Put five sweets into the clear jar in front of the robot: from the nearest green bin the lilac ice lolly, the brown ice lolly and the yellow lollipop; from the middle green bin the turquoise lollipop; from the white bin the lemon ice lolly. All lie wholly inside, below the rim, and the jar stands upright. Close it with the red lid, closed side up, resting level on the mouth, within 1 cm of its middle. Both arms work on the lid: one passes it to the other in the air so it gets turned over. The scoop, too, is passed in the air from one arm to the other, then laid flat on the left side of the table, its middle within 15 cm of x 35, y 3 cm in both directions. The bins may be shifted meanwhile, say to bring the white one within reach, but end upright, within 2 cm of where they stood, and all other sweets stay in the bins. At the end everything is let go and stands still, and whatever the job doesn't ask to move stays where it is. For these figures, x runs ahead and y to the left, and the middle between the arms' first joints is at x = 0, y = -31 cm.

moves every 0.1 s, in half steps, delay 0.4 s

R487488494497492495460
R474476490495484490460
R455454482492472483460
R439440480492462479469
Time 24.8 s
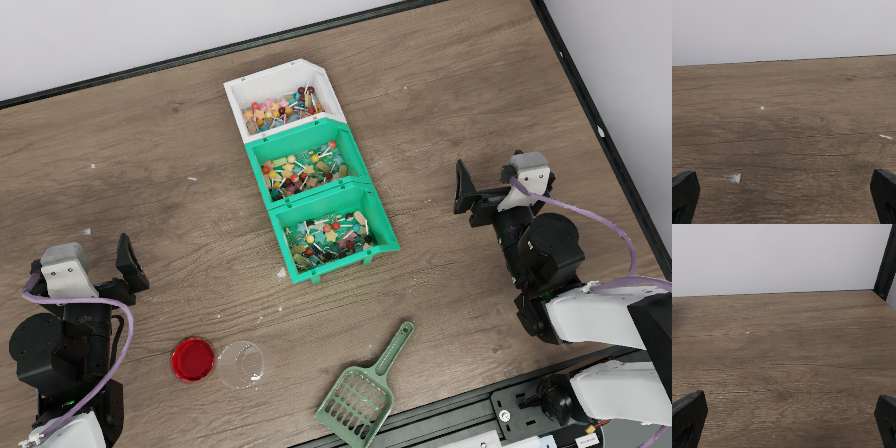C573 R560664327482519597598500518089 L411663292479529593598501522088

R427442478487456473475
R424456475482452470490
R422474468475452465500
R423484465475452465500
R420488462475452465500
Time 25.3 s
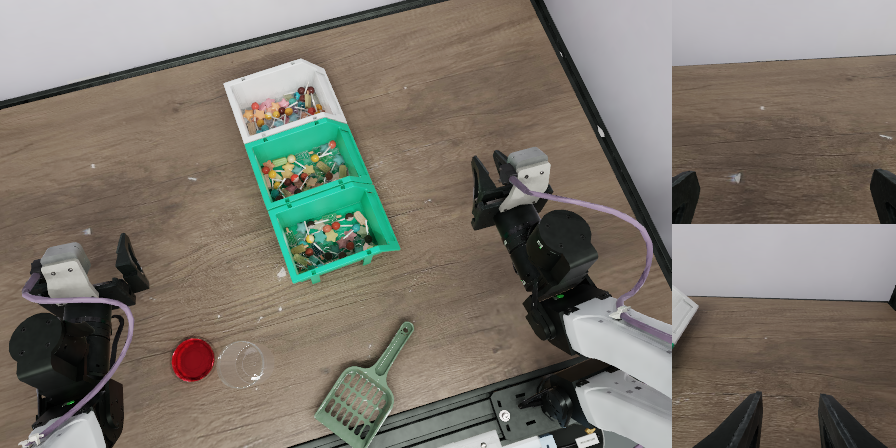C573 R555655325473520594596495529024 L411663292479529593598501522088

R422488460479452467500
R421490458481452467500
R421490458484452468500
R417500457484452468500
R415510456484452470500
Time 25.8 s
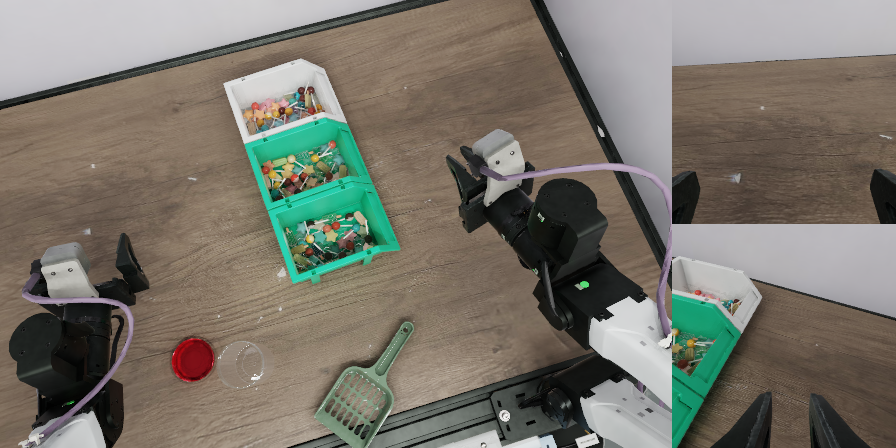C573 R541647320453535581582485555019 L411663292479529593598501522088

R415514456484452470500
R415512456486452471500
R414508458489452474500
R414506458489452474500
R417506457489452474500
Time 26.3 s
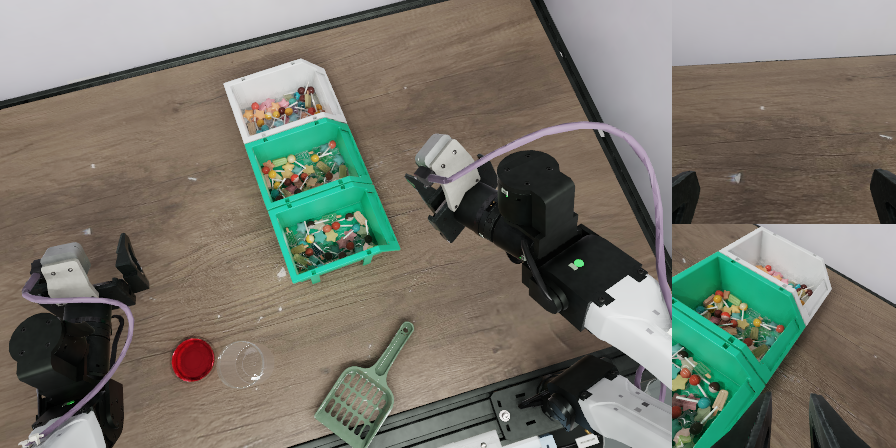C573 R525647313440552561560479577019 L411663292479529593598501522088

R417506457489452474500
R418506455488452476500
R418508453487452475500
R422510452487452475500
R428512454487454475500
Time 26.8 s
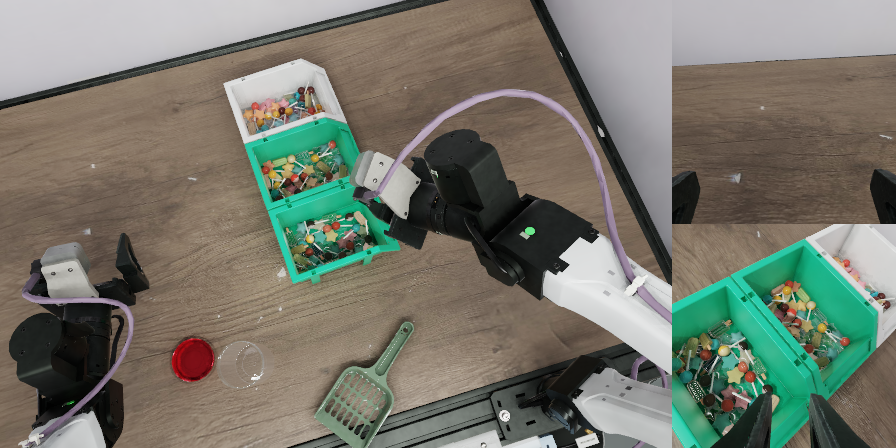C573 R509650306436567537532479592019 L411663292479529593598501522088

R453510461489464480500
R470520466491472481500
R483526472493478481500
R482526476492482483500
R478522481494484486500
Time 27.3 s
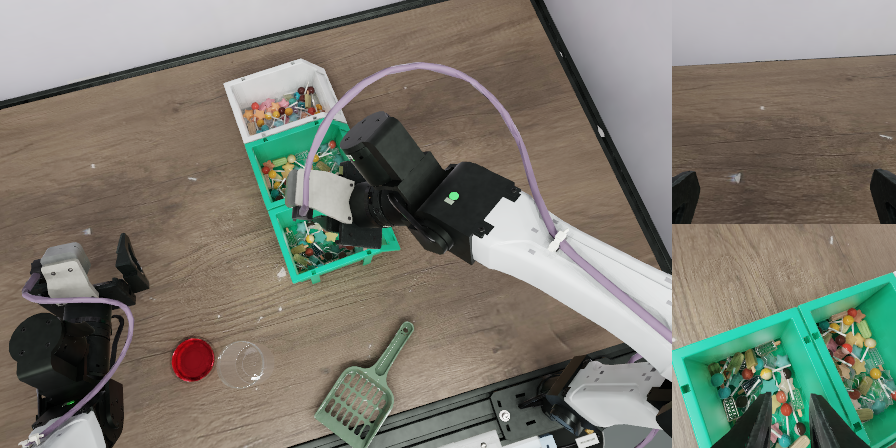C573 R493652300439578515503483599019 L411663292479529593598501522088

R486512485497488489500
R489508488498490491500
R492506491500492494500
R493508496500494494500
R492510498500494492500
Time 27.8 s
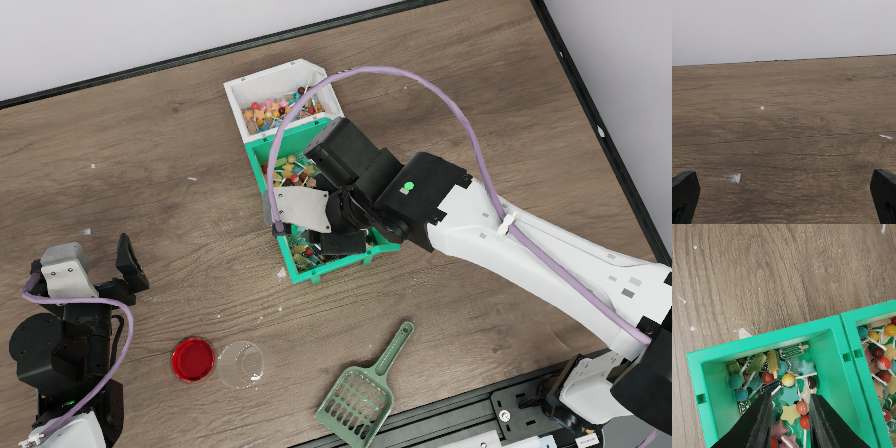C573 R489659296447585505490489599019 L411663292479529593598501522088

R492510498500494492500
R492506498502494494500
R494500498501496496500
R494496498
R496494499
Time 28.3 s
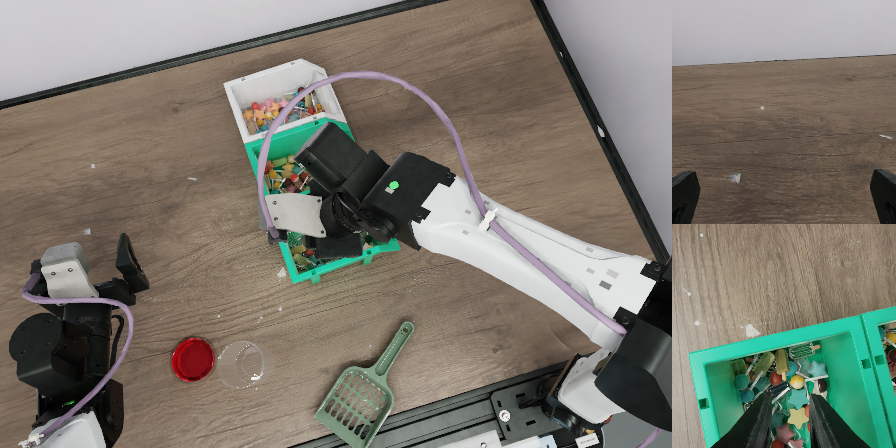C573 R488662295451587501487491599019 L411663292479529593598501522088

R496494499
R496494499
R496494499
R496494499
R494494498
R496496501
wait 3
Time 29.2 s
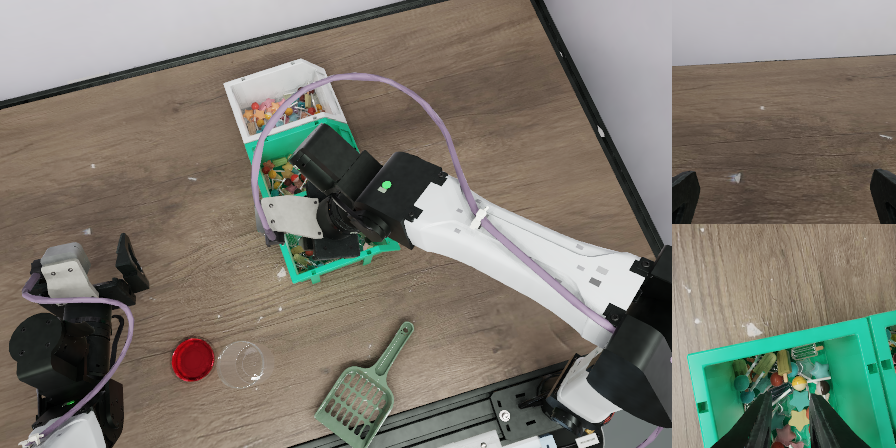C573 R488663295452588501485491598019 L411663292479529593598501522088

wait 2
R498518501499500496500
R498538501497498491500
R495564503494498486500
R496574501492496483500
R496558499495496488500
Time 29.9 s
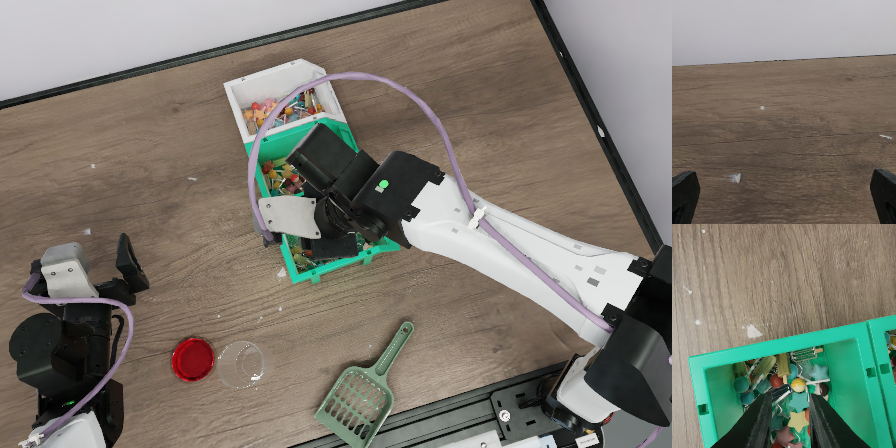C573 R487663295453588501484491598019 L411663292479529593598501522088

R499544498497498491500
R496532499498498493500
R496530499498498493500
R496526499
R499524498497498495500
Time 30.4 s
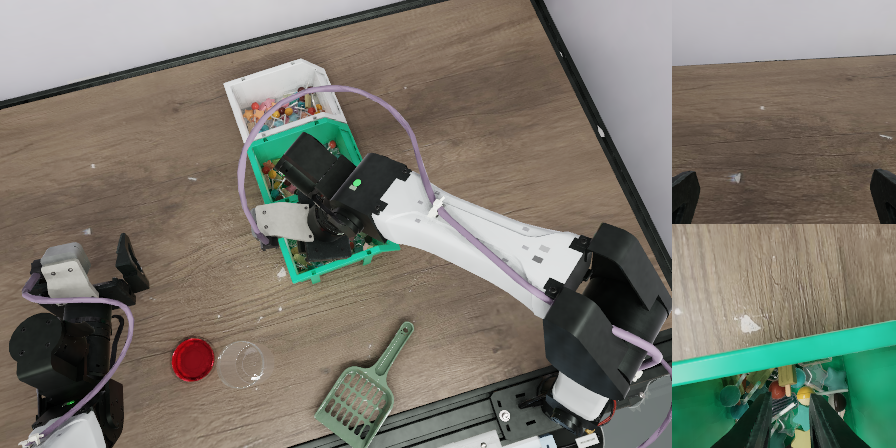C573 R487674295461592496483497598019 L411663292479529593598501522088

R499518498
R498518499497500497500
R499516498
R498516499
R499516498499500498500
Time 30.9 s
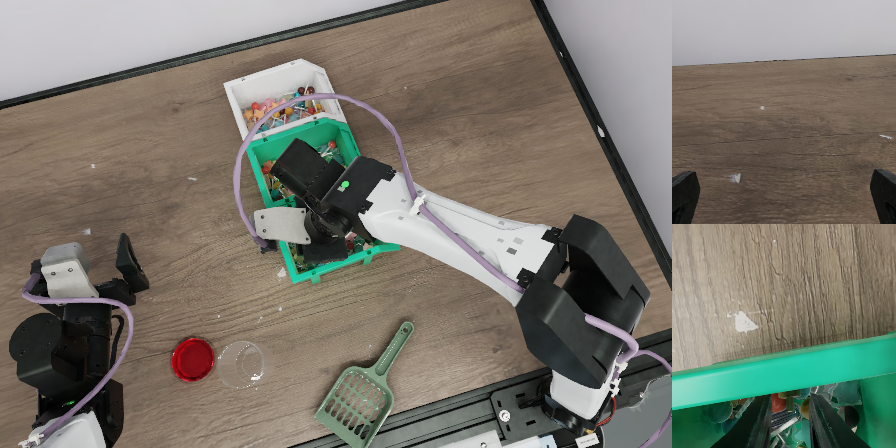C573 R486680295465593495482499598019 L411663292479529593598501522088

R498516499497500497500
R498514499
R498510499
R501504496
R502504494
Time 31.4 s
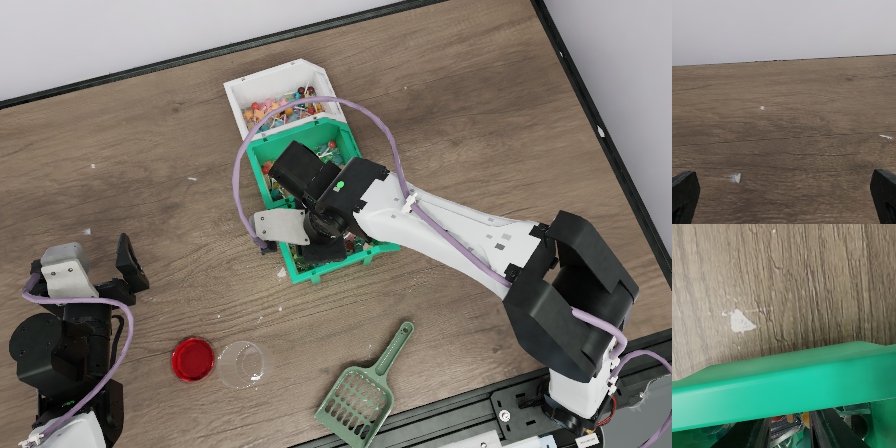C573 R486683295467594493482501598019 L411663292479529593598501522088

R502504494
R502504494
R502504494
R502504494
R501504496
R503504497
R503504497
R503504497
R503504497
R503504497
R503504497498500499495
R503504497498500499495
R503504497498500499494
R503504497498500499494
R503504497498500499495
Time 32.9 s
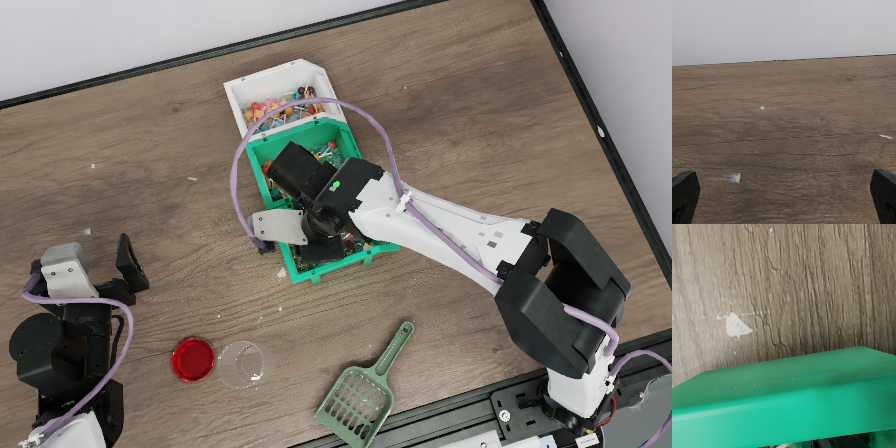C573 R486684295467594493481501598019 L411663292479529593598501522088

R502502499501500498495
R502504499501500498495
R502504499501500498495
R502504499501500498507
R502502499
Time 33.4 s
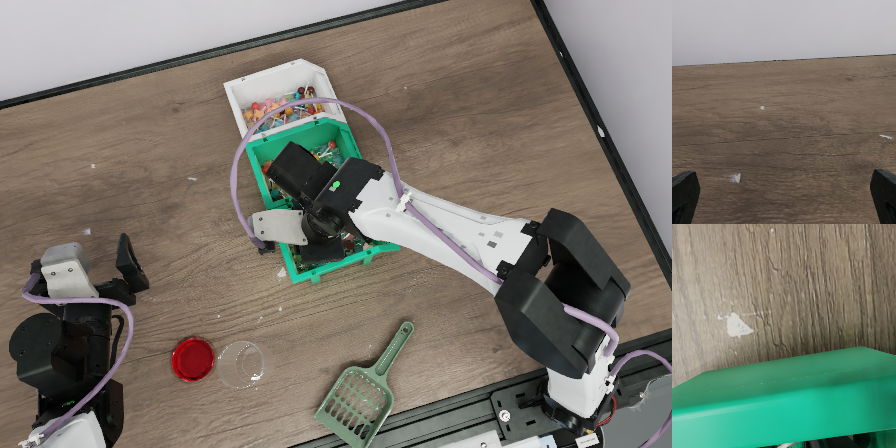C573 R486684295467594493481501598013 L411663292479529593598501522088

R502504499
R502502499
R502502499
R502502499
R502502499
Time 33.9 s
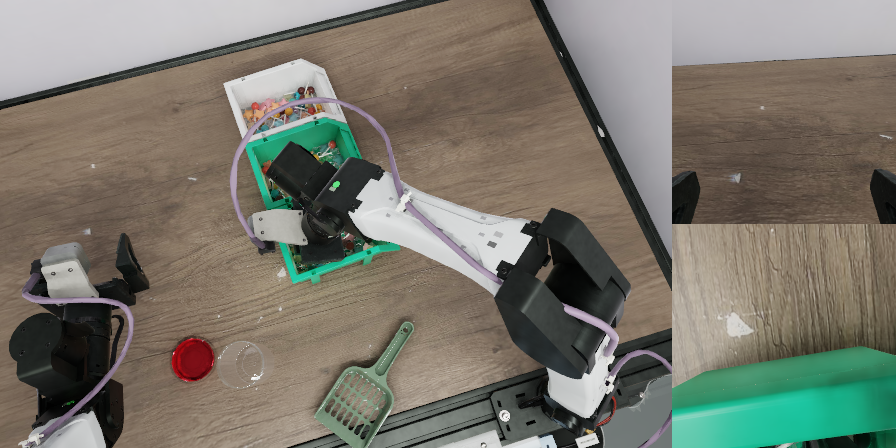C573 R486684295467594493481501598013 L411663292479529593598501522088

R502504499
R502504499
R502502499
R502502499
R502502499
R502502499
R504490501501500502500
R507476504503500505500
R508462507506500508500
R510448509507500511500
R509432511511500514500
R506418514511500518500
R504394516516500524500
R504376516519500527500
R504362516521500529500
R505354512522500532500
R508346502523502534500
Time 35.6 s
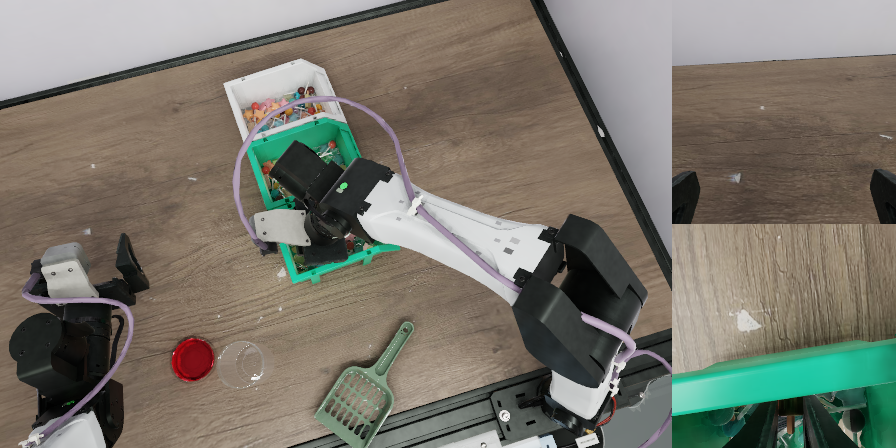C573 R486679295464593495481498598013 L411663292479529593598501522088

R508340494525502537500
R499366468515504527500
R486394448506504516500
R478426433496506505500
R471448422490506499500
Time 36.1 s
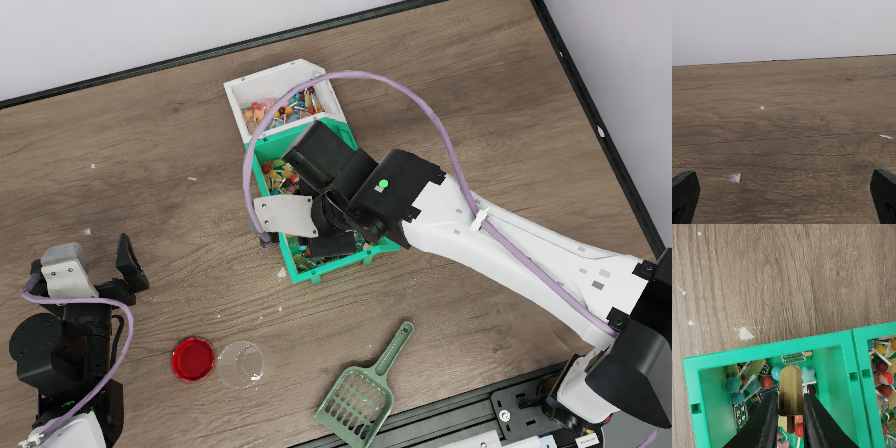C573 R486658295451587505482484597013 L411663292479529593598501522088

R470452426490510499500
R469460428488512497500
R467468428487512494500
R465472427488514492500
R465478427486514492500
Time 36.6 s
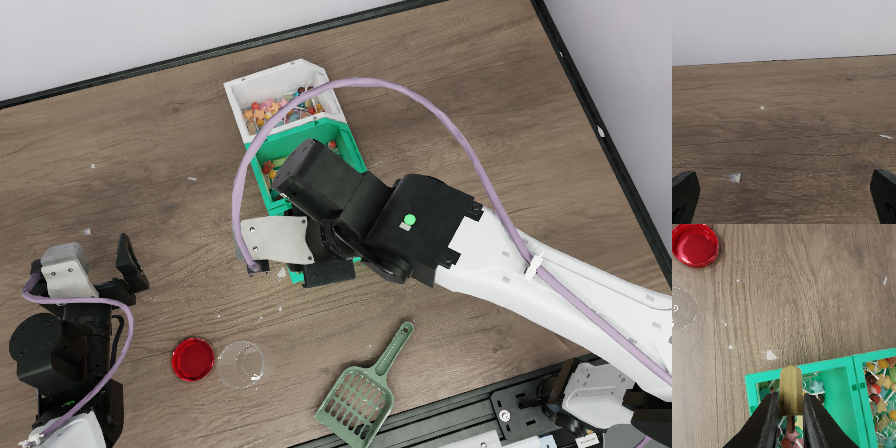C573 R483644283446584506481482596013 L411663292479529593598501522088

R468478426486514492500
R467478428486514492500
R469476435488514492500
R480480456491512495500
R484492470493510494500
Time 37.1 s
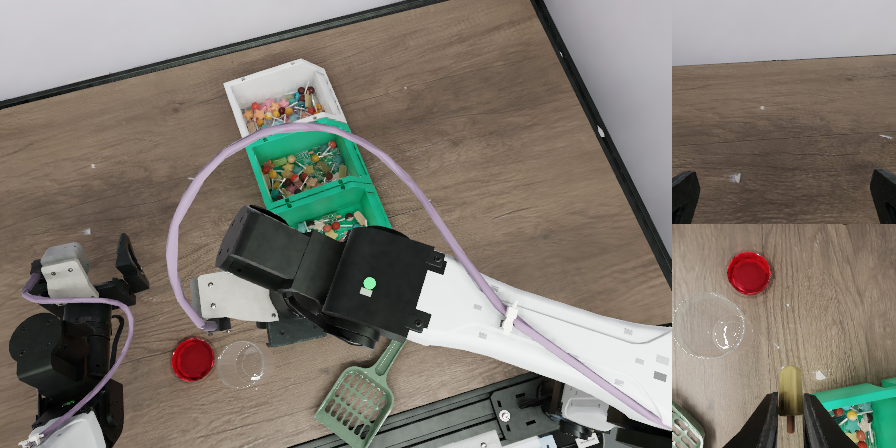C573 R476641266452588499481490598013 L411663292479529593598501522088

R489502480498508491500
R484506483500506492500
R483506480502502492500
R487500488
R488494497502502499500
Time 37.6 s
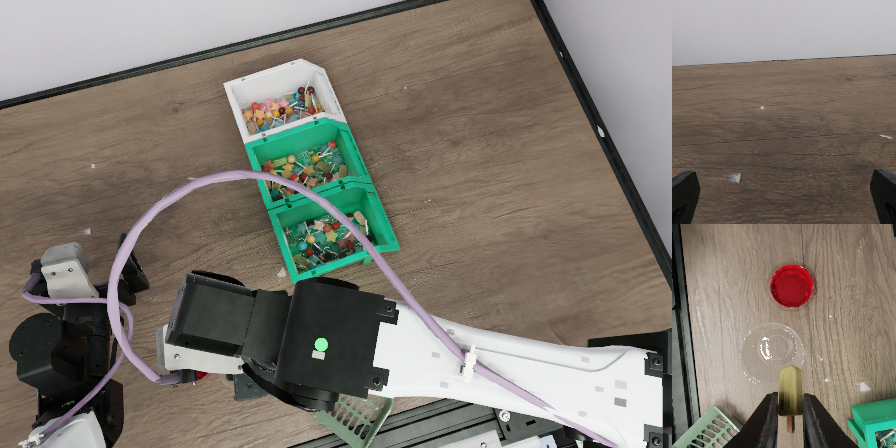C573 R472641253458591495483498599013 L411663292479529593598501522088

R491494503504502499500
R488494505
R489498503504500499500
R489500503504500499500
R488494505
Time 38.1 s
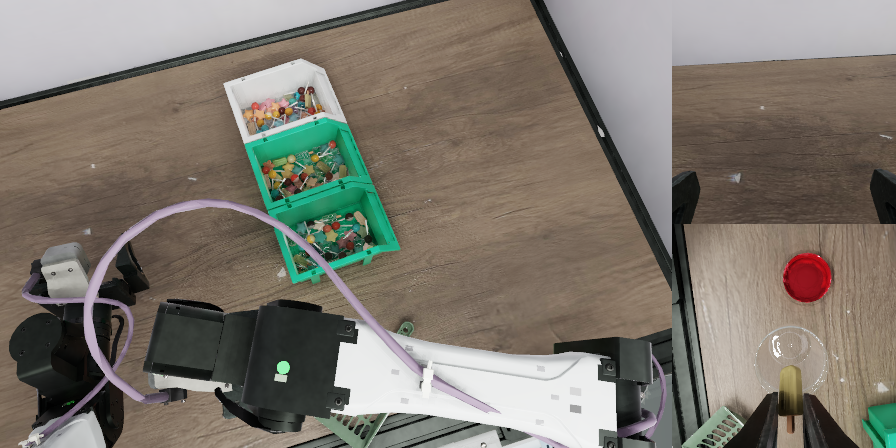C573 R470646249466594494482499598013 L411663292479529593598501522088

R490488505
R491482508503500505500
R491478508504500507500
R489478507504500507500
R489480507502502507500
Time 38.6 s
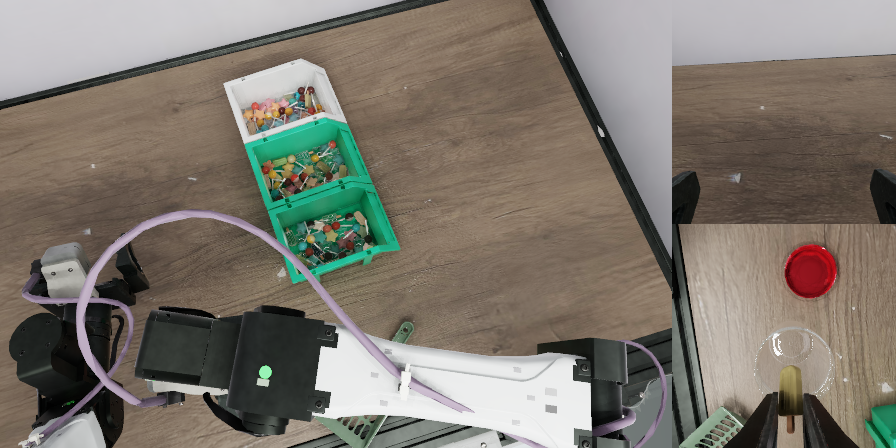C573 R470649248470595495481499598013 L411663292479529593598501522088

R489480507502502507500
R489480507502502507500
R490480505502500507500
R489480507502500507500
R492482506502500507500
R494488507
R494488507
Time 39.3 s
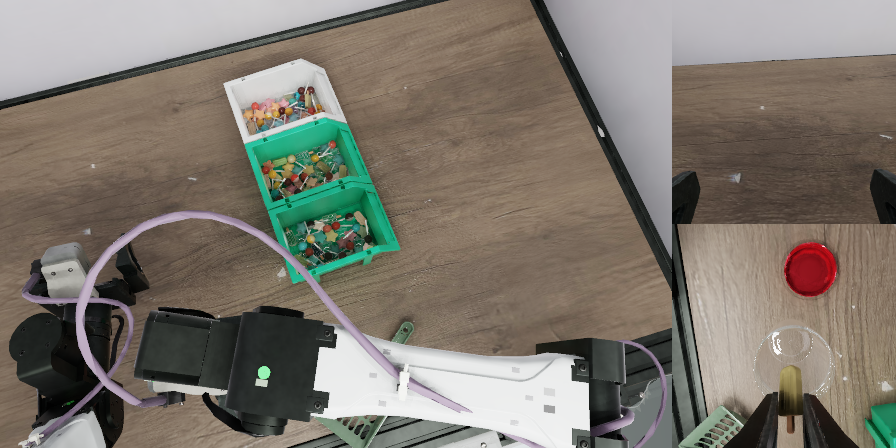C573 R470649248470595495481499598013 L411663292479529593598501522088

R494488505
R494488507
R494488507
R494488505
R494488505
R494488507
R494488507
R494488505
R493506504502500499500
R491522503504498495500
R491540503503498490500
R491548503503496488500
R493540504503496490500
R494532505502496492500
R495522503502496494500
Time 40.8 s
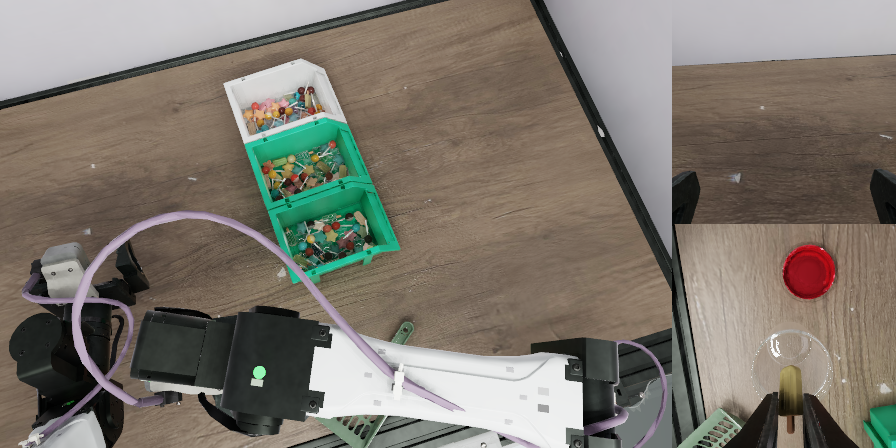C573 R469650249471596496481499598013 L411663292479529593598501522088

R495514503
R495510503502498499500
R495508503502498499500
R495510503
R495514503501498496500
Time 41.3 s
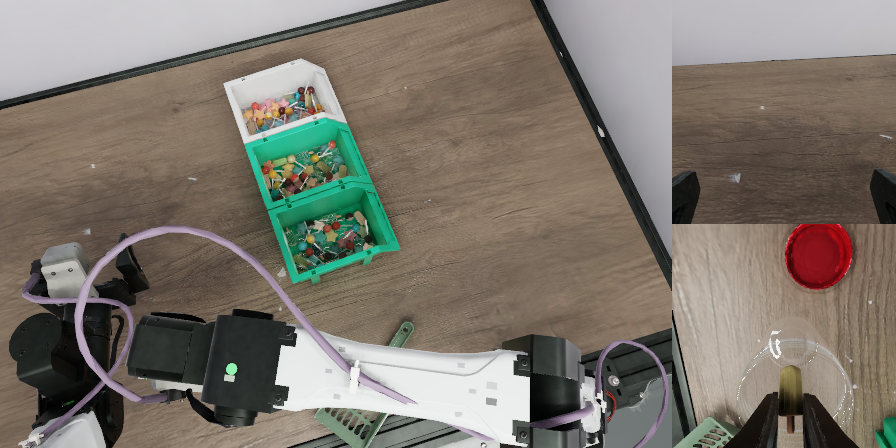C573 R469660249479598495480500598013 L411663292479529593598501522088

R495512503
R495506503
R495498503
R495492503
R497490503
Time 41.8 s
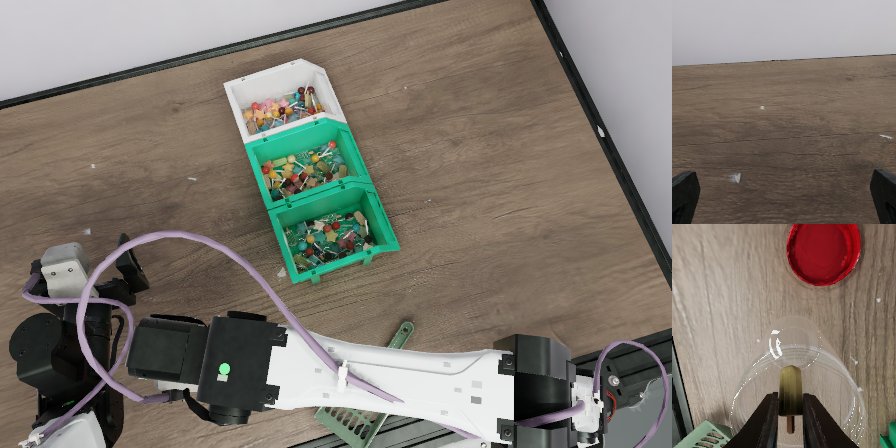C573 R469663248482598495480501598013 L411663292479529593598501522088

R495490503
R495490503
R495490503
R495490503
R495490503
R497492503
R499496504
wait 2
R499498502502500501514
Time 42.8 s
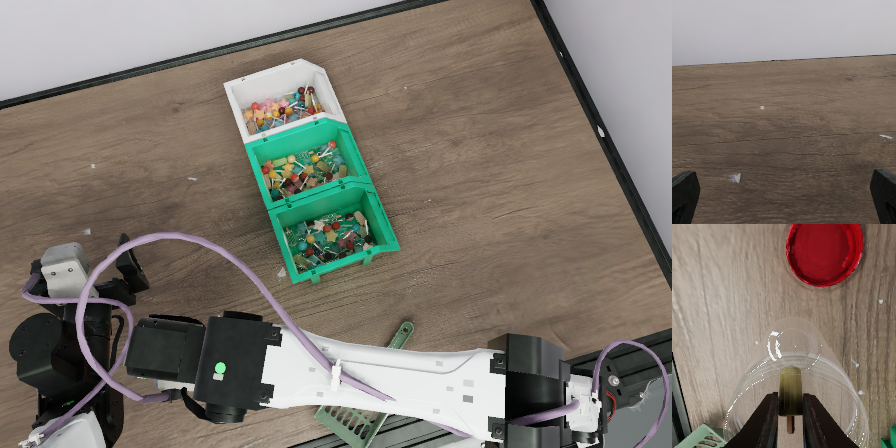C573 R468664248483598495479501598012 L411663292479529593598501522088

R499498502500500500505
hold
R500498500500500500495
hold
hold
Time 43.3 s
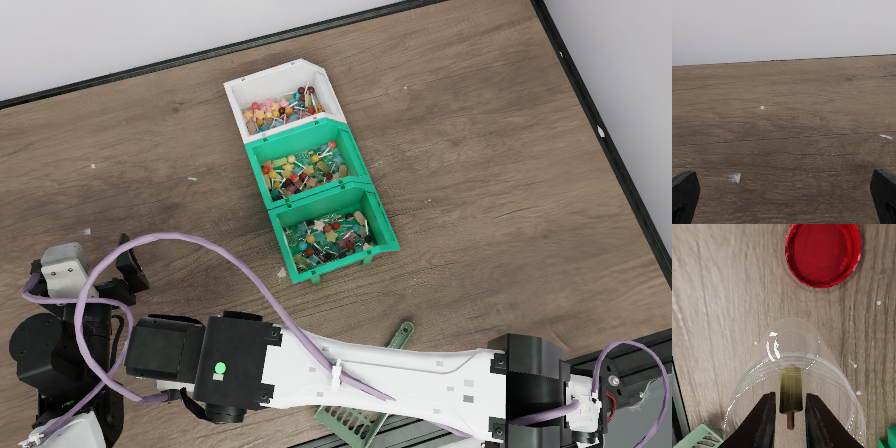C573 R468663249482598496479500598019 L411663292479529593598501522088

hold
hold
hold
R502482501501500504500
R502464501502500509500
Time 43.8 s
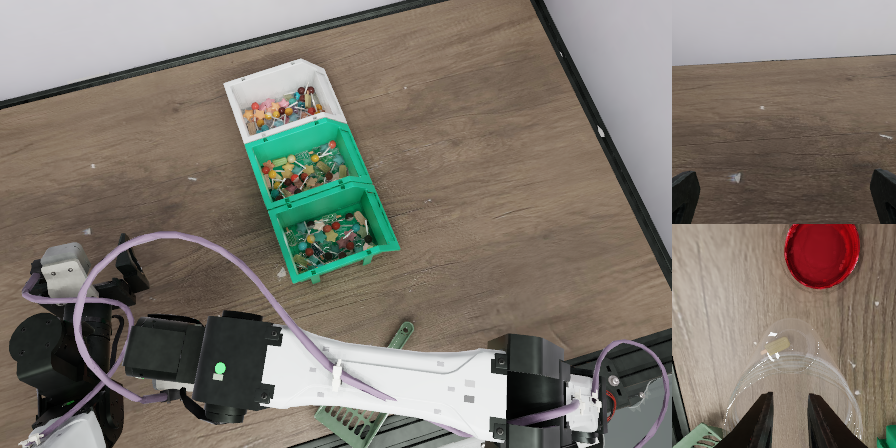C573 R468663249482598496479500598018 L411663292479529593598501522088

R504436501501500517500
R506408500503500524500
R512376516507498533500
R519358533509496540500
R522396561511490533500
R521444585512488524500
R515488603512486514500
R509508576510488509500
R505504566509484511500
R502498565511480514500
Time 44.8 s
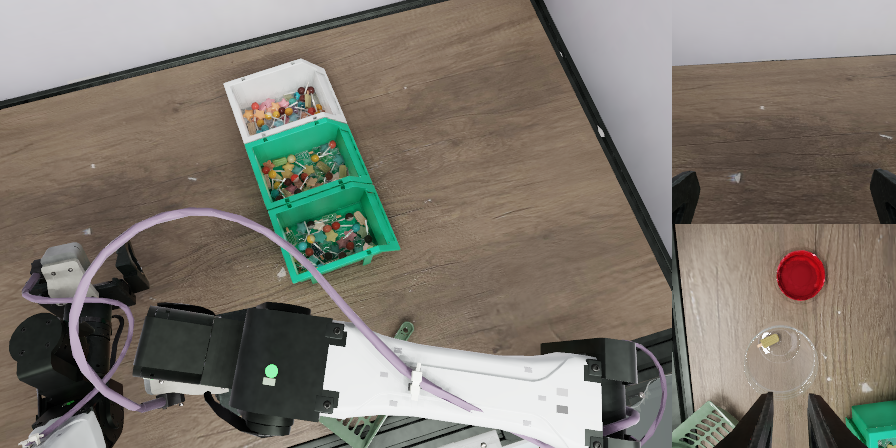C573 R470644252466594499476492597018 L411663292479529593598501522088

R504496578510478515500
R503490568508484515500
R504492572508484515500
R503494568510482515500
R504500576510478515500
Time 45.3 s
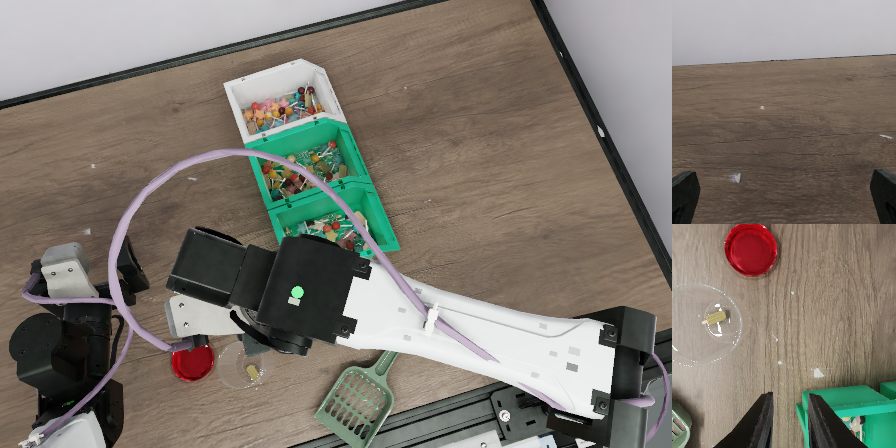C573 R473647268465594503470485594018 L411663292479529593598501522088

R503500561509482513500
R504502570509484513500
R500506569509482513500
R501512580509480511500
R497514566507484511500
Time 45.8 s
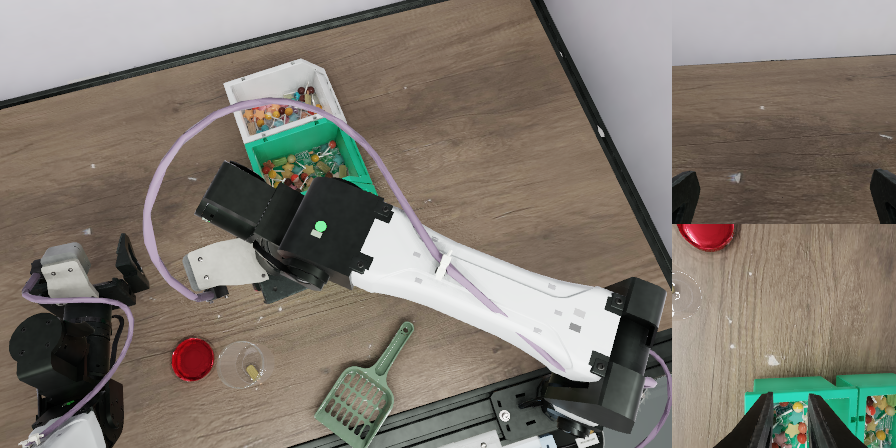C573 R475647283461592506464478591018 L411663292479529593598501522088

R499514573507484511500
R492504575511480514500
R493498586512478516500
R492494571510482515500
R497498574510484515500
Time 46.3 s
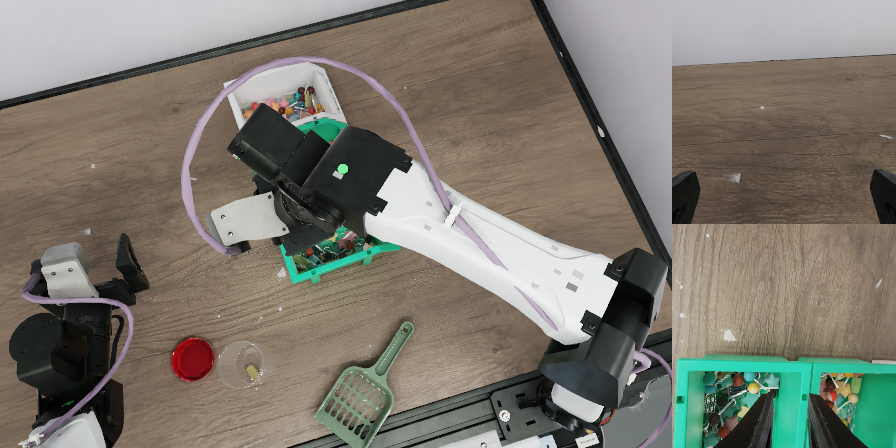C573 R479650297459591508458473587018 L411663292479529593598501522088

R495498574512482516500
R494498584512480516500
R492496571510484515500
R492510554507484511500
R489520530505482506500
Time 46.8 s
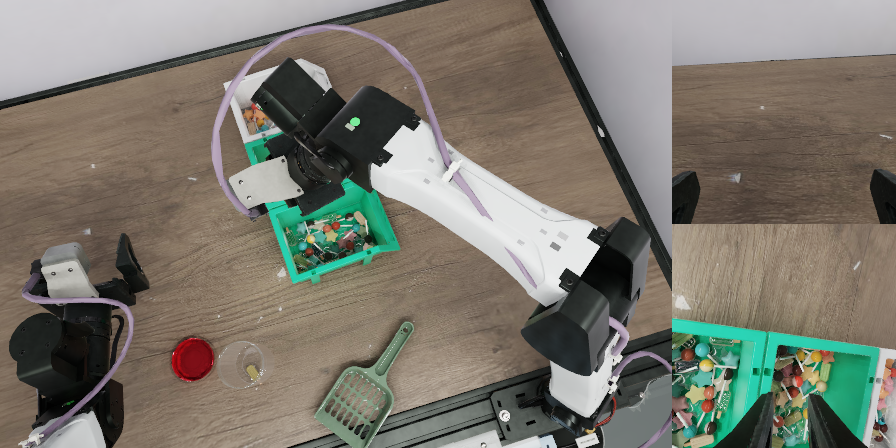C573 R480652310456589510452467581018 L411663292479529593598501522088

R485524523503482503500
R484524520501484502500
R488518513499488502500
R493512504498492501500
R494510498496494501500
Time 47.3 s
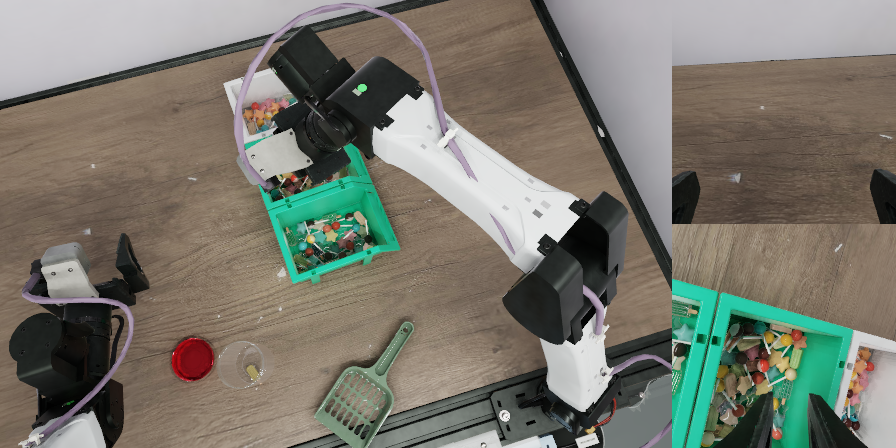C573 R481656322454588511446463575018 L411663292479529593598501522088

R495510496496496501500
R493514496496496499500
R495518494496496499500
R497516497
R497510497
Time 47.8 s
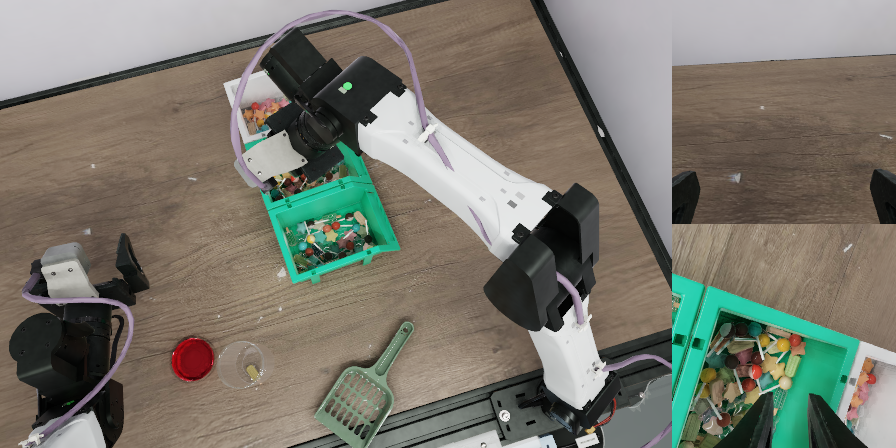C573 R479660323455589509441463571018 L411663292479529593598501522088

R496506499
R496506499
R496506499
R496504499
R496504499
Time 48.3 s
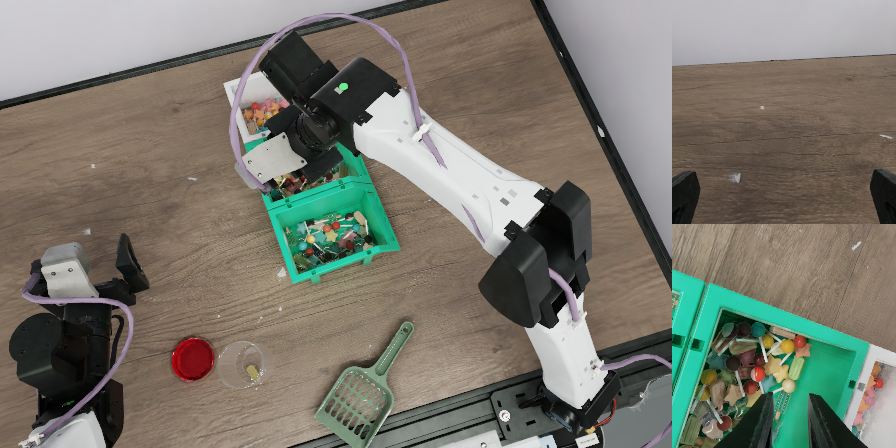C573 R479662323457590508439464571018 L411663292479529593598501522088

R497504497
R496502499
hold
hold
hold
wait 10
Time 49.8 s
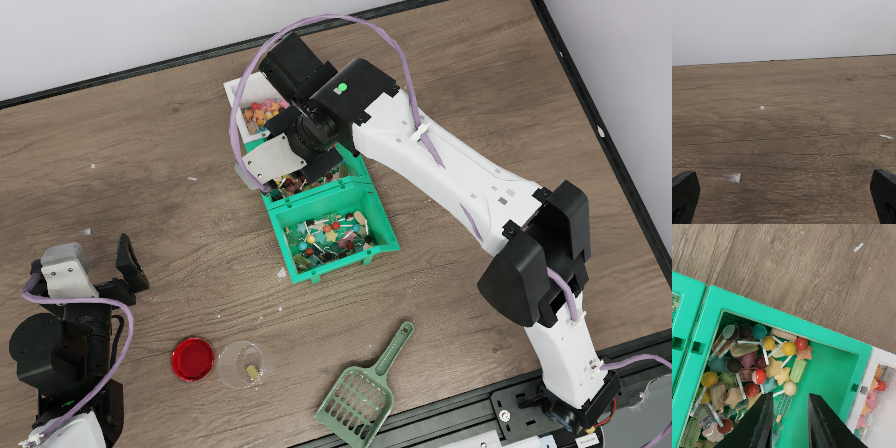C573 R479663323456590507439465571018 L411663292479529593598501522088

hold
R500520500497498495495
R498538499494498492495
R494562500491496487500
R494566500491496487500
R495546496495496490500
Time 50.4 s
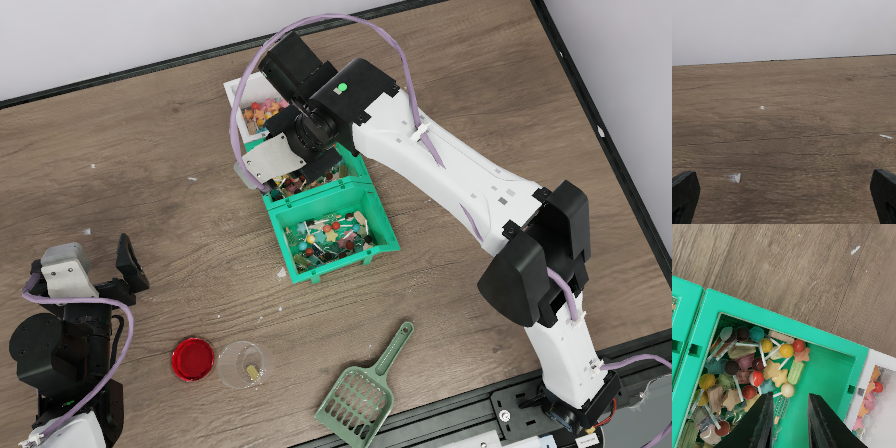C573 R478662323456589507439464571017 L411663292479529593598501522088

R498532493495496490500
R498520493498496493500
R497518495498496493500
R502516492498498493500
R502516494498498493500
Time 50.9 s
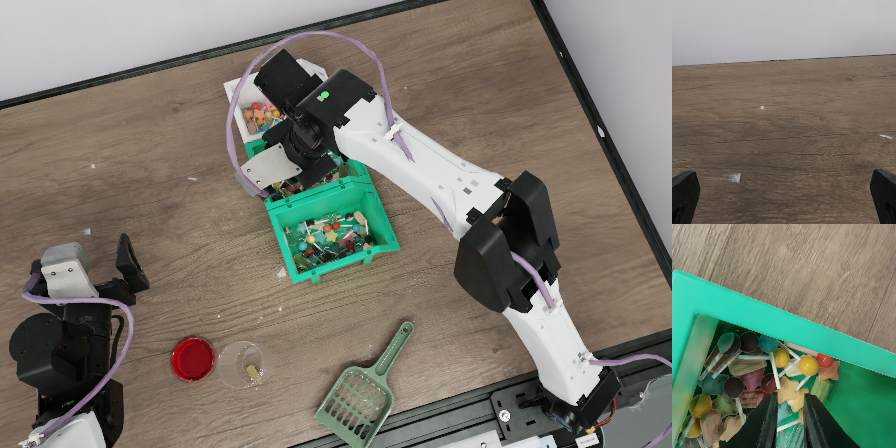C573 R478675324461592501437472572013 L411663292479529593598501522088

R502512494498498493500
R499510496500498494500
R500504494
R502504494500498494500
R502506494500498494500
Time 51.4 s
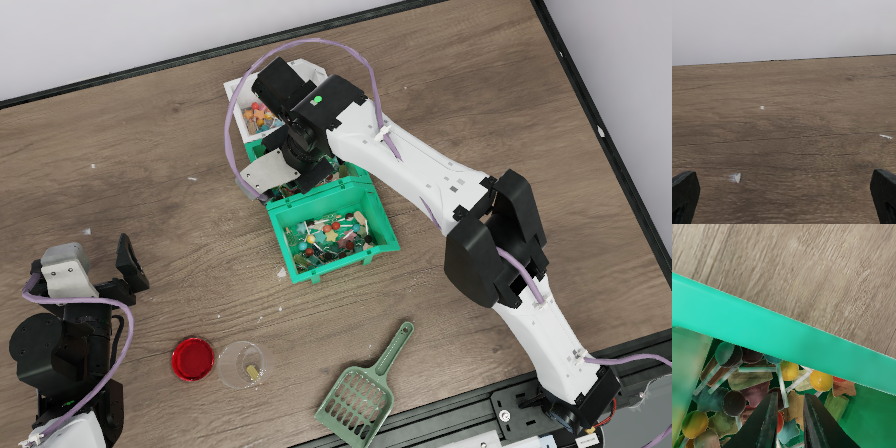C573 R477680324463593499435475572013 L411663292479529593598501522088

R503510497498498493500
R506508495498498493500
R506502495
R506494493
R506492495
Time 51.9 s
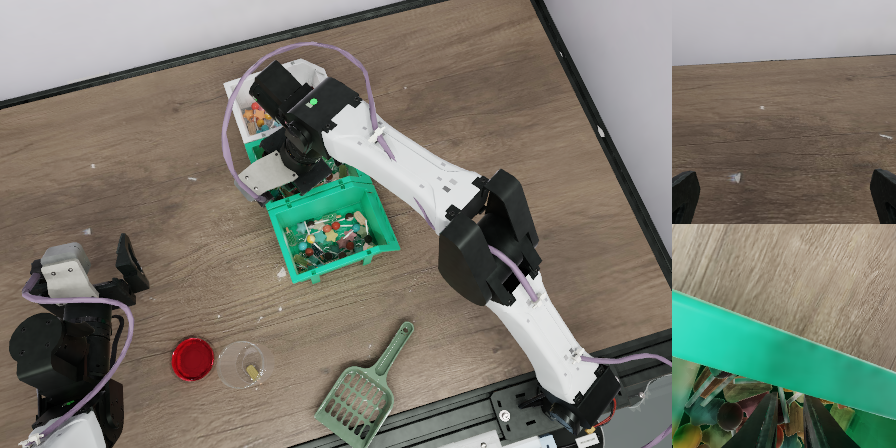C573 R476683324464593498435476572013 L411663292479529593598501522088

R506492495
R506492495
R506492495
R506492495
R506492495
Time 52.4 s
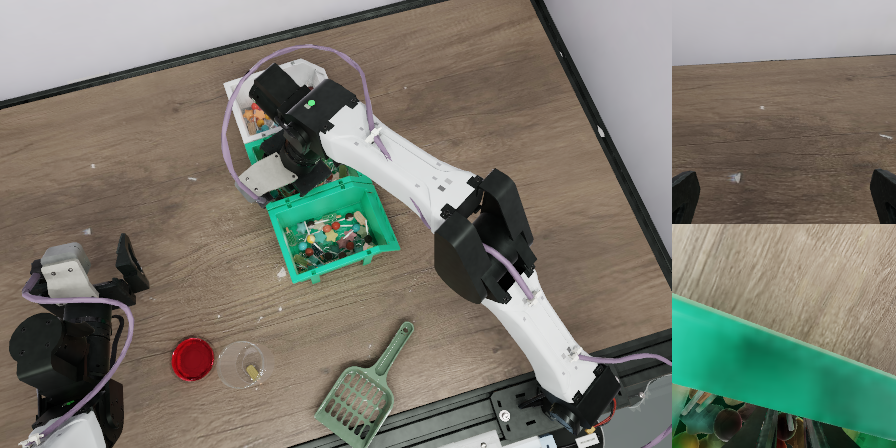C573 R476684324465594497434478572013 L411663292479529593598501522088

R504492495
R503494497
R503492497
R502492499
R502494499
R502494499
R502494499
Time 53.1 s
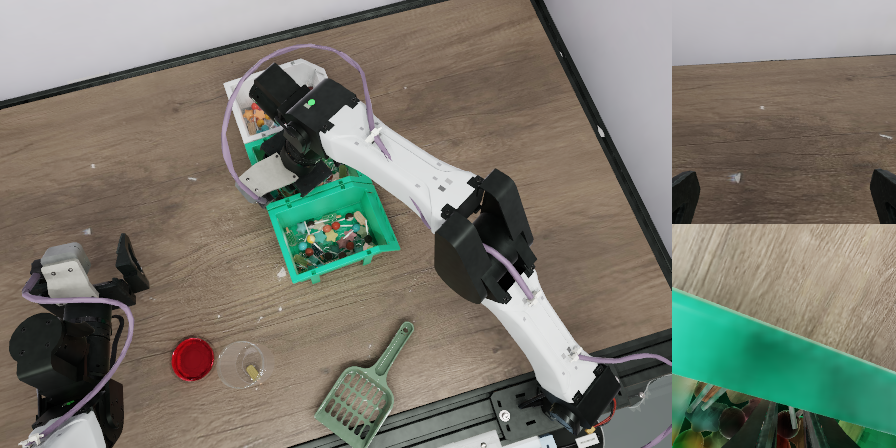C573 R477684323466594497434478572013 L411663292479529593598501522088

R503496497
R503496497
R503496497
R503496497
R503496497
R502496499
R502496499
R502496499
R502496501
R502496499502500499495
R502496501502500499495
R502496501502500499495
R502496501502500499495
R502496501502500499495
R502496499
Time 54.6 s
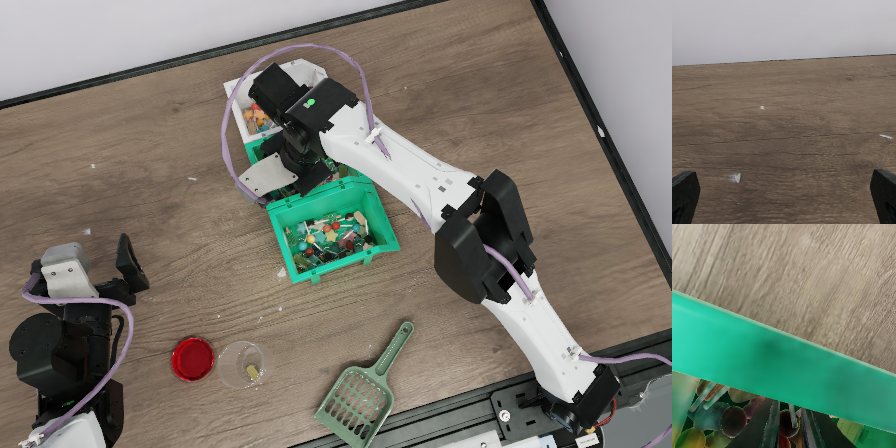C573 R477684323466594496434479572009 L411663292479529593598501522088

R502496501
R502496499
R502496501502500499507
R502496499
R502496501
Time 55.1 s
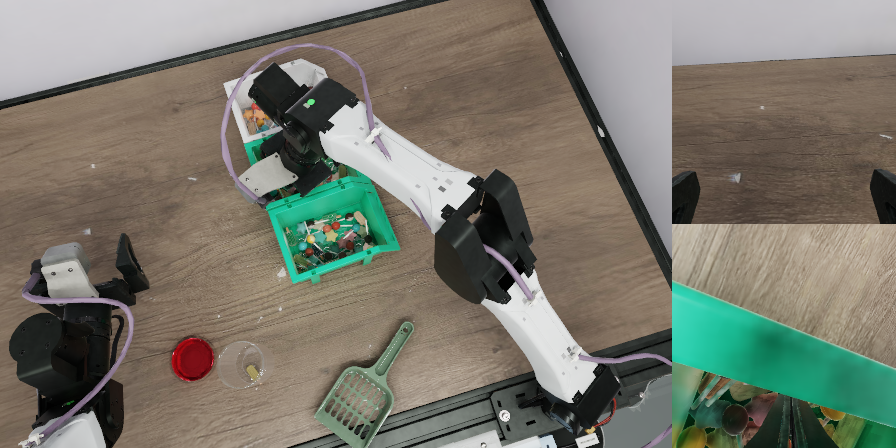C573 R477684323466594497434479572001 L411663292479529593598501522088

R502496499
R502496499
R502496501
R502496501
R502496501
R502496501
R502496501
R502496501
R502496501
R502496499
R502496499
R502496499
R504482501501500502500
R507470504505500504500
R508456507507500506500
R512440510508500509500
R508422515511500512500
R506408516512500514500
R504388516516500517500
R506376514517502520500
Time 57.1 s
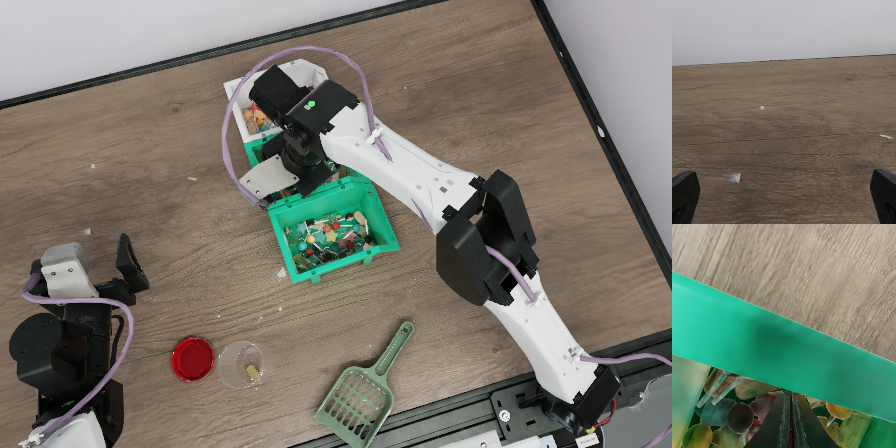C573 R477684323467594497433479571001 L411663292479529593598501522088

R509362513515510525500
R514352510514518529500
R512350503507530531500
R507350496500540534500
R500376473490546526500
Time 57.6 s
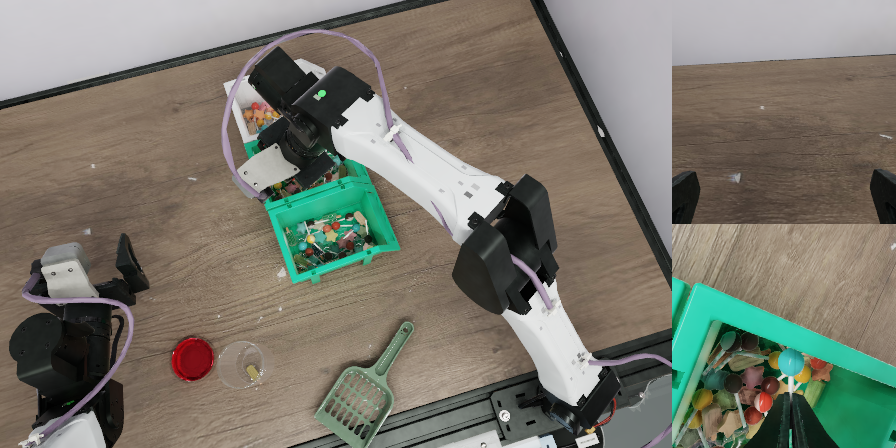C573 R477670323460592503434469568001 L411663292479529593598501522088

R496406449482548518500
R494440429477548508500
R491466410473544500500
R496480415474540496500
R503484420475540495500
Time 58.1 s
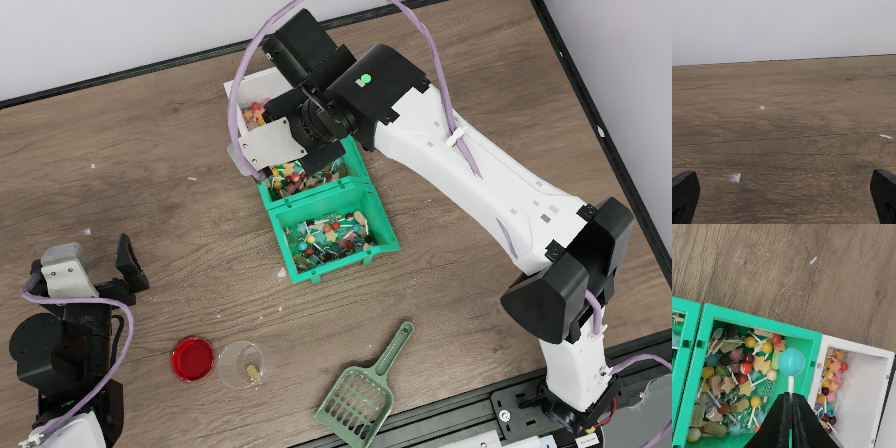C573 R479646322449585514451458576001 L411663292479529593598501522088

R506482423476542495500
R506482423478540496500
R504480416478540496500
R502478415478540496500
R502480421478540496500
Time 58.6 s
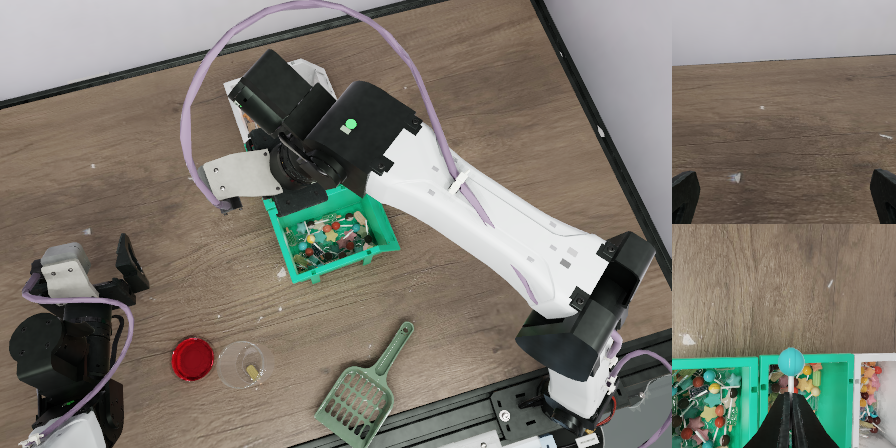C573 R476642305453588513467470589001 L411663292479529593598501522088

R505482420479542494500
R504480418479542494500
R504474422480542496500
R501470421480542498500
R498464422480544498500
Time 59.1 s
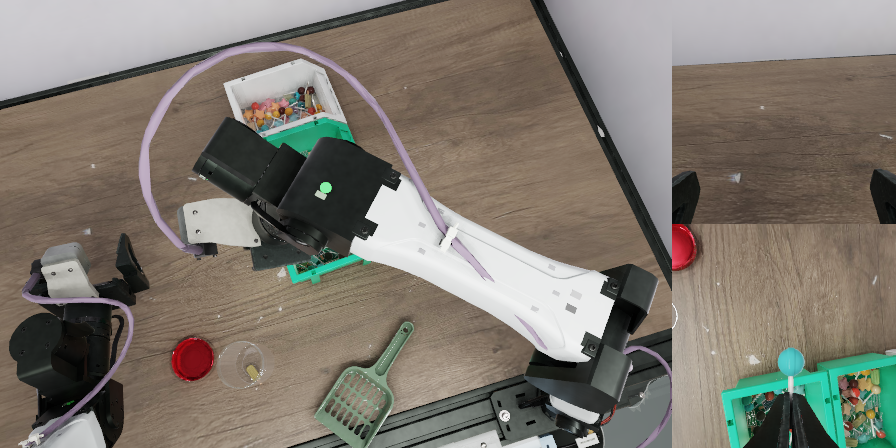C573 R474642288460591509482483597001 L411663292479529593598501522088

R497462426481542501500
R494466423481542501500
R496482422480542498500
R497486426480540498500
R495486455485532500500
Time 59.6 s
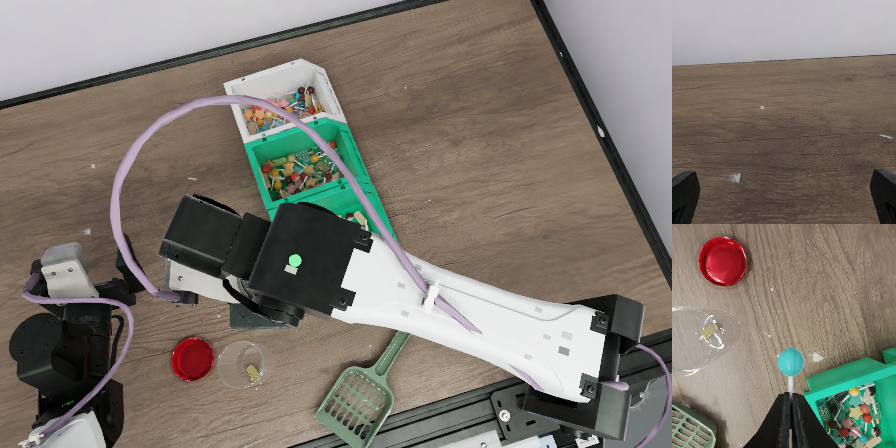C573 R473642270467594504499496600001 L411663292479529593598501522088

R495496467490526497500
R492504477495520494500
R490516476497516491500
R488522476497512489500
R492522485499510489500
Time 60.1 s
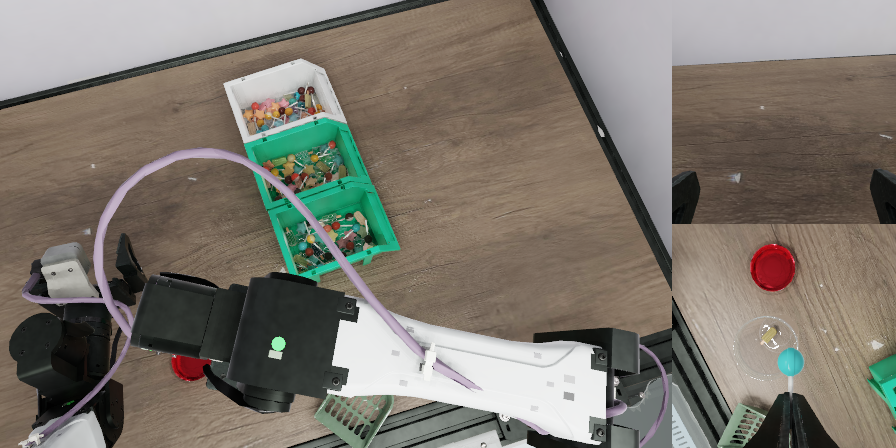C573 R472640255470595499515506599001 L411663292479529593598501522088

R495520496501508490500
R497516503503506490500
R495516503505504491500
R495520503505502489500
R496524501504500487500
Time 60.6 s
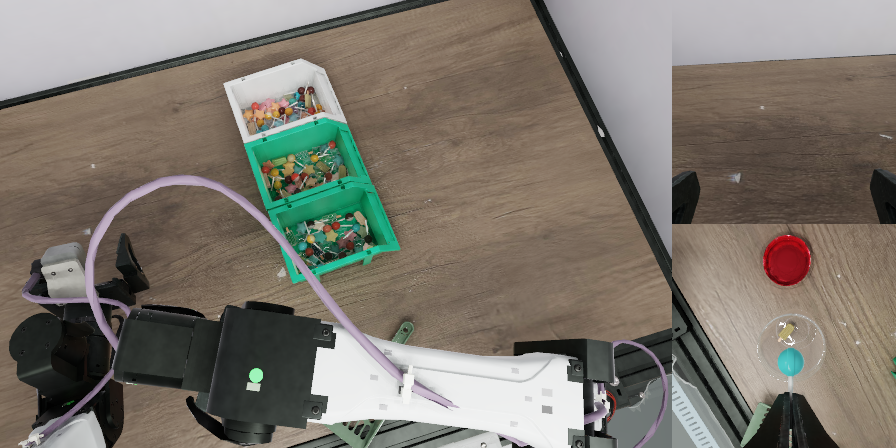C573 R471642249475597498521508598001 L411663292479529593598501522088

R497520503503500488500
R498514506504502493500
R503508505504502495500
R500502506
R501502504
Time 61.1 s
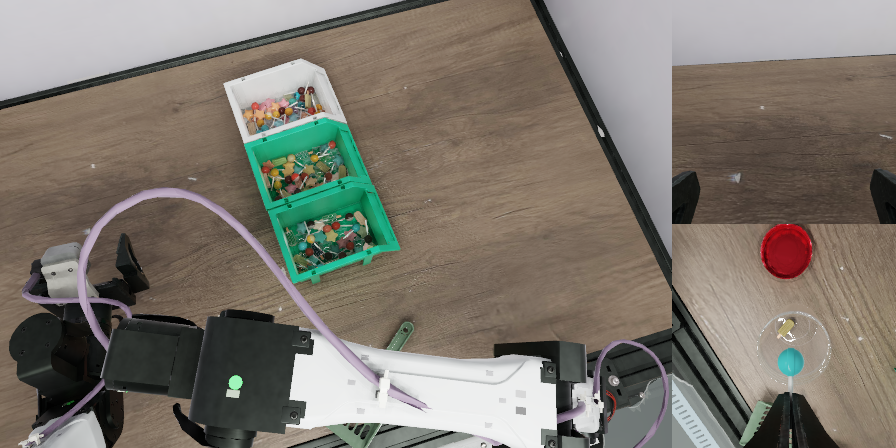C573 R471645249480598499520505598001 L411663292479529593598501522088

R498502506
R498502506
R498502506
R496502505
R496502505
R496502505
R496502505
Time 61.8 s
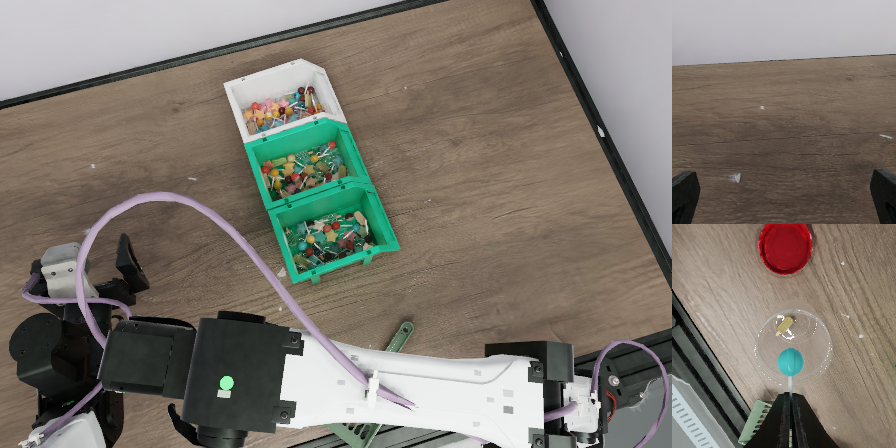C573 R471646249482598499520505598001 L411663292479529593598501522088

R498502508
R498502506
R499504504
R499504504
R499502504
R498518501502500494500
R498534501502498488500
R499550502501498482500
R500558500500498479500
R504550501501496482500
R506540500500496485500
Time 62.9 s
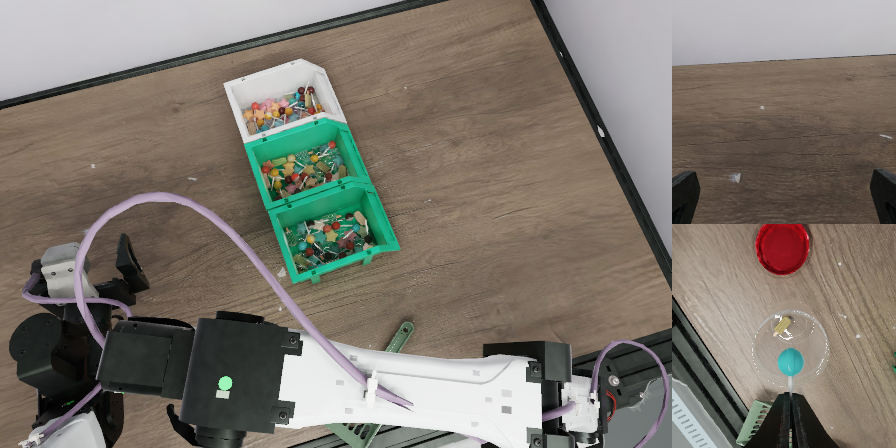C573 R471647249483598500521503598001 L411663292479529593598501522088

R506528500501496490500
R504522501500498492500
R504524501501498490500
R504528501501498490500
R504526501501498490500
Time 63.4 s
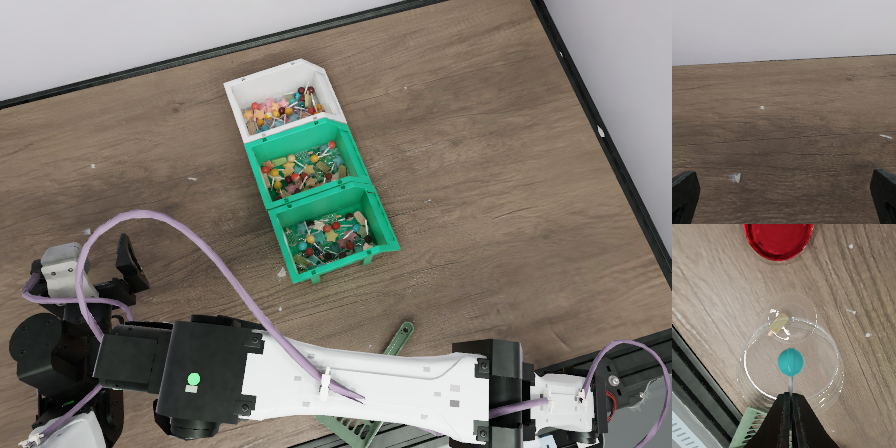C573 R471656249493600500520502598001 L411663292479529593598501522088

R506522502500498492500
R506518502500498492500
R504512501502498494500
R504508501
R504504501
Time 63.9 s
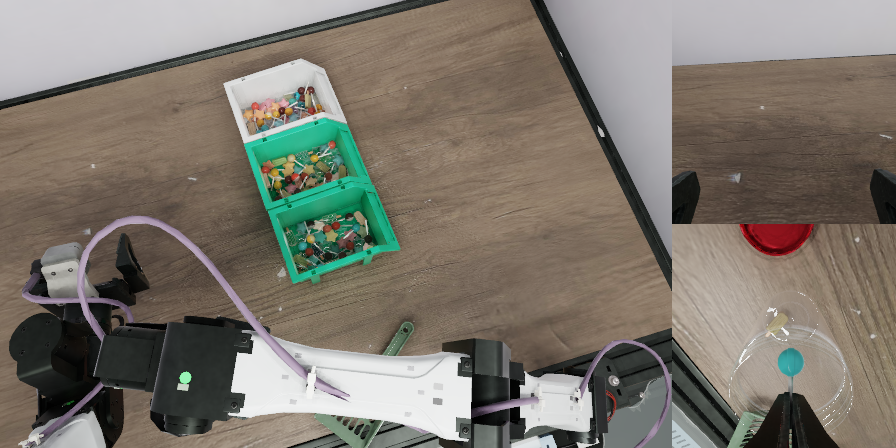C573 R471660249497600500520501598001 L411663292479529593598501522088

R504502501
R504502501
R504502501
R504502501
R504502501
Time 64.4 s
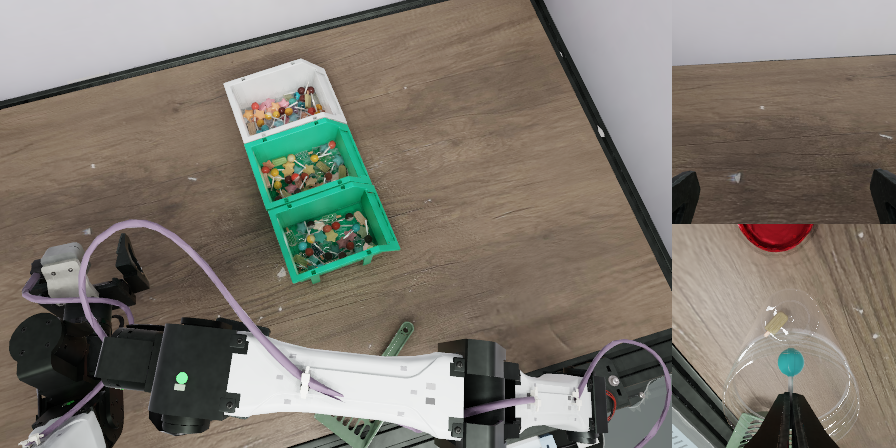C573 R471662249499600500519500598001 L411663292479529593598501522088

R504502501
R504502501
R504502501
R504502501
hold
hold
R502502501499498498514
R502502501499498498509
R502502501501500498505
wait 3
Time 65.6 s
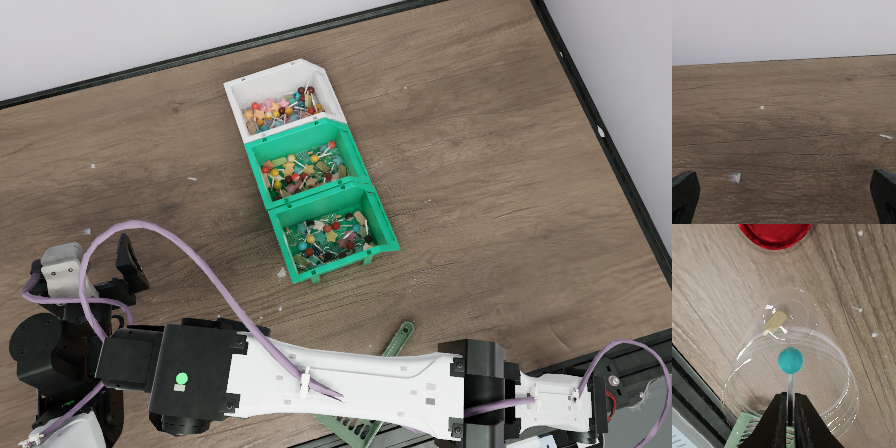C573 R471662249499600500519500598008 L411663292479529593598501522088

hold
hold
hold
R502484501500500506500
R502466501500500515500
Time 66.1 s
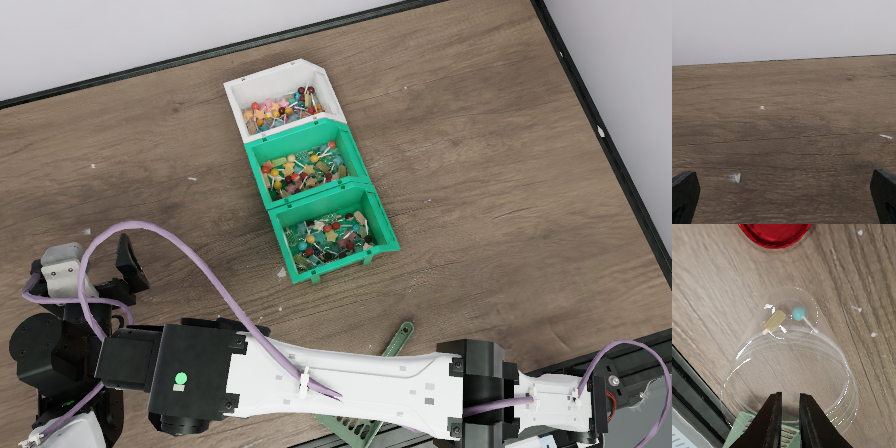C573 R471662249500600500518500598009 L411663292479529593598501522088

R504438499501500523500
R500400500502500536500
R500368508503500547500
R502360515504500549500
R510398530502514536500
R510436543497528524500
R511478562495542517500
R516500574493552517500
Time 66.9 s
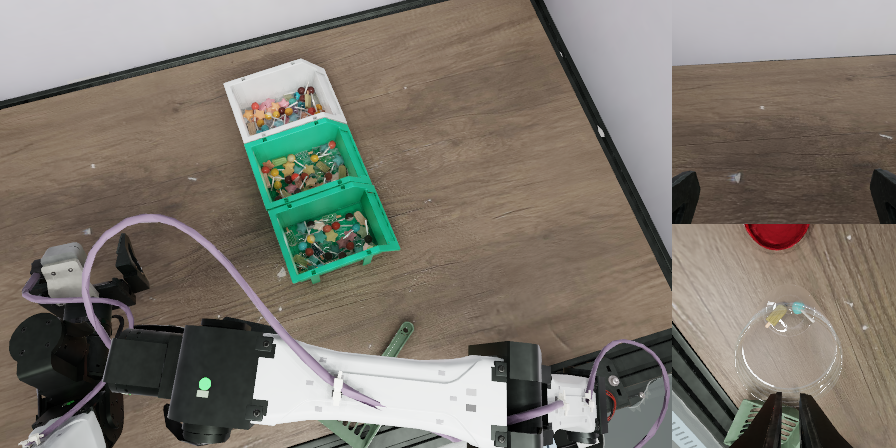C573 R473653249490599501518500598009 L411663292479529593598501522088

R517500576491554522500
R512484579495556530500
R503472580495556536500
R501474580495556536500
R501482580496554534500
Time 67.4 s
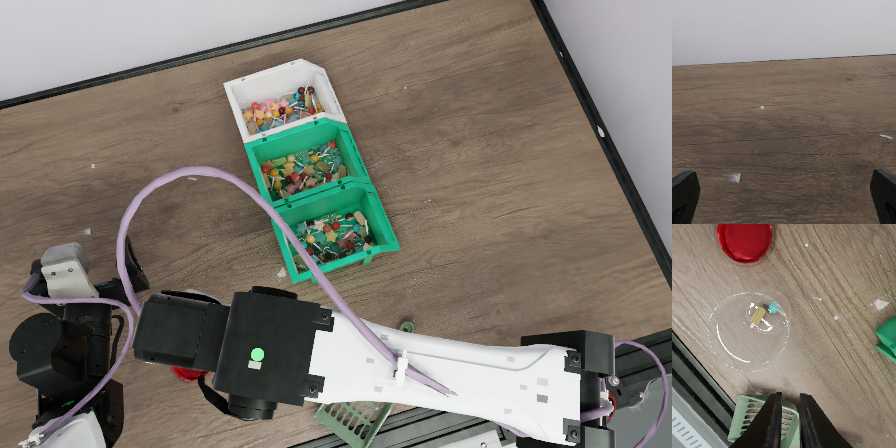C573 R478648256484599503534503594009 L411663292479529593598501522088

R504488578497554532500
R504488578497554532500
R506484579497556532500
R505482581498556535500
R507482583498556535500
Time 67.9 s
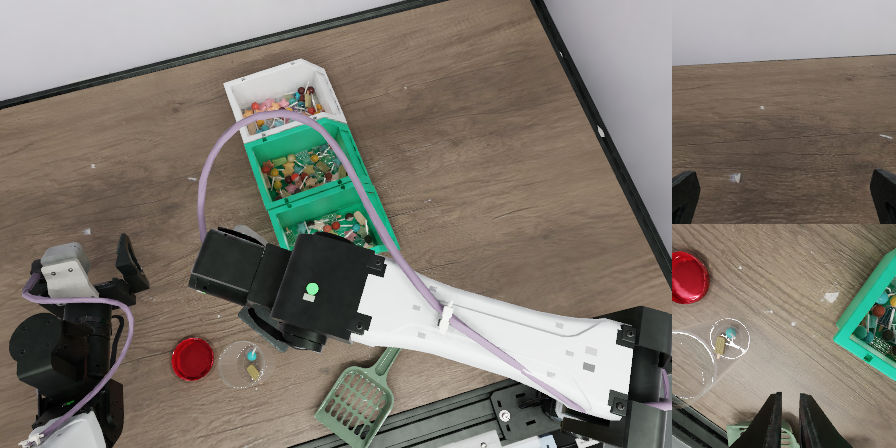C573 R483650270476597508562509578009 L411663292479529593598501522088

R509482582499556533500
R508482584499556533500
R508484579499554531500
R506488577501554532500
R500482556503540526500
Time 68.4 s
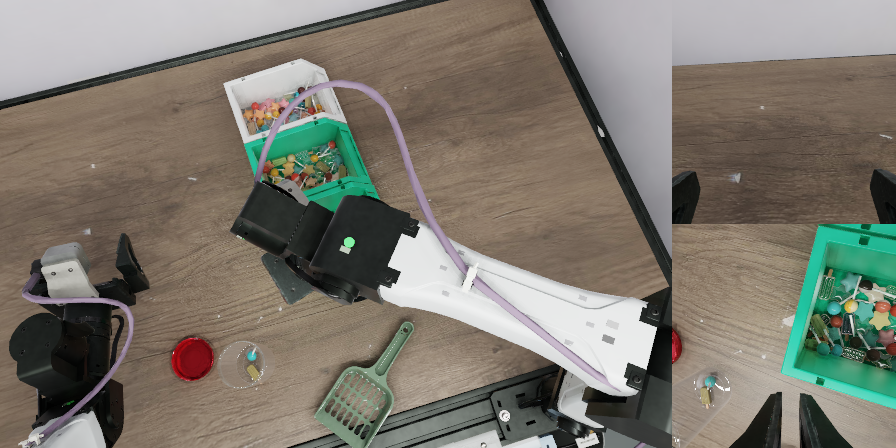C573 R488654284471595514583517553009 L411663292479529593598501522088

R496492543503526518500
R493496531505516510500
R493506529505510504500
R496514528504508499500
R495520525503506497500
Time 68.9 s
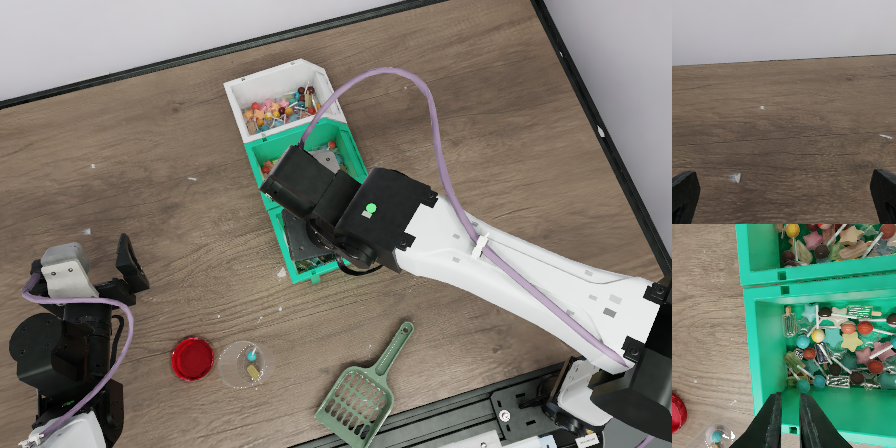C573 R491657295468593520593526527009 L411663292479529593598501522088

R493518523503504497500
R492508521504502499500
R490502520504502499500
R489502517504500499500
R489500516
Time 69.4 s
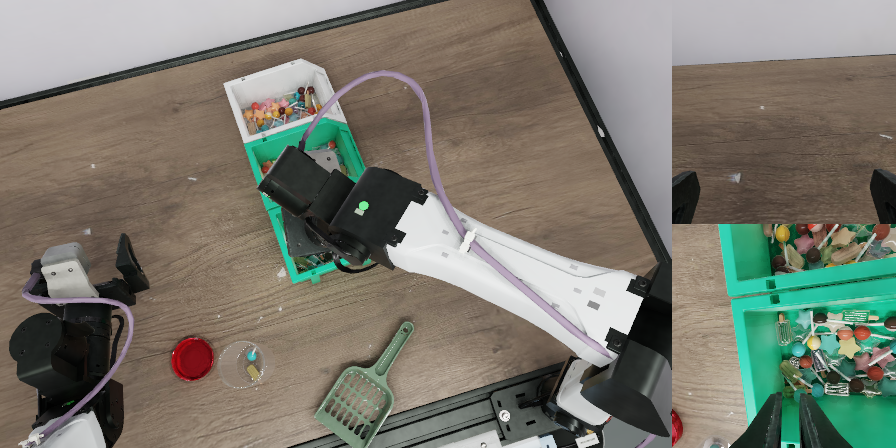C573 R491661296471594521594523524009 L411663292479529593598501522088

R494498513
R496494513
R496490513506500502500
R496490513
R496490513
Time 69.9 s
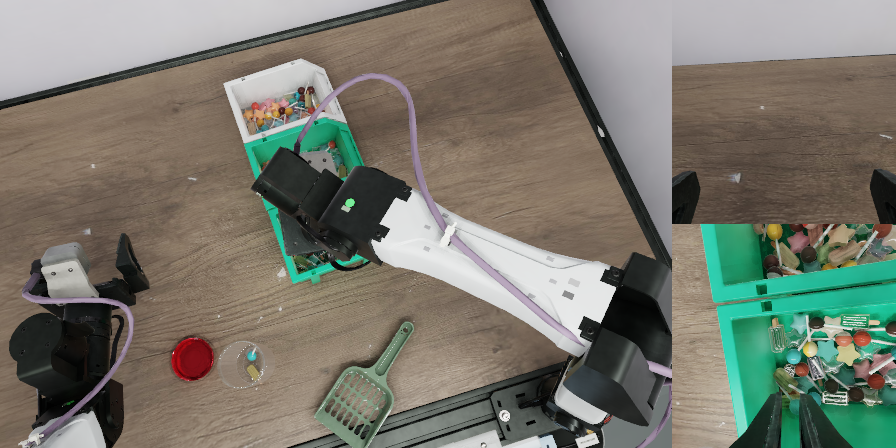C573 R490664297474595520595521524009 L411663292479529593598501522088

R494490513
R494490513
R494490513
R495494509
R496496507
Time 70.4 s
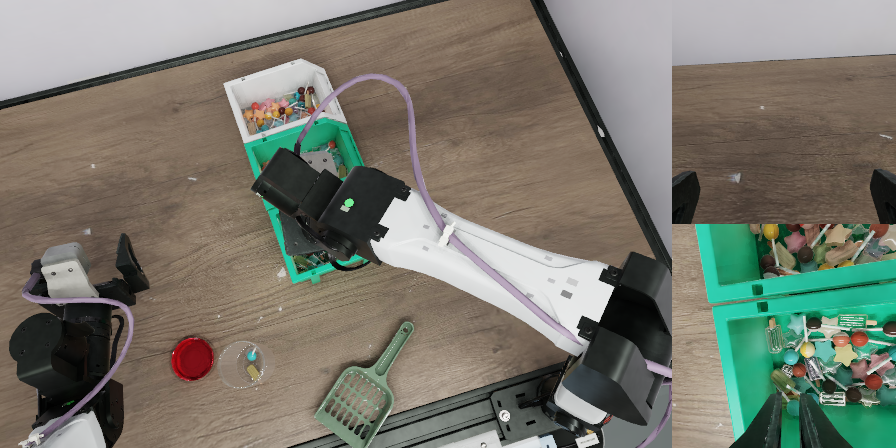C573 R490664298475595521595520524009 L411663292479529593598501522088

R496496507
R498496508
R498496508
R496496507
R496496505
R496496505
R496496507
R498496508
R498496508
R498512506501500498509
R498526506500500494509
R498550506498498487506
R500566506495498482500
R500568506495496482500
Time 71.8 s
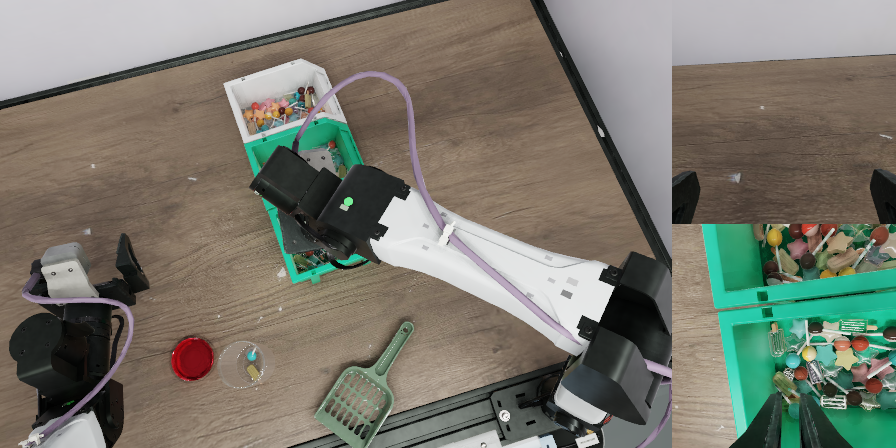C573 R490663298475594522595520524010 L411663292479529593598501522088

R501562502494496484500
R501538502497498491500
R499528502498498493500
R498522501500498494500
R497522503500498494500
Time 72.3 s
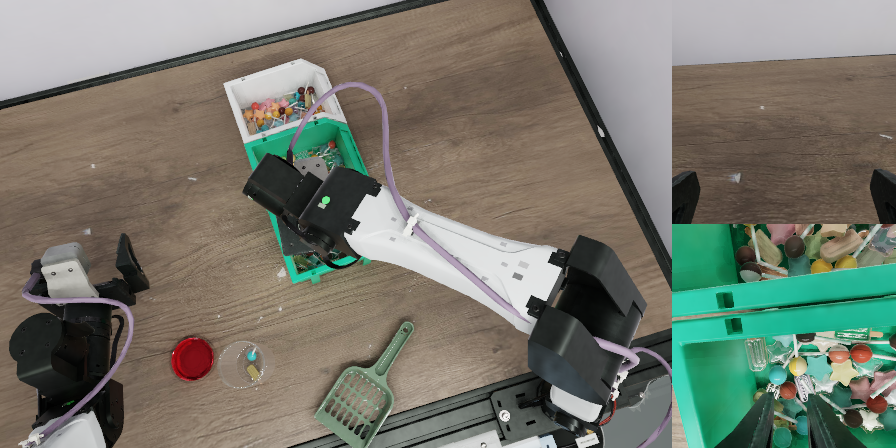C573 R490675299484597518596511524017 L411663292479529593598501522088

R500524500498498493500
R501522498498498493500
R501516498
R500514500499498496500
R501516498
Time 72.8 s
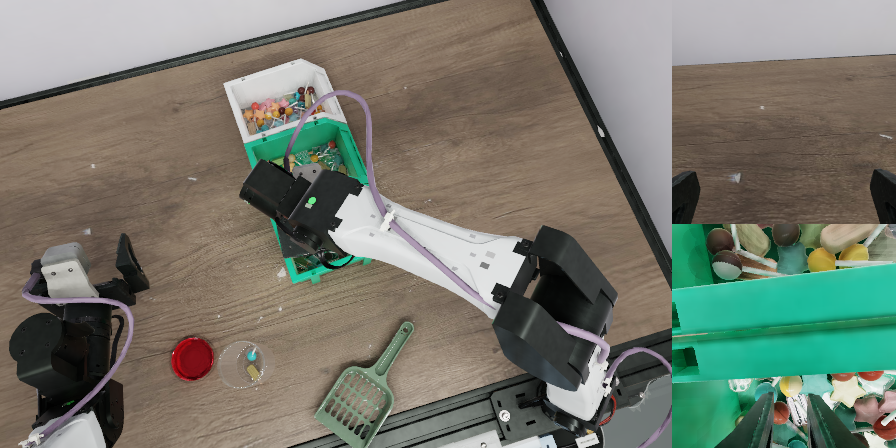C573 R490681300489598516597506525017 L411663292479529593598501522088

R498516499499498496500
R498510499
R498508499
R501504498
R501506496
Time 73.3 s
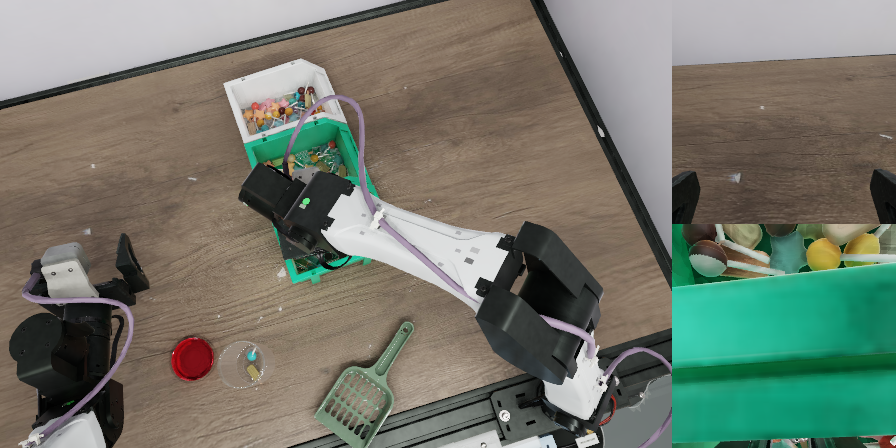C573 R491685300492599515597504525017 L411663292479529593598501522088

R501506496
R501506496
R501506496
R501506496
R501504496
R501504496
R501504496
R501504496
R501504498
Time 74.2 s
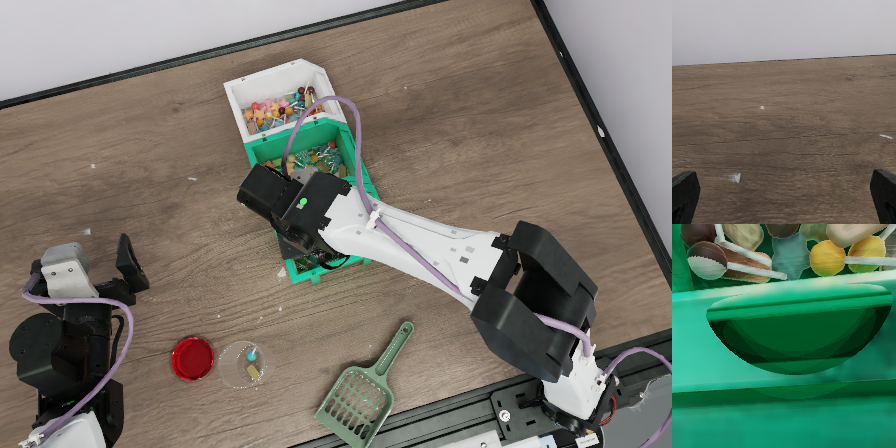C573 R490685300493599515597503526017 L411663292479529593598501522088

R501504498498500499495
R502504499498500499495
R502504499498500499494
R502502499498500499495
R502504499498500499495
R502504499498500499495
R502504499498500499507
hold
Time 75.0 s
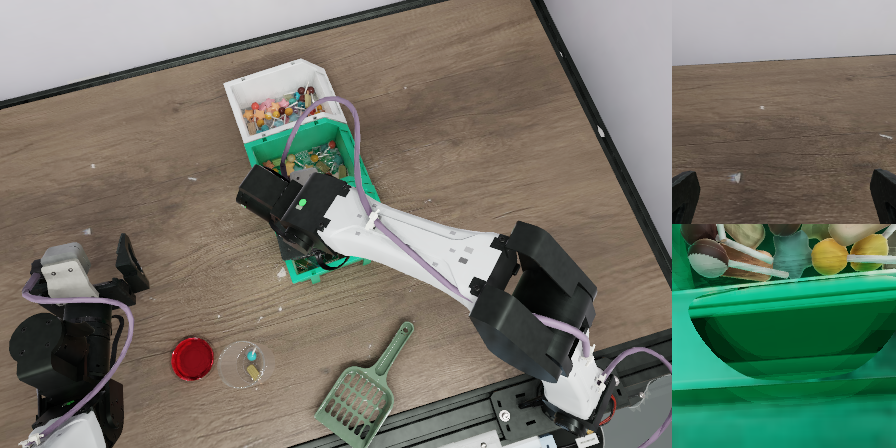C573 R490685300493599515597503526013 L411663292479529593598501522088

hold
hold
R502504499
hold
hold
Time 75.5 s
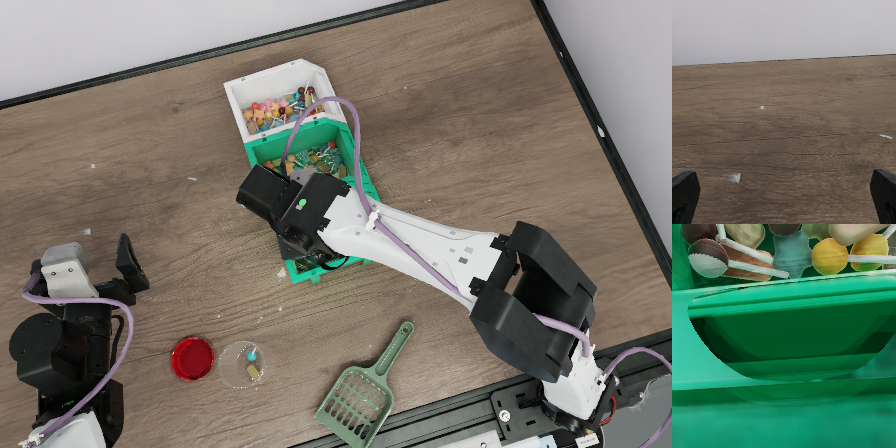C573 R490685300493599515597503526012 L411663292479529593598501522088

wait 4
R501502496
hold
R499488498499500504500
R496474501502500507500
R494460500503500509500
R491444502507500512500
R489424503509500517500
R488404505510500522500
R488372507516500530500
R488350507519502533500
R493334504520506539500
R497328503519514541500
R500334492516522544500
R500342479513528548500
R495372461497530537500
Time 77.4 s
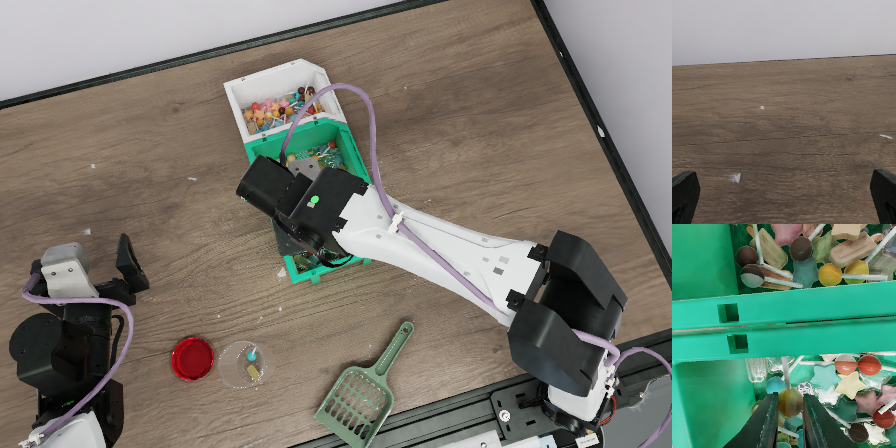C573 R489673300484597520596511527012 L411663292479529593598501522088

R485398445484530526500
R472426427470528516500
R467440415461526511500
R478464433467522507500
R484480426462522501500
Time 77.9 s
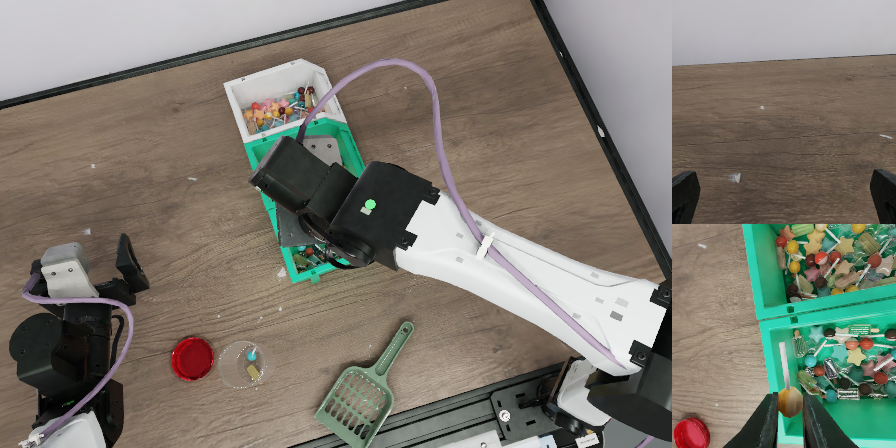C573 R488650298467590528594529517012 L411663292479529593598501522088

R484480422460522501500
R481472432467520505500
R475470422465520506500
R477470416462520503500
R479468431465518504500
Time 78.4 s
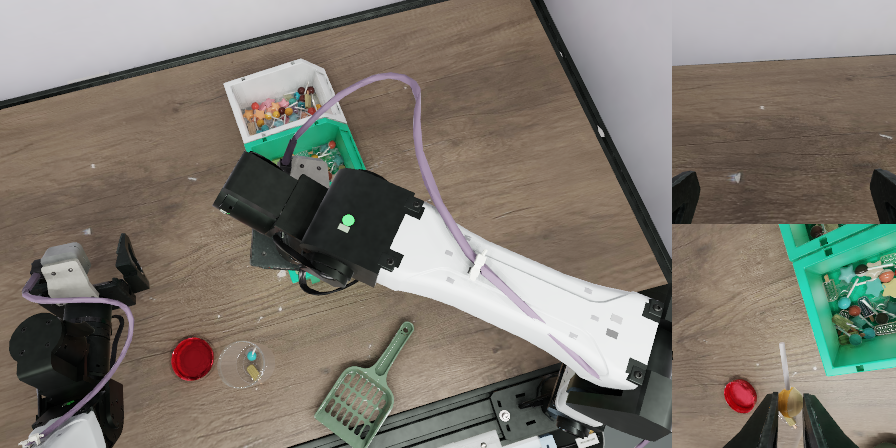C573 R483644285467593514594533501012 L411663292479529593598501522088

R475470422463520504500
R478472414460520503500
R480470427466518502500
R474468419463518506500
R476470420463520506500
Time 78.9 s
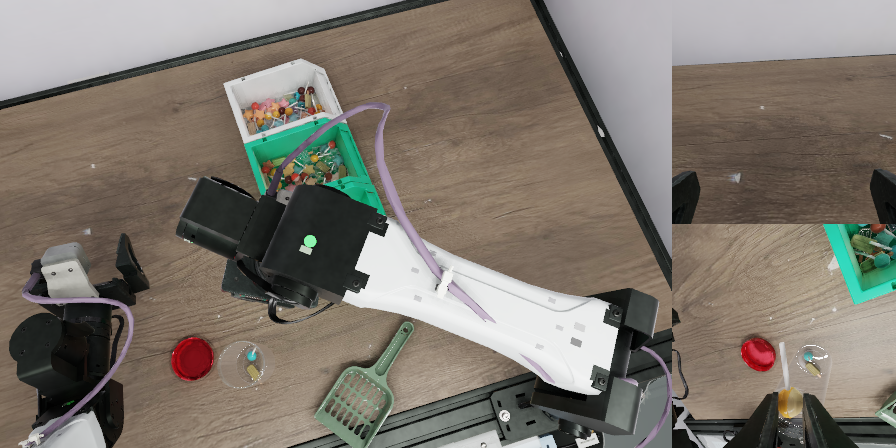C573 R477643272468595498594531486012 L411663292479529593598501522088

R477468429467518507500
R478480435472514504500
R479488446479510500500
R482496455482508497500
R482496461486506498500
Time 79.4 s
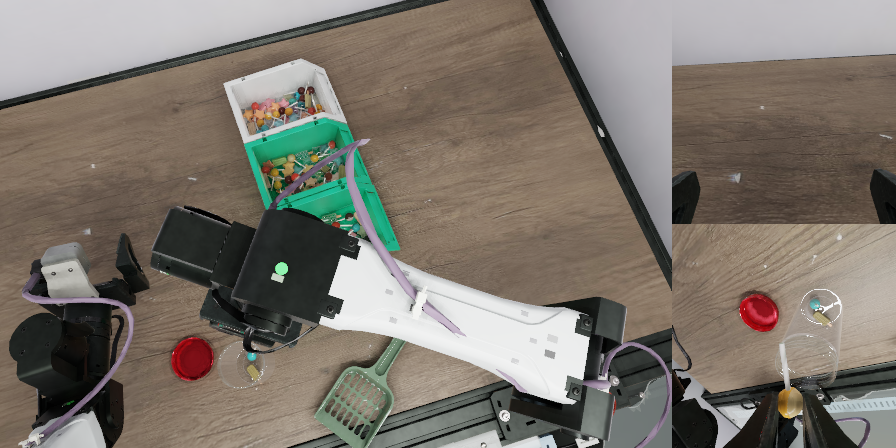C573 R473642259468593482592526472012 L411663292479529593598501522088

R490488472489504501500
R496486480494502500500
R496484484498500499500
R496490486499500498500
R498496485499498496500
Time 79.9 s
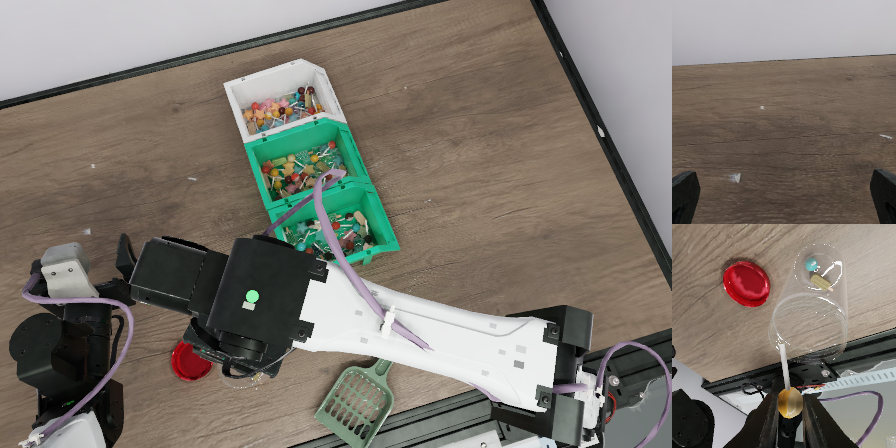C573 R470645251471592473592519466012 L411663292479529593598501522088

R500498485502498494500
R502494488
R500486492
R504482495
R503480497
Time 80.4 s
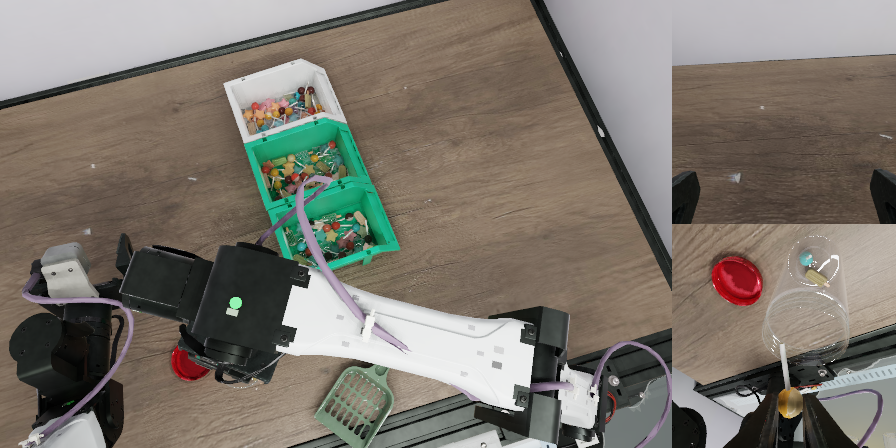C573 R469648249475592471593514466012 L411663292479529593598501522088

R502480499
R502480499
R502480499
R502480499
R502480499
R502480499
R502480499
R501480498
R501480498
R501480498
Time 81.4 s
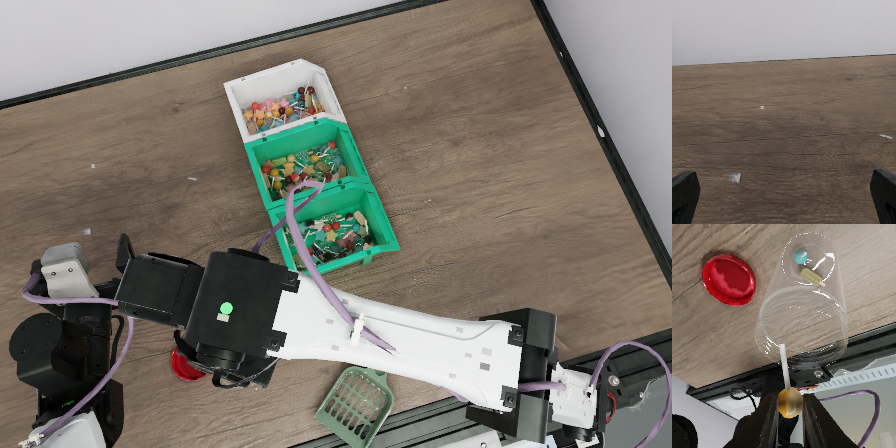C573 R469649248477593470594512467012 L411663292479529593598501522088

R499498496501500498500
R499514496500498494500
R498536493499496489500
R500556494499496483500
R502560494499496483500
R502552494500496485500
R501536496501496490500
R503528497500496492500
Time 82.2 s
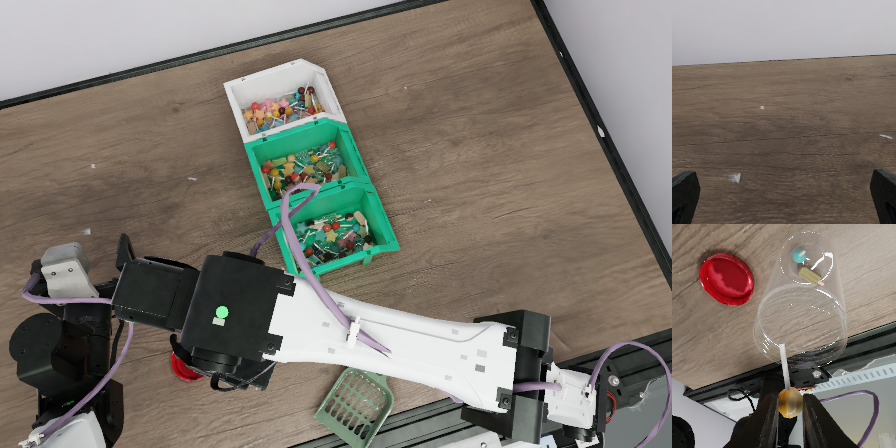C573 R469650247480593470594510468012 L411663292479529593598501522088

R502528499500496492500
R502526499500498494500
R502524501500498494500
R502522499500498494500
R502524499500496494500
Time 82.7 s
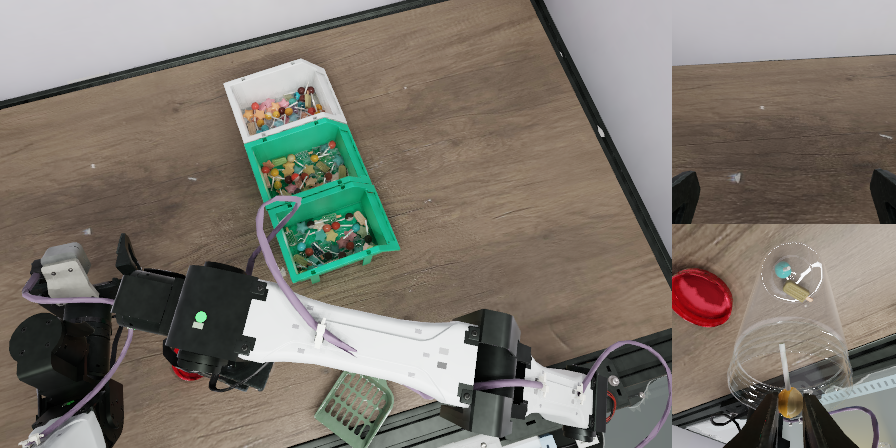C573 R469659246488594470595502469012 L411663292479529593598501522088

R502522499500498494500
R502514499
R502506499
R502504499
R502504499
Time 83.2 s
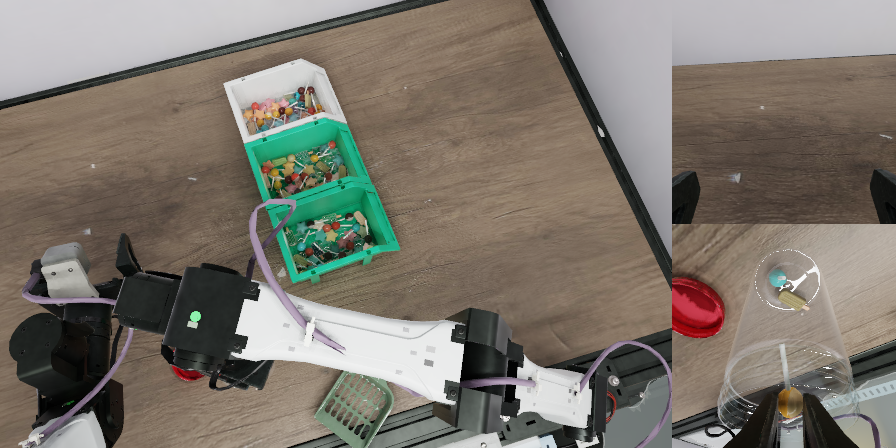C573 R469662246491595469595499469012 L411663292479529593598501522088

R502504499
R502504499
R502504499
R502504499
hold
R502504501
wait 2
R500504500500498500514
R500504500500498500505
hold
R500504500500498500495
hold
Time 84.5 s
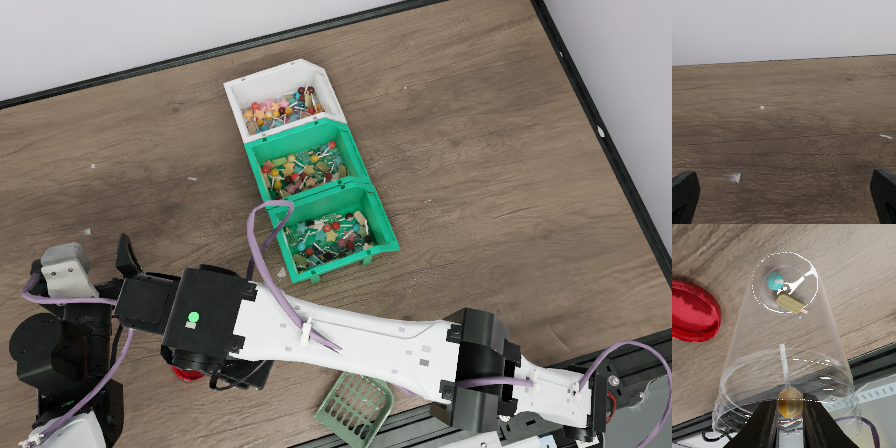C573 R469663246492595469595498469014 L411663292479529593598501522088

hold
hold
hold
hold
R500486500500500506500
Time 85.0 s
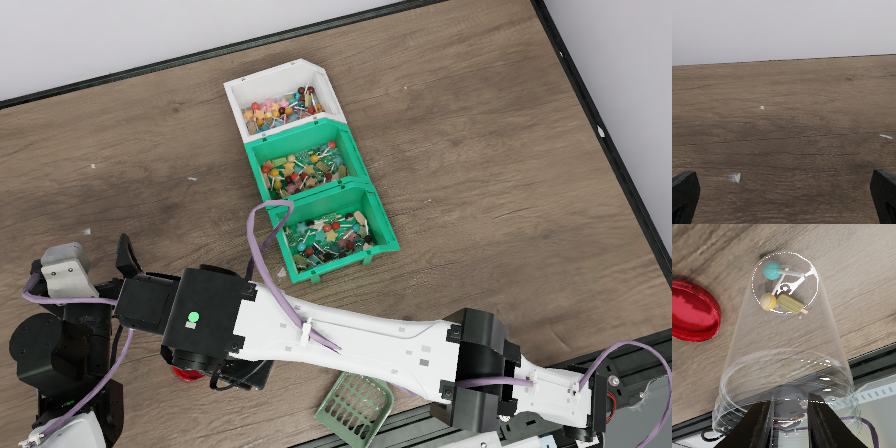C573 R469663246492595469595498470018 L411663292479529593598501522088

R500468500502500513500
R502442499504500522500
R502406499505500531500
R505372506507500540500
R505358510508500544500
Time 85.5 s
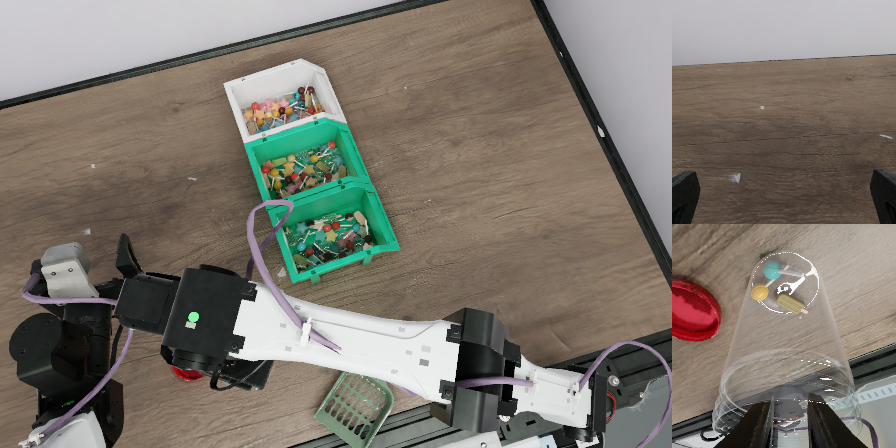C573 R469664246492595469595498470018 L411663292479529593598501522088

R516392532517492534500
R524428551524486524500
R530470576533480514500
R536496596539478508500
R529496584534482506500
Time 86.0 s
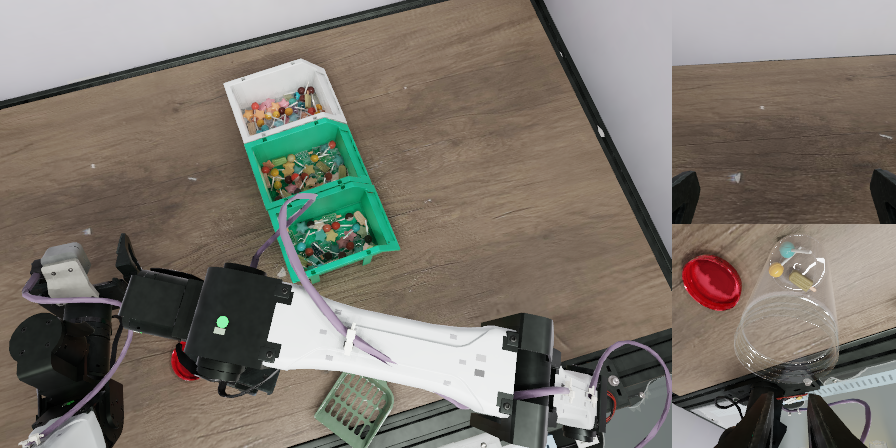C573 R470651246479594472595513471018 L411663292479529593598501522088

R527486585536480513500
R524478587539478518500
R522476573532480518500
R521474585536480519500
R519478591540478520500
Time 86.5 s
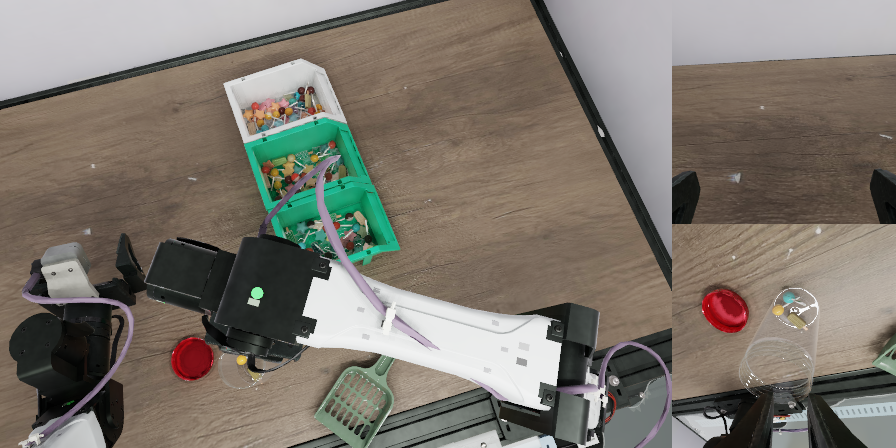C573 R476650257479596483597518485018 L411663292479529593598501522088

R517482576535480517500
R519482585539480518500
R514478592542478521500
R514478579536480519500
R516476588540480520500
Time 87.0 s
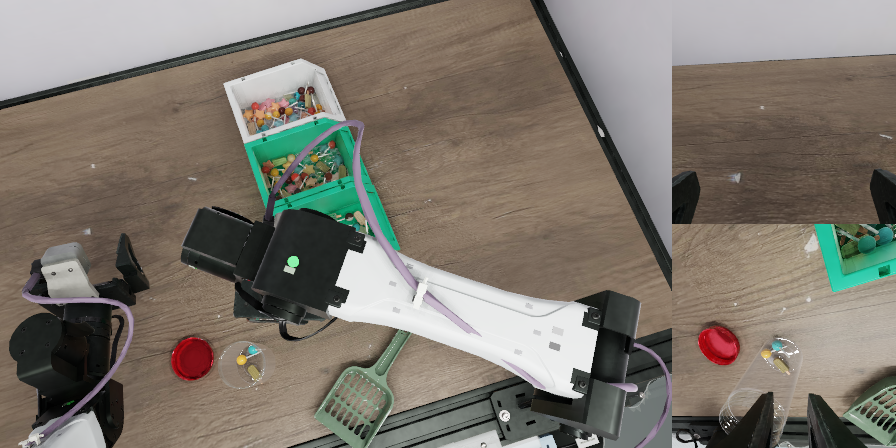C573 R482652269478597496597522501018 L411663292479529593598501522088

R513476596544476521500
R512478581538480520500
R512478587542478521500
R506476585542478521500
R505476575538480520500
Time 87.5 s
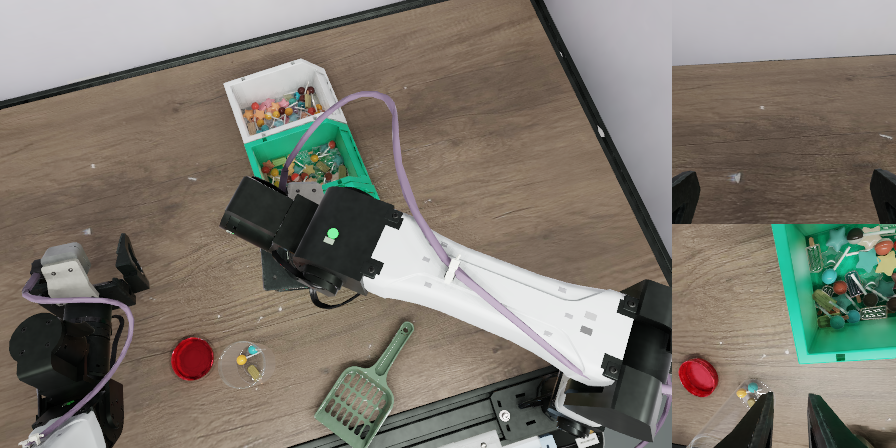C573 R487654282474596508595525517018 L411663292479529593598501522088

R498482562532484512500
R490490549525486505500
R489496536520486502500
R493508531517490499500
R496510528513494500500
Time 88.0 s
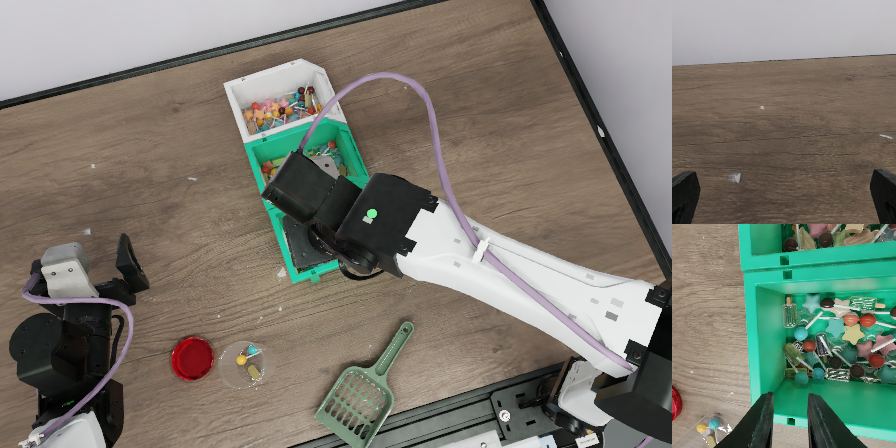C573 R491658294468593519591525533018 L411663292479529593598501522088

R495514525509496498500
R496514522507498498500
R494516519507500496500
R494514519507500496500
R493510517507500498500
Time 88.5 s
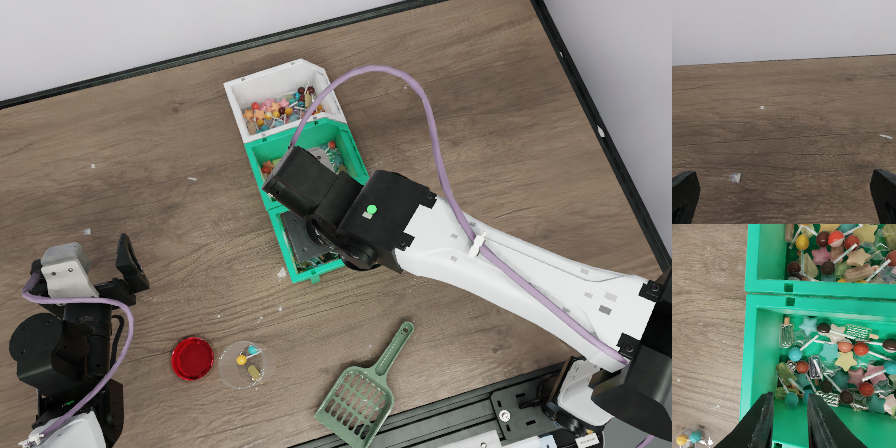C573 R490659297468592523588521542018 L411663292479529593598501522088

R493502517506500500500
R493494517508502502500
R493488517507502504500
R493486517507502504500
R491486516507502504500
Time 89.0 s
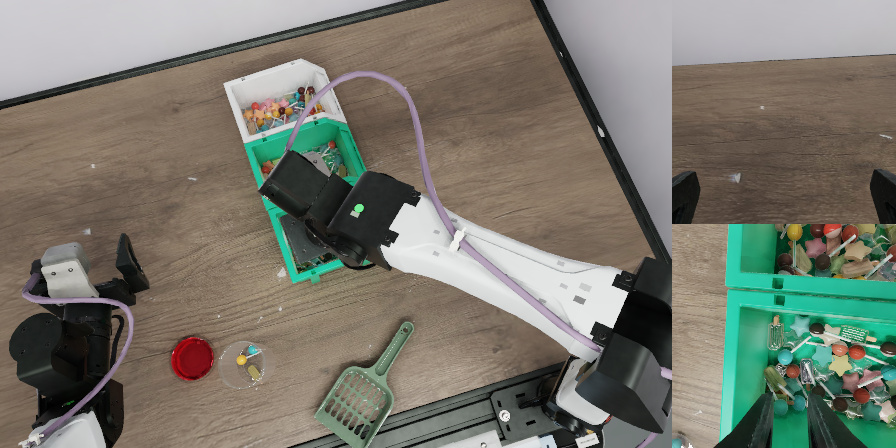C573 R491664297472594522589516544018 L411663292479529593598501522088

R491486516507502504500
R491484516507502504500
R491484516507502506500
R491482516507502506500
R491482516507502506500
R491482516507502506500
R491482516507502506500
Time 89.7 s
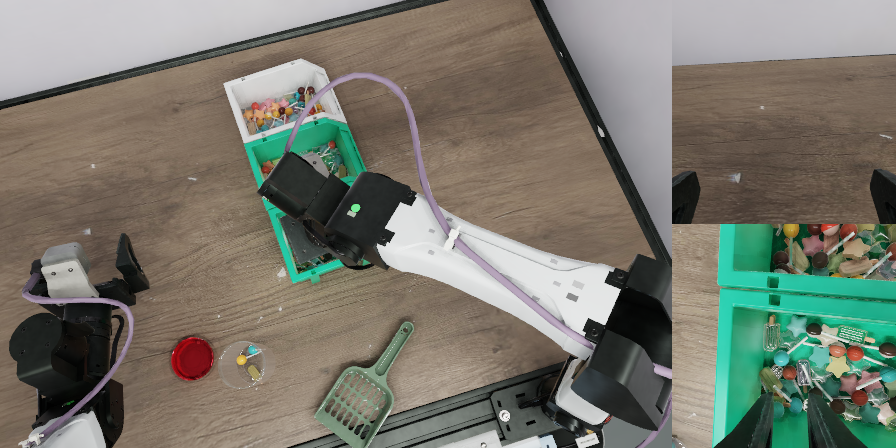C573 R491665298473594522589515544018 L411663292479529593598501522088

R491482516507502506500
R492482514507502506500
R492486512507502506500
R493490508505500504500
R494490507
R494490505
R494490505
R496492505
R496492505
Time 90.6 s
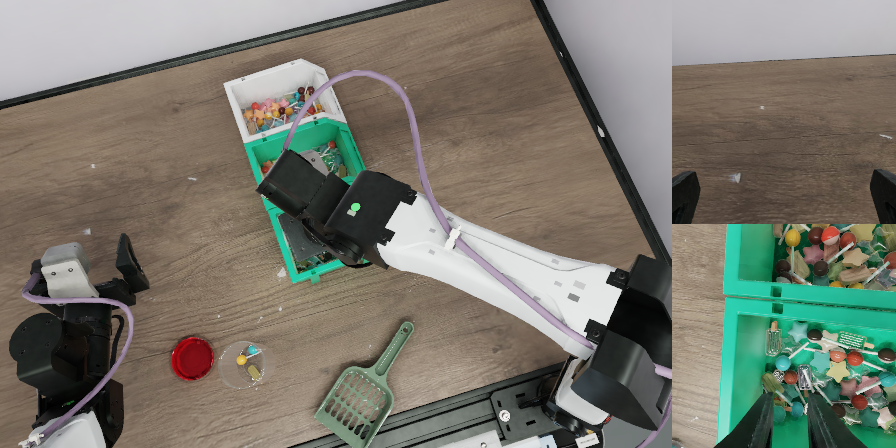C573 R490664299473593523589515544018 L411663292479529593598501522088

R496492505
R496492505
R496492505
R496492505
R494492505
R495494503
R495494503
R498496501
R499496502
R499496502
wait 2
R498496499
hold
R500512500499500498495
R499528502496500493495
R501554502493500488494
R501576502491498481495
R506588500490498478495
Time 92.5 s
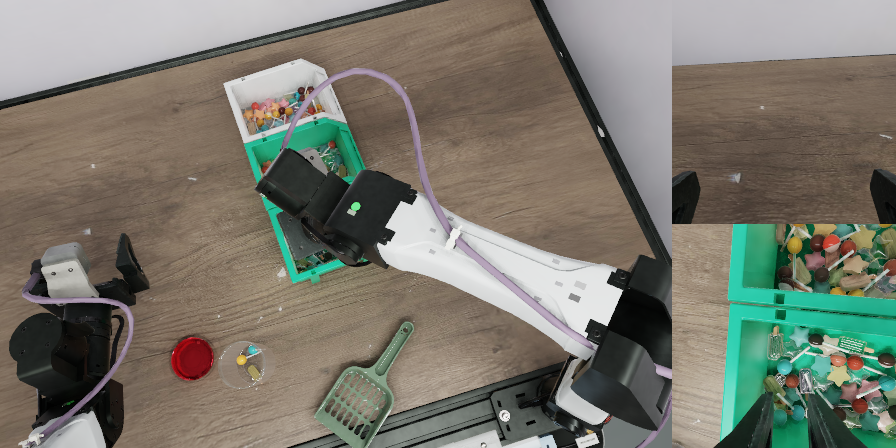C573 R490663299472593524588515544017 L411663292479529593598501522088

R506580500492498479500
R506554500494498486500
R504540501495500488500
R504536499495500490500
R504538499495500490500
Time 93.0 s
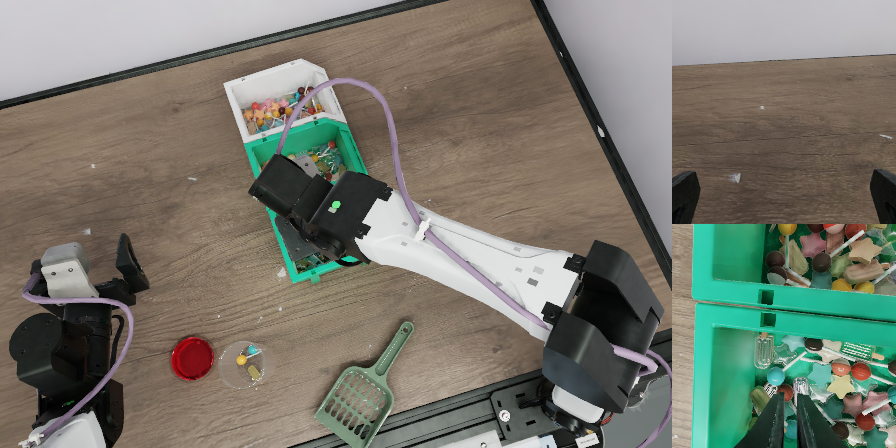C573 R489673300479596521589510544006 L411663292479529593598501522088

R507534496495500490500
R510532495495500490500
R507528496496500493500
R507526496496500493500
R507530496495500490500
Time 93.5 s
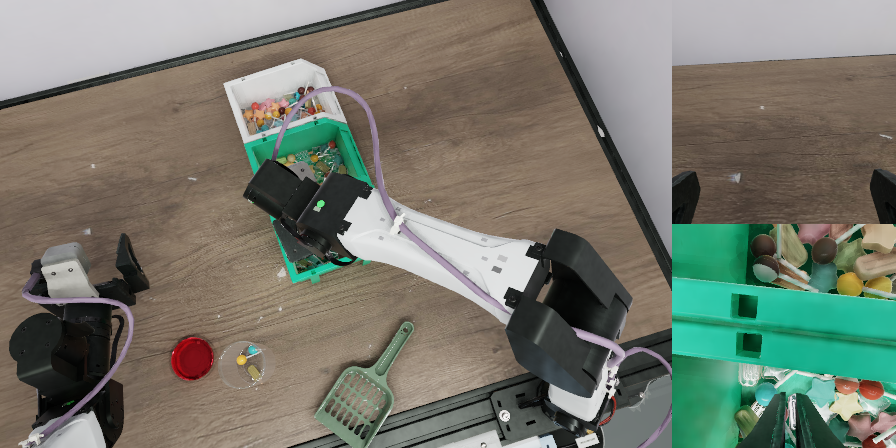C573 R489680300484597519589506545005 L411663292479529593598501522088

R506532495495500490500
R507530496497500491500
R510526495496500493500
R512518495496500493500
R512516495496500493500
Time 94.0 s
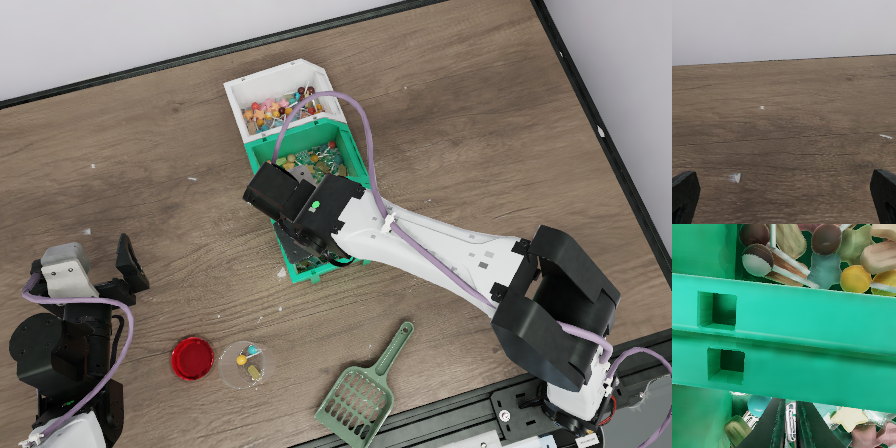C573 R489683300486597518589505545005 L411663292479529593598501522088

R511516493496500493500
R511516493496500493500
R511516493496500493500
R512516493496500493500
R512516493495500494500
R512516493495500494500
R512516493495500494500
R511516491495500494500
R511516491495500494500
R511516491495500494500
R511516493495500494500
R511516493495500494500
R511514491495500494500
R509514490495500494500
R509512492495500494500
R509512492497500495500
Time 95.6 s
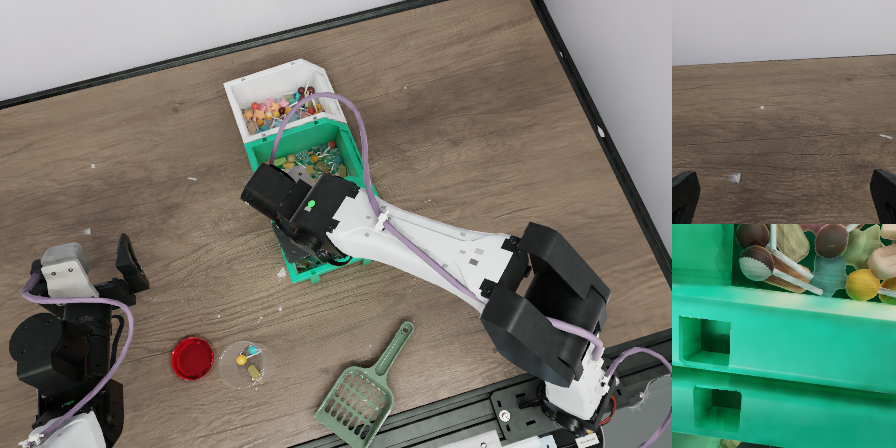C573 R489685301487598517589504545005 L411663292479529593598501522088

R511512493497500495500
R509510492
R510510495497500495500
R510510495497500495500
R510510495
R511510493
R511510493497500495500
R510510495
R510510495497502495500
R510510495497502495500
R510510495
R510510495
R510510495
R510510495
R512500495
R512492493498502499500
R512490495
R507490496
R506490495
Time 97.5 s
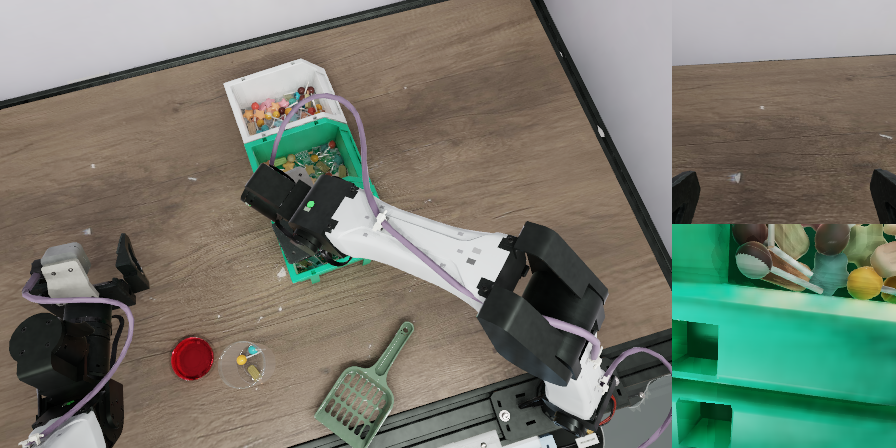C573 R489685301488598517589503545005 L411663292479529593598501522088

R506488495
R506492495
R506496495500500500500
R504500495
R504504495499500498500
R505504497
R505504497
R505504497
R505504497
R505502497
R505502497
R505502497
R503502497
R503502497
R503502497
hold
R504502499
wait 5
R502502499500500500514
R502502499500500500514
R502502499500500500510
hold
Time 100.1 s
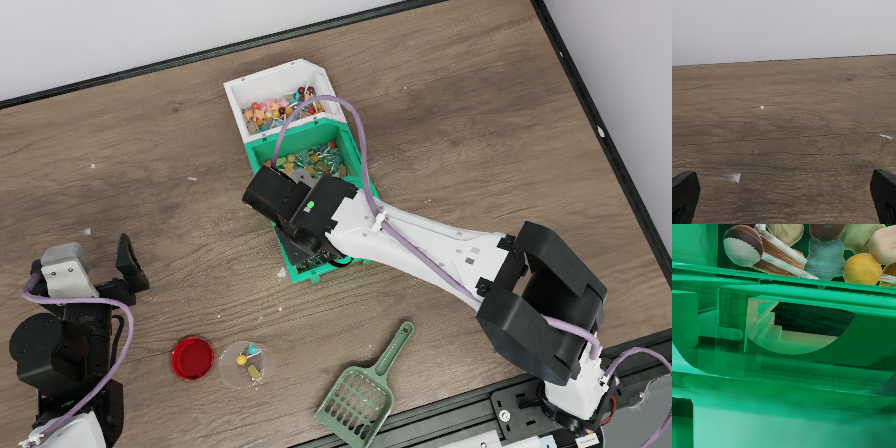C573 R490686300489598516589502545005 L411663292479529593598501522088

hold
hold
R502500492499500498500
R503496490497498497500
R503496490
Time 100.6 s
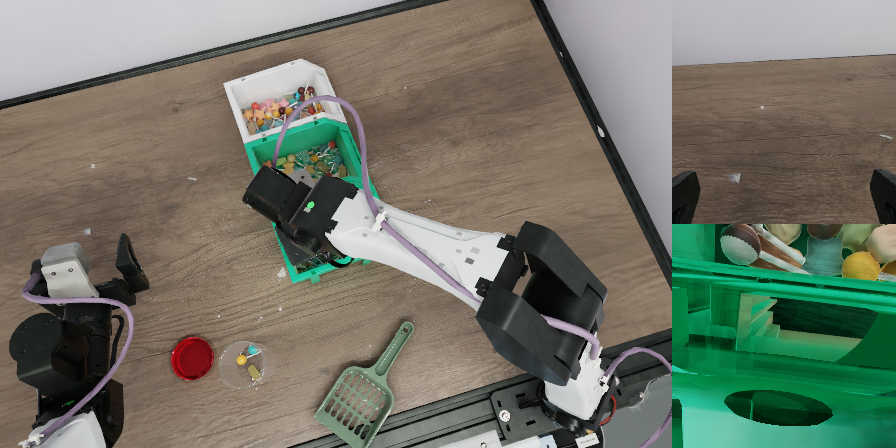C573 R490686300490598516589502545019 L411663292479529593598501522088

R508496488495498494500
R510496480494498492500
R510496480494498492500
R510496482494498492500
R509496484493498494500
R507496483493498494500
R506496485495498494500
R506496485495498494500
R506496485495498494500
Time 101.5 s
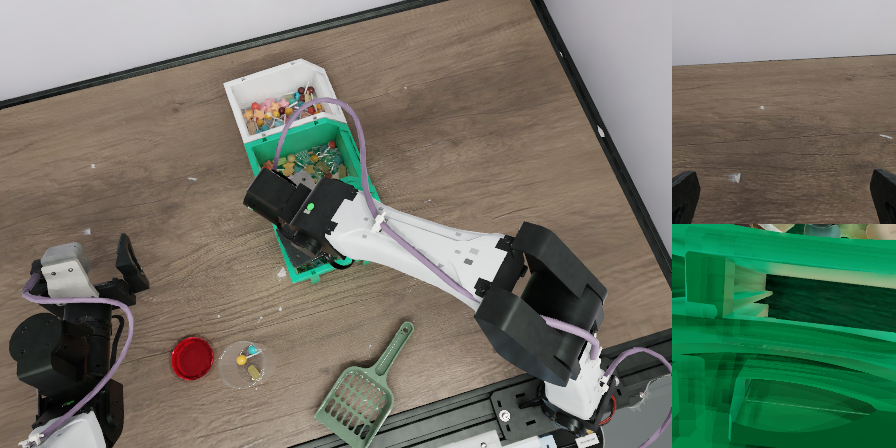C573 R491687299491598516589501545019 L411663292479529593598501522088

R506496485495498494500
R506496485495498494500
R504496487495498496500
R500496492
R497496497
R494496500
R491496502
R491496502
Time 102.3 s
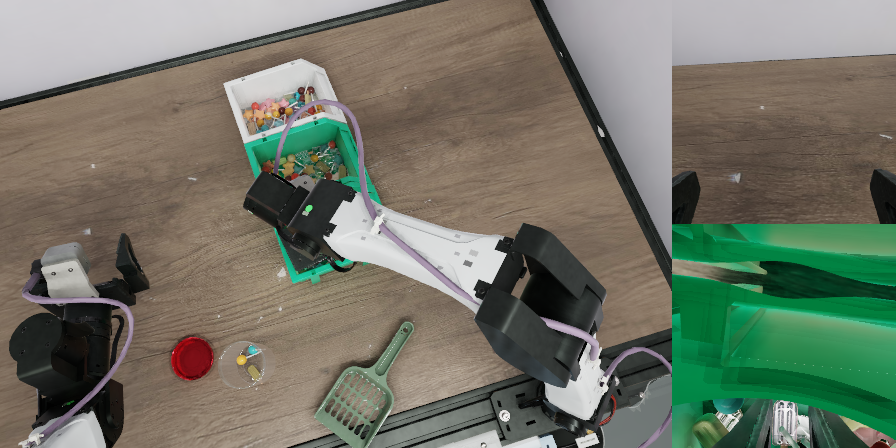C573 R493687297495599514589498546019 L411663292479529593598501522088

R491496502
R491496502
R489496501
R491496502
R491496502
R489496501
R489496501501500504495
R489496501501500504495
R489496503501500504494
R491496503501500504495
R489496501501500504495
R489496501501500504495
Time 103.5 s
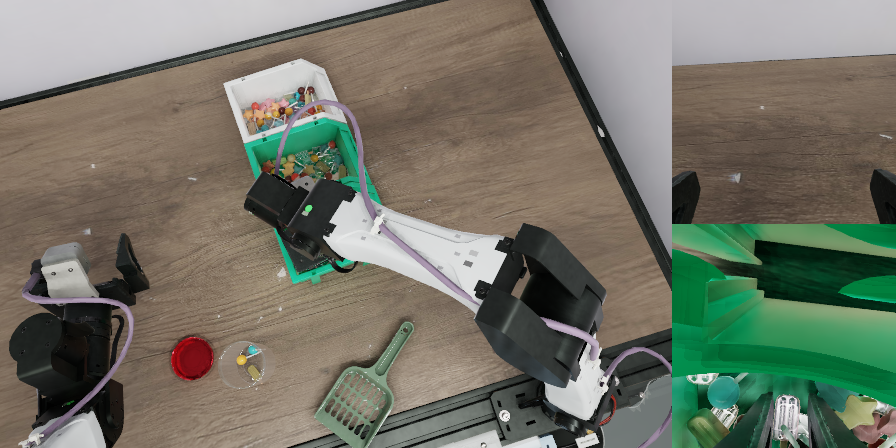C573 R494687297496599513589498546016 L411663292479529593598501522088

R489496503501500504495
R491496503501500504495
R489496503501500504507
R489496501
R489496503
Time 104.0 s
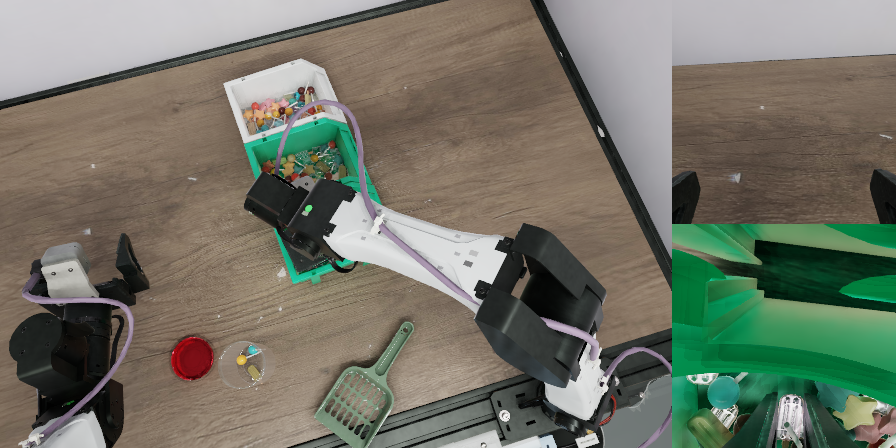C573 R494687297496599513589498546013 L411663292479529593598501522088

R489496503
R489496503
R489496501
R489496501
R489496503
R491496503
R491496503
R491496503
R489496503
R489496503
R486482504502500507500
R485470508503500509500
R480456511507500512500
R479444515508500517500
R476430516511500520500
R476416518512500522500
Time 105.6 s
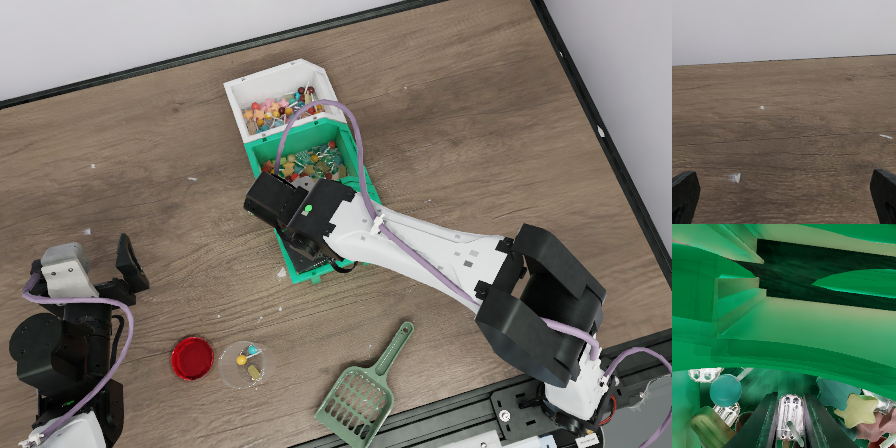C573 R494686297496599513589498546013 L411663292479529593598501522088

R475388520517500528500
R475368520519500533500
R480354517522500538500
R485346514524500538500
R488338505525500541500
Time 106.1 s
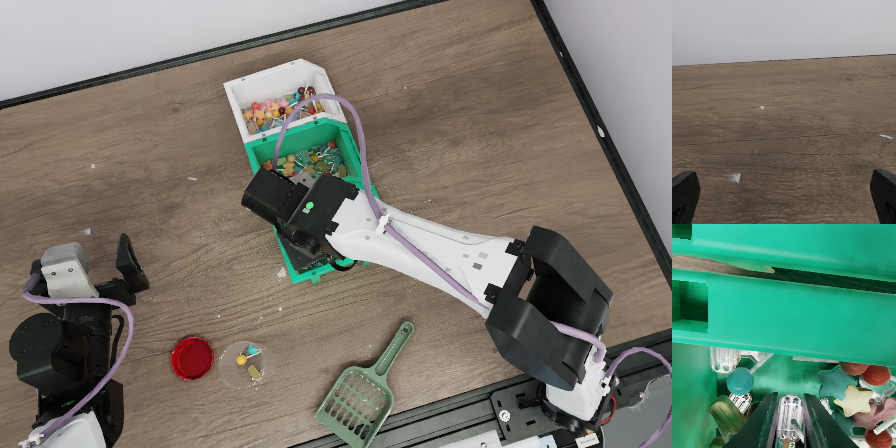C573 R492682297492599514589500546013 L411663292479529593598501522088

R491336495527498543500
R482368470519500535500
R472400446511504526500
R464434431505506518500
R461458428500510513500
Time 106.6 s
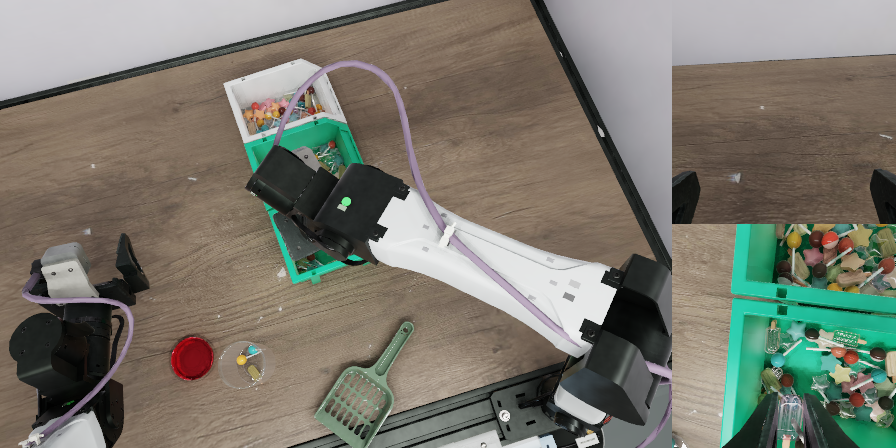C573 R490659298475594525588512547013 L411663292479529593598501522088

R464460433500514513500
R464460437500518513500
R473466463501516511500
R472472462502518509500
R469480457500518506500
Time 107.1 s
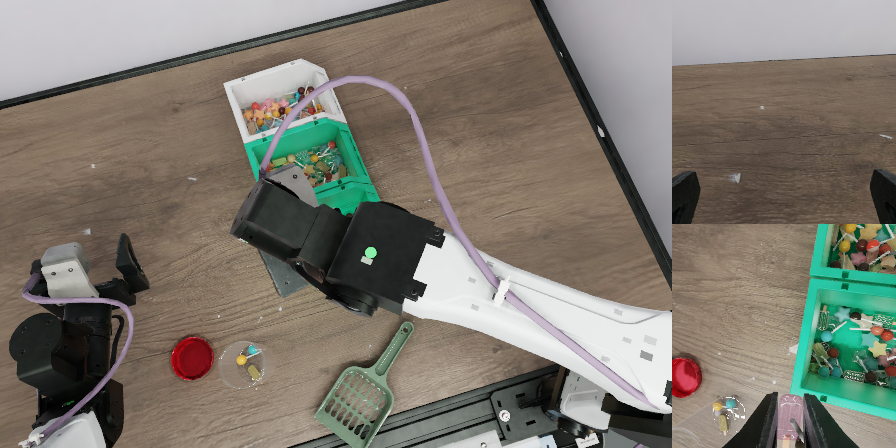C573 R485645284464590526584520550013 L411663292479529593598501522088

R463484443498518506500
R469490455500514506500
R469490455500514506500
R470488460500516506500
R464484454500518506500
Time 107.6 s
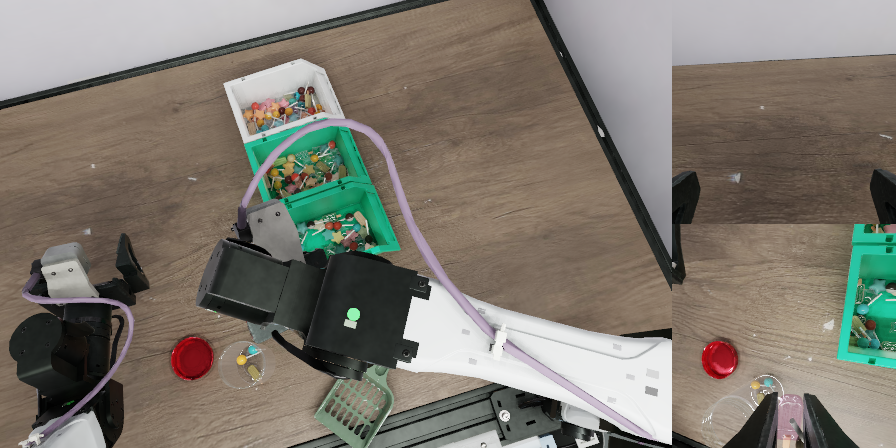C573 R479641272462589525586524545013 L411663292479529593598501522088

R468488461500514506500
R475502472504510501500
R483514489507510496500
R481518492510506495500
R481518494510506495500
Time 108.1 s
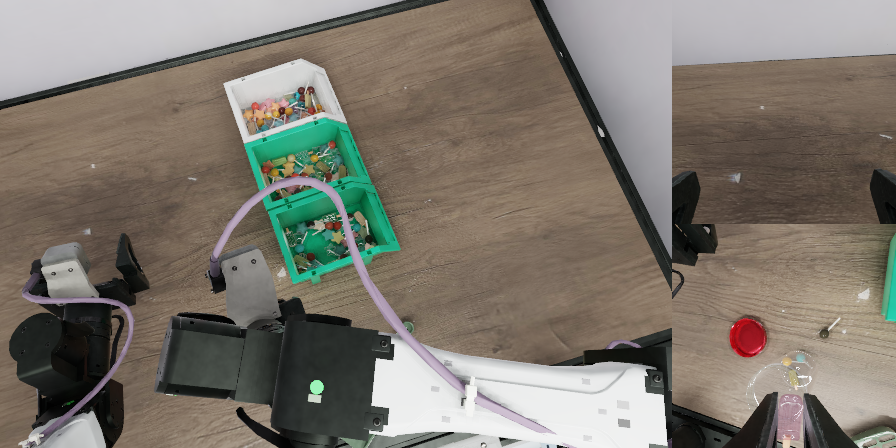C573 R473640258462590523587526542013 L411663292479529593598501522088

R485510495509504498500
R486504504508504500500
R486504511510504501500
R486506512511502499500
R485510510511502497500
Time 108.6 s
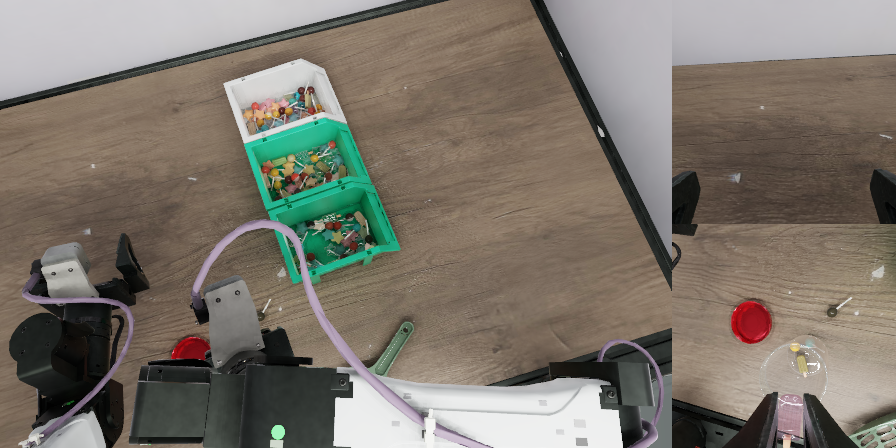C573 R471643252467592523588521542013 L411663292479529593598501522088

R485512508511500497500
R487508509511500499500
R490502512510500501500
R490496514510502503500
R490494514510502503500
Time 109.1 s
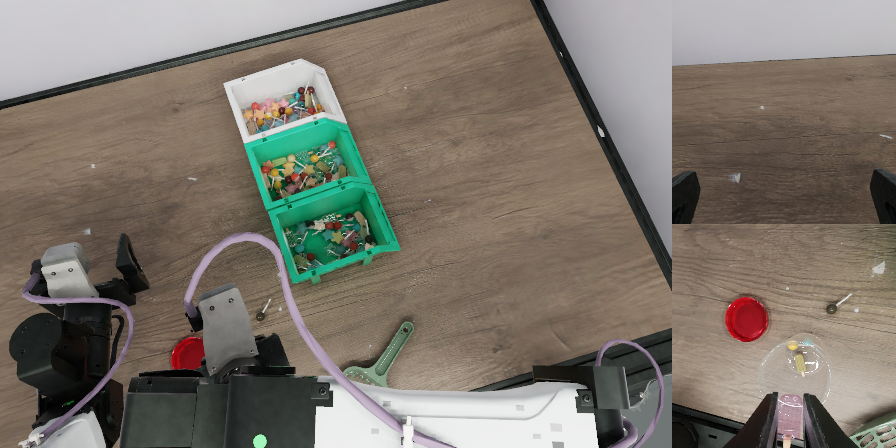C573 R470646251471592525589517543013 L411663292479529593598501522088

R490494514509502505500
R490494514507502504500
R490494514507502504500
R490494512507502504500
R490494514507502504500
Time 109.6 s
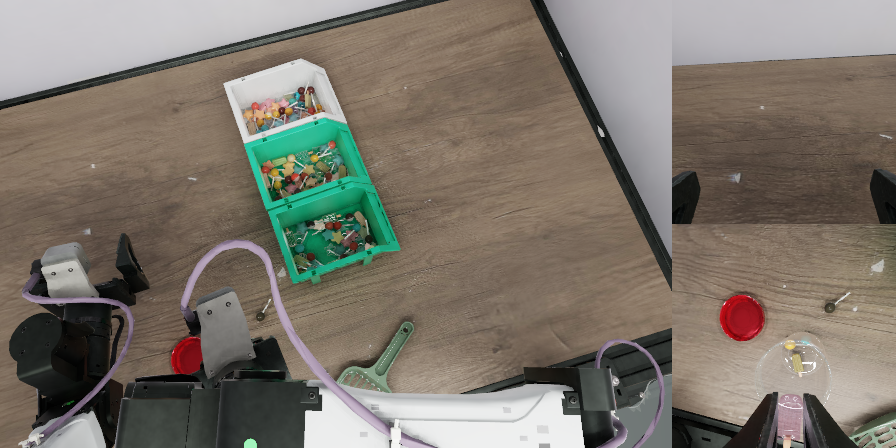C573 R470647251473593525589514543013 L411663292479529593598501522088

R488494513507502504500
R488494513507502504500
R488494513507502504500
R490496514507502504500
R490494512507502504500
R490494512507502504500
R490494514507502504500
R488494513507502506500
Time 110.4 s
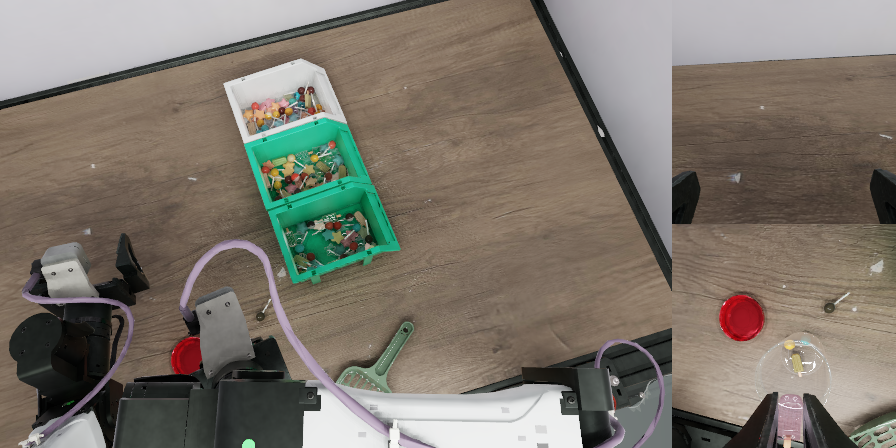C573 R470647251473593526589514543012 L411663292479529593598501522088

R488494513507502506500
R488494513507502506500
R488494513507502506500
R488494513507502506500
R488494513507502506500
R488496511507502506500
R489496509507500506500
R491498508
R496500505
R499500504
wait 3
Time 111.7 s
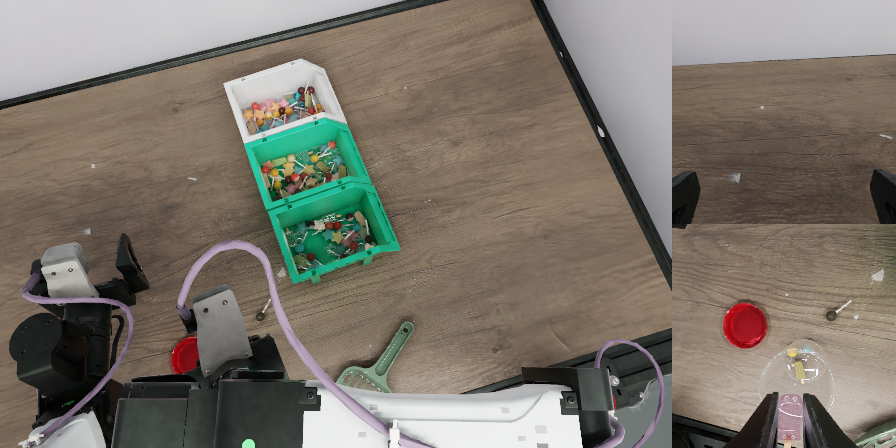C573 R469647252471592528589515543012 L411663292479529593598501522088

hold
R502520501502500494500
R502538499502498488500
R502556499501498482500
R501570496502496478500
R504570495502496478500
R506556493502498480500
R508542494503498484500
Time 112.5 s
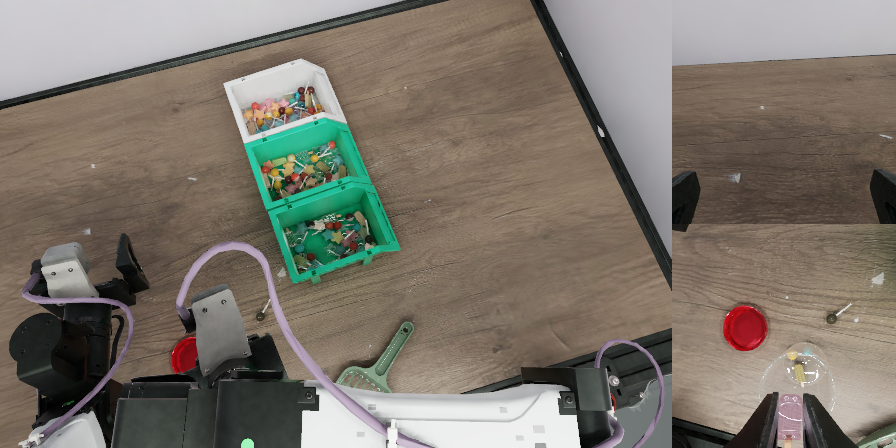C573 R468648252472591529589514543012 L411663292479529593598501522088

R510536495502498486500
R509530497502498488500
R509528497500498487500
R511532497500498487500
R511534497500500487500
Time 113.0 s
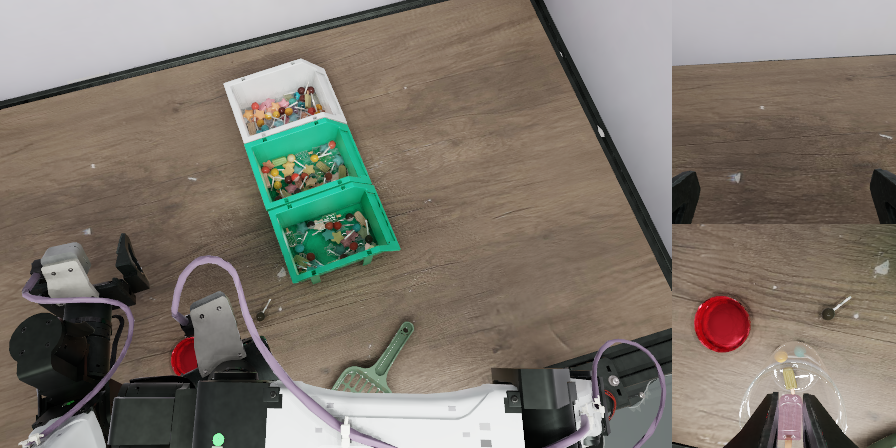C573 R468658252480593530589505545012 L411663292479529593598501522088

R511530497500500487500
R511526497499500489500
R511522497501500490500
R511516497500500492500
R511514497500500492500
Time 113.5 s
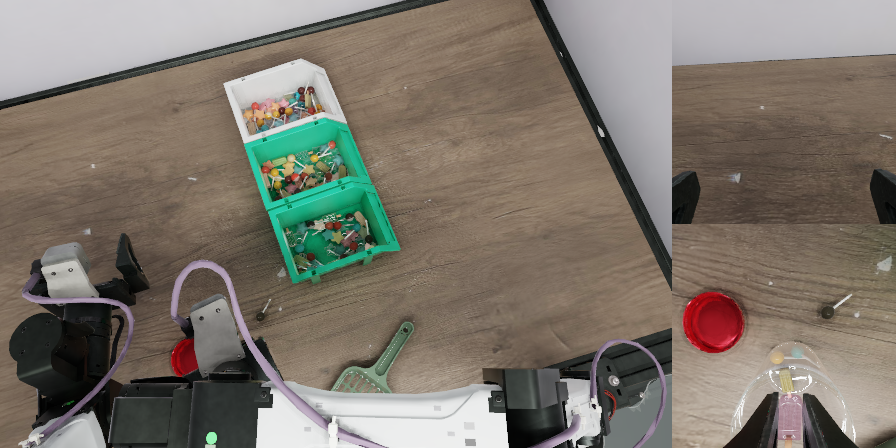C573 R468661252483594530589502545012 L411663292479529593598501522088

R511514497500500492500
R511514497500500492500
R511514497500500492500
R509514497500500492500
R509512497500500492500
R509508497
R507502498
R504498499
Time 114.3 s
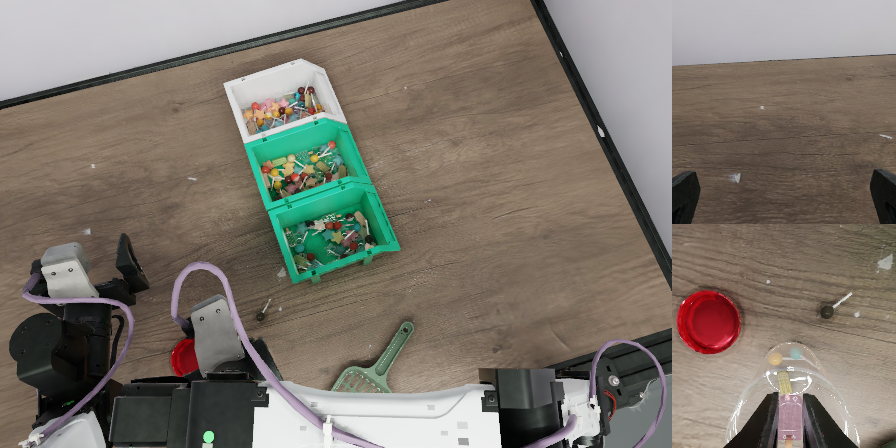C573 R468662252484594530589500545012 L411663292479529593598501522088

R504498499
R504498499
R504498499
R504498499
R502498499
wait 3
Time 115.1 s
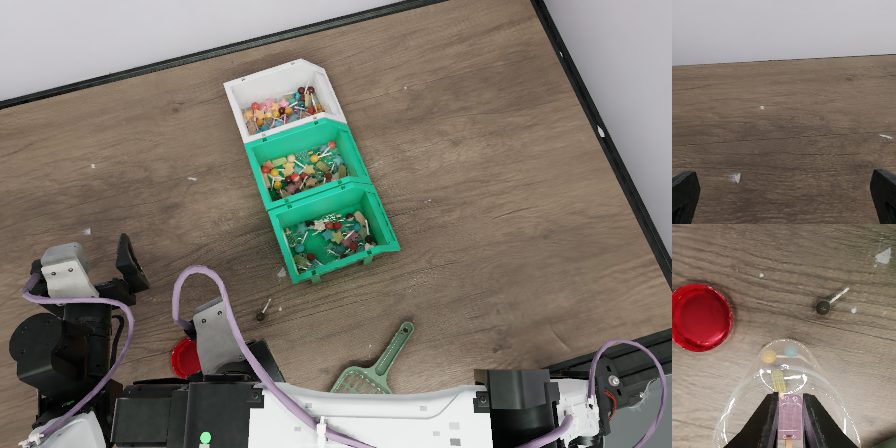C573 R469664252487594530589498546012 L411663292479529593598501522088

hold
R500496500498500499514
R500496500499500502505
hold
hold
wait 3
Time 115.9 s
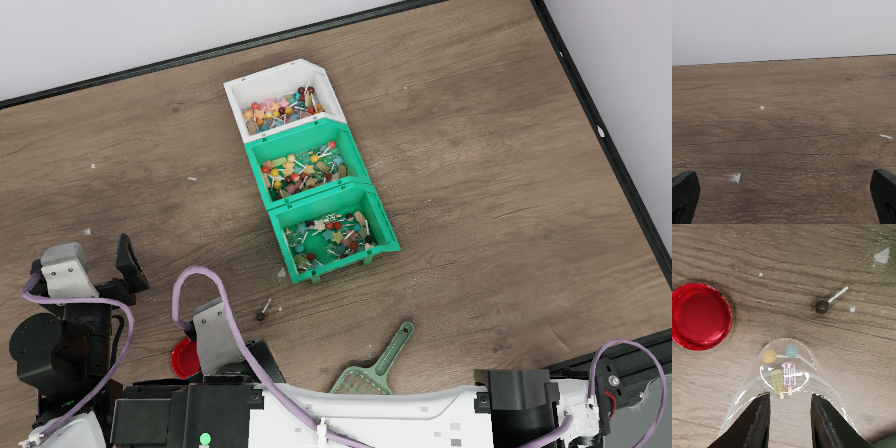C573 R469664251487594530589497546019 L411663292479529593598501522088

hold
R498496499
R498478499498500506500
R498460499499500510500
R501432498499500518500
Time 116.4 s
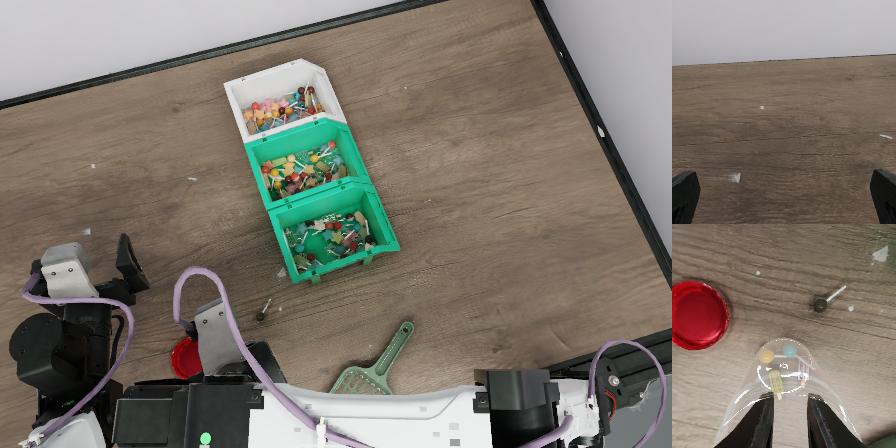C573 R469664251488595530589497546017 L411663292479529593598501522088

R502404499499500525500
R507382506499500533500
R507374512497500539500
R505412525483508528500
R501450532470514518500
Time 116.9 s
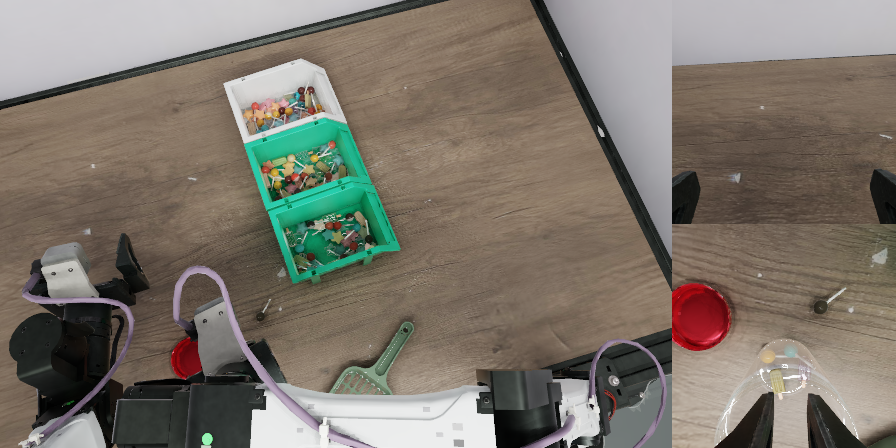C573 R470662252486594531589498546017 L411663292479529593598501522088

R495492544458518508500
R494512548449520504500
R493524544446518501500
R491534537442518499500
R491538531442518499500
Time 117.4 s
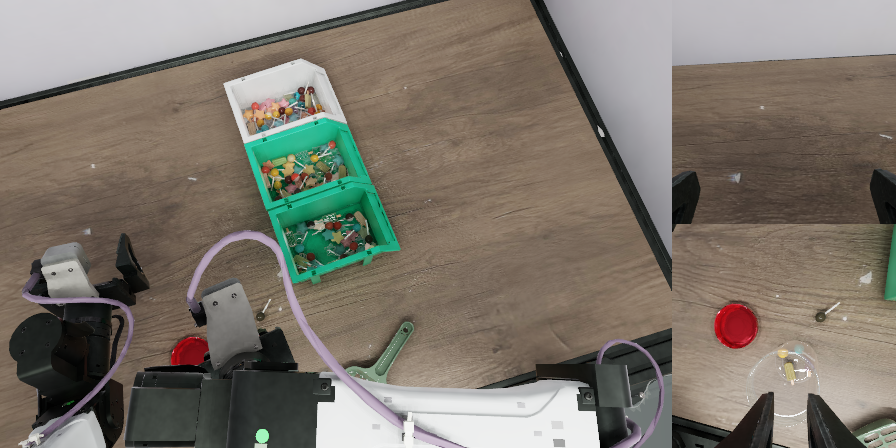C573 R472646255472592526590515542017 L411663292479529593598501522088

R493534525439518501500
R491536510452510498500
R490536499466502496500
R489534488476496495500
R488528484483494495500
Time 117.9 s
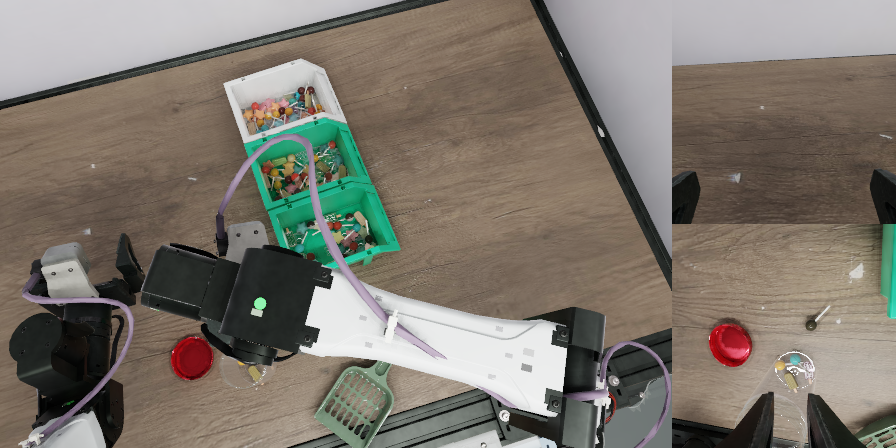C573 R472651267475597505595523523017 L411663292479529593598501522088

R489514488488494498500
R490510491490494499500
R492510491492494498500
R490514491493494496500
R491518489493494494500
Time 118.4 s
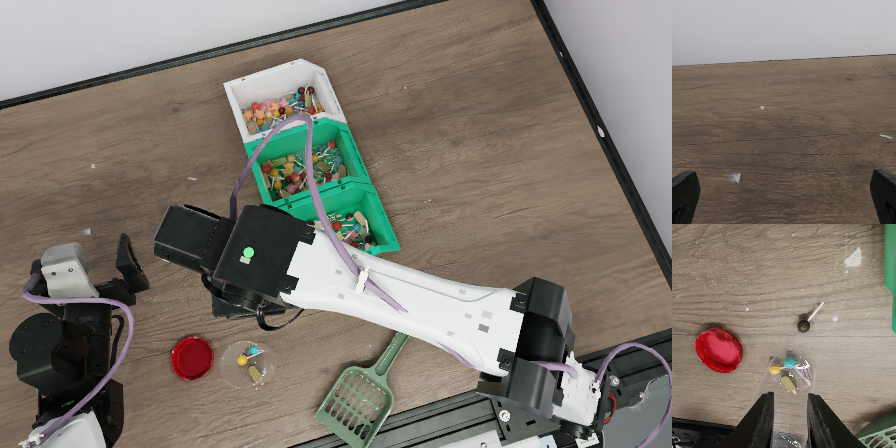C573 R472659270480598491597521515017 L411663292479529593598501522088

R491520487492492491500
R494516486493492494500
R494508486493494496500
R497504489494496498500
R497500489494496498500
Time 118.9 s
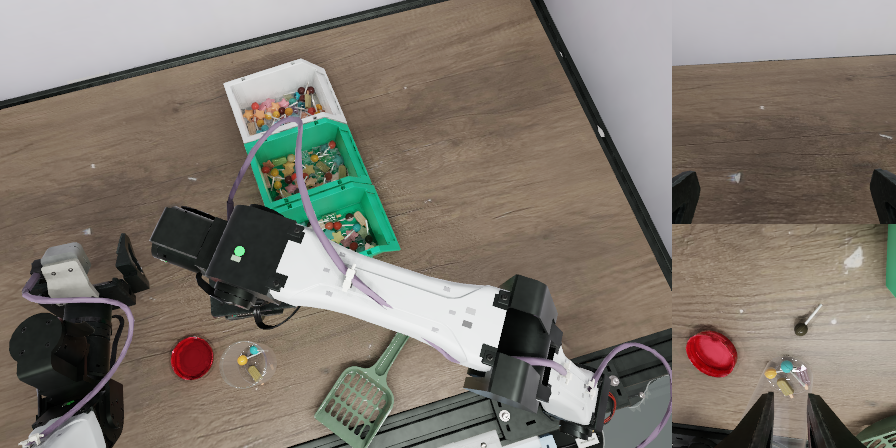C573 R472661270483598490597519516017 L411663292479529593598501522088

R495500490494496498500
R494500492496496501500
R494502492496496501500
R494502492496496501500
R494502492496496501500
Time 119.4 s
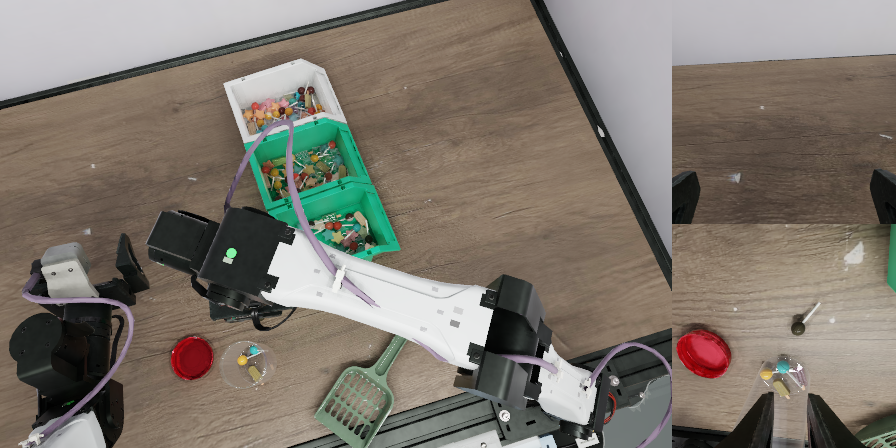C573 R472663269486598489597516517017 L411663292479529593598501522088

R494502492496496501500
R494502492496496501500
R494502492
R494502492
R496502493
R498500493
R499498496
R499498496
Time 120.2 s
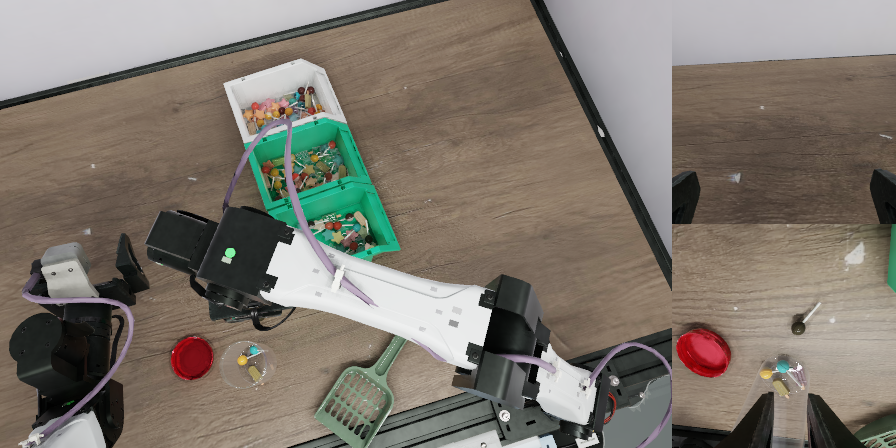C573 R472663269486598489597516518017 L411663292479529593598501522088

hold
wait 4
R498514499497500495505
R498530499498500491505
R499556498496498486500
R501576496496498480500
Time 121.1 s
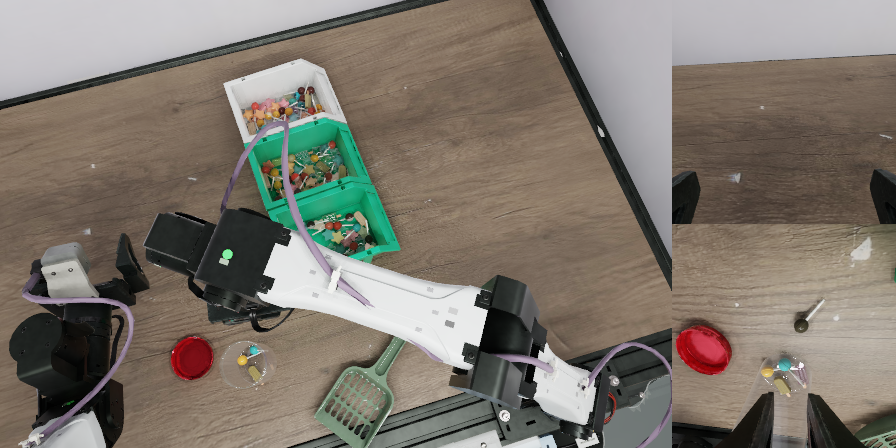C573 R471663268486598487597516519017 L411663292479529593598501522088

R502578494496496480500
R501570498497496482500
R502544499499498489500
R502532501500498492500
R502526501500498494500
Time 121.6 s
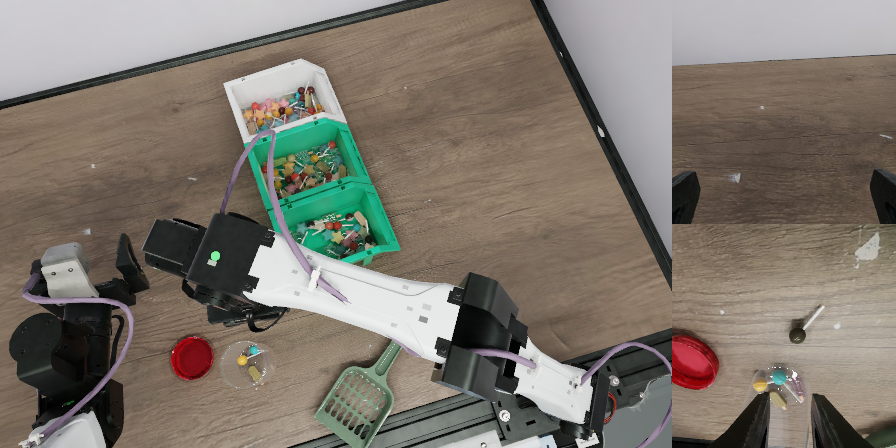C573 R471671268492599485598510519021 L411663292479529593598501522088

R501528502500498494500
R504526501500498494500
R504522501
R504516501501500496500
R501516502
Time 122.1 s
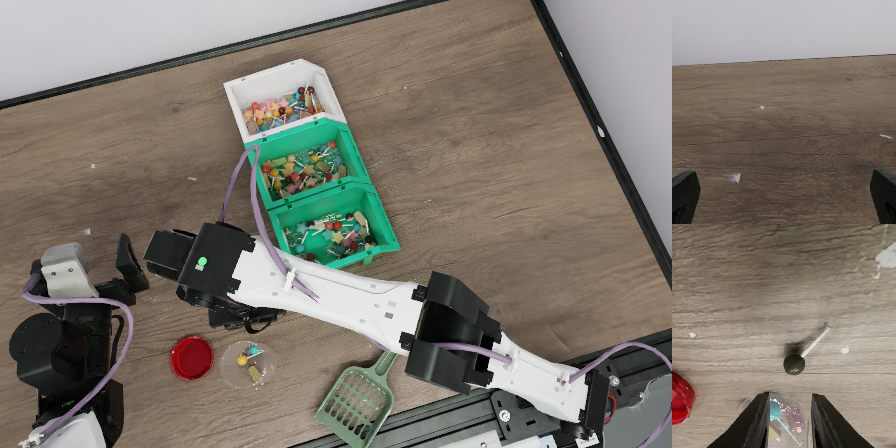C573 R470680267499598483598504521021 L411663292479529593598501522088

R501522502500500494500
R501528502500500494500
R501528502500500494500
R506518500
R506508502
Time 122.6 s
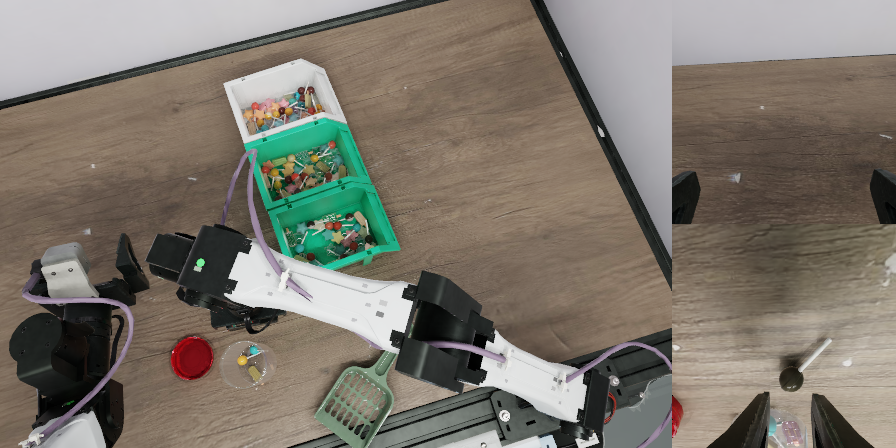C573 R471683267502598482598502521021 L411663292479529593598501522088

R504502501
R504502501
R504502501
R504502501
R504502501
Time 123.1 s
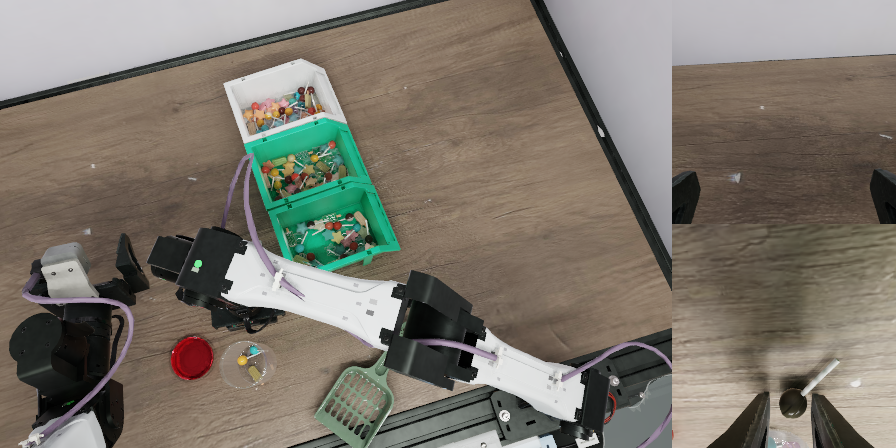C573 R470687267504598481598500521021 L411663292479529593598501522088

R504502501
R504502501
R504502501
R503502503
R503502503
R503502503
R503502503502500499495
R503502503502500499495
R503502503502500499494
R504502501502500499494
R506502502501500498494
R505502504501500498495
R504502501501500498495
R503502503501500498495
R503502503501500498495
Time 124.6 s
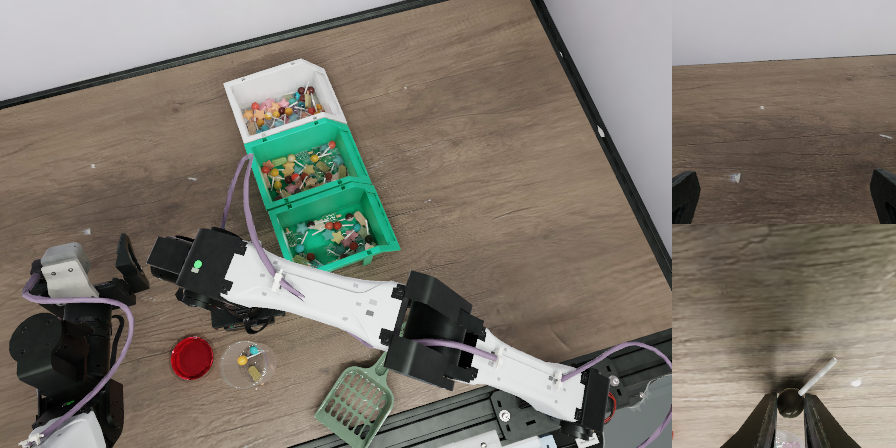C573 R470687267504598481598500521013 L411663292479529593598501522088

R503502503502500499507
hold
R501502502
R503502503
R505502504
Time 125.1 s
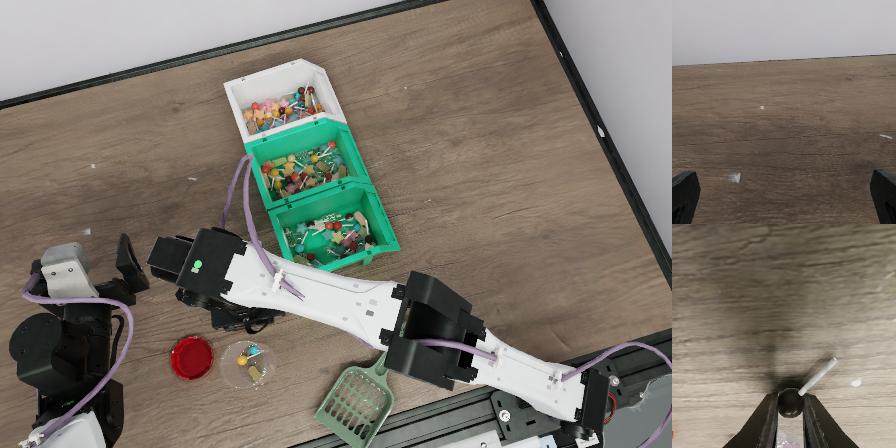C573 R470687267504598481598500521013 L411663292479529593598501522088

R505502504
R504502501
R504502501
R505502504
R505502504
R505502504
R504502501
R503502503
R503486505502500501500
R502468507503500505500
R500448508503500509500
R497426512506500514500
R493396517508500521500
R490368520510500528500
R488352528515500540500
R488346532517500549500
R507366548522500546500
R517390568528502540500
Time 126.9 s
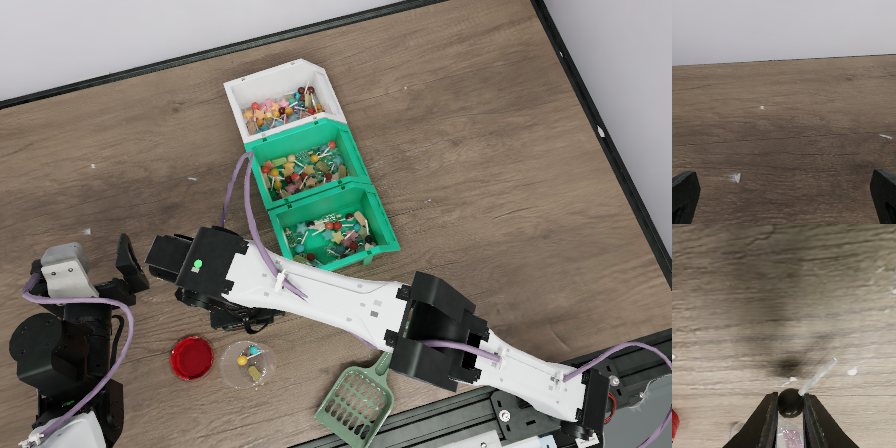C573 R470683267502598482598502522013 L411663292479529593598501522088

R529428586531502528500
R539456593534502518500
R534472581530500513500
R539474580531498514500
R539468585535498517500
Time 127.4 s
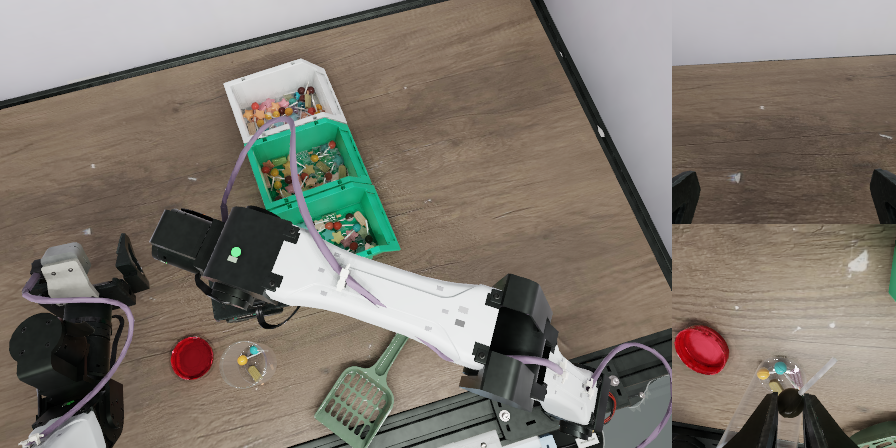C573 R473662271483598491595519523013 L411663292479529593598501522088

R538466576533498516500
R539468585535500517500
R536474588537498517500
R530482574531498515500
R526496568528498510500
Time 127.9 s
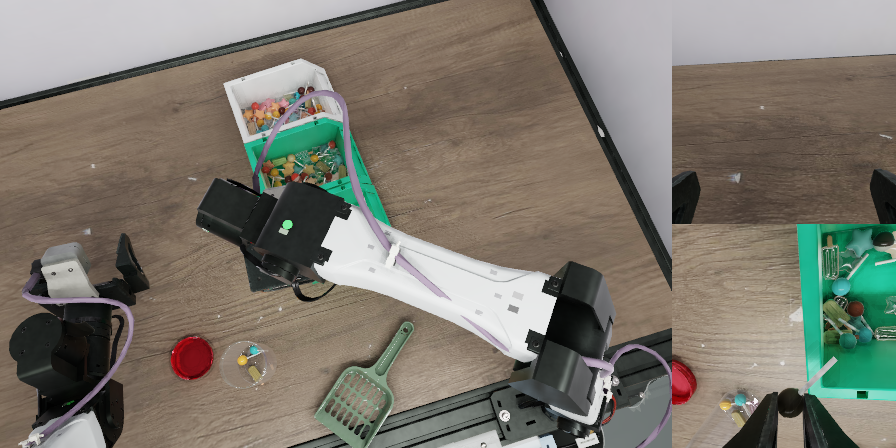C573 R483662283482598504595516526013 L411663292479529593598501522088

R516504565524498509500
R510526551516498503500
R506540542509500498500
R497546532504500495500
R495562525500500492500
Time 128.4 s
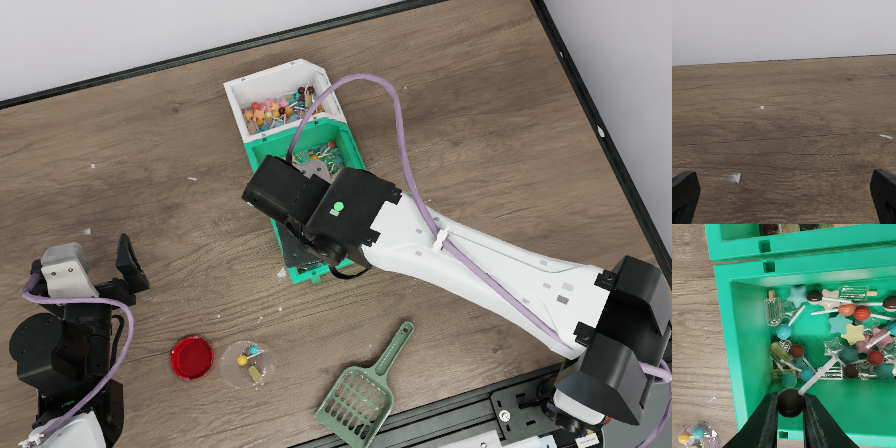C573 R492664293481597516595514529013 L411663292479529593598501522088

R498552520500502492500
R496538522501502496500
R494524521504502499500
R493516523
R493520523504502501500
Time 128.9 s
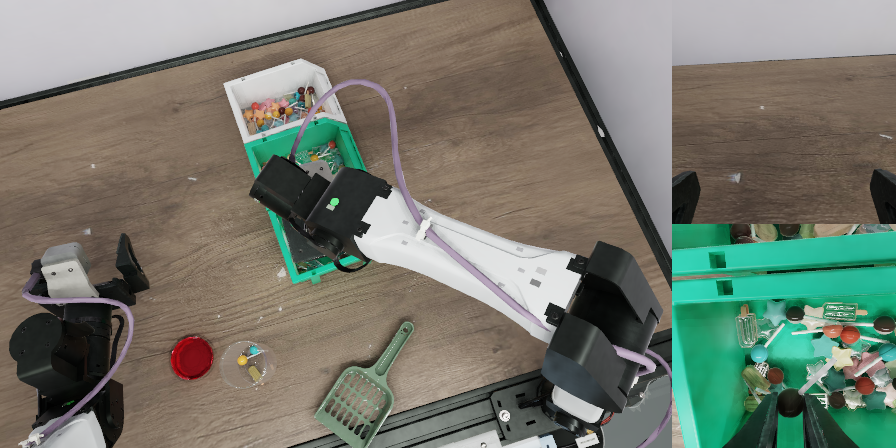C573 R494673296486598515595509531013 L411663292479529593598501522088

R492520521504502501500
R492520521504502501500
R492516521
R491512522504502501500
R491510522
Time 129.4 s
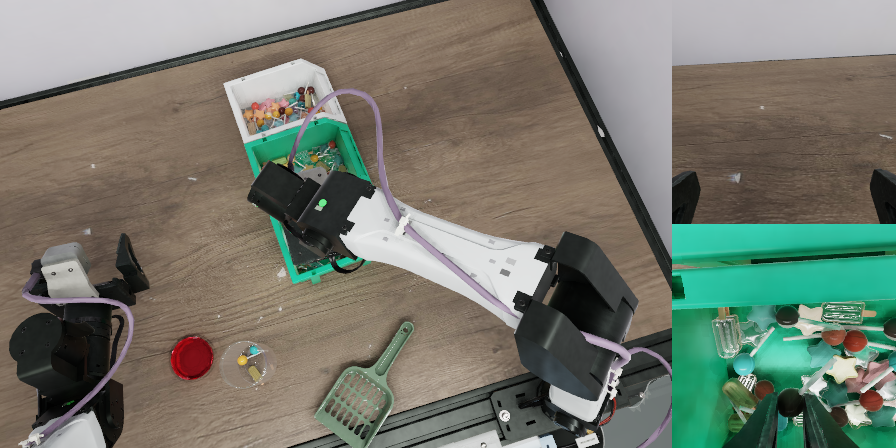C573 R494678296490599513595505531013 L411663292479529593598501522088

R491512522504502501500
R491512522
R489504522505502504500
R489498522505502504500
R489492524507502506500
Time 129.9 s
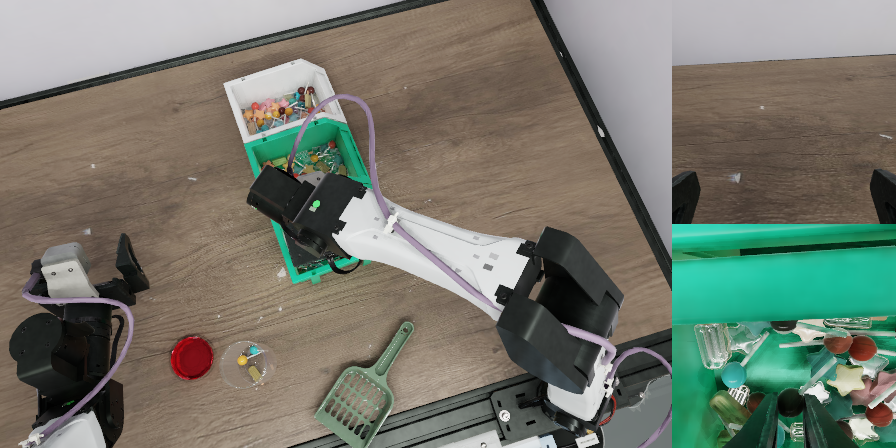C573 R494682296493599512595503531013 L411663292479529593598501522088

R489492524507502506500
R491492522507502506500
R491492522507502506500
R491494522507502506500
R491494522507502506500
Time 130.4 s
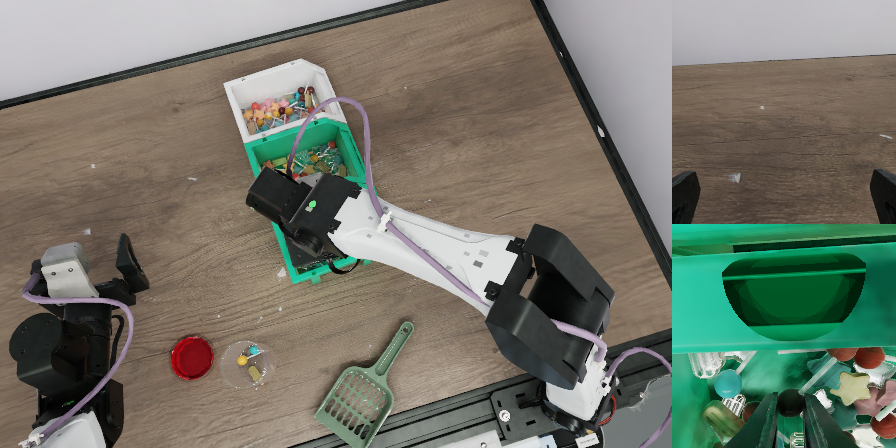C573 R494684296494599511595502531013 L411663292479529593598501522088

R491494522507502506500
R491494522507502506500
R492494521507504506500
R492494519505502504500
R495494515
R495494511
R497496510
R500498508
R500498508
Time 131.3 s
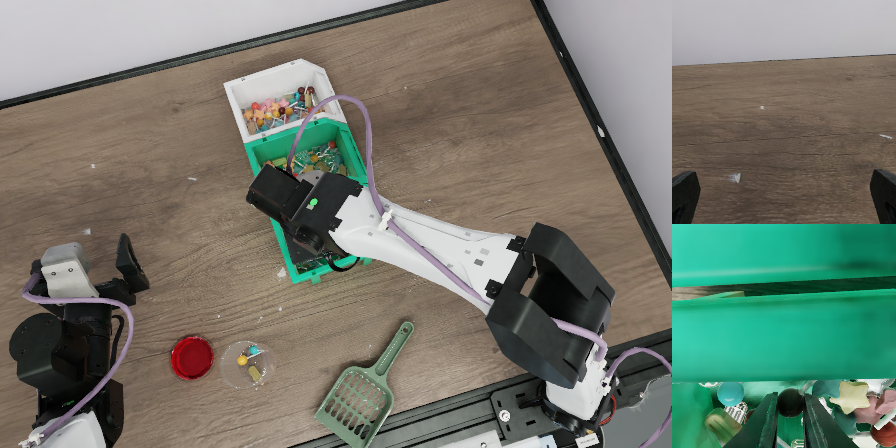C573 R493684298493599512595503530013 L411663292479529593598501522088

R500498508
R500498508
R500498506
R500498508
R500498506
R498498506
R499498504
R499498504
hold
hold
R499500504
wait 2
R499500502500502500514
R499498502502502501506
hold
R499500502499502502495
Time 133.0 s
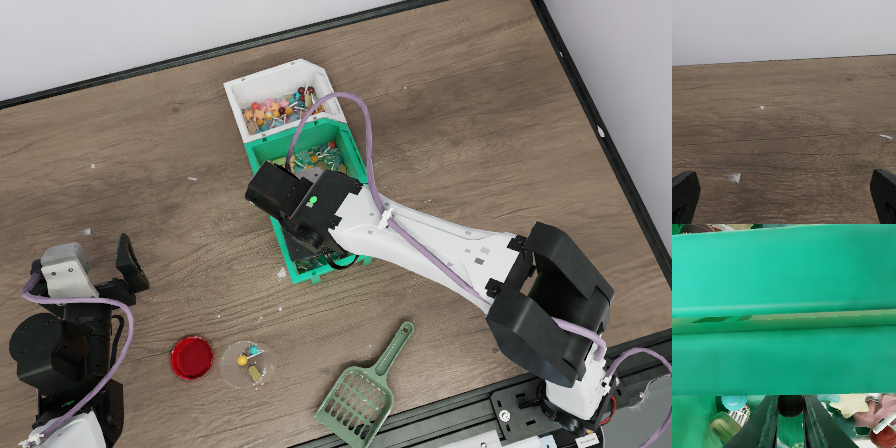C573 R493684299492599513595503530013 L411663292479529593598501522088

hold
hold
hold
hold
hold
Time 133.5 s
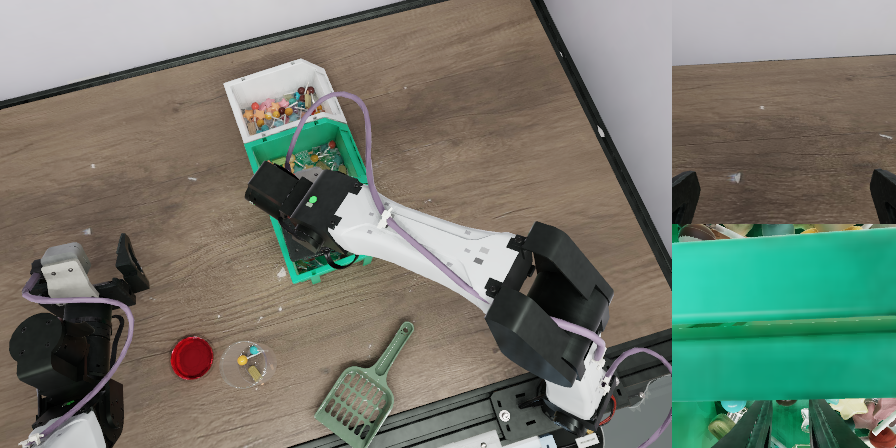C573 R493684299493599513595503530019 L411663292479529593598501522088

R496482499503500505500
R494464500503500509500
R493438502508500515500
R491414503511500520500
R488376505517500528500
R491354503519500533500
R495360532521502533500
R497374560524504532500
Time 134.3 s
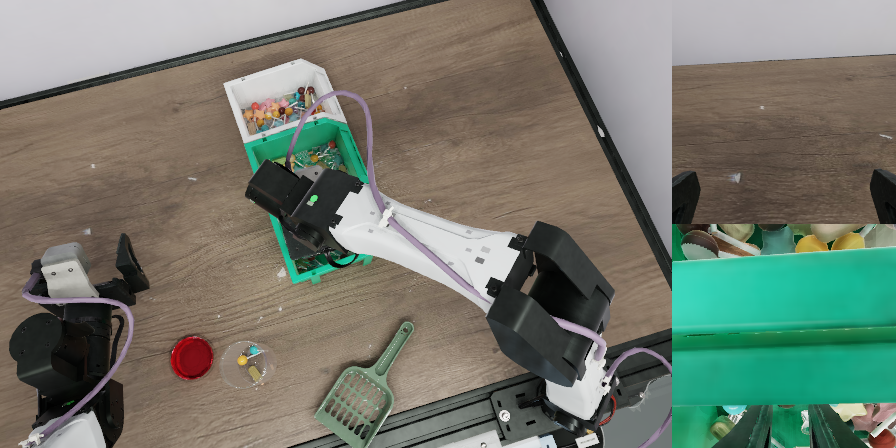C573 R493682300491599514595504530019 L411663292479529593598501522088

R500416585519506527500
R494444596518506522500
R490460595518504518500
R484472562512500514500
R479486563509498511500
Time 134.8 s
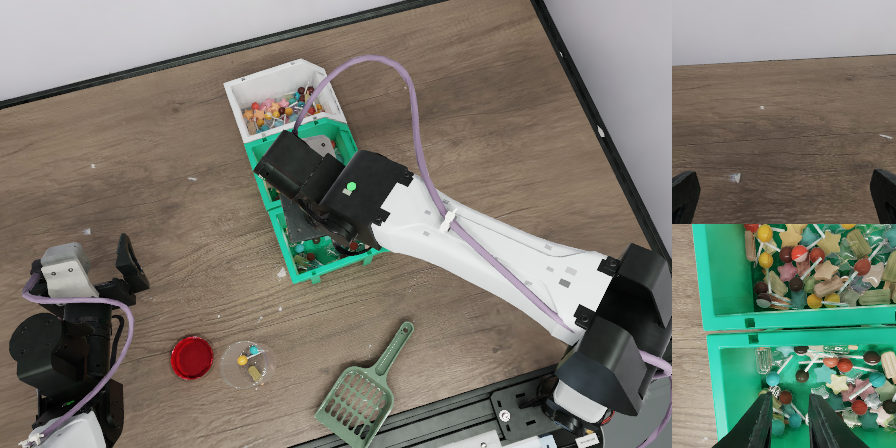C573 R492662305476594526594517529019 L411663292479529593598501522088

R482490568509498511500
R483486587511500512500
R488484567511500512500
R488482567511500512500
R484482568511498512500
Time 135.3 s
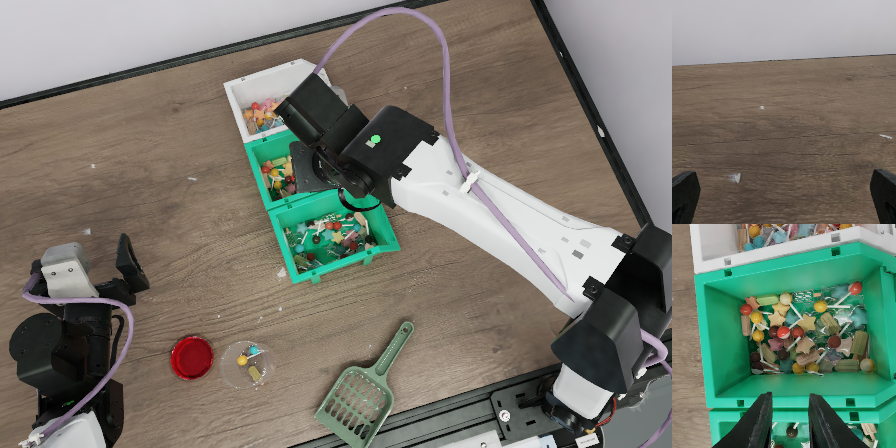C573 R492656321470589534594522525019 L411663292479529593598501522088

R481478586514500515500
R484484568511500512500
R490488570511500512500
R485482571511500512500
R480476588514500515500
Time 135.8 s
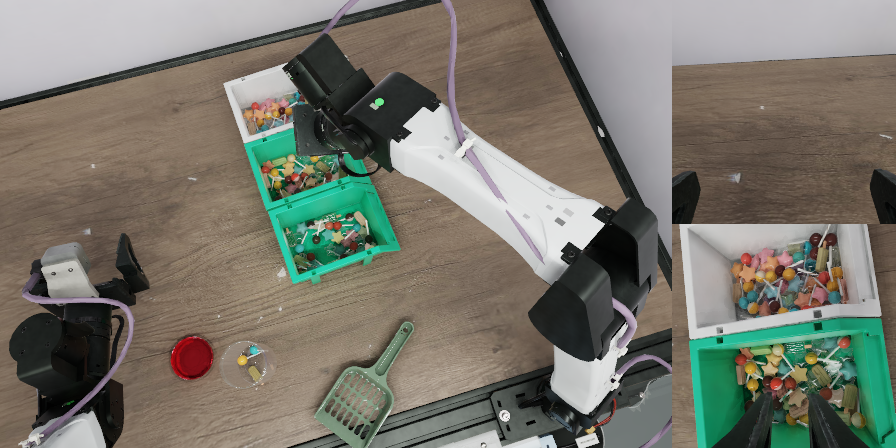C573 R492655335468586540594525522019 L411663292479529593598501522088

R484480568513500512500
R488486569512500510500
R486486569512500510500
R481480578513500512500
R489488559510500509500
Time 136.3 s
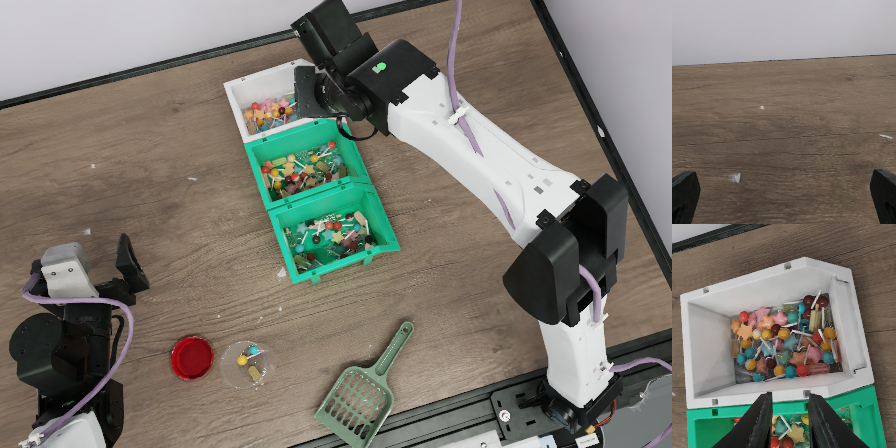C573 R492655351466582546594528520019 L411663292479529593598501522088

R491510537506496502500
R484522518503494497500
R475526513504492495500
R476526512504492495500
R481520507504492495500
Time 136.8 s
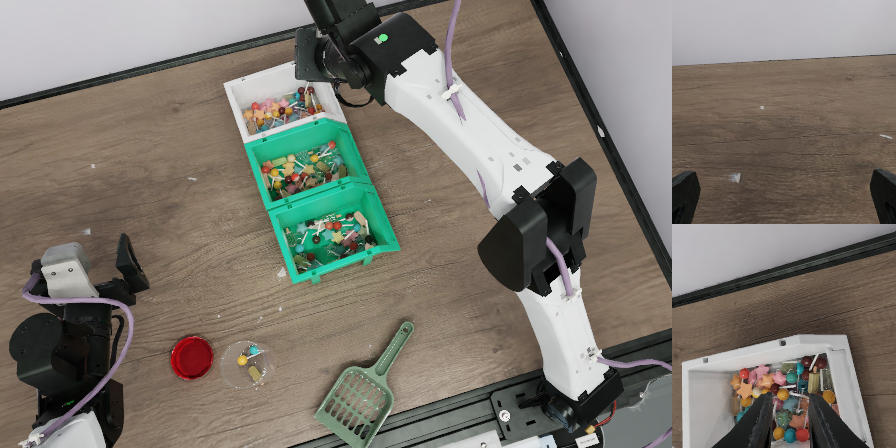C573 R491653365463576553593532518019 L411663292479529593598501522088

R485514500502494494500
R486508498502494494500
R485506495502494494500
R487512494500494492500
R486518492498494491500
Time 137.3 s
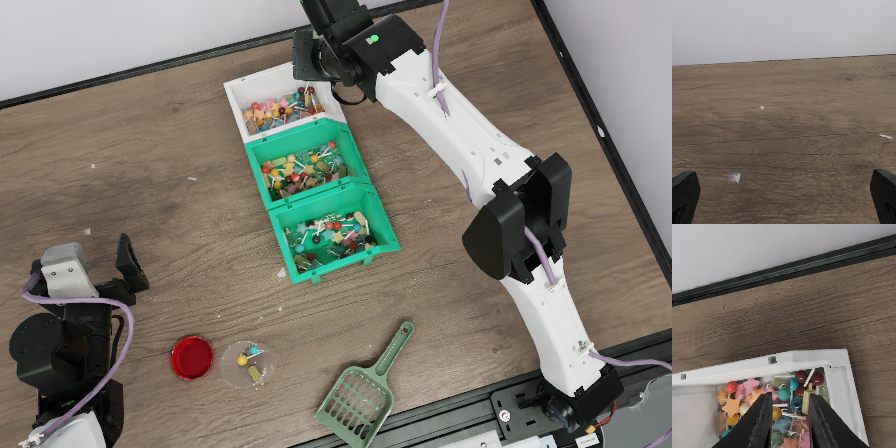C573 R489659368464577553593530520019 L411663292479529593598501522088

R486514492498496491500
R487510488500496494500
R489504486500496494500
R491500487501496496500
R491496489
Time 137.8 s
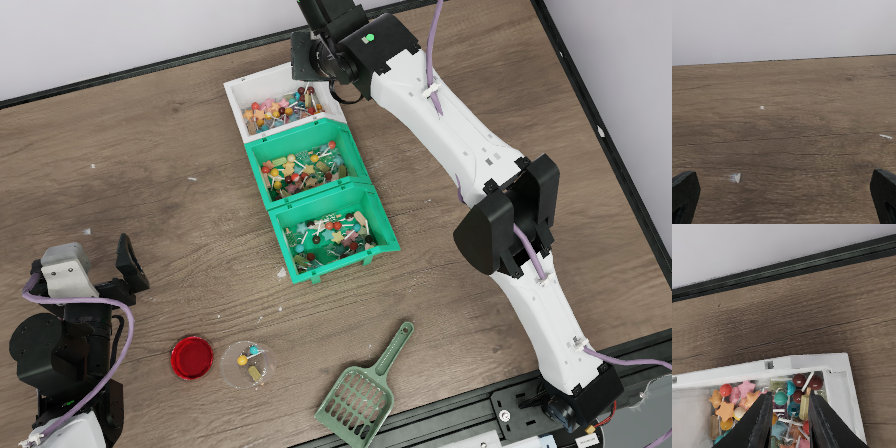C573 R489661370465578552594528521019 L411663292479529593598501522088

R490496491
R490494491
R490496491
R490496491
R490494491
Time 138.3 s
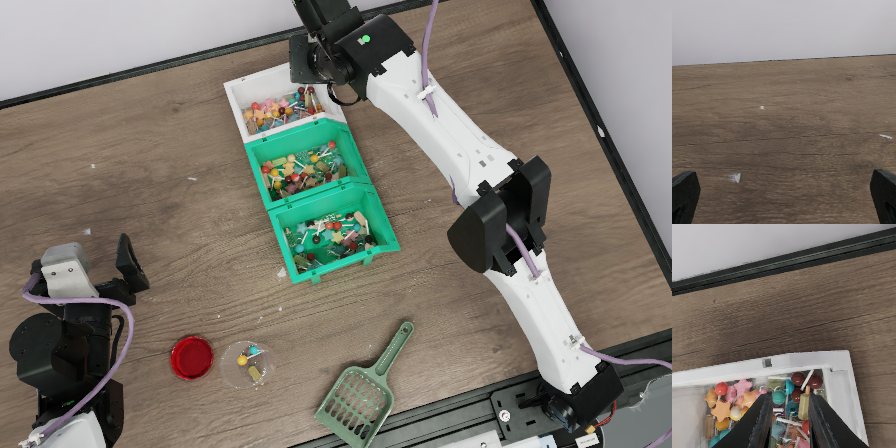C573 R488663369466579551594527521019 L411663292479529593598501522088

R488492490
R488490492
R488490492
R488490492
R490490493
R488490490
R488490492
R488490492
R488484492504496499500
R488484492504496499500
R488484492504496499500
R488484492504496499500
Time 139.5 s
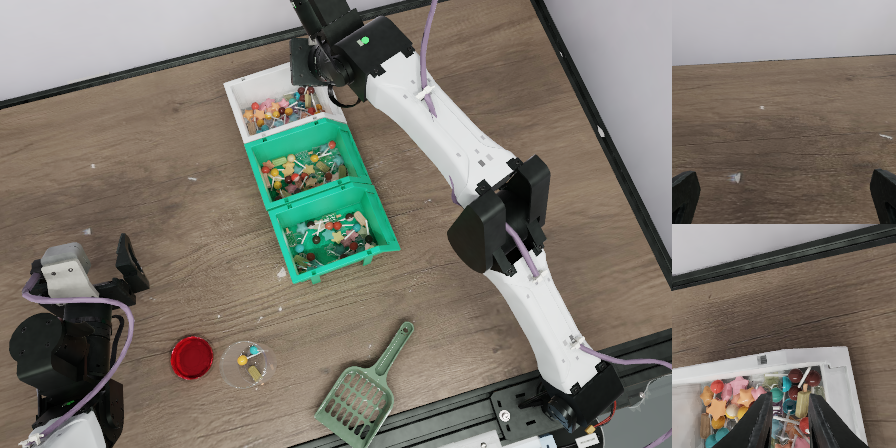C573 R489664369467580550594526520019 L411663292479529593598501522088

R488484492
R488484492
R489484495
R491484495
R496484499
R498490499
R498494499
R498494499
R498492499
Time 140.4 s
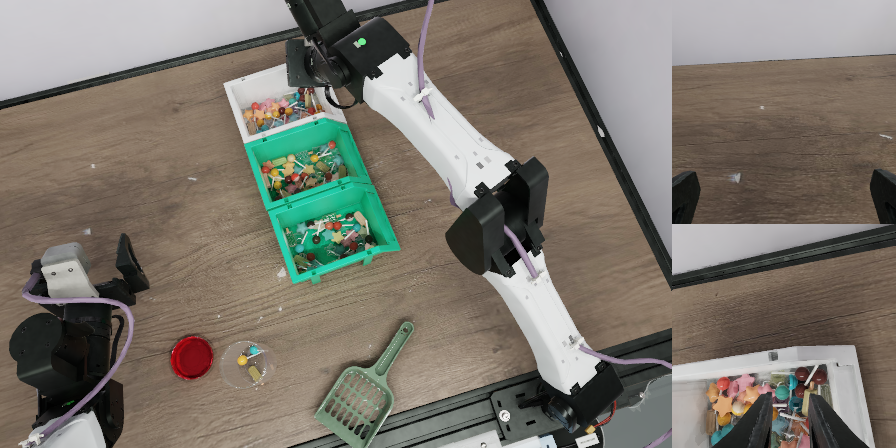C573 R487663368467579551594526522019 L411663292479529593598501522088

R498492499
R498492499
R498492499
R498494499
R498494499
R498514499499500496500
R496534499498498493500
R496560499495498488500
R495584494492498485500
R498576493491498487500
R500568492491498487500
R502548494495498490500
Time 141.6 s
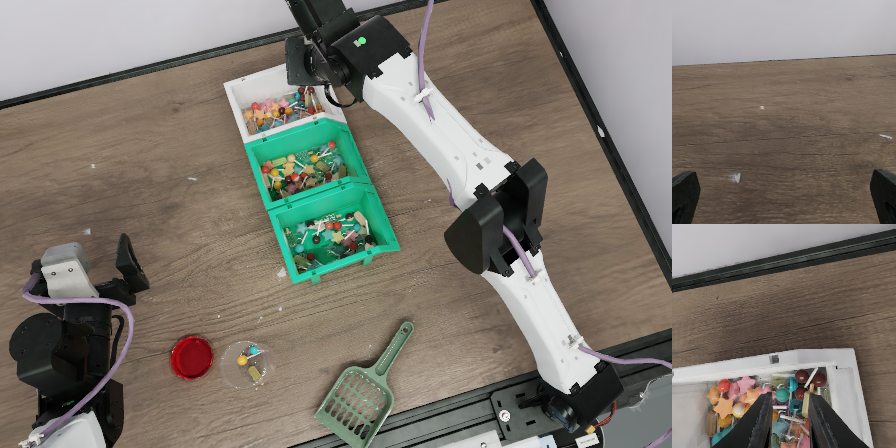C573 R487663368467579551594525522019 L411663292479529593598501522088

R501540496496498493500
R502534494496500493500
R500534494496500493500
R500536494496500493500
R500536492495498494500
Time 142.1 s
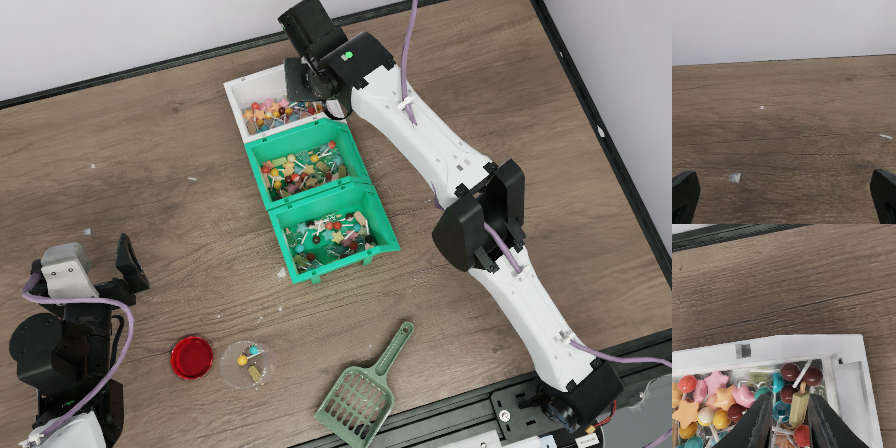C573 R487675368472584547596519522019 L411663292479529593598501522088

R502530492495498494500
R502528492495500494500
R499518496
R501522496497500497500
R501524496
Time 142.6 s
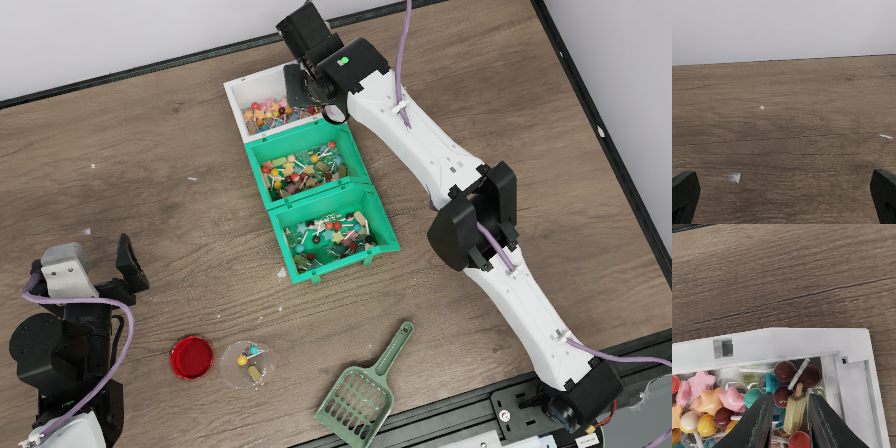C573 R487680367474585545596517522019 L411663292479529593598501522088

R499524496
R499522496
R501518496
R502516494
R502516494
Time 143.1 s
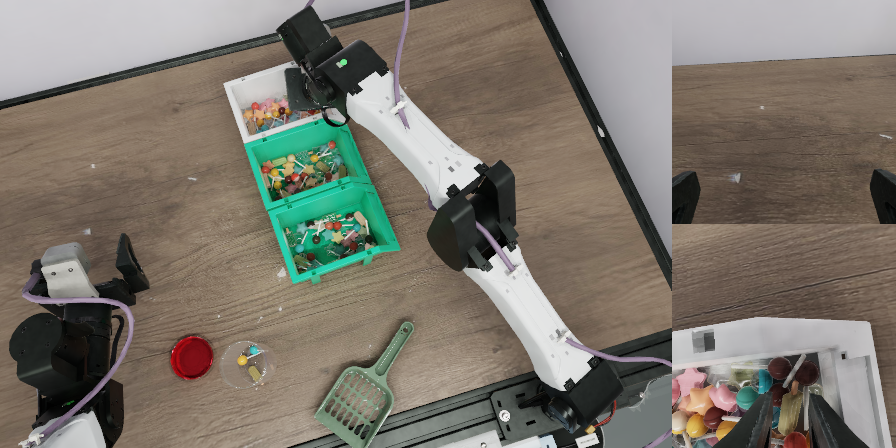C573 R487681367475586545596516522019 L411663292479529593598501522088

R503514497
R503514497
R503514497
R501514496
R501514496
R503514497
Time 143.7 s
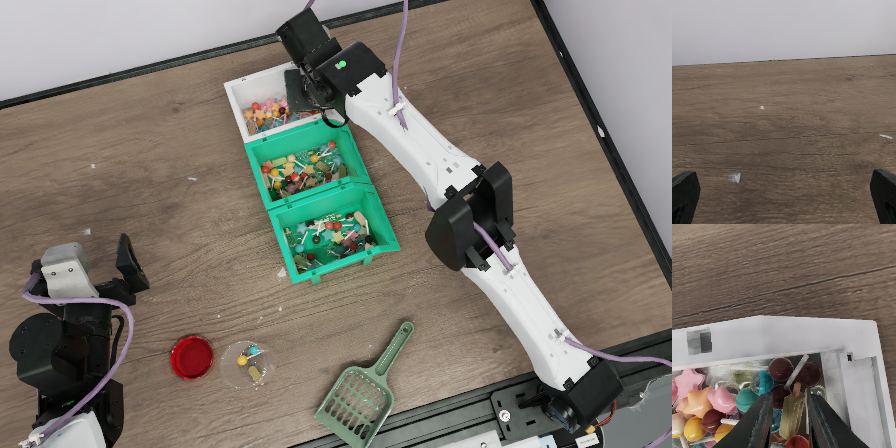C573 R487682367475586545596516522019 L411663292479529593598501522088

R503512497
R503508497
R503508497
R503508497
R503510497
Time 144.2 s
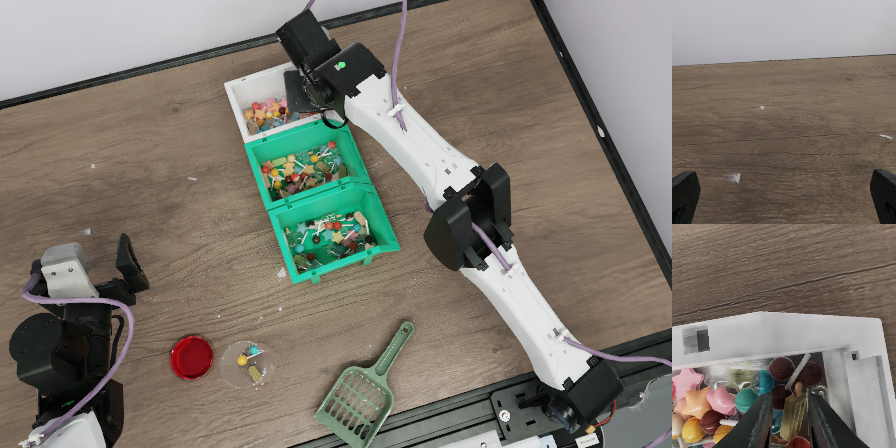C573 R487683367475586544596516522019 L411663292479529593598501522088

R503508497
R503508497
R503508497
R503508497
R503508497
R503508497
R503508497
R503504497499500498495
R505504497499500498495
R504502495499500498494
R504502495498500499494
R504502495498500499495
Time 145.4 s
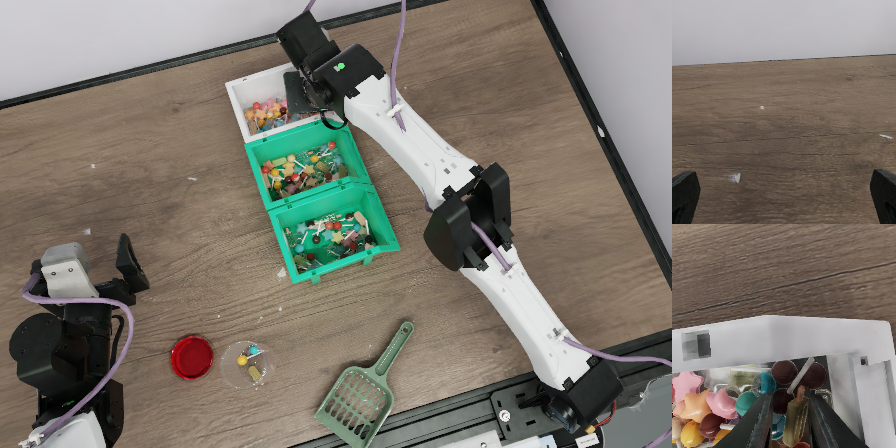C573 R487684367475586544596516522018 L411663292479529593598501522088

R504502495498500499495
R501502496498500499495
R501502496496500499495
R501502496496500499495
R501502496498500499495
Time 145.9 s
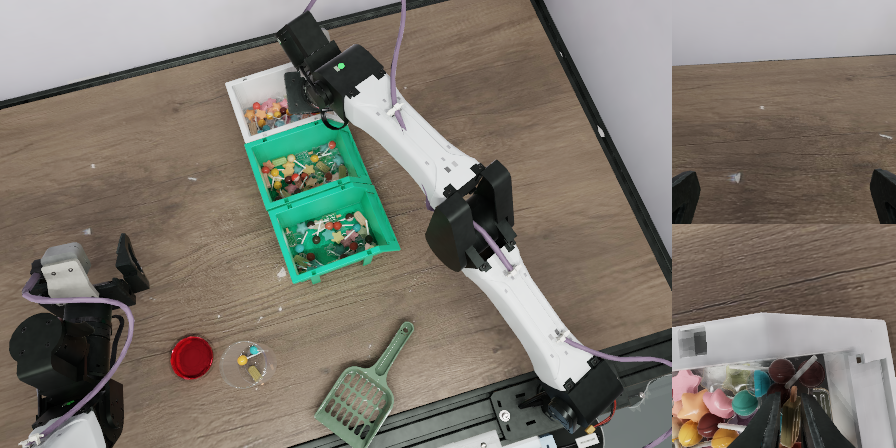C573 R487684367476586545596515522010 L411663292479529593598501522088

R501502496498500499495
R501502496498500499495
R501502496498500499507
R501502496
hold
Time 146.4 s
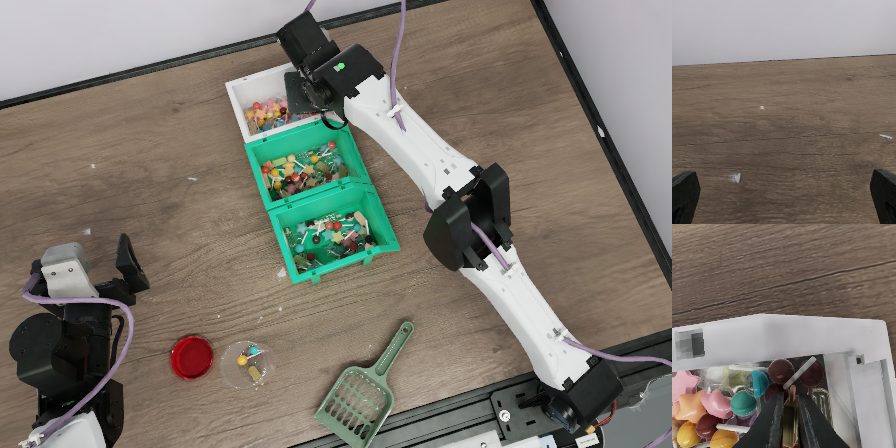C573 R487684367476586544596515522007 L411663292479529593598501522088

R501502496
hold
hold
R501502496
R501502496
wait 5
R501488498499500502500
R498474501503500503500
R497460503505498506500
R496446505507498506500
R496428505508500509500
R494410507512500510500
R491378510516500515500
R487352515523498519500
R484324520530498526500
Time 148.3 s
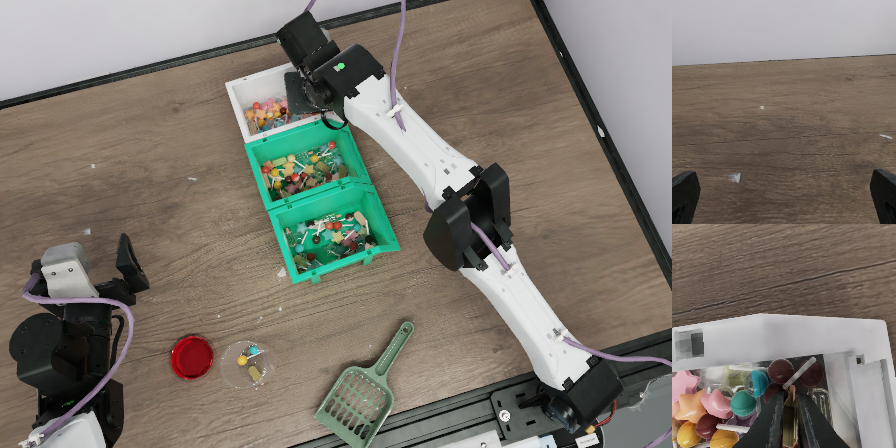C573 R487684367477587544596515522007 L411663292479529593598501522088

R486372519522500519500
R487358517532498526500
R484350518530498526500
R486364519529500523500
R486368519529500523500
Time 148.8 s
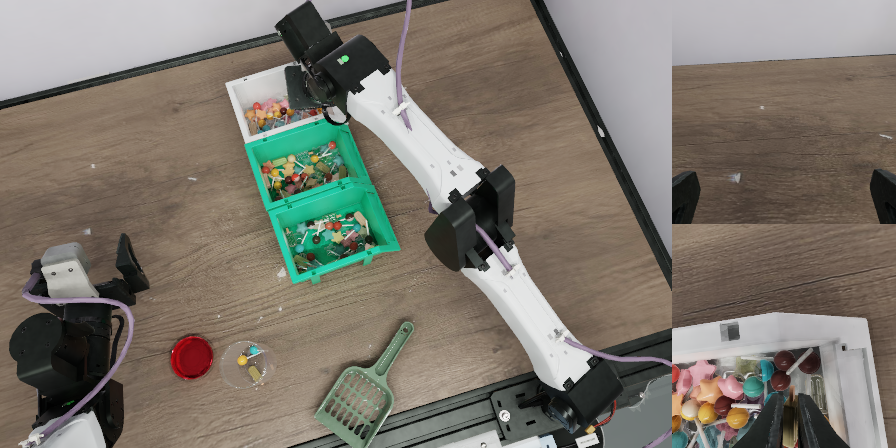C573 R488676366476586545596516522007 L411663292479529593598501522088

R489404517523500519500
R495476509508500507500
R496514505
R496508507
R493496510505500504500
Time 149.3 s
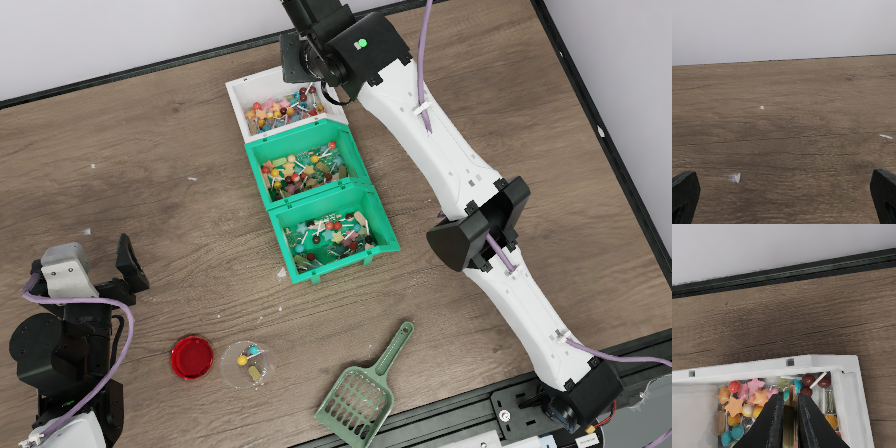C573 R486655368467576556594523525007 L411663292479529593598501522088

R492490512507500506500
R492488512507500506500
R492488512507500506500
R492488512507500506500
R492488512507500506500
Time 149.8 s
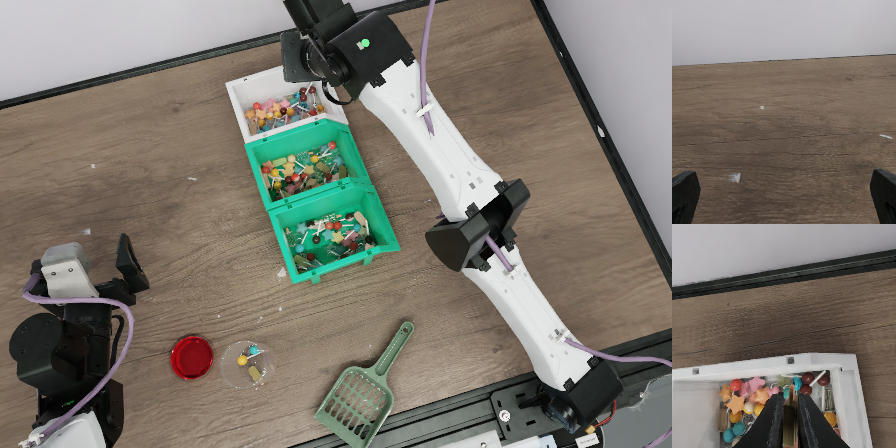C573 R487657367468577555594522524007 L411663292479529593598501522088

R492488512507500506500
R492488512507500506500
R483486501505498506500
R459480469500498508500
R428472420491498510500
R393464354480496511500
R374450292472496510500
R412426334482500511500
R432404309478504510500
R456406282473510507500
R481418242465514500500
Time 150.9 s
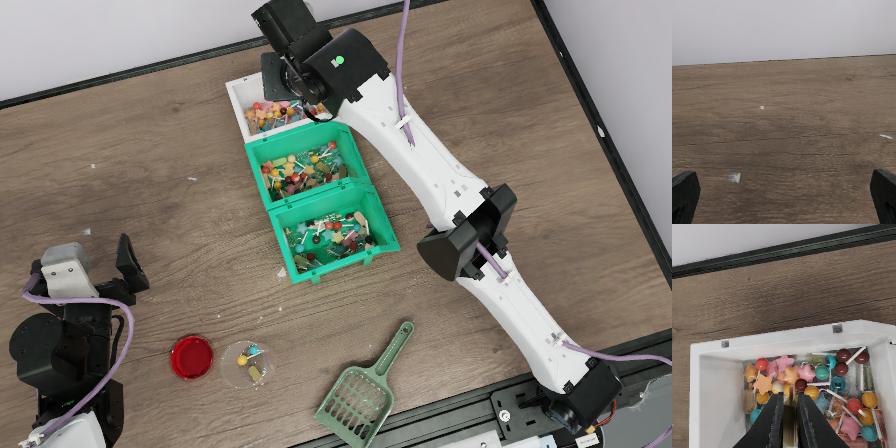C573 R476661356466580549594525525007 L411663292479529593598501522088

R496436296473512498500
R512438270472510496500
R546454274472514490500
R581450270473520486500
R597434272478518489500
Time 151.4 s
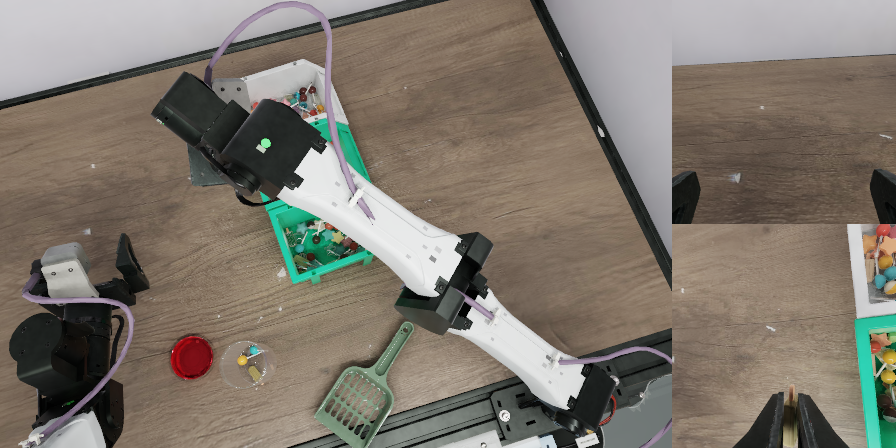C573 R457650314460585534591533524007 L411663292479529593598501522088

R610430293485516495500
R630444345488516492500
R642458402491520487500
R643462432494520486500
R636462422496512486500
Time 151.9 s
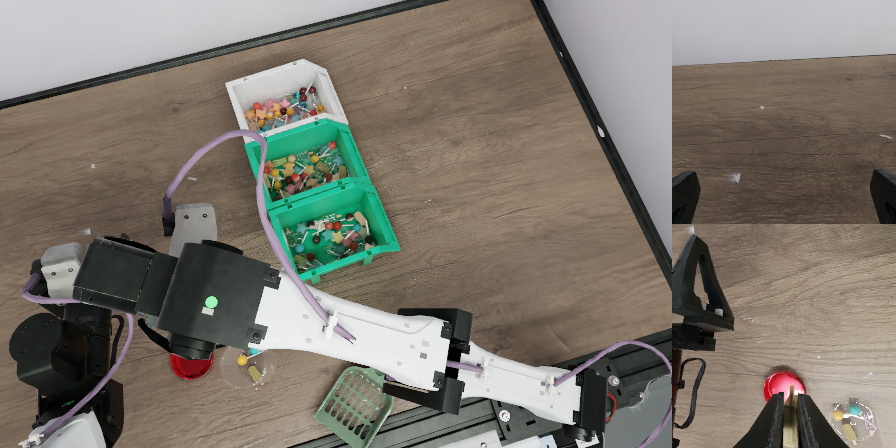C573 R454647269465592518593531520007 L411663292479529593598501522088

R626468400495504488500
R617482389495500488500
R609498386494498486500
R605510387492498483500
R606512390492498483500
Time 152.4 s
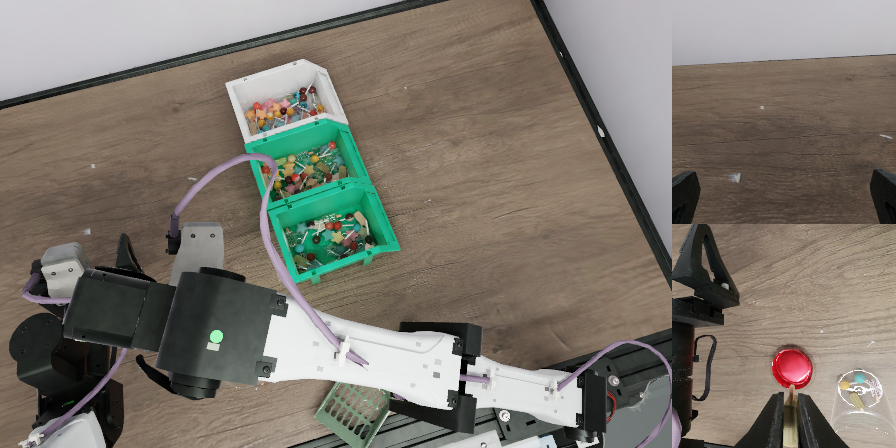C573 R457642267466592520594533511007 L411663292479529593598501522088

R607512394492500483500
R607510400492502483500
R608510403492502483500
R608510403492502483500
R609510401492502483500
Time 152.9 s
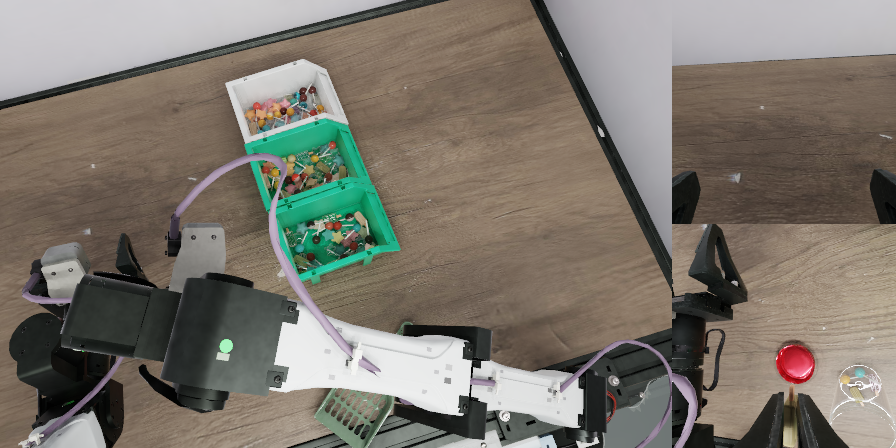C573 R457639265464591520593534512007 L411663292479529593598501522088

R608510403492502483500
R609510401492502483500
R609510401492504483500
R609510401491504483500
R609508401491504483500
R609504401492504485500
R611500401492504485500
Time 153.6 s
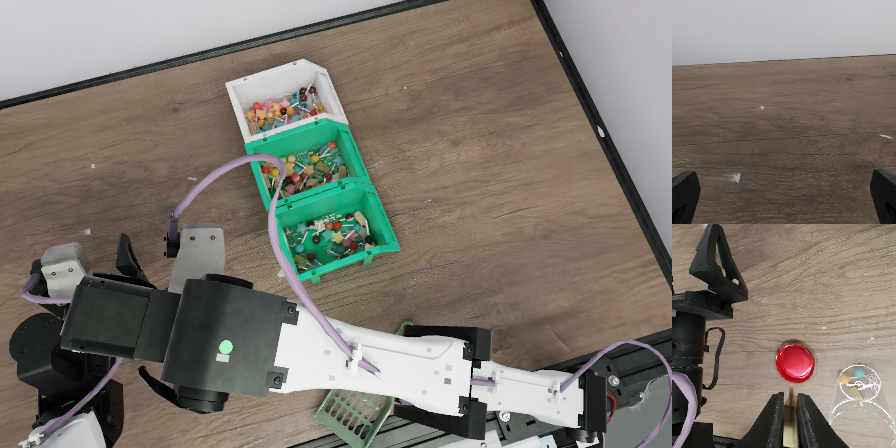C573 R457639265464591520593534513007 L411663292479529593598501522088

R611498400492504485500
R611498400492504485500
R492490500499500502500
R487484502
R487488500
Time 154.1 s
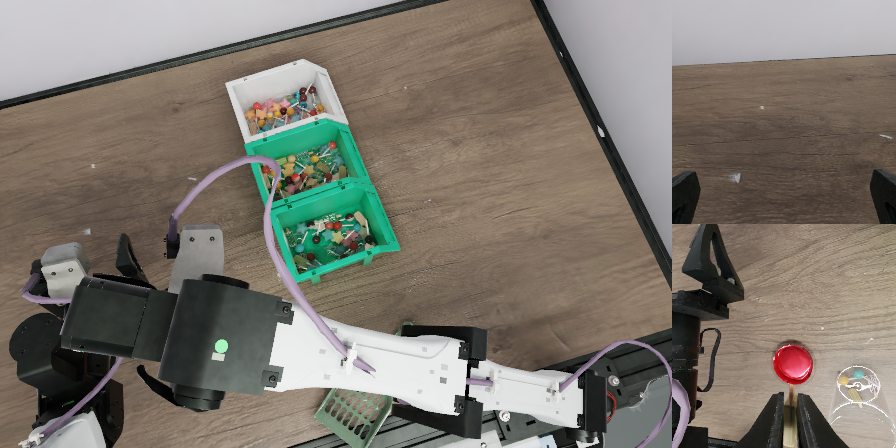C573 R457640265465592520594533513007 L411663292479529593598501522088

R489480501
R508484486
R529494473497500495500
R555500456495502490500
R570504441495502490500
R566498438495504496500
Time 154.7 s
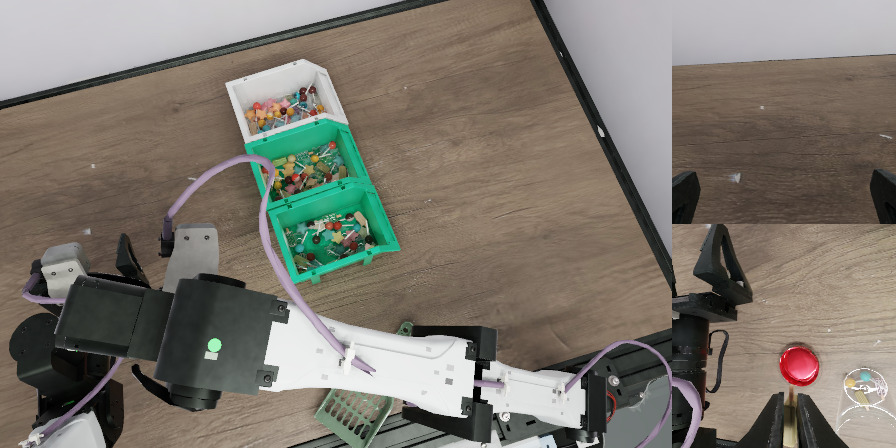C573 R455639265463591520593535513007 L411663292479529593598501522088

R532490455496504505500
R520520468499504498500
R520552475500502485500
R528568475502502478500
R528556475504500478500
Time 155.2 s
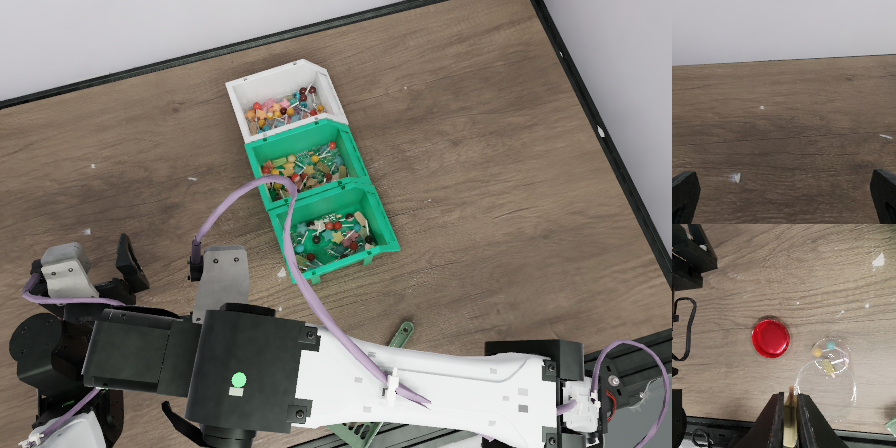C573 R466637257468593518594530514007 L411663292479529593598501522088

R525540485505502485500
R521540492505502485500
R521544498505502483500
R520546497506502481500
R520552496506500479500
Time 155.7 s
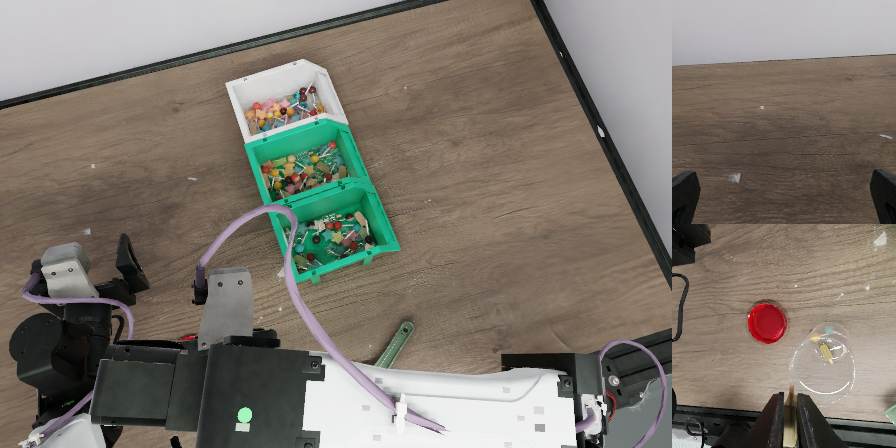C573 R467640252470594517595528516007 L411663292479529593598501522088

R519556493507498477500
R518560495505498475500
R520560497505500476500
R519554499504500478500
R523544501504500480500
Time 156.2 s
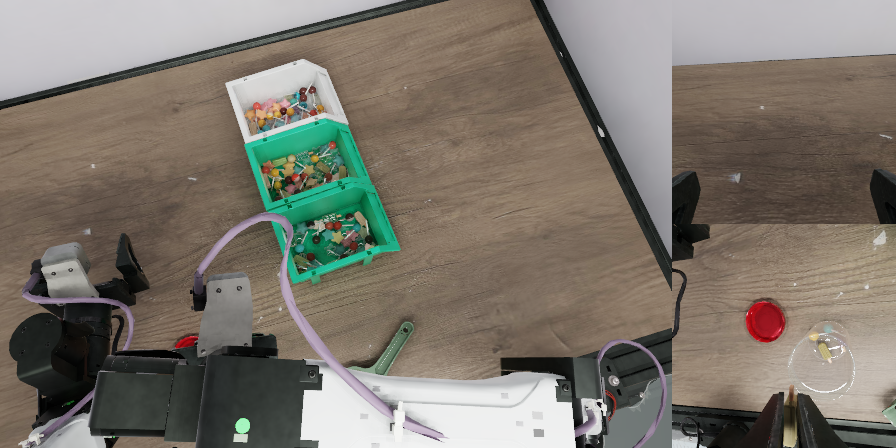C573 R468640251470594518595527517007 L411663292479529593598501522088

R523544501504500480500
R523544501504500480500
R521544500503500482500
R521542500503500482500
R521544500503500482500
R521542500503500482500
R521542500503500482500
R521542500503500482500
R521542500503500482500
R521542500503500482500
R500500500500500500500
R500500500500500500500
R496492501
R496492501
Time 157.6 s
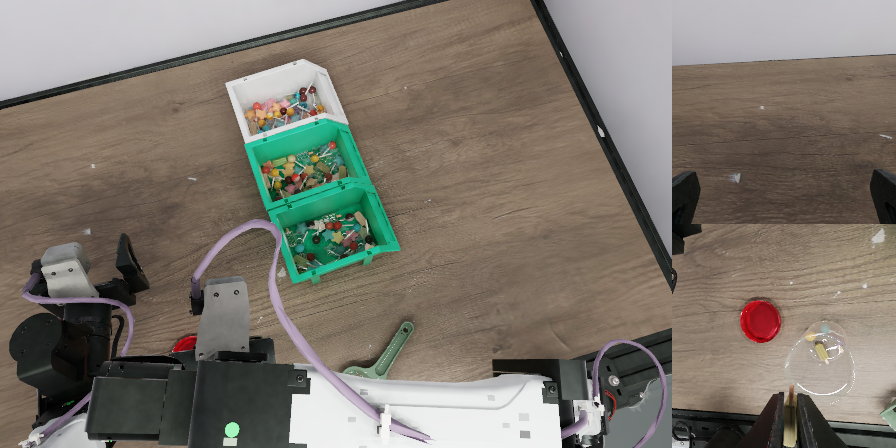C573 R467643251473594519596524518006 L411663292479529593598501522088

R498508499501500498500
R498524499500498492500
R500548500503498484500
R502568499502496478500
R504554499503496482500
R507546498503498482500
R509538498503498484500
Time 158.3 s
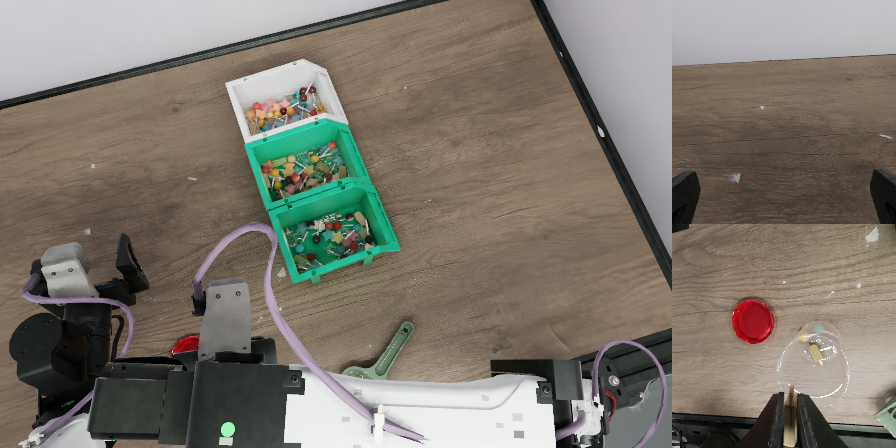C573 R468645251476595519596520518006 L411663292479529593598501522088

R511538499503498484500
R506538500502498486500
R506528502501498490500
R506522502501500490500
R506520500500500492500
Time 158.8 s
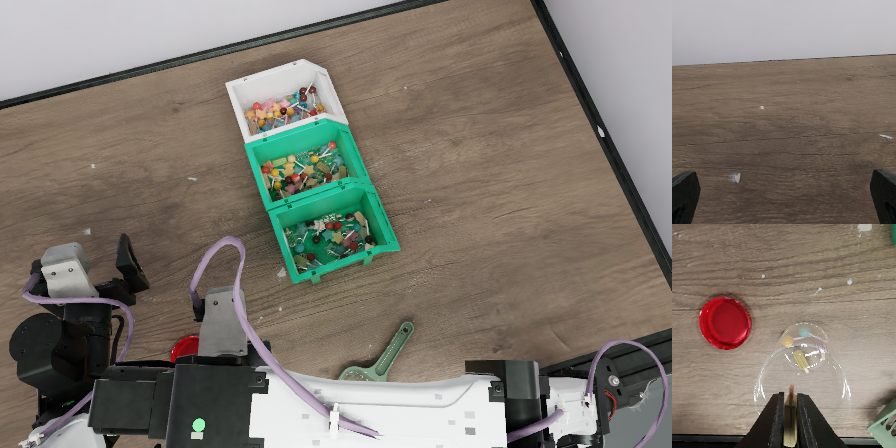C573 R469655251487597520598509520006 L411663292479529593598501522088

R506522500500500492500
R504518501502500492500
R504520501502500492500
R504520499502500492500
R504514499
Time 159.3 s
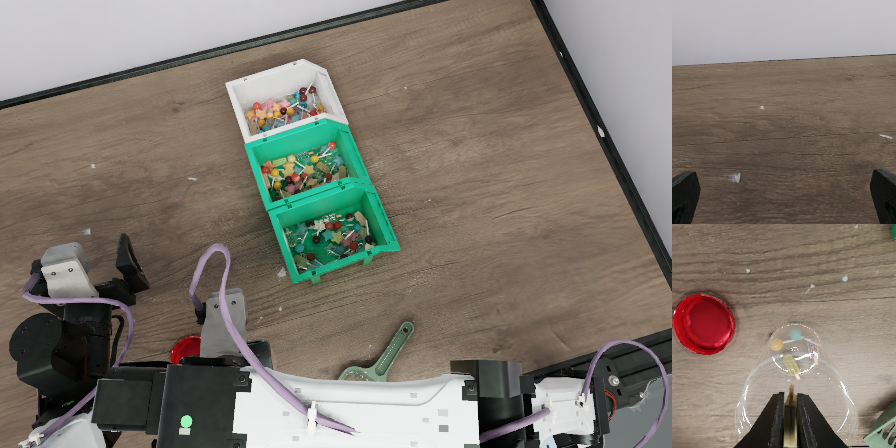C573 R469661251492598520598503521006 L411663292479529593598501522088

R504504499
R504500501
R504500501
R504500501
R504500501
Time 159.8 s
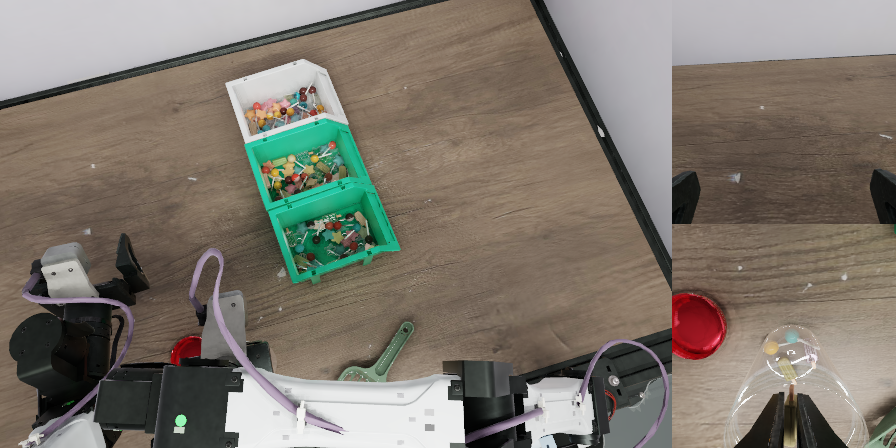C573 R469664250495598521598500521006 L411663292479529593598501522088

R504500501
R504500501
R504500501
R504500501
hold
hold
hold
R502500499499500498514
R502500499498500499506
hold
R498500499499500502495
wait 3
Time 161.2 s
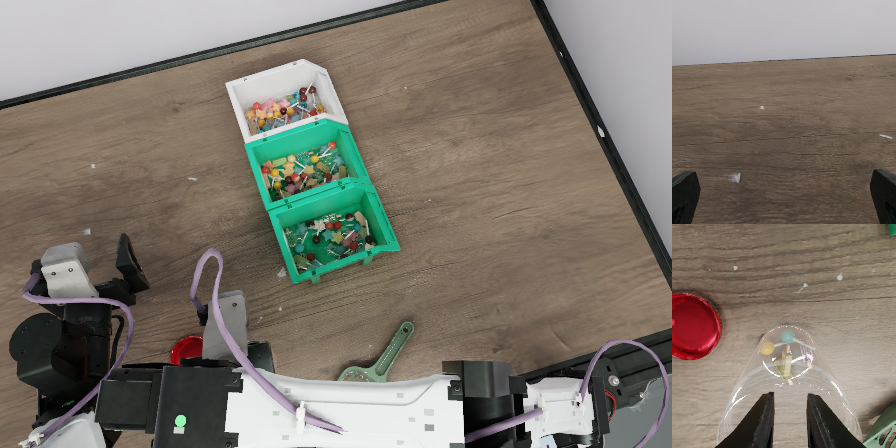C573 R470664251497598521598499521015 L411663292479529593598501522088

hold
hold
R498482499500500508500
R498462499500500515500
R500430500499500523500
R498394499501500532500
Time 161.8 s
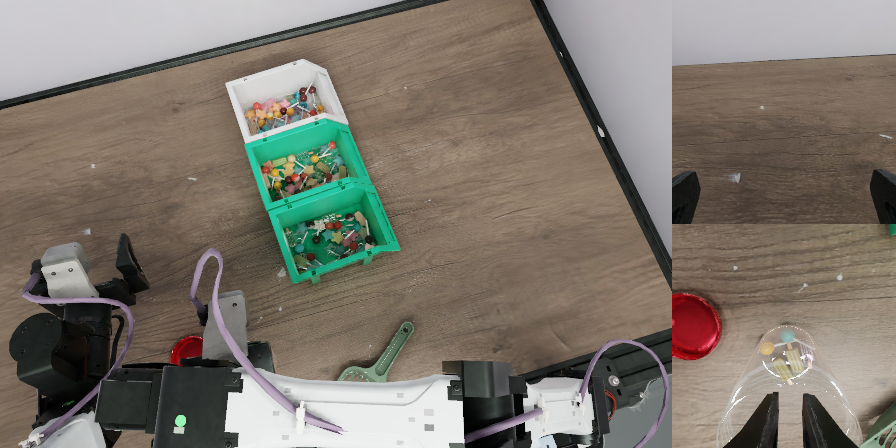C573 R470664251497598521598499521012 L411663292479529593598501522088

R503372503500500535500 L505496489497498491500
R510370507500500534500 L512494481494496479500
R513402506499500525500 L513492479492496479500
R524430518493504525500 L518492468488494469500
R534450525485506529500 L523504459481492459500
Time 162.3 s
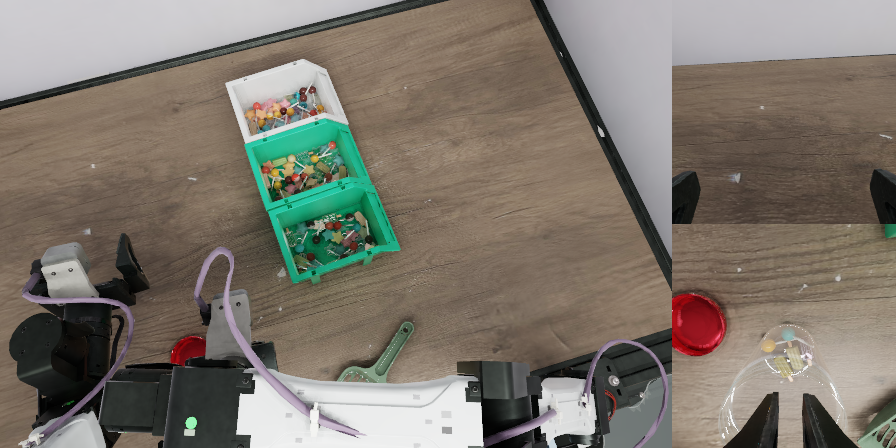C573 R470659251491597521598504521012 L411663292479529593598501522088

R547460537476510539500 L529506452477490451500
R543446546472512552500 L532504449476490447500
R534440546470512560500 L533506451473490444500
R525440541469510564500 L533510451472490441500
R520448537469508562500 L536512450472490441500
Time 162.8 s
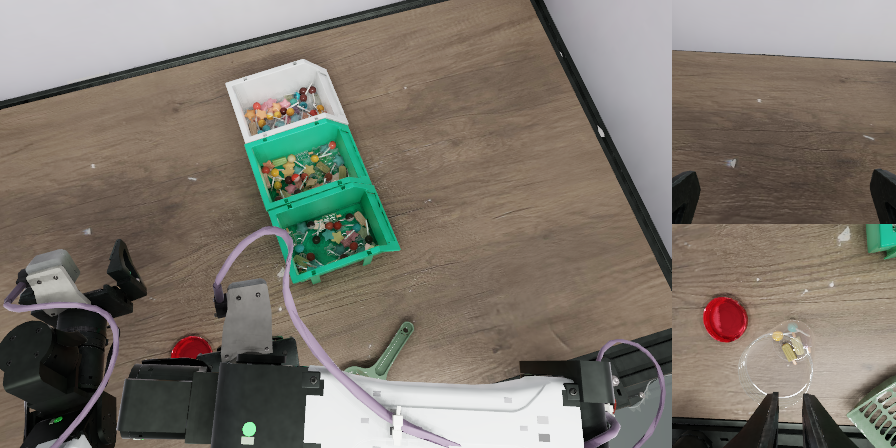C573 R477647252480596520597517519012 L413659287480534592596489525088

R522454538467506561500 L539514447472490441500
R517452534474500561500 L541514447472490441500
R514450529479496563500 L541510447472490441500
R506450521491486566500 L543510448472490441500
R499450516498480568500 L548508445473488444500
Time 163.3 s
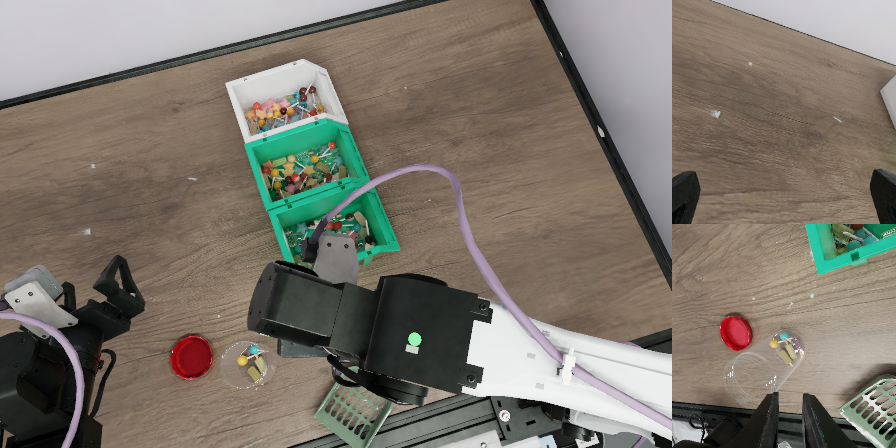C573 R491642263458590509591542501012 L418656279485547587588465534088

R495448515507476569500 L554510439470484447500
R493442517511474570500 L560510432469480451500
R495438517514474571500 L566514432466476452500
R499436518514474573500 L567518430464474454500
R501434517516472574500 L560526430461468455500
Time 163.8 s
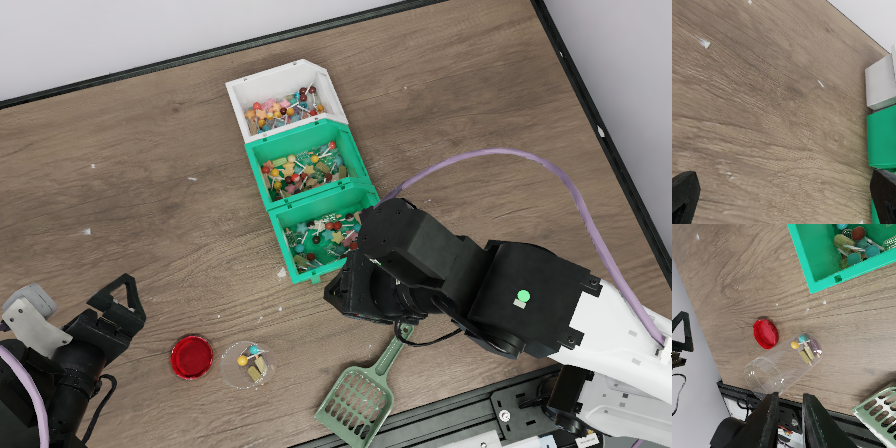C573 R500641270435576503575565493012 L424656271497560580571446544088

R502432515518470572500 L554528431460466459500
R504430514522470573500 L546532436460466465500
R507428511523470571500 L535534446460468472500
R504428501522474559500 L516528459468474480500
R504426499521474554500 L505530470467482492500
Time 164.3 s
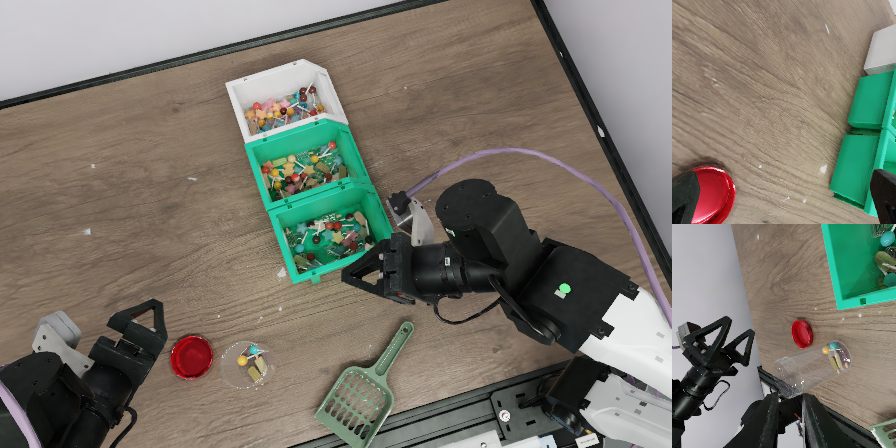C573 R504641276414552500552586497012 L438657260508572569551438559088

R505430497521476550500 L498530479468490501500
R511444499517478547500 L499534483467496507500
R511456499514482538500 L499528483472500508500
R508456494513482533500 L496520484477500508500
R508454494514484529500 L494516486481500507500
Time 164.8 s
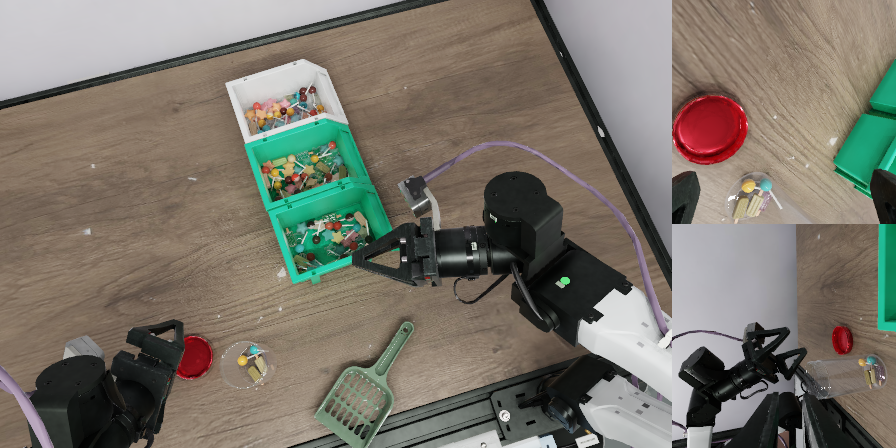C573 R506637280403525496524597506012 L444662253511581557534443575088

R512460495513484527500 L495514490483500508500
R513468498512486524500 L495518488481500509500
R514472496512486524500 L495518488481502509500
R511472493511488520500 L495510488485500508500
R507474490512488514500 L493504489488500505500
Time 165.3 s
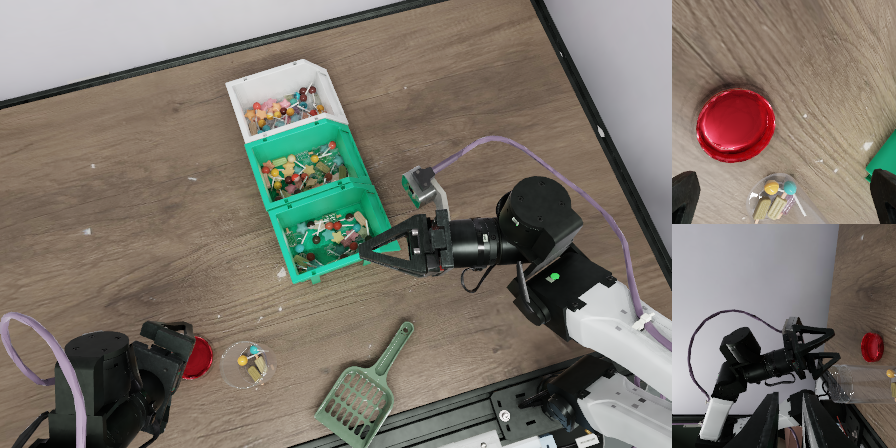C573 R508633282401508493507599510012 L445668252509589544536455582088

R507472490512490510500 L495500490493500504500
R507478492510492507500 L495498490493500504500
R506484493507494506500 L497500489493500504500
R506484493507494506500 L495500490493500504500
R504486493507494504500 L495500490493500504500
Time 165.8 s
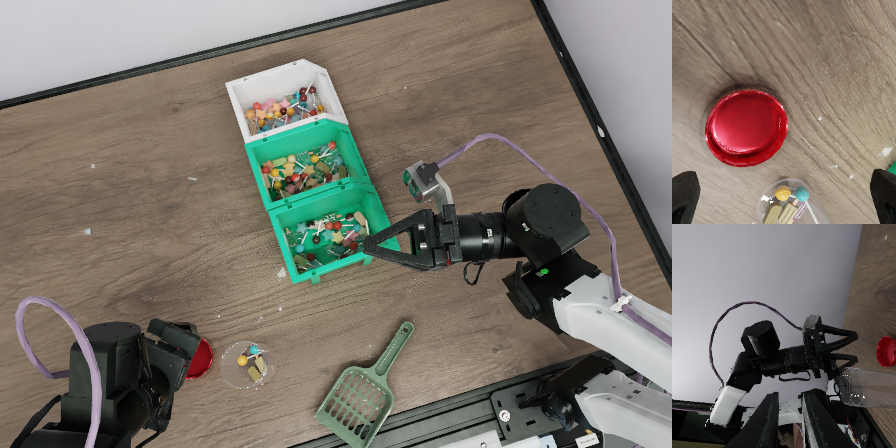C573 R509632283401499490498599511012 L445670252507592539537461584088

R504490493505494504500 L495500490493500504500
R504492493505494504500 L495500490493500504500
R506490495505494504500 L495500490493500504500
R506490495505494504500 L495500490493500504500
R504492493506494502500 L495500490493500504500
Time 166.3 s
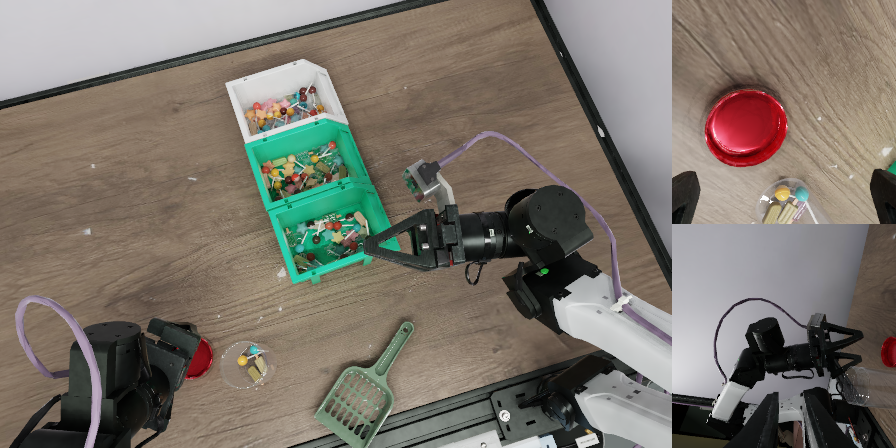C573 R509630282401498489496599513012 L445670252507592539537461584088

R504492495506494502500 L497500491
R504492495506494502500 L498500493
R504492495506494502500 L499500496
R504492495506494502500
R504492495506494502500
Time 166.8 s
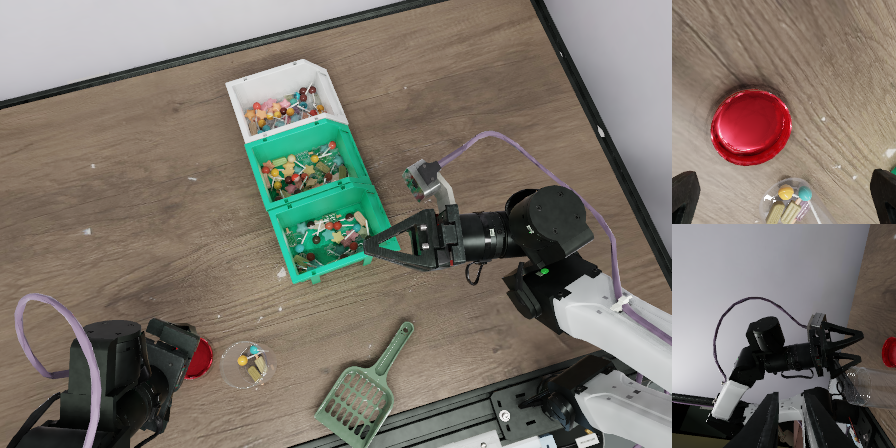C573 R509630282401498489496599513012 L444670251506593537538464585088

R504492495506496502500
R502492499505496504500
R502492499
R502492501
R499494502
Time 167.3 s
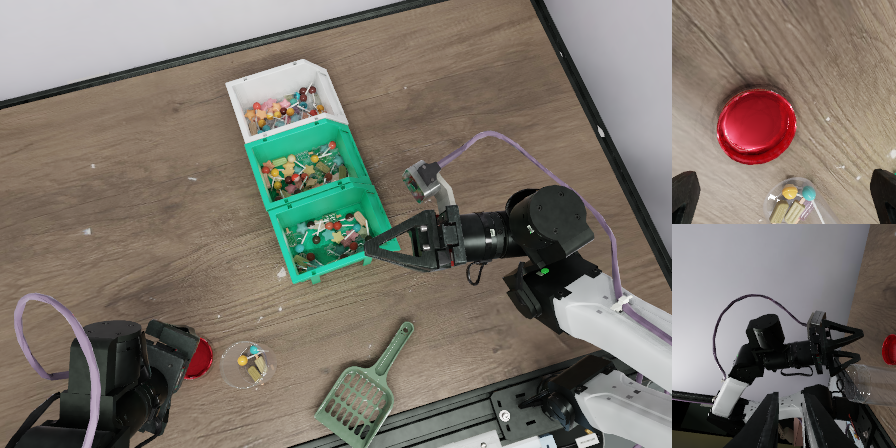C573 R509630282401498487496599513012 L444670251506593536538465586088

R499496502
R499496502
R499496502
R499496502
R499496502
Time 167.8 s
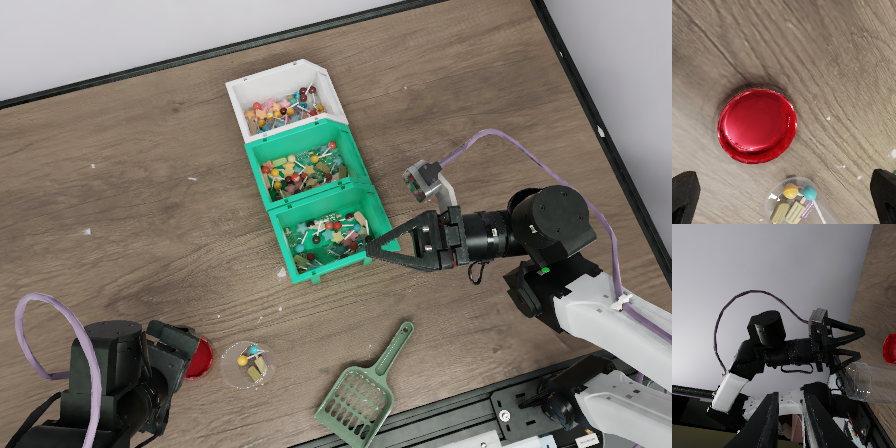C573 R510630281401497486495599515012 L444670251506593535538465586088

R499496502
R499496502
R499496502
R500496500
hold
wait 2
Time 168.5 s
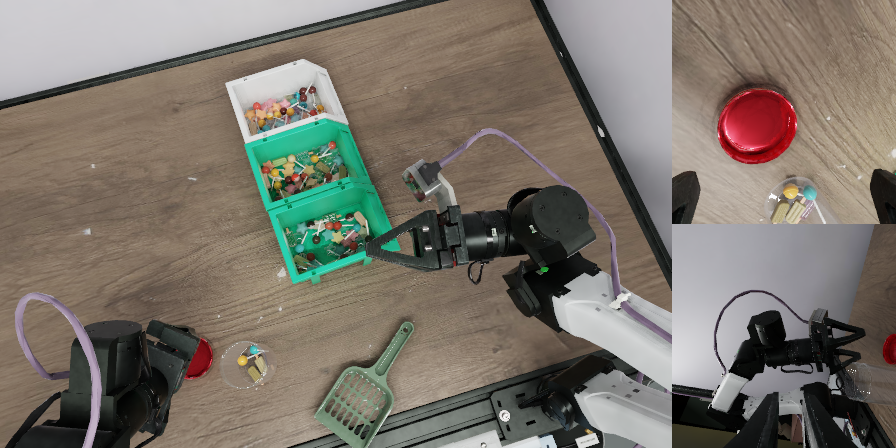C573 R510630281401497486495599515012 L444670251506593535538465586088

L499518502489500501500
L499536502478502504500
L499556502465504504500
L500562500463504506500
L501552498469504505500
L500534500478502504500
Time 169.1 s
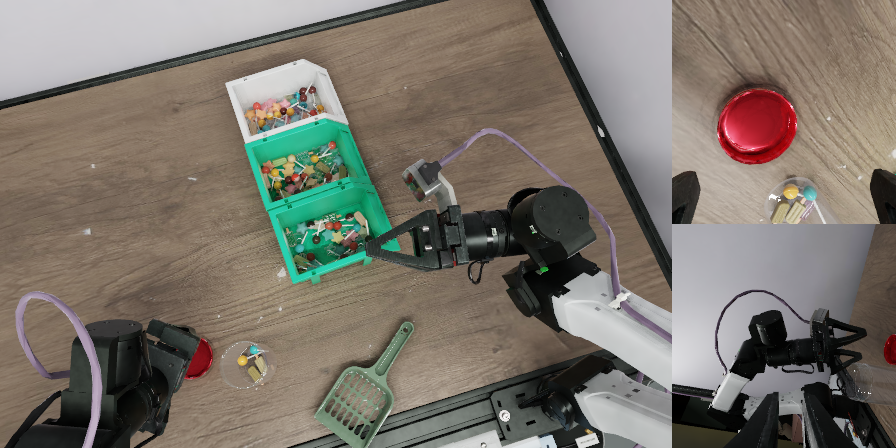C573 R510629281401496486494599515012 L444671251505594534538467586088

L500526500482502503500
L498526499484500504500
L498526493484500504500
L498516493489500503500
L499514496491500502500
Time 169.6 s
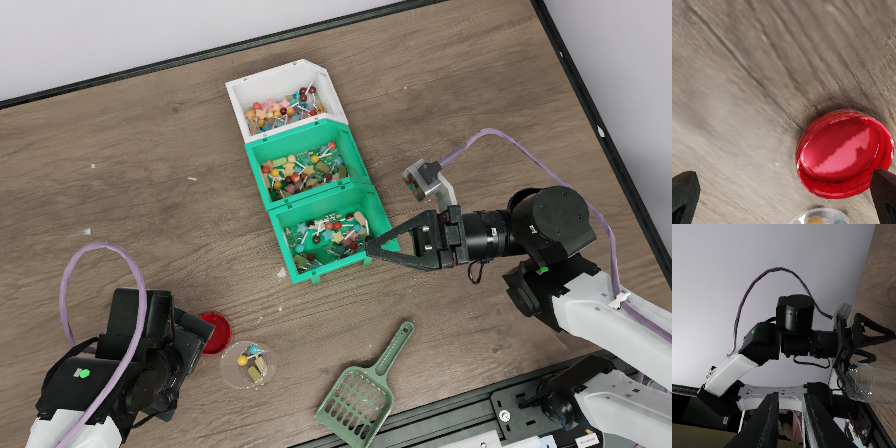C573 R510629281401496486494599515012 L444681251503599512541487590088

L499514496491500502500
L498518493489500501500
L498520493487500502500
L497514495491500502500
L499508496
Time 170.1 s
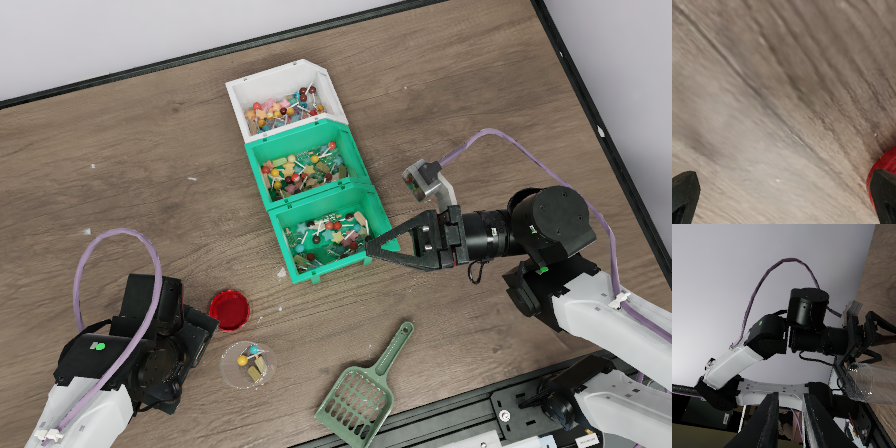C573 R510629281401496486494599515012 L444685252502600505542495591088

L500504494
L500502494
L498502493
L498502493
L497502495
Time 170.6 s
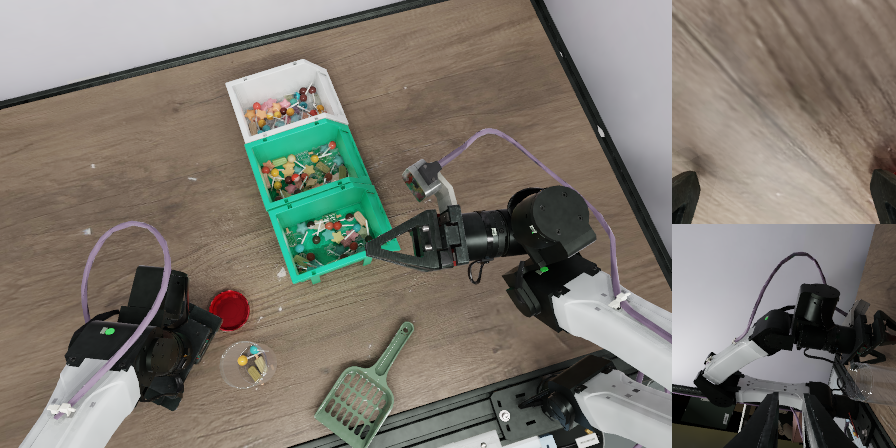C573 R510629281401496486494599515012 L444687252501600500542499591088

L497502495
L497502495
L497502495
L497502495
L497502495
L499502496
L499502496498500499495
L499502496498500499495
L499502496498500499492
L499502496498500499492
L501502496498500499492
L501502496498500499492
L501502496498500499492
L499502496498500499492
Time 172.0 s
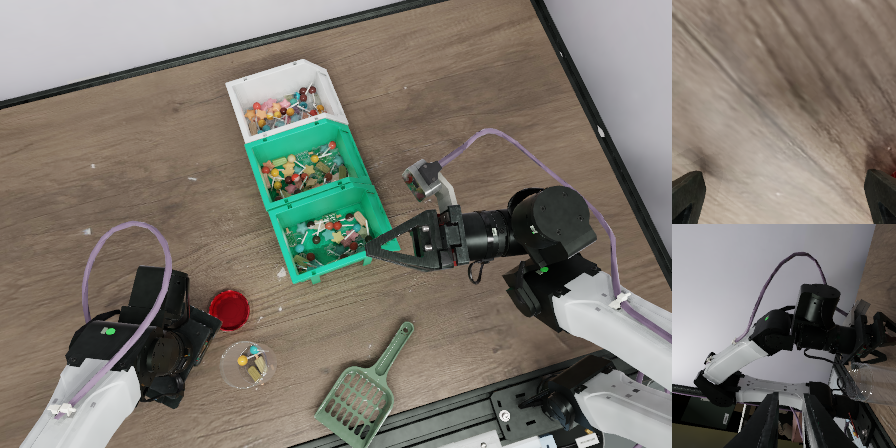C573 R510629281401496486494599515012 L444687252501600500542499591080

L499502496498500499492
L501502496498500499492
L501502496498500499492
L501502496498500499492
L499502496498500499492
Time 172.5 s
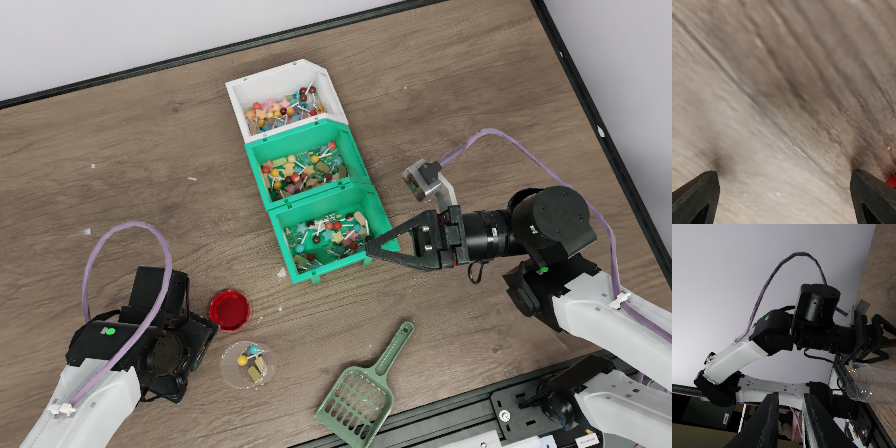C573 R510629281401496486494599515012 L444687252501600500542499591066

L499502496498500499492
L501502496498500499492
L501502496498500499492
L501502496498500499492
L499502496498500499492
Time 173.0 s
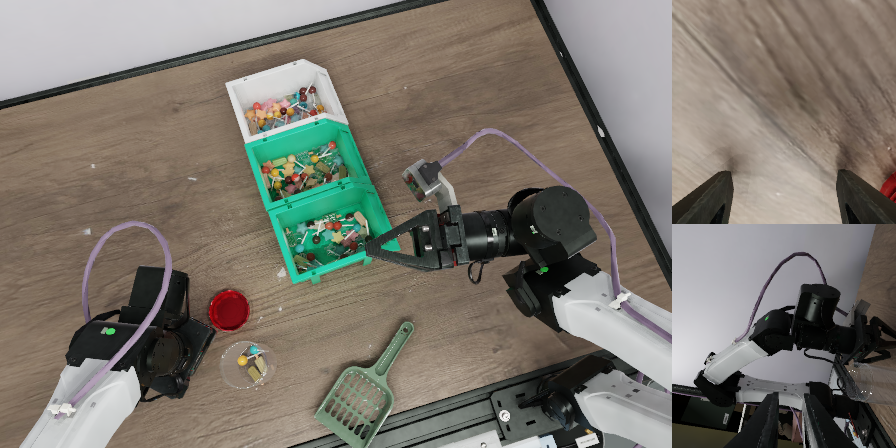C573 R510629281401496486494599515012 L444687252501600500542499591051

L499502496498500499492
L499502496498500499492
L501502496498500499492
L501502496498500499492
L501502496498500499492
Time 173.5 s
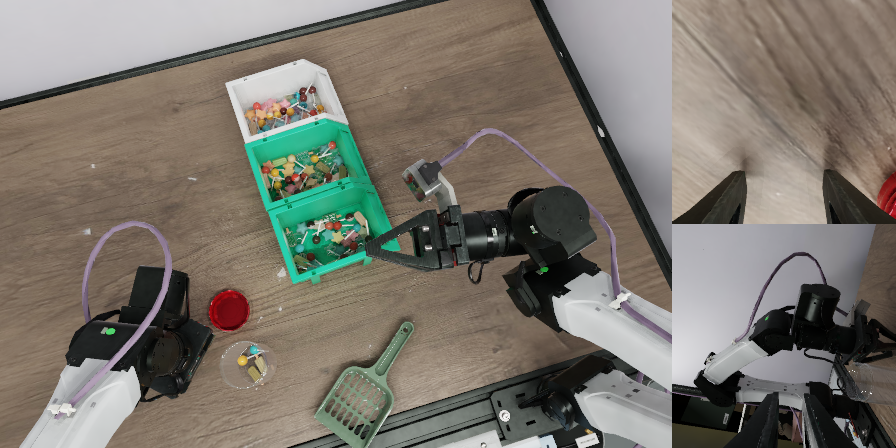C573 R510629281401496486494599515012 L444687252501600500542499591037

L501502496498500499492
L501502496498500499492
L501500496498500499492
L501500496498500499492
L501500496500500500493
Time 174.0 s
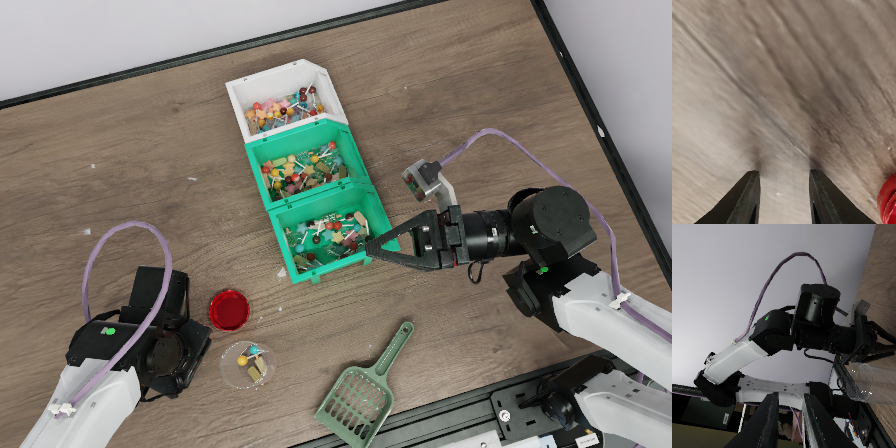C573 R510629281401496486494599515012 L444687252501600500543500591023

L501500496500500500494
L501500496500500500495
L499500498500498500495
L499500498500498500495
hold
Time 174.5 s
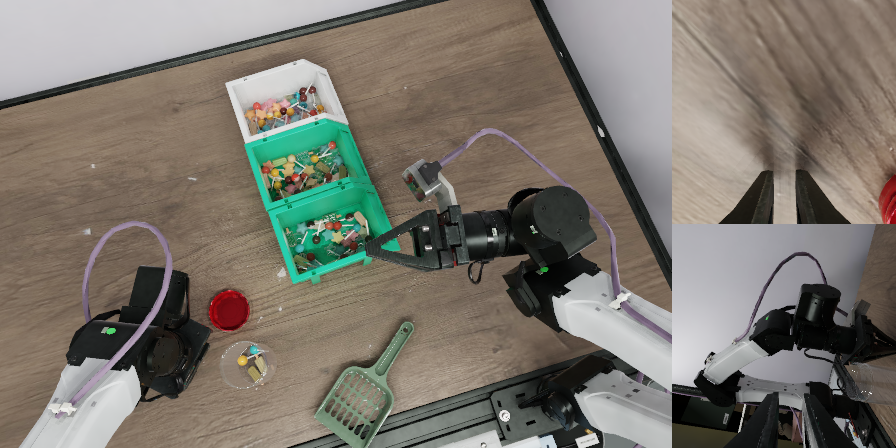C573 R510629281401496486494599515012 L444687252501600500543500591009

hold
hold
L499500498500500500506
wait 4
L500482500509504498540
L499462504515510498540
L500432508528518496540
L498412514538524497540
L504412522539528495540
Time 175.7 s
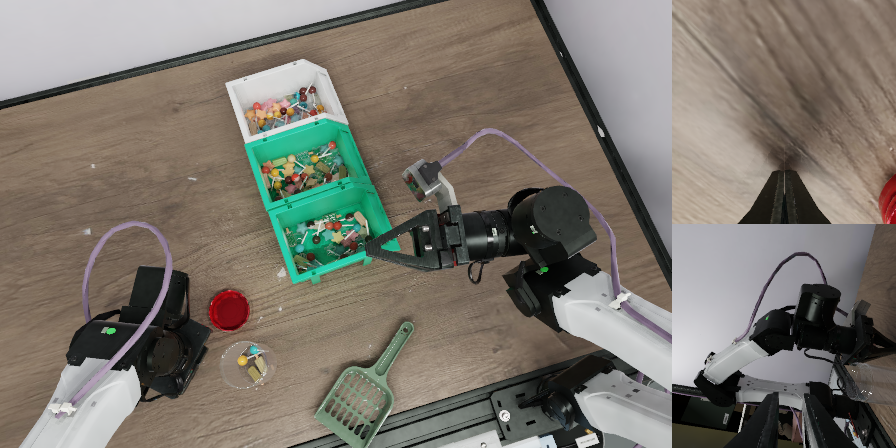C573 R510629281401496486494599515012 L444687252501600500543500591005

L512422529537532496527
L525442541525540499508
L537450557521548500500
L549454573520552502500
L554464577518550501500
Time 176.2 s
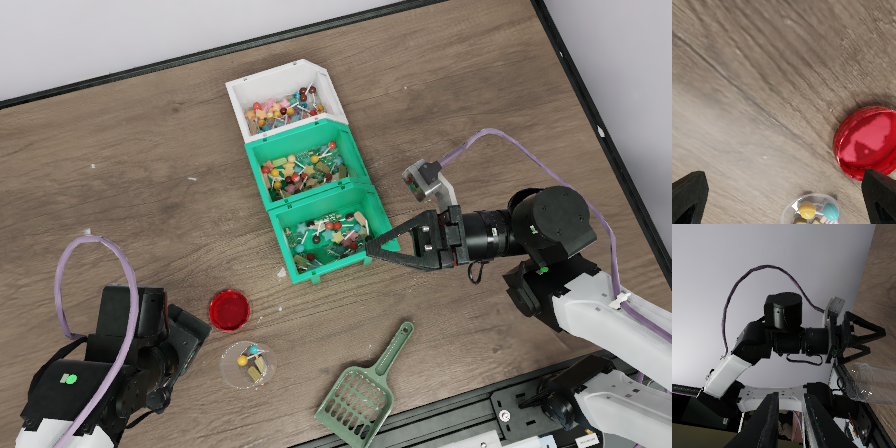C573 R510629281401496486494599515012 L444674254503598520551481584082

L548474569516544503500
L541484564514538502500
L536486561512534503500
L533490556510530503500
L531490551510526501500
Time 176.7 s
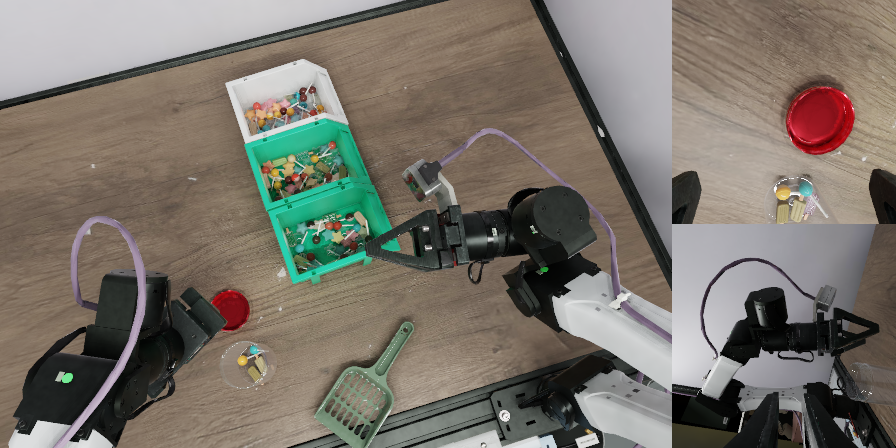C573 R510629281401496486494599515012 L449669261508596525571477567087

L523494542508520502500
L520496537506516502500
L519498535503514503500
L518502532501512504500
L514500529501512504500
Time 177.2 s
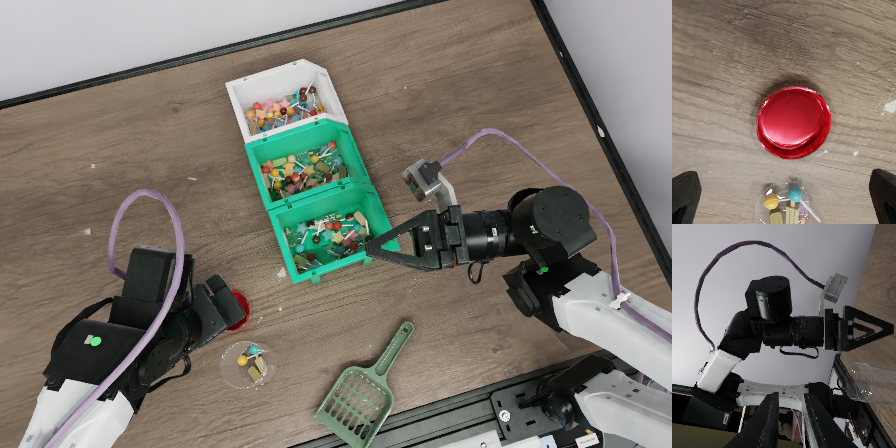C573 R510629281401496486494599515012 L454670266509597522582480554087

L509498526501508504500
L506492521503506503500
L505490518506504502500
L505488518506504502500
L507488519506504500500
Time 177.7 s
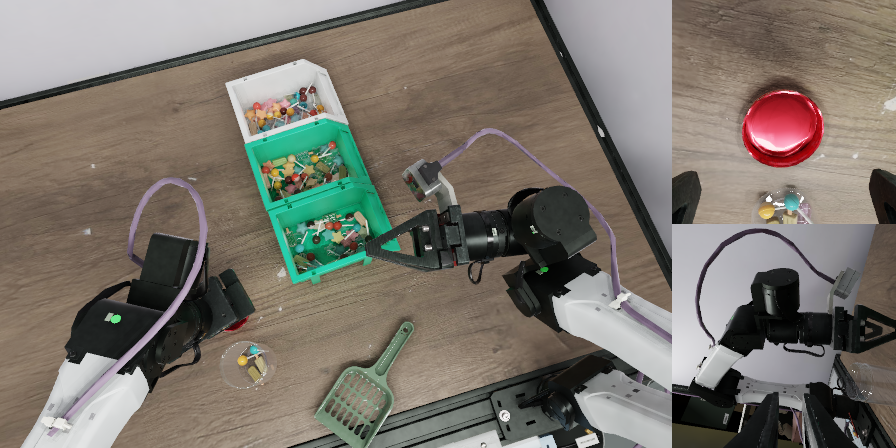C573 R510629281401496486494599515012 L456672268508598518585484549087

L507488519506504500500
L506488521506504500500
L507488519506504500500
L507488519506502500500
L506488521506502500500
L506488521506502500500
L506488521506502500500
L506488521506502500500
L506488521506502500500
L506490516506502500500
L503494511
L500498506
L500498506
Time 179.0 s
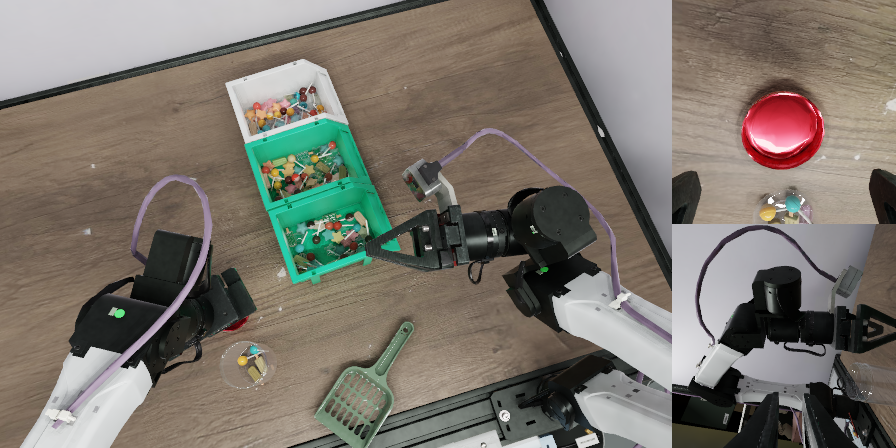C573 R510629281401496486494599515012 L456672269507598518586485548087

L500498506
L500498506
L500498506
L500498506
L500498506
L503516505495502503500
L504532501488504505500
L504550499481504507500
L504556495479504506500
L502546494484504506500
L501536496486502504500
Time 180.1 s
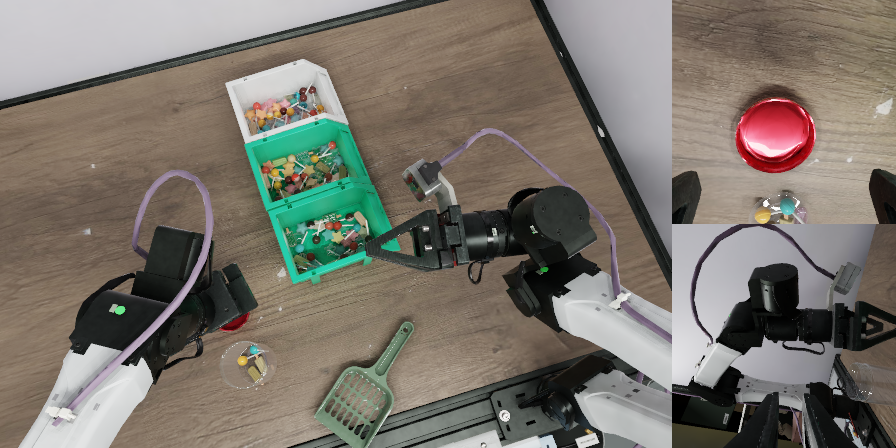C573 R510629281401496486494599515012 L457672270507598518587485547087

L502528499491502503500
L502524501491502503500
L501522498493502504500
L501520498493502502500
L501518498493500502500
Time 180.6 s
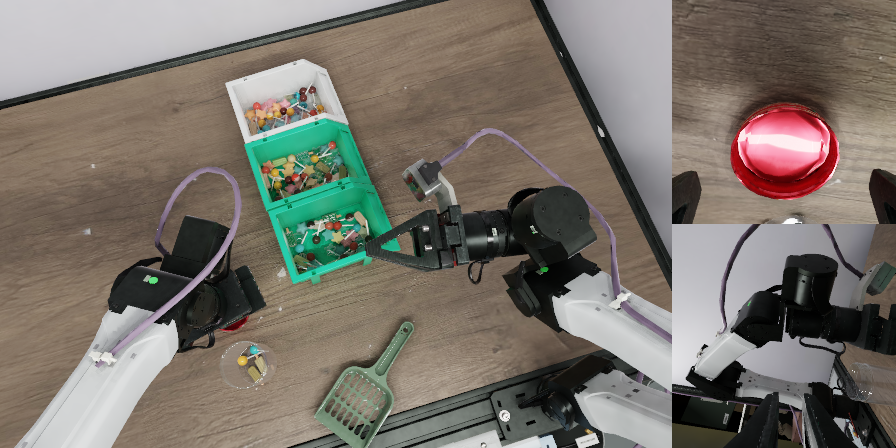C573 R510629281401496486494599515012 L457682270503600506588494547087

L501518498493500502500
L501516498493500502500
L501512496
L501506496
hold
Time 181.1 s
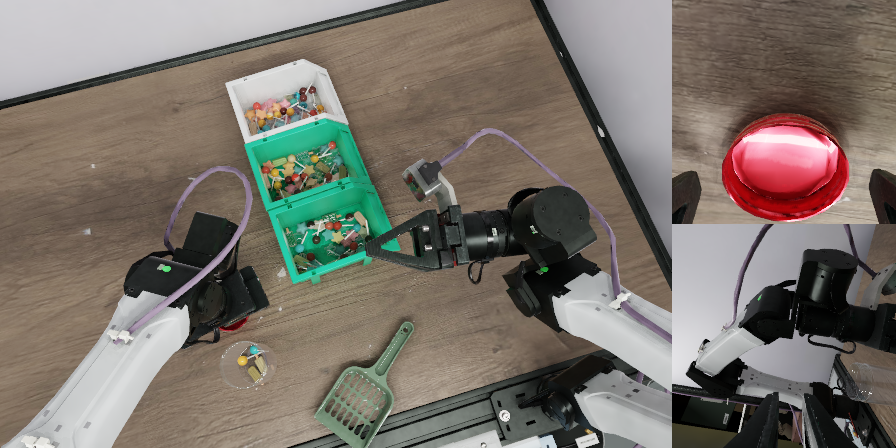C573 R510629281401496486494599515012 L457686270502600501589498546087

hold
hold
hold
L499502496
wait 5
L499500498500500500495
L499500498500500500495
L499500498500500500492
L499500498500500500492
L499500498500500500492
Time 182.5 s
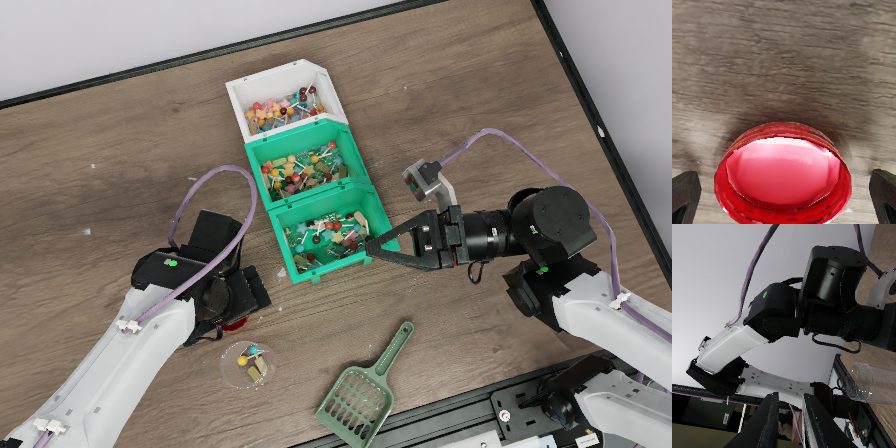C573 R510629281401496486494599515012 L457687270501600499589500546086

L499500498500500500492
L499500498500500500492
L499500498500500500492
L499500498500500500492
L499500498500500500492
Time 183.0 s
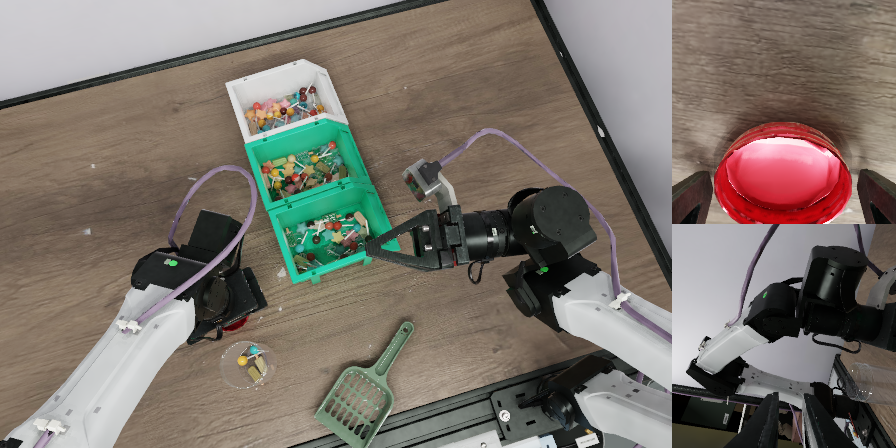C573 R510629281401496486494599515012 L457687270501600499589500546073

L499500498500500500492
L499500498500500500495
L499500498500500500495
L499500498500500500506
hold
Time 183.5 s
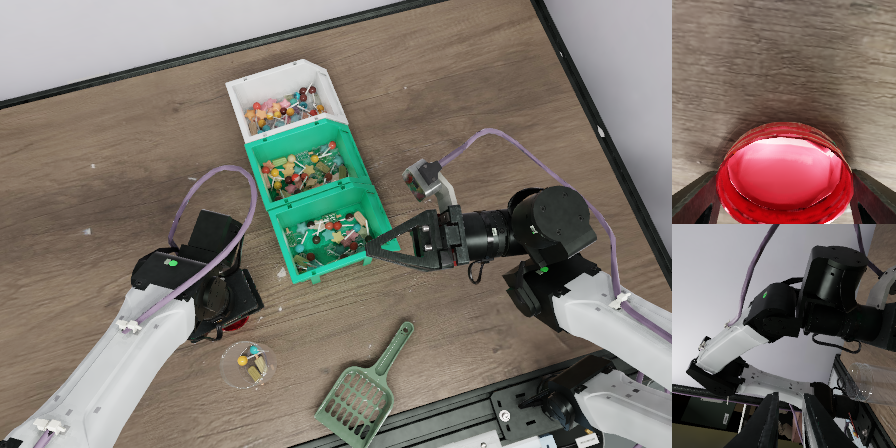C573 R510629281401496486494599515012 L457687270501600499589500546064

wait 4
R500500500500500500540 L499482498506500500500
R500500500500500500540 L501464498513500498500
R500500500500500500540 L501434498523500494500
R500500500500500500537 L503410505532500491500
R500500500500500500531 L502414507532500491500
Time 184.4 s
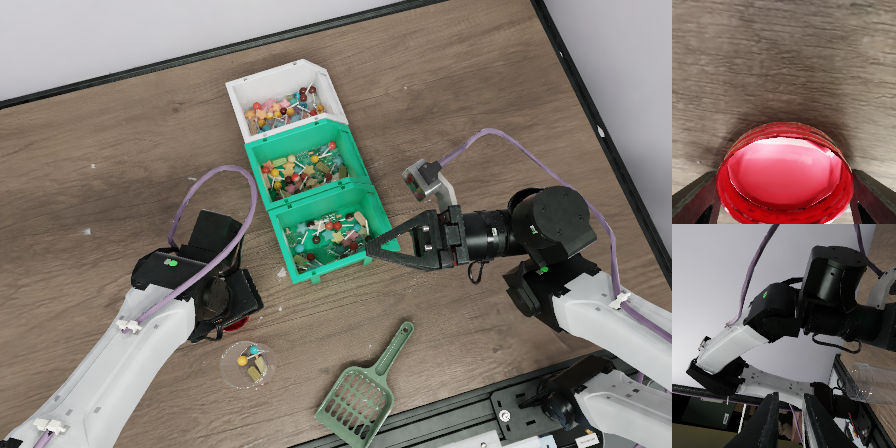C573 R510629281401496486494599515019 L457687270501600499589500546064

R500500500500500500514 L505420504531504488500
L508428502527510487500
L513430500528518483500
L518424503532526478500
L522424504533530474500
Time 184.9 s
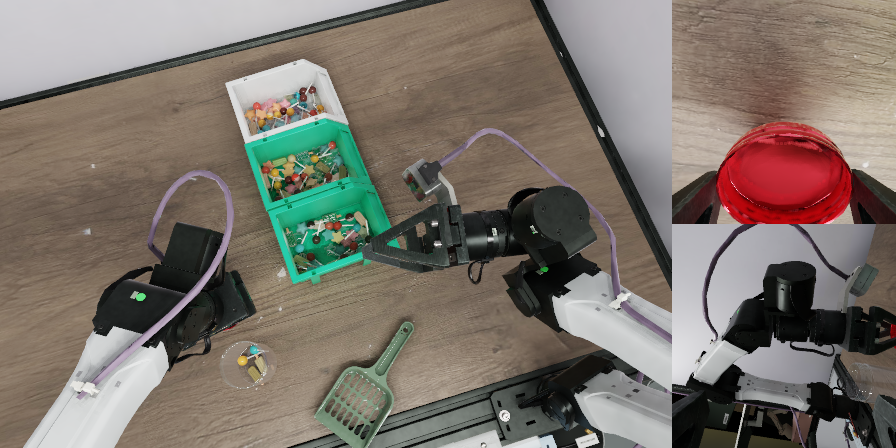C573 R510629281401496486494599515087 L457675269505599515589489545064

L524424509533534472500
L530426513536536471500
L533424516536538469500
L540426518538540470500
L546424520541540468500
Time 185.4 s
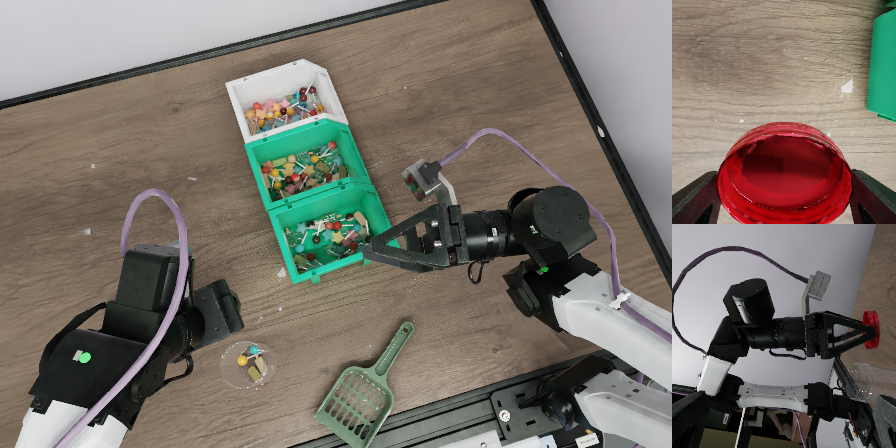C573 R510629281401496486494599515087 L458661268516594531591474532064

L552430522542542471500
L554432522544542471500
L549440523547540476500
L545446524551540482500
L541450523555538485500
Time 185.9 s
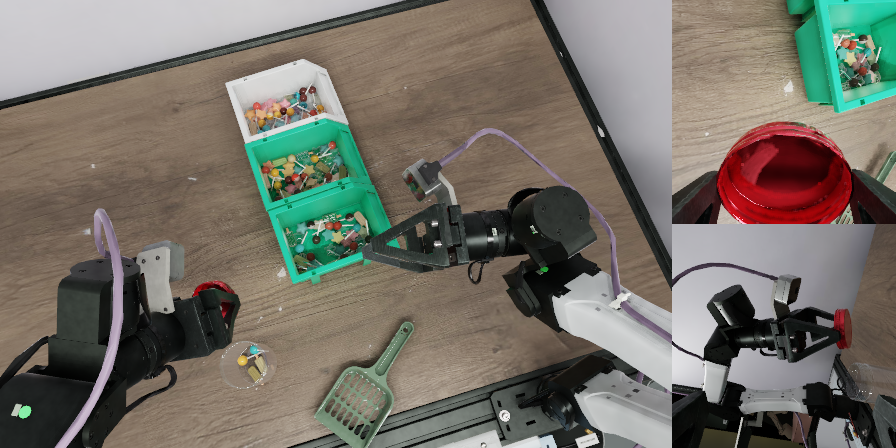C573 R510629281401496486494599515087 L462650268536583542590457509064

L540448527558538486500
L541446529558538486500
L541444529560538487500
L541444529562538489500
L543442525562540489500
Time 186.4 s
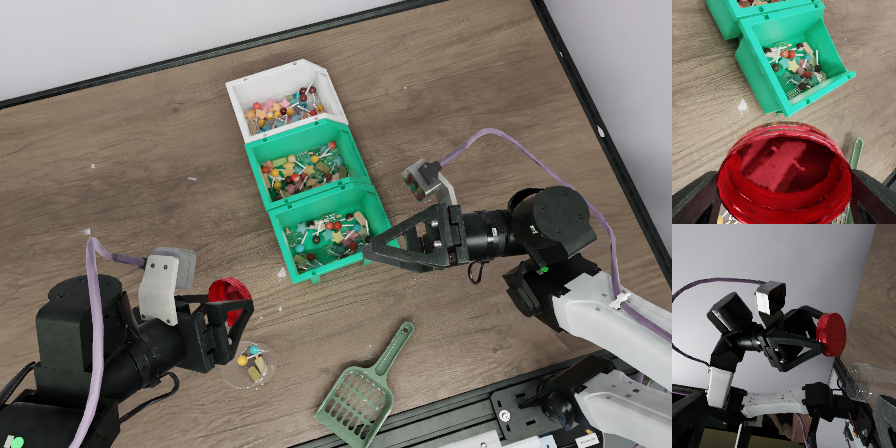C573 R510629281401496486494599515087 L468645269552570549584450481064

L543440525564540488500
L545440524564540488500
L546444522564540488500
L546444520564540490500
L546446520564540490500
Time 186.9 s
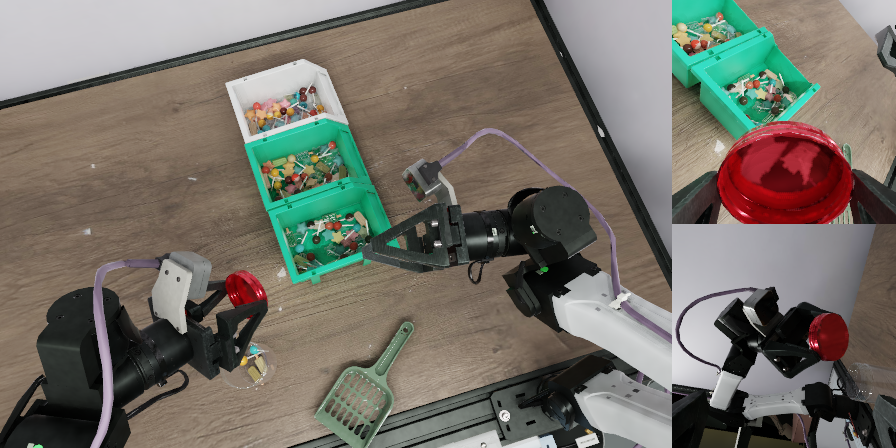C573 R510629281401496486494599515087 L473642271565554554576455454064

L547450516562540489500
L548452514562540489500
L549450510564540490500
L550450508563542492500
L549450504563540492500
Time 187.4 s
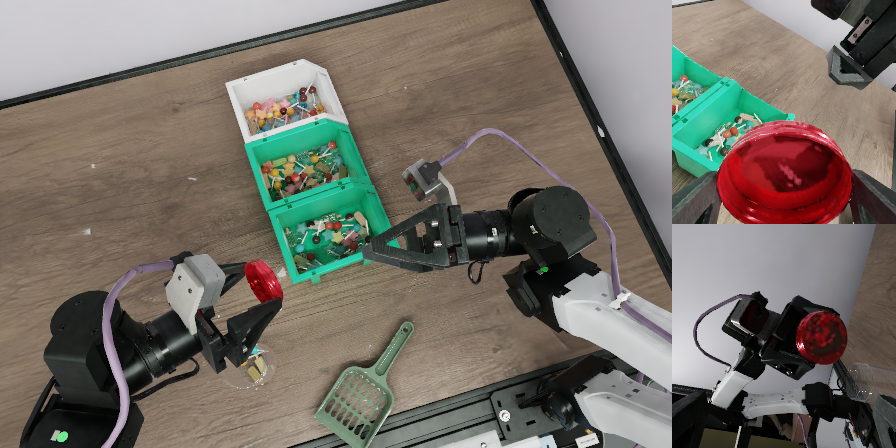C573 R510629281401496486494599515087 L479639274576535554564468430064

L537454501550534492500
L534458498548530493500
L529462494543528494500
L530468496542528494500
L526474495535524496500
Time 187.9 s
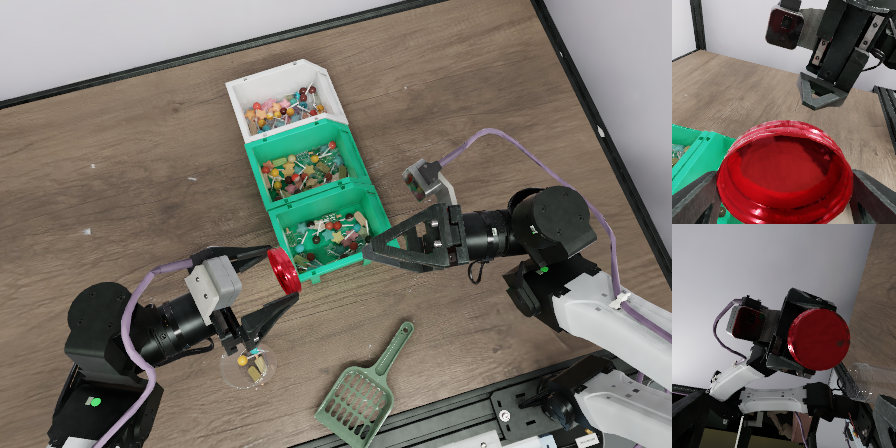C573 R510629281401496486494599515087 L486636277587519546549486414064

L525474495535524496500
L525472493535524496500
L525472495535522496500
L520474496528518496500
L516472496524514497500
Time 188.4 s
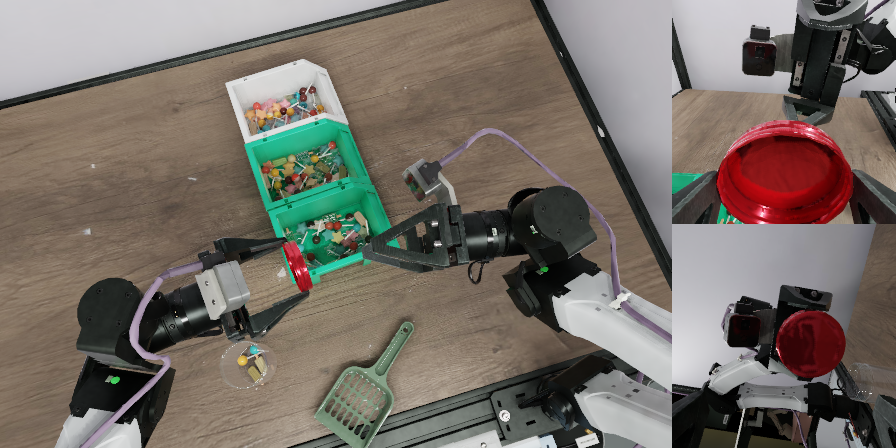C573 R510629281401496486494599515087 L490634278592509538539501408064

L509474497520510497500
L509478498515510498500
L509482498511508499500
L508484500511508499500
L508484500509508498500
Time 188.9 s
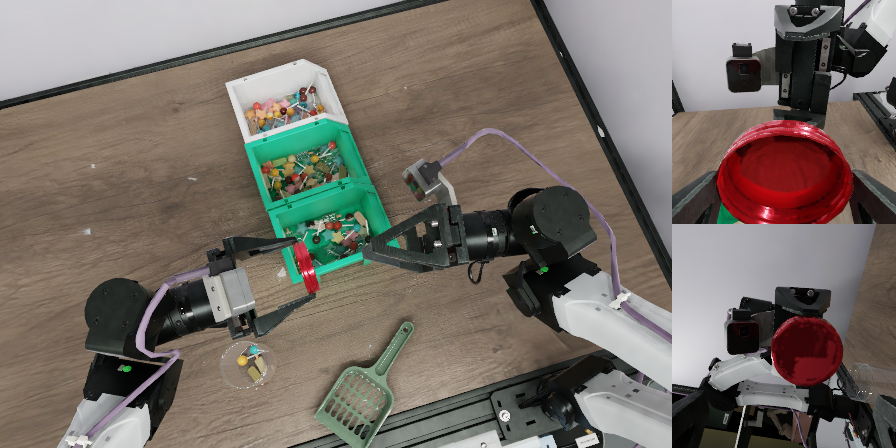C573 R510629281401496486494599515087 L492632277594504533532510406064

L508484500509508498500
L508484502509506498500
L508484502509506498500
L508484502509506498500
L508484502509506498500
L508484502509506498500
L508484502509506498500
L506484502509506498500
L504484501509504498500
L502486501506504500500
L502490501
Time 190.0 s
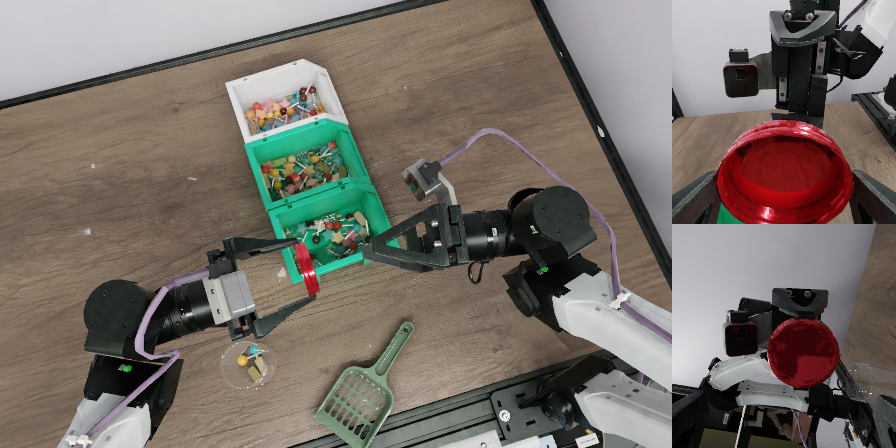C573 R510629281401496486494599515087 L492632277595504531531512406064

L501492502
L501496502
hold
hold
hold
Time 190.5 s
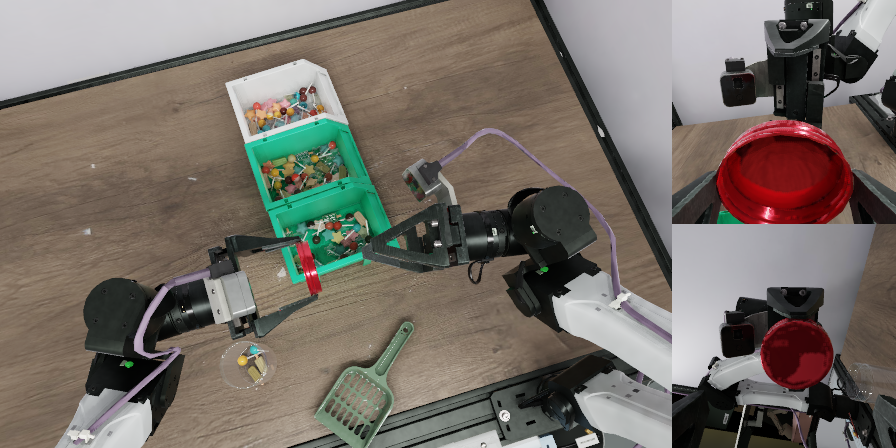C573 R510629281401496486494599515087 L493630277596502529529515405064

R486500498
R471500493
R448500491
R436504489
R445512496497504497500
R453516503495506494500
R460516503495508494500
R468514503497506495500
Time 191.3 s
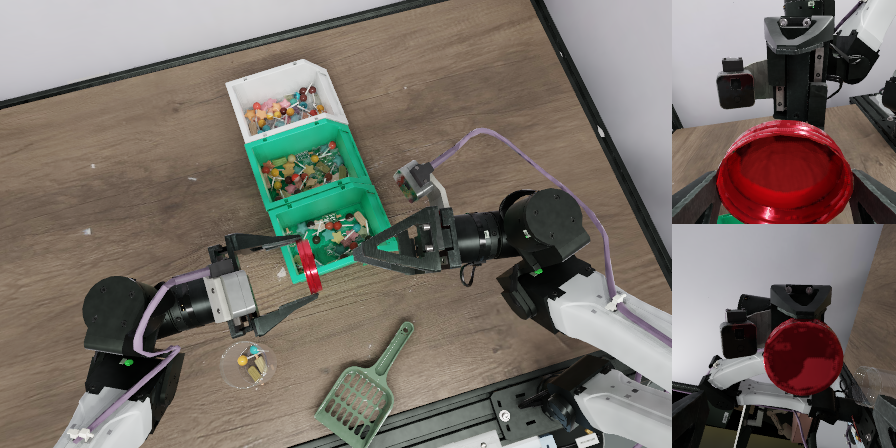C573 R505627280401495484492598517087 L493630277596502529528516405064

R470516502497504495500
R474518503497504495500
R474516503497502495500
R479516500
R479514500
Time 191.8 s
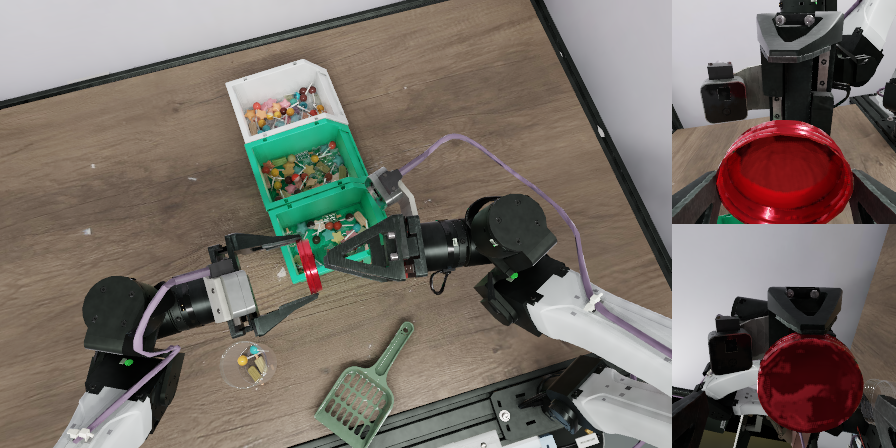C573 R498627278401495485493598517087 L493630277596502529528516405064

R480514498
R476514497
R480514498
R485516500
R489516501
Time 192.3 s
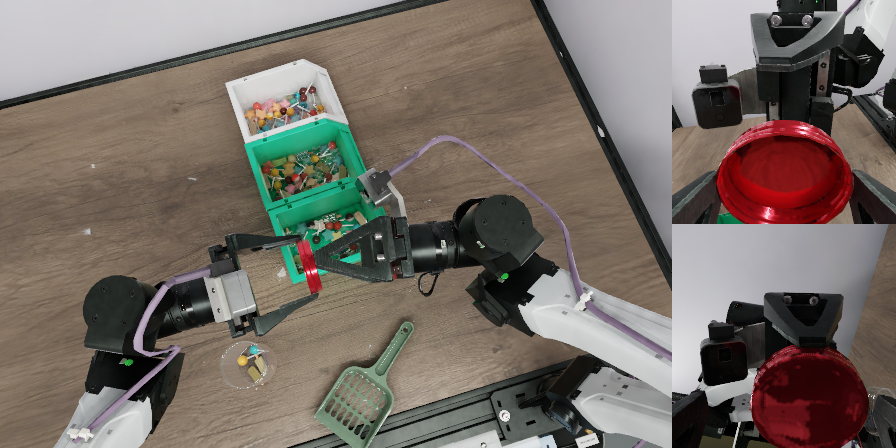C573 R494627278401496486493598517087 L493630277596502529528515405064

R491516502
R492514500
R494514500
R494512498
R494512500
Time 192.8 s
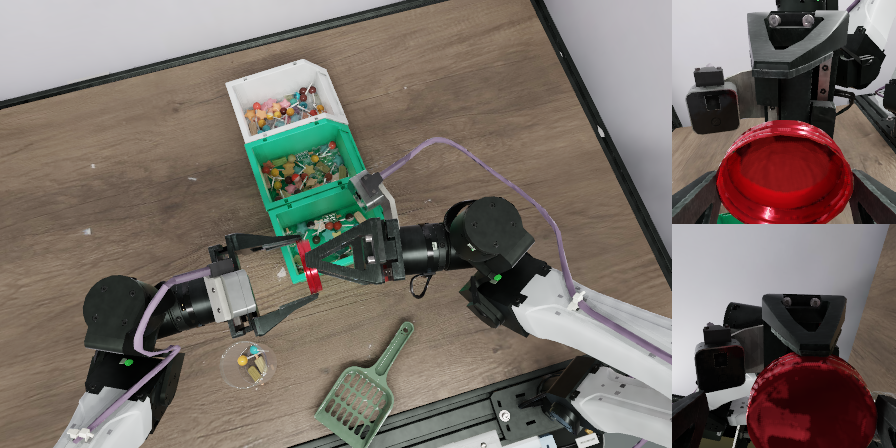C573 R492628277401496486494598516087 L493630277596502529528515405064

R494514498
R494512498
R494514498
R494512498
R494514498
R494512498
R494514498
R494512498
R494512498
R494512498
R494514498
R494512498
R494512500
R496510501
R496510501
R496510499
R496510499
R496510499
R496510499
R496510499
R496510499
R498506501
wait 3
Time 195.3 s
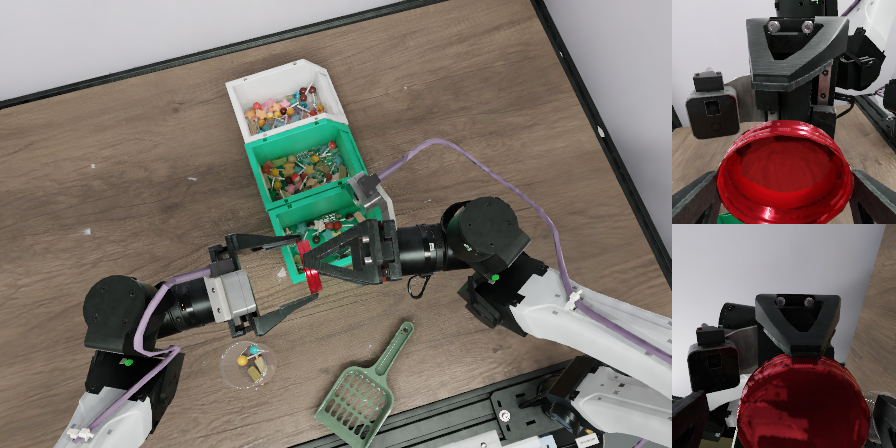C573 R492629277401497486495599516087 L493630277596502529528515405064

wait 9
R500500500500500500495
R500500500500500500495
R500500500500500500492
R500500500500500500492
R500500500500500500492
R500500500500500500492
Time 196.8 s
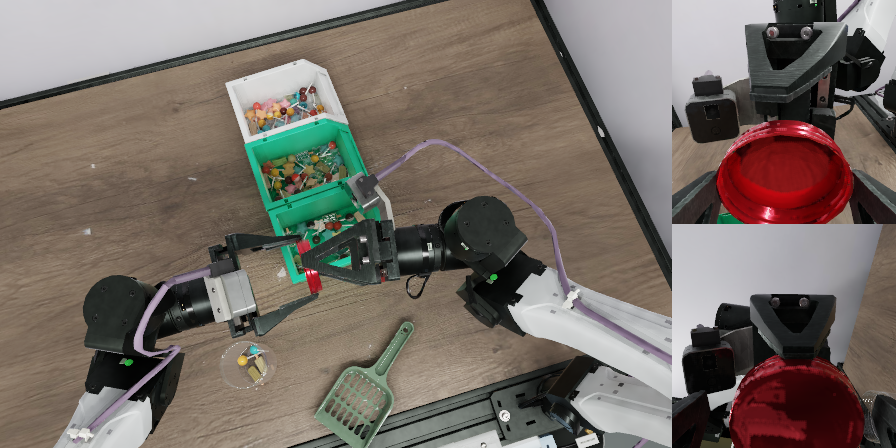C573 R491629277401498486495599516085 L493630277596502529528515405064

R500500500500500500492
R500500500500500500492
R501500498499500502492
R501498498499500502492
R501496498501500502492
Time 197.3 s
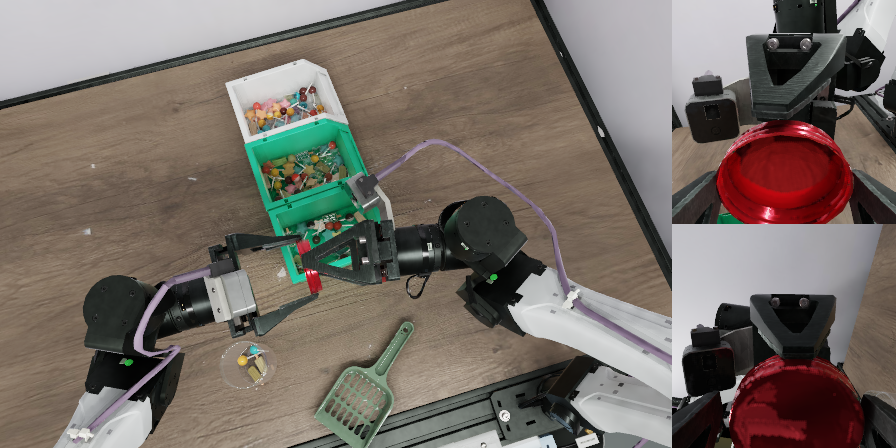C573 R491629277401498486495599515071 L493630277596502529528515405064

R501496498501500502495
R501496498501500502495
R501496498501500502506
R501496498
R501496498
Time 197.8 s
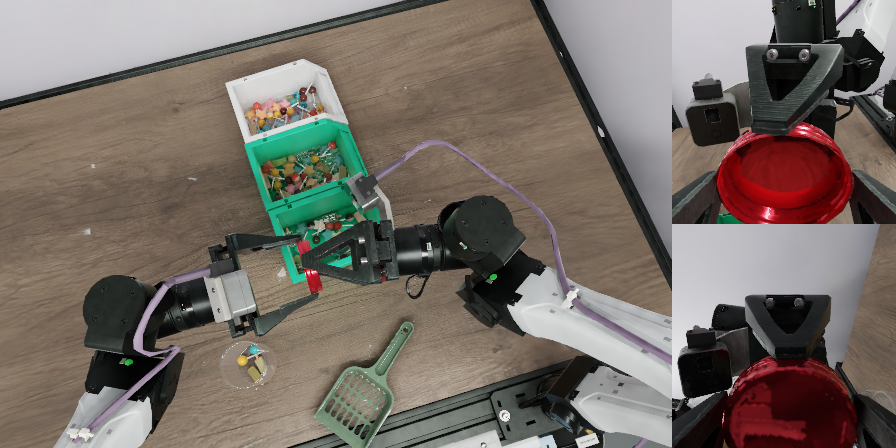C573 R491630277401498486496599515064 L493630277596502529528515405064

R501496498
R501496498
R501496498
R501496498
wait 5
L500502500498500499516
L500502500498500499516
L500502500498500499512
R501510502495500494500
R501516502493500494500
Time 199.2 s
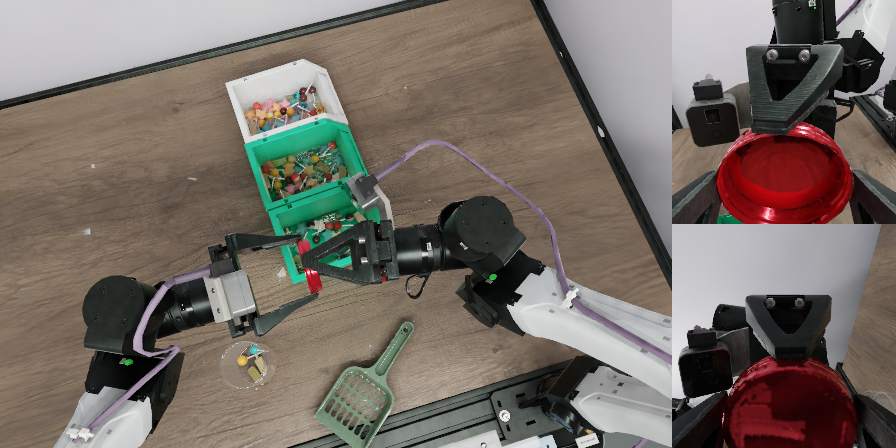C573 R491630277401498486495599515064 L493630277596502529528516405065

R501516502493500494500
R501516502493500494500
R501516502493500494500
R501516502493500494500 L483502495
R501514502493500494500 L465502490
R501516502494500492500 L439500480
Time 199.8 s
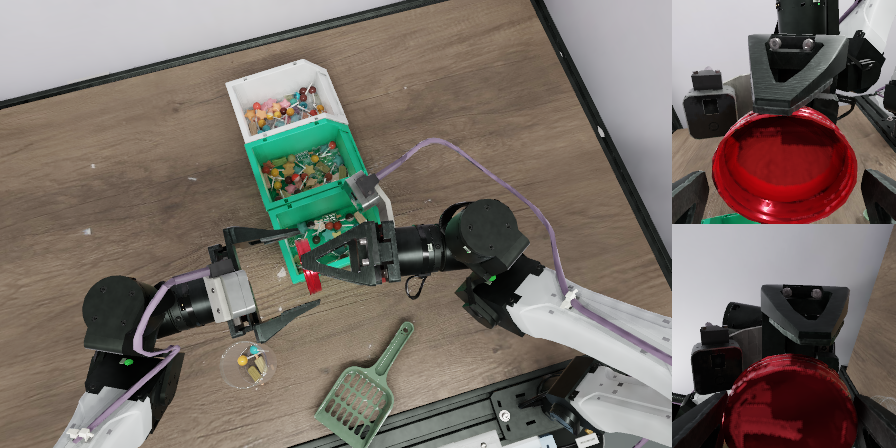C573 R491627277401495486492598518064 L493630277596502529528516405079

R501516502496500493500 L417502471
R501514502495500494500 L423498465
R501514502495500494500 L426494461502498501500
R501514502495500494500 L430496461499492502500
R499514496505500485500 L425500465493480502500
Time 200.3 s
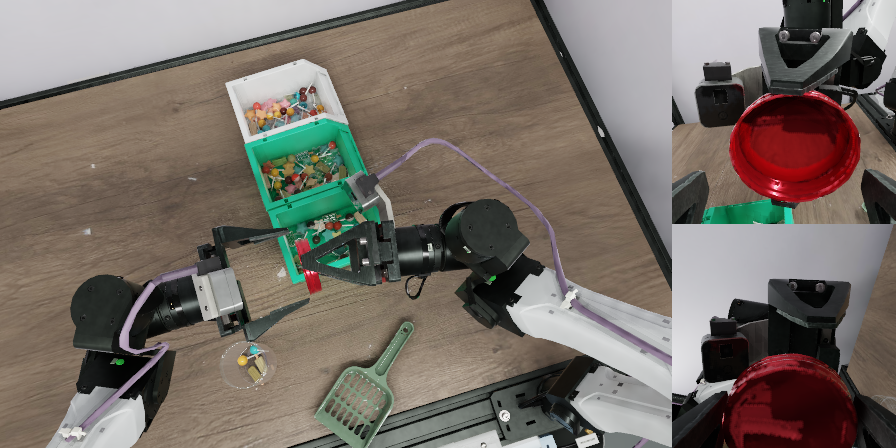C573 R491628277401495486492598517064 L488631277595502530529514405079

R495516490511498476500 L421504470487468502500
R491514483522496467500 L423514477482462503500
R486504477532494464500 L424524484476458503500
R484506476535494460500 L419532491474454503500
R488520476535494454500 L418538494470452502500
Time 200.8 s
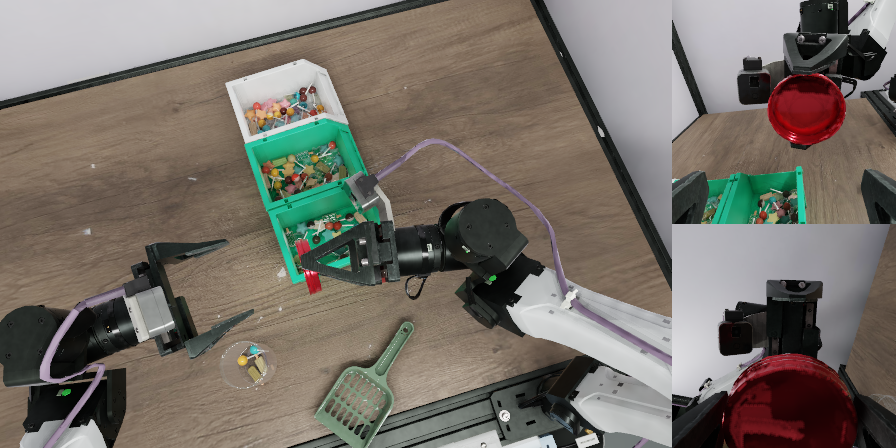C573 R491629277401497486495598517064 L472628273592502538538515409079

R491532474533494451500 L417540492470452502500
R495536475534496450500 L417540490470452502500
R499532475536494450500 L419536491472452504500
R501528475536494450500 L420530489474452505500
R502526478536494450500 L424522490473454507500
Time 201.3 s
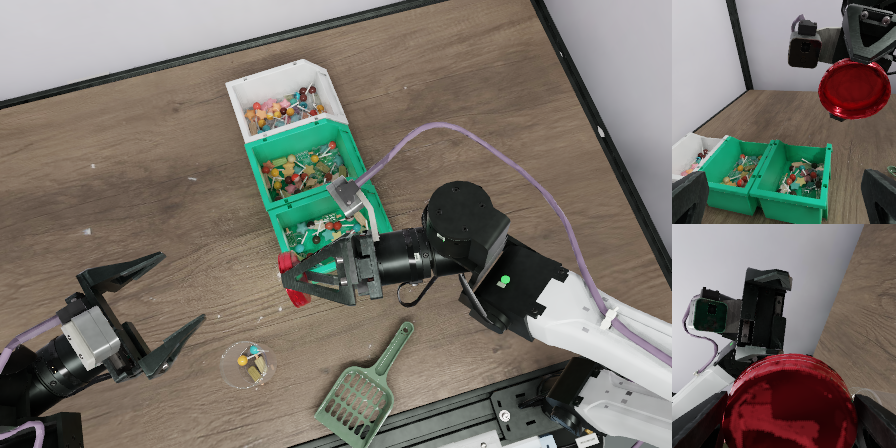C573 R487627273403517484510593535064 L457626271579507561560509421079

R502530478536494450500 L424514490474454509500
R499538475534488450500 L426512488472456508500
R498540472534484450500 L427514487472456508500
R494534471533478453500 L427516485471456508500
R493530469532474455500 L428514483472456510500
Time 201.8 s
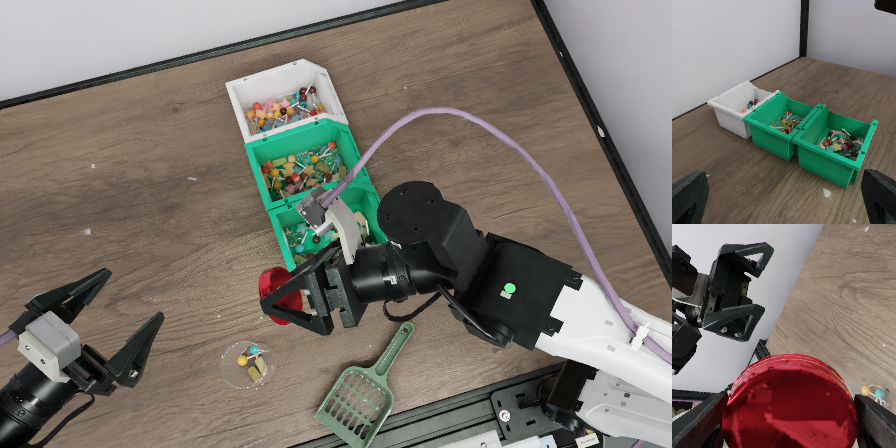C573 R484627268410541488528578555064 L442631270557519580581500442079

R495526467532472457500 L427510480472454510500
R495524467533472458500 L425508480471454512500
R498524466533470458500 L431508479474458511500
R497522468532470457500 L437506481476462510500
R498522470532470455500 L456508485483474508500
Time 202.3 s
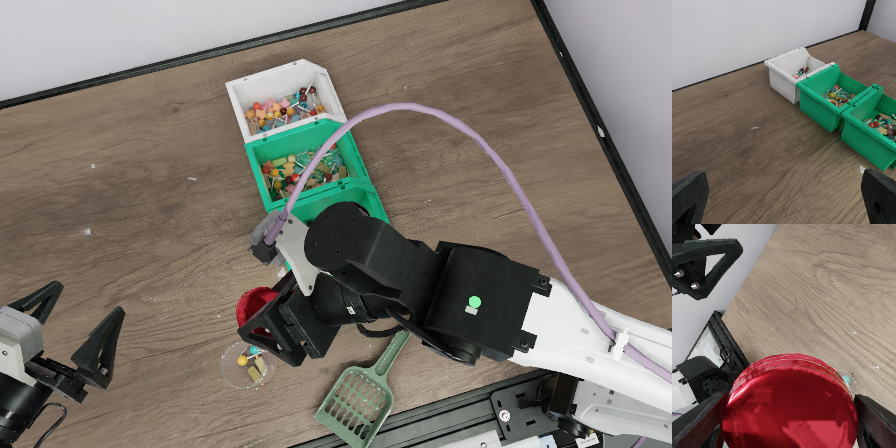C573 R478630263423562490537558573064 L428632268533534588594495466079

R500524473532472455500 L472508490490484505500
R506528473532470455500 L483504493494492505500
R512530474533470453500 L489498495497494503500
R515538479528474456500 L493496496
R518542482523478459500 L493494496
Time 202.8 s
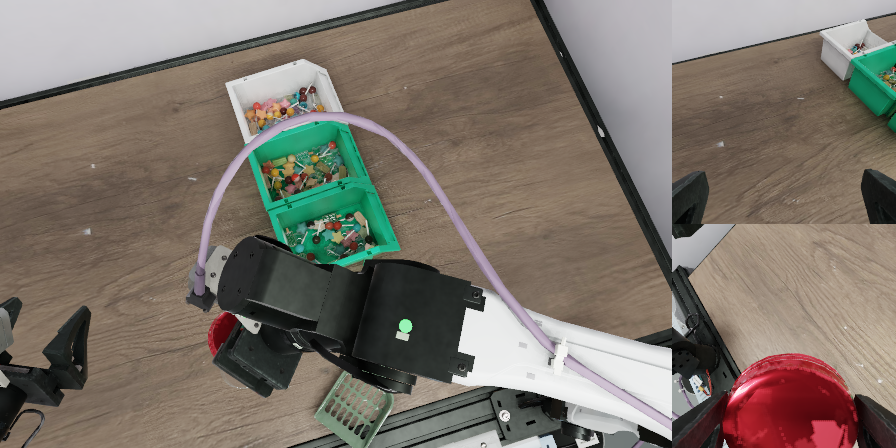C573 R471630256437577493532535588064 L418633266512547587599497488079

R523546486516482461500 L495492496
R526538489512486468500 L497492497
R525528493508490473500 L497490497
R527524493507492477500 L497490497
R523520494506492481500 L497490497
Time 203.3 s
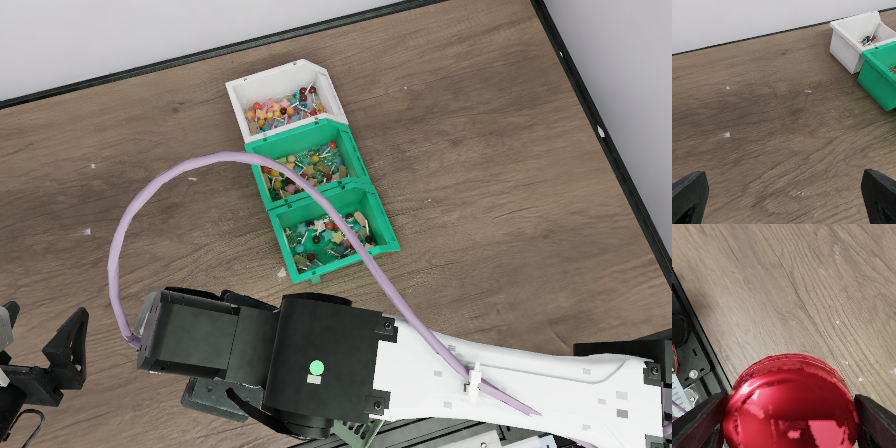C573 R467635251453588499522514596064 L417635265510550586600497490079

R519522493503492482500 L497490497
R519524493503492482500 L497490497
R518520495503494484500 L497490497
R520512496502494486500 L498490499
R520506496500496487500 L500494500
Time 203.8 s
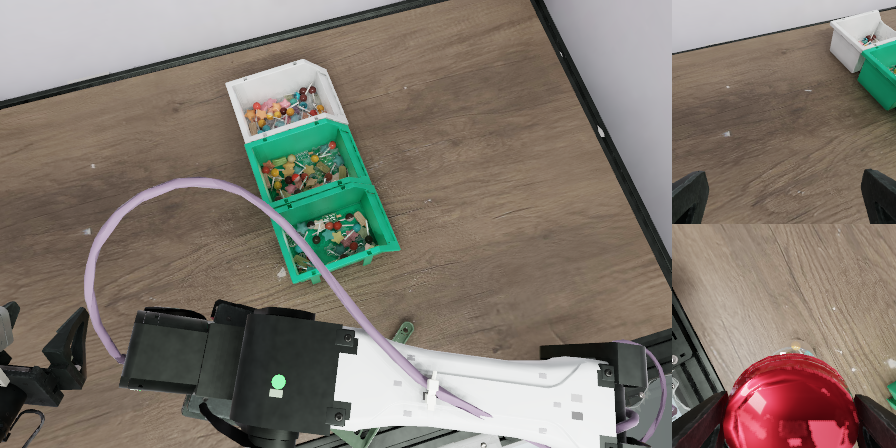C573 R467639250462592501519507598064 L417635265510550586600497491079

R520502496500496487500 L500496500
R520504497499496489500
R520504496499496489500
R522506496499496489500
R522506496499496489500
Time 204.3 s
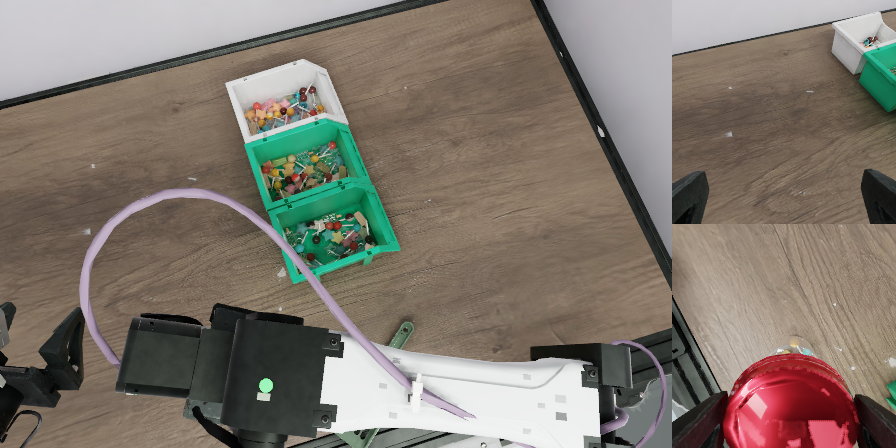C573 R467642250464593502518505598064 L416634265509550586600497491079

R522506496499496489500
R522506496499496489500
R522506496499496489500
R522506496499496489500
R520506496499498489500
R516504496498498491500
R509500498
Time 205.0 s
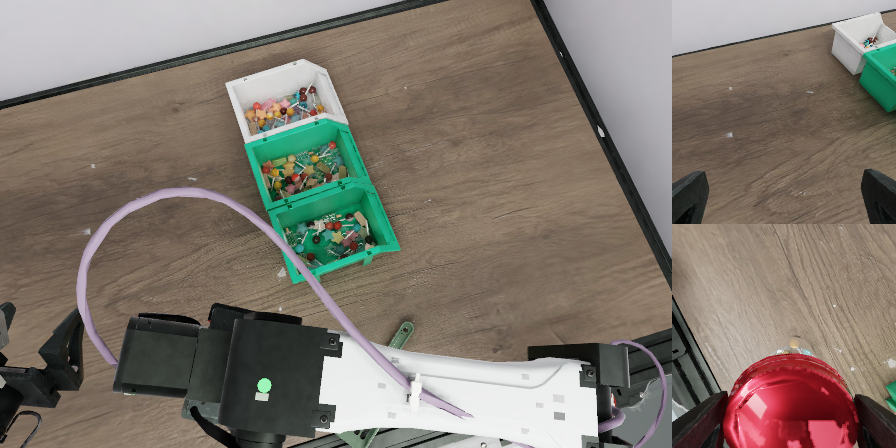C573 R467641250464593502517504598064 L416634265509550586600498491079

hold
hold
hold
hold
hold
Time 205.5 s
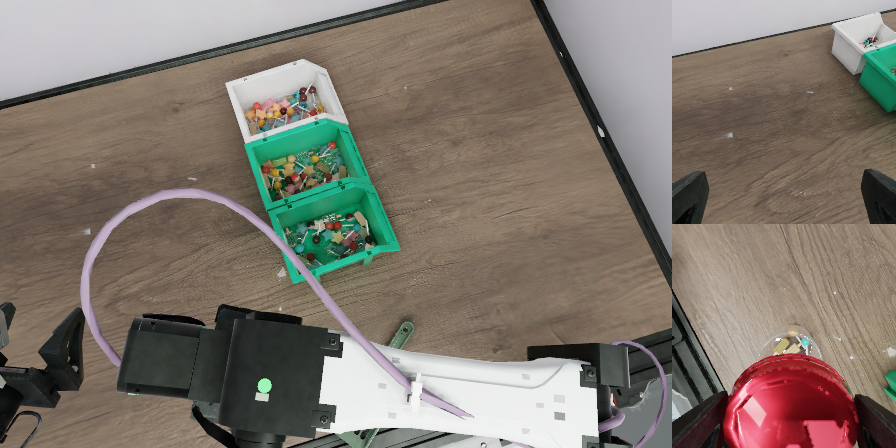C573 R469642250469595502516504599064 L416634265509550586600498491079

hold
hold
hold
R498516499499498498500
R496532499500498492500
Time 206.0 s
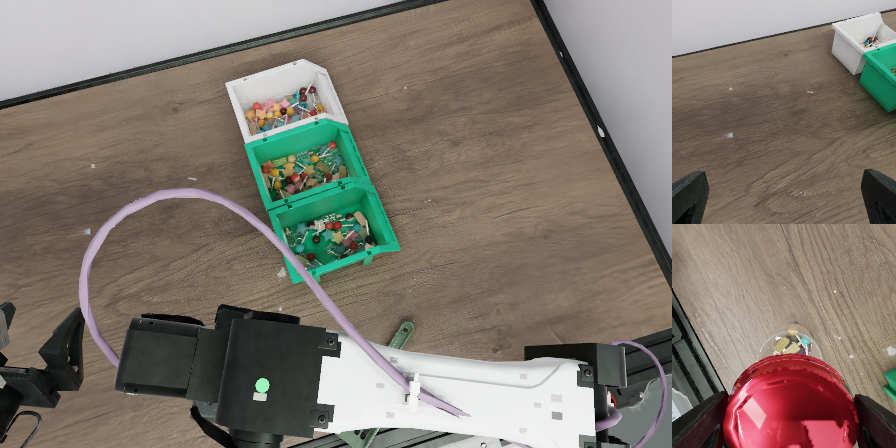C573 R469642250469595502516504599064 L416634265509550586600498491079

R494552498500496487500
R494564500501496484500
R496554499500496485500
R499544498502498488500
R501532498502498492500
R501526498502498494500
R501524498502498494500
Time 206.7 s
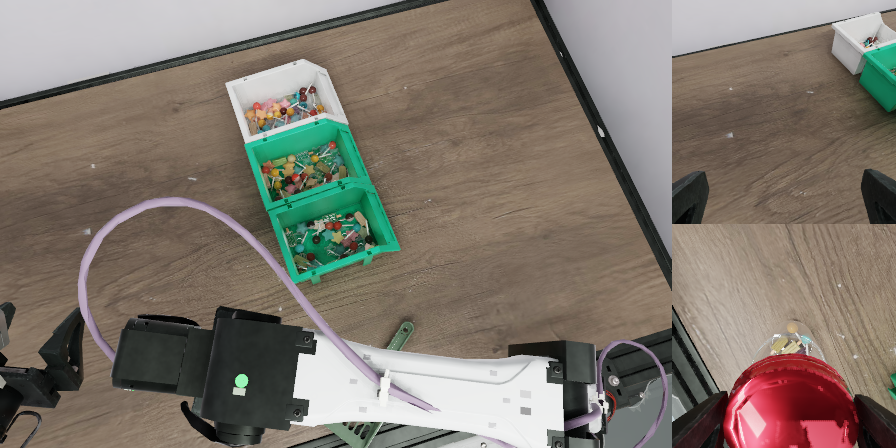C573 R469649250475597501515503599064 L416634265509550586600498491079

R502526499502498492500
R502528499502498492500
R502526499502498492500
R502522499502498494500
R502522499502498494500
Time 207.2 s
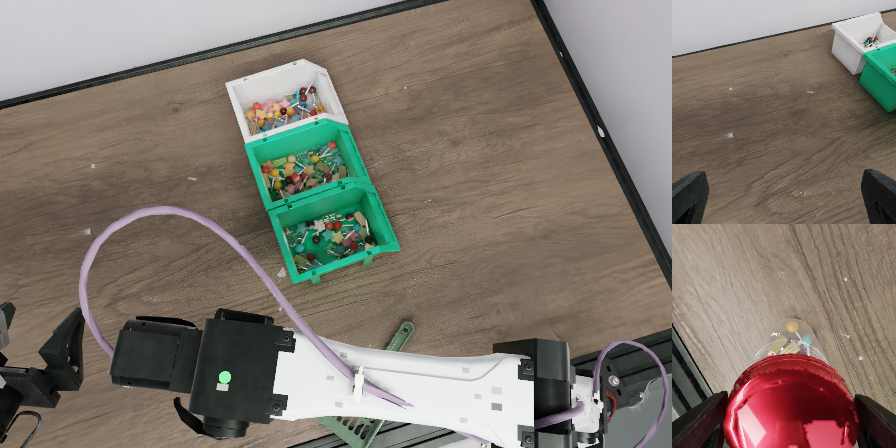C573 R468654250480598500514503599064 L416634265509550586600498491079

R502518499
R502514499
R502510499
R502508499
R502508499
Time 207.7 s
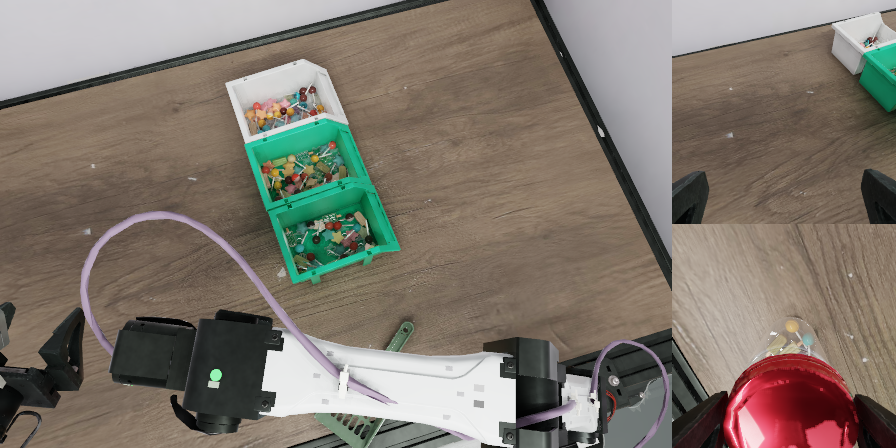C573 R468657250483598500514502599064 L416634265509550586600498491079

R502508499
R502508499
R502508499
R502508499
R502508501
R504508501
R503508503
R503506503
R503510503
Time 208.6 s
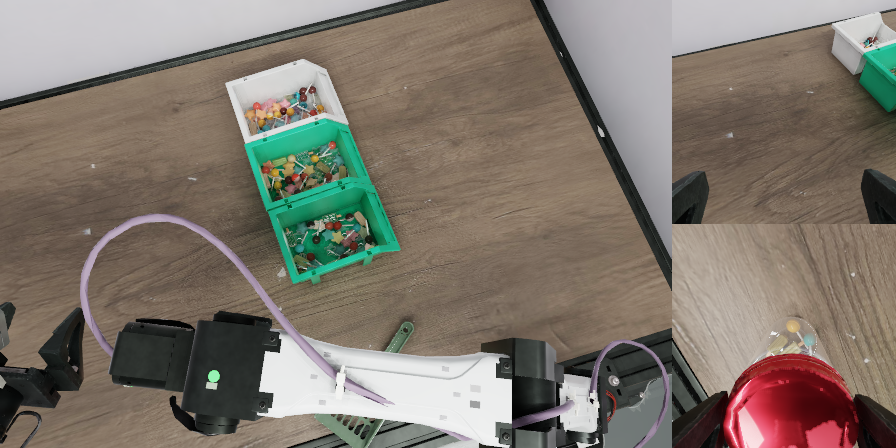C573 R468658249483599500513502599064 L416634265509550586600498491079

R503512503501502496500
R503516503
R503518503
R503516503502502494500
R503516503
R503514503
R501510502
R501510502
R501510502
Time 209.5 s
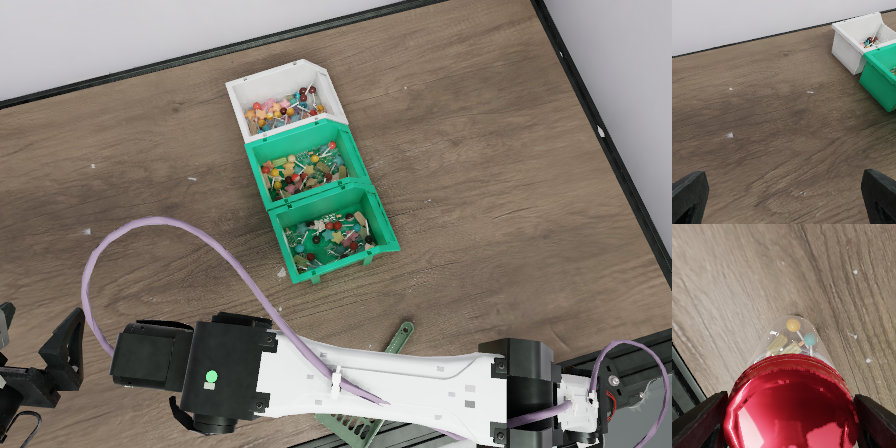C573 R468659249485599500513502599064 L416634265509550586600498491079

R501510502
R501510502
R501510502
R501510502
R501510502
R501510502
R501510502
R501510502
R502510501
R502508501501500498518
R502508501499500498518
R502508501499500498514
hold
R502488501
R502484501
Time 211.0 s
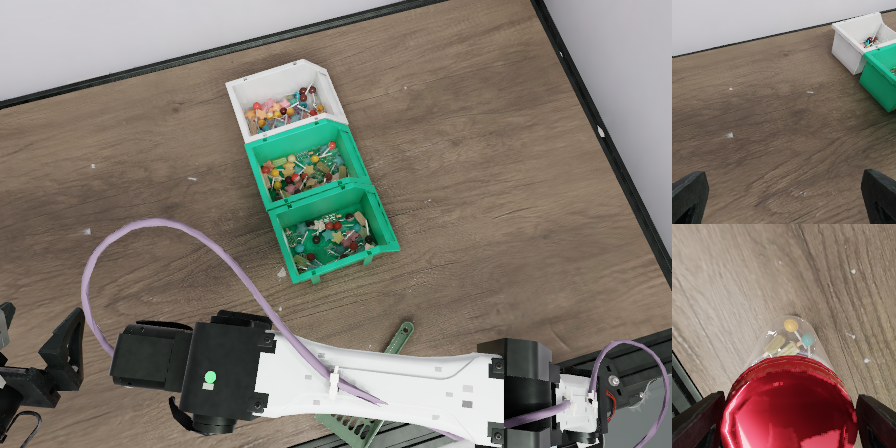C573 R468661250486599501513501599075 L416634265509550586600498491079

R502484501
R502484501
R502466501500500508500
R504450501500500513500
R504426499501500519500
R506402500501500525500
R517376499503500532500
R527358500503500540500
R546376501511486534500
R556402502517474528500
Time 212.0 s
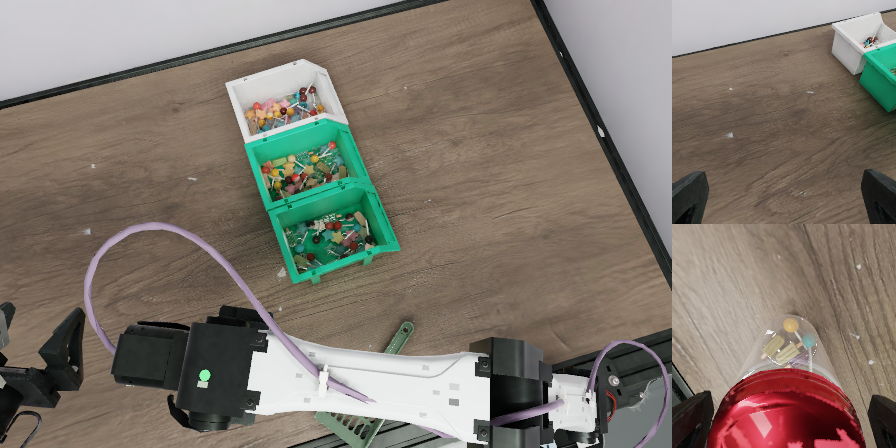C573 R468662250487599501513501599082 L416634265509549586600498491079

R565436505523462521500
R571460507526456516500
R575468506528452517500
R573462507530450519500
R569460506529448523500
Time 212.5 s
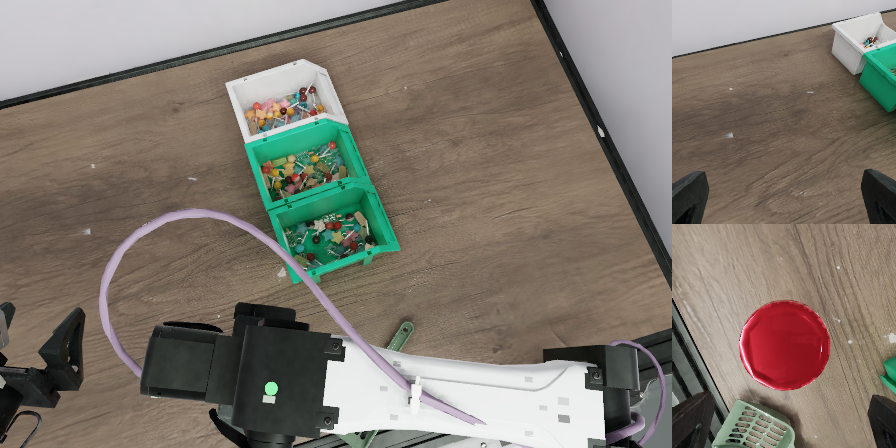C573 R476648250475597504508498600082 L416633265509549586600498491079

R567464505529448521500
R569474506530448519500
R573482507531450515500
R548480506525462516500
R548484508525462514500
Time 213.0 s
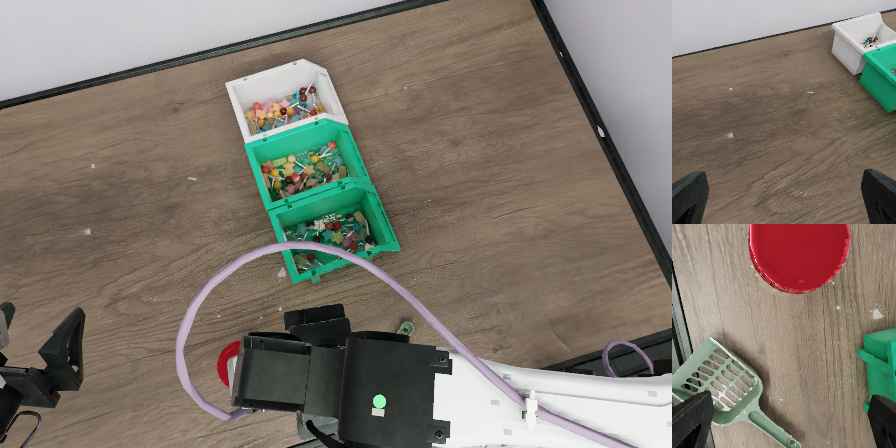C573 R493648250473596509481485597082 L416633265509549586600498491079

R550490507525462514500
R544496507522470511500
R553496505524466511500
R550496507525462514500
R541500504520470510500
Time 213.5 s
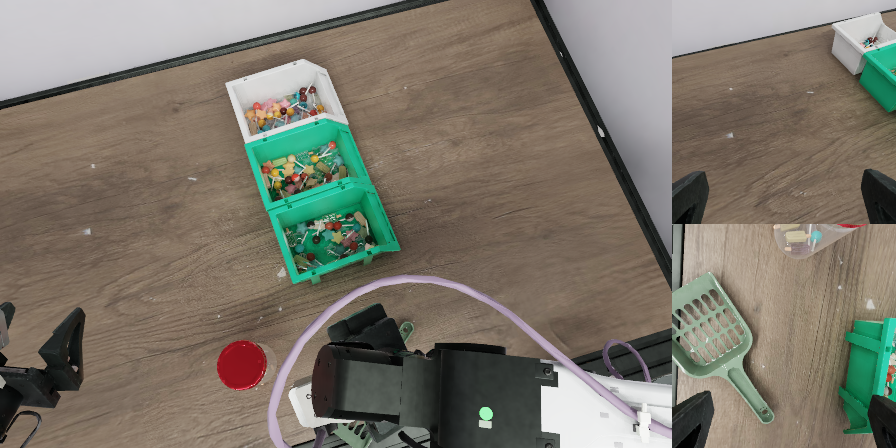C573 R507649250467593515458472586082 L416633265509549586600498491079

R534508504518472501500
R519514506516474496500
R515520505512480493500
R510524503510484486500
R499520502508488486500
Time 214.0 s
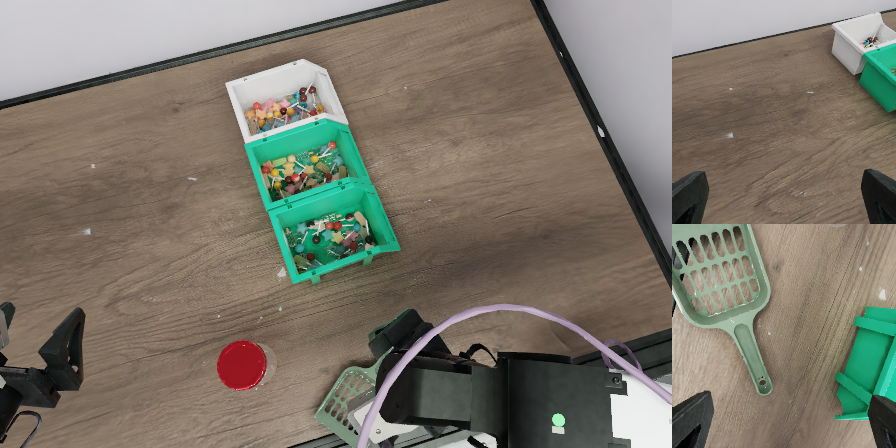C573 R519653251464591519443462573082 L416633265509549586600498491079

R498524501507490483500
R500518500505492485500
R500508500503492490500
R498502499502494492500
R498500499502494492500
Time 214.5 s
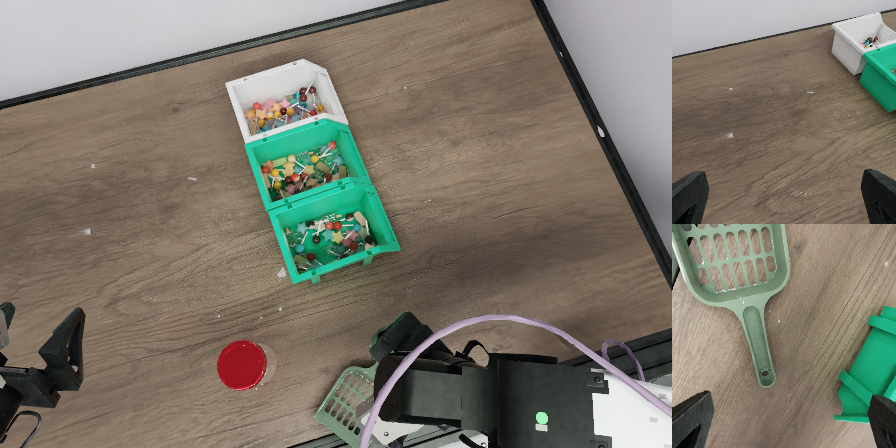C573 R521659251471594521432465565082 L416633265509549586600498491079

R496498499502494492500
R494496500504494493500
R494490500503496497500
R496484501
R496480499
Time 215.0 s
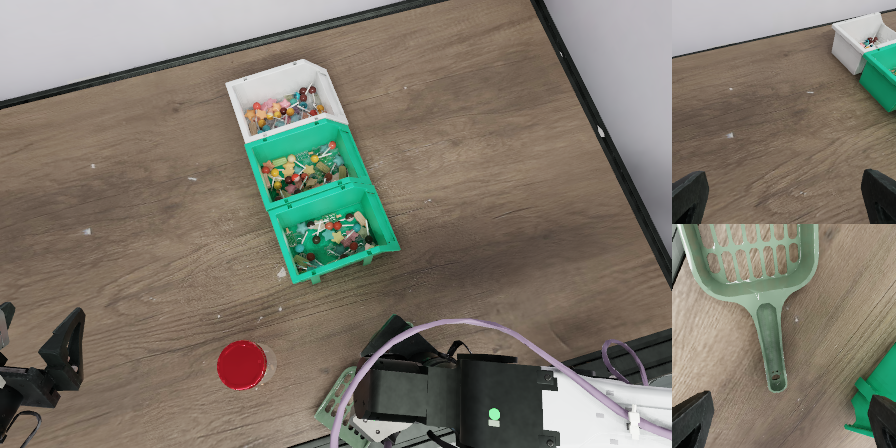C573 R521665251482596521427472562082 L416633265509549586600498491079

R496478499500498506500
R496478499500498506500
R496478501500498506500
R496478501500498506500
R496478501500498506500
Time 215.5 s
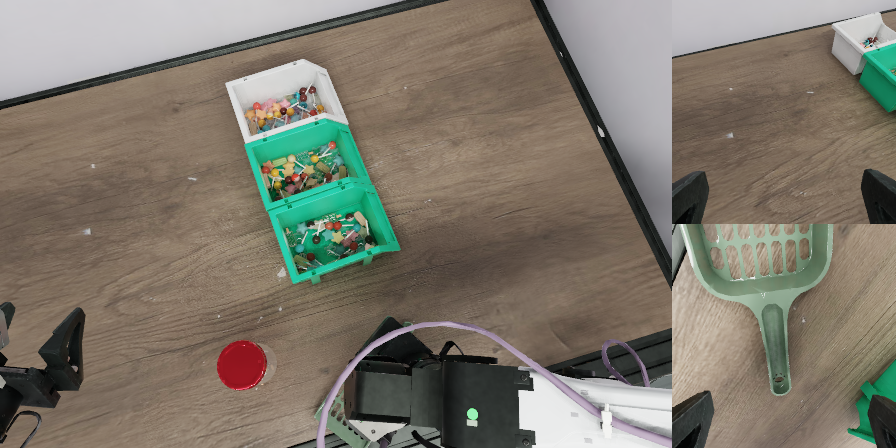C573 R521667251486597522425475561082 L416633265509549586600498491079

R496478501500498506500
R496478499500498506500
R496478499500498506500
R498482499
R498486499
R498486499
R498486499
R498488499
R498488499
R498488499
R498488499
R498488499
R498488499
R500490500
R500496500
hold
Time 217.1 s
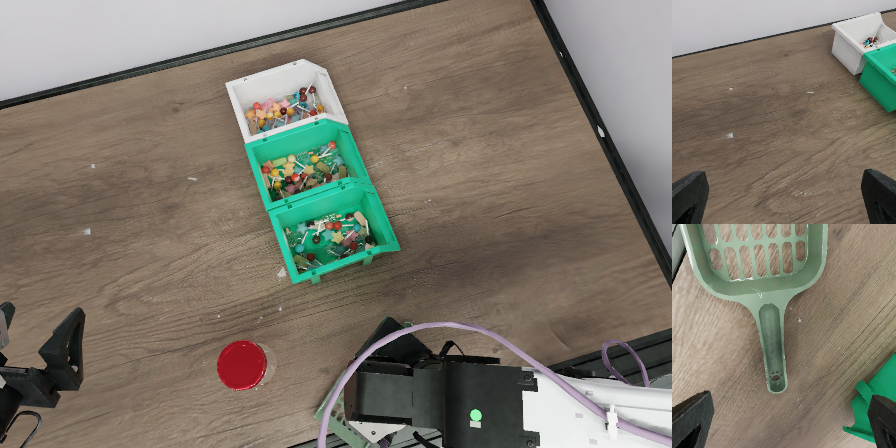C573 R521666251485596522424474560082 L416633265509549586600498491079

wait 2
R500516500500500492495
R498530499499498483495
R498554501500498471492
R498570501499496462492
R499556502501498469492
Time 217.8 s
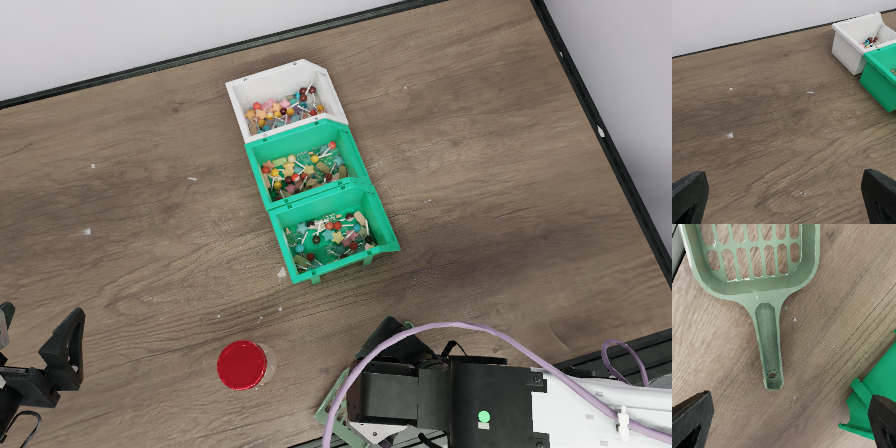C573 R521664251483596522425473560081 L416633265509549586600498491079

R502550501500496473492
R501540502501498477492
R502538501501498477492
R506540502501498477492
R508534500502498480492
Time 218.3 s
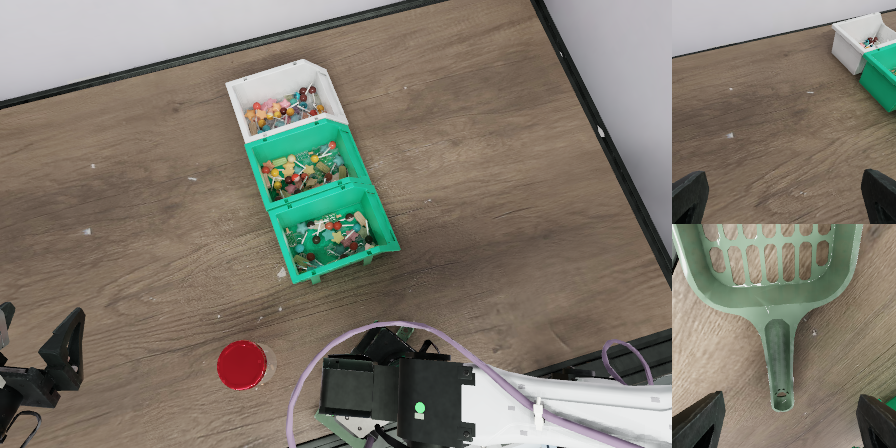C573 R520673251498598521421486559068 L416633265509549586600498491079

R510530501501498484492
R508526500503498484492
R508526500500498485492
R508526500500498485495
R508526500501498484500
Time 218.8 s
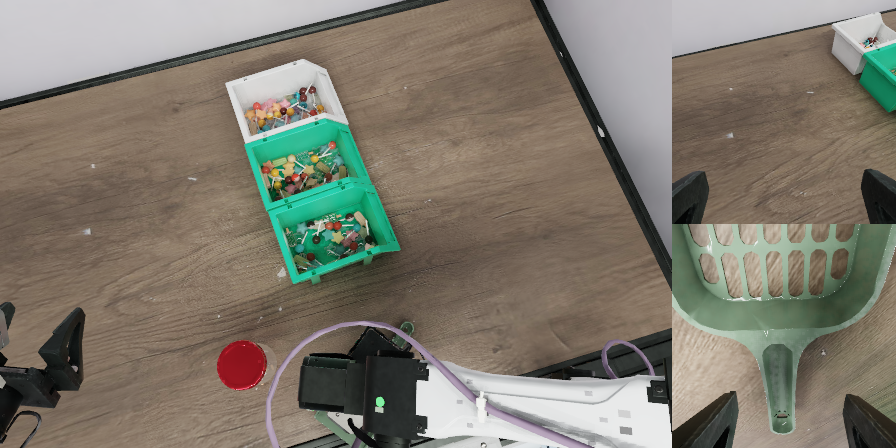C573 R519679252508598520419494559054 L416633265509549586600498491079

R508524500502498486500
R508518500502498488500
R511512499500498492500
R511508499502498492500
R511508499502498492500
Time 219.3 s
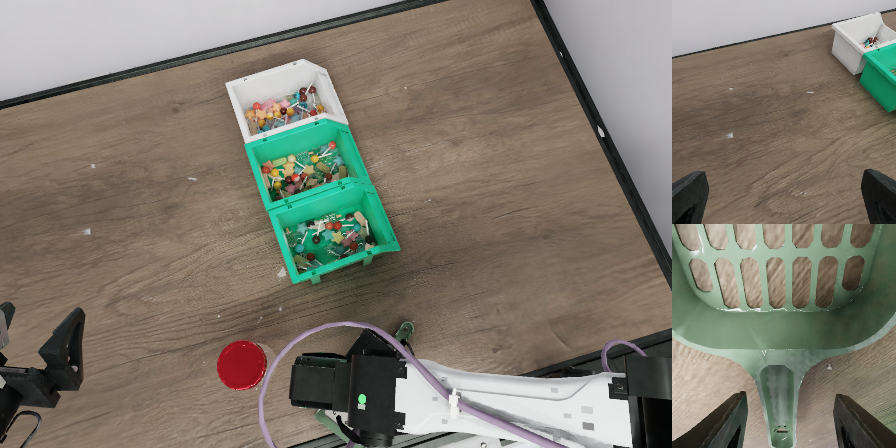C573 R518683252513597520419499558045 L416633265509549586600498491079

R511508499502498492500
R509508498500498492500
R508508500500498494500
R508508500502500494500
R508508500
R508508500
R509508498
R509508498
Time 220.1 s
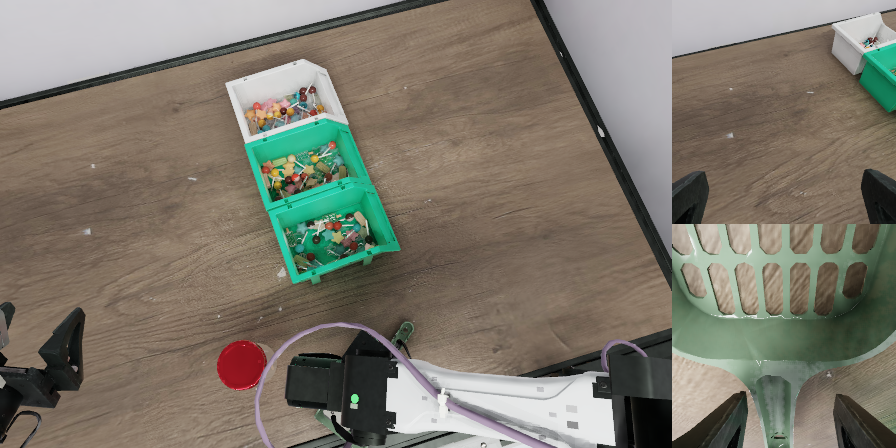C573 R518684252514597520418500558045 L416633265509549586600498491079

R509508498
R509508498
R508508500
R508508500
R508506500
R506504500
R506502500
R506502500
R506502500
R506504500
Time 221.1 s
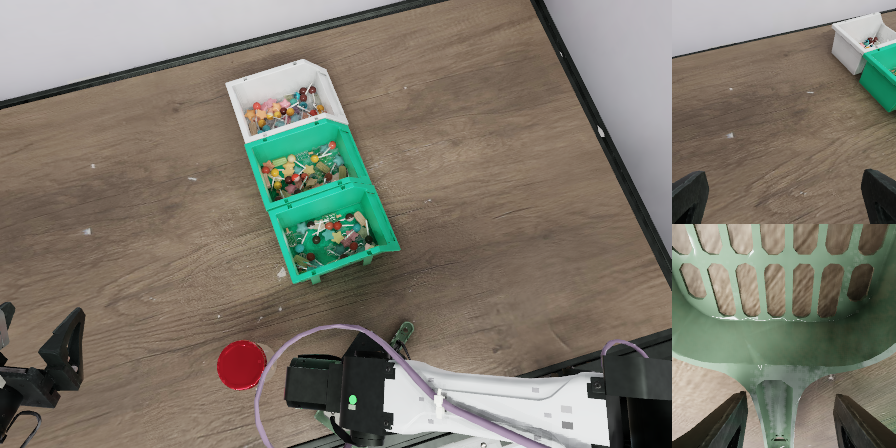C573 R519684252515597521418501557045 L416633265509549586600498491079

R506502500
R506502500
R506502500
R506502500
R506502500
R506502500
R504504499
R504502499
R504502499
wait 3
R502502501498500499494
R502502501498500499494
R502502501498500499488
R502502501498500499488
R502502501498500499488
R502502499498500499488
R502502499498500499488
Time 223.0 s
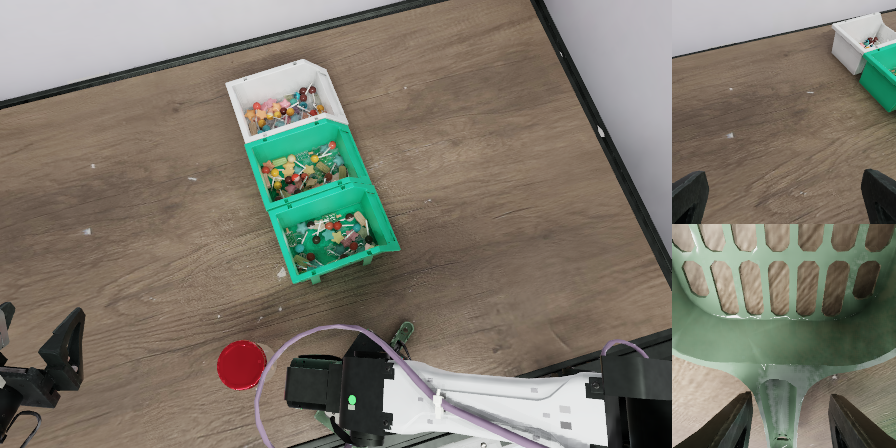C573 R519684252516596521418501558038 L416633265509549587600498491079

R502502499500500500488
R502502499500500500488
R502502499500500500494
R502502501498500499494
R502502501498500499494
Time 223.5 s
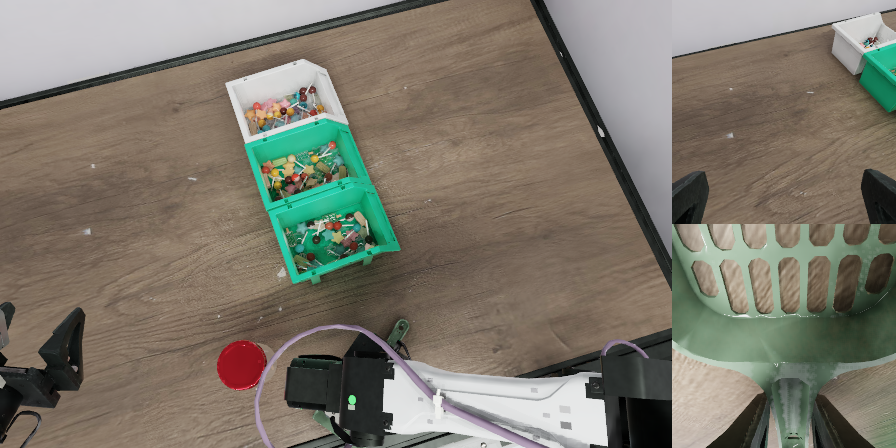C573 R519684252516596521418501558022 L416633265509549587600498491079

R502502501498500499504
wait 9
R502484499500506508500 L500500500500500500495
R502466499501512519500 L500500500500500500495
R502440499502522530500 L500500500500500500492
R496416501500530542500 L500500500500500500492
R489396507501538540500 L500500500500500500492
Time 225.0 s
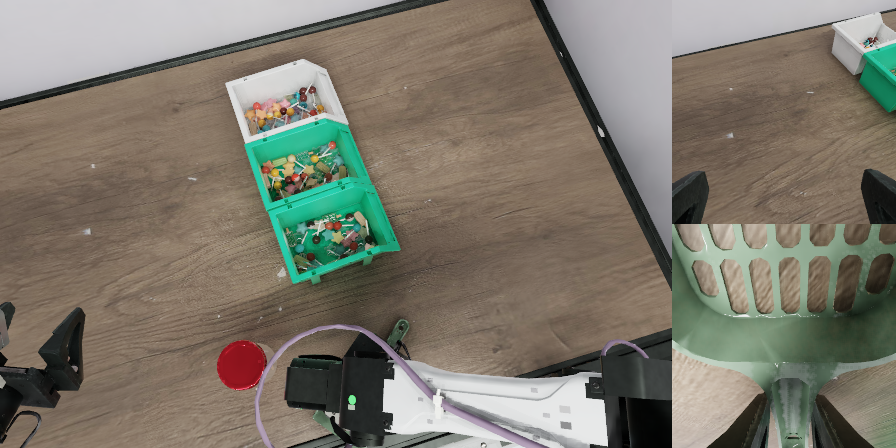C573 R519684252516596521418501557021 L416633265509549587600498491078

R499394510498544529500 L500500500500500500492
R503416509495540515500 L500500500500500500492
R497410510496544513500 L500500500500500500492
R497400510495546515500 L500500500500500500492
R499404510495542515500 L500500500500500500492
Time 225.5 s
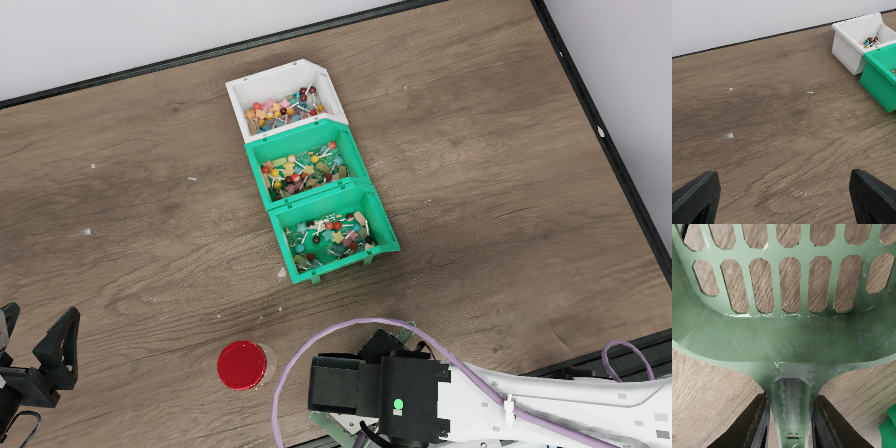C573 R520674251503598519426490566021 L416633265509549587600498491065

R494404515495546517500 L500500500500500500492
R492410519493550517500 L500500500500500500492
R489426517492556514500 L500500500500500500495
R485442514492560514500
R486464511490560512500
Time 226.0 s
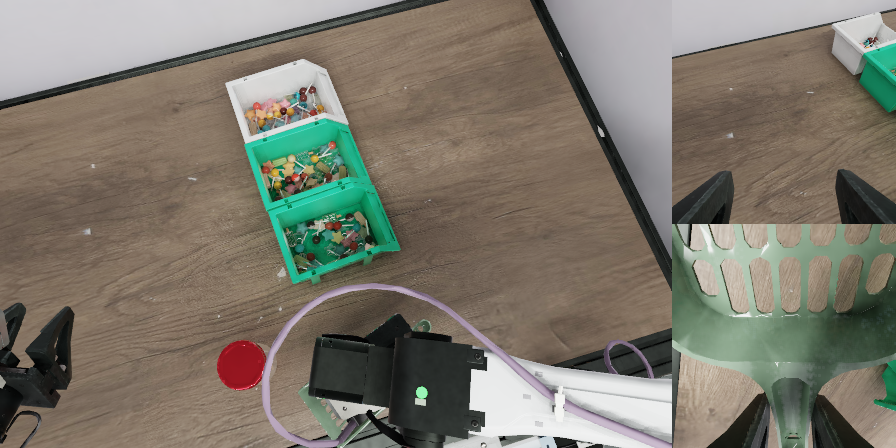C573 R520660253502599516443489581021 L416633265509549587600498491051

R487474509489562509500
R480474511490564514500
R475470513492564514500
R473472515491564516500
R471472514491564516500
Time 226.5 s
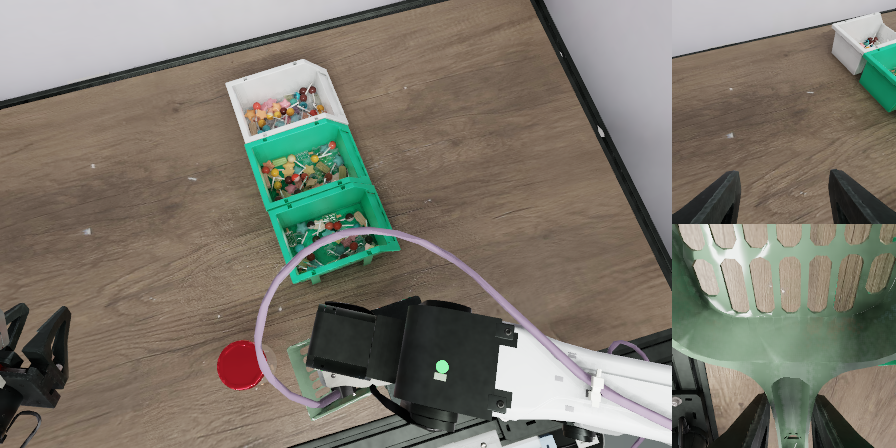C573 R520651256501599510470490595021 L416633265509549587600498491045

R470474516491564516500
R468474516491564516500
R466474517491564516500
R465474519491564516500
R465476521491564516500 L518500495499504502500
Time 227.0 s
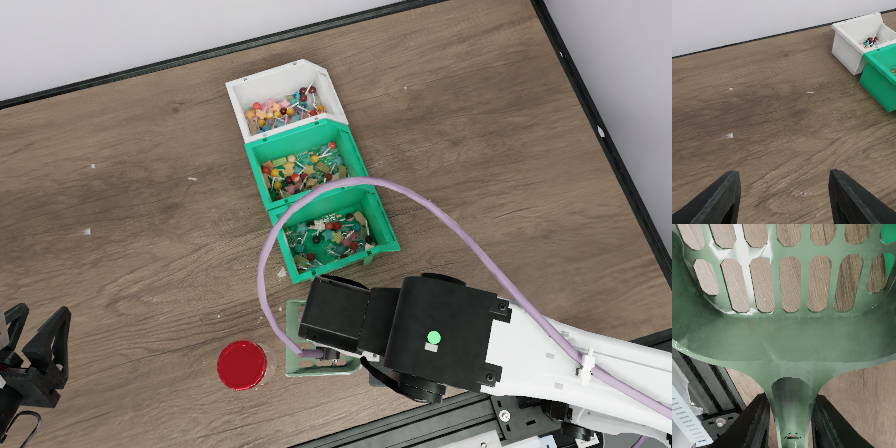C573 R518649258500600505505495600021 L416633265509549587600498491045

R465476521491564516500 L536500492499506504500
R465478521491562516500 L563502485496512507500
R465478521493560517500 L583510479493514508500
R465478519495548515500 L571522477489510503500
R463478520497548516500 L570534475485506502500
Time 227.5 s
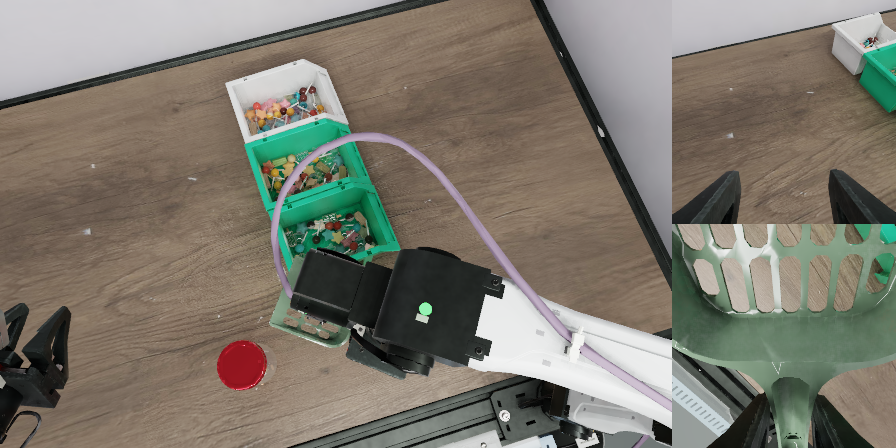C573 R514648261496600499539502592021 L417633265509549587600499491045

R460476523497548518500 L566540474480504503500
R462478524497544516500 L562542475480502503500
R462478524497546516500 L564542473480502503500
R462478522495546515500 L560542472482498505500
R465480519495542515500 L553540476482498505500
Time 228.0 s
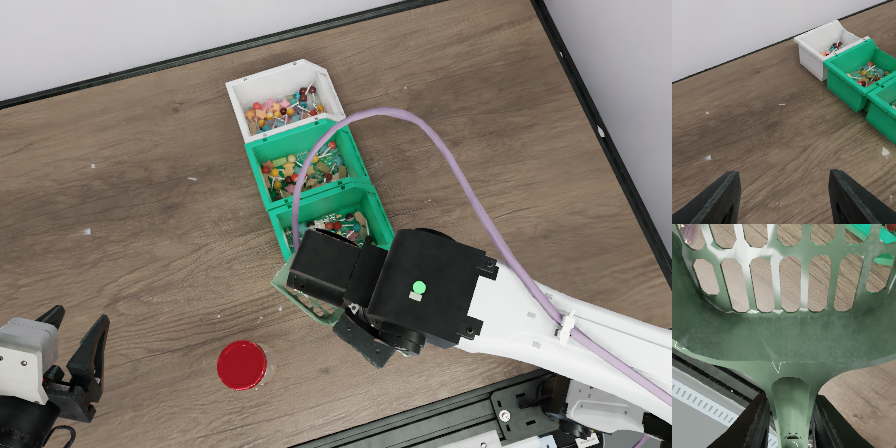C573 R512647263494600496563507577021 L432628263516546587597508478045

R467478521495544515500 L557538475483498508500
R467478521495546515500 L552536478483496509500
R467478521495542515500 L543532482486494511500
R465480521495544515500 L547526481486494511500
R465480521494546515500 L546522485488492513500
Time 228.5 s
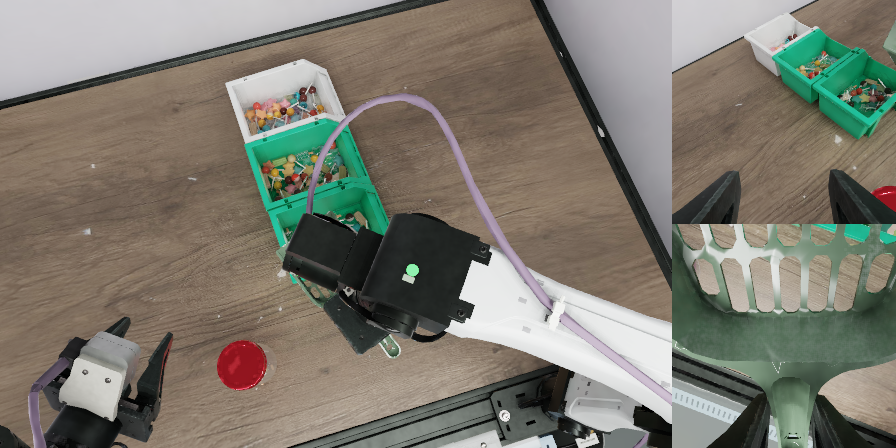C573 R510647264491599493579511560021 L450630259525550583593511465045

R465480521496542513500 L541520489490492512500
R464478523494544513500 L547510489492494512500
R464478523494546515500 L547500491497494512500
R467478521495544515500 L544496492497494510500
R468480522494544513500 L550498492497496510500
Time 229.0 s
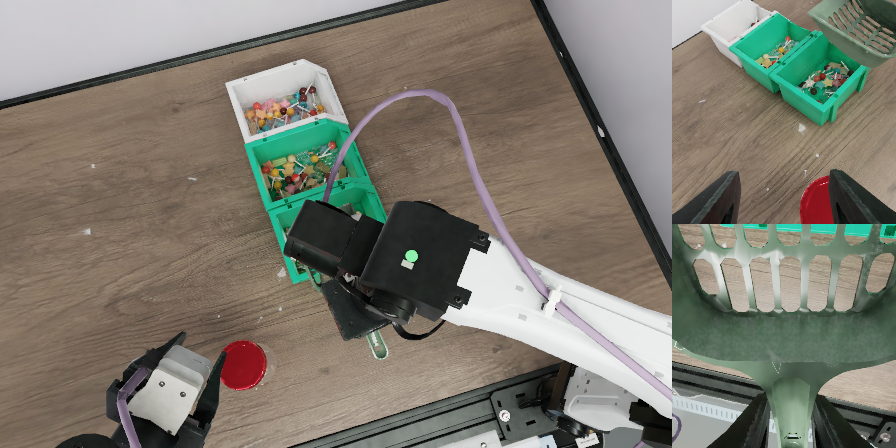C573 R509648266488599490591515539021 L466634255530557576589513456045

R469480520494542513500 L542500494497494510500
R469482520494540513500 L539496495499494510500
R471480521498532512500 L526496495500494508500
R469480520498536512500 L517494499500494506500
R469480520497538512500 L511496499500494506500
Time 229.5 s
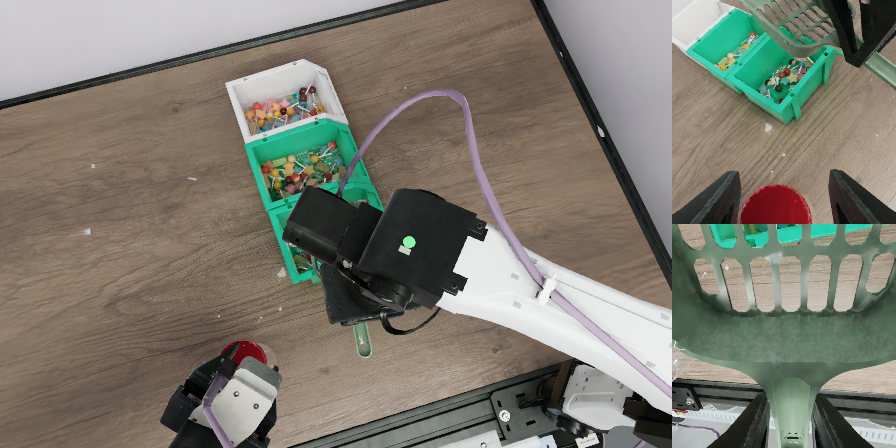C573 R507648267485598488597517517021 L479636252531562572585517449045

R468482522496540513500 L511492497503496505500
R470482522498532512500 L507494498503496505500
R468482524496538513500 L498496499503494505500
R468482524494544513500 L493494504503492505500
R467484526490554512500 L491492503501492502500
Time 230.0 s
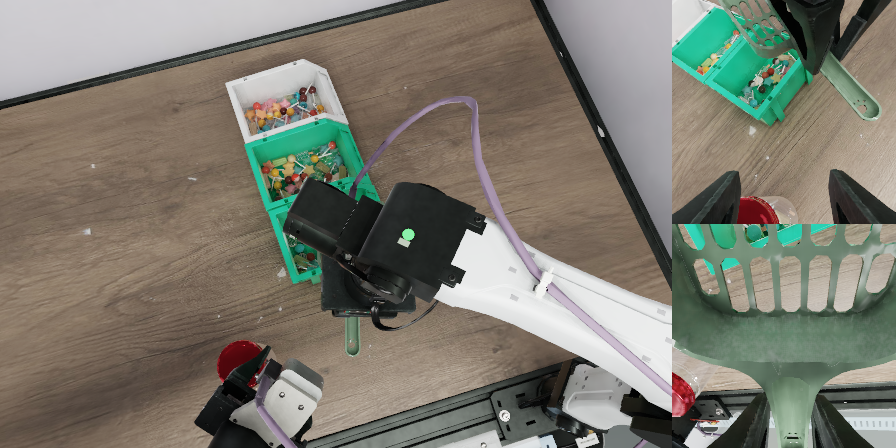C573 R506648268482597486598518498021 L487637251530565570582519447045

R467486528490560512500 L491494503501492502500
R467488526488558511500 L489494503501494502500
R467488526490554512500 L489496503501494504500
R473490521493540510500 L489496503501494504500
R478492517498526508500 L489496501501494504500
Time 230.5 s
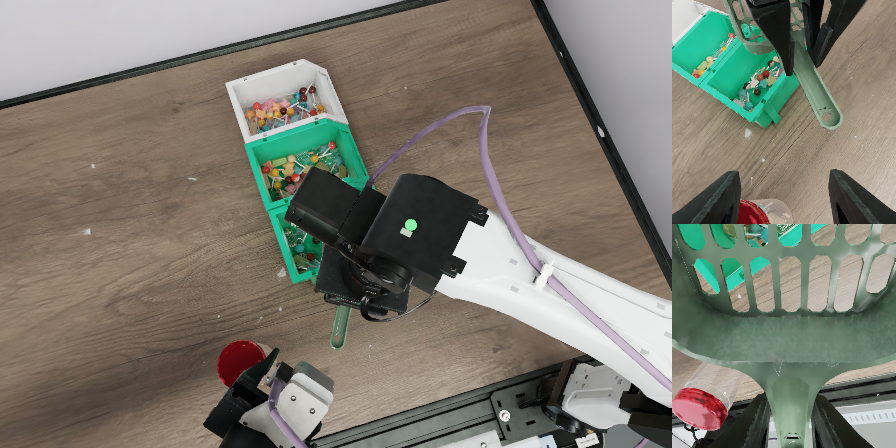C573 R504648270478596486595518475021 L489637250530565570582519446045

R481492513500516506500 L491496502503494505500
R484492512500510506500 L489496501501494504500
R485492510502508507500 L489496503501494504500
R485492510502506507500 L489496501501494504500
R486492512504506507500 L491496502501494504500
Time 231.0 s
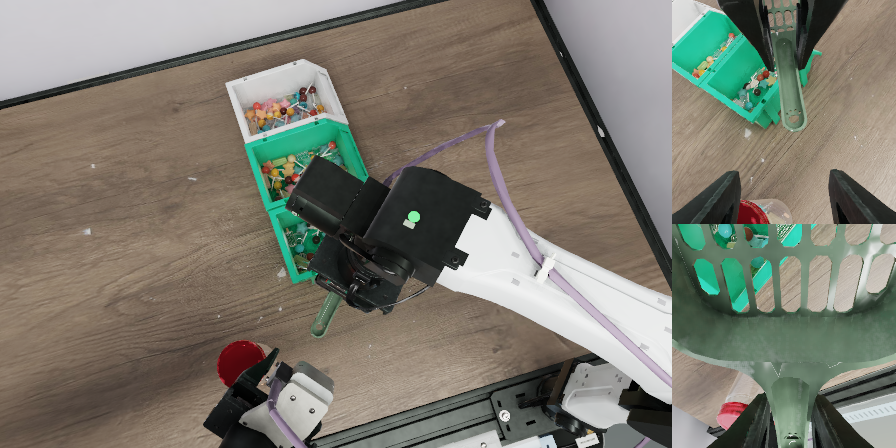C573 R502647272472595486587518453021 L489636250530565570582519446045

R486492511502506507500 L491496502501494504500
R486492511502506507500 L491496503501494502500
R486492511502506507500 L489496501503494503500
R486492511503506505500 L489496501503494503500
R488492511505506506500 L489496501503494503500
R488492511505506506500 L489496503501494502500
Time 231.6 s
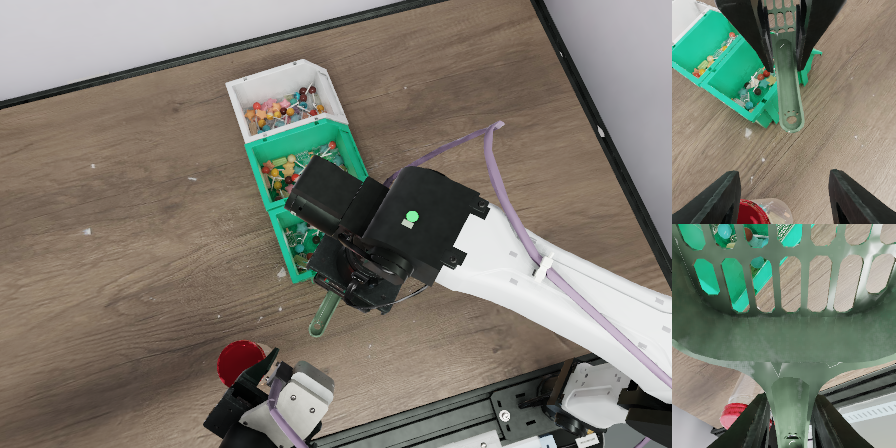C573 R501647272472595486586518452021 L489636250530565570582519446045

R488492511505506506500 L498506512501492504500
R488492511505506506500 L508518521497490503500
R488492511505504506500 L519530533495488503500
R489492509503504505500 L526528539496488501500
R491492508 L526520539499488498500
R492492506 L520508537502490492500
R494492507 L519500535505492491500
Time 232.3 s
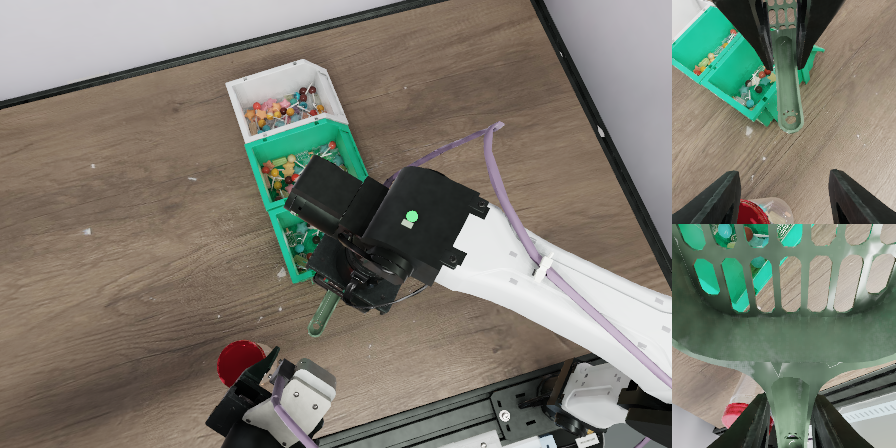C573 R501647272472595486585519451021 L490638251528567569582520447045

R494492507 L516498532505494491500
R494492507 L513500525504496493500
R494492507 L513502520504498495500
R494492507 L509506519
R494494507 L509510519
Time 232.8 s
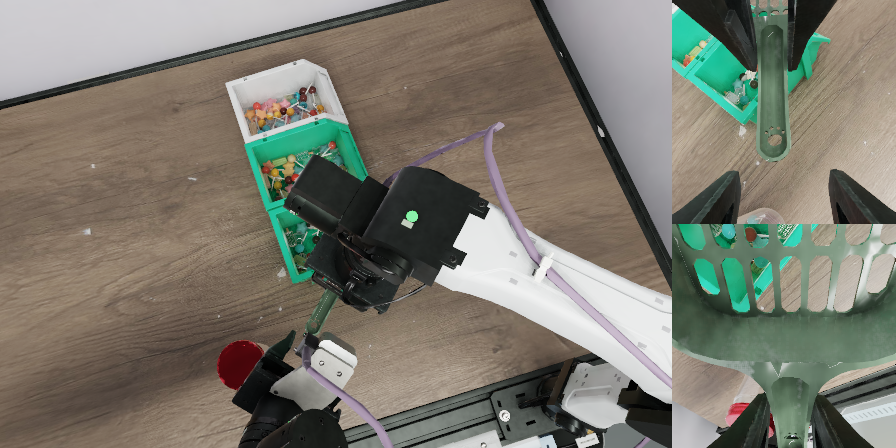C573 R500647272471595487585519451021 L493645256523570568584521450045

R494494507 L506514521
R494492507 L504514514
R494494505 L502512509
R494494505 L498512506
R494494505 L499512504
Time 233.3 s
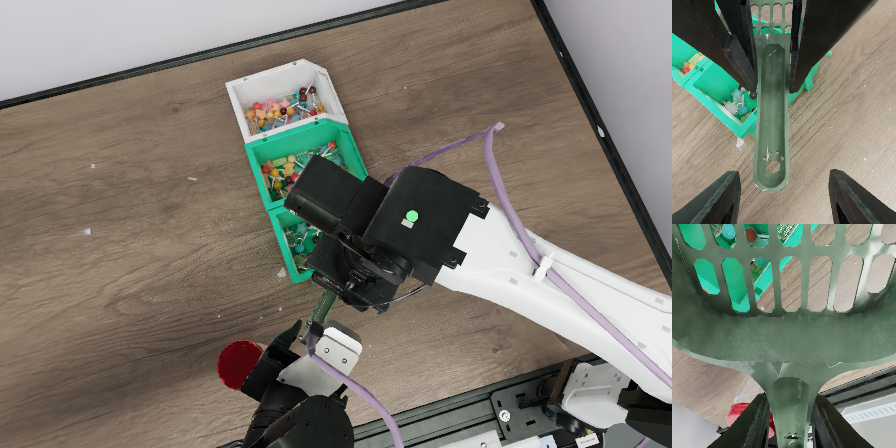C573 R500647272471595487585519450021 L495645259524568569586519452045

R494494505 L497512503
R494494505 L497514503
R495494503 L497514503
R496494501 L495514503
L495514503
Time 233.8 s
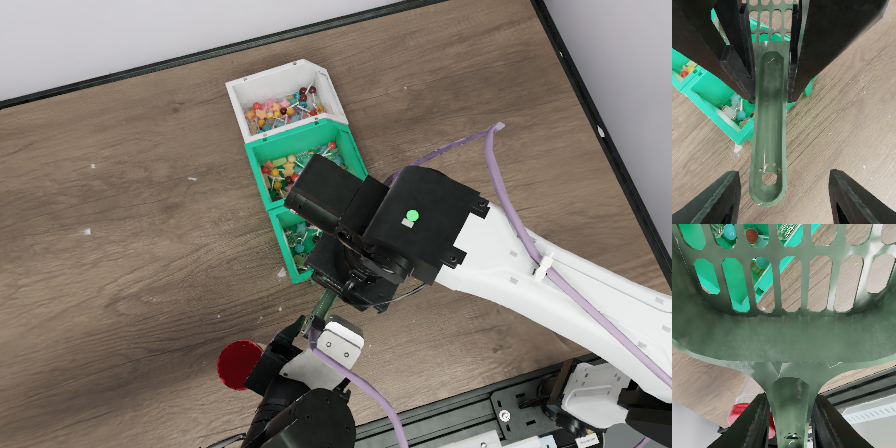C573 R500647273471595487584519450021 L496645260524567570586518452045

L495514503
L495514503
L495514503
L496514501
L498514499
L500508500
hold
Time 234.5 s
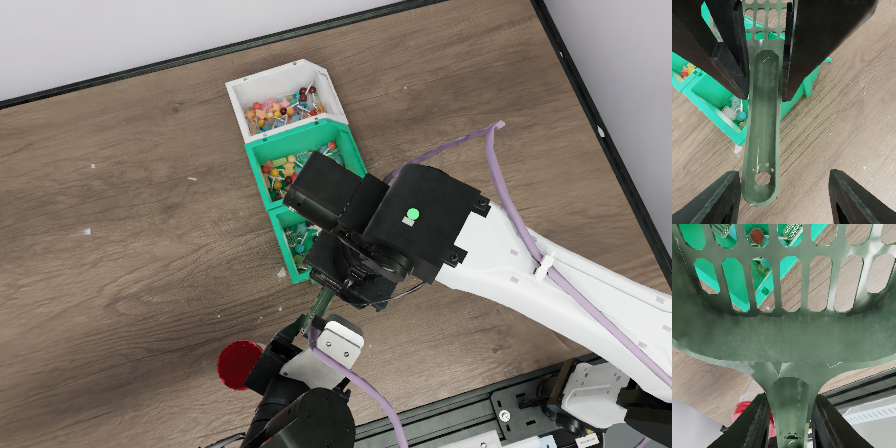C573 R500646273470594488584521450021 L496645261524567570586518452045

hold
hold
L495500503498498499494
L491498508498498501494
L492498506498498501488
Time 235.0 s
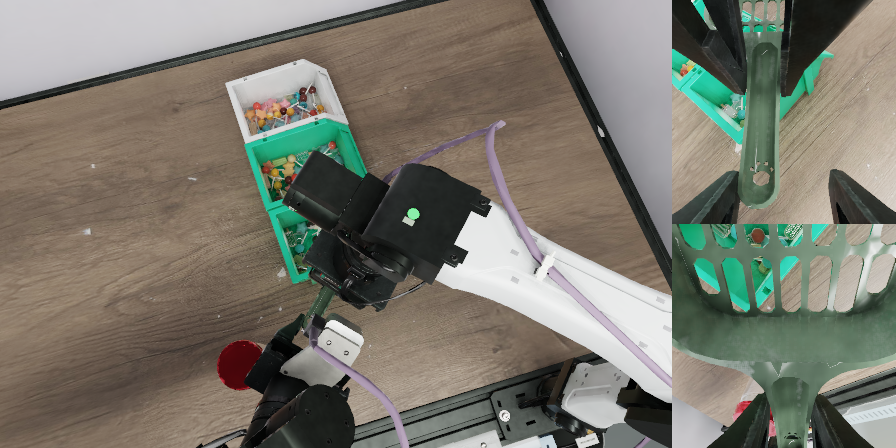C573 R500646273469594488584521450021 L495647261524568570586519452045

L492496506498500501488
L492492506498500501488
L494492505498500501488
L498490501500500500488
L501490498500500500488
L502490499500500500489
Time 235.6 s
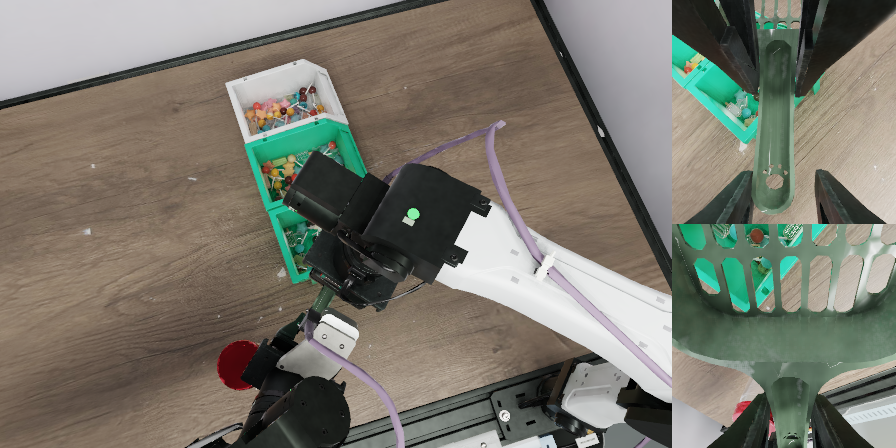C573 R500646273470594488584520450021 L494647262522568569586519453029

L502490499500500500494
L502490499500500500494
L501490498500500500494
L502490499500500500504
L502490499
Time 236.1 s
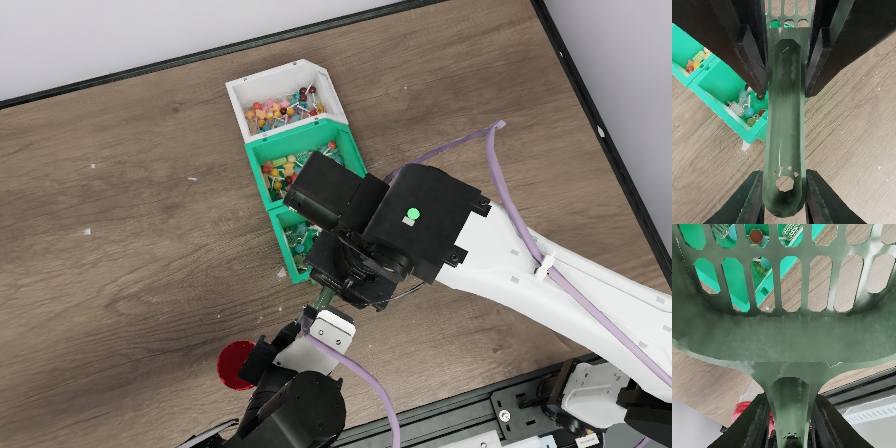C573 R500646273470595488584520450021 L493647263522569569586519454019

L502490499
L501490498
L501490498
L501490498
L502490499
L502490499
L501490498
L501490498
L501490498
L502490499
R499500502501500502529 L500490500
R499500502501500502529 L500490500
R500500500500500500521 L500490500
R507502496 L502490499
R510504495 L504488499
R510504495 L504488501
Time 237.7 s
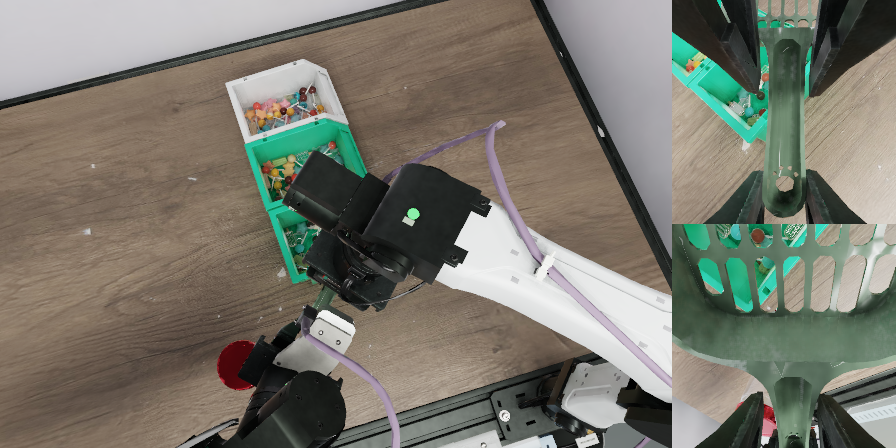C573 R499646274469594488584521450038 L493647263522569569586519453019

R510504495 L502488501
R510504495 L502488501
R516486496 L504488501
R521468498 L504488501
R536446506 L502488501
R550432513 L504488501
R555444510498498493500 L504488501
R573466515505492485500 L487486500
R587484517511486478500 L473484500502498499500
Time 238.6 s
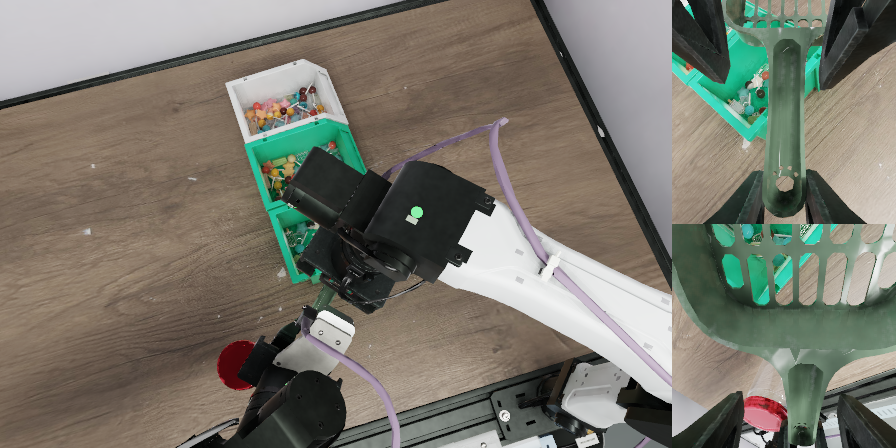C573 R499643274467594489583523450049 L493648263522569569586519453019

R588492520515484477500 L467484499
R595494530521484477500 L445482496506496495500
R598494535527482479500 L427488493505496497500
R605500540530482478500 L409496492505494497500
R608512538526482470500 L407496491505494497500
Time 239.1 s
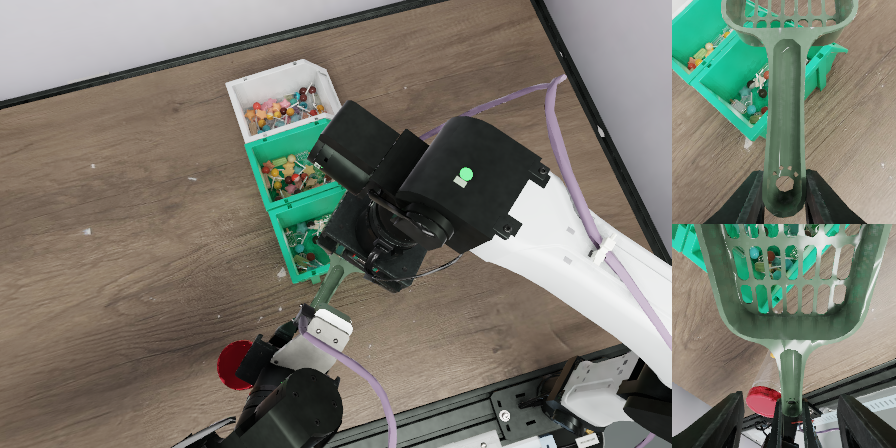C573 R506635279470595491584522451049 L492647263521569569587519454019

R603518539522482467500 L409500490504496499500
R597518539520482466500 L410506488504498501500
R578518525513484470500 L439510488
R566512516509486476500 L441518489500504500500
R556506508506488479500 L440522491500504500500
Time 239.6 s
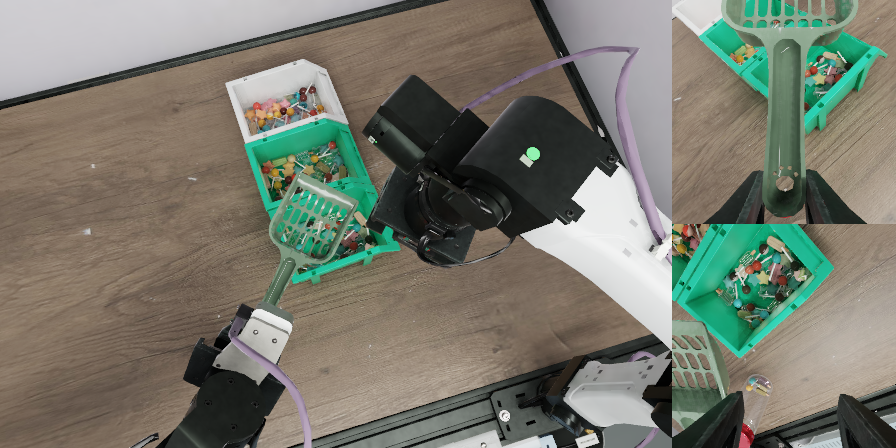C573 R521634288479598504589521460049 L476643264519564574590518461019

R557508506506490479500 L423528492501502498500
R551506503504492480500 L445516494
R541506495503494484500 L456518495505506497500
R533504493502496488500 L457526498507508496500
R530504490501498490500 L440534499508504494500
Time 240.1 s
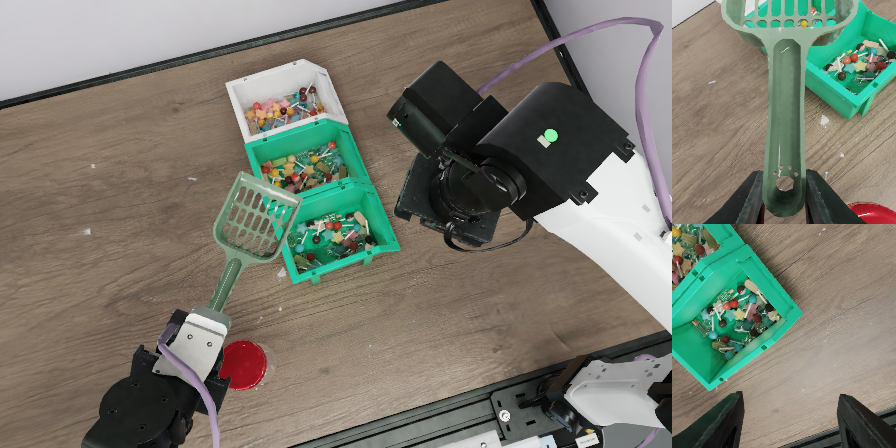C573 R529636294488599510593514467049 L460644263515563576593518467019

R528504490499498489500 L453520503510504495500
R528504492501498490500 L467514507514510496500
R526504491501498490500 L467518511516512496500
R526504491501498490500 L449532510516508494500
R526504491498498491500 L462520509514506496500
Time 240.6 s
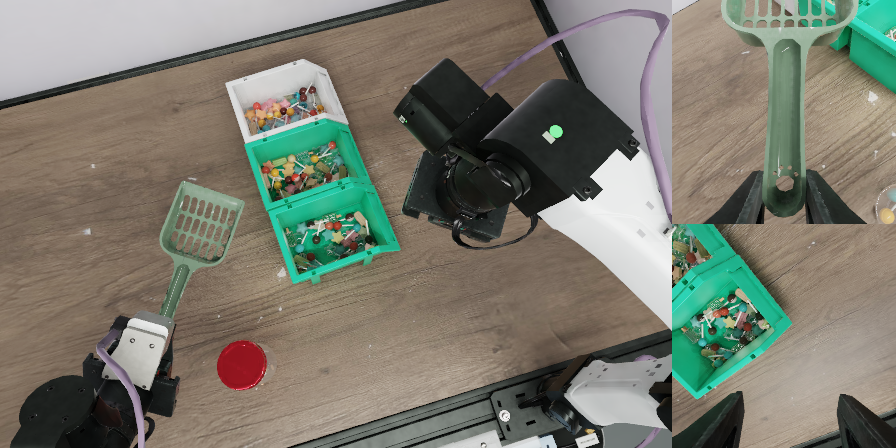C573 R532636295492599511595512470049 L443650262509563577595516475019

R526504491498498491500 L467514513518510497500
R524502490498498491500 L466518517518512497500
R524504490498500491500 L447534516516508496500
R524504490498500491500 L461526511513508498500
R524502490498500491500 L466520515517510499500
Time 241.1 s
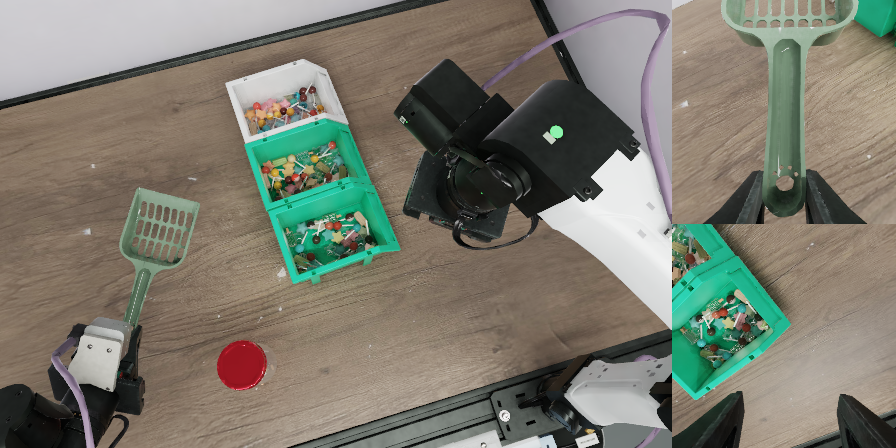C573 R532636295492599512595511470049 L432656262508560580597515480019

R524502490498500491500 L462516516520510502500
R524502490498500491500 L444524515521506500500
R524502490500500492500 L457516512518506501500
R523502492500500492500 L467526513513510500500
R521502492500500492500 L475530515511512499500
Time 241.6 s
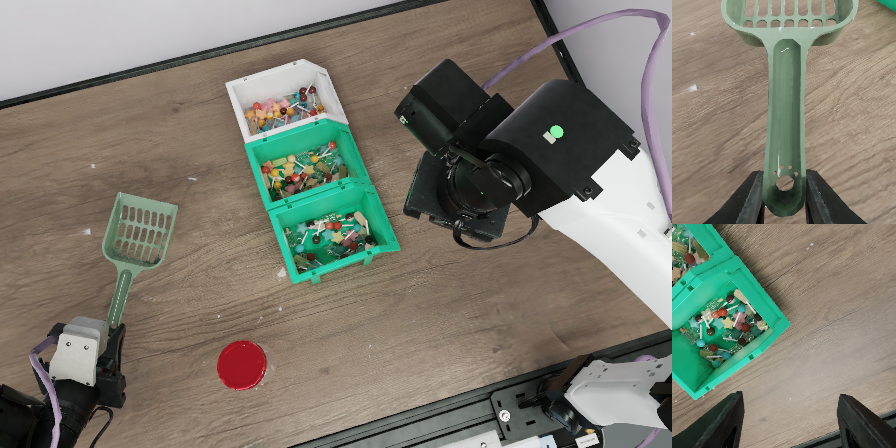C573 R532636295492599512595511470049 L421664263508558581598511482019

R521504492500498494500 L475526515511510499500
R519504493500498494500 L486534511501510496500
R519504493500498494500 L501526511499512498500
R516502494 L508518515497514497500
R516502494 L506512514497512497500
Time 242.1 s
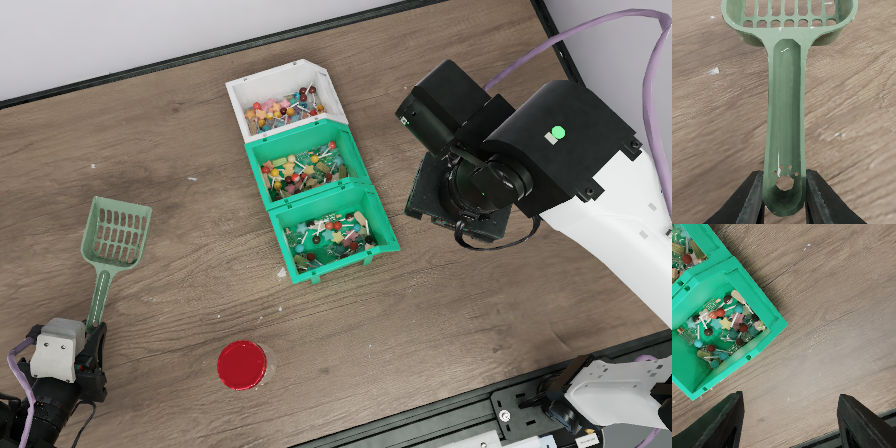C573 R533636295493599512595510470049 L411674263508557581598508485019

R516502494 L504506516499510498500
R516502494 L504504514499508498500
R516502494 L507508511497508495500
R516502494 L507504511499508498500
R514502496 L505502512499508498500
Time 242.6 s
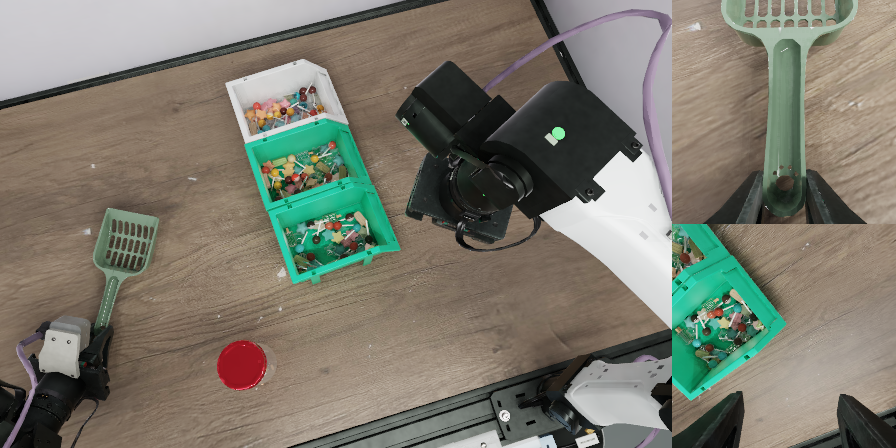C573 R533636295493599512595510470049 L409682263512563577598502482019

R507502498 L505504510499508498500
R504502499 L505508510497506497500
L506508508497506495500
L506502508499506498500
L504496507
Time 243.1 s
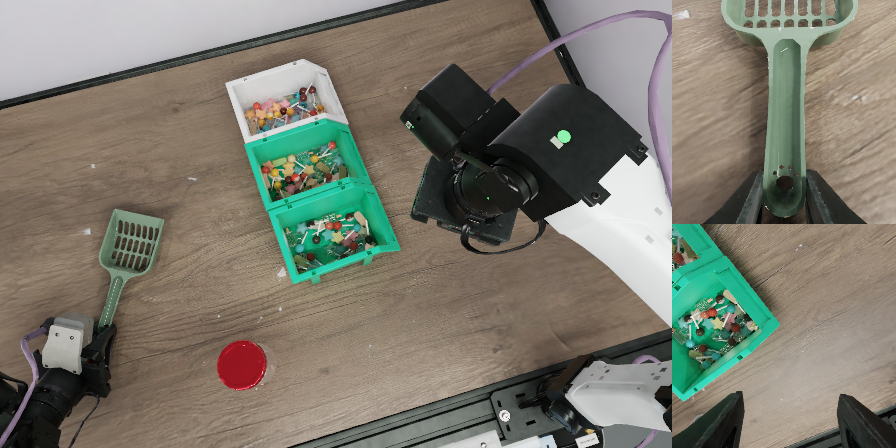C573 R535636294495599512595509471049 L410685264515565575598500480019

L507496504
L507496504
L507496504
L507496504
L507496504
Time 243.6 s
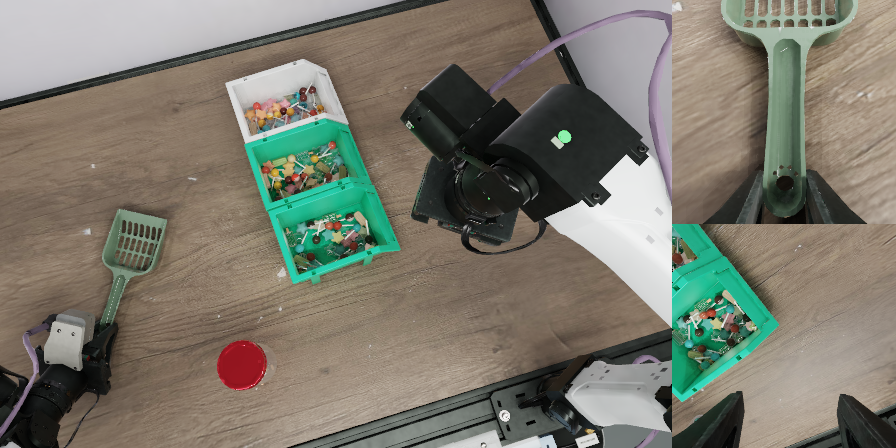C573 R535636294495599512595508471049 L409687264516566574598499479019

L507496504
L507496504
L505498504
L504498501
hold
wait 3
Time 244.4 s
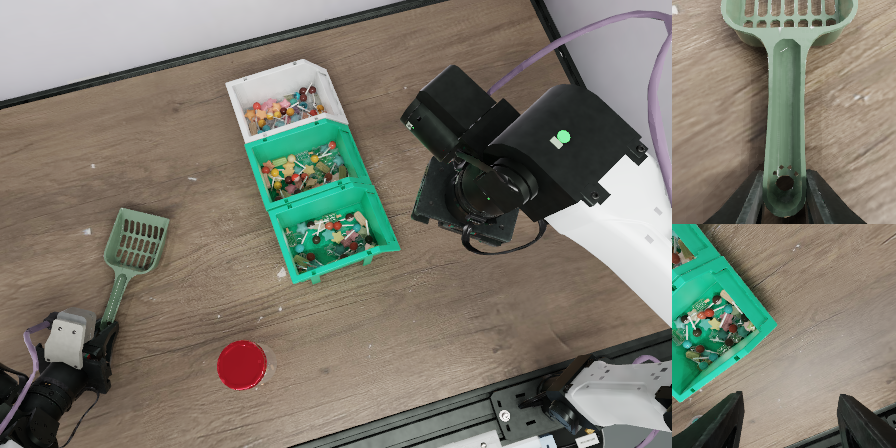C573 R535636294496599512595508471049 L410687265517566573598499478019

hold
hold
hold
hold
hold
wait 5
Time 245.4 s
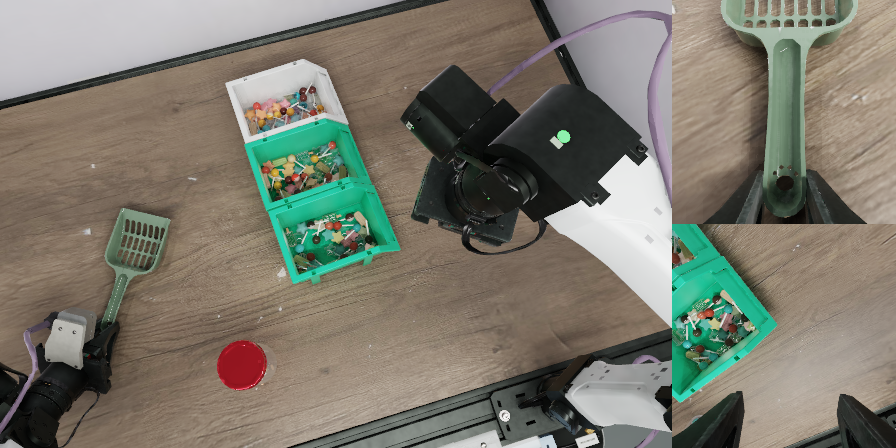C573 R535636294496599512595508471049 L410687265518566573597498477019

L500500500500500500526
L500500500500500500526
L500500500500500500519
hold
hold
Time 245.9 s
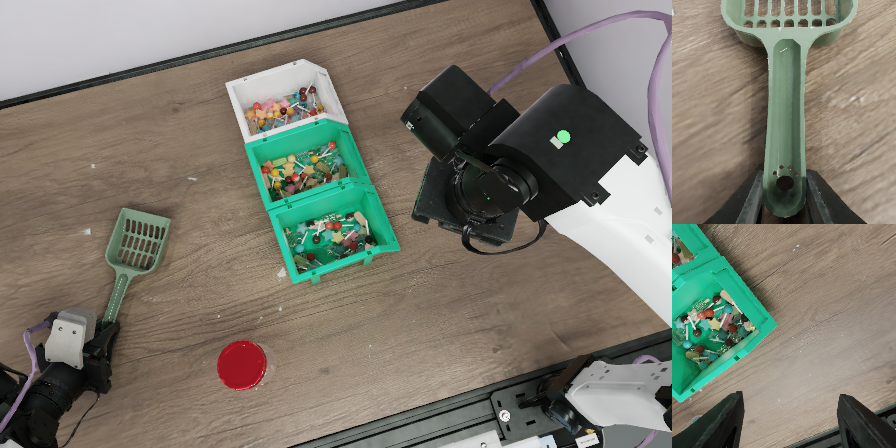C573 R535636294496599512595508471049 L410686265518566573597498477022

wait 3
L499488496
L498476493
L496448484
L494424479
L495412474
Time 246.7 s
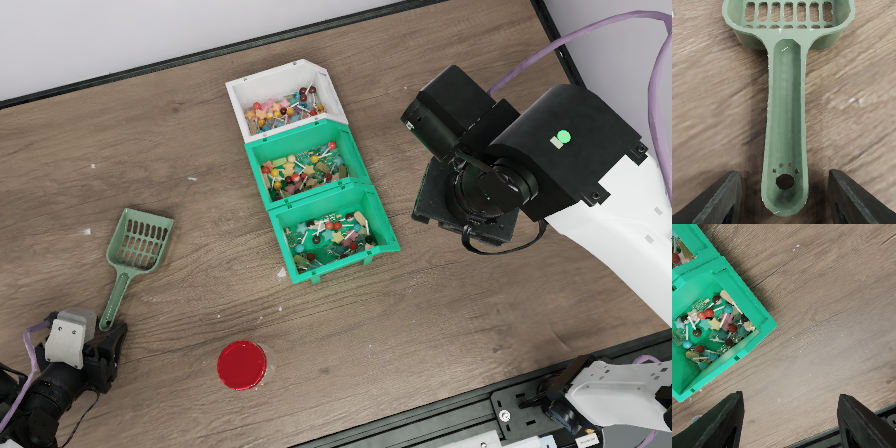C573 R535636294496599512595508471049 L410686265519566573597498477044

L501416467
L510442465492500491500
L514462467491500489500
L516486474493500489500
L515496479494500492500
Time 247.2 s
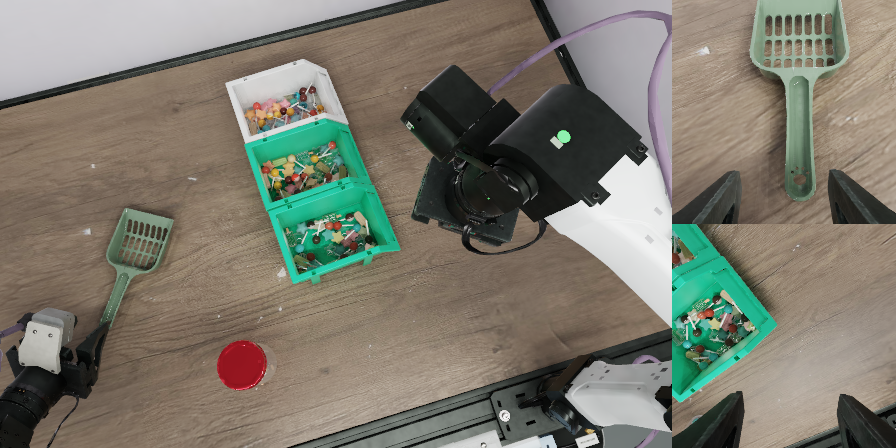C573 R535636294496599512595508471049 L408674264516564575597503477044

L510500486495500494500
L507498492
L504496495
L501494498
L499494498
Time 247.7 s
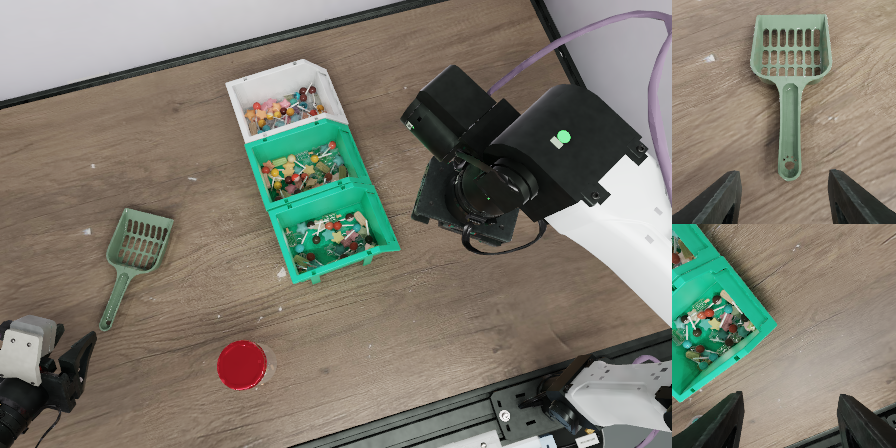C573 R535636294496599512595508471049 L409667261518565573597499477044

L498492499
L498494499
L498494499
L499494498
L499494498
L499494498
L499494498
L498494499
L498494499
L498494499
L500496500
hold
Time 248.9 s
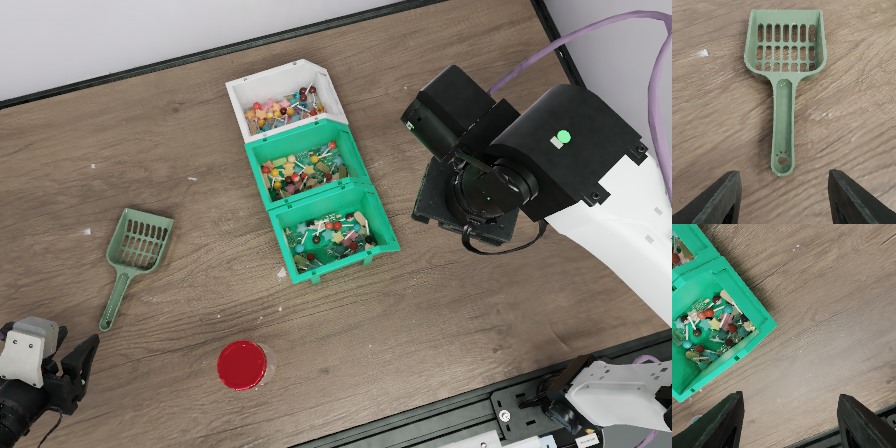C573 R535636294496599512595508471049 L409667260519566572597497477044

hold
hold
hold
hold
hold
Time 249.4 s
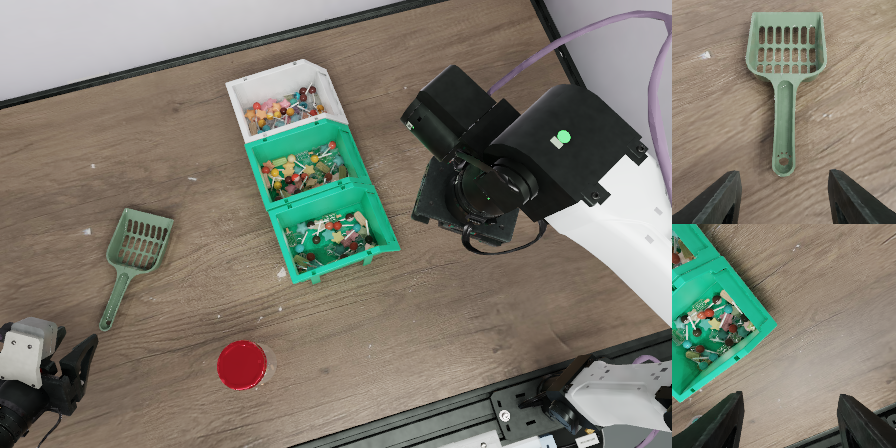C573 R535636294496599512595508471049 L409667260519566573597498477044

done
